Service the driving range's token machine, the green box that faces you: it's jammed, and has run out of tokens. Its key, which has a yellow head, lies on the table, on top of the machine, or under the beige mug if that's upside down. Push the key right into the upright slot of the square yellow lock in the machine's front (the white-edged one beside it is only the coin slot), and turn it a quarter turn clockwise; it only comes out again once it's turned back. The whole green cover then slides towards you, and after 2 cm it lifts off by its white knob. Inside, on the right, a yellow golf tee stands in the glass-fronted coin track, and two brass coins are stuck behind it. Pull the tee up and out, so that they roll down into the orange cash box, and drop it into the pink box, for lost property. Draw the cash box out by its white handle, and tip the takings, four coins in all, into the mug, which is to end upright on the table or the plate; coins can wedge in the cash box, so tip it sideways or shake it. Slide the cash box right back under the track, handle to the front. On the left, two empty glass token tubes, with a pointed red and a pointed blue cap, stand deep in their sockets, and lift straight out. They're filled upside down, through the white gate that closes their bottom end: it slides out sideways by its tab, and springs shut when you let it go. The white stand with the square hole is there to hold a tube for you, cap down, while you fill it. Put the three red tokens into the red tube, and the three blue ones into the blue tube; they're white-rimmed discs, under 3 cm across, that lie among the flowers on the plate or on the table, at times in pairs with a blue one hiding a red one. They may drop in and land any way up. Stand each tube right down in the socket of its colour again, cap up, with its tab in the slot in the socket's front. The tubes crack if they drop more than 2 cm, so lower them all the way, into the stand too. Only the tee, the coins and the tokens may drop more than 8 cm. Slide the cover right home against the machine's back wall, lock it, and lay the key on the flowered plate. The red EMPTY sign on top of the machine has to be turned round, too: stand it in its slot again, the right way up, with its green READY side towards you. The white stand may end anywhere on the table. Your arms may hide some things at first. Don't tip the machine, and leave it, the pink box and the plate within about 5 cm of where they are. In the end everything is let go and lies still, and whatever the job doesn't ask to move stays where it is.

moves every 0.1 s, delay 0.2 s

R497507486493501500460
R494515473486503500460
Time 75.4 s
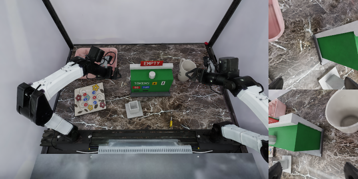C561 R575661358450565558583555510094 L466673365548583527587458475094

R486523454478503499460
R479527440473503499479
R474531432468503496484
R473534429464504494495
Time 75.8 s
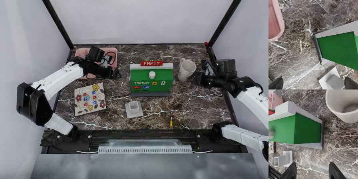C561 R570665349449572547583556504039 L466673365548583527587458475094

R474538431462503488500
R475539435461503484500
R480534447466502480500
R483527458471502479500
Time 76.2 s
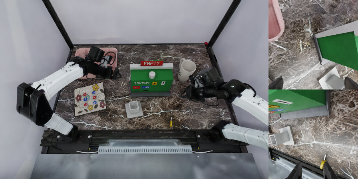C561 R559677327455588515588547490034 L466673365548584527587458475094

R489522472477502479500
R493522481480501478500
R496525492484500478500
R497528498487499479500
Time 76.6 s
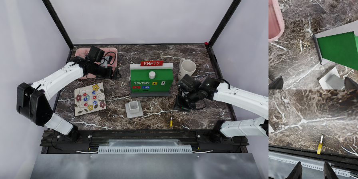C561 R552689316477596487596521482034 L466673365548584527587458475094

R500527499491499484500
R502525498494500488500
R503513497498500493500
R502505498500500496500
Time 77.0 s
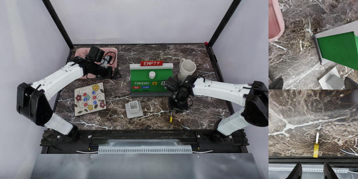C561 R551698316491597477598505482034 L466673365548584527587458475094

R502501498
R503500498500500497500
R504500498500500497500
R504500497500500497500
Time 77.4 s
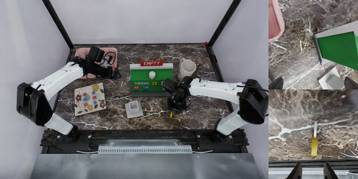C561 R551699316492597477598504482034 L466673365548584527587458475094

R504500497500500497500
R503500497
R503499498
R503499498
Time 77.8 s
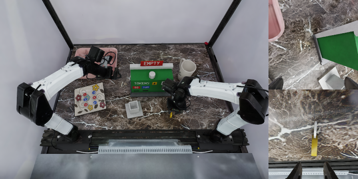C561 R551699316493597478598503482034 L466673365548584527587458475094

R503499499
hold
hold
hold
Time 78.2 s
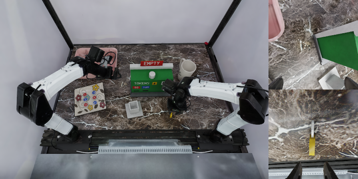C561 R552699316495597477598501482034 L466673365548584527587458475094

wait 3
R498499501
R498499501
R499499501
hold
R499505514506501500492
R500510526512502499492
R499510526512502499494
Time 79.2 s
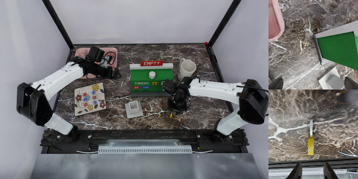C561 R552699316496597478598500482029 L466673365548584527587458475094

R499513530514502500500
R500514529513502500500
R501513525512502500500
R502516520510502499500
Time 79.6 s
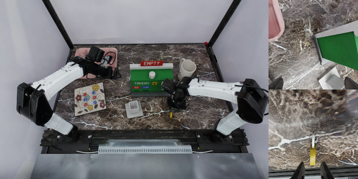C561 R552701322496599487598501481026 L466673365548584527587458475094

R504518515507501499500
R504517512506501499500
R504516508504501499500
R503515505
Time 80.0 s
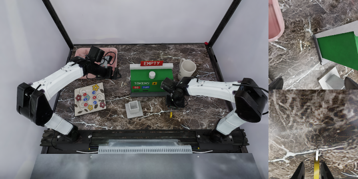C561 R552705327497600494598502480026 L466673365548584527587458475094

R502514503
R504515501501500500500
R505515500500500499500
R505514499
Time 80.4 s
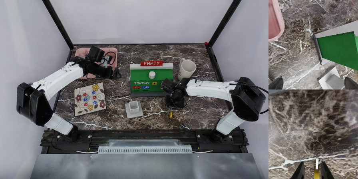C561 R552707327497600495598502480026 L466673365548584527587458475094

R504512500
R504509500
R503507500
R504507500
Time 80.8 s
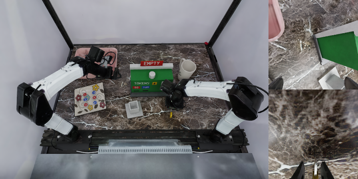C561 R552709327498600495598501480026 L466673365548584527587458475094

R504506500
R504506500
R503505500
R501503502
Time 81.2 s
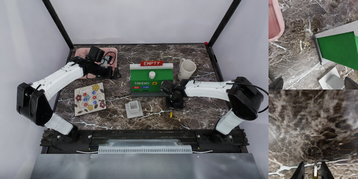C561 R553710327498600494598501480026 L466673365548584527587458475094

R500501502
hold
hold
R501500501501500500492
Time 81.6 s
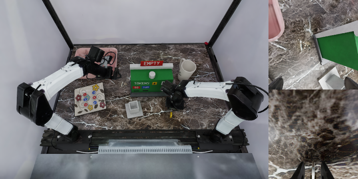C561 R553711327498600495598501480026 L466673365548584527587458475094

R501500501501500500492
R501500501501500500485
R502500500500500499487
R502500499500500499489
R505500497499500498494
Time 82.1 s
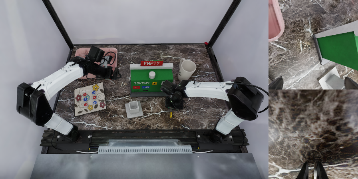C561 R552711328496600496598503480005 L466673365548584527587458475094

R505500497
R505500497
R505500497
R505500497
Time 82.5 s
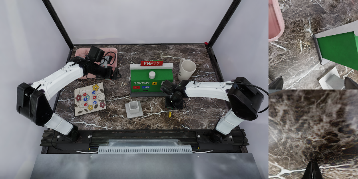C561 R552710328496600497598503480004 L466673365548584527587458475094

R505500497
R504500497
R504500497
R503500497
R503500497
R502500497
R501500498
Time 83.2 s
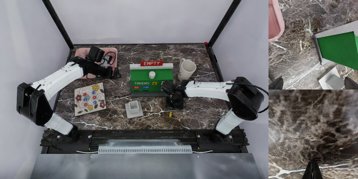C561 R553710328498600496598501480004 L466673365548584527587458475094

hold
hold
R498500499
hold
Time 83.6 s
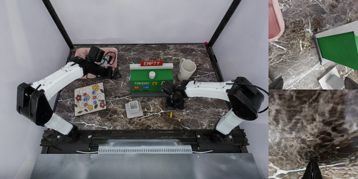C561 R554710328499600496598501480004 L466673365548584527587458475094

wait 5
R499492496499500500497 L509494493499496498460
R500485492498501500497 L518489486498492495460
R497480496499505503497 L533480472498488490468
R489475504503509509497 L544472460500485486493
R480470515507516517497 L551465453502483481500
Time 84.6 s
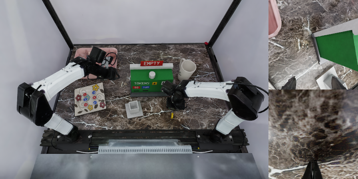C561 R556709325502600492598496479004 L472673359549583526587455480050

R476468522510522522497 L555463453502481477500
R477469527510526525497 L558468456502480474500
R479471530510529526497 L561473459501479473500
R482475528509524523497 L563478463500480472500
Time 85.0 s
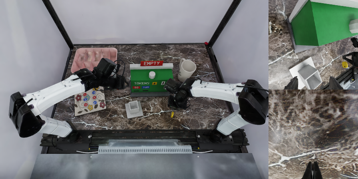C561 R555702327488599498592510463004 L489666339560574531580441487048

R484477525508520520497 L565479468500481471500
R484482520507513516497 L565483476500481471500
R484485517506508512497 L566491481500482472500
R484488514506505510497 L562500486499484474500
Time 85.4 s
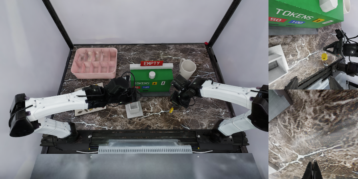C561 R555699330478597504583521448004 L506663325570562535568427494048

R484489514506503509497 L558503490500486475500
R485489514506503509497 L551505496500487476500
R485489513506502508497 L546506499500488477500
R487489512506502507497 L539509502500490478500
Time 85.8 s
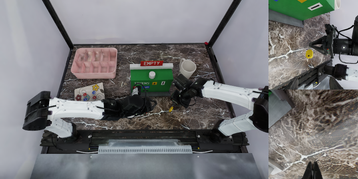C561 R554699331476597505581523446004 L524670318576552541556417501048

R490491510505501506497 L533512503501491480500
R493494507503501504497 L526520507501492482500
R496497504 L521526510501493485500
R498499502 L514525512501495490500
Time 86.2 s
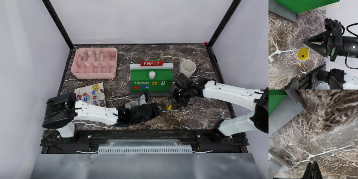C561 R551696334470595510579530446004 L534680317578543545546411505048

L511520513501496494500
L507504511501496494500
L505494510501497494500
L505489509501497494500
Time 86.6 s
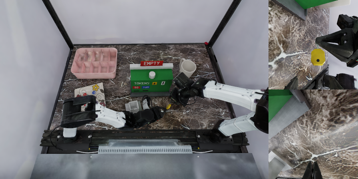C561 R551696334470595510578531446004 L537692318578542546544410506048

L504488507501497494500
L504489507501497495500
L504490506501497495500
L503491506501498496500
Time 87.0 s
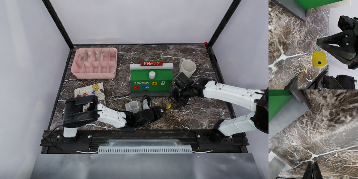C561 R551696334470595510578531446004 L537691319579540547542410506048

L503493505501498497500
L502496504
R502502499 L502498502
R502502498
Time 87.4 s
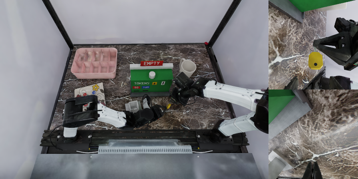C561 R550696335469595511578532446004 L538689320579537548539408506048

R502501498
R501501498
hold
hold
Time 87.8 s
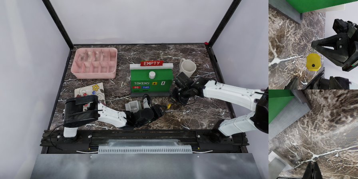C561 R551696334470595510578531446004 L538689321579537549539408506048

hold
L504503501
L508505504500502501500
L512507506
L512509507500503502500
L509507503500503502500
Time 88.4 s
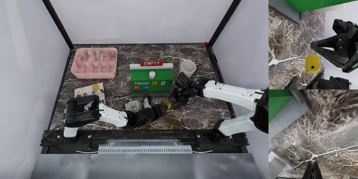C561 R551696334470595510578531446004 L540690322579536549538408506048

L509506500500504503500
L508506499501504503500
L509507500501505503500
L507509501501504504500
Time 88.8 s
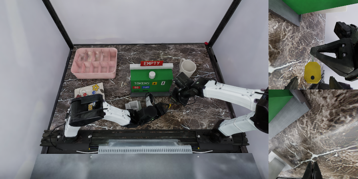C561 R551696334470595510578531446004 L544690324579536549538408507048

L506509502500504504500
L507508501500504503500
L506507500500504503500
L503507498500503503500
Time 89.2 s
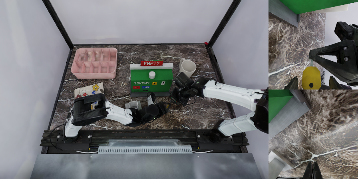C561 R551696334470595510578531446004 L546691326579536549538408506048

L501507497501503504500
L500505496501503503500
L500505496501503503500
L500505496500503503500
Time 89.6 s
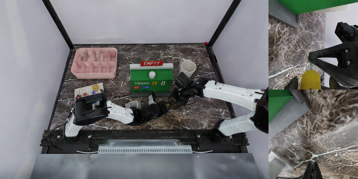C561 R551696334470595510578531446004 L546692327579536549538408506048

L500505496500503503500
L500505496500503503500
L500504497500502502500
L500502498
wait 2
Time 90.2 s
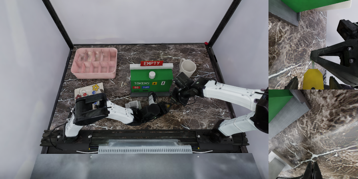C561 R551696334470595510578531446004 L546693326580538547541409505048

hold
hold
L500500500500500500460
L500500500500500500460
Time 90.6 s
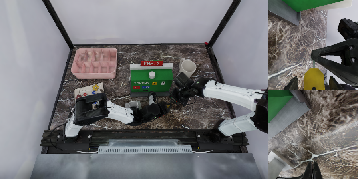C561 R551696334470595510578531446004 L546693326580538547541409505041

L500500500500500500466
L500500500500500500472
L500500500500500500472
L500500500500500500472
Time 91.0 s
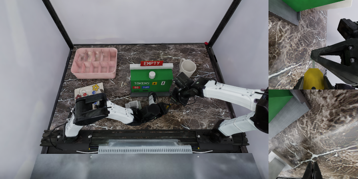C561 R551696334470595510578531446004 L546693326580538547541409505028

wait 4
R500500500500500500525
R500500500500500500525
R500500500500500500521
hold
hold
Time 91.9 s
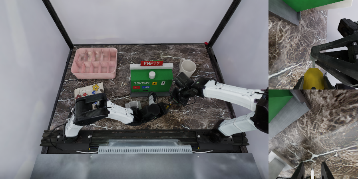C561 R551696334470595510578531446027 L546693326580538547541409505028

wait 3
R509492497499498498500
R517484494497497496500
R527469495501494494500
R532454499506490494500
R543439502517481491500
R555433501525473487500
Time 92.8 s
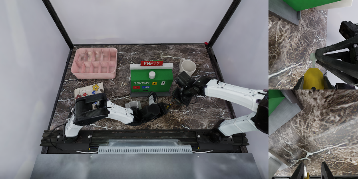C561 R556691333473596508581527447027 L546693326580538546541409505028

R562433498532466484500 L493484505502492496490
R564434497536462482500 L486468509504485492490
R560439495538460483500 L476452512506476485490
R555442495538460483500 L467436512507471478490
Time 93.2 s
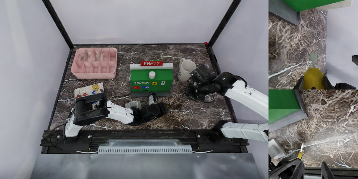C561 R573669333474592531593532482027 L545692328577537552540409505028

R546450496535463485500 L463432511507469473490
R537455496532466486500 L461436513507469470490
R525463496527470489500 L460455516507469471490
R516469496523472491500 L459473517506471474490
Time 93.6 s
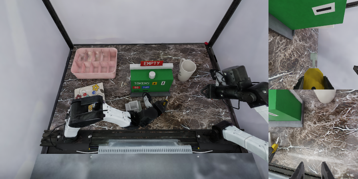C561 R588656332474581552597523512027 L538680329568521570525403505028

R509472496520474493500 L464492520505475478490
R505472496520476494500 L469512521503479483490
R503472496519477494500 L478521522502486491490
R501473495519478495500 L485518522501493497490
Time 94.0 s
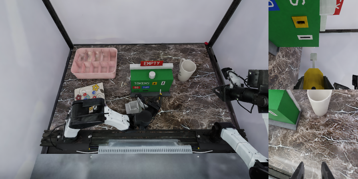C561 R598650331472574561595511530027 L530677334551503586502400502028

R507474498517484495500 L488506525501496498490
R511477501514490496500 L491500525500497499490
R505482502510491497500 L494501515
R497486502508491498500 L498503505
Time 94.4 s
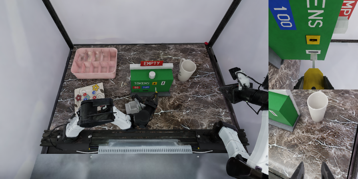C561 R603646331472568568594503535027 L526680342545501589499400502028

R491489501506491499500 L501502499
R491489500506493499500 L502503497
R493489500505495500500 L501503497
R494489501505496500500 L501502497
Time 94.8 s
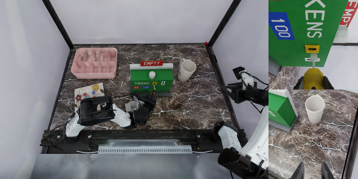C561 R604645331471567568592501539027 L525680344544501590499400502028

R495491501504497500500 L501502498
R497494501503498500500 L500503498
R499497500 L499503499
R500498500 L499502499
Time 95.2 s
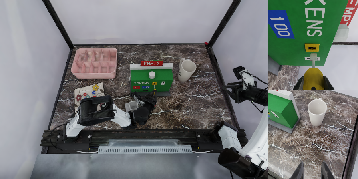C561 R603643331468564569591500542027 L526680343545501589499400502028

L499502500
hold
hold
hold
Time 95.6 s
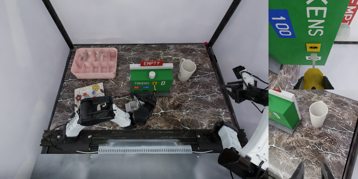C561 R602642331467563570590499543027 L526681343546502589500400502028

L500500503
L501500506
L501500507
L501500510
L500499512
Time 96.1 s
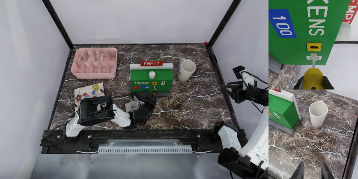C561 R602642331467564570590499543027 L526681344546502589501400502028

L501499511
L501499507
L502499504
L503498503
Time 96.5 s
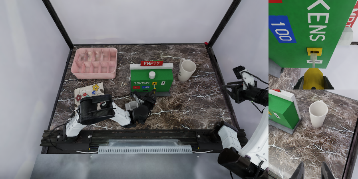C561 R602642331467564570590499543027 L525681346546503589501400502028

L502499503
L502499503
L502498503
L502498502
L502498502
L502499501
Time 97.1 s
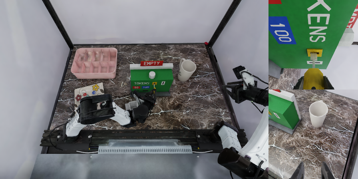C561 R602642331467564570590499543027 L526681346546503589501400502028

hold
hold
hold
hold
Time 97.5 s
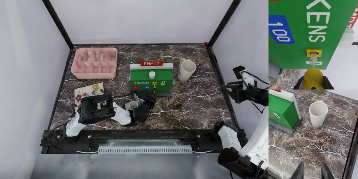C561 R602642331467564570590499543027 L526681347546502589501400502028

hold
L500499502
L500498504
L500498507
L501499509
L501500509
L500500510
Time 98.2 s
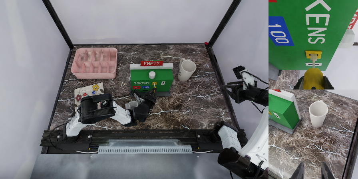C561 R602642331467564570590499543027 L526681348546502589500400502028

L500500507
L500500507
L499499508
L499500507
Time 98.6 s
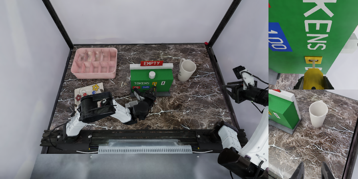C561 R602642331467564570590499543027 L526681351546502589500400502028

L499499505
L499499503
L499499503
L499499503
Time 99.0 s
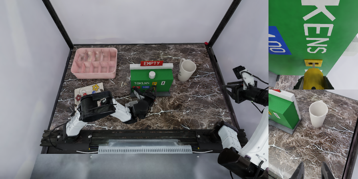C561 R602642331467564570590499543027 L526681352546502589500400502028

L499499503
L499499503
L499499502
L499499502
L499500502
L499499502
L499499502
L499500502
L499500502
L499504502500500507490
L499509501499500515490
L498510501499500522490
L497511501499499528490
L496511500499499531490
L496511500499499532490
L496511499498500533490
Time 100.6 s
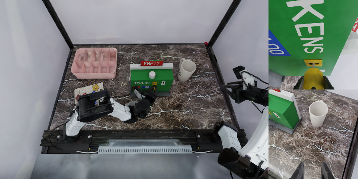C561 R602642331467564570590499543027 L527681352545510589516401502028

L495511498498500533490
L494510499498501532490
L493510498499501532490
L493510498499501532490
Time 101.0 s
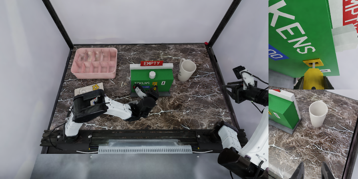C561 R602642331467564570590499543027 L527681352540521589540409503028

L493510498499501532490
L493509498499501531490
L492509498498501531490
L492508498498501531490
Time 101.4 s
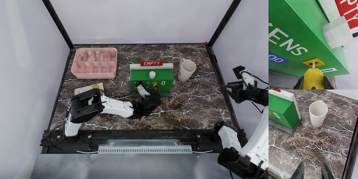C561 R602642331467564570590499543027 L527681352533532589564423504028

L491508498499501531490
L491508498499501530490
L491508498500500530490
L491508498501500530490
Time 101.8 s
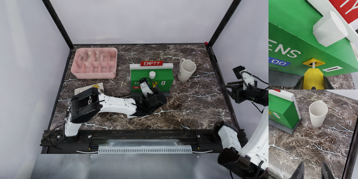C561 R602642331467564570590499543027 L526681352526542587581441504028

L490507498502499531490
L490507498503499531490
L489506498503499531490
L489506498504499531490
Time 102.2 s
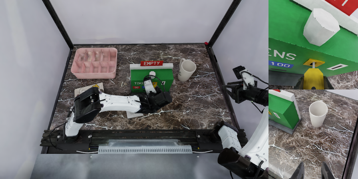C561 R602642331467564570590499543027 L526681352517548586591460504028

L488505497504499531490
L489505497504499531490
L489504498504499532490
L492503498505500526490
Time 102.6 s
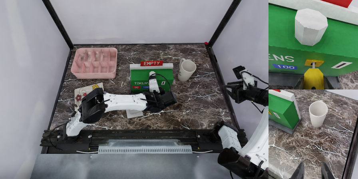C561 R602642331467564570590499543027 L526681352506552585598481504028

L495503498505500520490
L498502499505500514490
L499502499505500511490
L499502499506500509490
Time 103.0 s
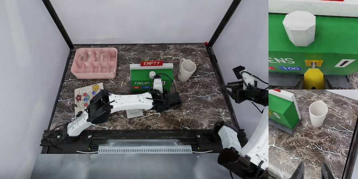C561 R602642331467564570590499543027 L526681352498553585600498504028

L499502499506500506490
L499502499506500505490
L499502499506500505490
L499502499506500505490
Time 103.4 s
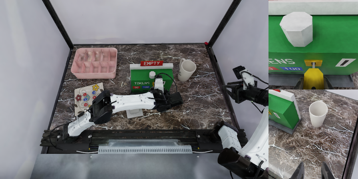C561 R602642331467564570590499543027 L526681352496553585600502504028

L499501499506500504490
L499501499504500503490
hold
hold
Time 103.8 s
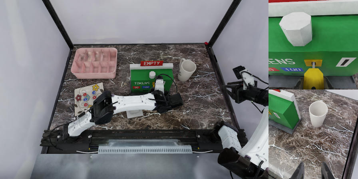C561 R602642331467564570590499543027 L526681352494549587600505504028

hold
hold
L499500500501500498490
L499500500500500496490
L499500500500500496523
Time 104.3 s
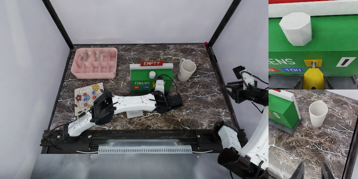C561 R602642331467564570590499543027 L526681352494548588600505504028

L499499500497500496523
L499499500496500497521
L501495499496501497500
L503495497496501497500
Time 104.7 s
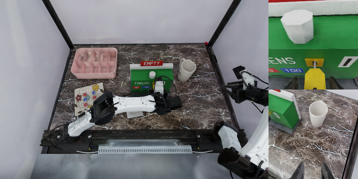C561 R602642331467564570590499543027 L526683353493545589600504505049

L503495496496502497500
L503494496497501497500
R500502503495505500532 L502493497498501497500
R500503507491511500532 L501492498
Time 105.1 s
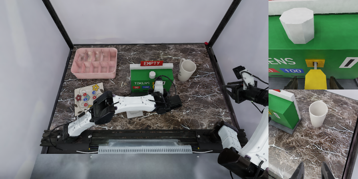C561 R602642331468564570591499542033 L526684353494547588600504504049

R496503510491511499521 L498481493499500500500
R497500514493513498500 L494473489499500502500
R499496517497516496500 L495467487
R499495520499516496500 L496464485500501500500
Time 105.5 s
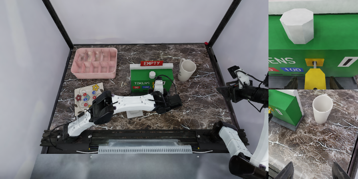C561 R598645331468571563590503543059 L525680352494549587600504504049

R497493524502517495500 L493463485500503499500
R496492528504519496500 L488464486499505499500
R490490532507519496500 L475462490499507500500
R486489535509520497500 L464463492498509502500
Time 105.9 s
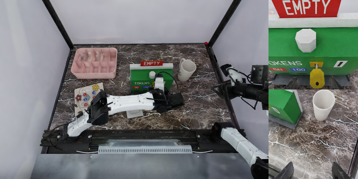C561 R593646334474576560592501539059 L524669348497549587600501503049

R478488540513522498500 L456466493497511503500
R470487543515523500500 L454467494497512503500
R454486546519524502500 L451472496496513503500
R443487548521524503500 L448478497496514504500
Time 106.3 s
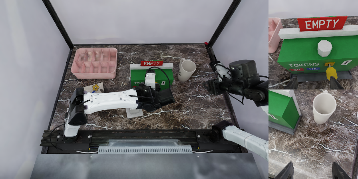C561 R584648341483576563595495532059 L510655344505552585600501493049

R431486545524523506500 L446485496495515505500
R426483542526522509500 L446489495495517506500
R423480535528520513500 L446493494495518506500
R422478530528517515500 L445497494494520506500
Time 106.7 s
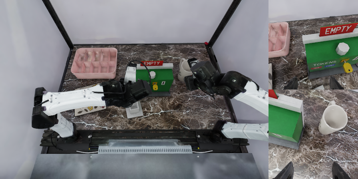C561 R558655352496570572597485519059 L486644343516556581598501480049

R431480523525514516500 L444502494494521506500
R440483518522512515500 L444505493494523506500
R452483514519510515500 L448510493494523506500
R458481512518509514500 L453513493494523506500
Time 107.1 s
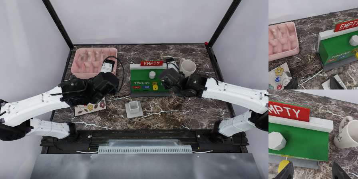C561 R536658357497558582599489511059 L462639341527559576594499467049

R462485511516508514500 L463518494494522506500
R464488510514507513500 L471521494494521506500
R475493511511506510500 L480522495494520505500
R484496511509505507500 L484521497495519504500
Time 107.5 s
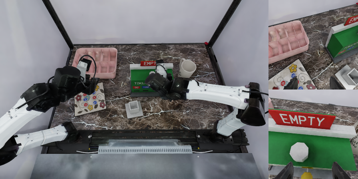C561 R525660359496551586600495507059 L443639340534559573591499458049

R493491509508505506500 L484521502495513504500
R497487507508504505500 L482519506495508503500
R500486505507504504500 L492515506496507502500
R501487505506504503500 L502513505497507501500
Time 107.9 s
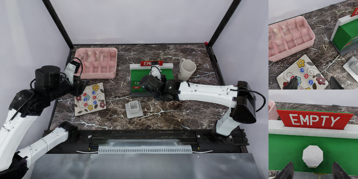C561 R522662361495549587600498506059 L433641339534561571590501456049

R503488504506504502500 L510511503497508500500
R503488504506504501500 L511509504497507500500
R503489503505504501500 L510508506497505500500
R502492502504503501500 L508508506497504500500
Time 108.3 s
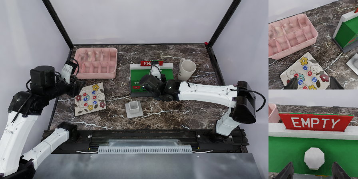C561 R521661361496547588600500505059 L431643339536562570589501454049

R500494501 L507507507497503500500
R499496500 L505505506
R498497499 L503501505
R498499499 L502498503
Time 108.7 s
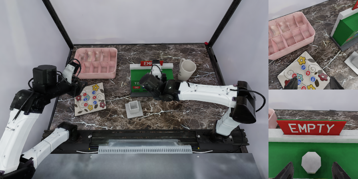C561 R523659362499543590600499502059 L433645340538565566587499451049

R497499499 L501497502
R497499498 L500497501
R498499499
R498501498
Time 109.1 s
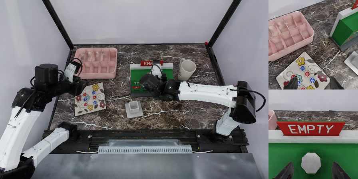C561 R522658362498543590600501502059 L434645341538564566587500450049

R500502499
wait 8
R498506503
R497510506499499501500
R496515508
R497519510
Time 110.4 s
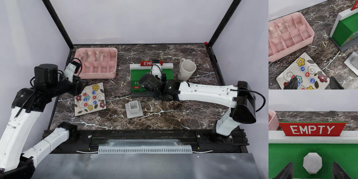C561 R522658362498543590600501502059 L434645341538564567587500450049

R498522509498498499500
R501522510498499498500
R501519509498499498500
R502516508
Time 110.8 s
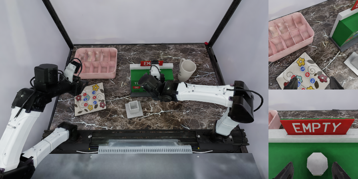C561 R520663364496543590600503503059 L434645341538564567587500450049

R502517507499499497500
R504517507499499496500
R504517507498500496500
R504515506498500497500
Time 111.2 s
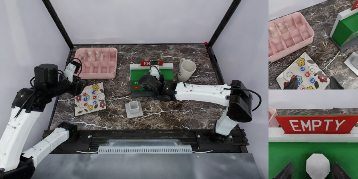C561 R520665365496544590600503503059 L434645341538564567587500450049

R503511504
R503509503
R503507503
R503507503
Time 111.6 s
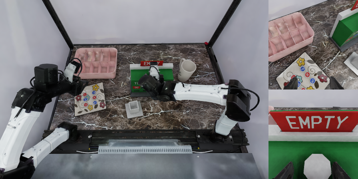C561 R520667365496544590600502503059 L434645341538564567587500450049

R503507503
R503507503
R502506502
R501504501
hold
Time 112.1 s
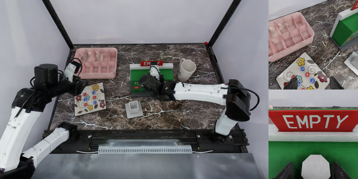C561 R521668366497545589600501503059 L434645341538564567587500450049

hold
hold
hold
R500499500501500500460
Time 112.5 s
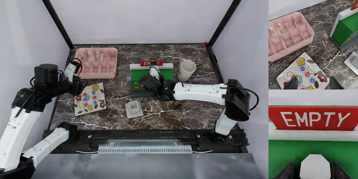C561 R521669366497545589600500503059 L434645341538564567587500450049

R500499500501500500460
R501499500500500500460
R500499500500500500466
R499499500500500500466
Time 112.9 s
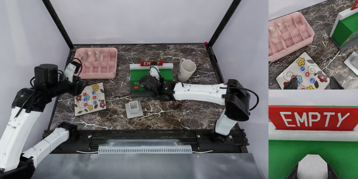C561 R521669366497545589600500503035 L434645341538564567587500450049

R499499499500500500466
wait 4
R501499492
R502499485501501500490
R504500479
R505500473
R506498470500500498490
R507497470498499497490
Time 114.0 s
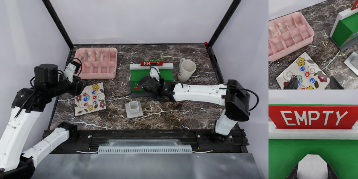C561 R521669364499543590600500501035 L434645341538564567587500450049

R507486471497499496490
R507474473497499496490
R506460476498499496490
R506448479499499497490
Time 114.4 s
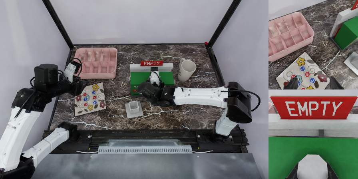C561 R521668357499545589600499502035 L434645341538564567587500450049

R507438484
R509431488503501502490
R511426492505502504490
R512425492505503505490
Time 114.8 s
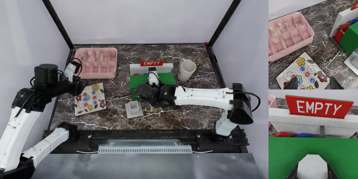C561 R520659352499550587600492505035 L434645341538564567587500450049

R513428488506504506490
R515433484506504506490
R517443476506504505490
R519449470507504503490
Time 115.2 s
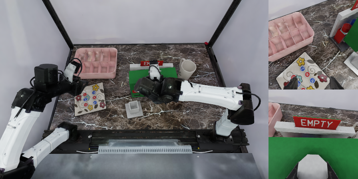C561 R519645348498550586600495505035 L434645341538564567587500450049

R521452474507504503490
R522454480508504503490
R533453491509505502490
R543450498509505501490
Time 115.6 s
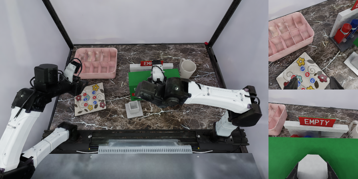C561 R520638340496552585600497507035 L434645341538564567587500450049

R556442504510505502490
R550442505511504504490
R558438509511505505490
R559446513510505503490
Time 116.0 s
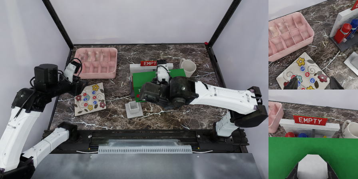C561 R530631338497553585600497506035 L434645341538564567587500450049

R560455516510505501490
R555462515509504500490
R554469514509503500490
R550472516508502502490
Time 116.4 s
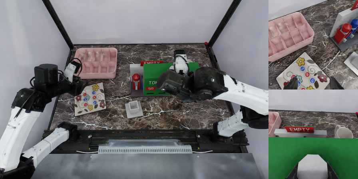C561 R544622342499550586600497503035 L434645341538564567587500450049

R545477516508502503490
R545481516507501504490
R542484515507500505490
R539488515507500505490
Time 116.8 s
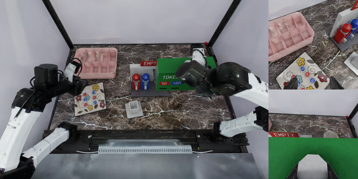C561 R557620346501549587600496501035 L434645341538564567587500450049

R538491515507500505490
R536493514507500506490
R534495514507500506490
R534498512508500506490
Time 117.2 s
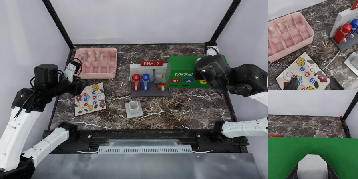C561 R572623350504549587600495498035 L434645341538564567587500450049

R532499510509500506490
R530501508509500506490
R528502505509501506490
R527502503509501506490
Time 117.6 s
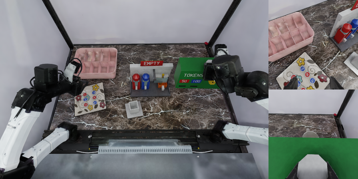C561 R585630352507550586600495495035 L434645341538564567587500450049

R521500502509501506490
R520501497509502506490
R519502494510503505490
R515500494510502505490
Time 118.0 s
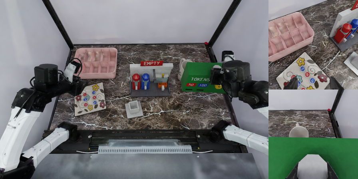C561 R596638350511551585599494490035 L434645341538564567587500450049

R514503490510503505490
R512504486511503505490
R507500491510502505490
R504500495511502506490
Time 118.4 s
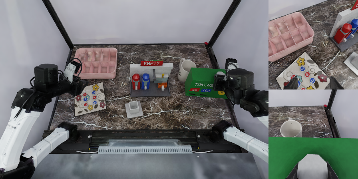C561 R602647344513551585599495489035 L434645341538564567587500450049

R501498499511503506490
R498509503511502506490
R498513505511502506490
R499514508512504507490
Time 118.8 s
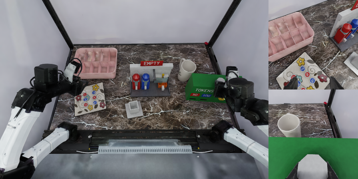C561 R602655341511551585599494491035 L434645341538564567587500450049

R499511510513504507490
R499500511513504507490
R499495510513504507490
R499490510513504507490
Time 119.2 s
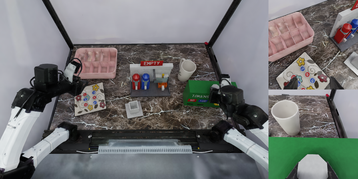C561 R602667340511552585599494491035 L434645341538564567587500450049

R499488510513504507490
R500489509512504507490
R500489509512504506490
R501491508511504505490
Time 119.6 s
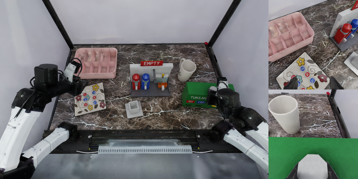C561 R602669341511551586599496490035 L434645341538564567587500450049

R501493507509504504490
R502494506508503503490
R502496505507503502490
R503498505506503502490
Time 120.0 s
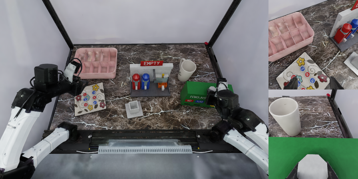C561 R602671341510548587599499489035 L434645341538564567587500450049

R502498504505503501490
R503497504504503500490
R502497503504502500490
R503497503503502500490
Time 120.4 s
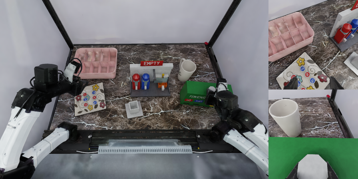C561 R602671342510546588599500489035 L434645341538564567587500450049

R503497502503502500490
R502497502503502500490
R502497502503502500490
R502497502503502500490
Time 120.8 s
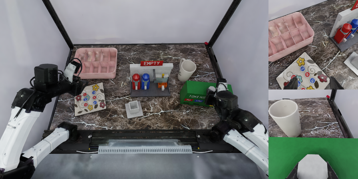C561 R602671342510546588599500488035 L434645341538564567587500450049

R502497501
R502497501
R501497501
R500497501
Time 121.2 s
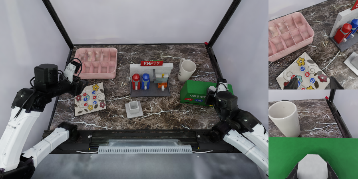C561 R602671342512544589599500487035 L434645341538564567587500450049

R500497501
R500497500
R500497500
R499497501
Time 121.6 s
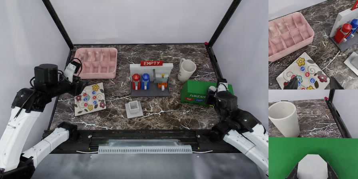C561 R603671342512544589599500486035 L434645341538564567587500450049

R499498501
R499498501
R499498501
R499498501
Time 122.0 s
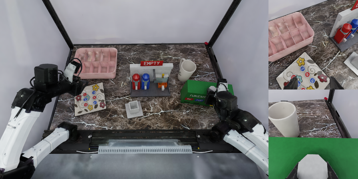C561 R603671342513544589599499486035 L434645341538564567587500450049

R499498501
R499498501500499501528 L505494506503495501486
R499498500500499501528 L510488512506489502486
R499498500500499501526 L525480519510488502491
R499502498 L533475528512486501500
R500496497497498499500 L544475536514485499500
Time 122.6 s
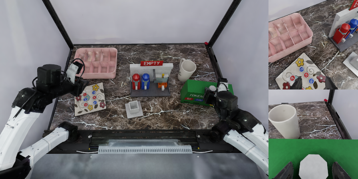C561 R602670343512541590599501486061 L439643340538563568586503450036

R500488497496498498500 L551476540515485498500
R499479498495497499500 L560480538516485495500
R498477499494497498500 L565481536516486493500
R491483500492492498500 L570485532516486492500
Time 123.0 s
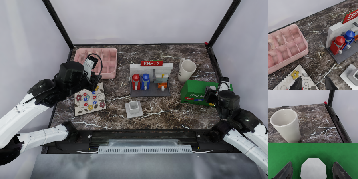C561 R602664343512539591599503486061 L457639348533558574588510453036

R483487501491486497500 L573487528516487490500
R469487505489476497500 L576491523516487489500
R457484509488467497500 L577497519515488489500
R451483513490462497500 L576504515514488488500
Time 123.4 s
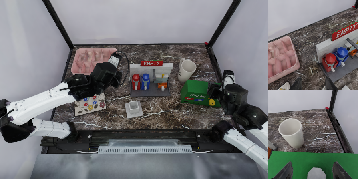C561 R600654345507541591600502492061 L483641354530549582590513459036

R449484515492460498500 L575508512514488488500
R460490512494468499500 L571513508513489487500
R471490510497476501500 L568517506512489488500
R480492504499484502500 L556519505510490488500
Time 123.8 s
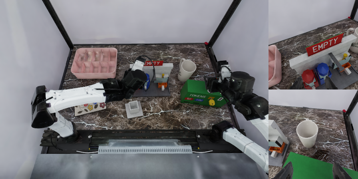C561 R591649352485549586598499518061 L509648356529539587593511465036

R486494500500489502500 L548520505509491489500
R489496497500492502500 L535519505508492490500
R491497497500493502500 L528517506507493491500
R493497498500495502500 L523518506507494491500
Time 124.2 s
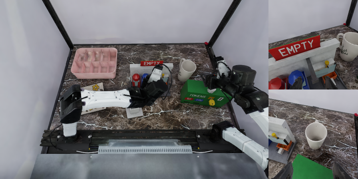C561 R588647353477550584596498528061 L529659356527531591595507469036

R493497498500495502500 L521520507506494491500
R494498498500496502500 L517524509506494492500
R496499499 L514528511505495493500
L507529515505495495500
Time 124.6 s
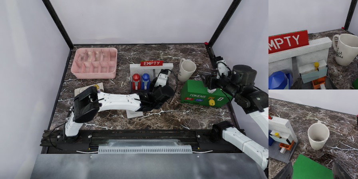C561 R586647353473549583595499531061 L536666358526526593596502472036

L503528518504496496500
L499522520503496498500
L495518522503496500500
L493511518502496501500
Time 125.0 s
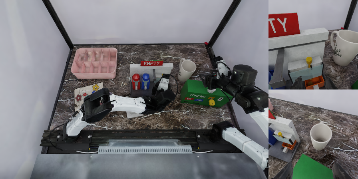C561 R586647353471549582595500533061 L539676360526523594596499473036

L495506513502497501500
L497503507
L498502505
L497504505
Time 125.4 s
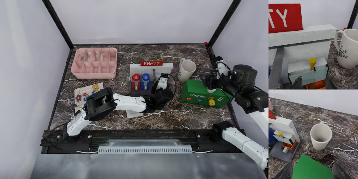C561 R586647353471549582595500533061 L538677363524521595597499475036

L497505505
L497505504
L496503504
L496500504
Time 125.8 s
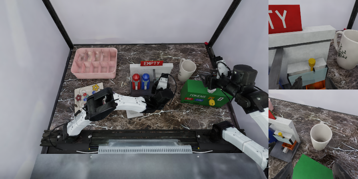C561 R586647353471549582595500533061 L538678363524521595597499475036

L497498502
L498499501
hold
hold
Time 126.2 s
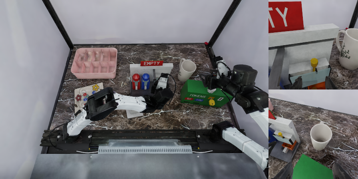C561 R586647353471549582595500533061 L537679364523521595597500477036

hold
L503501505
L506502512500502500500
L506502512
L506505514
L507506512499503501500
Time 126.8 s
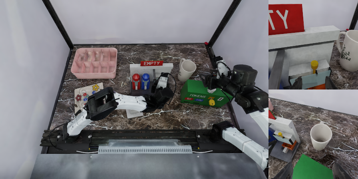C561 R586647353471549582595500533061 L538678367522520596597500478036

L508505512499503501500
L507505510499503501500
L505505509
L505506509
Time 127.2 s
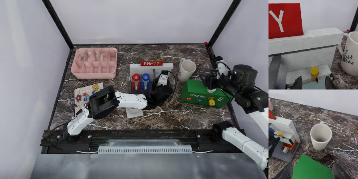C561 R586647353471549582595500533061 L539678371522520596597500477036

L506506508
L507506508499502500500
L506505507
L506505504
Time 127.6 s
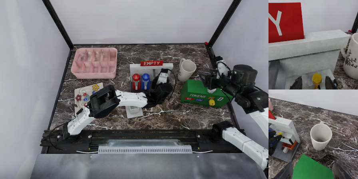C561 R586647353471549582595500533061 L539679373521519596598500478036

L505505501498503501500
L505505501498503501500
L505505501498503501500
L505505501499503501500
L504505501499503501500
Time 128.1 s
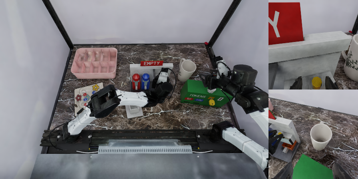C561 R586647353471549582595500533061 L539679374522519596598500478036

L502505501
L501505501
L500505502
L499504502
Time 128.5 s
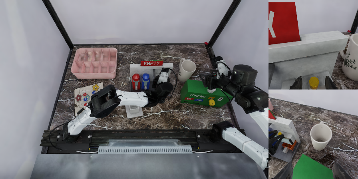C561 R586647353471549582595500533061 L540679373523520595597500476036

L499504502
L499504502
L499504502
L499503502
L499503502
L499503502
L499503502
L498503502
L499503502
L498503502499500500495
L498503502499500500495
L498503502499499500490
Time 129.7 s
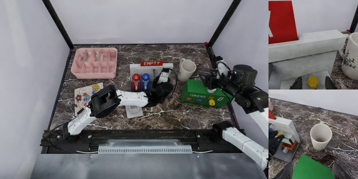C561 R586647353471549582595500533061 L541679373524520595597501475035

L497502502500499500490
L497501502500499500490
L497497499500498500490
L498494497501498499490
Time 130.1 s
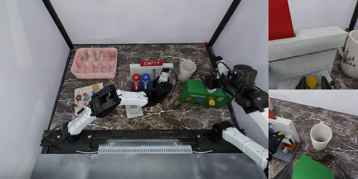C561 R586647353471549582595500533061 L541682375526522594596501474020

L499494495501498499491
L500494494501498499492
L499494494501498499495
L499494496501498499495
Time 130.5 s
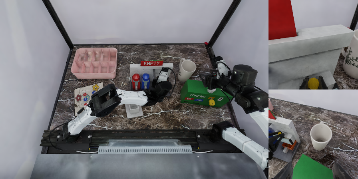C561 R586647353471549582595500533061 L540682376525522594597501474015

L499494497501499500505
L499495498
L499495498
L499495498
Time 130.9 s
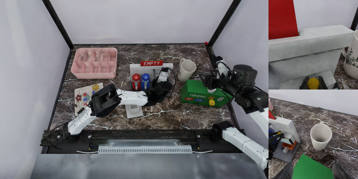C561 R586647353471549582595500533061 L540682375524521595597500475015

L499495498
L499495498
L499495498
L499495498
L499495498
L499495498
L499495498
L499496498
L499496498
L499488498500499501500
L498481498500499502500
L498471498
L498462498
L498454498
L499446497
L499445487502499498500
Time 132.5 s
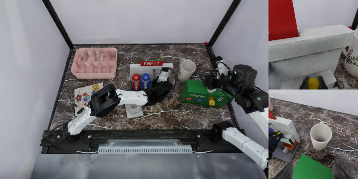C561 R586647353471549582595500533061 L539680375523524594597503476015

L501443478503499496500
L500442473503499495500
L500439470504499493500
L495432472504499492500
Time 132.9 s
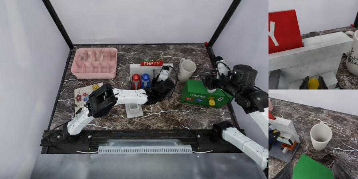C561 R586647353471549582595500533061 L538677373520527594597508477015

L491426475505498491500
L491426482505497489500
L493429490506497487500
L484427497506495487500
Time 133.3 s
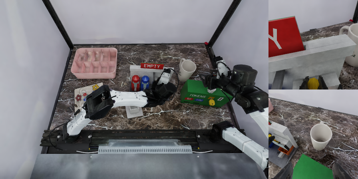C561 R586647353471549582595500533061 L537673365520529594596512476015

L479448503502496492500
L472464509499496497500
L465470512498496499500
L457471516497496499500
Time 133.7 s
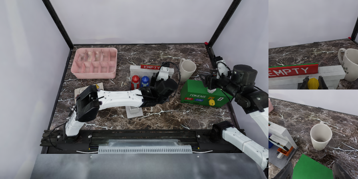C561 R586647353471549582595500533061 L531650362516519597598503483015

L452472520498495498500
L453478521498496498500
L456484521497497498500
L465492519497498499500
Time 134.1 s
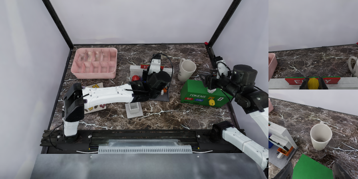C561 R586647353471549582595500533061 L516639366509519598600502491015

L467497520497499499500
L467500520497499499500
L467501520497500499500
L466500522498500497500
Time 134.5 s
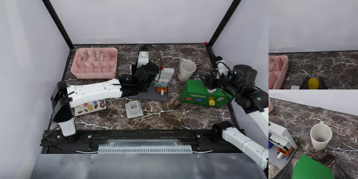C561 R586647353471549582595500533061 L503635370502519598600502498015

L467501522498501497500
L468503523498502497500
L470506524498502496500
L471508524499502496500
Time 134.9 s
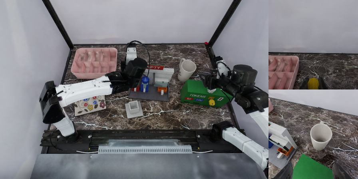C561 R586647353471549582595500533061 L488634375494519598600502506015

L471510525499503496500
L484508519499505496500
L485509520500505496500
L484510521501505495500
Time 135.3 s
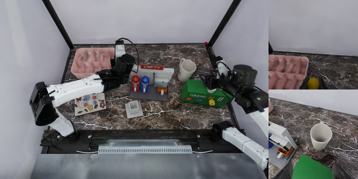C561 R586647353471549582595500533061 L475636381487519597599502512015

L477515524500504496500
L482511522500504496500
L484510521501504495500
L485513521502505495500
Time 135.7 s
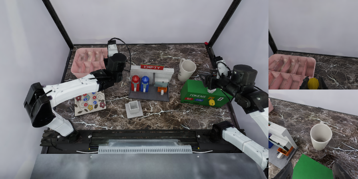C561 R586647353471549582595500533061 L465640385483519597599502517015

L479519524502505496500
L484515522501505496500
L486515522502505496500
L488516521502505495500
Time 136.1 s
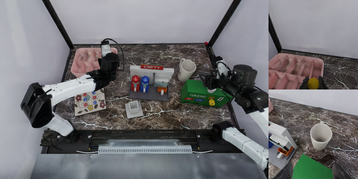C561 R586647353471549582595500533061 L455646389479519596598502521015

L483523523502504496500
L487519521501505497500
L490522522501505497500
L493528522500506498500
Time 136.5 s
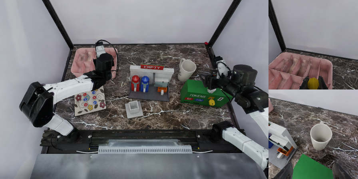C561 R586647353471549582595500533061 L446650393475518595597500526015

L491537524499505498500
L488542525499505499500
L491540525499505498500
L493538523501506498500
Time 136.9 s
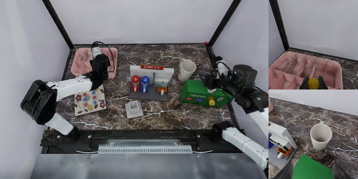C561 R586647353471549582595500533061 L440657396471519594596500529015

L498535521501506497500
L501534517502507497500
L506533514502507497500
L508531512502508497500
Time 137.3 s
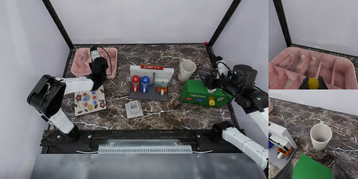C561 R586647353471549582595500533061 L436668400469519593595501531015

L508527511502508497500
L508524510501508497500
L507521509500507498500
L507520509499507498500
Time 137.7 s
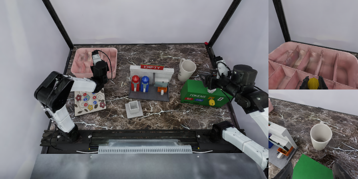C561 R586647353471549582595500533061 L436675400469519593595500531015

L506520508498507499500
L506521508498507499500
L506521507498507499500
L506522507498507499500
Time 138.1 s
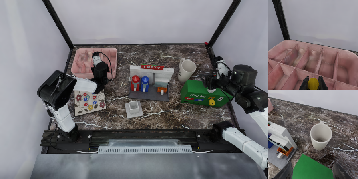C561 R586647353471549582595500533061 L436677401469519593595500531015

L505521507498507499500
L506517507498507499500
L506514508498507499500
L506512508498507499500
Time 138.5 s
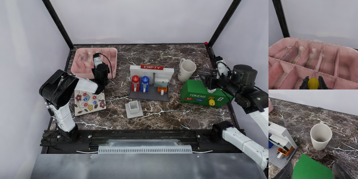C561 R586647353471549582595500533061 L436680400469520593595501531015

L506512508499507499500
L506512508499507498500
L506511507499507499500
L507507505499506498500
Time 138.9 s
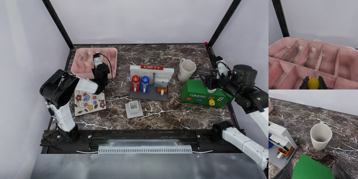C561 R586647353471549582595500533061 L435681401470520593595501530015

L507501503500505498500
L506500502500503499500
L503499501
hold
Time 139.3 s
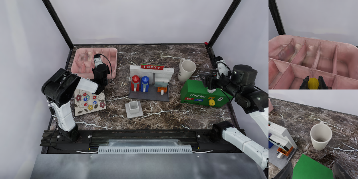C561 R586647353471549582595500533061 L437683402475521594597501525015

hold
hold
hold
R496502506499509501479 L500499500500500500521
R492504512499517502479 L500499500500500500521
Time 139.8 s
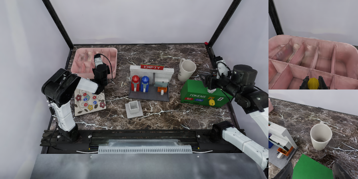C561 R586647353471549582595500533061 L437683402476521595597500525015

R477509516498522503485 L499499500500500500516
R470511519498525504500
R463513517501528503500 L499492499498500501500
R459510514504530504500 L499485498496500502500
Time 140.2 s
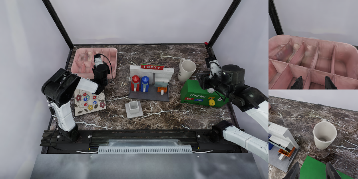C561 R576653355478555580597501526040 L437683402476521595597500525035

R456509508509529505500 L500477494494502502500
R457508503513528507500 L502465492495504502500
R460517496517526508500 L503461480492509501500
R460525490519524509500 L504464469488514502500
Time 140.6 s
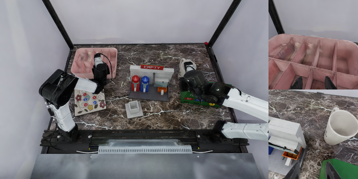C561 R559665355494559580600497509040 L437680401476525594597504524035

R462536485519519509500 L503472456484519503500
R465544483519515510500 L501482445480521504500
R474544488517511508500 L499496435476524506500
R481544492514508506500 L498504430473526507500
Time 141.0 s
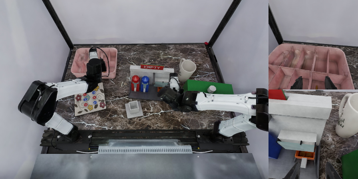C561 R542684349504550587600499496040 L437661390492530595600503508035

R494532501511506502500 L498507424472528507500
R501522506508505500500 L499508421472529507500
R505507506507504499500 L501507417472530506500
R505497506507504499500 L503501416472531505500
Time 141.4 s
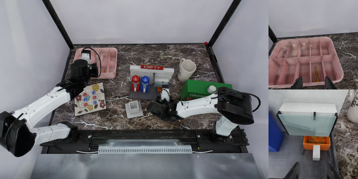C561 R539697348506546589600500493040 L435655372509544589599505487035

R506493504506503498500 L502492419476530503500
R508493503506503497500 L501487422478529502500
R509494502505503496500 L500488439484522502500
R510495502505503495500 L500488456489516501500
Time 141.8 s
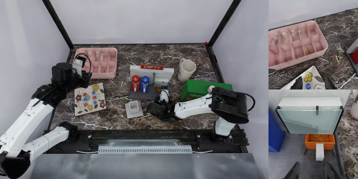C561 R537698348505545589600504493040 L434647350530559575592503461035

R509496501504502495500 L502495472493511500500
R508498501502502495500 L502502484494507500500
R506500500501501496500 L503503489496505500500
R503500500 L504500493498504500500
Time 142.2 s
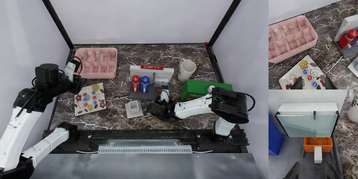C561 R539697349507541591600502491040 L433645342536563569588501453035

L503498495499503499500
L503497496499503499500
L503497497
L502497498
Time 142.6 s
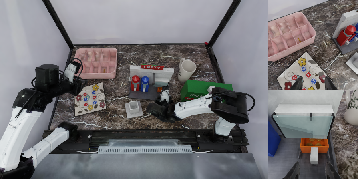C561 R540696349509540591600500490040 L433645341537564567587500451035

hold
hold
hold
hold
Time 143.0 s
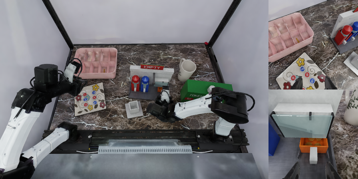C561 R540697349509541591600499490040 L434645340539564566586500450035

hold
R496504506500499502500
R493507512501498503500
R494511516501498503500
R495513515501498503500
R496513511500498503500
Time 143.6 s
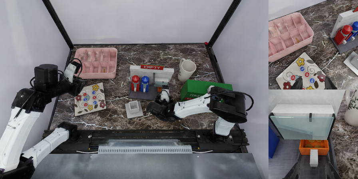C561 R540698352510539591599499489040 L434645340539564566586500450035

R496511507499497503500
R497509505499497502500
R498509504498498502500
R499510504
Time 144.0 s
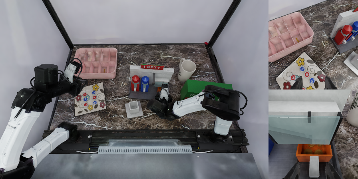C561 R541701355510539592599499489040 L434645341539564566586500450035

R500511503498498501500
R499509502
R498507501
R497505500499498502500
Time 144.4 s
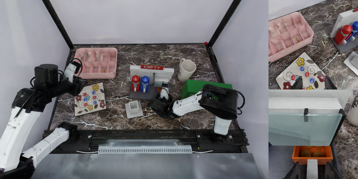C561 R542703356511539591599498488040 L434645341539564566586500450035

R497504499499498502500
R497504499498498502500
R497504499498498502500
R497503499499498502500
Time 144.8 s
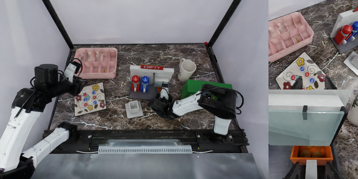C561 R542703357511539591599498489040 L434645341539564566586500450035

R498503499
R498502499
R499501499
hold
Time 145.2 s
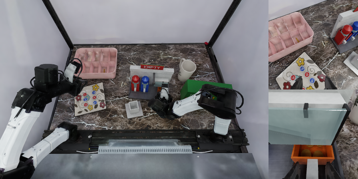C561 R541704356509540591599499490040 L434645341539564566586500450035

hold
hold
hold
R500500500500500500460
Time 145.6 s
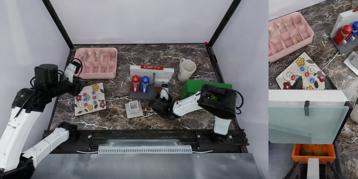C561 R541704356509540591600500490040 L434645341539564566586500450035

R500500500500500500460
R500500500500500500477
R499499500500500501487
R499500500500500501487
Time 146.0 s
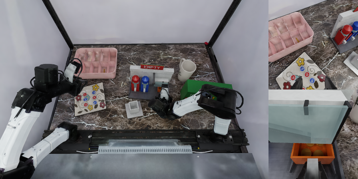C561 R541704356509540591600499491014 L434645341539564566586500450035

R499499500500500501487
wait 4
R501500490499501500490
R502501480499502500490
R503501473
R502501468
R503501468
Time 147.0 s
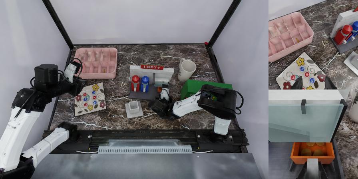C561 R541704352510539592599501489014 L434645341539564566586500450035

R503500469
R503499470498501498490
R503498470498501497490
R504489474498500496490
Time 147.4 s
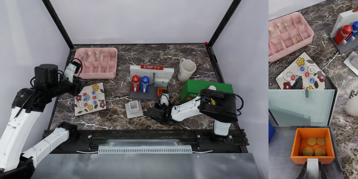C561 R540704344509539591599500490014 L434645341539564566586500450035

R505481478499500496490
R509469484500501495490
R512459488500501495490
R519442493501502496490
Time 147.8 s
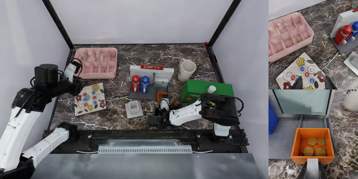C561 R541702337510542590599496490014 L434645341539564566586500450035

R527431495502502496490
R534423499502502495490
R537421503502502495490
R537423509502503495490
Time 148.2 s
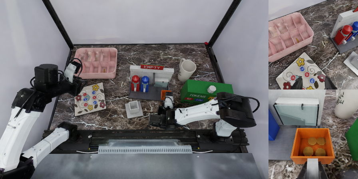C561 R545688336511543590599498489014 L434645341539564566586500450035

R536427513502504494490
R534436519502504494490
R531444522502503494490
R528456526502503494490
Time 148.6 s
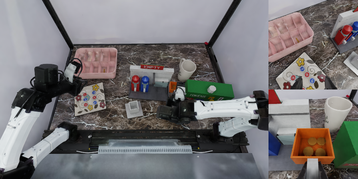C561 R554667339513543590599502484014 L434645341539564566586500450035

R524462529502503495490
R519470533503503497490
R515475537503502500490
R512482541504503502490
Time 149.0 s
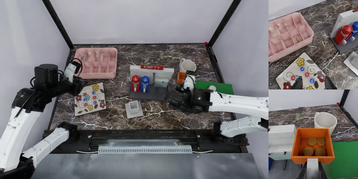C561 R563658348520543588598499478014 L434645341539564566586500450035

R510489543505503502490
R507501543504503500490
R504509542503503499490
R498514538503503499490
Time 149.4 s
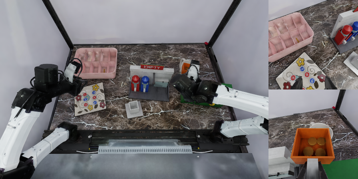C561 R569655360524541588596502472014 L434645341539564566586500450035

R495515533503503500490
R495508522503501500490
R495506518503501501490
R496505515504501501490
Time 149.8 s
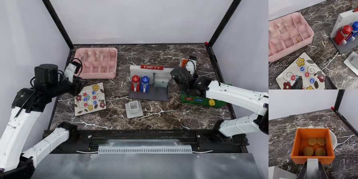C561 R569661370528542586595501469014 L434645341539564566586500450035

R496508515503502500490
R497508512
R499507509
R500504506
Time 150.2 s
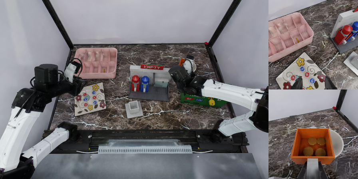C561 R567665374529541587595501468014 L434645341539564566586500450035

R501504505502502499490
R501507504
R501508505500502498490
R502505504
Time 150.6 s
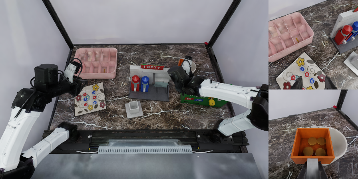C561 R567667374529541586595501468014 L434645341539564566586500450035

R502502503
R502499503
R502498502
R502498502
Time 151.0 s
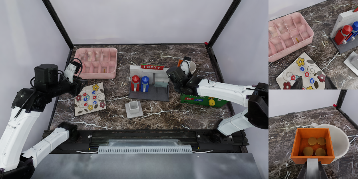C561 R567669375530542586595499468014 L434645341539564566586500450035

R502498502
R502498502
R502499501
R502499501
R502499500
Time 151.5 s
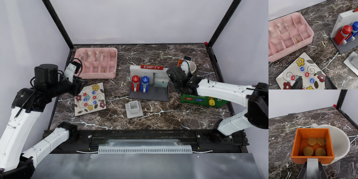C561 R567669375530541586594501467014 L434645341539564566586500450035

R502499500
R502499500
R502499500
R502499500
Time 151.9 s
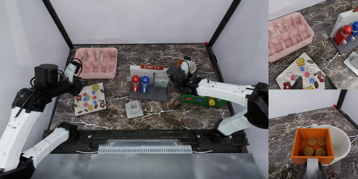C561 R567669376530541586594501467014 L434645341539564566586500450035

hold
hold
hold
hold
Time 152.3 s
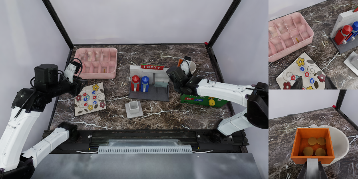C561 R567668376531540586594500466014 L434645341539564566586500450035

hold
R497502496494499509490
R495504493489498518490
R492498493484497529490
R488486494483496539490
R485476494483496545490
R485475493483496547490
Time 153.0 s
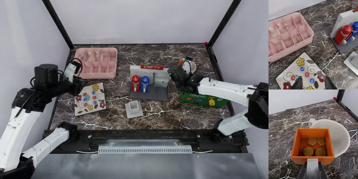C561 R568669376522555581592515464014 L434645341539564566586500450035

R485478492483495547490
R485480492483494546490
R485479492483493547490
R484476492484492548490
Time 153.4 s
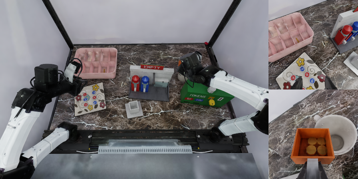C561 R570665377503568573582541460014 L434645341539564566586500450035

R485473493486491549490
R485471493487491549490
R486470494488491549490
R487469495488490549490
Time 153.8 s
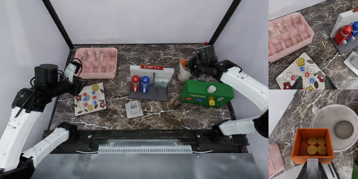C561 R573663378477574563561562451014 L434645341539564566586500450035

R489470496489490550490
R491472497489490550490
R492474499489490550490
R493476499489489550490
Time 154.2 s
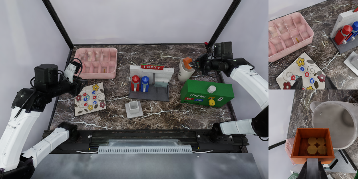C561 R579660379451566556533574441014 L434645341539564566586500450035

R495477499489489550490
R498476499489489551490
R500479499490489549490
R502481498490490548490
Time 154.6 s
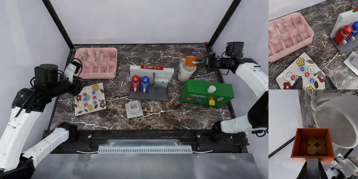C561 R584660383429549551502573432014 L434645341539564566586500450035

R500487495492491539490
R498492493493492531490
R494488491496491522490
R491485491499491516490
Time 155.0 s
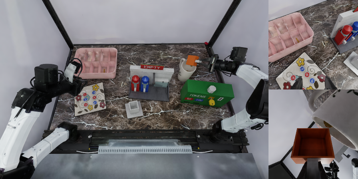C561 R589663385418529549477562425014 L434645341539564566586500450035

R490483490500491512490
R490484489501492510490
R491487489500492509490
R491488489500492509490
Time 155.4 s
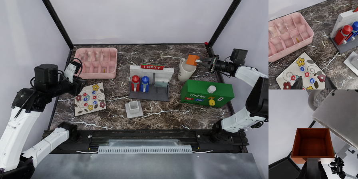C561 R589662385415523548473559424014 L434645341539564566586500450035

R491488489500492508490
R493489491500493506490
R494492493500495505490
R496494495500496503490
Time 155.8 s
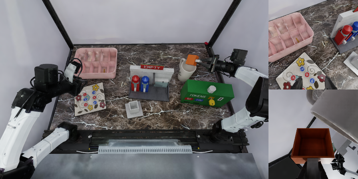C561 R587661384413519545473558423014 L434645341539564566586500450035

R497496497
R499498499
hold
hold
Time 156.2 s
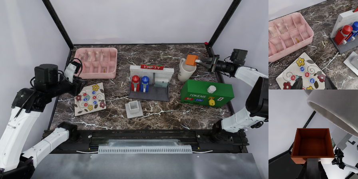C561 R586659382411517542474556422014 L434645341539564566586500450035

R501498502
R501498502
R501499502
hold
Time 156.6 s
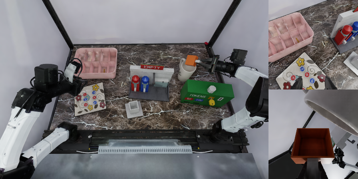C561 R586659382411517542474556421014 L434645341539564566586500450035

hold
hold
R500493499498501499490
R499485497496501499490
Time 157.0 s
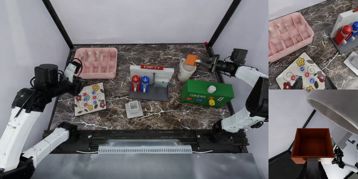C561 R586659382411517542474557422014 L434645341539564566586500450035

R497478494498501495490
R494474490501501491490
R491473484506501485490
R487474479508500481490
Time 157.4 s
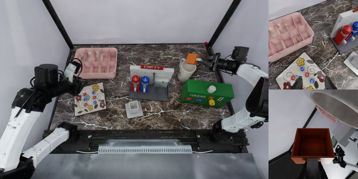C561 R587653382412520542476557422014 L434645341539564566586500450035

R483479476510500476490
R483483475511501473490
R484489474512502468490
R485493474514503465490
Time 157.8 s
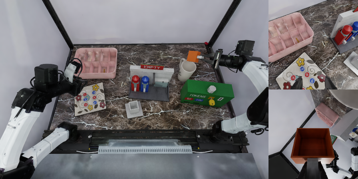C561 R581644376416533544490570429014 L434645341539564566586500450035

R486497474516504462490
R487501474517505460490
R488506475519506459490
R490510476520507459490
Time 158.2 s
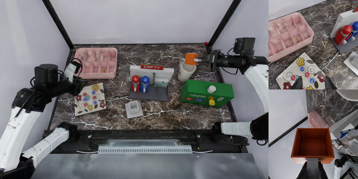C561 R573641366429551549517580442014 L434645341539564566586500450035

R492516479519508461490
R495523482518509462490
R497528486517511464490
R498528488518511466490
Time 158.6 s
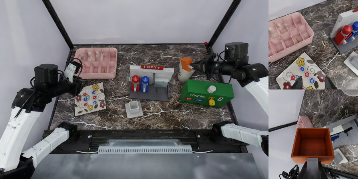C561 R564641356443560556542580457014 L434645341539564566586500450035

R498528489519512468490
R499525491521512469490
R496526491523512470490
R494528492525513471490
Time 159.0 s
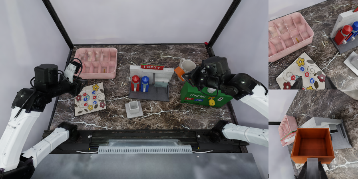C561 R557651346461568563568567470014 L434645341539564566586500450035

R488538490526512469490
R484546487527511468490
R483550487527509470490
R484551488527507472490
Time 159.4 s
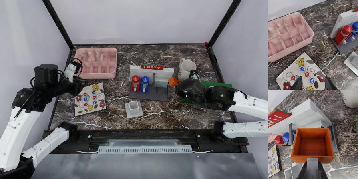C561 R549664337481566573588545483014 L434645341539564566586500450035

R489547492526506477490
R490542495524504480490
R492536499522503484490
R493531501521502487490
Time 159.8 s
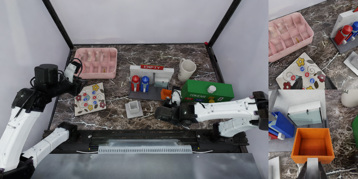C561 R541685331499558581598516490014 L434645341539564566586500450035

R491522506519501492490
R489516509517500495490
R491508515515500499490
R493503518514500500490
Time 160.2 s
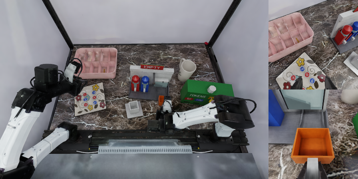C561 R539700330508551586600500491014 L434645341539564566586500450035

R497499521513500501490
R501497522512500500490
R508499521510501498490
R514501519509502496490
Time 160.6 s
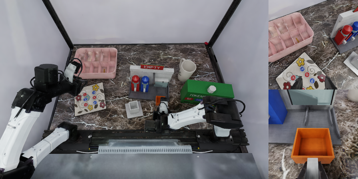C561 R535703333506548588600503492014 L434645341539564566586500450035

R514500514508502495490
R513500509507502496490
R512500506507501496490
R513500504507501496490
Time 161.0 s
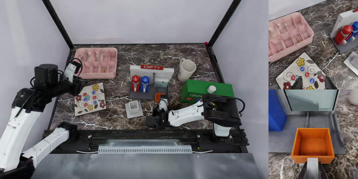C561 R536703337506546589600503491014 L434645341539564566586500450035

R513500504507501496490
R513500504506502496490
R511499503505502496490
R508498503504501497490
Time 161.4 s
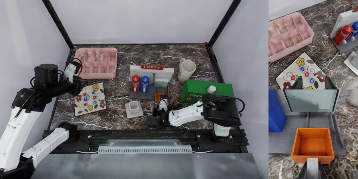C561 R537704337507543590600502492014 L434645341539564566586500450035

R506497502503501498490
R504497502
R500496501
R499496501
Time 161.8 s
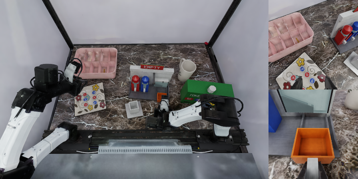C561 R539704338508541591600499491014 L434645341539564566586500450035

R499497500
R499497500
R499498500
R499498500
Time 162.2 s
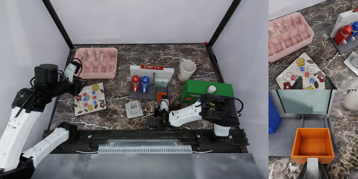C561 R539704338509540591600499491014 L434645341539564566586500450035

R499498500
R499499500
R498499500
R498499500
R498499500
R498499500
R498499500
R498499502
R499499504500501500490
R498499506
R497499507
R498500508
R498501508
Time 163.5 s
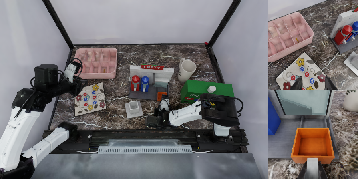C561 R539703339510540591599500489014 L434645341539564566586500450035

R497502508
R497502507
R498503507
R499503507
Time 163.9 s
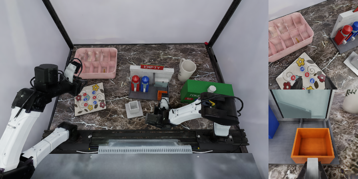C561 R539703341511540591599499489014 L434645341539564566586500450035

R501504507
R503505506499500500490
R502505504
R501505502
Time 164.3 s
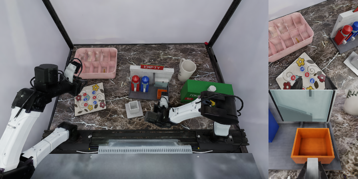C561 R539703343511539591599499488014 L434645341539564566586500450035

R501505500
R501505500
R501505500
R501505500
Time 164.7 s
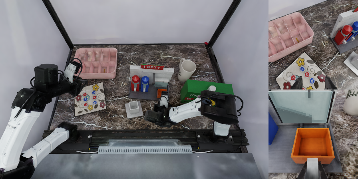C561 R539703344511539591599500488014 L434645341539564566586500450035

R501505499
R501505499
R501504499
R500503499
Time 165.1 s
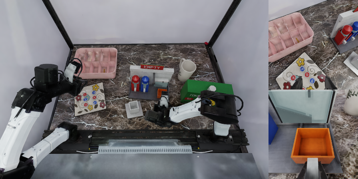C561 R540703344511539591599500488014 L434645341539564566586500450035

R500503499
R500502499
hold
hold
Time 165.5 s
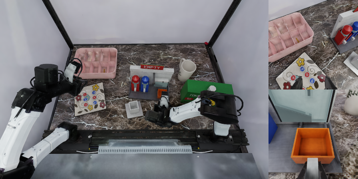C561 R540704344511540591599499489014 L434645341539564566586500450035

hold
hold
hold
R500500504
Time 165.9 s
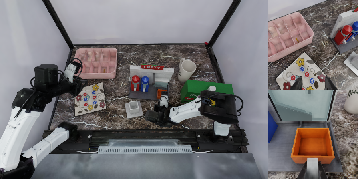C561 R540704344511540591599499489014 L434645341539564566586500450035

R498500507500499500490
R499500510
R498500511
R498500511
R497500511
R498500513
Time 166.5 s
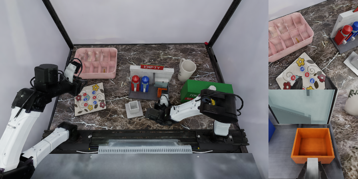C561 R540704347511540591599499488014 L434645341539564566586500450035

R498499515
R498499515
R498499514
R498499511
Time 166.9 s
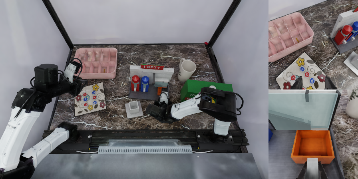C561 R541704351511540591599499488014 L434645341539564566586500450035

R498499509
R498499509
R498499507
R499500507501499501490
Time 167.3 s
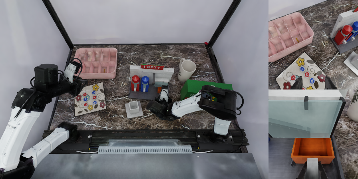C561 R541704354511540591599499488014 L434645341539564566586500450035

R500500507
R500500506501500501490
R500500505
R500500503
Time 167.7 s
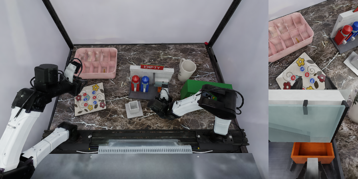C561 R541704356510540591599499489014 L434645341539564566586500450035

R500500502
R500500503
R500500503
R500500502
R499500502
R499500502
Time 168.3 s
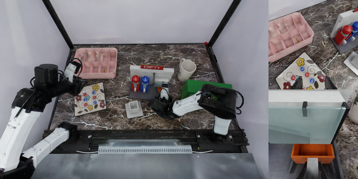C561 R541704356510540591599499489014 L434645341539564566586500450035

R499500502
R500500502
R500500502
R500500502
R500500502
R499501499
R498501495500500502490
R498501495
R498501495
R497501495
R498501499
R499500502
R500500504
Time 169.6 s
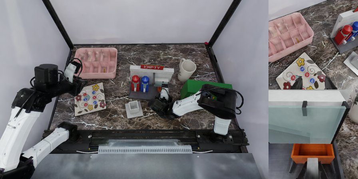C561 R541704356510540591599500489014 L434645341539564566586500450035

R500500505
R501500507
R501500507
R501500507
R500500506
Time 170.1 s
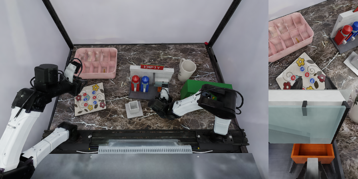C561 R541704357510540591599500490014 L434645341539564566586500450035

R501500506
R501500505
R501501505
R501500505
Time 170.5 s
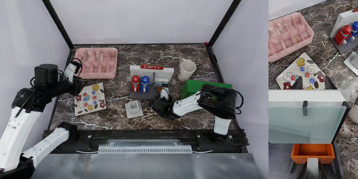C561 R541704357509540591599500490014 L434645341539564566586500450035

R501501505
R501500505
R501500505
R501500505
R501501505
R501500505
R500500504 L505496509500493500516
R499501502 L510492517500486500516
R499501502499501502523 L524488525500482499510
R499500502499501502523 L532483531502478498500
R499500502499501502520 L542482534505476497500
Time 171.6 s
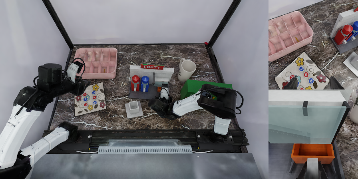C561 R541704357509540591599500490015 L439645342536566566588500452050

R498499501 L550483534508475496500
R501494490499501500500 L558487532511475495500
R504489480499502499500 L562491530512476494500
R503483474499502500540 L564498525514477493500
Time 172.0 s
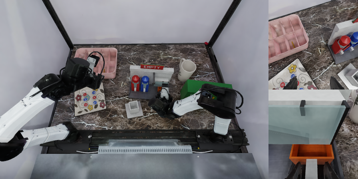C561 R542705357510540591599499489035 L458645350526567569593502463050

R499475472501502503540 L564499521516479491500
R506468470504504508537 L563506516517481490500
R516469468505506511512 L562511512516482490500
R520465465506506519507 L558517508516484489500
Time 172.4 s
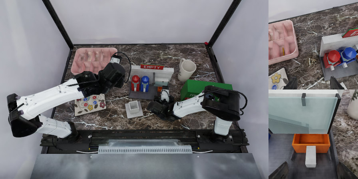C561 R542703350510543590599500489078 L481651354517561577597504475050

R526464462507507524500 L556520505516486489500
R527464467507507526500 L549527502515488490500
R523465474508507527500 L546531501514489490500
R519463483508506529500 L536529503512491492500
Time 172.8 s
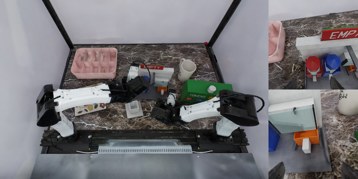C561 R546694340504542591596522485085 L500663354513552584598503483050

R516462489508505530500 L527526504510493493500
R511455497508505534500 L514515509508494496500
R505450503508505536500 L505507513506494497500
R499444511509504540500 L500500511505495498500
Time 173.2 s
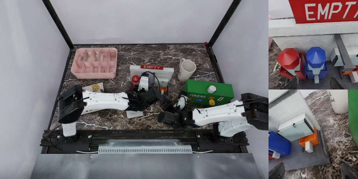C561 R550684337498538592585549482085 L511677354511547588599502487050

R496440518509503542500 L498496508504496499500
R496434528509502545500 L497493507504496499500
R491429535509500547500 L496494506504496500500
R488427541509498546500 L495494506504496501500
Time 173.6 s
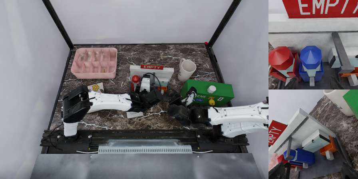C561 R551667342490527596557580483085 L512678354512545588599500487050

R485428545510496544500 L495494506503496501500
R482430546510495539500 L496496506503497501500
R480430547511495537500 L497497504
R481446538508495528500 L497500502
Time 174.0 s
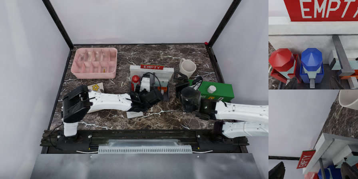C561 R552650357488515598521597488085 L512677355510543590599499489050

R484460530506496521500
R486473515504496514500 L499502499
R488480505503495510500 L500502499
R490484499503495507500 L500502499
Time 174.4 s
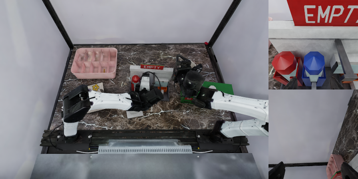C561 R550640369488507599502600493085 L511676356508542590600500491050

R491484498503495507500 L500502499
R492484498503496506500 L500502499
R492485498503496506500 L500502499
R493486498503497506500 L500502499
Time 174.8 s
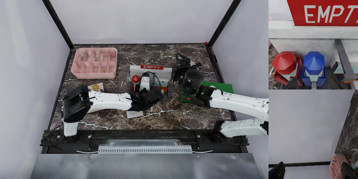C561 R549639370486507599500600493085 L511676356508542590600500491050

R495489498502498504500
R497493498501499503500
R499496498
R500499498
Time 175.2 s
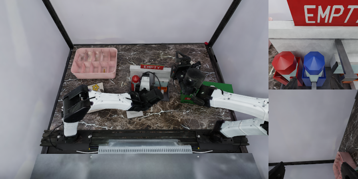C561 R548636370484504599496600495085 L511676356508542590600500491050

hold
hold
hold
L502503504
L504505508499501499500
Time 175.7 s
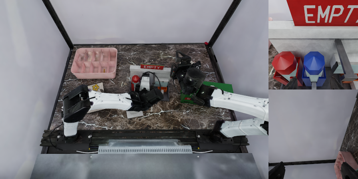C561 R548636370484504599495600496085 L511676356508542590600500491050

L504507512
R500503500 L504507515
R500503500 L504505514
R501503500 L505504513
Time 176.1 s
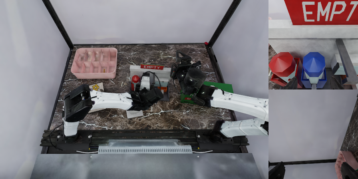C561 R548635369484503599495600496085 L511678359508542590600501491050

R501502501 L505504511
R501503501 L506503512
R501502501 L506503512
R501502501 L506502511
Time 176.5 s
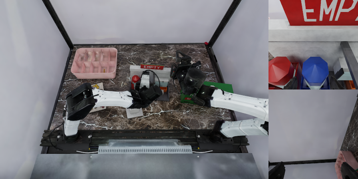C561 R548636369484503599495600496085 L511680362508542590600501491050

R501502501 L506500509
L506498509
L506498509500501498500
L505498509
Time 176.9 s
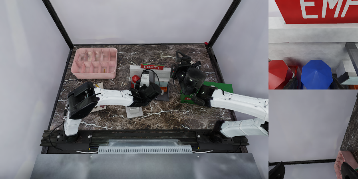C561 R548636369484504599495600495085 L511682365507543590600502491050

L505498507
L505496505
L506495504
L506495504
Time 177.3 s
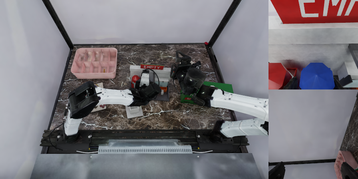C561 R548636369484504599495600495085 L511683366507543590600503491050

L506494504
L506494504
L506494504
L506495503
L506495502
L506495502
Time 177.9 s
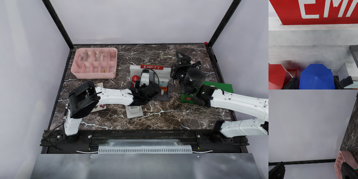C561 R548636369484504599495600495085 L511683366507543590600503491050

L506495502
L506495502
L506495502
L506495502
L506495502500501497460
L506495502500501497460
L501495502501499499460
L500495502501499498460
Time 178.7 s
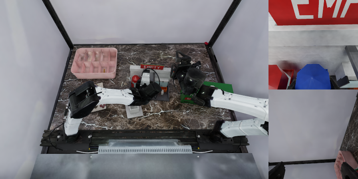C561 R548636369484504599495600495085 L512683366509544589599502489041

L500495502501499498460
L500495502
L500495502
L500495502
L500495502
L501495502
L501496502
L500496502
L500496502
L501496502
L501496502
L501496502
L500496502
L500496502
L503489504501499497490
L506482506502499496490
L506475506502499495490
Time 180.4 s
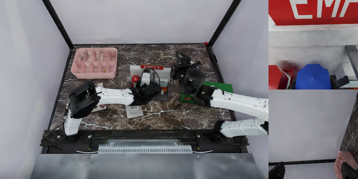C561 R548636369484504599496600495085 L512683366509544589599502489041

L506469506503499495490
L505465505503499494490
L505460505504499493490
L505455505504499492490
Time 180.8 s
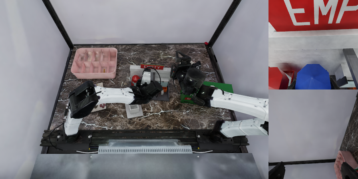C561 R548636369484504599496600495085 L512681367508546589599505489041

L504450505504499491490
L504444505505499491490
L505437504506499491490
L505430503508498490490
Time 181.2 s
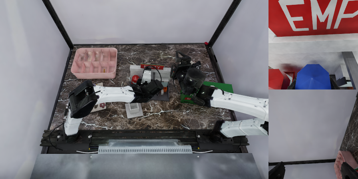C561 R548636369484504599496600495085 L512680367507549587599506488041

L506425501509498488490
L501426494508498490490
L497428486507498491490
L494429482505498486490
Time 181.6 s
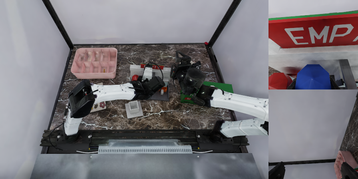C561 R548636369484504599496600495085 L513673368506549587599507488041

L491437478503497481490
L485452475499497477490
L485468474497497475490
L487478475494497468490
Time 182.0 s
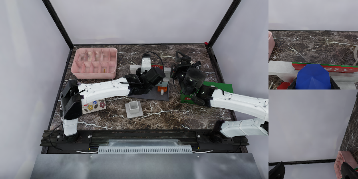C561 R548636369484504599496600495085 L513650367513541590599485493041

L490485476493498462490
R496504489 L493491477492498457490
R492507478500499501500 L495494479492498453490
R482516460499496501500 L496499480492499450490
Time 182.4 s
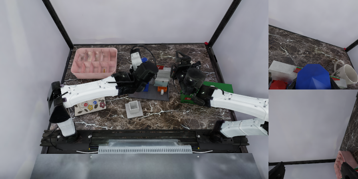C561 R548636369484504599496600495085 L508638364521534592586449499041

R475521447499492502500 L497503481493499449490
R473521443498489503500 L495511482493500449490
R474518445498488504500 L493514483494500448490
R476512460498489504500 L491523484494500452490
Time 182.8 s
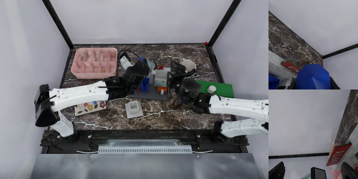C561 R539645355475508596500600492085 L506635362531523592551414505041

R477508471498490504500 L491528484495500456490
R473503487498492504500 L495534484495501469490
R466502495498493502500 L498539484495503482490
R466500504499495502500 L501530486496504491490
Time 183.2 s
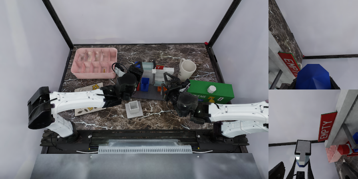C561 R532648344464509593499599490085 L502642360534512593510401509041

R468491509500496504500 L503526487496504498490
R479487507500497505500 L504525488496504502490
R488487505501498505500 L504527487496505506490
R494487502501498504500 L504529488496505508490
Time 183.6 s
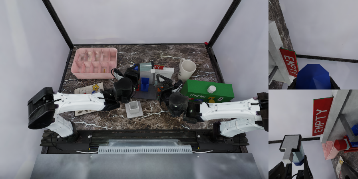C561 R523652346462512592502599488085 L501642360535507594496400509041

R495489501501498504500 L504530488496505509490
R495490501500498504500 L503527489496504508490
R495490501500498504500 L504520491497504506490
R496490501500499503500 L504513494498503505490
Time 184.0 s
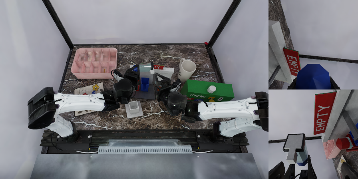C561 R522651346461511591500599488085 L501647358536510593500401511041

R497493500 L502508497499502503490
R499497500 L501505499
L501503500
hold
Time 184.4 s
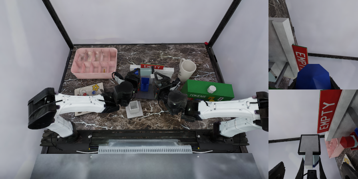C561 R521648346460510591498599488085 L501649357537512592502401512041

hold
hold
L500498500
L500498500
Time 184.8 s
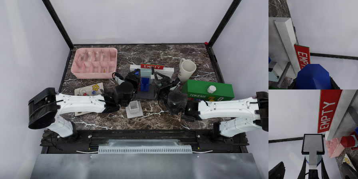C561 R521649346460510591498599488085 L502650357538513592503401513041

L500498500
L500498500
L499498501
L499498501
L499498501
L499498501
L499498501
R497499505501499500500 L499498501
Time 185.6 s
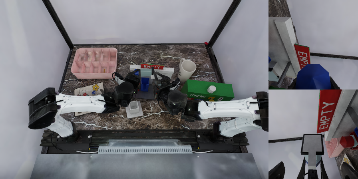C561 R521649346460511591498599488085 L502650357538513592503401513041

R493499511
R490500517 L500498501
R487500519
R488500513
R489498511502499500500
R490497510
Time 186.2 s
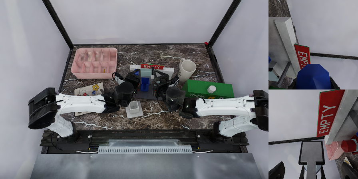C561 R520650352461512591499599487085 L502650357538513592503401513041

R490496511
R491498509
R492498508
R492497509502499500500
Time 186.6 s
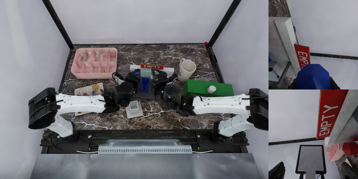C561 R519650354462512592499599487085 L502650357538513592503401513041

R492497510
R492497511502500500500
R493498507
R494498505
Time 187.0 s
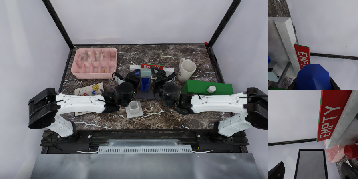C561 R518650357462512592499599487085 L502650357538513592503401512041

R495498502
R496497502
R496497502
R496497502
R496498502
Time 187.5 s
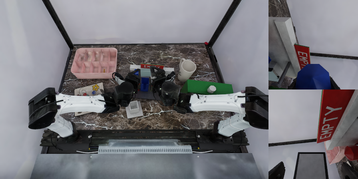C561 R517650358462512592499599487085 L502650357538513592503401512041

R497498501
R498499500
hold
hold
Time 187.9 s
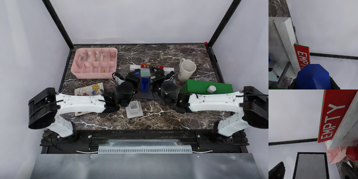C561 R516650358462510592499599489085 L502650357538512592503401512041

hold
hold
hold
R500501500499500499460
R500501500499500499460
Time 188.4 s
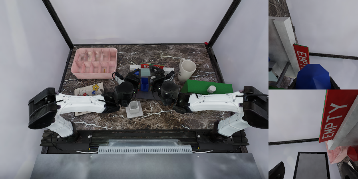C561 R516649358462510592499599489085 L502649357538512592503401512041

R500501500499500499460
R501503500499500499460
R501503500499500499460
R501503500499500499460
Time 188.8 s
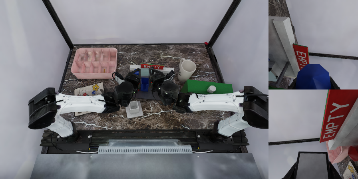C561 R516649358462510592499599489041 L502649357538512592502401512041

R501502500499500499460
R501502500499500499460
R501503500
R501502500
R501503500
R501502499
R501502500
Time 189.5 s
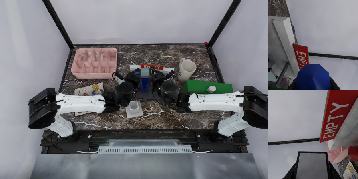C561 R516649358462510592499599489041 L502649357538512592502401512041

hold
hold
hold
L499500499500500501535
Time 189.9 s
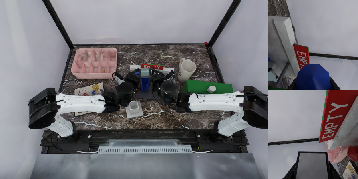C561 R516649358462510592499599488041 L502650357538512592502401513041

L499500499500500501535
L499500500500500501533
R500493500502500503490
R499489500503501506490
R499489500503501506490
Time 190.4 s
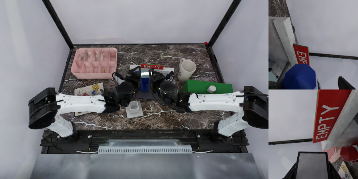C561 R516652358462515591504599486041 L502649357538512592503401512075

R499489500503501505490
R500491500503501505490
R500493500502501503490
R501496501 L494500489
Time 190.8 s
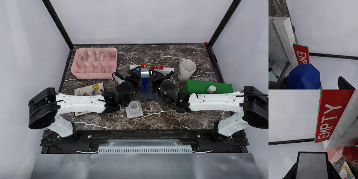C561 R516650358462512592500599488041 L502649357538512592503401512075

L488499479500498501500
R502502501 L485497469501500501500
R501502500 L483499463501501502500
R501503500 L485504470504506506500
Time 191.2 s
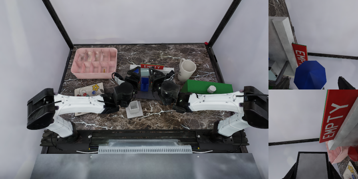C561 R516649358462510592498599489041 L500646351539510592501401510075

R500503499 L489507477508509509500
R500503500 L490513483515515516500
R500503499 L492513483521522519500
R500503500 L491515480528529524500
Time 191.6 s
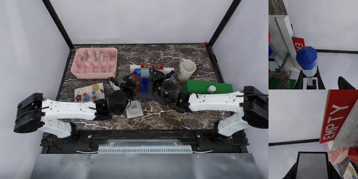C561 R516649359462510592499599489041 L496647344545507589510401503075

R500503500 L489515477533534525500
R500503500 L488517474535537526500
R500503500 L489520470536539526500
R500503500 L490521468536540525500
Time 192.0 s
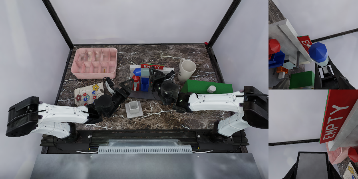C561 R516649359462510592499599489041 L490654341562502578530407478075

R500503500 L490523465535540523500
R494500494505495491490 L489526464534540522500
R488497488511490483490 L488528462533539522500
R483496481517484475490 L486532462533539521500
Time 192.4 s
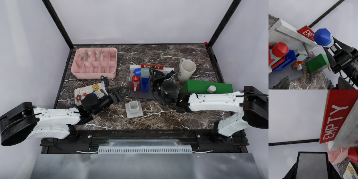C561 R516649359463510592500599489041 L483661338582502557540427444075

R477492475521480470490 L484536460533540521500
R474490470523477468490 L480545462533540521500
R473487468524476468490 L477552462531539522500
R475486468524475469490 L476557464527536521500
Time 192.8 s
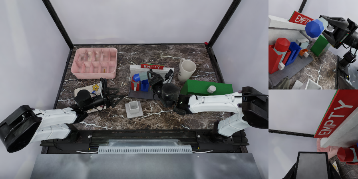C561 R512653353451511587535594508041 L476670335595509531532461414075

R476485468524475469490 L476556464523534519500
R478485468524475469490 L478551466519530516500
R478488467524475468490 L480544470517526513500
R478492467524475467490 L484532478513521509500
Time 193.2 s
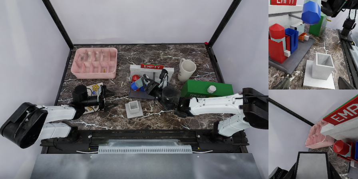C561 R507653346438513577558574534041 L468685331596525513516489402075

R478493467524475467490 L486526484508516506500
R478491467524475467490 L491517486503511503500
R477486468524475469490 L495510485499509500500
R477482469523475472490 L498505484497507498500
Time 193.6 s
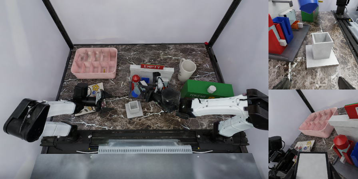C561 R502658338429524566569541560041 L464692330594533506506503400075

R478482470522476474490 L499502486496506497500
R480484474519479479490 L500501488495504497500
R481486477516482484490 L500500489494504497500
R484494482511487490490 L500500490494503497500
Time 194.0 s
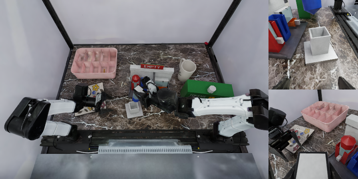C561 R498657332425533557563513576041 L464692329594533504503504400075

R486502486507490494490 L500501492495503498500
R489512490504493497490 L500500495497502499500
R491518492501495499490 L500500497
R492517493501496502490
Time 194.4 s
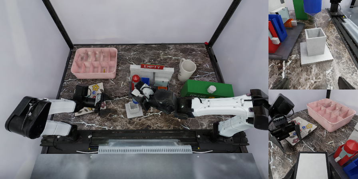C561 R495661329424537553556498583041 L464693326595531499500499400075

R491514494500497505490
R490503494501497507490
R489493495501497508490 L500499502
R491489494501497507490 L500499502
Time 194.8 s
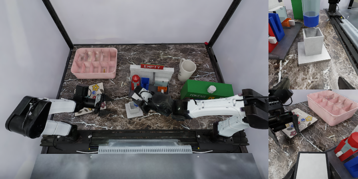C561 R496668329425539553556497583041 L464693326595531499499498400075

R491488494500497507490 L500499502
R492489494500497506490
R492490494500497506490
R493491494500498505490
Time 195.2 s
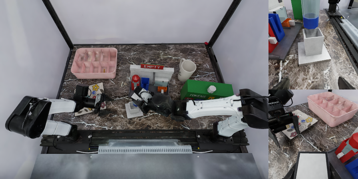C561 R495668329424538552556497583041 L464693326595531499499499400075

R495494496500499503490
R497497498
hold
hold
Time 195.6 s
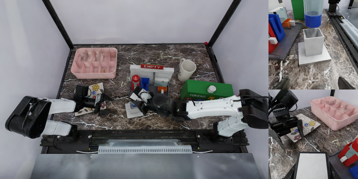C561 R493666327421535551554499584041 L464692326595531499499499400075

hold
R500498501
R500498501
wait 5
R500502501499500501490
R500505502
R500508502499500502490
R501509502
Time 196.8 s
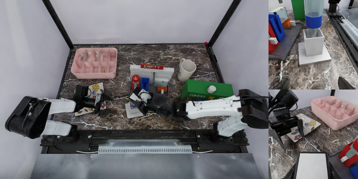C561 R493666327421535551554499584041 L464692326595531499499499400075

R501510502499500503490
R502512502499500503490
R502512502
R503511501
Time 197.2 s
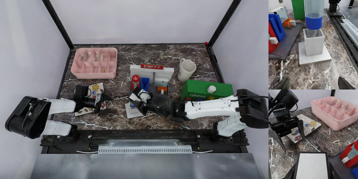C561 R493667327421533551554501584041 L464692326595531499499499400075

R503508501
R504506501
R504507501
R504508501
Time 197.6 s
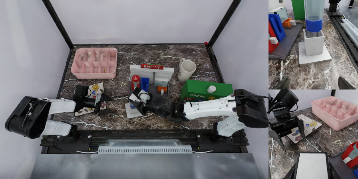C561 R492668327420532551554502584041 L464692326595531499499499400075

R503507500
R502504501
hold
hold
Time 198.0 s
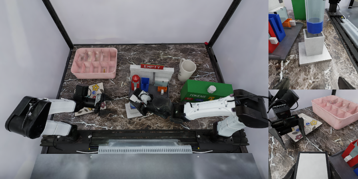C561 R493669327420533550553502584041 L464692326595531499499499400075

hold
hold
hold
R501505501
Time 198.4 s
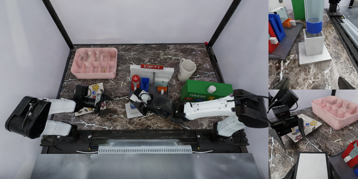C561 R493669327420532550554502584041 L464692326595531499499499400075

R502507501
R502508501
R502507501
R500507501
R500506501
R500509501
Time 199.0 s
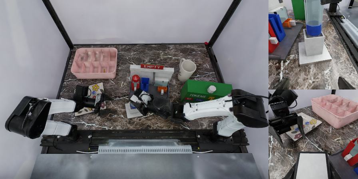C561 R493671328420532550554503584041 L464692326595531499499499400075

R501510500
R501509500
R501506500
R501504500
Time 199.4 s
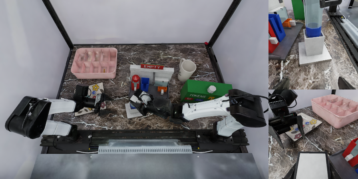C561 R493673328419532550554503584041 L464692326595531499499499400075

R502503500
R502503500
R501503500
R501503500
R501503500
R501503500
R501503500
R501503500
R501503500
R501503500
R502509500
R502516500
R502521499
R502524499
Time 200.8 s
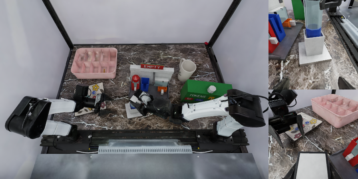C561 R493674328419531550554503584041 L464692326595531499499499400075

R502521500
R502518500
R502514500
R502512500
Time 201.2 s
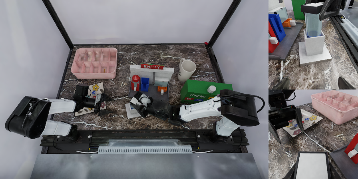C561 R493681328419532550553503585041 L464692326595531499499499400075

R501511500
R501511500
R500511501
R500510501
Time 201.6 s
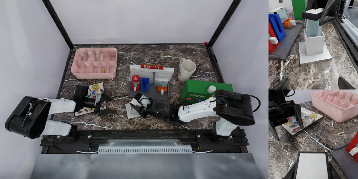C561 R493683328420533550553503585041 L464692326595531499499499400075

R500506501
R500503501
R500502501
R500502501
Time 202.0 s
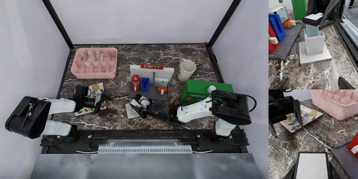C561 R493685328420533550553503585041 L464692326595531499499499400075

R500502501
R500502501
R500502501
R500502501
R500502501
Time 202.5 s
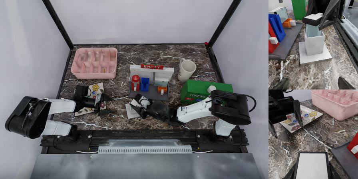C561 R493685328420532550553503584041 L464692326595531499499499400075

R500502500
R501502500
R501502500
hold
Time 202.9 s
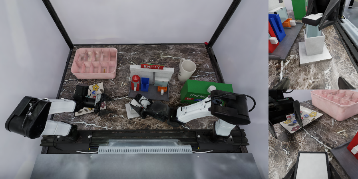C561 R493685328420532550554503584041 L464692326595531499499499400075

R501501500 L492507500491491507471
R501500500 L483514500483483515471
R501500500500500499526 L472516503477472523481
R501500500500500499526 L463520502472465528500
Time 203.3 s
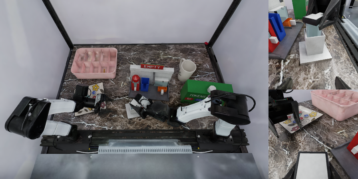C561 R493685328420532550554503584041 L462692327593536505507496400047

R501500500500500499525 L458520503470460531500
L454520505470457532500
R506498496500501499500 L453516509471456532500
R511497492501501498500 L452513510473455531500
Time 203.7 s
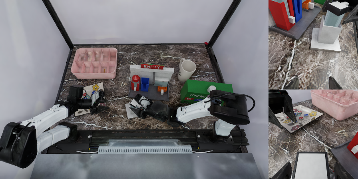C561 R493686328420533550554503584065 L452692330576560526543485411047

R515495488 L452513509474455531500
R515488487501501499500 L452512509476455530500
R513483484 L454512510478457530500
R511482483501499501500 L455513511480458529500
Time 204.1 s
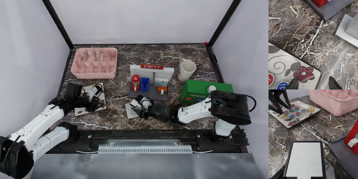C561 R498688327422536552555500583065 L441692333545582534576484437047

R508483487501499502474 L463514512484465525500
R504486491501499502474 L470514512488470521500
R500488494501499502483 L479516509492480515500
R499489495 L487516507495487511500
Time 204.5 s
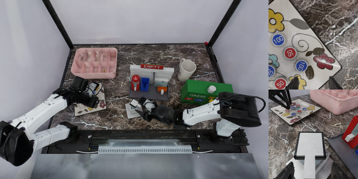C561 R501687324422536552555499583040 L434697336519595527593492463047

R499488495500499503500 L492511505498492507500
R498488495500499503500 L495506505500495504500
R498488495500499503500 L497501506502497503500
R499491497 L498500506503498502500
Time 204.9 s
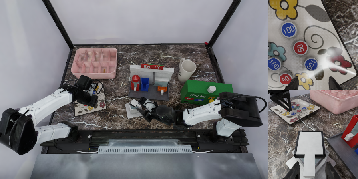C561 R501685323422536551555499584040 L431701336509597522596497472047

R499496499 L498500506503498503500
L498500506503498502500
L498501505502498502500
L499501503
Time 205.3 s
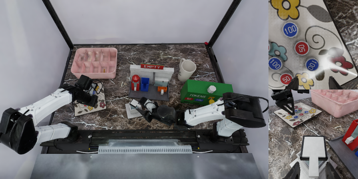C561 R500683323421534551554500584040 L430700337508597523596499473047

hold
hold
hold
hold
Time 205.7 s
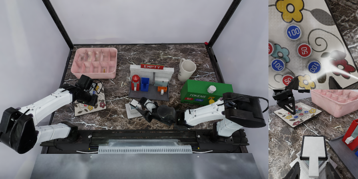C561 R500683323421534551554500584040 L430701338507597525597500474047

hold
R502500501 L503507504501500499500
R503500501 L505514508503500499500
R503500501 L504519507
R503500501 L502523503501501500500
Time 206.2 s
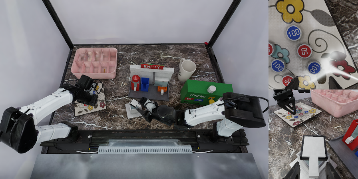C561 R500683323421534551554500584040 L431702339507596526597500474047

R503500501 L499520499499500500500
R503499501 L498517497
R503499501500499500492 L498511496
R501498500500499501492 L498507496
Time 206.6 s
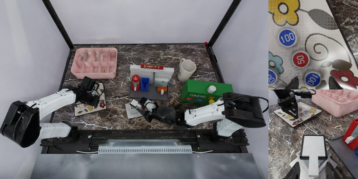C561 R501684323421535551554499584039 L431708339507597525597500474047

R500498499500499501484 L498504497
R499499499500499501484 L498504497
R499499500500499501484 L498504496
R499499500500499501487 L498503496
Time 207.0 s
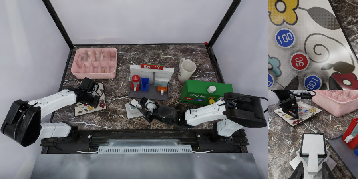C561 R501684322421535551554499584021 L431708339507596526597500474047

R499498500500500501489 L499502497
R499498500501500501491 L499502498
R499498500501500501491 L500502498
R499498500501500501495 L500501498
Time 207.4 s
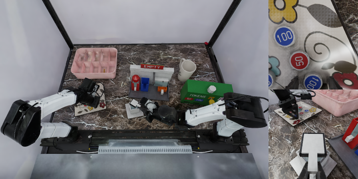C561 R501684322421535550554500584012 L431709339507596526597500474047

R499498500501500501495 L500501498
R499498500501500500495 L500501498
R499498500 L500501498
R499498500 L499501498498500501492
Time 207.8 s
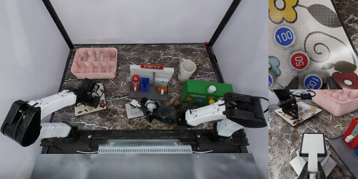C561 R501684322421535550554500584012 L431709339507596526597500474047

R499498501 L499501498498500501492
R499498501 L499501498498500501484
R499498502 L498501498499500501484
R499498501 L498501499499500502484
R499498501 L497501499499500502484
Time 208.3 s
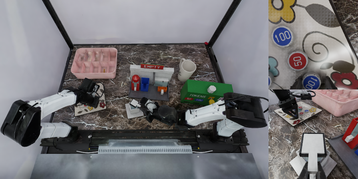C561 R501684322421535550554500584012 L432709339508596525596498474028

R499498501 L497501499499500502484
R499498501 L497501499499500502492
R499498501 L497501499499500502492
R499498501 L497501499499500502492
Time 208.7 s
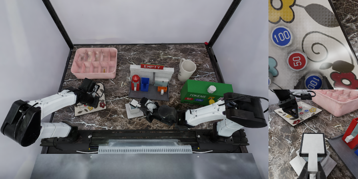C561 R501684322421535550554499584012 L432709339508596525596498474027

R499498501 L497501499
R503498499 L497501499
R507498495 L497501499
R512499493 L497501499
R516500491 L497501499
R519502489 L497492495498501502490
R519502489 L496483491496501503490
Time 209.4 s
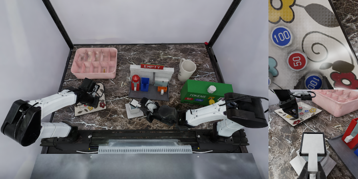C561 R503684321421535550553499584012 L432709339508597525596498474027

R518502489 L507472492498507500490
R518503489 L520463496502512496490
R514502492 L543449501509523489490
R510502494 L560442501512531483490
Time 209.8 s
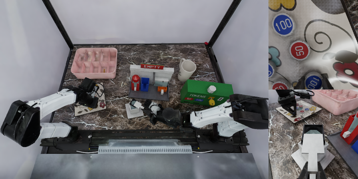C561 R507684319421535551553498585012 L431706335505598519596501471027

R506502496 L574436498513539480490
R505502497 L580434495514543478490
R505502497 L584434492515547477490
R505502497 L585434489516549475490
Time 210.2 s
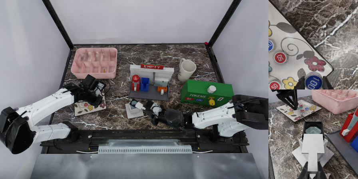C561 R508684318421535551553498585012 L448691335524594524581494442027

R505502497 L584438488516548475490
R504502498 L585441488517548475490
R502502499 L578451490515542477490
L571456491514537478490
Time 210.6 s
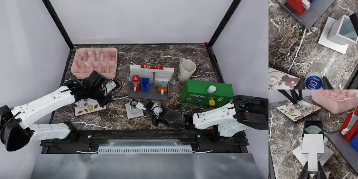C561 R509684317421534551554498584012 L468678331547587517547491412027

L562462493512531479490
L558466493512527480490
L553472494510523481490
L549476495510520481490
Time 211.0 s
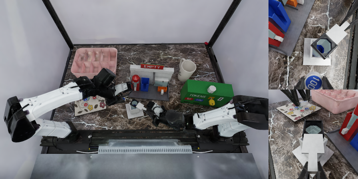C561 R509684317421534551554499584012 L485675327560580505516495401027

L540482497508514483490
L532486499507511484490
L523492498505507487490
L515500496502506490490
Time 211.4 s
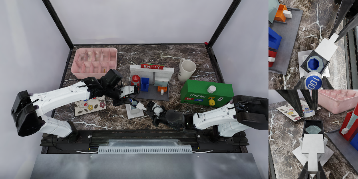C561 R509684317421534551554499584012 L492676327564577502505498400027

L513498496501505492490
L513493496501505492490
L512491496501504493490
L511491496501504493490
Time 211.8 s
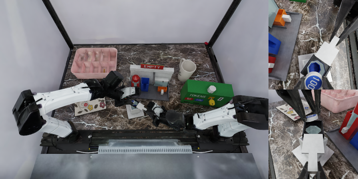C561 R510684317421534551554499584012 L493678327566575502504499400027

L510491496501504493490
L510491496501504493490
L509492496501504494490
L507492496500503495490
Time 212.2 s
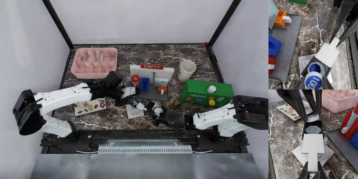C561 R510684317421534551554499584012 L494678327567574501503499400027

L505493498500502496490
L503495500
L501496501
L500498501
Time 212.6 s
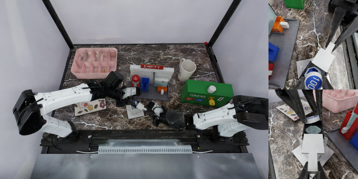C561 R510684317421534551554499584012 L496676326570571499500499400027

L499499501
L499499502
L499499501
L499499501
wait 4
L499499501501500500516
L499499500501500500515
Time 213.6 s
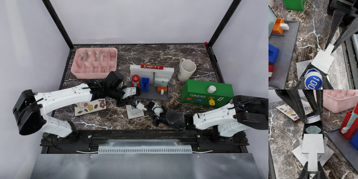C561 R510684317421534551554499584012 L496676326571571499499499400027

L499499500501500500513
hold
hold
hold
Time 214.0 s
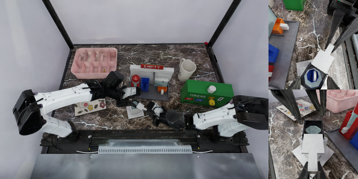C561 R510684317421534551554499584012 L496676326571571499499499400041

hold
hold
L496495500499498503500
L493487500497497504500
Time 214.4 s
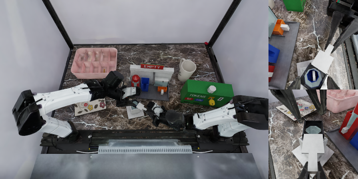C561 R510684317421535551554499584012 L496676326571570499499500400041

L488482503496493505500
L486476509496489504500
L476479514494481505500
L465486519492474507500
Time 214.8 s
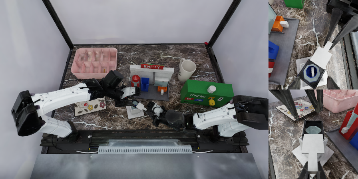C561 R510684317421535551554499584012 L493672326568573501504498400041

L449495525489464510500
L438502528487456512500
L429512530486451513500
L424522529485449514500
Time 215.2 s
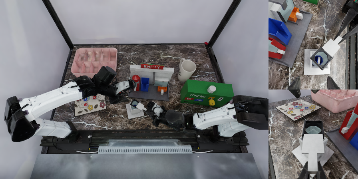C561 R510684317421535551554499584012 L479668333561577517535493406041

L422532529484449515500
L422534529484449515500
L423537530485449514500
L423539530486449513500
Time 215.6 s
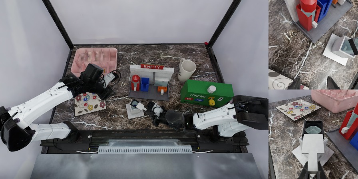C561 R510684317421535551554499584012 L457675343539586532575490435041

L426545530486452513500
L429550529486454512500
L442549525488462510500
L454545522492469508500
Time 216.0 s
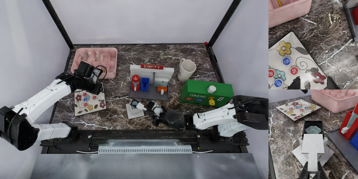C561 R510684317421535551554499584012 L438685351516593533596493472041

L471538514495480506500
L480534508495487504500
L488523504497492503500
L492514504498494502500
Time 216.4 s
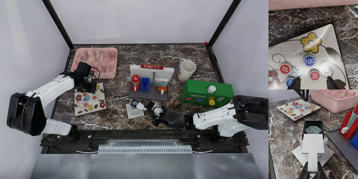C561 R510684317421535551554499584012 L427697355503596527600498495041

L495507503499495502500
L496505502499496502500
L496506501499496502500
L496506500498497502500
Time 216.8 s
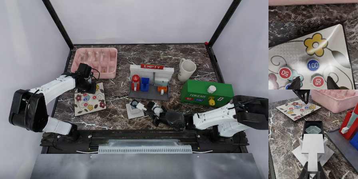C561 R510684317421535551554499584012 L426699355502596526600498497041

L496505500498497501500
L497504499
L498501500
hold
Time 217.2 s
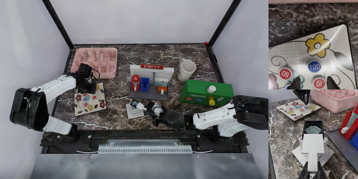C561 R510684317421535551554499584012 L425701356501597525600500499041

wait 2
L503506504501500500500
L505513509503501500500
L506519508
L506521505502501500500
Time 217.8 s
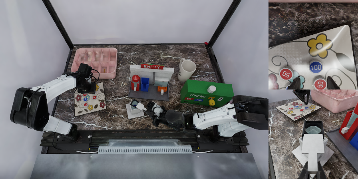C561 R510684317421535551554499584012 L425702356500597525600500501041

L504517502501501500500
L504513501500501500500
L504508500
L504504500
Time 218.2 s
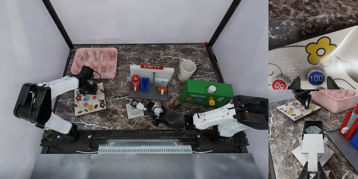C561 R510684317421535551554499584012 L425708357499597525600500501041

L504502499
L503501499
L503501498500502500492
L503501498500502500492
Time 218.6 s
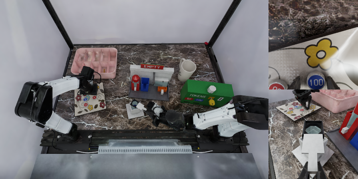C561 R510684317421534551554499584012 L425709357499597525600500501041

L503501498500502500484
L502501499500501500484
L501501498500501500484
L500501498500501500484
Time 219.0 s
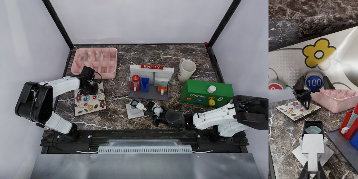C561 R510684317421534551554499584012 L426709357500597525600500500027

L500501498500500500492
L500501498500500500492
L500492494498502500492
L501482489496503500490
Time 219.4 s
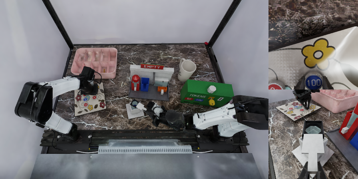C561 R510684317421534551554499584012 L426709357500597526600500500027

L509471487497509498490
L518461488499515495490
L537448490505527490490
L550441488508536487490
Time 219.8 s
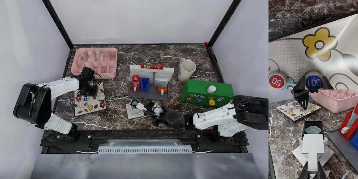C561 R510684317421534551554499584012 L426706353500598522600501495027

L562440481510545485490
L568440478511549483490
L570444476511551483490
L571447474511552482490
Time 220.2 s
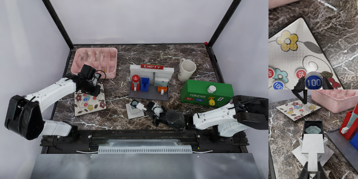C561 R510684317421534551554499584012 L442691348520594527591492459027

L571449473512553482490
L571450472513553481490
L570452471513553481490
L570454471513553480490
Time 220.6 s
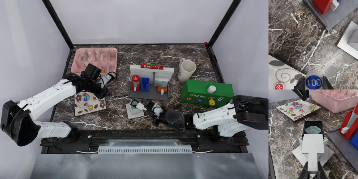C561 R510684317421534551554499584012 L461681340544588519559488420027

L568461473512550481490
L564467474511547482490
L557472479510541483490
L551474483509535483490
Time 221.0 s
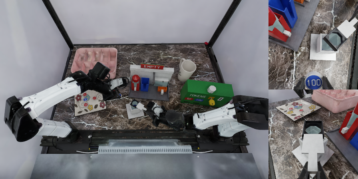C561 R510684317421534551554499584012 L479674332559581501514491401027

L543480488508528484490
L537484490507524486490
L530491494505518487490
L526494498504513488490
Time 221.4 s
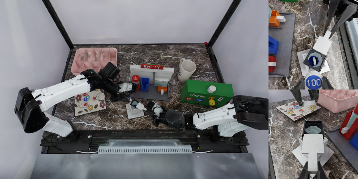C561 R509684317421534551554499584012 L490673327563576487485496401027

L518499499502508490490
L512504498500506493490
L508503496499504495490
L507499496498504495490
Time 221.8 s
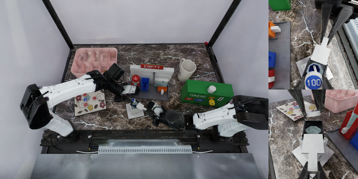C561 R509684317421534551554499584012 L494676327565574485477500403027

L508493497499504494490
L507492497499503495490
L507492497499503495490
L506492497498503495490
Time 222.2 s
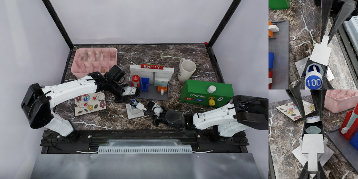C561 R509684317421534551554499584012 L495678327565574484477500403027

L506493497499503496490
L504494498499502497490
L503495500
L502496501
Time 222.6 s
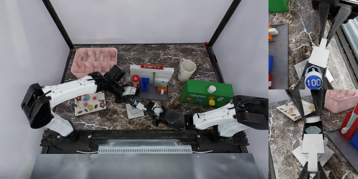C561 R509684317421534551554499584012 L495677326567572482475499403027

L502496501
L502497502
L502497502
L502497502
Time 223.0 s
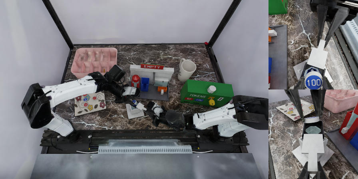C561 R509684317421534551554499584012 L496676325568571481474499403027

L501498502
hold
hold
hold
L500500501500500500516
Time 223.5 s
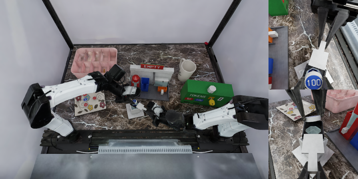C561 R509684317421534551554499584012 L496676326568571481474499403027

L500500501500500500516
L500500501500500500513
hold
hold
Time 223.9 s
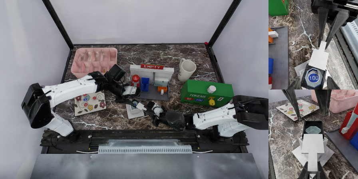C561 R509684317421534551554499584012 L496676326568571481474499403041

hold
hold
hold
L497492500499498501500
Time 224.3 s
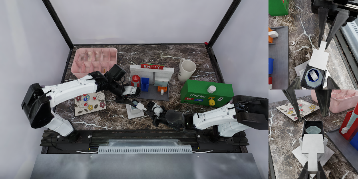C561 R509684317421534551554499584012 L496676326568571481474499403041

L494485499497497503500
L490481502497492503500
L485481504496487504500
L474486505493479506500
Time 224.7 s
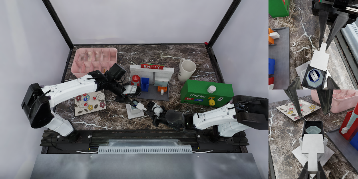C561 R509684317421534551554499584012 L497672326568571482475499403041

L466488509492471507500
L453495511490461510500
L442505511487453512500
L433515511485448514500
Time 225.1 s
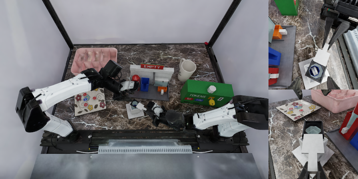C561 R509684317421534551554499584012 L491666329570571492494495400041

L430520513484445514500
L429524513484444513500
L428527512484444513500
L427529512485444513500
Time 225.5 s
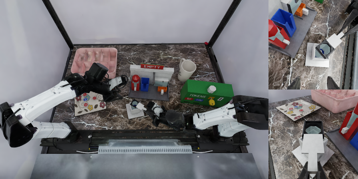C561 R509684317421534551554499584012 L471668332560578517545484412041

L427530511485444513500
L427532510486444513500
L427533509486444513500
L427534509487444512500
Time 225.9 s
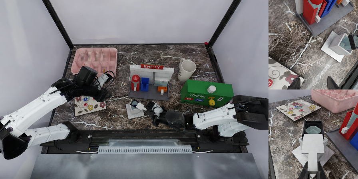C561 R509684317421534551554499584012 L454673337541585532582480447041

L427534509487444512500
L428536508488445511500
L429538508488446512500
L433542506488451511500
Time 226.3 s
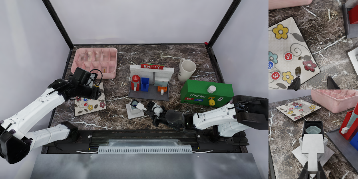C561 R509684317421534551554499584012 L438679341520591536598483489041

L438543505489455511500
L448540503492464510500
L458537504495471509500
L468532500496480508500
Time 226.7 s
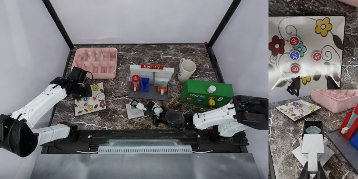C561 R509684317421534551554499584012 L421691343499596528594492533041

L475530496496486507500
L481521494497491506500
L485513494499494506500
L487508494499495505500
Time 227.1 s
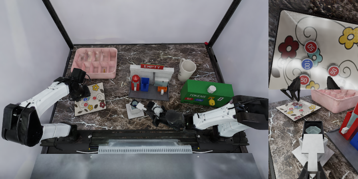C561 R509684317421534551554499584012 L416699344493597523589496546041

L488506494499495505500
L488507492499495505500
L488507491498496505500
L489506492498496505500
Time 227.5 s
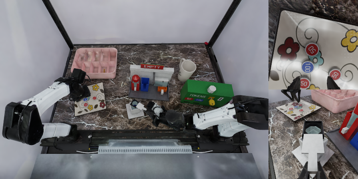C561 R509684317421534551554499584012 L416699345492597523588496547041

L492502496499498504500
L496500498
L498500498
L500500497
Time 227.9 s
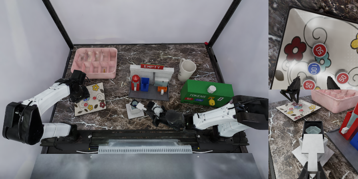C561 R509684317421534551554499584012 L413701344487597522587500550041

L500500498
L501500498
L501500498
hold
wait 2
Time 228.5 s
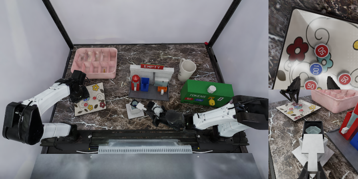C561 R509684317421534551554499584012 L413701343487597522587501550041

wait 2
L504507505502500499500
L506514509504500499500
L506519509503500499500
L506521509
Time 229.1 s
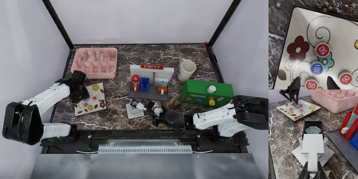C561 R509684317421534551554499584012 L413703342487597521587501550042

L504518508502500499500
L503515505501500499500
L503509506
L503505506
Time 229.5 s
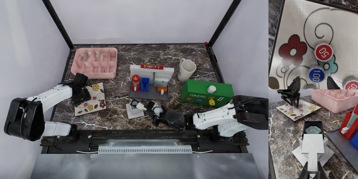C561 R509684317421534551554499584012 L413708342487597521587501550042

L503503506
L503502505
L503502504501500499492
L502502504501500499492
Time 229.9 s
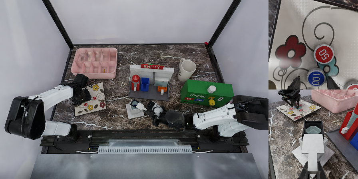C561 R509684317421534551554499584012 L413708343487597521587501550042

L502502504501500499484
L502502503500500499484
L502501501500500500484
L502501500500500500484
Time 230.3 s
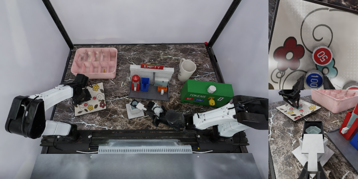C561 R509684317421534551554499584012 L413709344487597522587500550027

L501501500500500500492
L501501500500500499492
L501492496498501500492
L501483491496502500490
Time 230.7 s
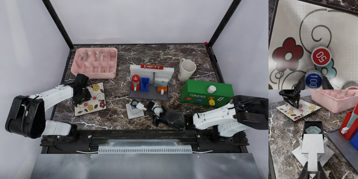C561 R509684317421534551554499584012 L414709344487597522587501550027

L508474491497507499490
L513465493500511498490
L527456496506521496490
L536453495508529495490
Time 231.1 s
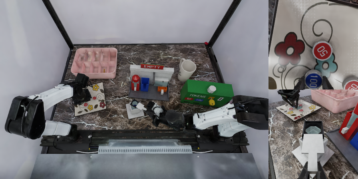C561 R509684317421534551554499584012 L415706342488597520588501547027

L549451492510539494490
L556450490512544493490
L561451489513548493490
L563453488515549492490
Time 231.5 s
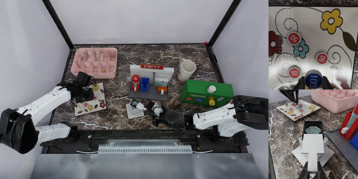C561 R509684317421534551554499584012 L429693341503595531598492516027

L564455488516550492490
L565457488516550491490
L568456490518551490490
L570454491519551488490
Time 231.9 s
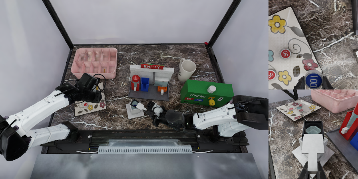C561 R509684317421534551554499584012 L448684335525591534594486467027

L571457490520552487490
L570460489519552487490
L569463489519551487490
L568464489519549487490
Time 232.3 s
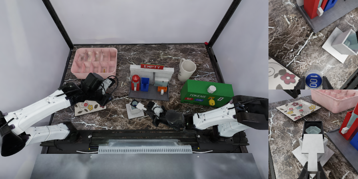C561 R509684317421534551554499584012 L467676331548584526566485427027

L560467490517543487490
L551471491515537487490
L542475493513531488490
L538478494512527488490
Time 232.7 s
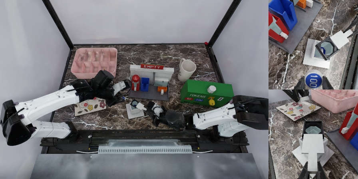C561 R509684317421534551554499584012 L485673328562578510527491404027

L534482496511523489490
L532485497510520489490
L525489499509515490490
L521492501508511491490
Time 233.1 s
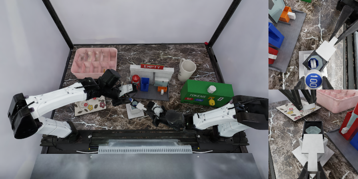C561 R509684317421534551554499584012 L491674326566575502510494401027

L514496501506508492490
L508503499504505495490
L504503497502504496490
L503500497502504497490
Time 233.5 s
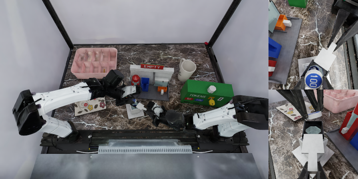C561 R509684317421534551554499584012 L495676327568573501503498400027

L504493499502503496490
L505491499502503495490
L504491499502503496490
L504491499502503496490
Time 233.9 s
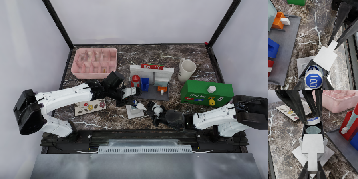C561 R509684317421534551554499584012 L495678326568574500503498400027

L503493498502503497490
L502493499501502497490
L501494499
L501495500
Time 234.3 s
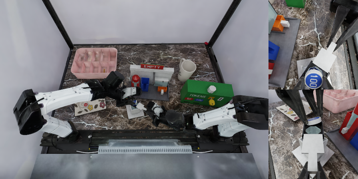C561 R509684317421534551554499584012 L496677326569572499500499400027

L500496500
L499497501
L499497501
L499498501
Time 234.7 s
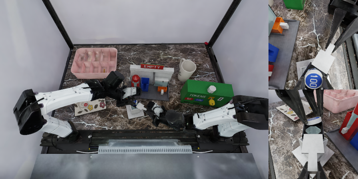C561 R509684317421534551554499584012 L496676326570571499500499400027

hold
hold
hold
hold
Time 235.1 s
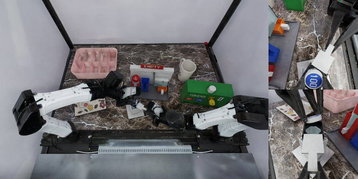C561 R509684317421534551554499584012 L496676326571571499500499400027

L500501500500500500516
L500501500500500500516
L500501500500500501513
hold
hold
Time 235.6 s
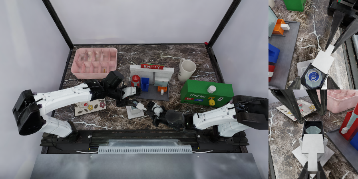C561 R509684317421534551554499584012 L496676326571571499500499400041

hold
hold
hold
L498489501498497500540
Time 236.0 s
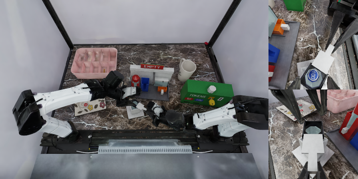C561 R509684317421534551554499584012 L496676326571571499500499400041

L497476502496495500540
R493500505499499500490 L498455512494486492530
R485499510 L502434522494477484505
R480499515 L499425532492467475500
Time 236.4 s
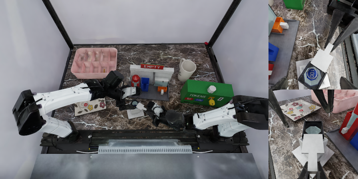C561 R509684317421534551554499584012 L496673326570571499502497400082

R476499516500500500490 L497422539490460470500
R483499511500500500540 L495426545489455466500
R490500506501500500540 L492433548488453465500
R498499501501500499540 L489443547486452465500
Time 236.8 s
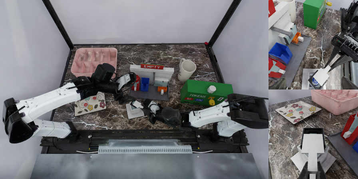C561 R503684321421534550554501584033 L494649335584550523534485407085

R502500499501500499525 L487447548486451464500
R503501500501500498521 L485448547487451464500
R503501500501501498511 L483449545488451463500
R503501500 L483452541489454464500
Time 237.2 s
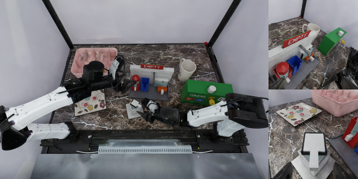C561 R503683321420533550553501585073 L492638345580533549559464428085

R503501500 L483453539490456466500
R503501500 L489459531493466472500
R503501500 L496463524496475478500
R503501501 L496473516499484485500
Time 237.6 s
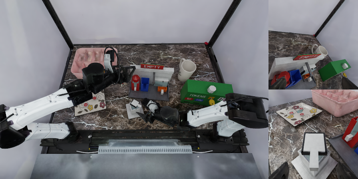C561 R503683321420533550553501585073 L489628353564520574568441457085

R503501501 L497481511500490490500
R503502502 L497485508501493493500
R503503501 L498487506501495494500
R502503501 L499487506502495494500
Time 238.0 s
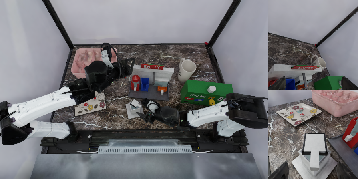C561 R503683321421533551554500584073 L489625356558517580568435465085

R501502500 L500487505502496495500
L500488504502497495500
L500491502501498497500
L500495501
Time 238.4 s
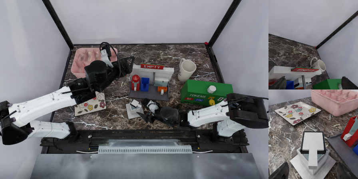C561 R504683321421534551554499584073 L488622357556514582566433466085

hold
hold
L501503499
L500503499
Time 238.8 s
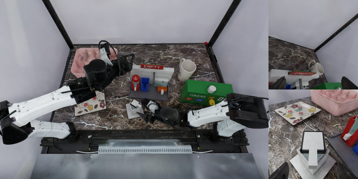C561 R504684321421534551554499584073 L488621357555512582565432467085

L500503499
L500503500
L500503500
L500503500
L500503500
L500503500
R495500504 L500503500
R490501507500499501500 L500502500
R485502510 L500503500
R481502513 L500503500
R482501511 L500503499
R483499511 L500502499
R484498509 L500502500
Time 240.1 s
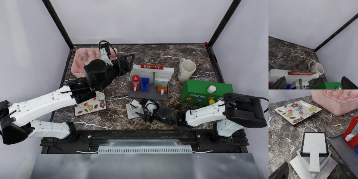C561 R501685323421535551554499584073 L488621357555512582565432467085

R483499510 L500502500
R486498509
R487499509
R487499509
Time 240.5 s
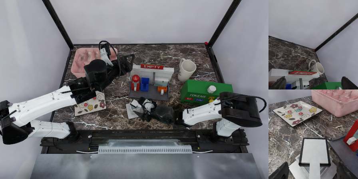C561 R498685324421535550554499584073 L488621357555513582566432467085

R485499511
R486499511
R488499509
R491499507
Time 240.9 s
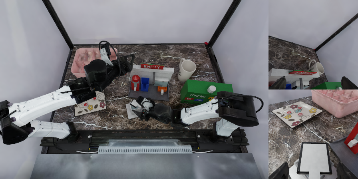C561 R496685325421535551554499584073 L488621357555513582566432467085

R492500505
R492499505
R492499506
R492499506
R494499505
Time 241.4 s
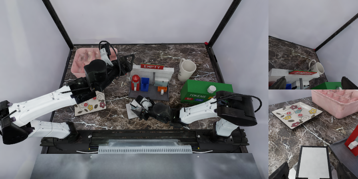C561 R495685326421535550553499585073 L488621357555513582566432467085

R497499503
R498498500
R499498500
hold
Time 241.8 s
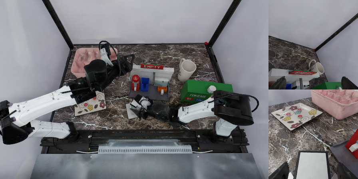C561 R494685327420534550553500585073 L488621357555513582566432467085

hold
hold
hold
R500501500500501499460
R500501500500500499460
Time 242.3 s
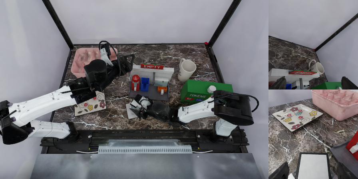C561 R494685327420534550553500585073 L488621357555513582566432467085

R500501500500500499460
R501502500499500499460
R501502499499500499460
R501502499499500499460
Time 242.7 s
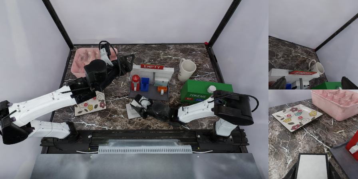C561 R494685327420533550553500585041 L488621357555513582566432467085

hold
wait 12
R497492501500500502490
R493483502501500504490
R493475502501500504490
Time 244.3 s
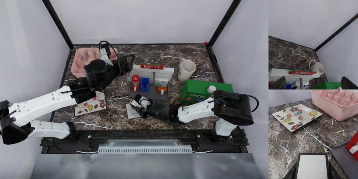C561 R494685327420534550553500585041 L488621357555513582566432467085

R493468502501500505490
R494461502501500506490
R494454502502500507490
R494448502503501509490
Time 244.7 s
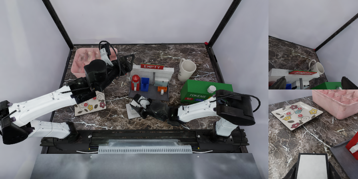C561 R493684327422538549553499585041 L488621357555513582566432467085

R492440503504500511490
R491433504505501512490
R490426506505501514490
R488417505506501516490
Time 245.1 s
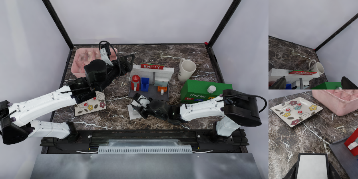C561 R495683326424545548552498585041 L488621357555513582566432467085

R487409506507501518490
R487406506506502518490
R488404508506502518490
R489400511504505525490
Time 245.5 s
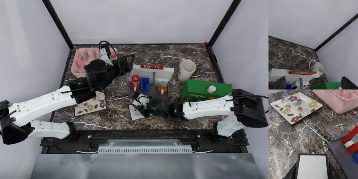C561 R497679326428551546552496586041 L488621357555513582566432467085

R489395514503507533490
R491394517500511545490
R496404519496514550490
R508424525490518555490
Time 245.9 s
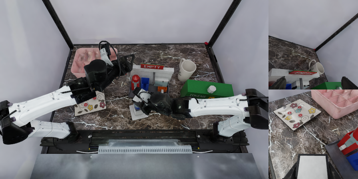C561 R496660327422540549555506583041 L488621357555513582566432467085

R520440528485521558490
R529451530482523560490
R532451530481524563490
R534449529482524565490
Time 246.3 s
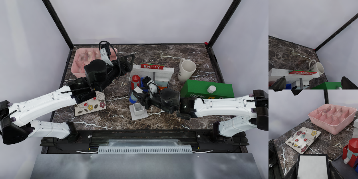C561 R500654333422520559561540568041 L488621357555513582566432467085

R536451529482525566490
R537461529481525564490
R538472528480524562490
R539480527480524560490
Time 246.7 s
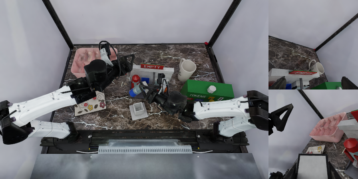C561 R507649339431500573549573547041 L488621357555513582566432467085

R541484526480524559490
R541487525480524559490
R540491524480524558490
R537493523482523554490
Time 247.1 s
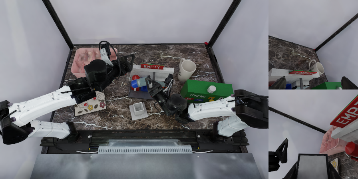C561 R515649347455491589515597518041 L488621357555513582566432467085

R534493522483522551490
R525487518489517543490
R518485514493512533490
R511488508497508522490 L503506496494496491500
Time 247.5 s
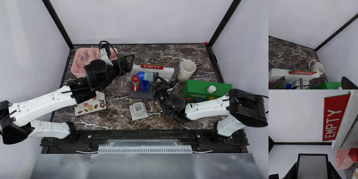C561 R523649352474493596482598503041 L488621357555513582566432467085

R507490505499505514490 L507513493488492482500
R504490503500503510490 L518526482481490474500
R503490502501502508490 L525533476477488468500
R502489502502502507490 L528532476478489470500
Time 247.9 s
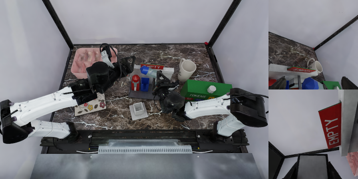C561 R525649354481494598470595500041 L493628353555516582558422477085

R502488502502502507490 L527526480481490473500
R502488502502502507490 L520513492488492481500
R502491501502501506490 L515505499493494487500
R502495501501500504490 L507497503497495492500
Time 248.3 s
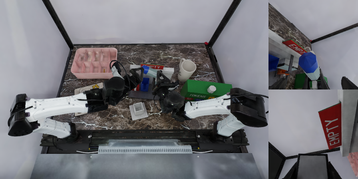C561 R525648354482493598467594501041 L503639345555521581544410494085

R501498500 L503490504500496493500
L500485503501496494500
L500483502502497494500
L500484502502497495500
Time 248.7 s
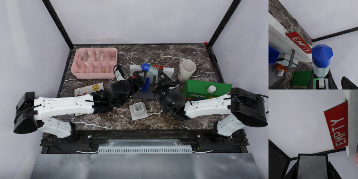C561 R526646355483491598463593502041 L505642346554523581541409498085

L500485501502497496500
L500486501501498497500
L500489501501499497500
L500494501
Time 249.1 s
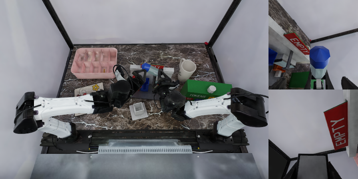C561 R526646355483491598463593502041 L505639346553520583538408498085

hold
hold
hold
hold
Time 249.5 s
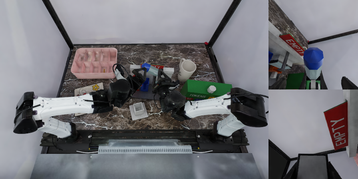C561 R526646355483491598463593502041 L505638346553519583537407498085

L504502506499503500500
L510503512499505500500
L514504517499507500500
L516504521499507500500
L516504518499508501500
L515502514499508501500
L514500511500508501500
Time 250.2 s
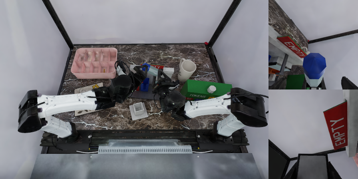C561 R526646355483491598463593502041 L507640352555521581537407499085

L511500506500506501500
L509501506501505501500
L507502506501504501500
L506501509501503501500
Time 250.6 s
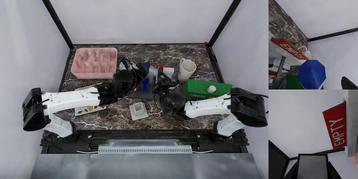C561 R526646355483492598464593502041 L510640355558522579537407499085

L505500510
L506499510
L505499507
L505499505
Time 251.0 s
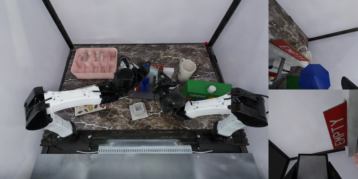C561 R526646355483492598464593502041 L510641358558522578537407499085

L504499502
L503498502
L503498502
L503498502
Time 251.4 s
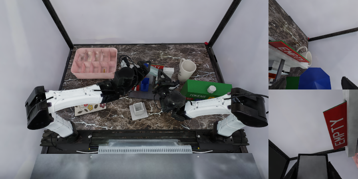C561 R526646355483492598464593502041 L511641358558522578537407499085

L503498501
L502499501
hold
hold
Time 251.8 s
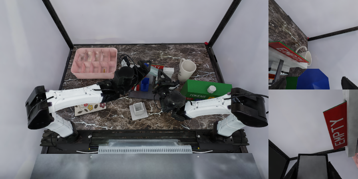C561 R526646355483492598464593502041 L512640359560522577537407497085

hold
hold
hold
L500500500499500500460
L500500500499500500460
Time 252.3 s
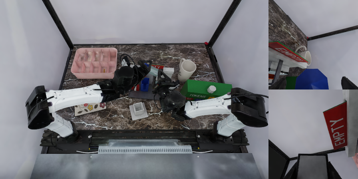C561 R526646355483492598464593502041 L512640359560521577537407497085

L500500500499500500460
L499501500499500500460
L500500499500500500460
L500500499500500500460
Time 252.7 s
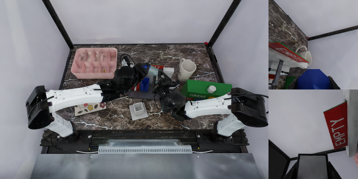C561 R526646355483491598463593502041 L512641359560522577538407497041

L500500499500500500460
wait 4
R500501500500500500536
R499501500500500500536
R500501500500500500534
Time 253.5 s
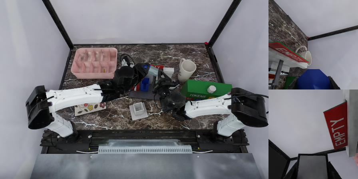C561 R526646355483491598463593502041 L512641359560522577538407497041

hold
L500497500
L500497500
L500497500
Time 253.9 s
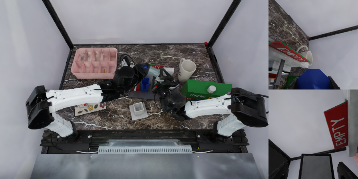C561 R526646355483491598462593502075 L512641359560523577539408497041

L500497501
L499497501
R503501488500502499500 L499497501
R507501476500503500500 L500497500
R509502465501502497500 L500497500
R510501458502501494500 L500497500
R511498463504499486500 L500498500
R511497469506498479500
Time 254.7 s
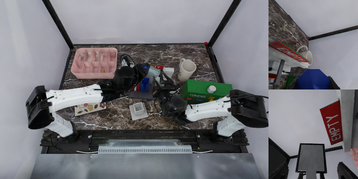C561 R526648344480491598466594502075 L512641359560523577538408497041

R510500473509496469500
R508504473512494461500
R505511475515492454500
R502514477517490450500
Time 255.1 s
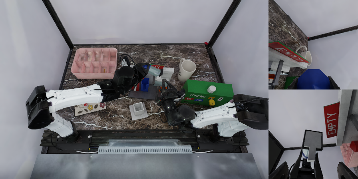C561 R530649336473490596492599508075 L512641359560522577538407497041

R499515482519489448500 L495509500502497512490
R497517484520488448500 L490517499504495525490
R495520489521488447500 L488519499507494538490
R494525491521487445500 L489517498508494546490
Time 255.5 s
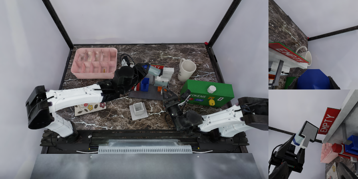C561 R533653332462490592528593522075 L511642359557524578542409497041

R494528496523487445500 L490514499509494550490
R494530500523486445500 L488516500509494552490
R495532505524486446500 L485519500509495553490
R494533506524485447500 L483520500509495553490
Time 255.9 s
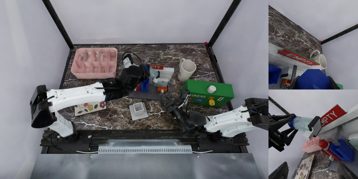C561 R533659330448495585563565543075 L511641359543534583571430492041

R496531510523485451500 L485519499508496548490
R498529513521485455500 L487517498507496543490
R501522514516490465500 L489516497506497536490
R503515513511494475500 L490515497505497532490
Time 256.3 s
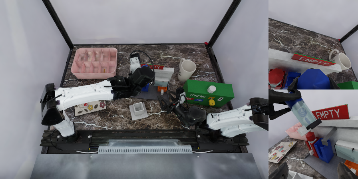C561 R534667335439504579578522559075 L510645358527541587592463489041

R500509506507496485500 L492515496505497529490
R499506503504497491500 L496515496505497527490
R499503501502498495500 L498519499504498524490
R500502501501499496500 L497521503502498521490
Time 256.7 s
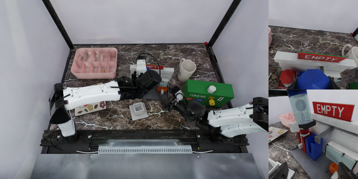C561 R535670338436509576576503564075 L511648357517543589598483489041

R500502501 L494523510501498517490
L491522515501498514490
L491520518501498510490
L491521522501498508490
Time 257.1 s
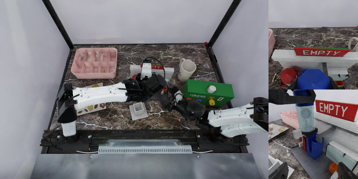C561 R534671338435511575576500566075 L514654358514544589599495487041

L493525521501498507490
R500498501 L496529519501498506490
R499497501 L498525512500499506490
R499497501 L498519507499500505490
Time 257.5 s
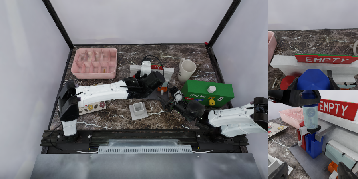C561 R535671338435512575576499565075 L513657365511542590599496490041

R499497501 L496513503499500506490
R499497500 L495512501499500506490
R499497501 L493513501498500507490
R499497501 L493513501498500507490
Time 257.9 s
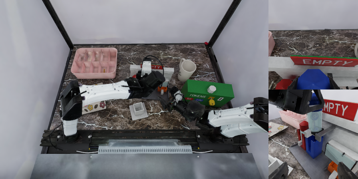C561 R535672338435512575576499565075 L514658366512541591599495490041

R499497501 L493513500498499507490
R499497501 L494511500498499506490
R500498500 L495509499499500505490
L496505499499500503490
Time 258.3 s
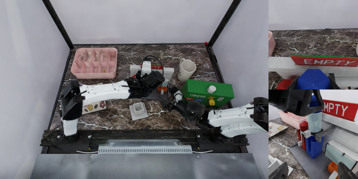C561 R534671338435511575576499565075 L513660366510542590599498490041

L498501499
L499497500
L500496501
L500495501
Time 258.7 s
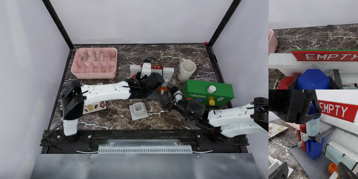C561 R534671338435511575576499565075 L512662366509544590599502490041

L501495501
L501495500
L501495500
L501496500
L501496500
L501496500
L501498502
L501501504
L501503505
L501504505500500498490
L502504503
L502505501
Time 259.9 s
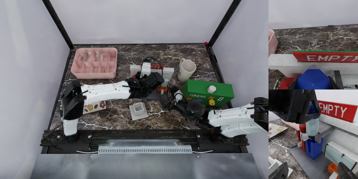C561 R535671339436511576576499565075 L511662367508543590600500491041

L502506500
L503506500
L503506500
L502506500
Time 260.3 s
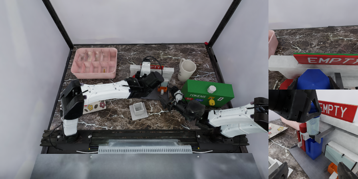C561 R535671339436511576576499565075 L511662367508543590600500491041

L501506500
L500506500
L500506500
L500504500
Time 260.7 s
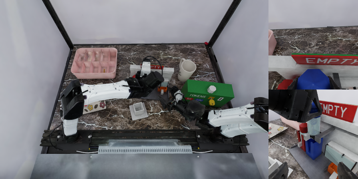C561 R535671339436511576576499565075 L512662367510543590599499490041

L500503500
L499502500
hold
hold
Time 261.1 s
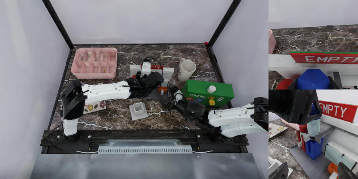C561 R535671339436511576576499565075 L512663367510543590599499490041

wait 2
L499503501499500500490
L499506502
L500506502
L500508501
L501508500
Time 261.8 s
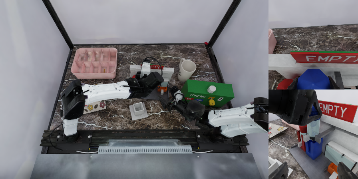C561 R535671339436511576576499565075 L511664368509544589599500490041

L501507500
L501508500
L501510500
L501508500
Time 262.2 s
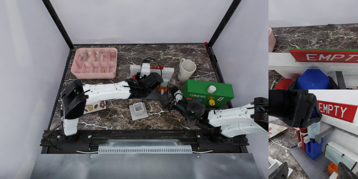C561 R535671339436511576576499565075 L512666368510544589599499490041

L500507500
L500505500
L500503500
hold
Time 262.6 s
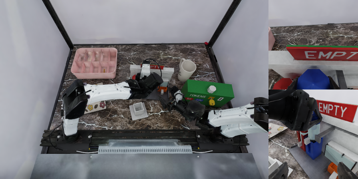C561 R535671339436511576576499565075 L512667368510544589599499490041

hold
hold
hold
hold
hold
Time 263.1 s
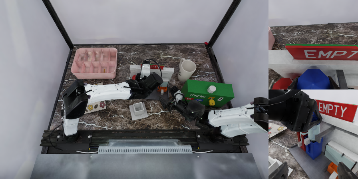C561 R535671339436511576576499565075 L512668368510544589599499490041

L499506499
L499512499499500501490
L499517499
L499519499
L499520499
L499520498
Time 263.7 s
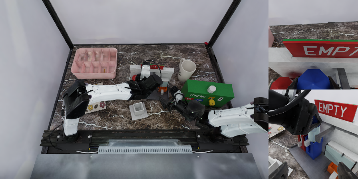C561 R535671339436511576576499565075 L512672368510544589599499490041

L499519498
L499518498
L499514498
L499513498
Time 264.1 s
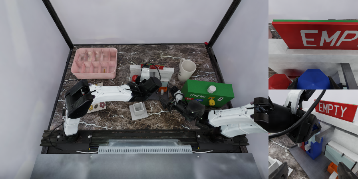C561 R535671339436511576576499565075 L512677368510545589599499489041

L498512499
L498511499
L499512499
L499512499
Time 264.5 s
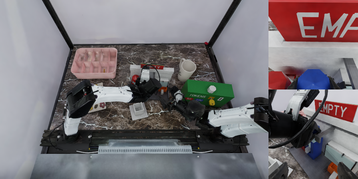C561 R535671339436511576576499565075 L512680368510545589599499489041

L499510499500500500490
L499506499
L499503499
L499503498
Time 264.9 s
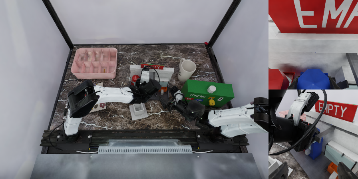C561 R535671339436511576576499565075 L512682368510544589599499490041

L499503498
L499503498
L499503498
L499503498
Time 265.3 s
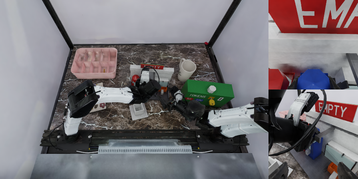C561 R535671339436511576576499565075 L512682368510544589599499490041

L499503499
L499503499
L499503499
L499503499
L499503499
L499503499
R505495500496503510511 L499502499
R510490499492506519511 L499501499
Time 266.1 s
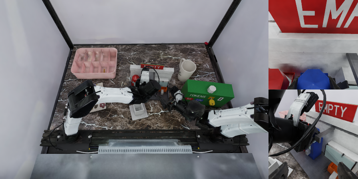C561 R535671339436511576576499565075 L512682368510544589599499490041

R520484498487510531507 L499501499499500501514
R526476498485513540500 L499501499499500501510
R527473498483515547500 L499501499499500501510
R528474500482516549500 L501497500
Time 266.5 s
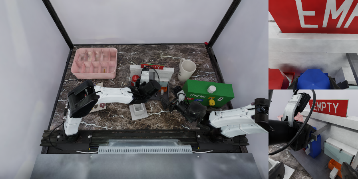C561 R539670338439508579579518559086 L512683368510545589599499489052

R524477502482517549500 L499492490
R522480504482517549500 L498488481501499501500
R515481507482518549500 L497484474
R510485510482518547500 L497478470
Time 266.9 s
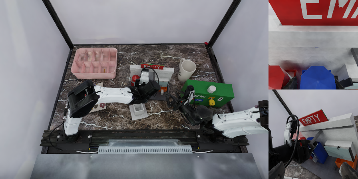C561 R545664337450497587570558542086 L511684367509546588599500490051

R500483514483518547500 L494474471501500500500
R493479516484518547500 L490470476
R486479519486517544500 L483464481501499497500
R482481519487515540500 L479460483501500496500
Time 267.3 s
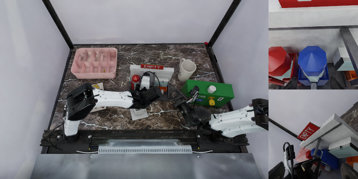C561 R546660341467495594545587520086 L511683357510550586599504487051

R481486516490511529500 L475463488499500496500
R482489514493508519500 L475469494497500496500
R488496509496505510500 L477481502494499497500
R492501505497503504500 L478492508492499498500
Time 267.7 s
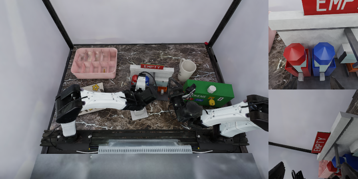C561 R541652345481494598513599508086 L504676353511551585599503486051

R495505503498502500500 L479498517494497499500
R496504502 L483499520496496498500
R495503502 L492494514499497497500
R495503502 L499490508501499497500
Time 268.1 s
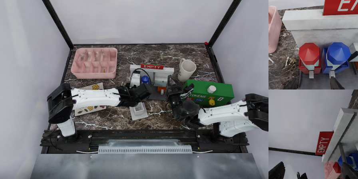C561 R540652346483495598508599507086 L496678357507559580599503489051

R495502502 L503488503502500497500
R497501501 L503488503502500497500
L503488503503500497500
L503487503503500497500
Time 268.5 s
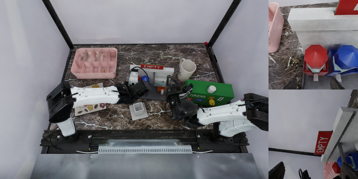C561 R539652346483496598509599506086 L495678358507560580599503489051

L503487503503500497500
L503488503503500497500
L503488503503500497500
L503489503502500497500
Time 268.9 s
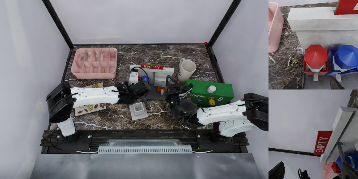C561 R539653346483496599510599506086 L495678358507560580599502489051

L502492502
L501495502
L501497502
L501498502
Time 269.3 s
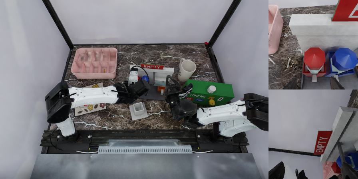C561 R539653346483496599510599506086 L496676358509559581599500489051

L500498502
L500498502
hold
hold
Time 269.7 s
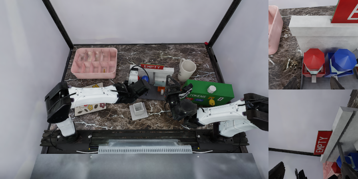C561 R539653346483496599510599506086 L496675358509558581599500489051

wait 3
L502502504
L505504509501501500500
L505507513
L505511514
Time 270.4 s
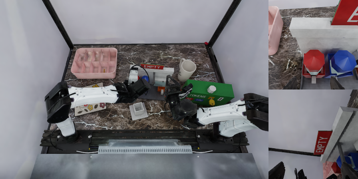C561 R539653346483496599510599506086 L496674360509557582599499489051

L504516512
L505520510498502502500
L506523509498502502500
L506524508497503502500
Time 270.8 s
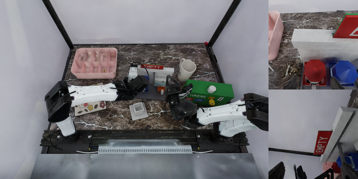C561 R539653346483496599510599506086 L496673364509555583600498490051

L507524507497503502500
L506524506496503502500
L506523504496503502500
L506523504496503502500
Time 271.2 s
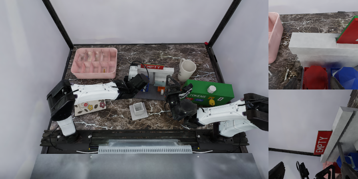C561 R539653346483496599510599506086 L496675367509554584600498491051

L505523504496502502500
L505522504496502502500
L505521502496502502500
L505518500496502501500
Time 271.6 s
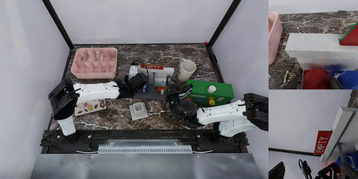C561 R539652346483496599510599506086 L496677369508555583600499491051

L505517499496502501500
L505516499496502501500
L505516498497502501500
L504515498497502501500
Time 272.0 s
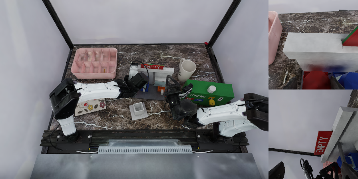C561 R539652346483496599510599506086 L496678369508555583600499491051

L503510498
L501505498
L500503499
L499502499
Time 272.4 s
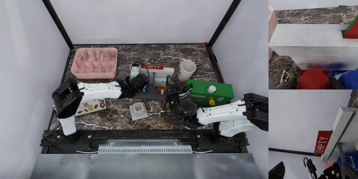C561 R539652346483496599510599506086 L498681369509557581599499489051

L499502499
L498502499
L498502499
L498502499
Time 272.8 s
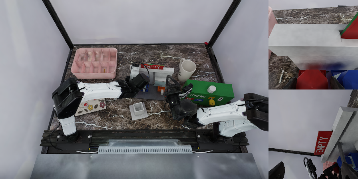C561 R539652346483496599510599506086 L498681369510557581599499489051

L498502499
L498502499
L498502499
L498501499
L499501500
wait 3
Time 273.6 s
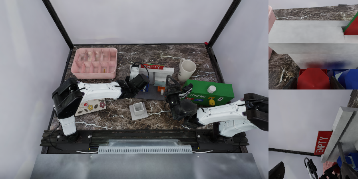C561 R539652346483496599510599506086 L497682369509558581599500489051

L500499500500500500460
L500499500500500500460
L500499500500500500460
L500499500500500500460
L500499500500500500460
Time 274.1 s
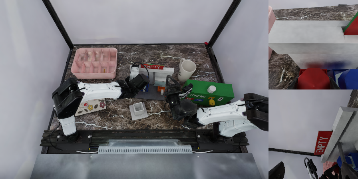C561 R539652346483496599510599506086 L497682369509558581599500489041

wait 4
L503492503501500499490
L506485506502500497490
L506478506502500497490
L507471506502500497490
L506465506502500496490
L506462506502500496490
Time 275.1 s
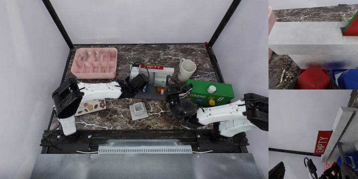C561 R539652346483496599510599506086 L498681369509558581599501488041

L506458505503499495490
L505454505503499494490
L505451505504499493490
L505448505505499493490
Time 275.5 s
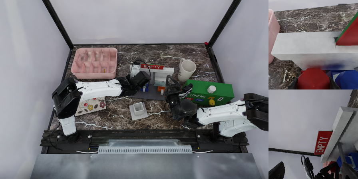C561 R539652346483496599510599506086 L498677369508560580599503488041

L505444504505499492490
L505440503506499491490
L504438497506499491490
L502439491505499491490
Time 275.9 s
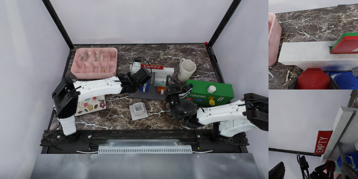C561 R539652346483496599510599506086 L498671370507561579599505488041

L496442488505498490490
L492447485504497489490
L489449484504495480490
L488450486505492472490
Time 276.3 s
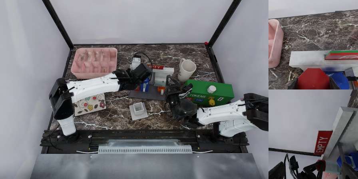C561 R539652346483496599510599506086 L498662367510560580599501487041

L492452482505490461490
L499455477505489452490
L510458473504490444490
L516459472503490439490
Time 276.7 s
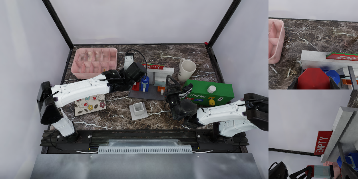C561 R539652346483496599510599506086 L494652362517554582598479494041

L518460474502491437490
L518459476501492436490
L514461478499494440490
L510462480499495443490
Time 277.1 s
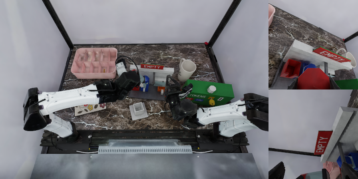C561 R539652346483496599510599506086 L497649353533542584578438500041

R490497491499495510500 L505466483499496455490
R481493483498491520500 L503472486500498465490
R466489472497484531500 L502474491500498475490
R455485463496479537500 L501476496501498482490
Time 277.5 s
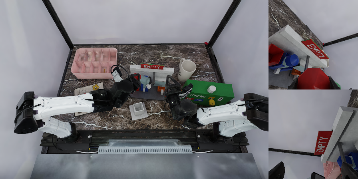C561 R538652346482496598505600505086 L499647347544531584551414504041

R452489468496479534500 L501476498501498486490
R454491476496480529500 L500477499502498488490
R465492492498487520500 L500479499502499489490
R474493502499491513500 L500479498502499490490
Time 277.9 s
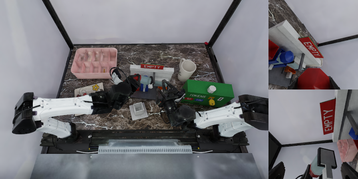C561 R524649336466491594472596499086 L499646346545528585545411505041

R483494503500494507500 L500481498502499491490
R490496502500496504500 L499486499501499494490
R494498500500497502500 L500493500501500497490
R495500499
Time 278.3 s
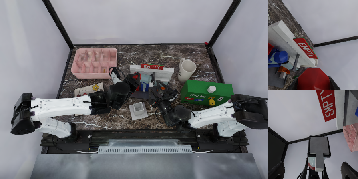C561 R519648337463489592464593497086 L499641346547523586538407504041

R496500499
R496500499 L500502500
R496500499 L500502500
R497501500 L500502500
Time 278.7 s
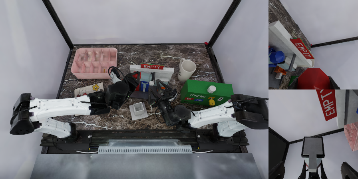C561 R519648337462489592463593496086 L499640346547522586536407504041

R498501500 L500503500
L501503500
L501502500
L501502500
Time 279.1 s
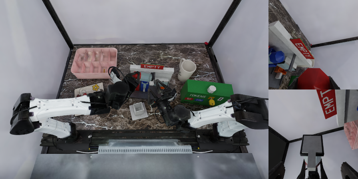C561 R518648336461489591463593496086 L499640346547522586536407504041

L501502499
R497500506 L501502499
R494499511500499499500 L501502499
R492498515 L500502500
R491499516 L501502500
R492501510 L500502500
R492501509 L500502500
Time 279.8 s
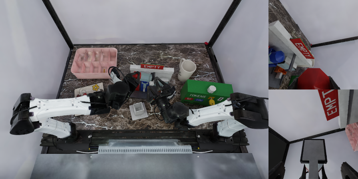C561 R517646341462488592463593496086 L499640346547522586536407504041

R493501508
R494500509
R496500507
R496501505
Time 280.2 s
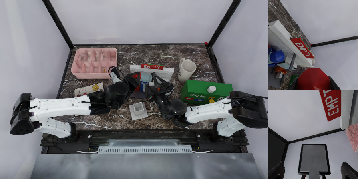C561 R515646344461488591463593496086 L499641346547522585537407504041

R497501505500500499500
R497499507
R497499508
R498499506
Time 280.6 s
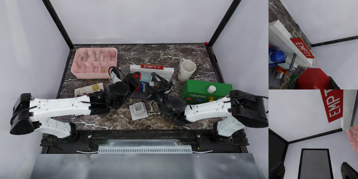C561 R514646346461488591464593496086 L499641346547522585537407504041

R498500503
hold
hold
hold
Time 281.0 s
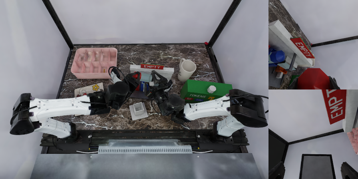C561 R514645348461488591464593496086 L499641346547522585537407504041

hold
hold
hold
R500500500500501500460
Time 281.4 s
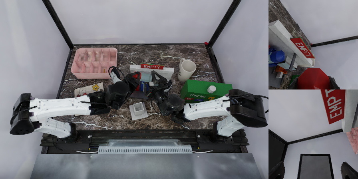C561 R514646348460489591464593496086 L499641346547522585537407504041

R500500500500501500460
R501500500500501501460
R501500499500501501460
R502498499501501501460
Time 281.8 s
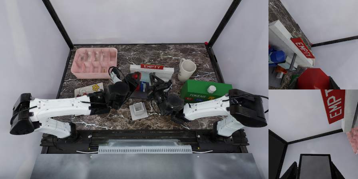C561 R513646348460489591464593496041 L499641346547522585537407504041

R502498500501501501460
R502498500501501501460
R502498500501500501460
R502497500
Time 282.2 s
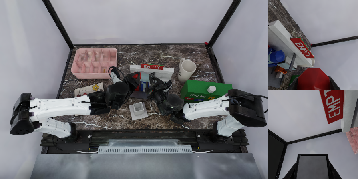C561 R513646348460489591464593496041 L499641346547522585537407504041

R502498500
R502498499
R501498499
R502498499
R502498500
R502498499
R502499500
hold
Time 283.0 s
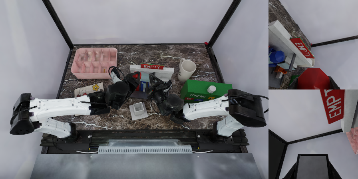C561 R513646348461489591464593496041 L500640346547522585537407503041

hold
hold
hold
hold
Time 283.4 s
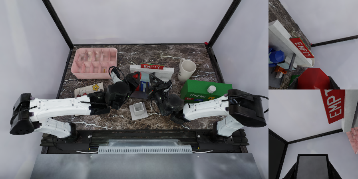C561 R514646348460488591464593496041 L500640346548522585537407503041

L499501500499499500536
L499501500499499500536
L499501500499499500533
hold
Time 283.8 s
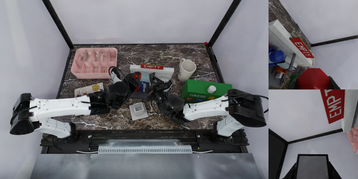C561 R514646347460488591464593497041 L500641345548522585537407504073

L500498501
L501497501
L501497500
L501497500
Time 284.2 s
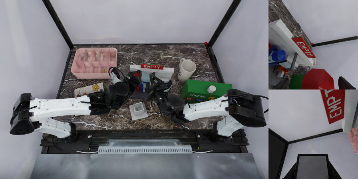C561 R514646347460488591464593497041 L499642345547523585537407505075

L501497500
L493497492501499501500
L485497482500498502500
L481494472501500504500
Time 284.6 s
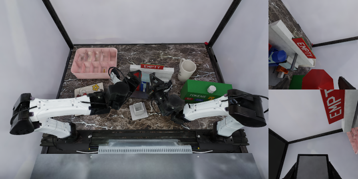C561 R514646347460488591464593497041 L499641346546523586537407505075

R499497500 L477493465501502505500
R499497500 L480498471502506510500
R499496500 L484505478503510516500
R499496500 L487511486505517526500
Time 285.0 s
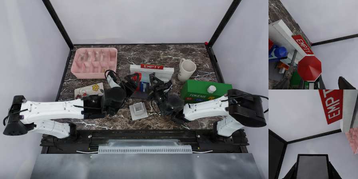C561 R514647347460489591465594496041 L495636336549522585538407502075

R499497500 L489514487508524534500
R500497500 L490515487511532539500
L490515486513537542500
L491518484515541541500
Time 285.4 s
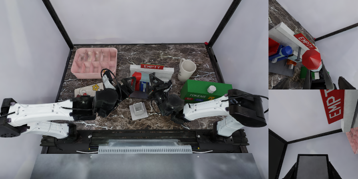C561 R514646347460488591465593496041 L491636334555528579557418490075

L493521481515545539500
L494523479516548534500
L493526477517550531500
L493532474519552526500
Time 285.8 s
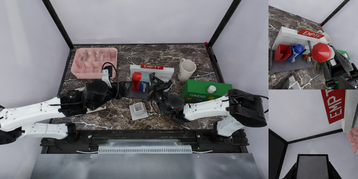C561 R514646347460488591464593496041 L486640333566541563573446459075

L492540472520554523500
R496499496505497492490 L491548471521554518500
R492498492511494483490 L492548472522554513500
R489499487518491472490 L492552472524554506500
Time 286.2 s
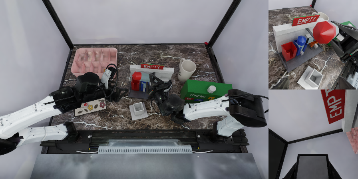C561 R514646347460488591465593497041 L481650332575551542561472425075

R486501483522487465490 L493550474525553500500
R486506480525485460490 L492554476524549495500
R487510479525484458490 L492555479522544492500
R487514479526484457490 L492550481514533492500
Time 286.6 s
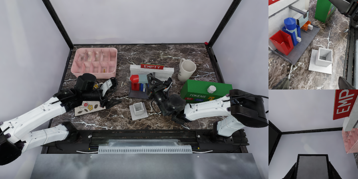C561 R511644344450486585488599509041 L474670328581556518528491404075

R487519479525484455490 L492542483507523494500
R487523479525484454490 L498518486505515493500
R487526479525485453490 L502503489504511493500
R488528479525485453490 L504495491503508493500
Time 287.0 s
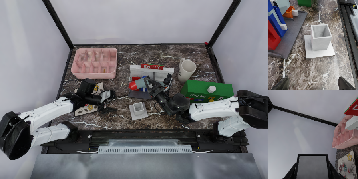C561 R508643339433489573522591534041 L470687326583555504506498400075

R489530480525485453490 L503495491501507494500
R490530480525484453490 L502497491499505494500
R490527481525484455490 L502497491499505495500
R490522481525484456490 L502498492498504496500
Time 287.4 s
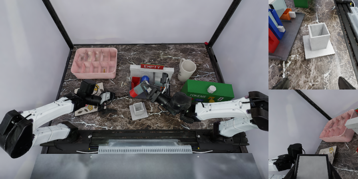C561 R506647335423501564545571554041 L470686326584553504503501400075

R489518481526484458490 L502498494499503497500
R490517481525484460490 L501498496499502498500
R492518482525485461490 L500500497
R491517482522486466490
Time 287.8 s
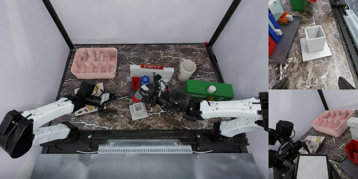C561 R503650331418518555557538573041 L471686324586550500500500400075

R491514483520487472490
R491517487515490480490
R492521490511493485490
R493531492506495489490
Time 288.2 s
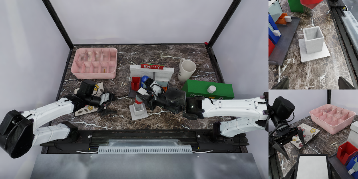C561 R502652327419530550555508583041 L471686323587550499499500400075

R494539494503496491490
R495541496502498494490
R496540497502498497490
R496530497502498498490
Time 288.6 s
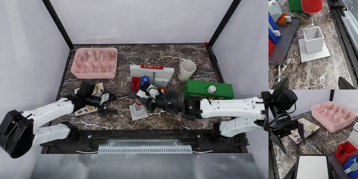C561 R501659326420535549553502585041 L471686323587550499499500400075

R496518497503498500490
R495509497503498501490
R496508497502498501490
R497511497
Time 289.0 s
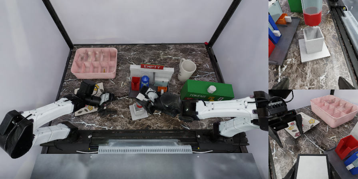C561 R501662326420534549553502585041 L471685323587550499499500400075

R498513496
R498513497
R498510497
R498503497
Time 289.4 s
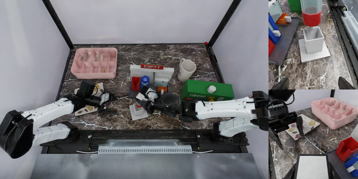C561 R500664326420534549552501585041 L471685323587550499499500400075

R499498498
R500497499
hold
hold
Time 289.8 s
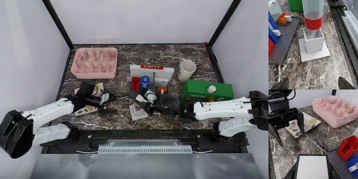C561 R500665325419534548551500586041 L471686323586550500500500400075

hold
R501504500
R501509500
R501512501
R499514501
R498514501
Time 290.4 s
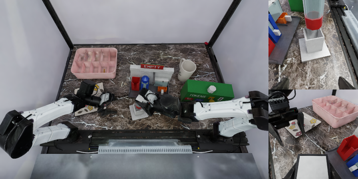C561 R500667325419534548551500586041 L471686323586550500500500400075

R498513501
R499509501
R499508501
R499508501
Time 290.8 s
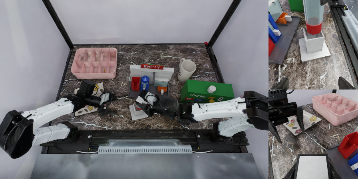C561 R500670325419535548551500586041 L471686323586550500500500400075

R499508501
R499510502
R499511502
R499510501
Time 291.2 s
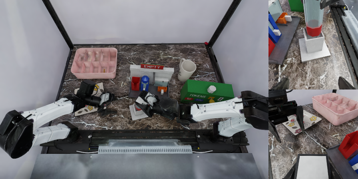C561 R500671325419533548551500586041 L471686323586550500500500400075

R500509501
R501509501
R501508501
R501508501
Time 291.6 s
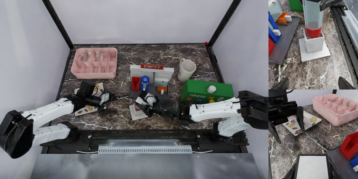C561 R499672325419532548551501586041 L471686323586550500500500400075

R501508501
R501508501
R502507501
R502505501
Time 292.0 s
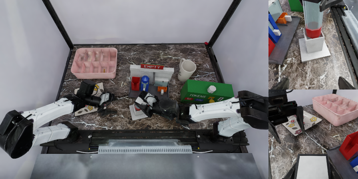C561 R499672325419533548551500586041 L471686323586550500500500400075

R501503500
R501502500
R501502500
R501502500
R501502500
R501502500
R501502500
R501502500
R501502500
R501502500
R501502500
R502509500
R502515499500500498490
R502520499
R502525499
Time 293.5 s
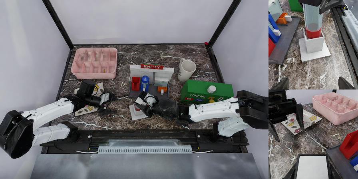C561 R500673325419533548551500586041 L471686323586550500500500400075

R502524500
R502521501
R501515501
R500511501
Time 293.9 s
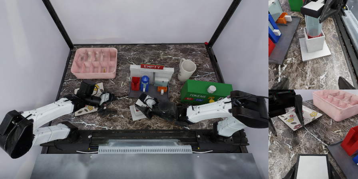C561 R500680325419535548551500586041 L471686323586550500500500400075

R500509501
R500508502
R499507503
R498507503501501502490
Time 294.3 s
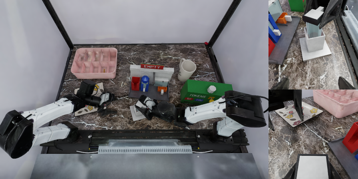C561 R500684325420536547551499586041 L471686323586550500500500400075

R498504502
R498500502501501503490
R499500502
R499500502
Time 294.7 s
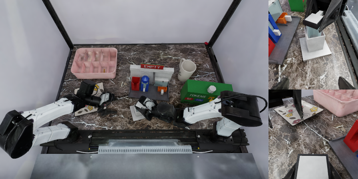C561 R500685325419535547551500586041 L471686323586550500500500400075

R499500502
R499500502
R499500502
R499500502
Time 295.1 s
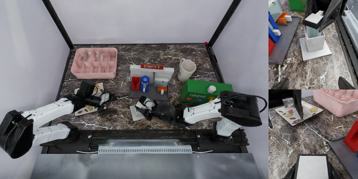C561 R500685325419535548551500586041 L471686323586550500500500400075

hold
hold
hold
hold
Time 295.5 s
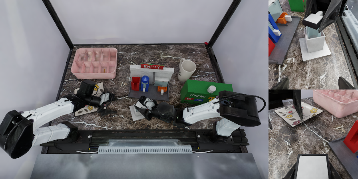C561 R500685325419534548551500586041 L471686323586550500500500400075

R500499500 L491506508496494507470
L482513515493487514470
R500498500500500500526 L469516526490479522481
R500498501500500500526 L460514536489473527500
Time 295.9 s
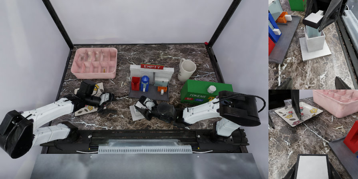C561 R500685325419534548551500586041 L469688324584554501503497400046

R500499501500500500525 L450511540488469531500
R500498500 L442513539486468533500
R505496496 L434515532484468535500
R511494492 L429515527484468535500
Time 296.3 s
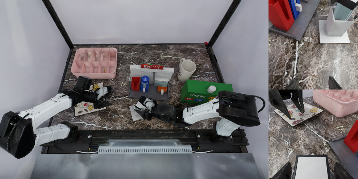C561 R500686325419534548551500586065 L455690337563575518535493407046

R517493490 L430514520485470533500
R520488489 L432514517487473531500
R518483487 L445516513489479524500
R516483486501500503500 L457517512492483519500
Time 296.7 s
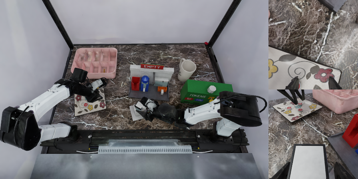C561 R504687323420536548551499586065 L436694345534592522561496421046

R512488489500500502475 L473518506494489512500
R507492493500500501475 L484518504496493508500
R504494497500501501483 L491512503498496505500
R503495498 L494509503499497503500
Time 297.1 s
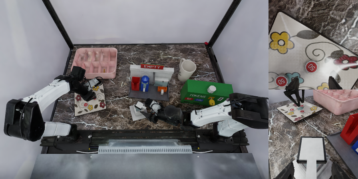C561 R507684321419534548551499586041 L429698346522596518569498427046

R503495498 L496506502499498503500
R503496498 L496505502499498502500
R503496499 L496505501499498502500
R501496499 L497504501
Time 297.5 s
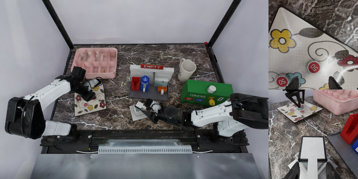C561 R507684320419534548551499586041 L428699346520596518569499428046

R500497499 L497503501
L498503500
L498501500
L499501500
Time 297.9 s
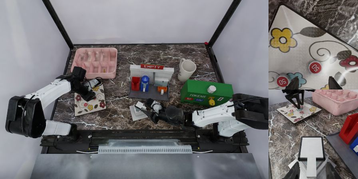C561 R508683320420534549552499586041 L428700347519597518570499429046

hold
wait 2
R500499498500498500500 L503507502501500500500
R500499496500497500500 L506515505503500499500
R500499497 L507521503
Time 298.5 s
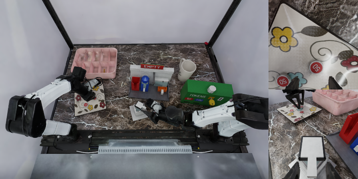C561 R508683320420534549552500586041 L427702347518597518571500429046

R500500497 L507521502502501500500
R500503497 L506516502501502500500
R501503497 L505512502
R501503498500498499492 L503507501
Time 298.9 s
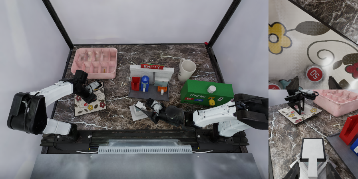C561 R508682320419533548551500586041 L428708346518597517571499430046

R500503498500498499492 L503504500
R500501499500499499484 L502504499
R500500500500499500484 L502504499
R500500501500500500484 L502504499
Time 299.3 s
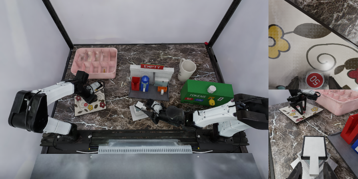C561 R508683319418534547550500587030 L428709346518597518571499430046

R500499501501500500486 L502504499
R500499501501500500489 L502504499
R500499500501500500491 L502504498
R500500500500500500495 L502504498
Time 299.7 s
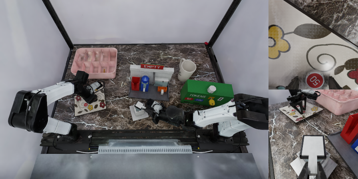C561 R508683320419534547550500587012 L428709347519597518571499430046

R500499500500500500495 L502504498
R499499500500500500495 L501504498
L502504498
L502504498500501500492
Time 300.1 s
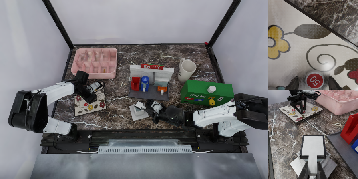C561 R508683319419534547550500587012 L428709346519597518571499430045

L502504498500501500492
L501503499500501501484
L500503499500501501484
L500503499500501501484
L499503498500501502484
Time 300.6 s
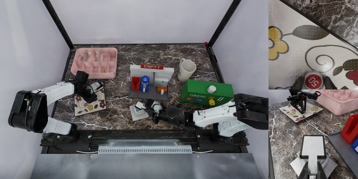C561 R508683319419534547550500587012 L429709347520596518571498429028

L499503498499501502484
L499503498499501502492
L499503498499501502492
L499503498499501502492
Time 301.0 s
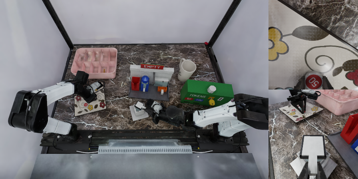C561 R508683319419534547550500587012 L429709347520596518571498429027

L499503498
R504500498 L499503498
R509500496 L499503498
R513501494 L499503498
R516502492 L499503498
R517502491 L499494493497501502490
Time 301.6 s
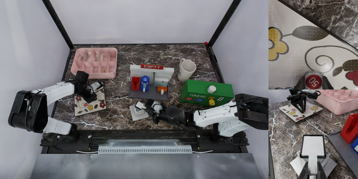C561 R510683319419535547550499587012 L429709347520596518571498429027

R517502491 L500485488495502502490
R516502491 L507474486496504500490
R516502490 L515463486497507497490
R511502493 L533449488501513492490
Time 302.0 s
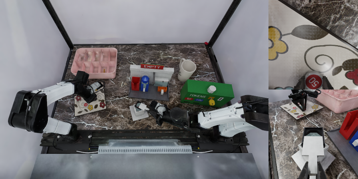C561 R514683317419535546549499587012 L429708344518597515570498429027

R508502495 L547441489503517488490
R504502497 L563439483503523484490
R503502498 L570439479503527481490
R503502498 L575442475503529480490
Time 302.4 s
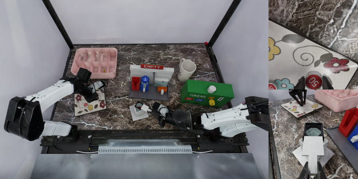C561 R516683315419535547549498587012 L439695342526595515559497419027

R503502498 L578443475504530479490
R503502498 L580444473505532478490
R502501498 L582446473505533478490
L581452473504533478490
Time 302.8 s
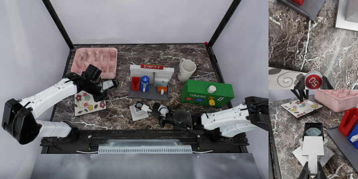C561 R516683315419534547550499587012 L464680335546588508528493404027

L581457475505533479490
L571463478505529480490
L562466482505526481490
L553471485505522482490
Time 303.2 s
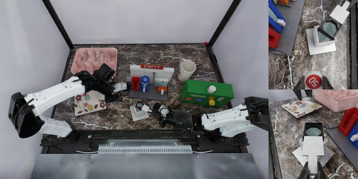C561 R517683315419534547550499587012 L484674328557582495502493400027

L549474487505520483490
L543480488504517484490
L538484490504515485490
L529489494503512487490
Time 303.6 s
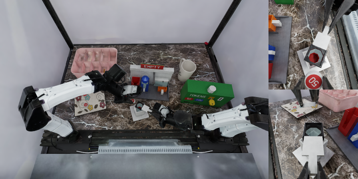C561 R517683315419534547550499587012 L497673324563577486483496402027

L523493496503509489490
L516498495501507492490
L510503493500506494490
L506502492499505495490
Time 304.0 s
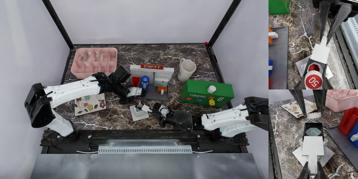C561 R517683315419534547550499587012 L502675324566574485479499402027

L505498493499505495490
L506492494500505494490
L506491494500505495490
L505491493499505495490
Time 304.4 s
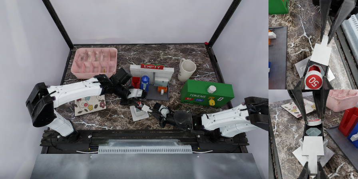C561 R517683315419534547550499587012 L502678324566574485478499402027

L505491493499505496490
L504491494499504496490
L504492496500503497490
L503493498
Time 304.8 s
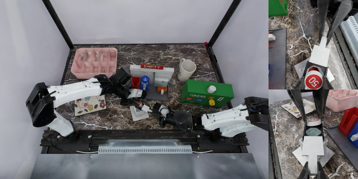C561 R517683315419534547550499587012 L502677323567572482475499403027

L503494500
L502495501
L502495502
L502495502
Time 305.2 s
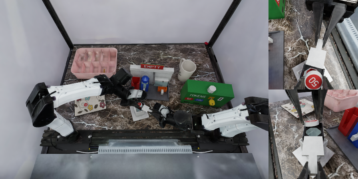C561 R517683315419534547550499587012 L503677322567571480473499404027

L502495502
L501497502
hold
hold
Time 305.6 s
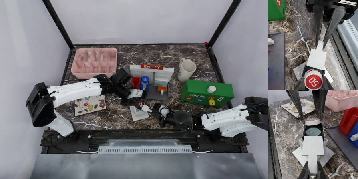C561 R517683315419534547550499587012 L503676322568571481473500404027

hold
L499500501500499500516
L499500501500499500516
L499500501500499500513
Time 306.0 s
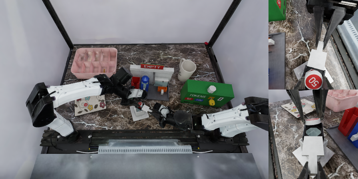C561 R517683315419534547550499587012 L503676322568571481473500404028

hold
hold
hold
hold
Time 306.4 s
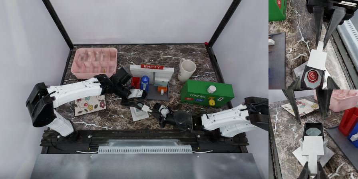C561 R517683315419534547550499587012 L504676322568571481473500404041

hold
L496493499499498502500
L493485499498497503500
L489481502497492504500
L485479506496488505500
L475485507494480507500
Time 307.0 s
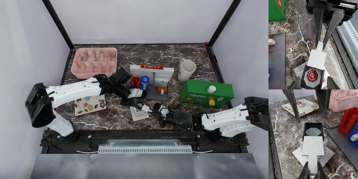C561 R517683315419534547550499587012 L503672322568571482476499403041

L466492510493473509500
L450501512490463512500
L435512511487455514500
L425522510484449516500
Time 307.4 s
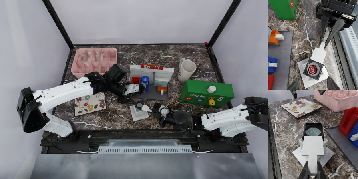C561 R517683315419534547550499587012 L496665324570571494494497400041

L422527511484447517500
L422530510484447517500
L421534510484446517500
L420537509484446517500
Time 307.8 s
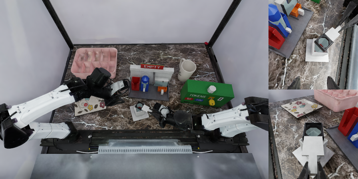C561 R517683315419534547550499587012 L476667326561578516540487409041

L419538508484447517500
L419539509485448516500
L420540508485448516500
L421542507486449516500
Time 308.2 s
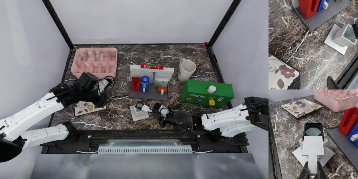C561 R517683315419534547550499587012 L455673329542585531579483441041

L423542506486450515500
L426544506487453514500
L429545506488456513500
L442544504490465512500
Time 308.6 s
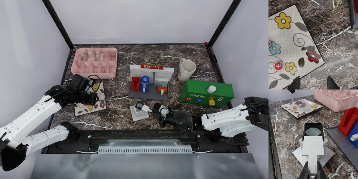C561 R517683315419534547550499587012 L434683333517592535598487488041

L453543504491473510500
L468538501493483508500
L477534498493489507500
L485523496495494506500
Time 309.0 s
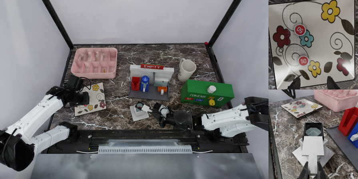C561 R517683315419534547550499587012 L419694334500596529598494520041

L490514497497496505500
L491509497498497505500
L491509496497497505500
L490509494496498505500
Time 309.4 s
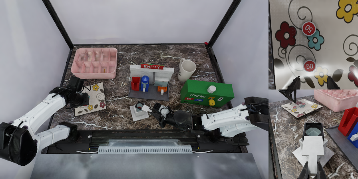C561 R517683315419534547550499587012 L418698335498596528597495524041

L491509494496498505500
L492508494496498504500
L494506495497499503500
L496502497
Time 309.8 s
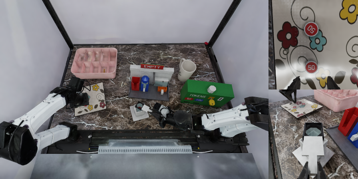C561 R517683315419534547550499587012 L416700334495596526597498525041

L498501498
hold
hold
hold
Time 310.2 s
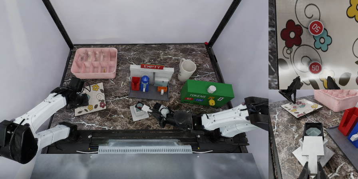C561 R517683315419534547550499587012 L415700334493597525597500526041

L502507503501501499500
L505514508502501499500
L505520508
L506520509503501499500
L505515508503501499500
L504511506502500499500
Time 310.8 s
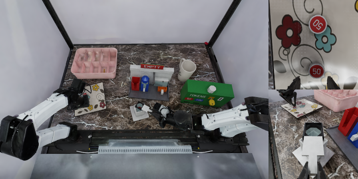C561 R517683315419534547550499587012 L415706333493597522597501526041

L504505506
L503502505503500499500
L503501504
L503501503
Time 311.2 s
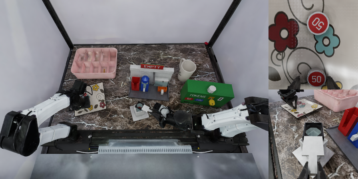C561 R517683315419534547550499587012 L415709334493597523597501526041

L503501502502501499492
L503501502501501499492
L502501501501501500484
L501501500500500500484
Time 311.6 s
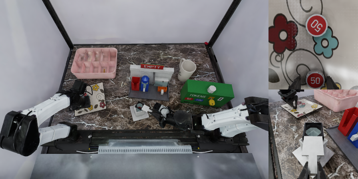C561 R517683315419534547550499587012 L416709335493597525597500526033

L500501499500500500484
L500501498499500500484
L500501498499500500492
L500501498499500500492
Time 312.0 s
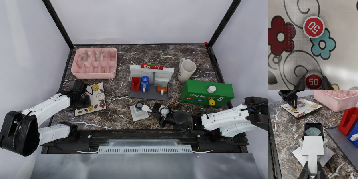C561 R517683315419534547550499587012 L416709335493597525597500526027

L500492494497501500492
L500483489496502501490
L507474490497507499490
L514465494500511498490
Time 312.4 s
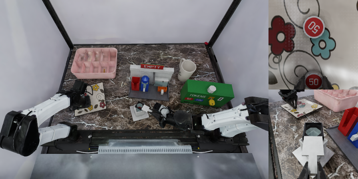C561 R517683315419534547550499587012 L416708332493597522597501525027

L531456502505521494490
L543452501507529491490
L558450498509539489490
L567448497510545487490
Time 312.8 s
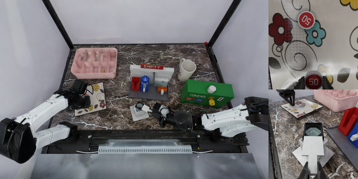C561 R517683315419534547550499587012 L424698332501596527600497507027

L574449495511549486490
L576449495512551485490
L576451494513552485490
L577452494514552484490
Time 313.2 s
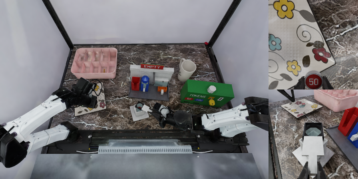C561 R517683315419534547550499587012 L441688330521593530594490467027

L579454494515553483490
L580454493516553482490
L581454492516554481490
L581454492516554480490
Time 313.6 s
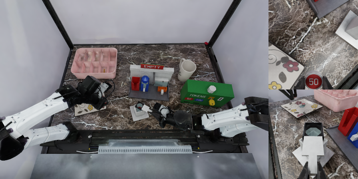C561 R517683315419534547550499587012 L460680327542588521567486427027

L579457492515553480490
L577460491515551480490
L567465491513545481490
L558468491511539482490
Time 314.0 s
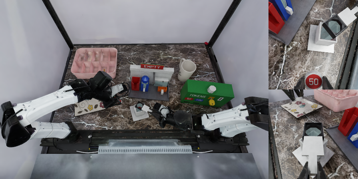C561 R517683315419534547550499587012 L480675325557582504525488404027

L549472493510533483490
L545474494509529484490
L540479495508525485490
L537482496507522486490
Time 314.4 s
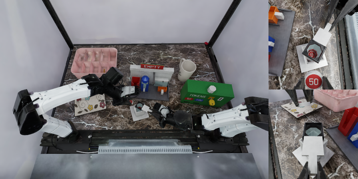C561 R517683315419534547550499587012 L493673323562578491494493400027

L530487498505517487490
L526490499504513487490
L519493498503509489490
L514496497502506491490
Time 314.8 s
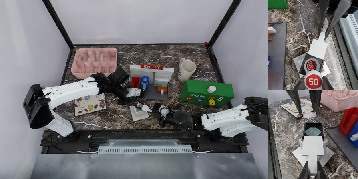C561 R517683315419534547550499587012 L499676323563576484480496402027

L510496496501506492490
L509494496500505493490
L509490497500505493490
L508490496500505494490
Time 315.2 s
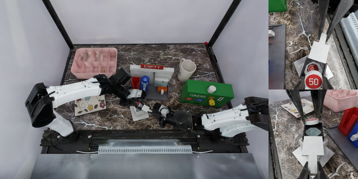C561 R517683315419534547550499587012 L501678323565575484478499402027

L508490496499505494490
L508490496499505494490
L507491497499504494490
L506491498500503495490
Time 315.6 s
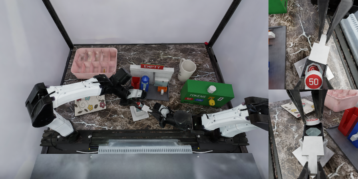C561 R517683315419534547550499587012 L502678323565574483476499403027

L504492500501501497490
L502494501
L501495502
L501495502
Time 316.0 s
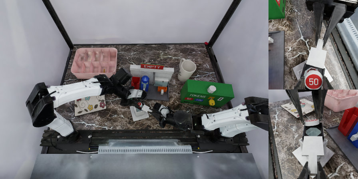C561 R517683315419534547550499587012 L503677322567571481474499404027

L501495502
L501495501
L501496501
L500498501
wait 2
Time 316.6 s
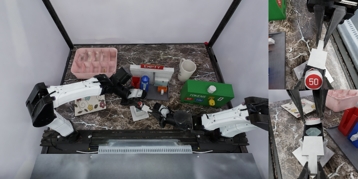C561 R517683315419534547550499587012 L503676322568571481474500404027

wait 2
L499500500500500500516
L499500500500500500516
L499500500500500500513
hold
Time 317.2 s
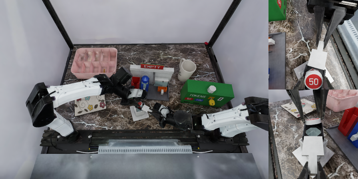C561 R517683315419534547550499587012 L503676322568571481473500404041

hold
hold
hold
hold
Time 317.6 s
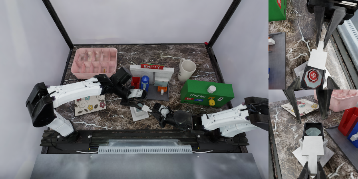C561 R517683315419534547550499587012 L503676322568571481473500404041

L496493499498497502500
L493486499497495504500
L490483501495491506500
L490482503495487507500
L482492505492479510500
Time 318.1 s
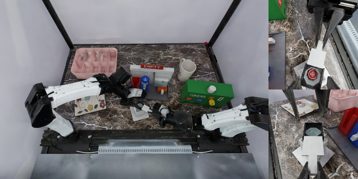C561 R517683315419534547550499587012 L502671322568572483477498403041

L475500507489472513500
L464508510486463515500
L455514513483456517500
L446523515481451519500
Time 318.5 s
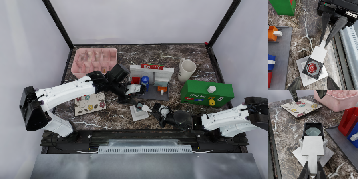C561 R517683315419534547550499587012 L498667324566575492496492400041

L441528518480448519500
L437532520481446519500
L434533519482446518500
L432532520483446517500
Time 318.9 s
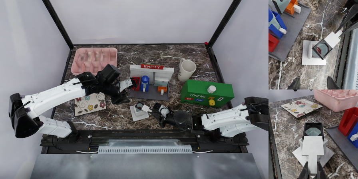C561 R517683315419534547550499587012 L481670329554584509546479414041

L431531520484446516500
L429532519486446515500
L428532518487446514500
L426532517488446513500
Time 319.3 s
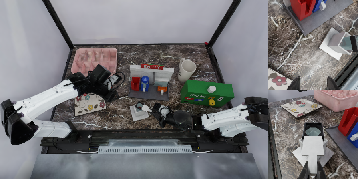C561 R517683315419534547550499587012 L465674335539590519580477445041

L426531518489445513500
L426531519491446512500
L426532518492446512500
L426533519494446512500
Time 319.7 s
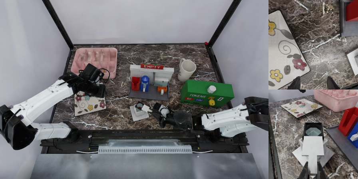C561 R517683315419534547550499587012 L445680341520595526598481494041

L426535519494447512500
L434537519495453512500
L440537519496458511500
L454535516497468509500
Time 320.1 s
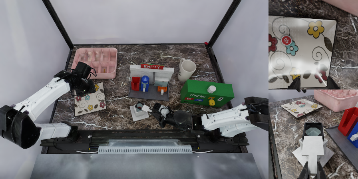C561 R517683315419534547550499587012 L425687348499597526589490544041

L463534513498474508500
L473532506497483507500
L480531500496489506500
L485524496496493505500
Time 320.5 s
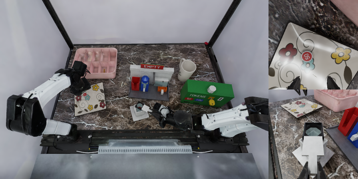C561 R517683315419534547550499587012 L414695353487597522574495567041

L488518495496495505500
L489514495497496504500
L490513494496497504500
L490513493496497504500
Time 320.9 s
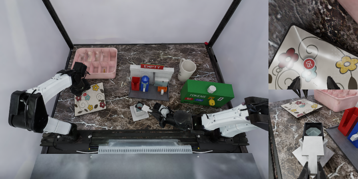C561 R517683315419534547550499587012 L413697354486597522573495569041

L490513492495497505500
L491512493496497504500
L494507496497498503500
L496503498
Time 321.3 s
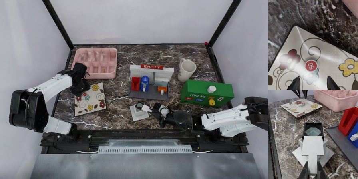C561 R517683315419534547550499587012 L411700352483597518571499570041

hold
hold
hold
hold
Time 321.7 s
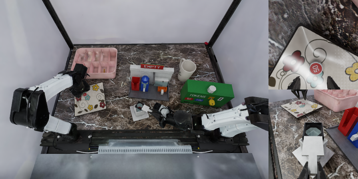C561 R517683315419534547550499587012 L411701352482597518571501571041

hold
L503507504502500499500
L504514508503500499500
L504520507
L504521506501501500500
L504516503
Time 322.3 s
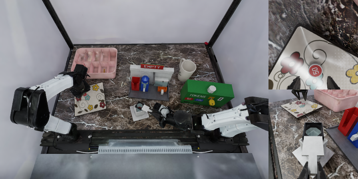C561 R517683315419534547550499587012 L411704352482597518570500571041

L503513502500501500500
L502507501
L502503502
L502501501
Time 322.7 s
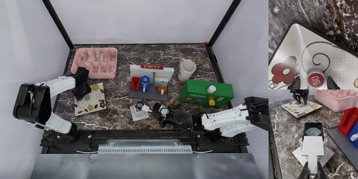C561 R517683315419534547550499587012 L411709352481597517570501571041

L502501501
L502501500500501500492
L502501500500501500492
L502501499500501500484
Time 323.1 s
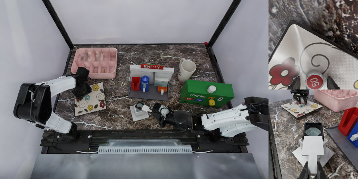C561 R517683315419534547550499587012 L411709353482597518570500571037

L502501499500501500484
L501501499500501500484
L501501498499501500484
L501501498499501499492
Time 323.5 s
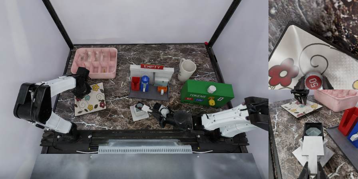C561 R517683315419534547550499587012 L411709353481597518570500571027

L501501498499501499492
L502492495498502500492
L503483491497503500490
L509475491498508499490
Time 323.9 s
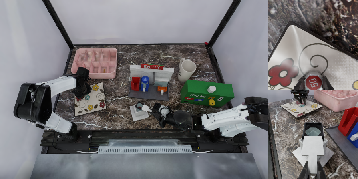C561 R517683315419534547550499587012 L411709353481597518570500571027

L514467494501513498490
L524460499505521495490
L533456500508527494490
L545454496510537492490
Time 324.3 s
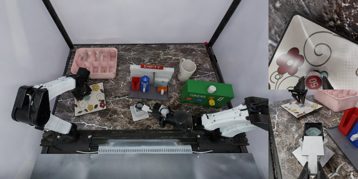C561 R517683315419534547550499587012 L415703349484597519579501562027

L554453492511543491490
L561454489512548490490
L563456487513550490490
L564459485513551490490
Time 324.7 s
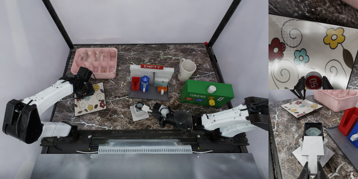C561 R517683315419534547550499587012 L428693347498595531595491531027

L564460485514552490490
L566460485515552490490
L567459486516552488490
L570456488517553487490
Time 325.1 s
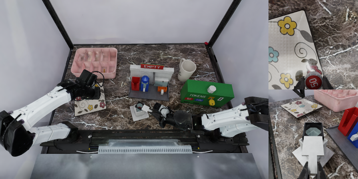C561 R517683315419534547550499587012 L444686340521592534597485482027

L571454488518553485490
L571454487518554484490
L571458485518554484490
L570461484517554485490
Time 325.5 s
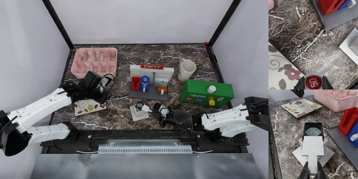C561 R517683315419534547550499587012 L462679334543586527575482437027

L570462482517554484490
L569463482516552484490
L566465482516551483490
L558469484514544484490
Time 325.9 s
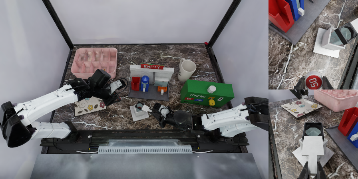C561 R517683315419534547550499587012 L481674328559580507530486406027

L550472487512538485490
L542475489510531486490
L539477491509528486490
L535481492507524487490
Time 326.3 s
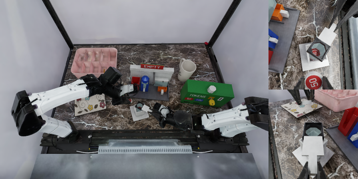C561 R517683315419534547550499587012 L492673325563577493499492400027

L532483494507521487490
L528487496505516488490
L524490497505513488490
L519494498503509490490
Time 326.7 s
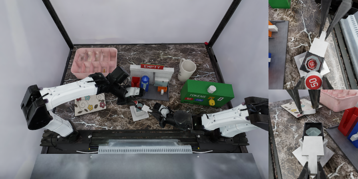C561 R517683315419534547550499587012 L498675323563576485481496402027

L514497499501506491490
L511496498500505492490
L509494497500504493490
L509490497500504493490
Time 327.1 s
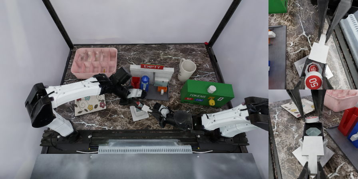C561 R517683315419534547550499587012 L501678323564575484477498403027

L508490497499504494490
L507491497499504494490
L507491497499504494490
L507491497499503495490
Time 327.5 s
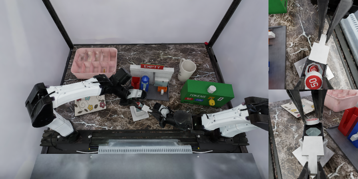C561 R517683315419534547550499587012 L501678323565574484477499403027

L505492498500502496490
L503494500
L502495501
L501496501
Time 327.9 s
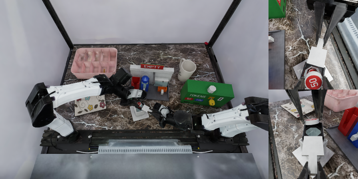C561 R517683315419534547550499587012 L503676322567572481474499403027

L501497501
L501497502
L501497502
L501497502
L501497501
L501497501
L500498501
hold
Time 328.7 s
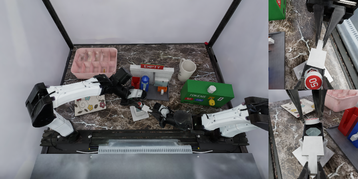C561 R517683315419534547550499587012 L503676322568571481474499404027

hold
hold
L500500501500500500516
L499500501500500500516
L500500501500500500513
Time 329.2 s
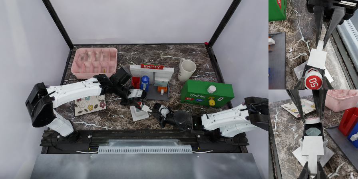C561 R517683315419534547550499587012 L503676322568571481474499404028

hold
hold
hold
hold
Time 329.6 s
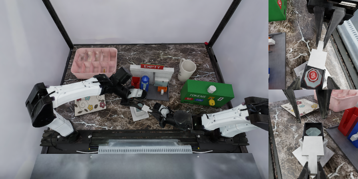C561 R517683315419534547550499587012 L503675322568571481474500404041

hold
L499487500497497500540
L498474500495495499540
R492499505 L500459505490489493530
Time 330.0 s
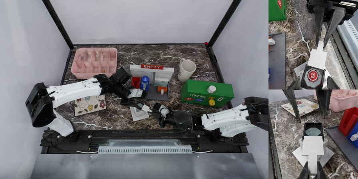C561 R517683315419534547550499587012 L503675322568571481474500404055

R485499510500499501490 L501450508487483487505
R479499514 L498444513480475480500
R476500516500500501490 L499439517477470474500
R483500510500500500540 L496444519472466471500
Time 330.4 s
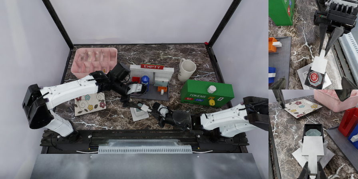C561 R514683316419534547550500586012 L504662325576563486486495401085

R491500507500500500540 L494448521470464469500
R500499502500500500540 L494452522469462468500
R503498501501501500525 L492454524469461467500
R504498501501501500521 L490457528469458467500
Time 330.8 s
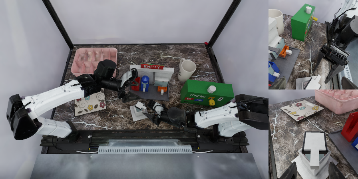C561 R510683318418534546549501587053 L501648329592539502514472405085

R504498502501501500511 L487459531470457466500
R504498502 L486463531470456466500
R504499503 L483466532470456466500
R504499503 L480469532470455466500
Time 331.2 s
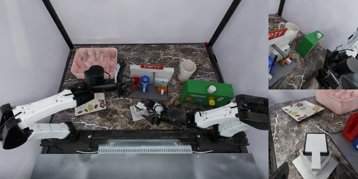C561 R510683317418534546549501587073 L499637335593515533535438429085

R504500502 L477472532471455466500
R504500502 L478476528473457468500
R504502502 L478478526474460470500
R503502502 L485478520481469476500
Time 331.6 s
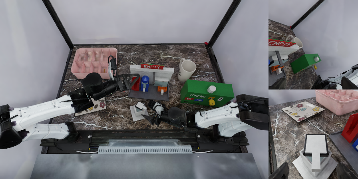C561 R510682317417533546549501587073 L497630340581505558536417458085

R502502502 L492478515487477481500
R502501503 L494489511492485489500
R501500503 L495498508495490494500
R501500502 L495502507497493497500
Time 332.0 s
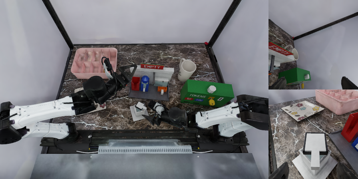C561 R510683317418534546549500587073 L495623342567500575525406478085

L496502506498495498500
L498502504498496498500
L498502504498497499500
L499502503499497499500
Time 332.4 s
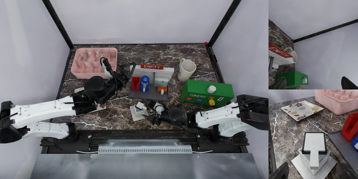C561 R511683318418534546549500587073 L494623343565501576525405480085

hold
hold
hold
L500498499
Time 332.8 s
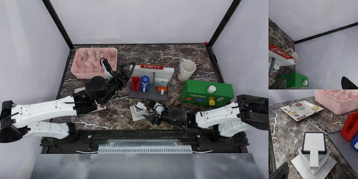C561 R511683318418534547549500587073 L494624344562502578525405482085

L500498499
L500498499
L500498500
hold
hold
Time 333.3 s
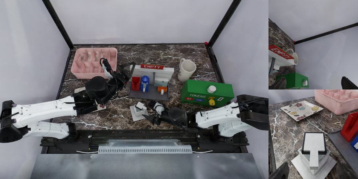C561 R511683318418534547549500587073 L494624344562501578525405482085

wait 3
R495500504
R489500507
R484501509
R479502510
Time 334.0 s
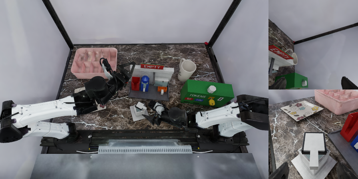C561 R511683318418534547550500587073 L494623344562501578524405482085

R482501506
R483500505
R483498504500497502500
R481497505500497502500
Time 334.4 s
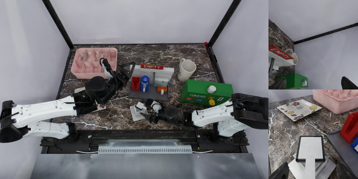C561 R508685321420535548551499586073 L494623344562501578524405482085

R483497504500497502500
R484496504501498503500
R485497504501498502500
R484498505
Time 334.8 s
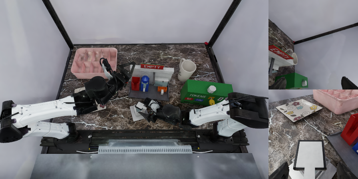C561 R505685322419536547550499586073 L494623344562501578524405482085

R483496506501498503500
R485495504500498503500
R488495502500498503500
R489494500500498503500
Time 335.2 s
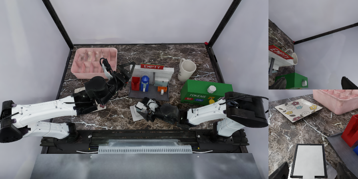C561 R504686324420536548551499586073 L494623344562501578524405482085

R490495500501498503500
R490495500501498503500
R490495500500498503500
R491495500500498503500
R494495500
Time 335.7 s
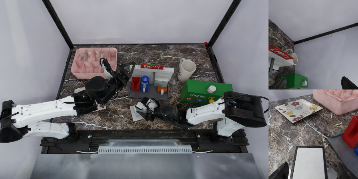C561 R502686324419536547550499587073 L494623344562501578524405482085

R497497500
hold
hold
hold
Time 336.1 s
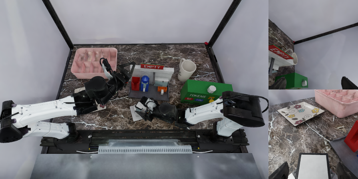C561 R501684323418534546549500587073 L494623344562501578524405482085

hold
R501500501500501500460
R500501500500500500460
R500501500500500500460
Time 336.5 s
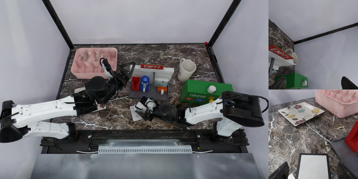C561 R501685324418534546549500587061 L494623344562501578524405482085

R500501500500500500460
R500501500500500500460
R500501500500500500460
hold
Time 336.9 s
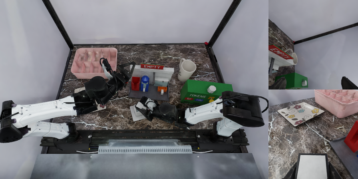C561 R501684324418534546549500587041 L494623344562501578524405482085

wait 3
R495493501501500501490
R490485503501500503490
R490477503501500504490
R491469503501500504490
R493462502501500505490
R495455502502500506490
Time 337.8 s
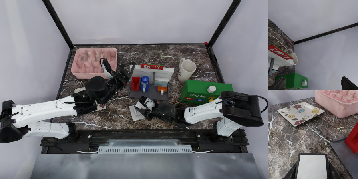C561 R499684324419536546549500587041 L494623344562501578524405482085

R496448501502500507490
R496444501502500508490
R496444501502501508490
R497444501502501508490
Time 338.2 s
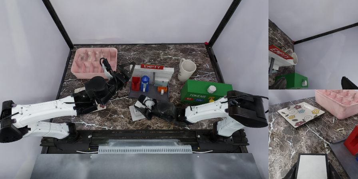C561 R499679324419536546549499587041 L494623344562501578524405482085

R498441501502501507490
R499438501502501507490
R500438501501501506490
R502440500501501505490
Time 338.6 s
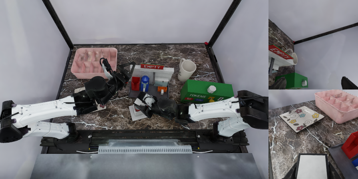C561 R498669324419536545548499587041 L494623344562501578524405482085

R505447502498503506490
R509457503496505507490
R511460508492508515490
R511457512489511525490
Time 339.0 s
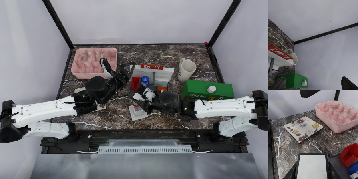C561 R497657325417532546549501587041 L494623344562501578524405482085

R515454520484516537490
R520452526481520548490
R526459529478522553490
R528463530477523555490
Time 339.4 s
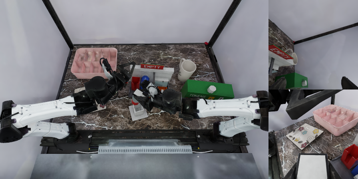C561 R499652329417522551555522580041 L494623344562501578524405482085

R528467531477523557490
R527475531476523556490
R529484530475523555490
R530487530475523554490
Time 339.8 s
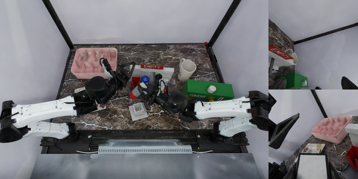C561 R504649337425500566553560560041 L494623344562501578524405482085

R531488529476523555490 L496504491499496500500
R531492528476523554490 L491508482497493500500
R529495528476523553490 L491516466496492499500
R527494527477523553490 L491526458494491500500
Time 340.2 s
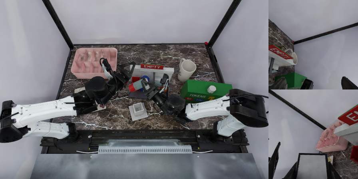C561 R509651345444490582532589533041 L494623342562500578523405481085

R523490526479522551490 L494533464493491501500
R521492524481521548490 L496533474493491502500
R517492519485516537490 L496532492494492502500
R512493515489511527490 L497533502495493503500
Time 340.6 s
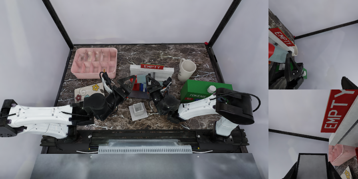C561 R514651353470489595491599509041 L494628326562503579521403487085

R507497508493506515490 L501536516495495503500
R504499504496504508490 L505536526495496503500
R502500502497502504490 L505533542496496502500
R501499501498501502490 L506531552496497501500
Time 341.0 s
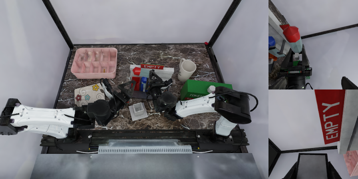C561 R516650356479490597475597505041 L494635329558507581524403491085

R500498501 L506526548497497502500
R500497500 L506522540498497502500
R500497500 L506513521
R501497500 L506504510
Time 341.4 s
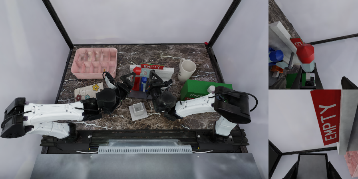C561 R516651356480491597474597503041 L493644346551513585529404497085

R501496500 L505497504
R501495500 L503496503
R501494499 L503497503
R502494499 L502498503
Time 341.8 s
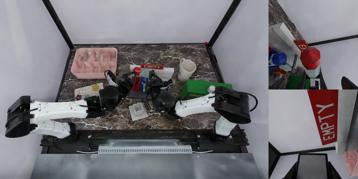C561 R516652357479492598475597502041 L494645346552513584528404497085

R502494499 L502498503
R502494499 L502499503
R501496500 L501498502
L500498501
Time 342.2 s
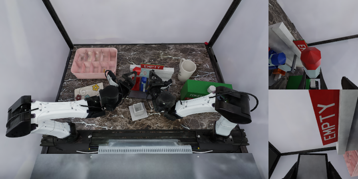C561 R516651356479492598474597503041 L495645347552513584528404497085

hold
hold
hold
L504500505499501499500
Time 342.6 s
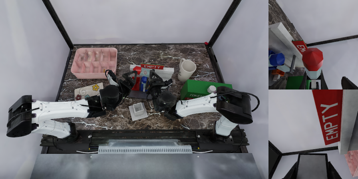C561 R516650356479491597474596503041 L495645347552512585527404497085

L508500510499503499500
L511501516499503498500
L513503517499503499500
L511503510499503499500
L510501508499504499500
L508500507500504498500
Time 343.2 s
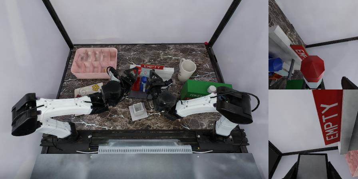C561 R516650356479491598474596503041 L497645353552513585527404498085

L508500509500503498500
L507502506
L507502504
L506500504
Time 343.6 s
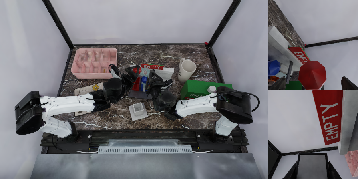C561 R517650356480491598474596503041 L499646356553512584526403498085

L505499507500501499500
L505500508
L504501506
L503501503
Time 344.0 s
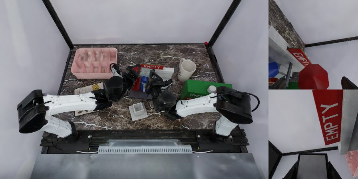C561 R517650356480491598473596503041 L500646358554512584525403498085

L503501500
L502500499
L502500499
L502500499
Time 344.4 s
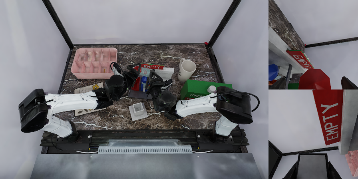C561 R517650356480491598473596503041 L500646359554512583525403498085

L502500499
hold
hold
hold
hold
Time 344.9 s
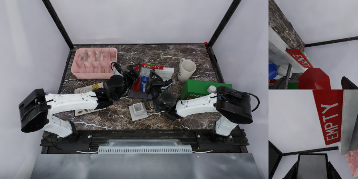C561 R517650356480491598473596503041 L501646359554512583525403498085

hold
L500500500500500500460
L500500500500499500460
L500500500499500500460
L500500500499500500460
L500501499499500500460
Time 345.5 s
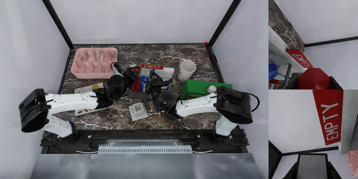C561 R517650356480491598473596503041 L501646359555512583525403498042

L500501499500500500460
L500501500500500501460
hold
hold
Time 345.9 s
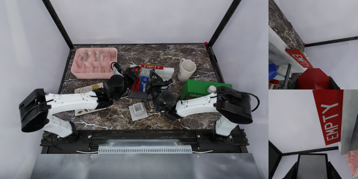C561 R517650356480491598473596503041 L501646359554512583525403498041

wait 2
R500501500500500500536
R500501499500500500536
R500501500500500500534
R500503500 L500497500
R499504500 L500493500
R499504500 L500493500501500497490
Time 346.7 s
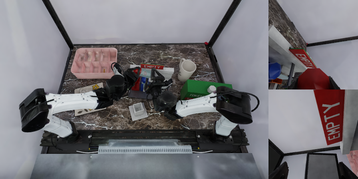C561 R517649356480490597471596504075 L501648359554515583528404499041

R499504500 L500493500501500497490
R499503500 L500493500501500497490
R500502500 L500493500
R504502487499501499500 L500493500
R508502475500502499500 L500494500
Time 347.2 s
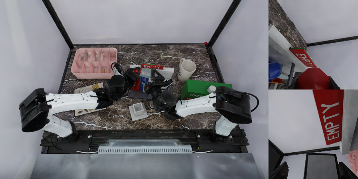C561 R517650357480490597472596504075 L501648359554515583527404499041

R511503465500502497500 L500495500
R513502456501500495500 L500496500
R518499459504498489500 L499497500
R523495464506497485500 L499498499
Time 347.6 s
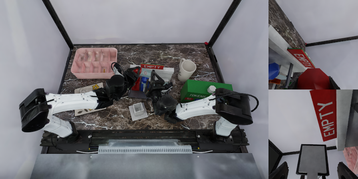C561 R517653349479492597476597503075 L501647359555513583526403498041

R524495471509496479500 L499498499
R521497474511495474500
R516503477514493466500
R512507478516491461500
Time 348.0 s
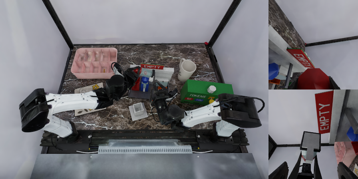C561 R522654340474491596493599508075 L501647359555513583526403498041

R507511483518489456500 L497505498501499512490
R503513486520488453500 L494513497502499524490
R499516490521487452500 L491515497504498536490
R497519493522487452500 L487517496505498545490
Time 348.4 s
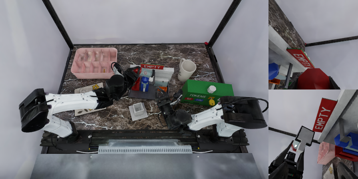C561 R525660335462492592537590523075 L501647359554516583532405497041

R495522496523486452500 L486517496506498550490
R494525498523486452500 L484516496506497552490
R493530499524485451500 L482516497506497552490
R492535499523484450500 L481518497506497553490
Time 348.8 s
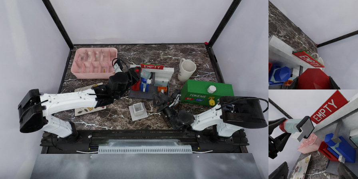C561 R525667335449496586568560543075 L500645358546528584563422492041

R493537499522485452500 L481522498506497554490
R494536500520485455500 L482527499506496556490
R497528500515488465500 L484530500505496556490
R500522501511492474500 L485528501505496555490
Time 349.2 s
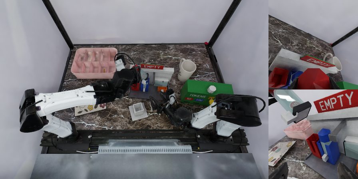C561 R523675337440503580579523557075 L498642357535535587584447488041

R501513498507494484500 L488526503505497547490
R502509496504496491500 L490525505505497540490
R503506496502497494500 L489530509503497532490
R504505497501498496500 L489533513502497527490
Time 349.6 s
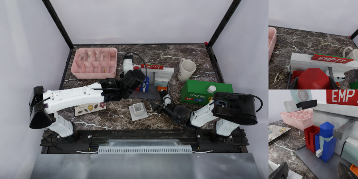C561 R522679338436509577577503564075 L498645357521541589597479487041

R504504497501499497500 L490534516501497521490
R505503498 L491533518500497516490
R504502498 L491533521501497513490
R502499499 L492535521500497511490
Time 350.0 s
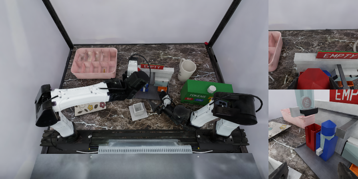C561 R522681337436511576576500564075 L499650360516542589599492486041

R500497500 L494536519500498510490
R500496500 L495538518499498509490
R500496500 L495534512499499509490
R500496500 L495530507499499509490
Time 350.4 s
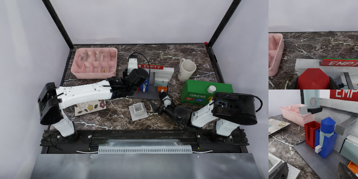C561 R523682337436512576576499565075 L498653366514541590599493488041

R500496500 L495527502498499509490
R500497500 L494526501498499510490
L493527501497499510490
L493527500497499511490
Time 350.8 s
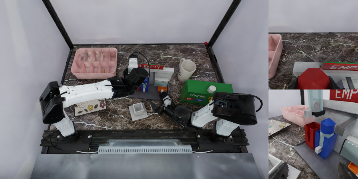C561 R523681337436511576576499565075 L499654368514539591599491488041

L493525500498499510490
L493518500498499508490
L493508500499499505490
L495499501
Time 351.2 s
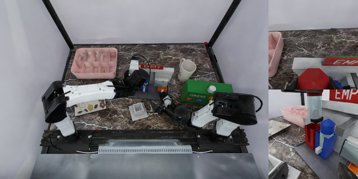C561 R523681337436510576576499565075 L498661368512543590599498488041

L496497501
L497496500
L498496500
L498496500
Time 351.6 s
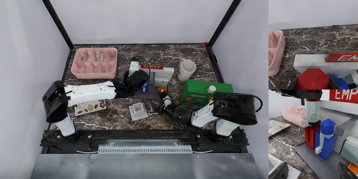C561 R523681337436510576576499565075 L497662368511544589599501488041

L499496500
L500496500
L500496500
L500496500
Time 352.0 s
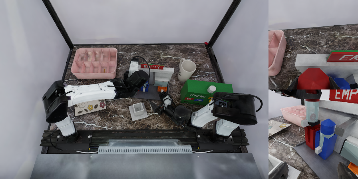C561 R523681337436510576576499565075 L497662368510544590599501489041

L501496500
L501496500
L501496500
L501496500
L501499502
L502502503
L502504505
L502504505
L503504504
L503505502
L504505501
L504505501
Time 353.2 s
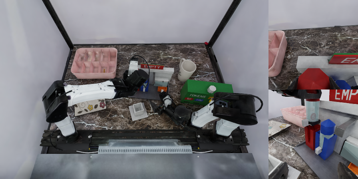C561 R523681337436510576576499565075 L496661369509543590599500490041

L504505501
L503506501
L503507501
L502507500
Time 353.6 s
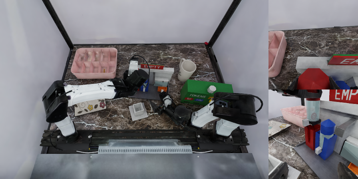C561 R523681337436510576576499565075 L497661369510542590599499489041

L501508500
L500508500
L500506499
L500503500
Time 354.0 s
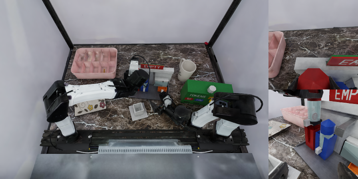C561 R523681337436510576576499565075 L497662369510542590599500489041

hold
hold
hold
L501504499
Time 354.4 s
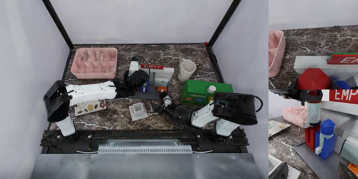C561 R523681337436510576576499565075 L497663369510543590599500489041

L500507498499501500490
L500507498
L500509498
L501507500
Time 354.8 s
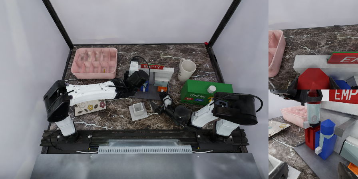C561 R523681337436510576576499565075 L497664369510544589599501488041

L501505500
L501507500
L501509500
L501508500
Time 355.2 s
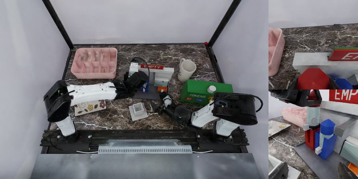C561 R523681337436510576576499565075 L497665369511543590599500488041

L501507499
L501504499
L500502499
L500502499
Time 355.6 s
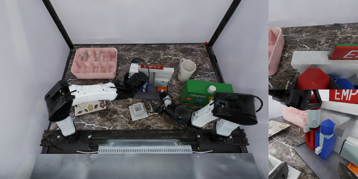C561 R523681337436510576576499565075 L497667369511543589599500488041

L500502499
L500502499
L500501499
hold
L500507499
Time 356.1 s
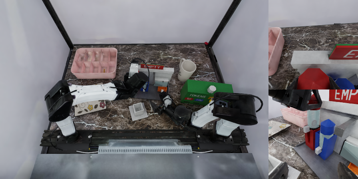C561 R523681337436510576576499565075 L497667369511543589599500488041

L500513498
L500518498
L500520498
L500520499
L499519499
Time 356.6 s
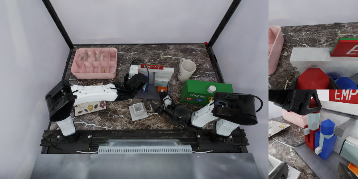C561 R523681337436510576576499565075 L497671369511543590599499488041

L499519499
L500518499
L500514499
L500512499
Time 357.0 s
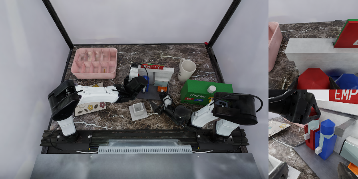C561 R523681337436510576576499565075 L497677369511543590599499488041

L499510499
L499509499
L500510499
L500511499
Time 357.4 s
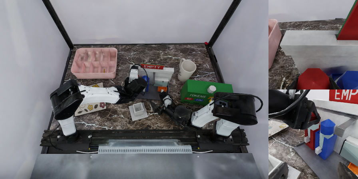C561 R523681337436510576576499565075 L497679369511543590599499488041

L500509499
L500506499
L500503499
L500502499
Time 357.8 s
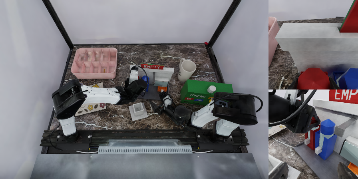C561 R523681337436510576576499565075 L497681369511543589599499488041

L500502499
L500502500
L500502500
L499503500
L500502500
L500502500
L499502500
L499502500
L499502500
L500502499
R509506501494501494484 L500501499
R519513501489502488484 L500500499
R525506503487503487489 L499500500500500500514
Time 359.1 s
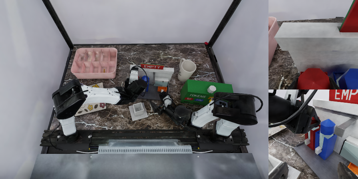C561 R523681337436511576576499565071 L497681369511543590599499488041

R526502505485504487500 L499500500500500500510
R524503507484504486500 L499500500500500500510
R521503508483504485500
R520495512483505487500 L497495489500499500500
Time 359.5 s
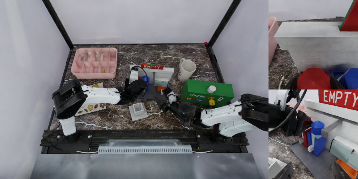C561 R532675340442523578580500560060 L497682369510543589599500488051

R521491513483506487500 L494491478499498501500
R527486517482508487500 L494487468499500502527
R531482519482509487500 L494479462499501502527
R537479521482511488500 L494476457496510503518
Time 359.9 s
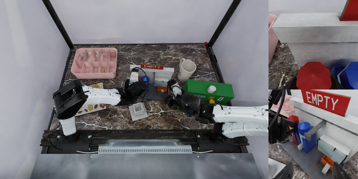C561 R539666346451536580585500552060 L497683363510545588599503487068

R542478520483512490500 L494479453493517506500
R546482516485513491500 L492485449488528510500
R548485513486513492500 L495490445484537513500
R551489508488513493500 L495497444481544516500
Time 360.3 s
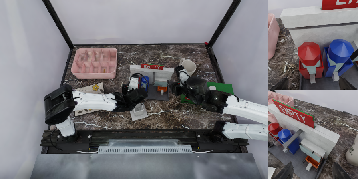C561 R551657354465547581592499540060 L496679352519550585597506475077

R552490506490514495500 L494502443480547517500
R555493500492514496500 L494507443479550518500
R555494496494515498500 L494510443479551518500
R556498490495515499500 L494511449479549517500
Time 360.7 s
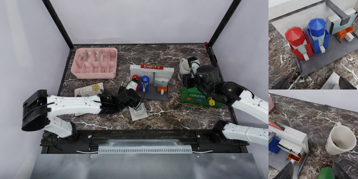C561 R568652357481555582597496525060 L495677337541566562578510438077

R555500486496516500500 L497510451480548515500
R554507480497517501500 L503506461484540510500
R552516476497517500500 L510501470487534505500
R547525472497517500500 L512507481491523503500
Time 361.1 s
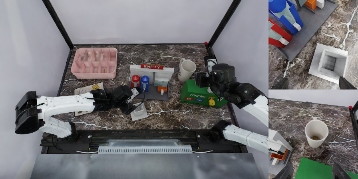C561 R586649354495554584600497508060 L492682326547583530545506411077

R543526471498517500500 L513511489493515503500
R532524474499515501500 L511504494496509500500
R523523478499512501500 L509496497497505498500
R513522486498508500500 L508488498498504496500
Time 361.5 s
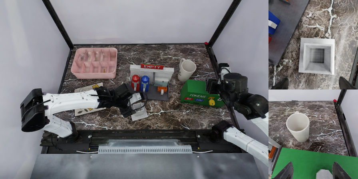C561 R599654345505553585600500494060 L494689322544588516530502404077

R506523492498505499500 L508486499499503496500
R503516497498503499500 L508486500499502496500
R502510499498503499500 L508486500499502496500
R501504501 L506489500499501496500
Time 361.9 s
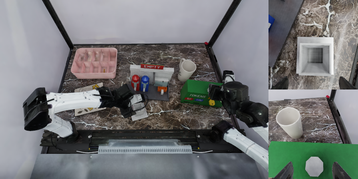C561 R602660341510553584599501488060 L494689322545588514528501404077

R501503501 L502494499
R500503501 L500497498
R500503501 L499497499
R500503501 L499498499
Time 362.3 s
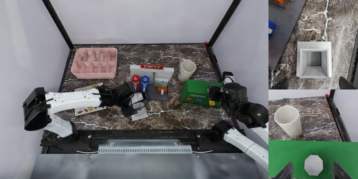C561 R602660341510553584599501487060 L496686322548587513527500404077

R500502501 L500497500
L500497500
L500498500
hold
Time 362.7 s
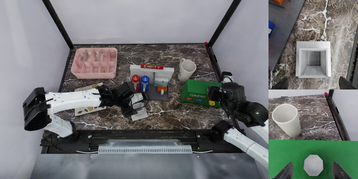C561 R602661341512554583599500486060 L496686322548587513527499404077

R500498500
hold
hold
hold
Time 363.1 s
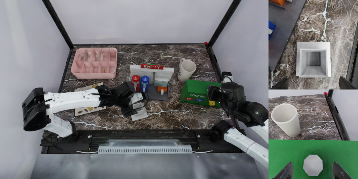C561 R602661341512554583599500486060 L496686322548587513527500404077

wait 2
L504505501
L509509503501500499500
L512514503
L514520504
L511520502
L509520501
L508519500
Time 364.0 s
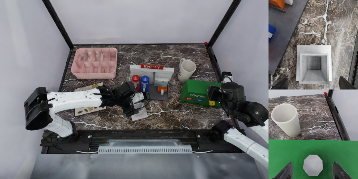C561 R602661341512554583599500486060 L499688323550586513526500404077

L507521500
L504520500
L502520499
L501520499499500503500
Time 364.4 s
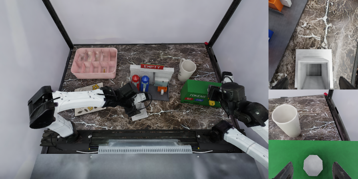C561 R602661341512554583599500486060 L501690323551585513526500403077

L501521499499500503500
L501523499499500504500
L500520498499500503500
L500517498
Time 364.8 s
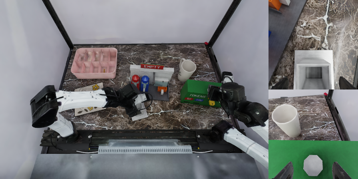C561 R602661341512554583599500486060 L502692324550586513526500403077

L499514498
L499513498
L499514498
L498514498499500503500
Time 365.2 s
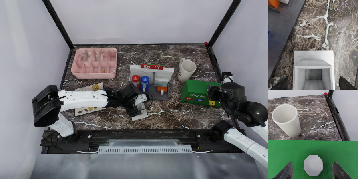C561 R602661341512554583599500486060 L502693324550585513526500403077

L498513498
L498508499
L500502500
hold
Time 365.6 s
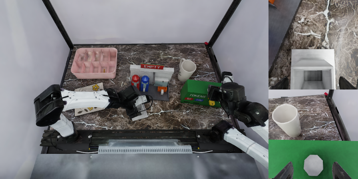C561 R602661341512554583599500486060 L502697323548587512525500403077

hold
L500499500500500500460
L500499500500500500460
L500499500500500500460
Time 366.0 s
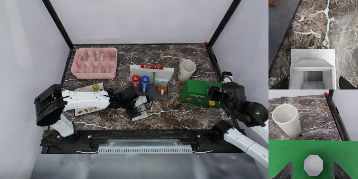C561 R602661341512554583599500486060 L502697323548587512526500403064

L500499500499500500460
L500499500499500500460
L500499499499500500460
hold
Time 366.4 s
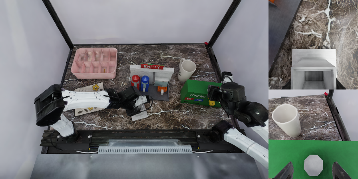C561 R602661341512554583599500486060 L502696323548587513526501403053

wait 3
L497492498499500501490
L494484496498500503490
L493474496498500503490
L493465495
L491457491
L490449488501499496490
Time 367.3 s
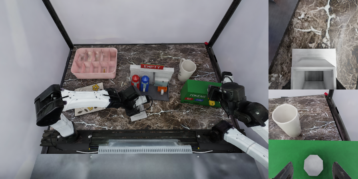C561 R602661341512554583599500486060 L499696322541591510526499403054

L485444488503500492490
L485441491504502489490
L484443503506503485490
L480451510506505485490
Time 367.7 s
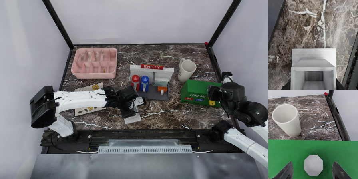C561 R602661341512554583599500486060 L491691317535594507526497404054

L477463522506505486490
L476471532507506488490
L484474531508507488490
L491475534509508487490
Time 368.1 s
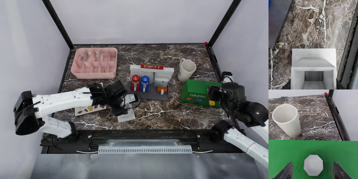C561 R602661341512554583599500486060 L480685321538592507528496404054

L495475535509509486490
L497475537509508485490
L497478542510507485490
L499483544510506487490
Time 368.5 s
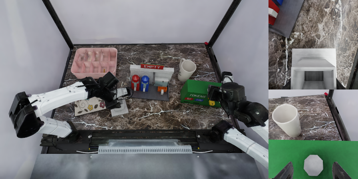C561 R602661341512554583599500486060 L471685330538592507528495404053

L502487545509506487490
L506492545509505488490
L510492544510505487490
L517484537512505486490
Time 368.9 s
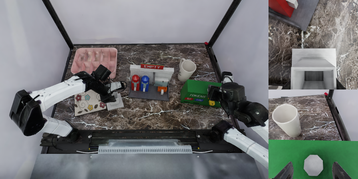C561 R602661341512554583599500486060 L463690340537593506530494405053

L521483529512505486490
L522484523512505486490
L521490519510504487490
L518493516509504488490
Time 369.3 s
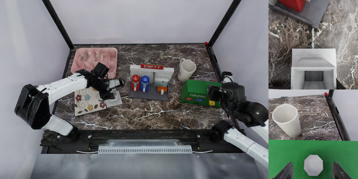C561 R602661341512554583599500486060 L463693345538592508530496405054

L517497513508504489490
L516496512507504490490
L517493512508504489490
L515495510506503491490
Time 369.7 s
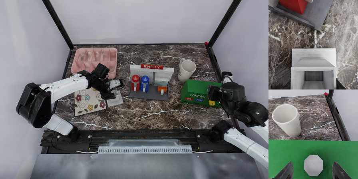C561 R602661341512554583599500486060 L463695347540591510529498404054

L513497507505503492490
L511499505503503493490
L509501503503503493490
L509500502502503494490
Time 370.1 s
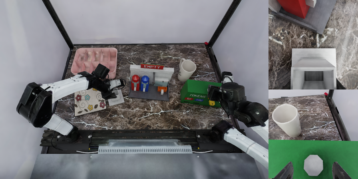C561 R602661341512554583599500486060 L465696348543590512529500404053

L508500501502503495490
L507499500501502495490
L507499500501502495490
L507499500501502495490
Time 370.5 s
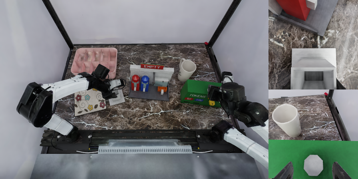C561 R602661341512554583599500486060 L465696349544589513528500404053

L506499500500502496490
L505499500500502496490
L505498499500502497490
L504498499500502497490
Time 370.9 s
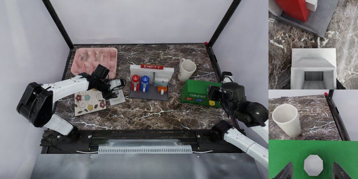C561 R602661341512554583599500486060 L466697349545588514528500404053

L503498499
L503498499
L503498499
L503498499
L503498499
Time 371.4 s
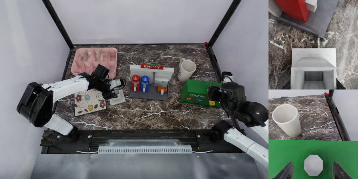C561 R602661341512554583599500486060 L466697349546588513528500404053

L503499499
L503498499
L503499499
L503499499
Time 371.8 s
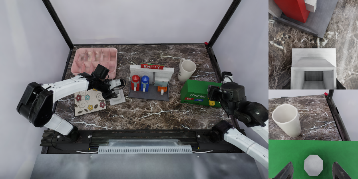C561 R602661341512554583599500486060 L466697349547587513527500404053

L502499500
hold
hold
hold
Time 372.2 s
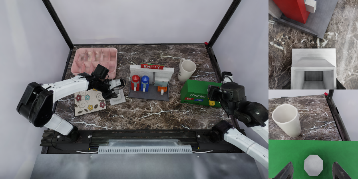C561 R602661341512554583599500486060 L466697349547587513527500404053

R500505502501500501500
R500511504502500501500
R499517505
R499524504
R498522503
R499518502
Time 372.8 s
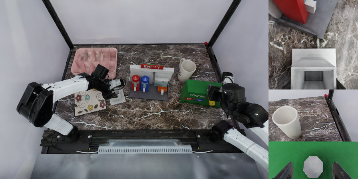C561 R602663342512552584599501486060 L466697349547587513527500404053

R499516502
R500517501
R500518501498499499500
R500518500
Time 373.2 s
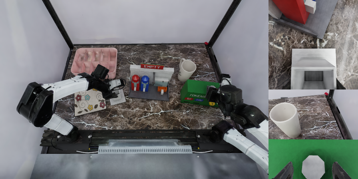C561 R603666342511552585599502486060 L466696349548587513527500404053

R500516500
R500513500
R500510501
R500509501
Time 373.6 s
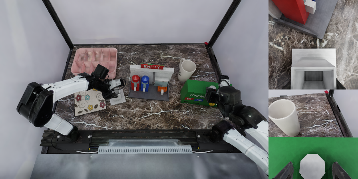C561 R603668342511552585599501486060 L466696349548587513527500404053

R499510500
R499510500
R499509500
R499505500
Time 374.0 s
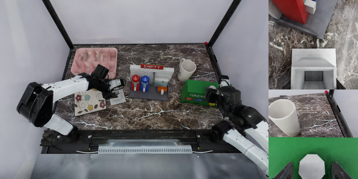C561 R603669342511553584599501486060 L466696349548587513527500404053

hold
hold
hold
R500500500499501500460
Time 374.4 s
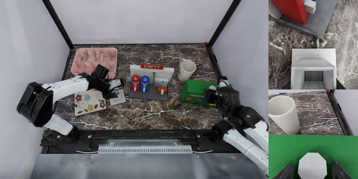C561 R603671342511553584599501487060 L466696349548587513527500404053

R500500500499501500460
R500500500499501500460
R501500500499501499466
R501500500499501499466
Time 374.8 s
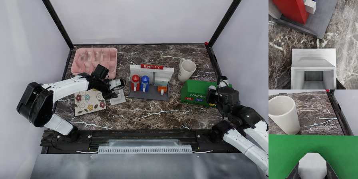C561 R603671342511553584599501487035 L466696349548587513527500404053

R501500500499501499466
hold
R502500498
R501500498
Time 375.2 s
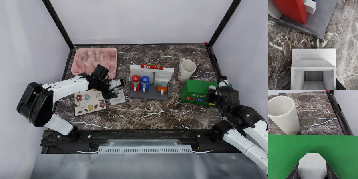C561 R603671343511553584599501486035 L466696349548587513527500404053

R502500498
R502500498
R502500498
R502500498
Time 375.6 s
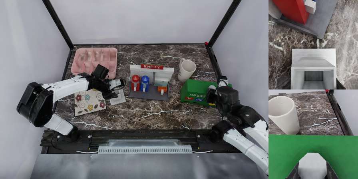C561 R603671343512553584599501486035 L466696349548587513527500404053

R501500498
hold
hold
hold
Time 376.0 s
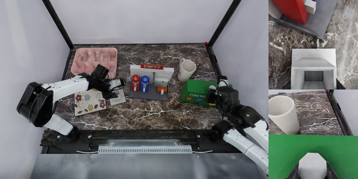C561 R603671342512554583599500486035 L466696349548587513527500404053

hold
R501491498499500499490 L500499500500500501525
R502482497498500499490 L500499500500500501525
R498469499499498499490 L500499500500500501524
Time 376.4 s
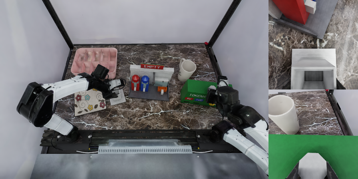C561 R603671342512554583599500486035 L466696349548587513527500404054

R493458503501496500490 L492506501502499505500
R480452509505490503490 L482502495499499509500
R468447515508485505490 L476492491498499510500
R455446518510479507490 L474478490498499510500
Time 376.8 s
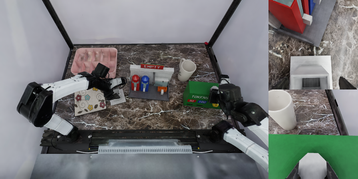C561 R604665339514561578599493488035 L470693349553584511525496403077

R448446520510476507490 L475465493500499508500
R444446520510476508490 L473455497501495506500
R444445519510477509490 L469453496501491505500
R443444517511480510490 L457449493502479502500
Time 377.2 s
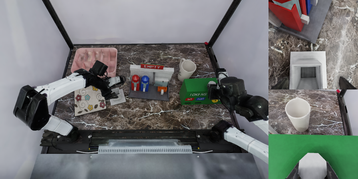C561 R591655342497562578599493509035 L467681347552585511527496404077

R443444515511483510490 L447443491504469498500
R444449512512489511490 L437442489507458494500
R447453510511494512490 L431445489509452492500
R450462506511502512490 L432458489507452492500
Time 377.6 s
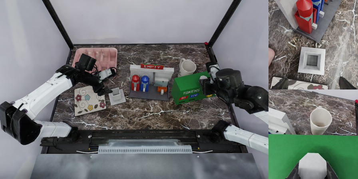C561 R575647344482563576596493528035 L455659345556576533550500414077

R452464504511508514490 L434472490505453492500
R450469501511512514490 L446487494502462495500
R450475499510515514490 L457496496501471498500
R451479497510517514490 L471506501498480502500
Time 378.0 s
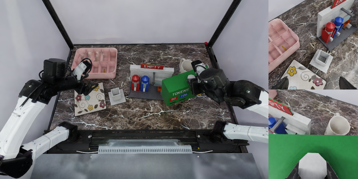C561 R561645342480562575594492532035 L441643340550562560577500436077

R452482496509517513490 L479514504496486504500
R453483495509517513490 L484516505496490505500
R454484495508517513490 L485515505497492506500
R455485494508517512490 L486515505498493506500
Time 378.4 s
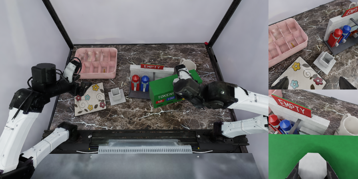C561 R541647336486561578597492524035 L437641339546560565583497444077

R456486494508517511490 L486514505498493506500
R460488497508517509490 L487512505498493506500
R463489501508517508490 L490507504499495505500
R474492510508518507490 L494503503500497503500
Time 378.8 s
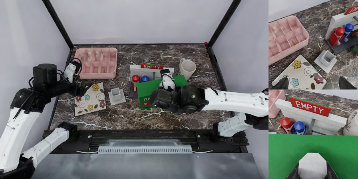C561 R525649332493561579599494514035 L435644340541563566585498448077

R483493518509519507490 L497502502
R489494524509518506490 L499502501
R492494529509517505490
R497490525509513505490
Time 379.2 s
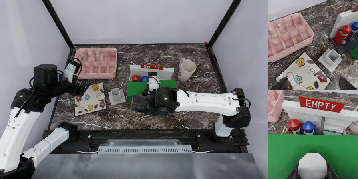C561 R515653334503560580600496500035 L433644340538564567587500450077

R503486520509509504490
R507482513509506503490
R507479511509504504490
R504479511509503504490
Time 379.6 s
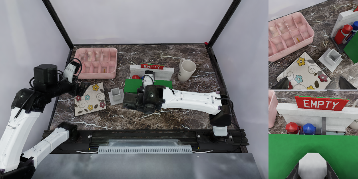C561 R514655337509560579600496492035 L433645340538564567587500450077

R503481511508503504490
R503482509508502503490
R502485507506501503490
R503489505505501502490
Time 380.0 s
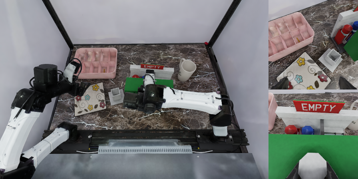C561 R514653338509558581600498491035 L433645341538564567587500450077

R502492503503501502490
R502494502
R501496500
R501497500
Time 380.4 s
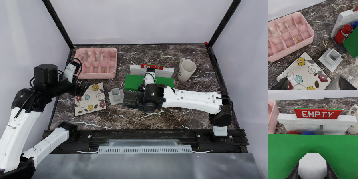C561 R515651339510554584599499490035 L433645341538564567587500450077

R501497499
R501497499
hold
hold
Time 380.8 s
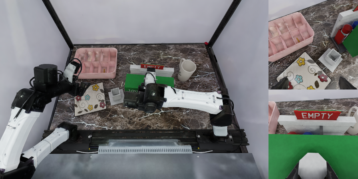C561 R515650339509554584599500490035 L433645340538564567587500450077

R499503500
R499504500
R499504500
R499504500
R500503500
R500504499
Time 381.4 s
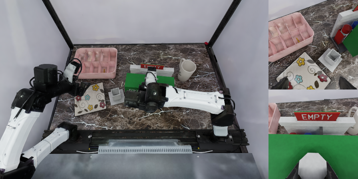C561 R515649339508554584599501489035 L434645340539564567586500450077

R500504499
R498504506500499499490
R497503512
R497503518
R498500520501498500490
R499503518
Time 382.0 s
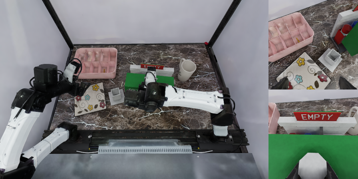C561 R515650343510553584599501488035 L434645340539564567586500450077

R499505515501498500490
R499506511
R499508508501498502490
R500510506
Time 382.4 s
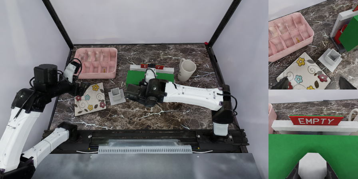C561 R516653348511553584599499488035 L434645340539564567586500450077

R499509506
R497503505501498502490
R496501505501498503490
R496500505
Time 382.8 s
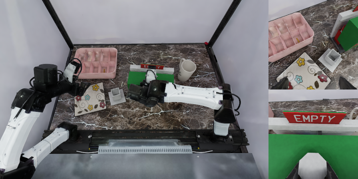C561 R518658350511553584599498489035 L434644341539564567586500450077

R497501504
R498502505500499501490
R498502504
R499503504500499500490
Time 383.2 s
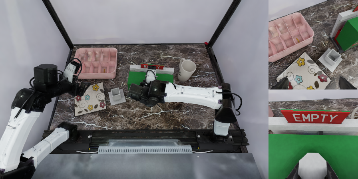C561 R518660351511552585599498489035 L434644341539564567586500450077

R499504503
R499501502
R498498501
R497497501
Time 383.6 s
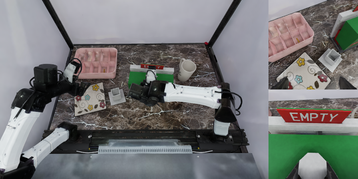C561 R519662352511552584599497488035 L434644341539564567586500450077

R497497500
R497496500
R498497500
R499497500
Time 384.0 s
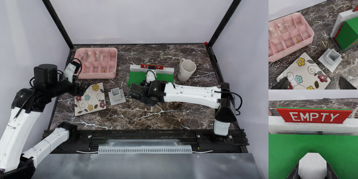C561 R518662352511552585599497489035 L434644341539564567586500450077

R499497499
hold
hold
R499502499
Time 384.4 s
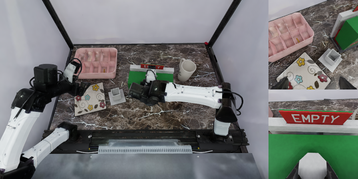C561 R518661352510552585599498490035 L434644341539564567586500450077

hold
R499502500
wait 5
R499504499
R498506499
R497508499
R497510499498500499490
R497512499
R497514499
R497516499
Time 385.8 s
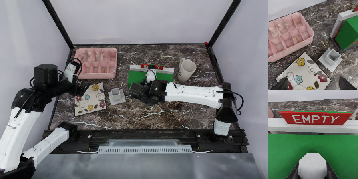C561 R518661352510552585599499490035 L434644341539564567586500450077

R498518500
R498520500
R498520501
R497519501
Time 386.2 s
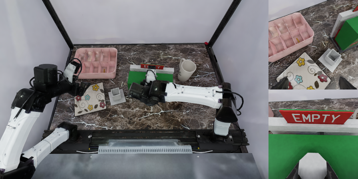C561 R518662352510552585599498490035 L434644341539564567586500450077

R496519501
R497520501499500500490
R498520502
R500521502
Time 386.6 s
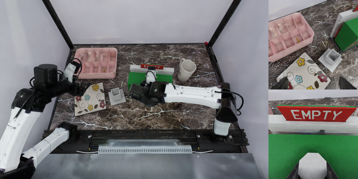C561 R518664352509552585599499490035 L434644341539564567586500450077

R502517503
R501514503
R500510502
R500508501
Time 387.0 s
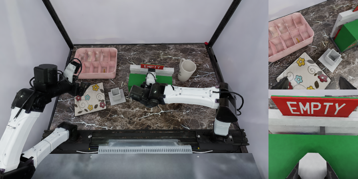C561 R518668352509552585599499490035 L434644341539564567586500450077

R499508501
R499508501
R499508501
R499508501
R499508501
R499507501
R499507500
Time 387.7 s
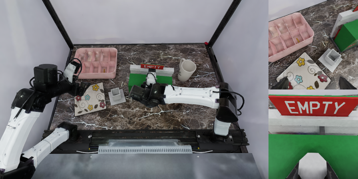C561 R519668353509552585599499489035 L434644341539564567586500450077

R498507500
R498506499
R498506499
R498506499
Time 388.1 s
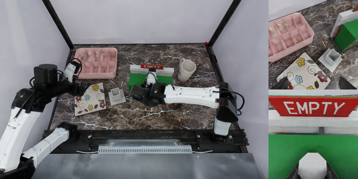C561 R519668353509552585599500489035 L434644341539564567586500450078

R498506499
R498506499
R498506499
R498506499
R498506499
R498506499
R498504501500500499490
R498502503501499500490
R498501505
R499500507
R498500509
R499500510
R499500511
R500501513
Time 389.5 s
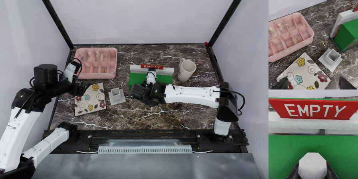C561 R519668355509551586600498490035 L434644341539564567586500450077

R500501512
R499500510
R498500506
R499499506
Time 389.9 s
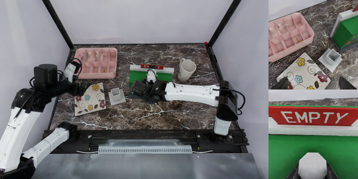C561 R519668359509551586599499490035 L434644341539564567586500450078

R500500507
R500500506
R500500505
R500500505
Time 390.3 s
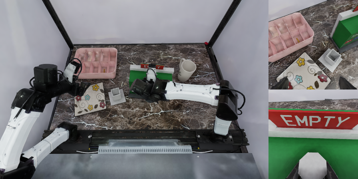C561 R519668360509550586599498490035 L434644341539564567586500450078

R500500505
R500500505
R500500505
R500500505
R500500505
R500500505
R500500505
R500500505
R500500505
R500500505
R500500505
R499500504
R499500502
R499500502499500501528
R499500502499500501528
R499500502499500501527
hold
R502502497
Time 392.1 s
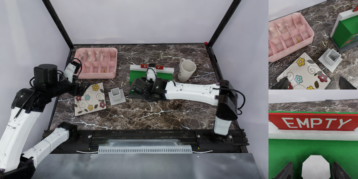C561 R518667361508550586599501490061 L434644341539564567586500450078

R502502497
R503502497
R503501498
R502500499
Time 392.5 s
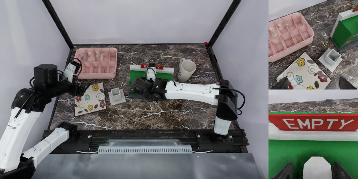C561 R518668361508551586600500490061 L434644341539564567586500450078

R504489499499501498500
R507479499499502497500
R505469494
R503465488500501500500
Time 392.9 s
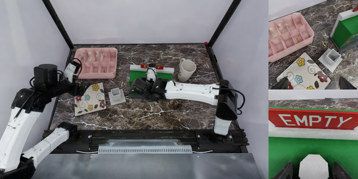C561 R520667360510552585599496490061 L434644341539564567586500450078

R505469483498500500500 L506500504501493500474
R507473480497499499500 L511500508502487499474
R516475478492498498500 L524500509503485498483
R526475478488497498500 L529501511503483497500
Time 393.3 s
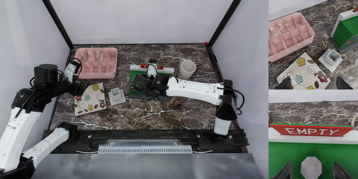C561 R520659358512553584599495490061 L436645340538564567587501450053

R546473477483494499500 L536501514503481496500
R561467475479492500500 L541501514504479495500
R574467474478487502500 L553503513505479495500
R580473475477483501500 L563502511507478493500
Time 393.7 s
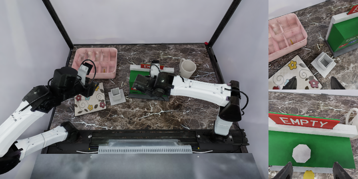C561 R528655352510565576599491495061 L450648341535565568589500455052

R577484473479477502500 L570501509508478493500
R570489471482472503500 L573498508510479491500
R561491471488468505500 L571499507511479491500
R554490471494465508500 L568498506511480491500
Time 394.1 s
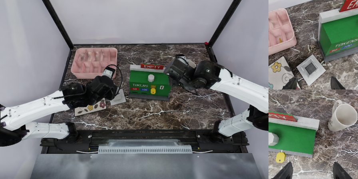C561 R556646346499578562600495508061 L474658340524567570593504464052

R542489475501465509500 L567501505511481492500
R530489480506465510500 L565505504511483493500
R515488488512466509500 L562508505511485494500
R506487495516467509500 L561509505510486495500
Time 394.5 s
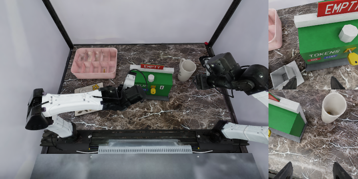C561 R579642338478580556595505531061 L501665340517561577597502477052

R501487503520469507500 L552507507509488496500
R499484509524471506500 L543506507508490497500
R500488514523477504500 L522505505507493500500
R502491517521483503500 L510503504506495501500
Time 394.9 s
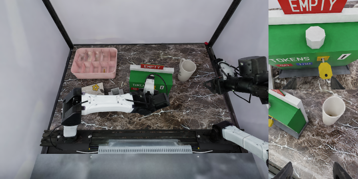C561 R586642337466573559589506545061 L519672342513558581599499485052

R497492515516487502500 L500497502506497502500
R493490511513489502500 L498491501506497501500
R489486507511491502500 L498488501505498500500
R490488506510493502500 L498488501505498500500
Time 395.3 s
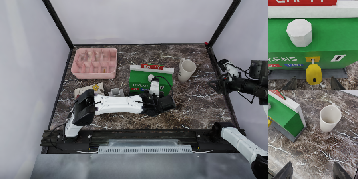C561 R589643340460567563585502552061 L522675343511557581599500487052

R492489506509494502500 L499488500505498500500
R493490506508495502500 L498489500505498500500
R494491505507496501500 L499489500504498500500
R496493504505498501500 L498492500503498501500
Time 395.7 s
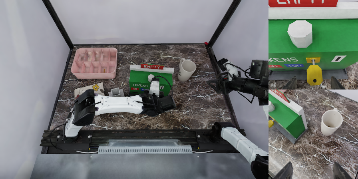C561 R588641340457564564583501556061 L522674343511556582599500488052

R498496503 L498495501
R499499501 L497500501
L497504500
R500502499 L498505499
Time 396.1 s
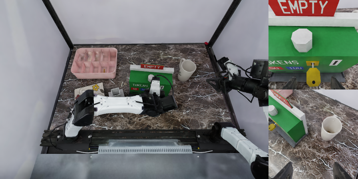C561 R587639342455560566582499557061 L522671343509553584599499489052

R500502499 L499504499
L500503500
hold
hold
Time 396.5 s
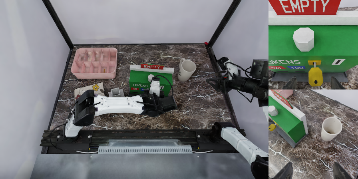C561 R587639342455560566582499558061 L522672343508553584599501489052

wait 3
L503508505500500499500
L505512508500500498500
L505514509
L503516508
L501515508
L501514508
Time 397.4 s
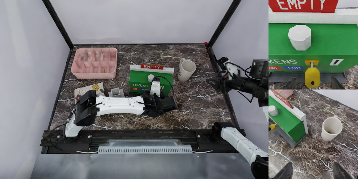C561 R587639341455560566582499557061 L523675344509552585599499490052

L501513506
L500513504499500501500
L499513503
L497513503
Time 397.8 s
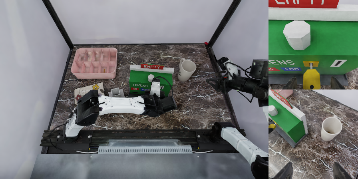C561 R587640342455560566582498557061 L524678345509552585599499490052

L497513503499500502500
L497510503
L498507503
L498505503
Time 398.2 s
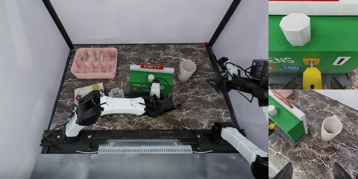C561 R587640341455561566582499557061 L523680345509552585599500490052

L498504503
L498504503
L498504503
L498503503
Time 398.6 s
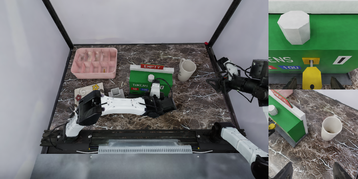C561 R587640341455561566582499557061 L523681345508552585599500490052

L499502502
hold
hold
hold
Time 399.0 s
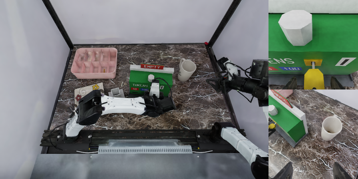C561 R587640341455561566582499557061 L523681346508552585600501490052

hold
L500501499499500500460
L500500499499500500460
L500500499500500500462
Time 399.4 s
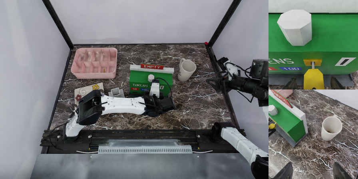C561 R587640341455561566582499557061 L523681346508553584599501490034

L500500499500500500472
L500500499500500500472
L500500499500500500472
hold
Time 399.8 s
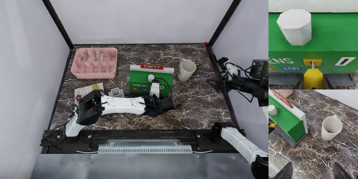C561 R587640341455561566582499557062 L523682346508553584599501490029

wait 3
L502499503500500499490
L504498506500500497490
L507497506499500490490
L510496506499500484490
L510495505498501477490
L510493504497501472490
L510492504496502469490
L509492504496501468490
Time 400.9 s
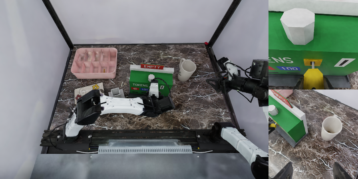C561 R587640341455561566582499557062 L523682346514551585599489490029

L509491504496501468490
L509491504496501468490
L508490504496501468490
L508490504496501468490
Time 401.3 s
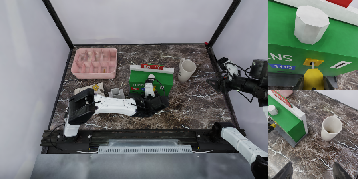C561 R587640341455561566582499557062 L523681346527548584593466490029

L507489504496501468490
L507489504496502468490
L506488504496502468490
L506488503496502468490
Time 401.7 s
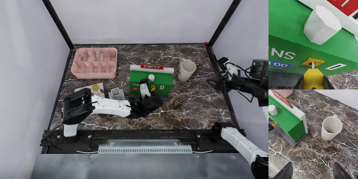C561 R587640341455561566582499557062 L524681346539541582580441491029

L505487503496502469490
L505487503497502469490
L504487503497502469490
L503486503497502469490
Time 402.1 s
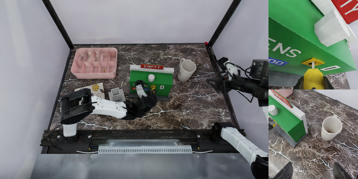C561 R587640341455561566582499557062 L524681346549533581563423493029

L503486503497501469490
L503486503497501469490
L502486503498500468490
L501486502498501468490
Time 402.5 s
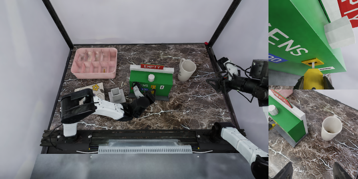C561 R587640341455561566582499557062 L523681346556523580544410495029

L501486502498501468490
L500486502498501469490
L499487502498501469490
L498488502498501470490
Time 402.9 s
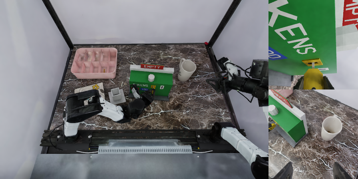C561 R587640341455561566582499557062 L524681346560511579521402498029

L498493502498501475490
L498498502498501481490
L498500502498501487490
L498500503499500491490
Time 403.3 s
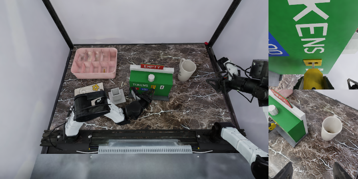C561 R587640341455561566582499557062 L523681346561500579501400499029

L498500503499500494490
L499500499499500499490
L499500496499501503490
L499500496499501503490
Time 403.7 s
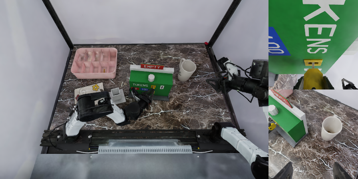C561 R587640341455561566582499557062 L523681346561498579498400499029

L499500497
L498500498
L498500496
L497499494499499502490
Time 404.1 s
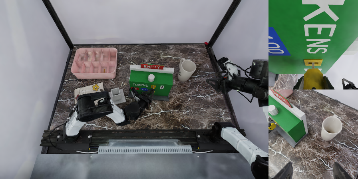C561 R587640341455561566582499557062 L523681346561498579498400499029

L497500492
L497500490499500502490
L497500491
L498500492
L498500493
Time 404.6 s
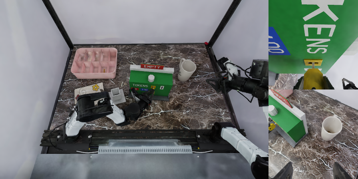C561 R587640341455561566582499557062 L523681345561499579499400499029

L498500494
L499500495
L499500495
L499500496
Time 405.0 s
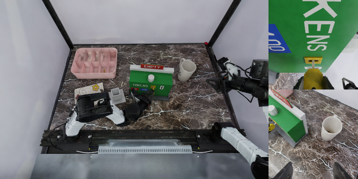C561 R587640341455561566582499557062 L523681344561499579499400499029

hold
hold
hold
hold
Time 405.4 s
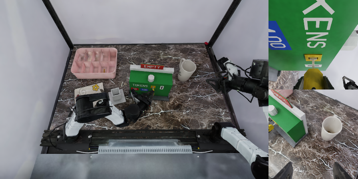C561 R587640341455561566582499557062 L523681343561500579500400500029

hold
L499500498
L497500495500499500490
R500503510499494496500 L496501490
R500506520498488493500 L496502487
R502510535494483490500 L494503485500498502490
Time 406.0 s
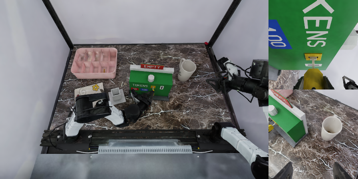C561 R587641342455562564581499558062 L522681341561501579501400500029

R503510545493480488500 L492501484499497503490
R504507547493479488500 L486495486499495505490
R504507544493478488500 L480490488498494506490
R504504539494479489500 L467484492497492511490
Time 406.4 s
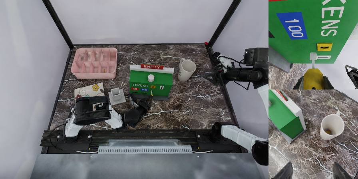C561 R588647358453574548571499570062 L519687335560510580512401503029

R504503538493479489500 L457483495496491515490
R503505536492480490500 L450485498495490518490
R503507535491480490500 L448487500495490520490
R503506532493484491500 L447494503494489522490
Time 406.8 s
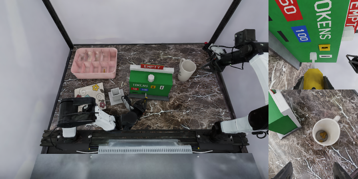C561 R589649372453581535559499581062 L508682332553520582524403508029

R503503529495488493500 L445499505494489524490
R502500513497492495500 L443502506494489525490
R500498501497494497500 L440503507494489525490
R499498491498496498500 L438503508494488526490
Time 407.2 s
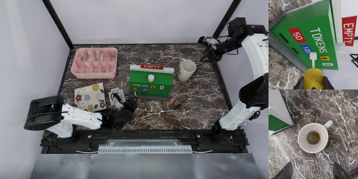C561 R591651385455585527550499587062 L493678332542534584540410516028

R499497491498497498500 L435501510494487527490
R499497494499497498500 L431500511493487529490
R499497494499497499500 L429496512493486530490
R499497495 L424496515493486532490
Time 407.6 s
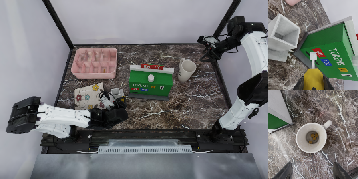C561 R591651384456586525548499588062 L472680333520551584562427529028

R499498497 L421499516492486534490
L420505518492486535490
L424508519491487534490
L429515521492489533490
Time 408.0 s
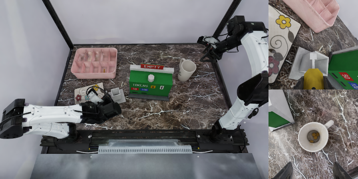C561 R591651383456586524546499589062 L450681337493559581574449544028

L431522522492490532490
L436529521493491529490
L445529522496492526490
L460527522499494520490
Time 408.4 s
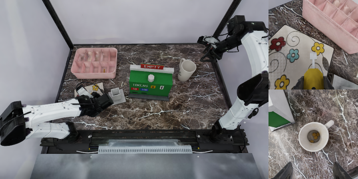C561 R591650383456586524546499589062 L424690342460561568577482561028

L470525521501495516490
L482521519503497510490
L489520517505498507490
L496515514506499504490
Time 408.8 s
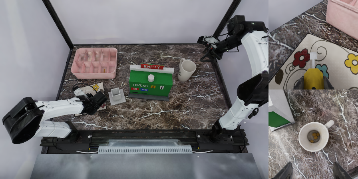C561 R590650383456586524546499589062 L412701343446558561574500567028

L500511513506499502490
L501507512506499501490
L500507510505499502490
L498504508504499503490
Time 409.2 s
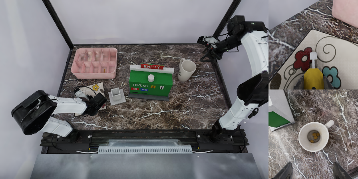C561 R590651383456587523546499589062 L411706344445557561574501567028

L499500508504499503490
L500497508504499501490
L500497508504500501490
L499497507504500501490
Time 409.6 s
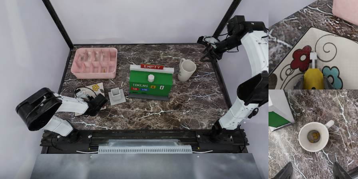C561 R590651383456587523546499589062 L411708344444556561574502567028

L499497507503500501490
L500497507503499501490
L500497505
L501497504
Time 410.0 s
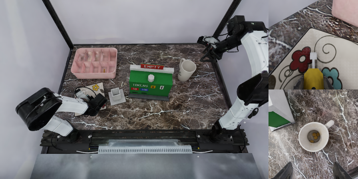C561 R590651383456587523546499589062 L411708345444555562574501567028

L502497503
L502498503
L502498503
L502498503
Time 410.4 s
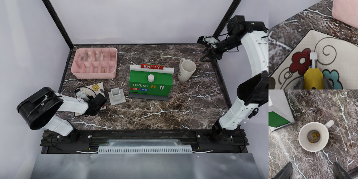C561 R590651383456587523546499589062 L410708345443554562574501567028

L502498502
hold
hold
hold
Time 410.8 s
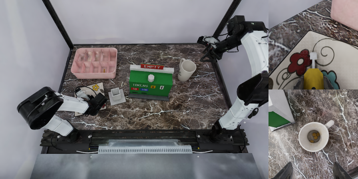C561 R590651383456587523546499589062 L411707346443553563574500567028

hold
L498501498498500502516
L496501496497500503516
L495492494496500503515
L494483493495500504500
L496473494496500503500
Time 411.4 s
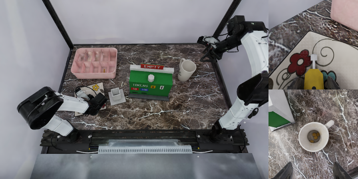C561 R590651383456586523546500589062 L410707345442553562574503567043

L497467496
L498467495497501502460
L499469493497502502460
L505472492497504502473
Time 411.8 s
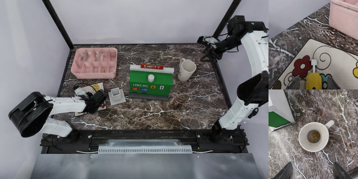C561 R590651383456586523546500589062 L411698346443553562574501567027

L511473491497506502500
L524472491497510502500
L533471491497513502500
L548470491497518501500
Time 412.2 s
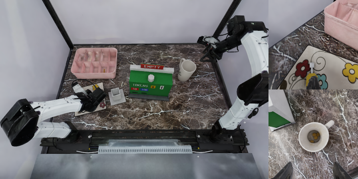C561 R590651383455586523546500589062 L415688345446553565578502563000

L557471491498522501500
L569476491498527500500
L577482491497529501500
L584488492497532501500
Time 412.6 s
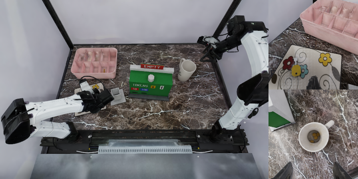C561 R590651383455586523546500589062 L434678344464554576590499543000

L591492493497534500500
L595498493497536499500
L600501493497537497500
L602506493497539497500
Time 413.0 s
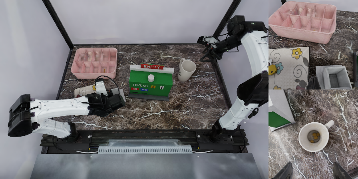C561 R590651383455586523546500589062 L458674343488553584599502514000

L604508494497539496500
L602513496497539495500
L601514499498538495500
L589516502498534495500
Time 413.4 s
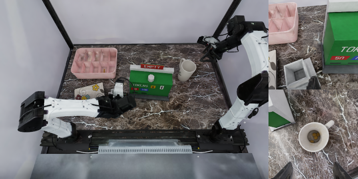C561 R590651383455586523546500589062 L486679343516556582598504478000

L579515505498530495500
L562511508498523494500
L549507511498518494500
L536502513498513494500
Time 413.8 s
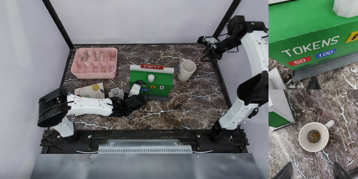C561 R590651383455586523546500589062 L504687345532558575590505457000

L528499514498511494500
L521497512499508494500
L518496509499507494500
L517495505499506495500
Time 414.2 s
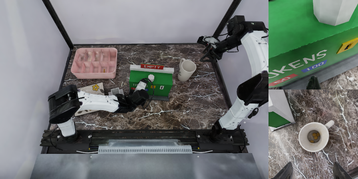C561 R590651383455586523546500589062 L508688350535559573588505453000

L517495505498506495500
L516494506499505494500
L514496507498505495500
L512497504499505495500
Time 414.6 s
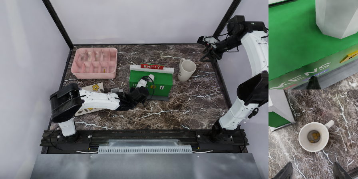C561 R590651383455586523546500589062 L509688353536558573588505452000

L512496503499504495500
L511495504499504495500
L511494504499503494500
L511494504499503494500
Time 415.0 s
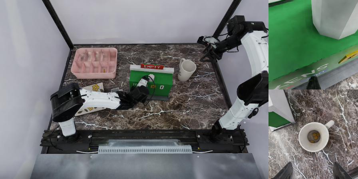C561 R590651383455586523546500589062 L510689353537559572587505451000

L510494504500503494500
L510494504500502495500
L508493504501502495500
L506493504501500496500
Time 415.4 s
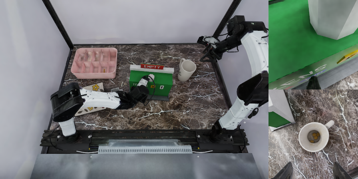C561 R590651383455586523546500589062 L511689353539560570586503449000

L504492504502500496500
L502493504502499497500
L502493504502499497500
L501493504502498498500
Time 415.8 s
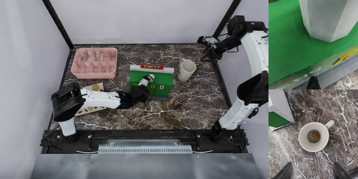C561 R590651383455586523546500589062 L512689353542560568585501447000

L501494504502498498500
L500494504502498498500
L500494504502498498500
L500494504502498498500
L500494504502498498500
L500494504502498498500
L500494504502498498500
L500494504502498498500
L500494504502498498500
R487496499501499503500 L500494496502498498500
R474492498501497506500 L499494489502497497500
R452486496503493509500 L500490482502496494500
R437481495504491512500 L500489475501496492500
R426477495506489514500 L501484471500496486500
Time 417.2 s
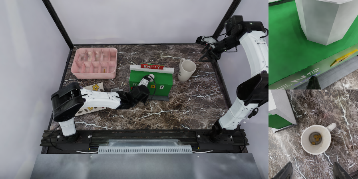C561 R582650382451585520541502591062 L514686352543555571586498449000

R422473495508489516500 L501481467498497482500
R421473496509489516500 L503472465496498473500
R420474496509489517500 L506465465494499466500
R426479497508490515500 L504460468493500461500
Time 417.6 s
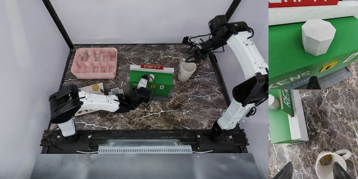C561 R561646378440578515528503596062 L516678349548543576587483454000

R432484498507492514500 L502458470492501458500
R445491503506494512500 L499463472491504461500
R454497506505496510500 L497468472491506465500
R460505508504497508500 L497482474492507476500
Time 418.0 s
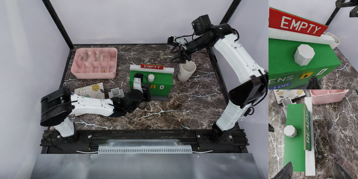C561 R537642374428569510514500599062 L517660346559517579571443459000

R463509508503498507500 L498495475493508486500
R469514506502498505500 L500508476494509496500
R475518504501499504500 L502518477494509503500
R485513505501500503500 L503522477495510506500
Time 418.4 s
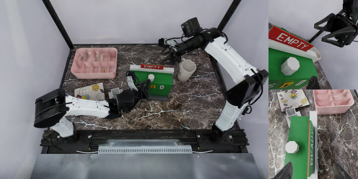C561 R527646374425566507510500600062 L515651345561504579556427461000

R491506506501501503500 L504524477495510508500
R494498508503501503500 L504524477496510509500
R496496507503501503500 L504525478496509509500
R496497506502501502500 L504523480496508509500
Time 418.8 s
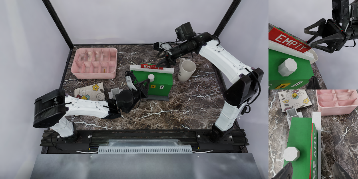C561 R525649373425566506509501600062 L515651345561503579554426461000

R496497505502501502500 L504520487496506508500
R497498505 L502517493497504508500
R498499504 L500513498498502506500
R499500502 L499509500499500504500
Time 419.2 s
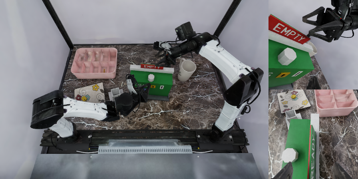C561 R524648375424565508510499600062 L516655340567509574555427459000

L499505501
L499501502
R500502499 L499500502
R500502499
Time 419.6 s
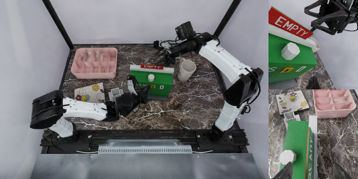C561 R524648375424564509510499599062 L516656339567512573557429459000

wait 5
R497504501501500501500
R494507503502500502500
R492512503503500502500
R491511504503501502500
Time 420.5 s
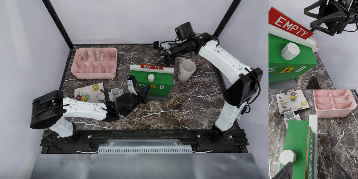C561 R524650375424564508510500600062 L516656339567511573557428459000

R491508504504501502500
R492505504504501502500
R494503505504501502500
R496502505504501501500
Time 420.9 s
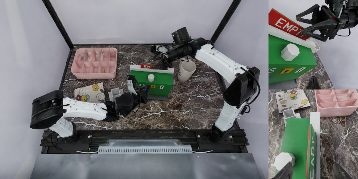C561 R521656374423564507509500600062 L516656339567511574556428459000

R498502504503502501500
R498503502
R499505501502501499500
R499502502
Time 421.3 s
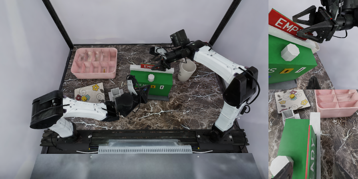C561 R520658374423563507509500600062 L516656339567511574556428459000

R500497504503501500500
R501497504503502500500
R501497504503502500500
R502497504
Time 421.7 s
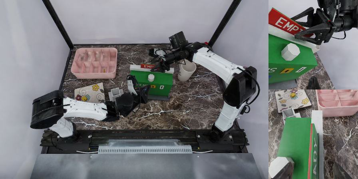C561 R519659374423563507509500600062 L516656340567511574557428459000

R502495504503502499460
R502495504503501499460
R502495504503501499460
R501494503502501500477
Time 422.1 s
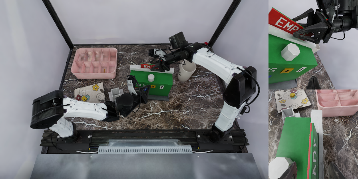C561 R519660374423563507509500600020 L516656340567511574557428459000

R501494502502501500483
R499497500501500500495
R499498500
R499498500
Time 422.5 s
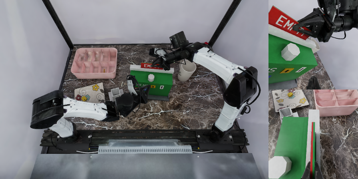C561 R520659375423563509510498599005 L516656340567511574557428459000

R499497500
R499497500
R499497500
R500498500
R499498500
R499497500
R500498500
R500497500
R499498500
R499498500
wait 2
R501494498499500500496
R502488496498500499496
R501482496497500499496
R501479496496500500496
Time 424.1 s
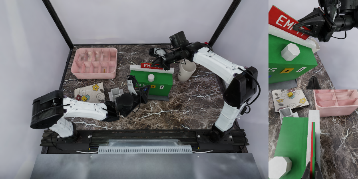C561 R520658375423564510511498599005 L516656340567511574557428459000

R501483494489504502496
R503490493481507503496
R503493490469512506496
R502490489460515509496
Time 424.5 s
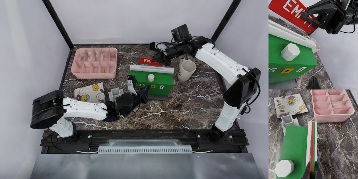C561 R519648375421561511512499599005 L516656340567511574557428459000

R501487490452517511496
R500486489447518512496
R502485493443518512496 L498490504497498490540
R503485494442518512496 L495480509494496479540
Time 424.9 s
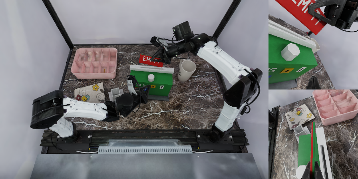C561 R517641372416554502523532592005 L516656340567511574557428459000

R502483496441516511496 L492470513491494467540
R502483497442515511496 L490463516489493458522
R501482498446514509496 L487460519488492453517
R501484498449513508496 L486458519487493450507
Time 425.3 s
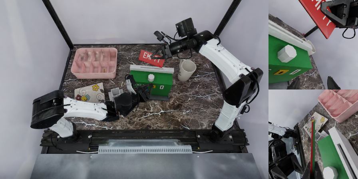C561 R517634370410543493530573561005 L515652341566503575542416466052

R501489498461509506496 L486459520488494449500
R500493497471506504496 L486459521489495449500
R502499498482503502496 L489462521491497455500
R503502499488502501496 L492462521493498460500
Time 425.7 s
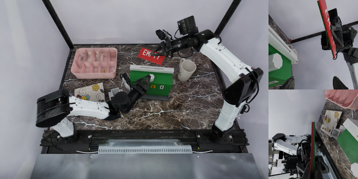C561 R516629369407534488530592526005 L512645347558486580506402479059

R505504500493501501496 L496463521496498470500
R505505500495501501496 L499468521499498478500
R505505500496500501496 L501477515500499486500
R505505500496500500496 L501483509501500491500
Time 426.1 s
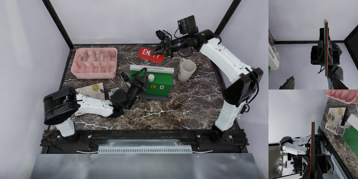C561 R516629369406532487529594519005 L511639353549476584478404485059

R505502500 L501487503501500494500
R504500500 L501486501501501495500
R503501499 L501486502501500496500
R502501498 L501487502501500496500
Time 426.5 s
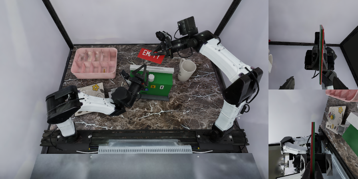C561 R516630369406531486529594517005 L511638355548475584475404486059

L501488501501500497500
R501498499 L500493501
R501498499 L499497501
L499498500
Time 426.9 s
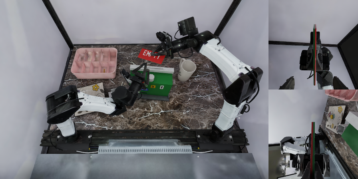C561 R516630369406531486529594516005 L511635355547473584472405485059

hold
hold
hold
hold
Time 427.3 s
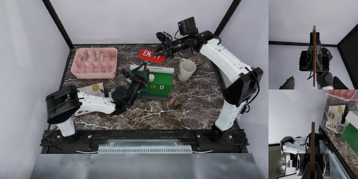C561 R517630368406532486530594515005 L511635355547473584472405485059

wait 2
L503498504
L507497509500501500500
L509496514
L512500516
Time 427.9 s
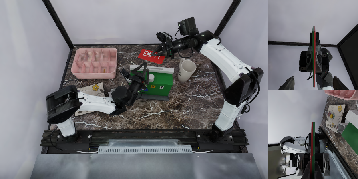C561 R517630368406532486530594515005 L511634356546472584471406485059

L512508511498502503500
L514513509498503505500
L514514508498503505500
L513511510498502504500
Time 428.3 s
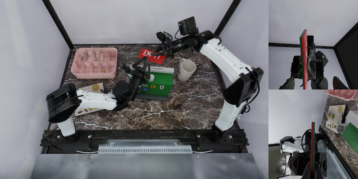C561 R517630368406532486529594515005 L512630360545470584468406484059

L511511508498502504500
L511512507498502503500
L510511507499501503500
L510509508
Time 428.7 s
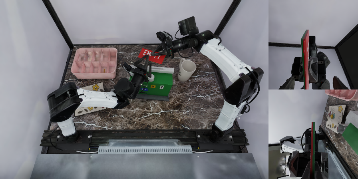C561 R517630368406532486529594515005 L514629362545471584469406485059

L510509509
L508510506499501503500
L508512504499502503500
L507514502499502503500
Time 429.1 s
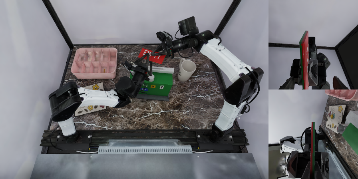C561 R517630368406532486529594515005 L515628364545471585468407484059

L507514502499502503500
L507514502499501503460
L507513502499501503460
L506511501499501503460
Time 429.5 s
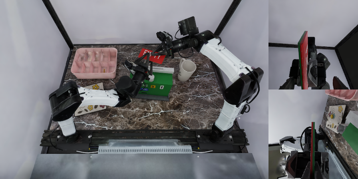C561 R517630368406532486529594515005 L515629364545471584469406485033

L503506500500501502479
L501500500500501500486
L501500499500500501495
L501500499500500500495
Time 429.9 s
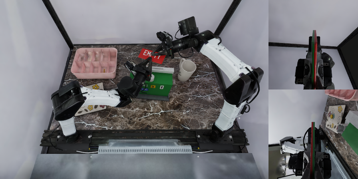C561 R517630368406532486530594515005 L516631365546472584470406486006

L501501500500500501495
L500500500
L501500500
L500500500
L501500500
R499500500501500501540 L500500499
R499500500501500501540 L500500500
R499500500501500501540
R500502499499500500517 L499497499
R501503498498500499513 L498496499
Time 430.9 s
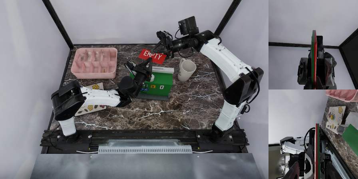C561 R517629369406531487529594517050 L517633365547474584472405487006

R501503498498500499506 L498495499
R501503497 L498496499
R501503498 L498496499
R501503498 L498496499
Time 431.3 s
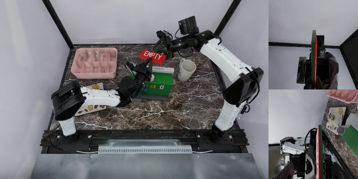C561 R517629369406531487529594517059 L517633365547474584472405487006

R509502501497499499500 L498496500
R517501502496498498500 L498497500
R524497507497499498500 L498499500
R527492513
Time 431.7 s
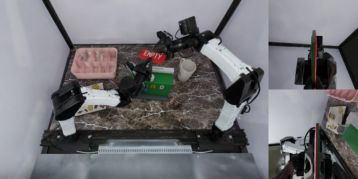C561 R519629369406531486529594515059 L517632365547473584471405486006

R521496518500499500500
R516503521499499499500
R508510515497499499500
R503512509497499498500
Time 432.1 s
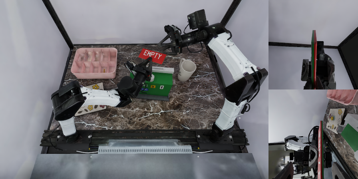C561 R526623373405531488528594518059 L517631365547473584470406486006

R499511503497499499500 L500501500506496510495
R498510503497499499500 L500501500511493521495
R498509504 L500501500519489534495
R498509504 L500501501524486543495
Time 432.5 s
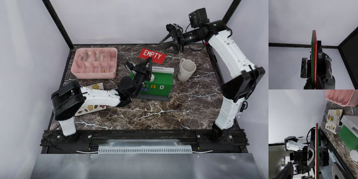C561 R528624374406531488529594517059 L516631365546472584476405482006

R498509504 L500501500529483552495
R498508504 L501502500532481558495
R499504503 L501502500534480561495
L501501500535479563495
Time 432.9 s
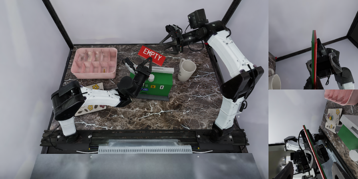C561 R527626375406532487530594515059 L516631365546472584520411460006

R500495500 L500502500535479563495
R500496499 L500502500535479564495
L500502500535479564495
L500502500535479564495
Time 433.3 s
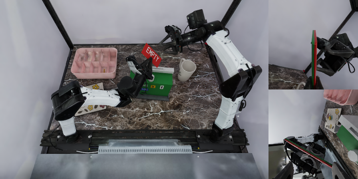C561 R527626375406531487529594515059 L516631365546472584575461446006

L500501500535479564495
L500501500535479563495
L500501500535479563495
L500501500535479563495
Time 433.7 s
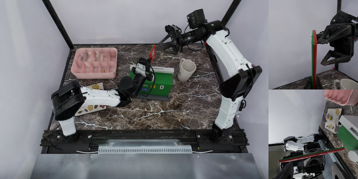C561 R527626375406531487529594515059 L516631365546473584589518457006

L500501500534480561495
L500501500533480560495
L500501500529483552495
L500501500525485545495
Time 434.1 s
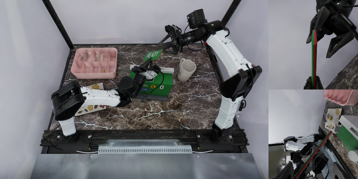C561 R527626375406531487529594515059 L516631365546473584567573488006

L500501500517490532495
L500501500512493522495
L500501500507496513495
L500501500503498507495
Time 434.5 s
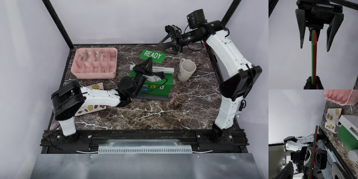C561 R527626375406532487530594515059 L516631365546473584535593511006

L500501500501500504495
hold
hold
hold
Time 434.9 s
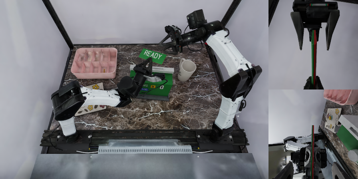C561 R527626375406532487530594515059 L517631365546473584529594515006

hold
hold
hold
L499498500
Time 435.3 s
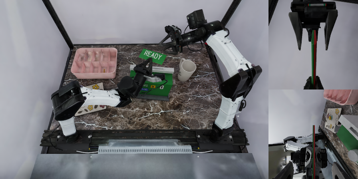C561 R527626375406532487530594515059 L517632365547474584528595514006

L498498500
L498497499
L498498499
hold
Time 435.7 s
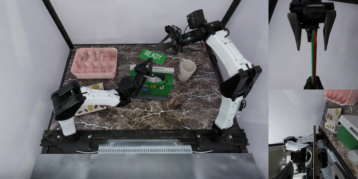C561 R527626375406532487530594515059 L517632365547474584528595514006

hold
hold
hold
hold
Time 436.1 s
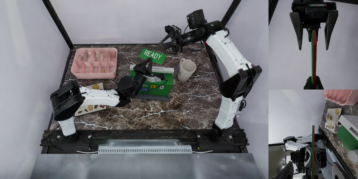C561 R527626375406532487530594515059 L516631365547474584529595514006

R493500498502500501500
R486500496
R481502494
R477502492
R478504492
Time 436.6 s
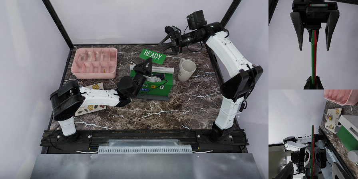C561 R525627374406530486528595515059 L516632365547474584529595514006

R482505495
R486504498502502499500
R488504499
R490504498501502499500
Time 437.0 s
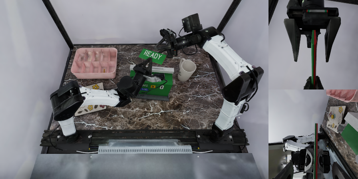C561 R520628370406530486528595515059 L516632365547474584529595514006

R490505497
R491505496500501499500
R491504496
R493503498
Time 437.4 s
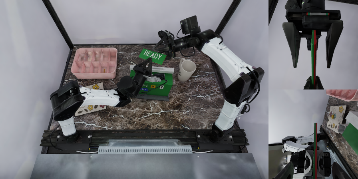C561 R518629369406530485528595514059 L516632365547474584529595514006

R494503500
R496502501
R496502502
R496502501501501498460
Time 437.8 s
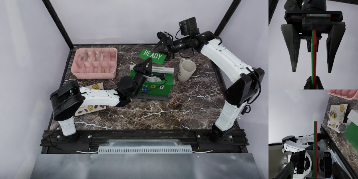C561 R517629368406529485527595514059 L516631365547473584529595514006

R496502501501501498460
R497502501501501498460
R498501501501501499479
R499500502501500499486
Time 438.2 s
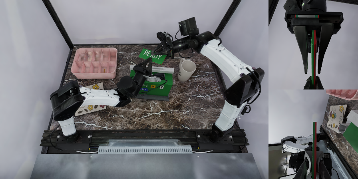C561 R517630368406531486529595515010 L516631365547473584530594514006

R499500501500500500495 L502501500
R499500501500500500495 L502501500
R499500501500500500495 L502502500
L502501500
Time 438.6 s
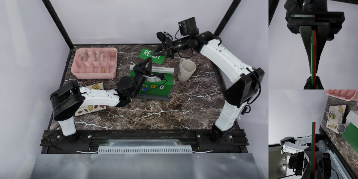C561 R517630368406531487529595514005 L516631364547473584530594514006

L501502501
L501502501
L501502501
L502502500
L502502500
L502502500
L501502501
L501502501
L501502501
L502502500
L502502500
L501502500
hold
L501502501500500501540
L501501500500500501540
L501500500500500500540
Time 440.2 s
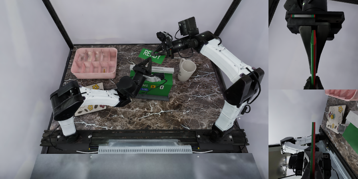C561 R517630368406531487529594514005 L516631365547473584529595514012

L499494499501500497512
R501503500 L497492500502499495508
R501503500 L497491500502499495500
R501503500 L497492500502499495500
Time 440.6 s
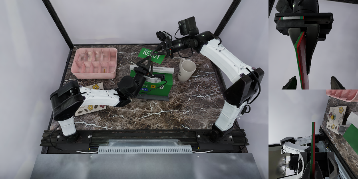C561 R516629368406531487529594516005 L517634365548476585525596512054

R501503500 L498493500501499496500
R501503500 L498497500
R501502500
R501503500 L499502501
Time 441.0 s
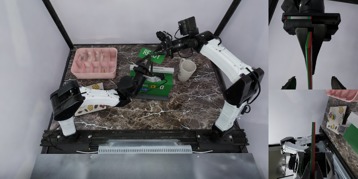C561 R516629368406531487529594516005 L516631365547473584529595514054

R501503500 L493505491500499499500
R501502500 L487506480
R501502500 L483512471499500499500
R501502500 L481516466497501501500
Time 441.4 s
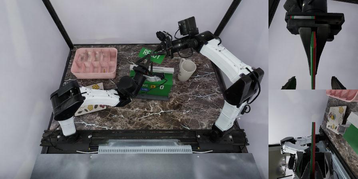C561 R516629368406531487529594516005 L515633363546472584530594514054

R501502500 L475510472493502499500
R501502499 L471507479489502498500
R501502499 L459509488481503496500
R501501499 L452518492473504497500
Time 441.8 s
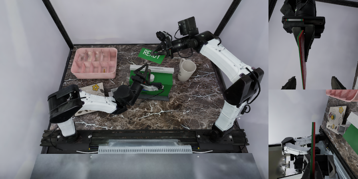C561 R516629368406531487529594516005 L511638355548477584529595510054

L445524495468504497500
L443527498465504497500
R501504501511498499496 L444533498463504497500
R501508504523496499496 L446541496461504498500
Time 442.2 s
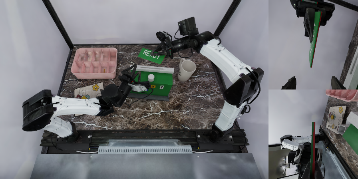C561 R516630368406531487529594515005 L495634353549490587538592489054

R501513508537493497496 L446547492459504498500
R502517511547492496496 L445550489457503498500
R503519513553491494495 L443551484454501496500
R503522514556489493496 L441548480452499493500
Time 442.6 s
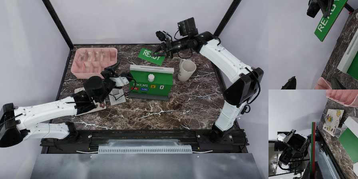C561 R517633370407535490528586542005 L475636354549514586548579460054

R503521513558487491496 L439541475450495489500
R503519512559486491496 L437534470448492485500
R503518511558484490496 L439531466449488482500
R504519510557483489496 L442530462449484480500
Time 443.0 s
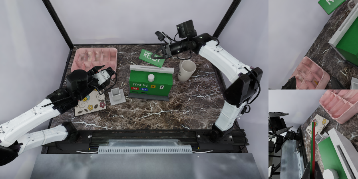C561 R518639373410543497526560575005 L457641352546536581559556442054

R504512509553484490496 L452527461454482479500
R503510508548485491496 L460522462458481479500
R502508505536489494496 L472515470469484483500
R501504502527492496496 L479509477479488487500
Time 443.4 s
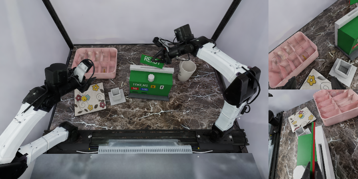C561 R519651375416554503516520597005 L437643346538557573581516444054

R500494501520495499496 L490507482487494492500
R499486501516497500496 L496508486491497495500
R499486502512499500496 L501507488493500497500
R499486502510500501496 L501506490495500498500
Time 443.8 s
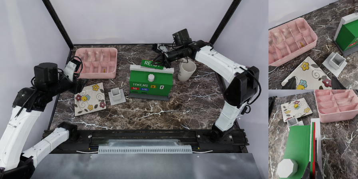C561 R520654375417556504511508599005 L433643343537561570587504451054

R499485501509500501496 L501504491496501498500
R499485501508500501496 L501504491496501498500
R499484500508500501496 L501503492497501499500
R499485500506500502496 L501502495
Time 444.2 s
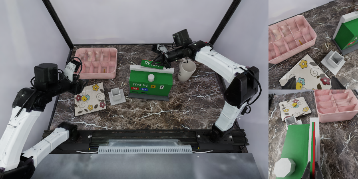C561 R520655375418556506511505599005 L433644342538563568587502450054

R499489500504500501496 L500501498
R500496501
R500502501
R499504501
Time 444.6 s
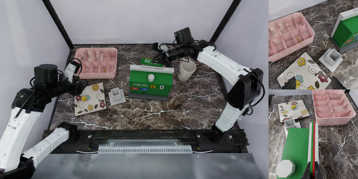C561 R520650375417555510510498599005 L433645341538564567587500450054

R499503501
R499503501
R499503501
R499503501
R499503501
R499503501
R499503501
R500504500
R500504499
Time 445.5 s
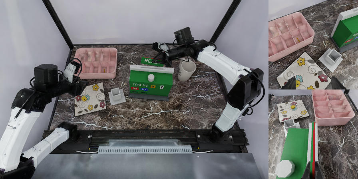C561 R520650375417554510510498599005 L433645341538564567587500450054

R500502499
hold
hold
hold
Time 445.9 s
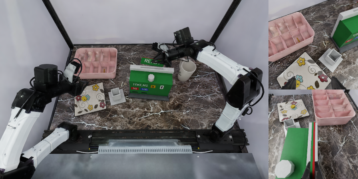C561 R520651375417555509510499599005 L433645341538564567587500450054

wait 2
R500501500500500501496
R499502500501500502496
R500505500
R500507500
R500509499
R500507500
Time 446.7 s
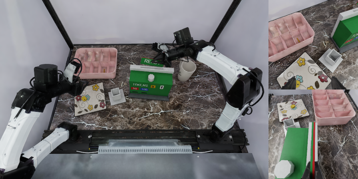C561 R520652375417555509510499599005 L433645341538564567587500450054

R500506500
R500506500
R501508499
R501509498499500501496
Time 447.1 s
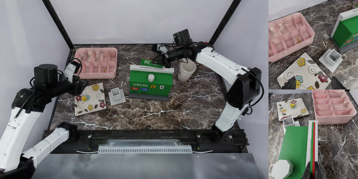C561 R519654375417555509510499599005 L433644341538564567587500450054

R501507498
R501505499
R505505500
R508505500
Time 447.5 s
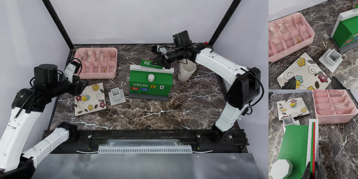C561 R519655375417555509510499599005 L433644341538564567587500450054

R510505500500501499496
R509502500500501498496
R507503498500500496496
R505505497499500493496
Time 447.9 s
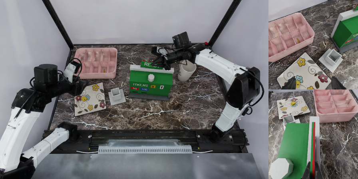C561 R520657375417555508510500599005 L433644341538564567587500450054

R504505498499500492496
R504505500499501492496
R501505500500500493496
R499507501500500493496
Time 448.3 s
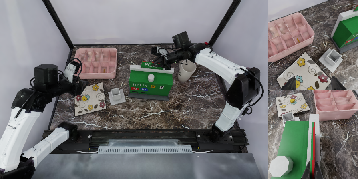C561 R520657375420559508510500599005 L433644341538564567587500450054

R499507501500500495496
R499507501500500497496
R500505500
R500504500
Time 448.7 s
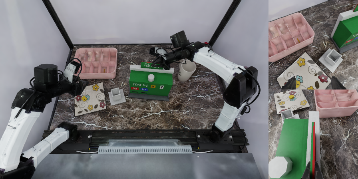C561 R520659375422562508510500599005 L433644341538564567587500450054

R500504500
R500504500
R500504500
R500504500
R500503500
R500503500
R501503500
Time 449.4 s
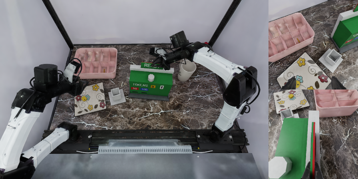C561 R520659375422563508511500599005 L433644341538564567587500450054

R501503500
R500502500
R500502499
R500502500
R500502500
R500502499
R501502500
R501502500
R500502500500500499540
R500502500500500499540
R501502500500500499538
R502498499500500500507
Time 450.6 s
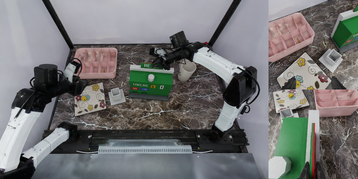C561 R519661375423564508510499600044 L433644341538564567587500450054

R502495499
R502495499
R502495499
R502495500
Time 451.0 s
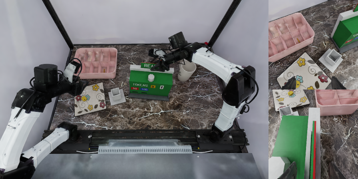C561 R519661375423564508509499600049 L433644341538564567587500450054

R507489498499501500500
R513483497498501500500
R516475496
R516465497
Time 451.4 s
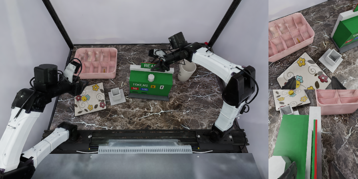C561 R520662374425565506509502600049 L433644341538564567587500450054

R517457496501499502500
R518453493
R521447490500498502500
R525444489500498502500
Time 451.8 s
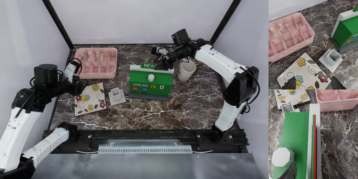C561 R525655374426567506511503599049 L433644341538564567587500450054

R523445493502499503500
R518451497503499504500
R511469495501499504500
R505482494500498503500
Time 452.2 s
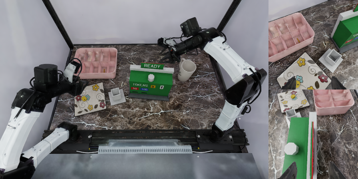C561 R531640375425565509512499599049 L433644341538564567587500450054

R502492494499498502500
R501493496
R500492497500499503500
R500492498501499503500
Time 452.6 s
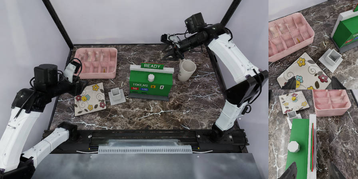C561 R532638374425566508511500599049 L433644341538564567587500450054

R500492499501499503500
R500492500
R500493500
R500494500
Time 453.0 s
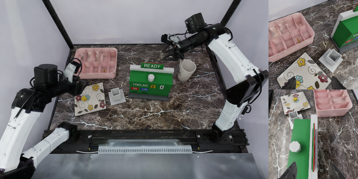C561 R532638374424564507510501599049 L433644341538564567587500450054

R500497499
R500498500
R500498500
hold
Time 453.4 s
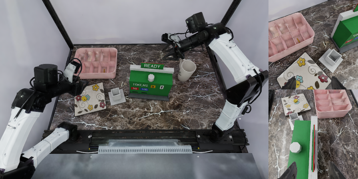C561 R532637374423564507510501600049 L433644341538564567587500450054

hold
hold
hold
hold
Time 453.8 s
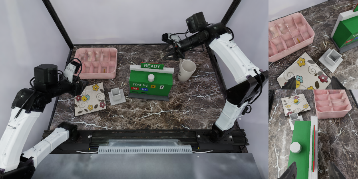C561 R532636374423563508510500600049 L433644341538564567587500450054

hold
hold
hold
hold
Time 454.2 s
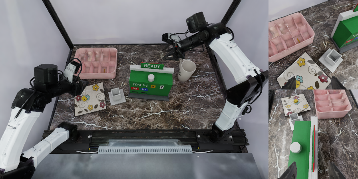C561 R532636374423563508510500600049 L433644341538564567587500450054

hold
hold
hold
hold
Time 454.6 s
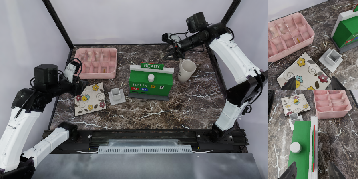C561 R532636374423563508510500600049 L433644341538564567587500450054

done
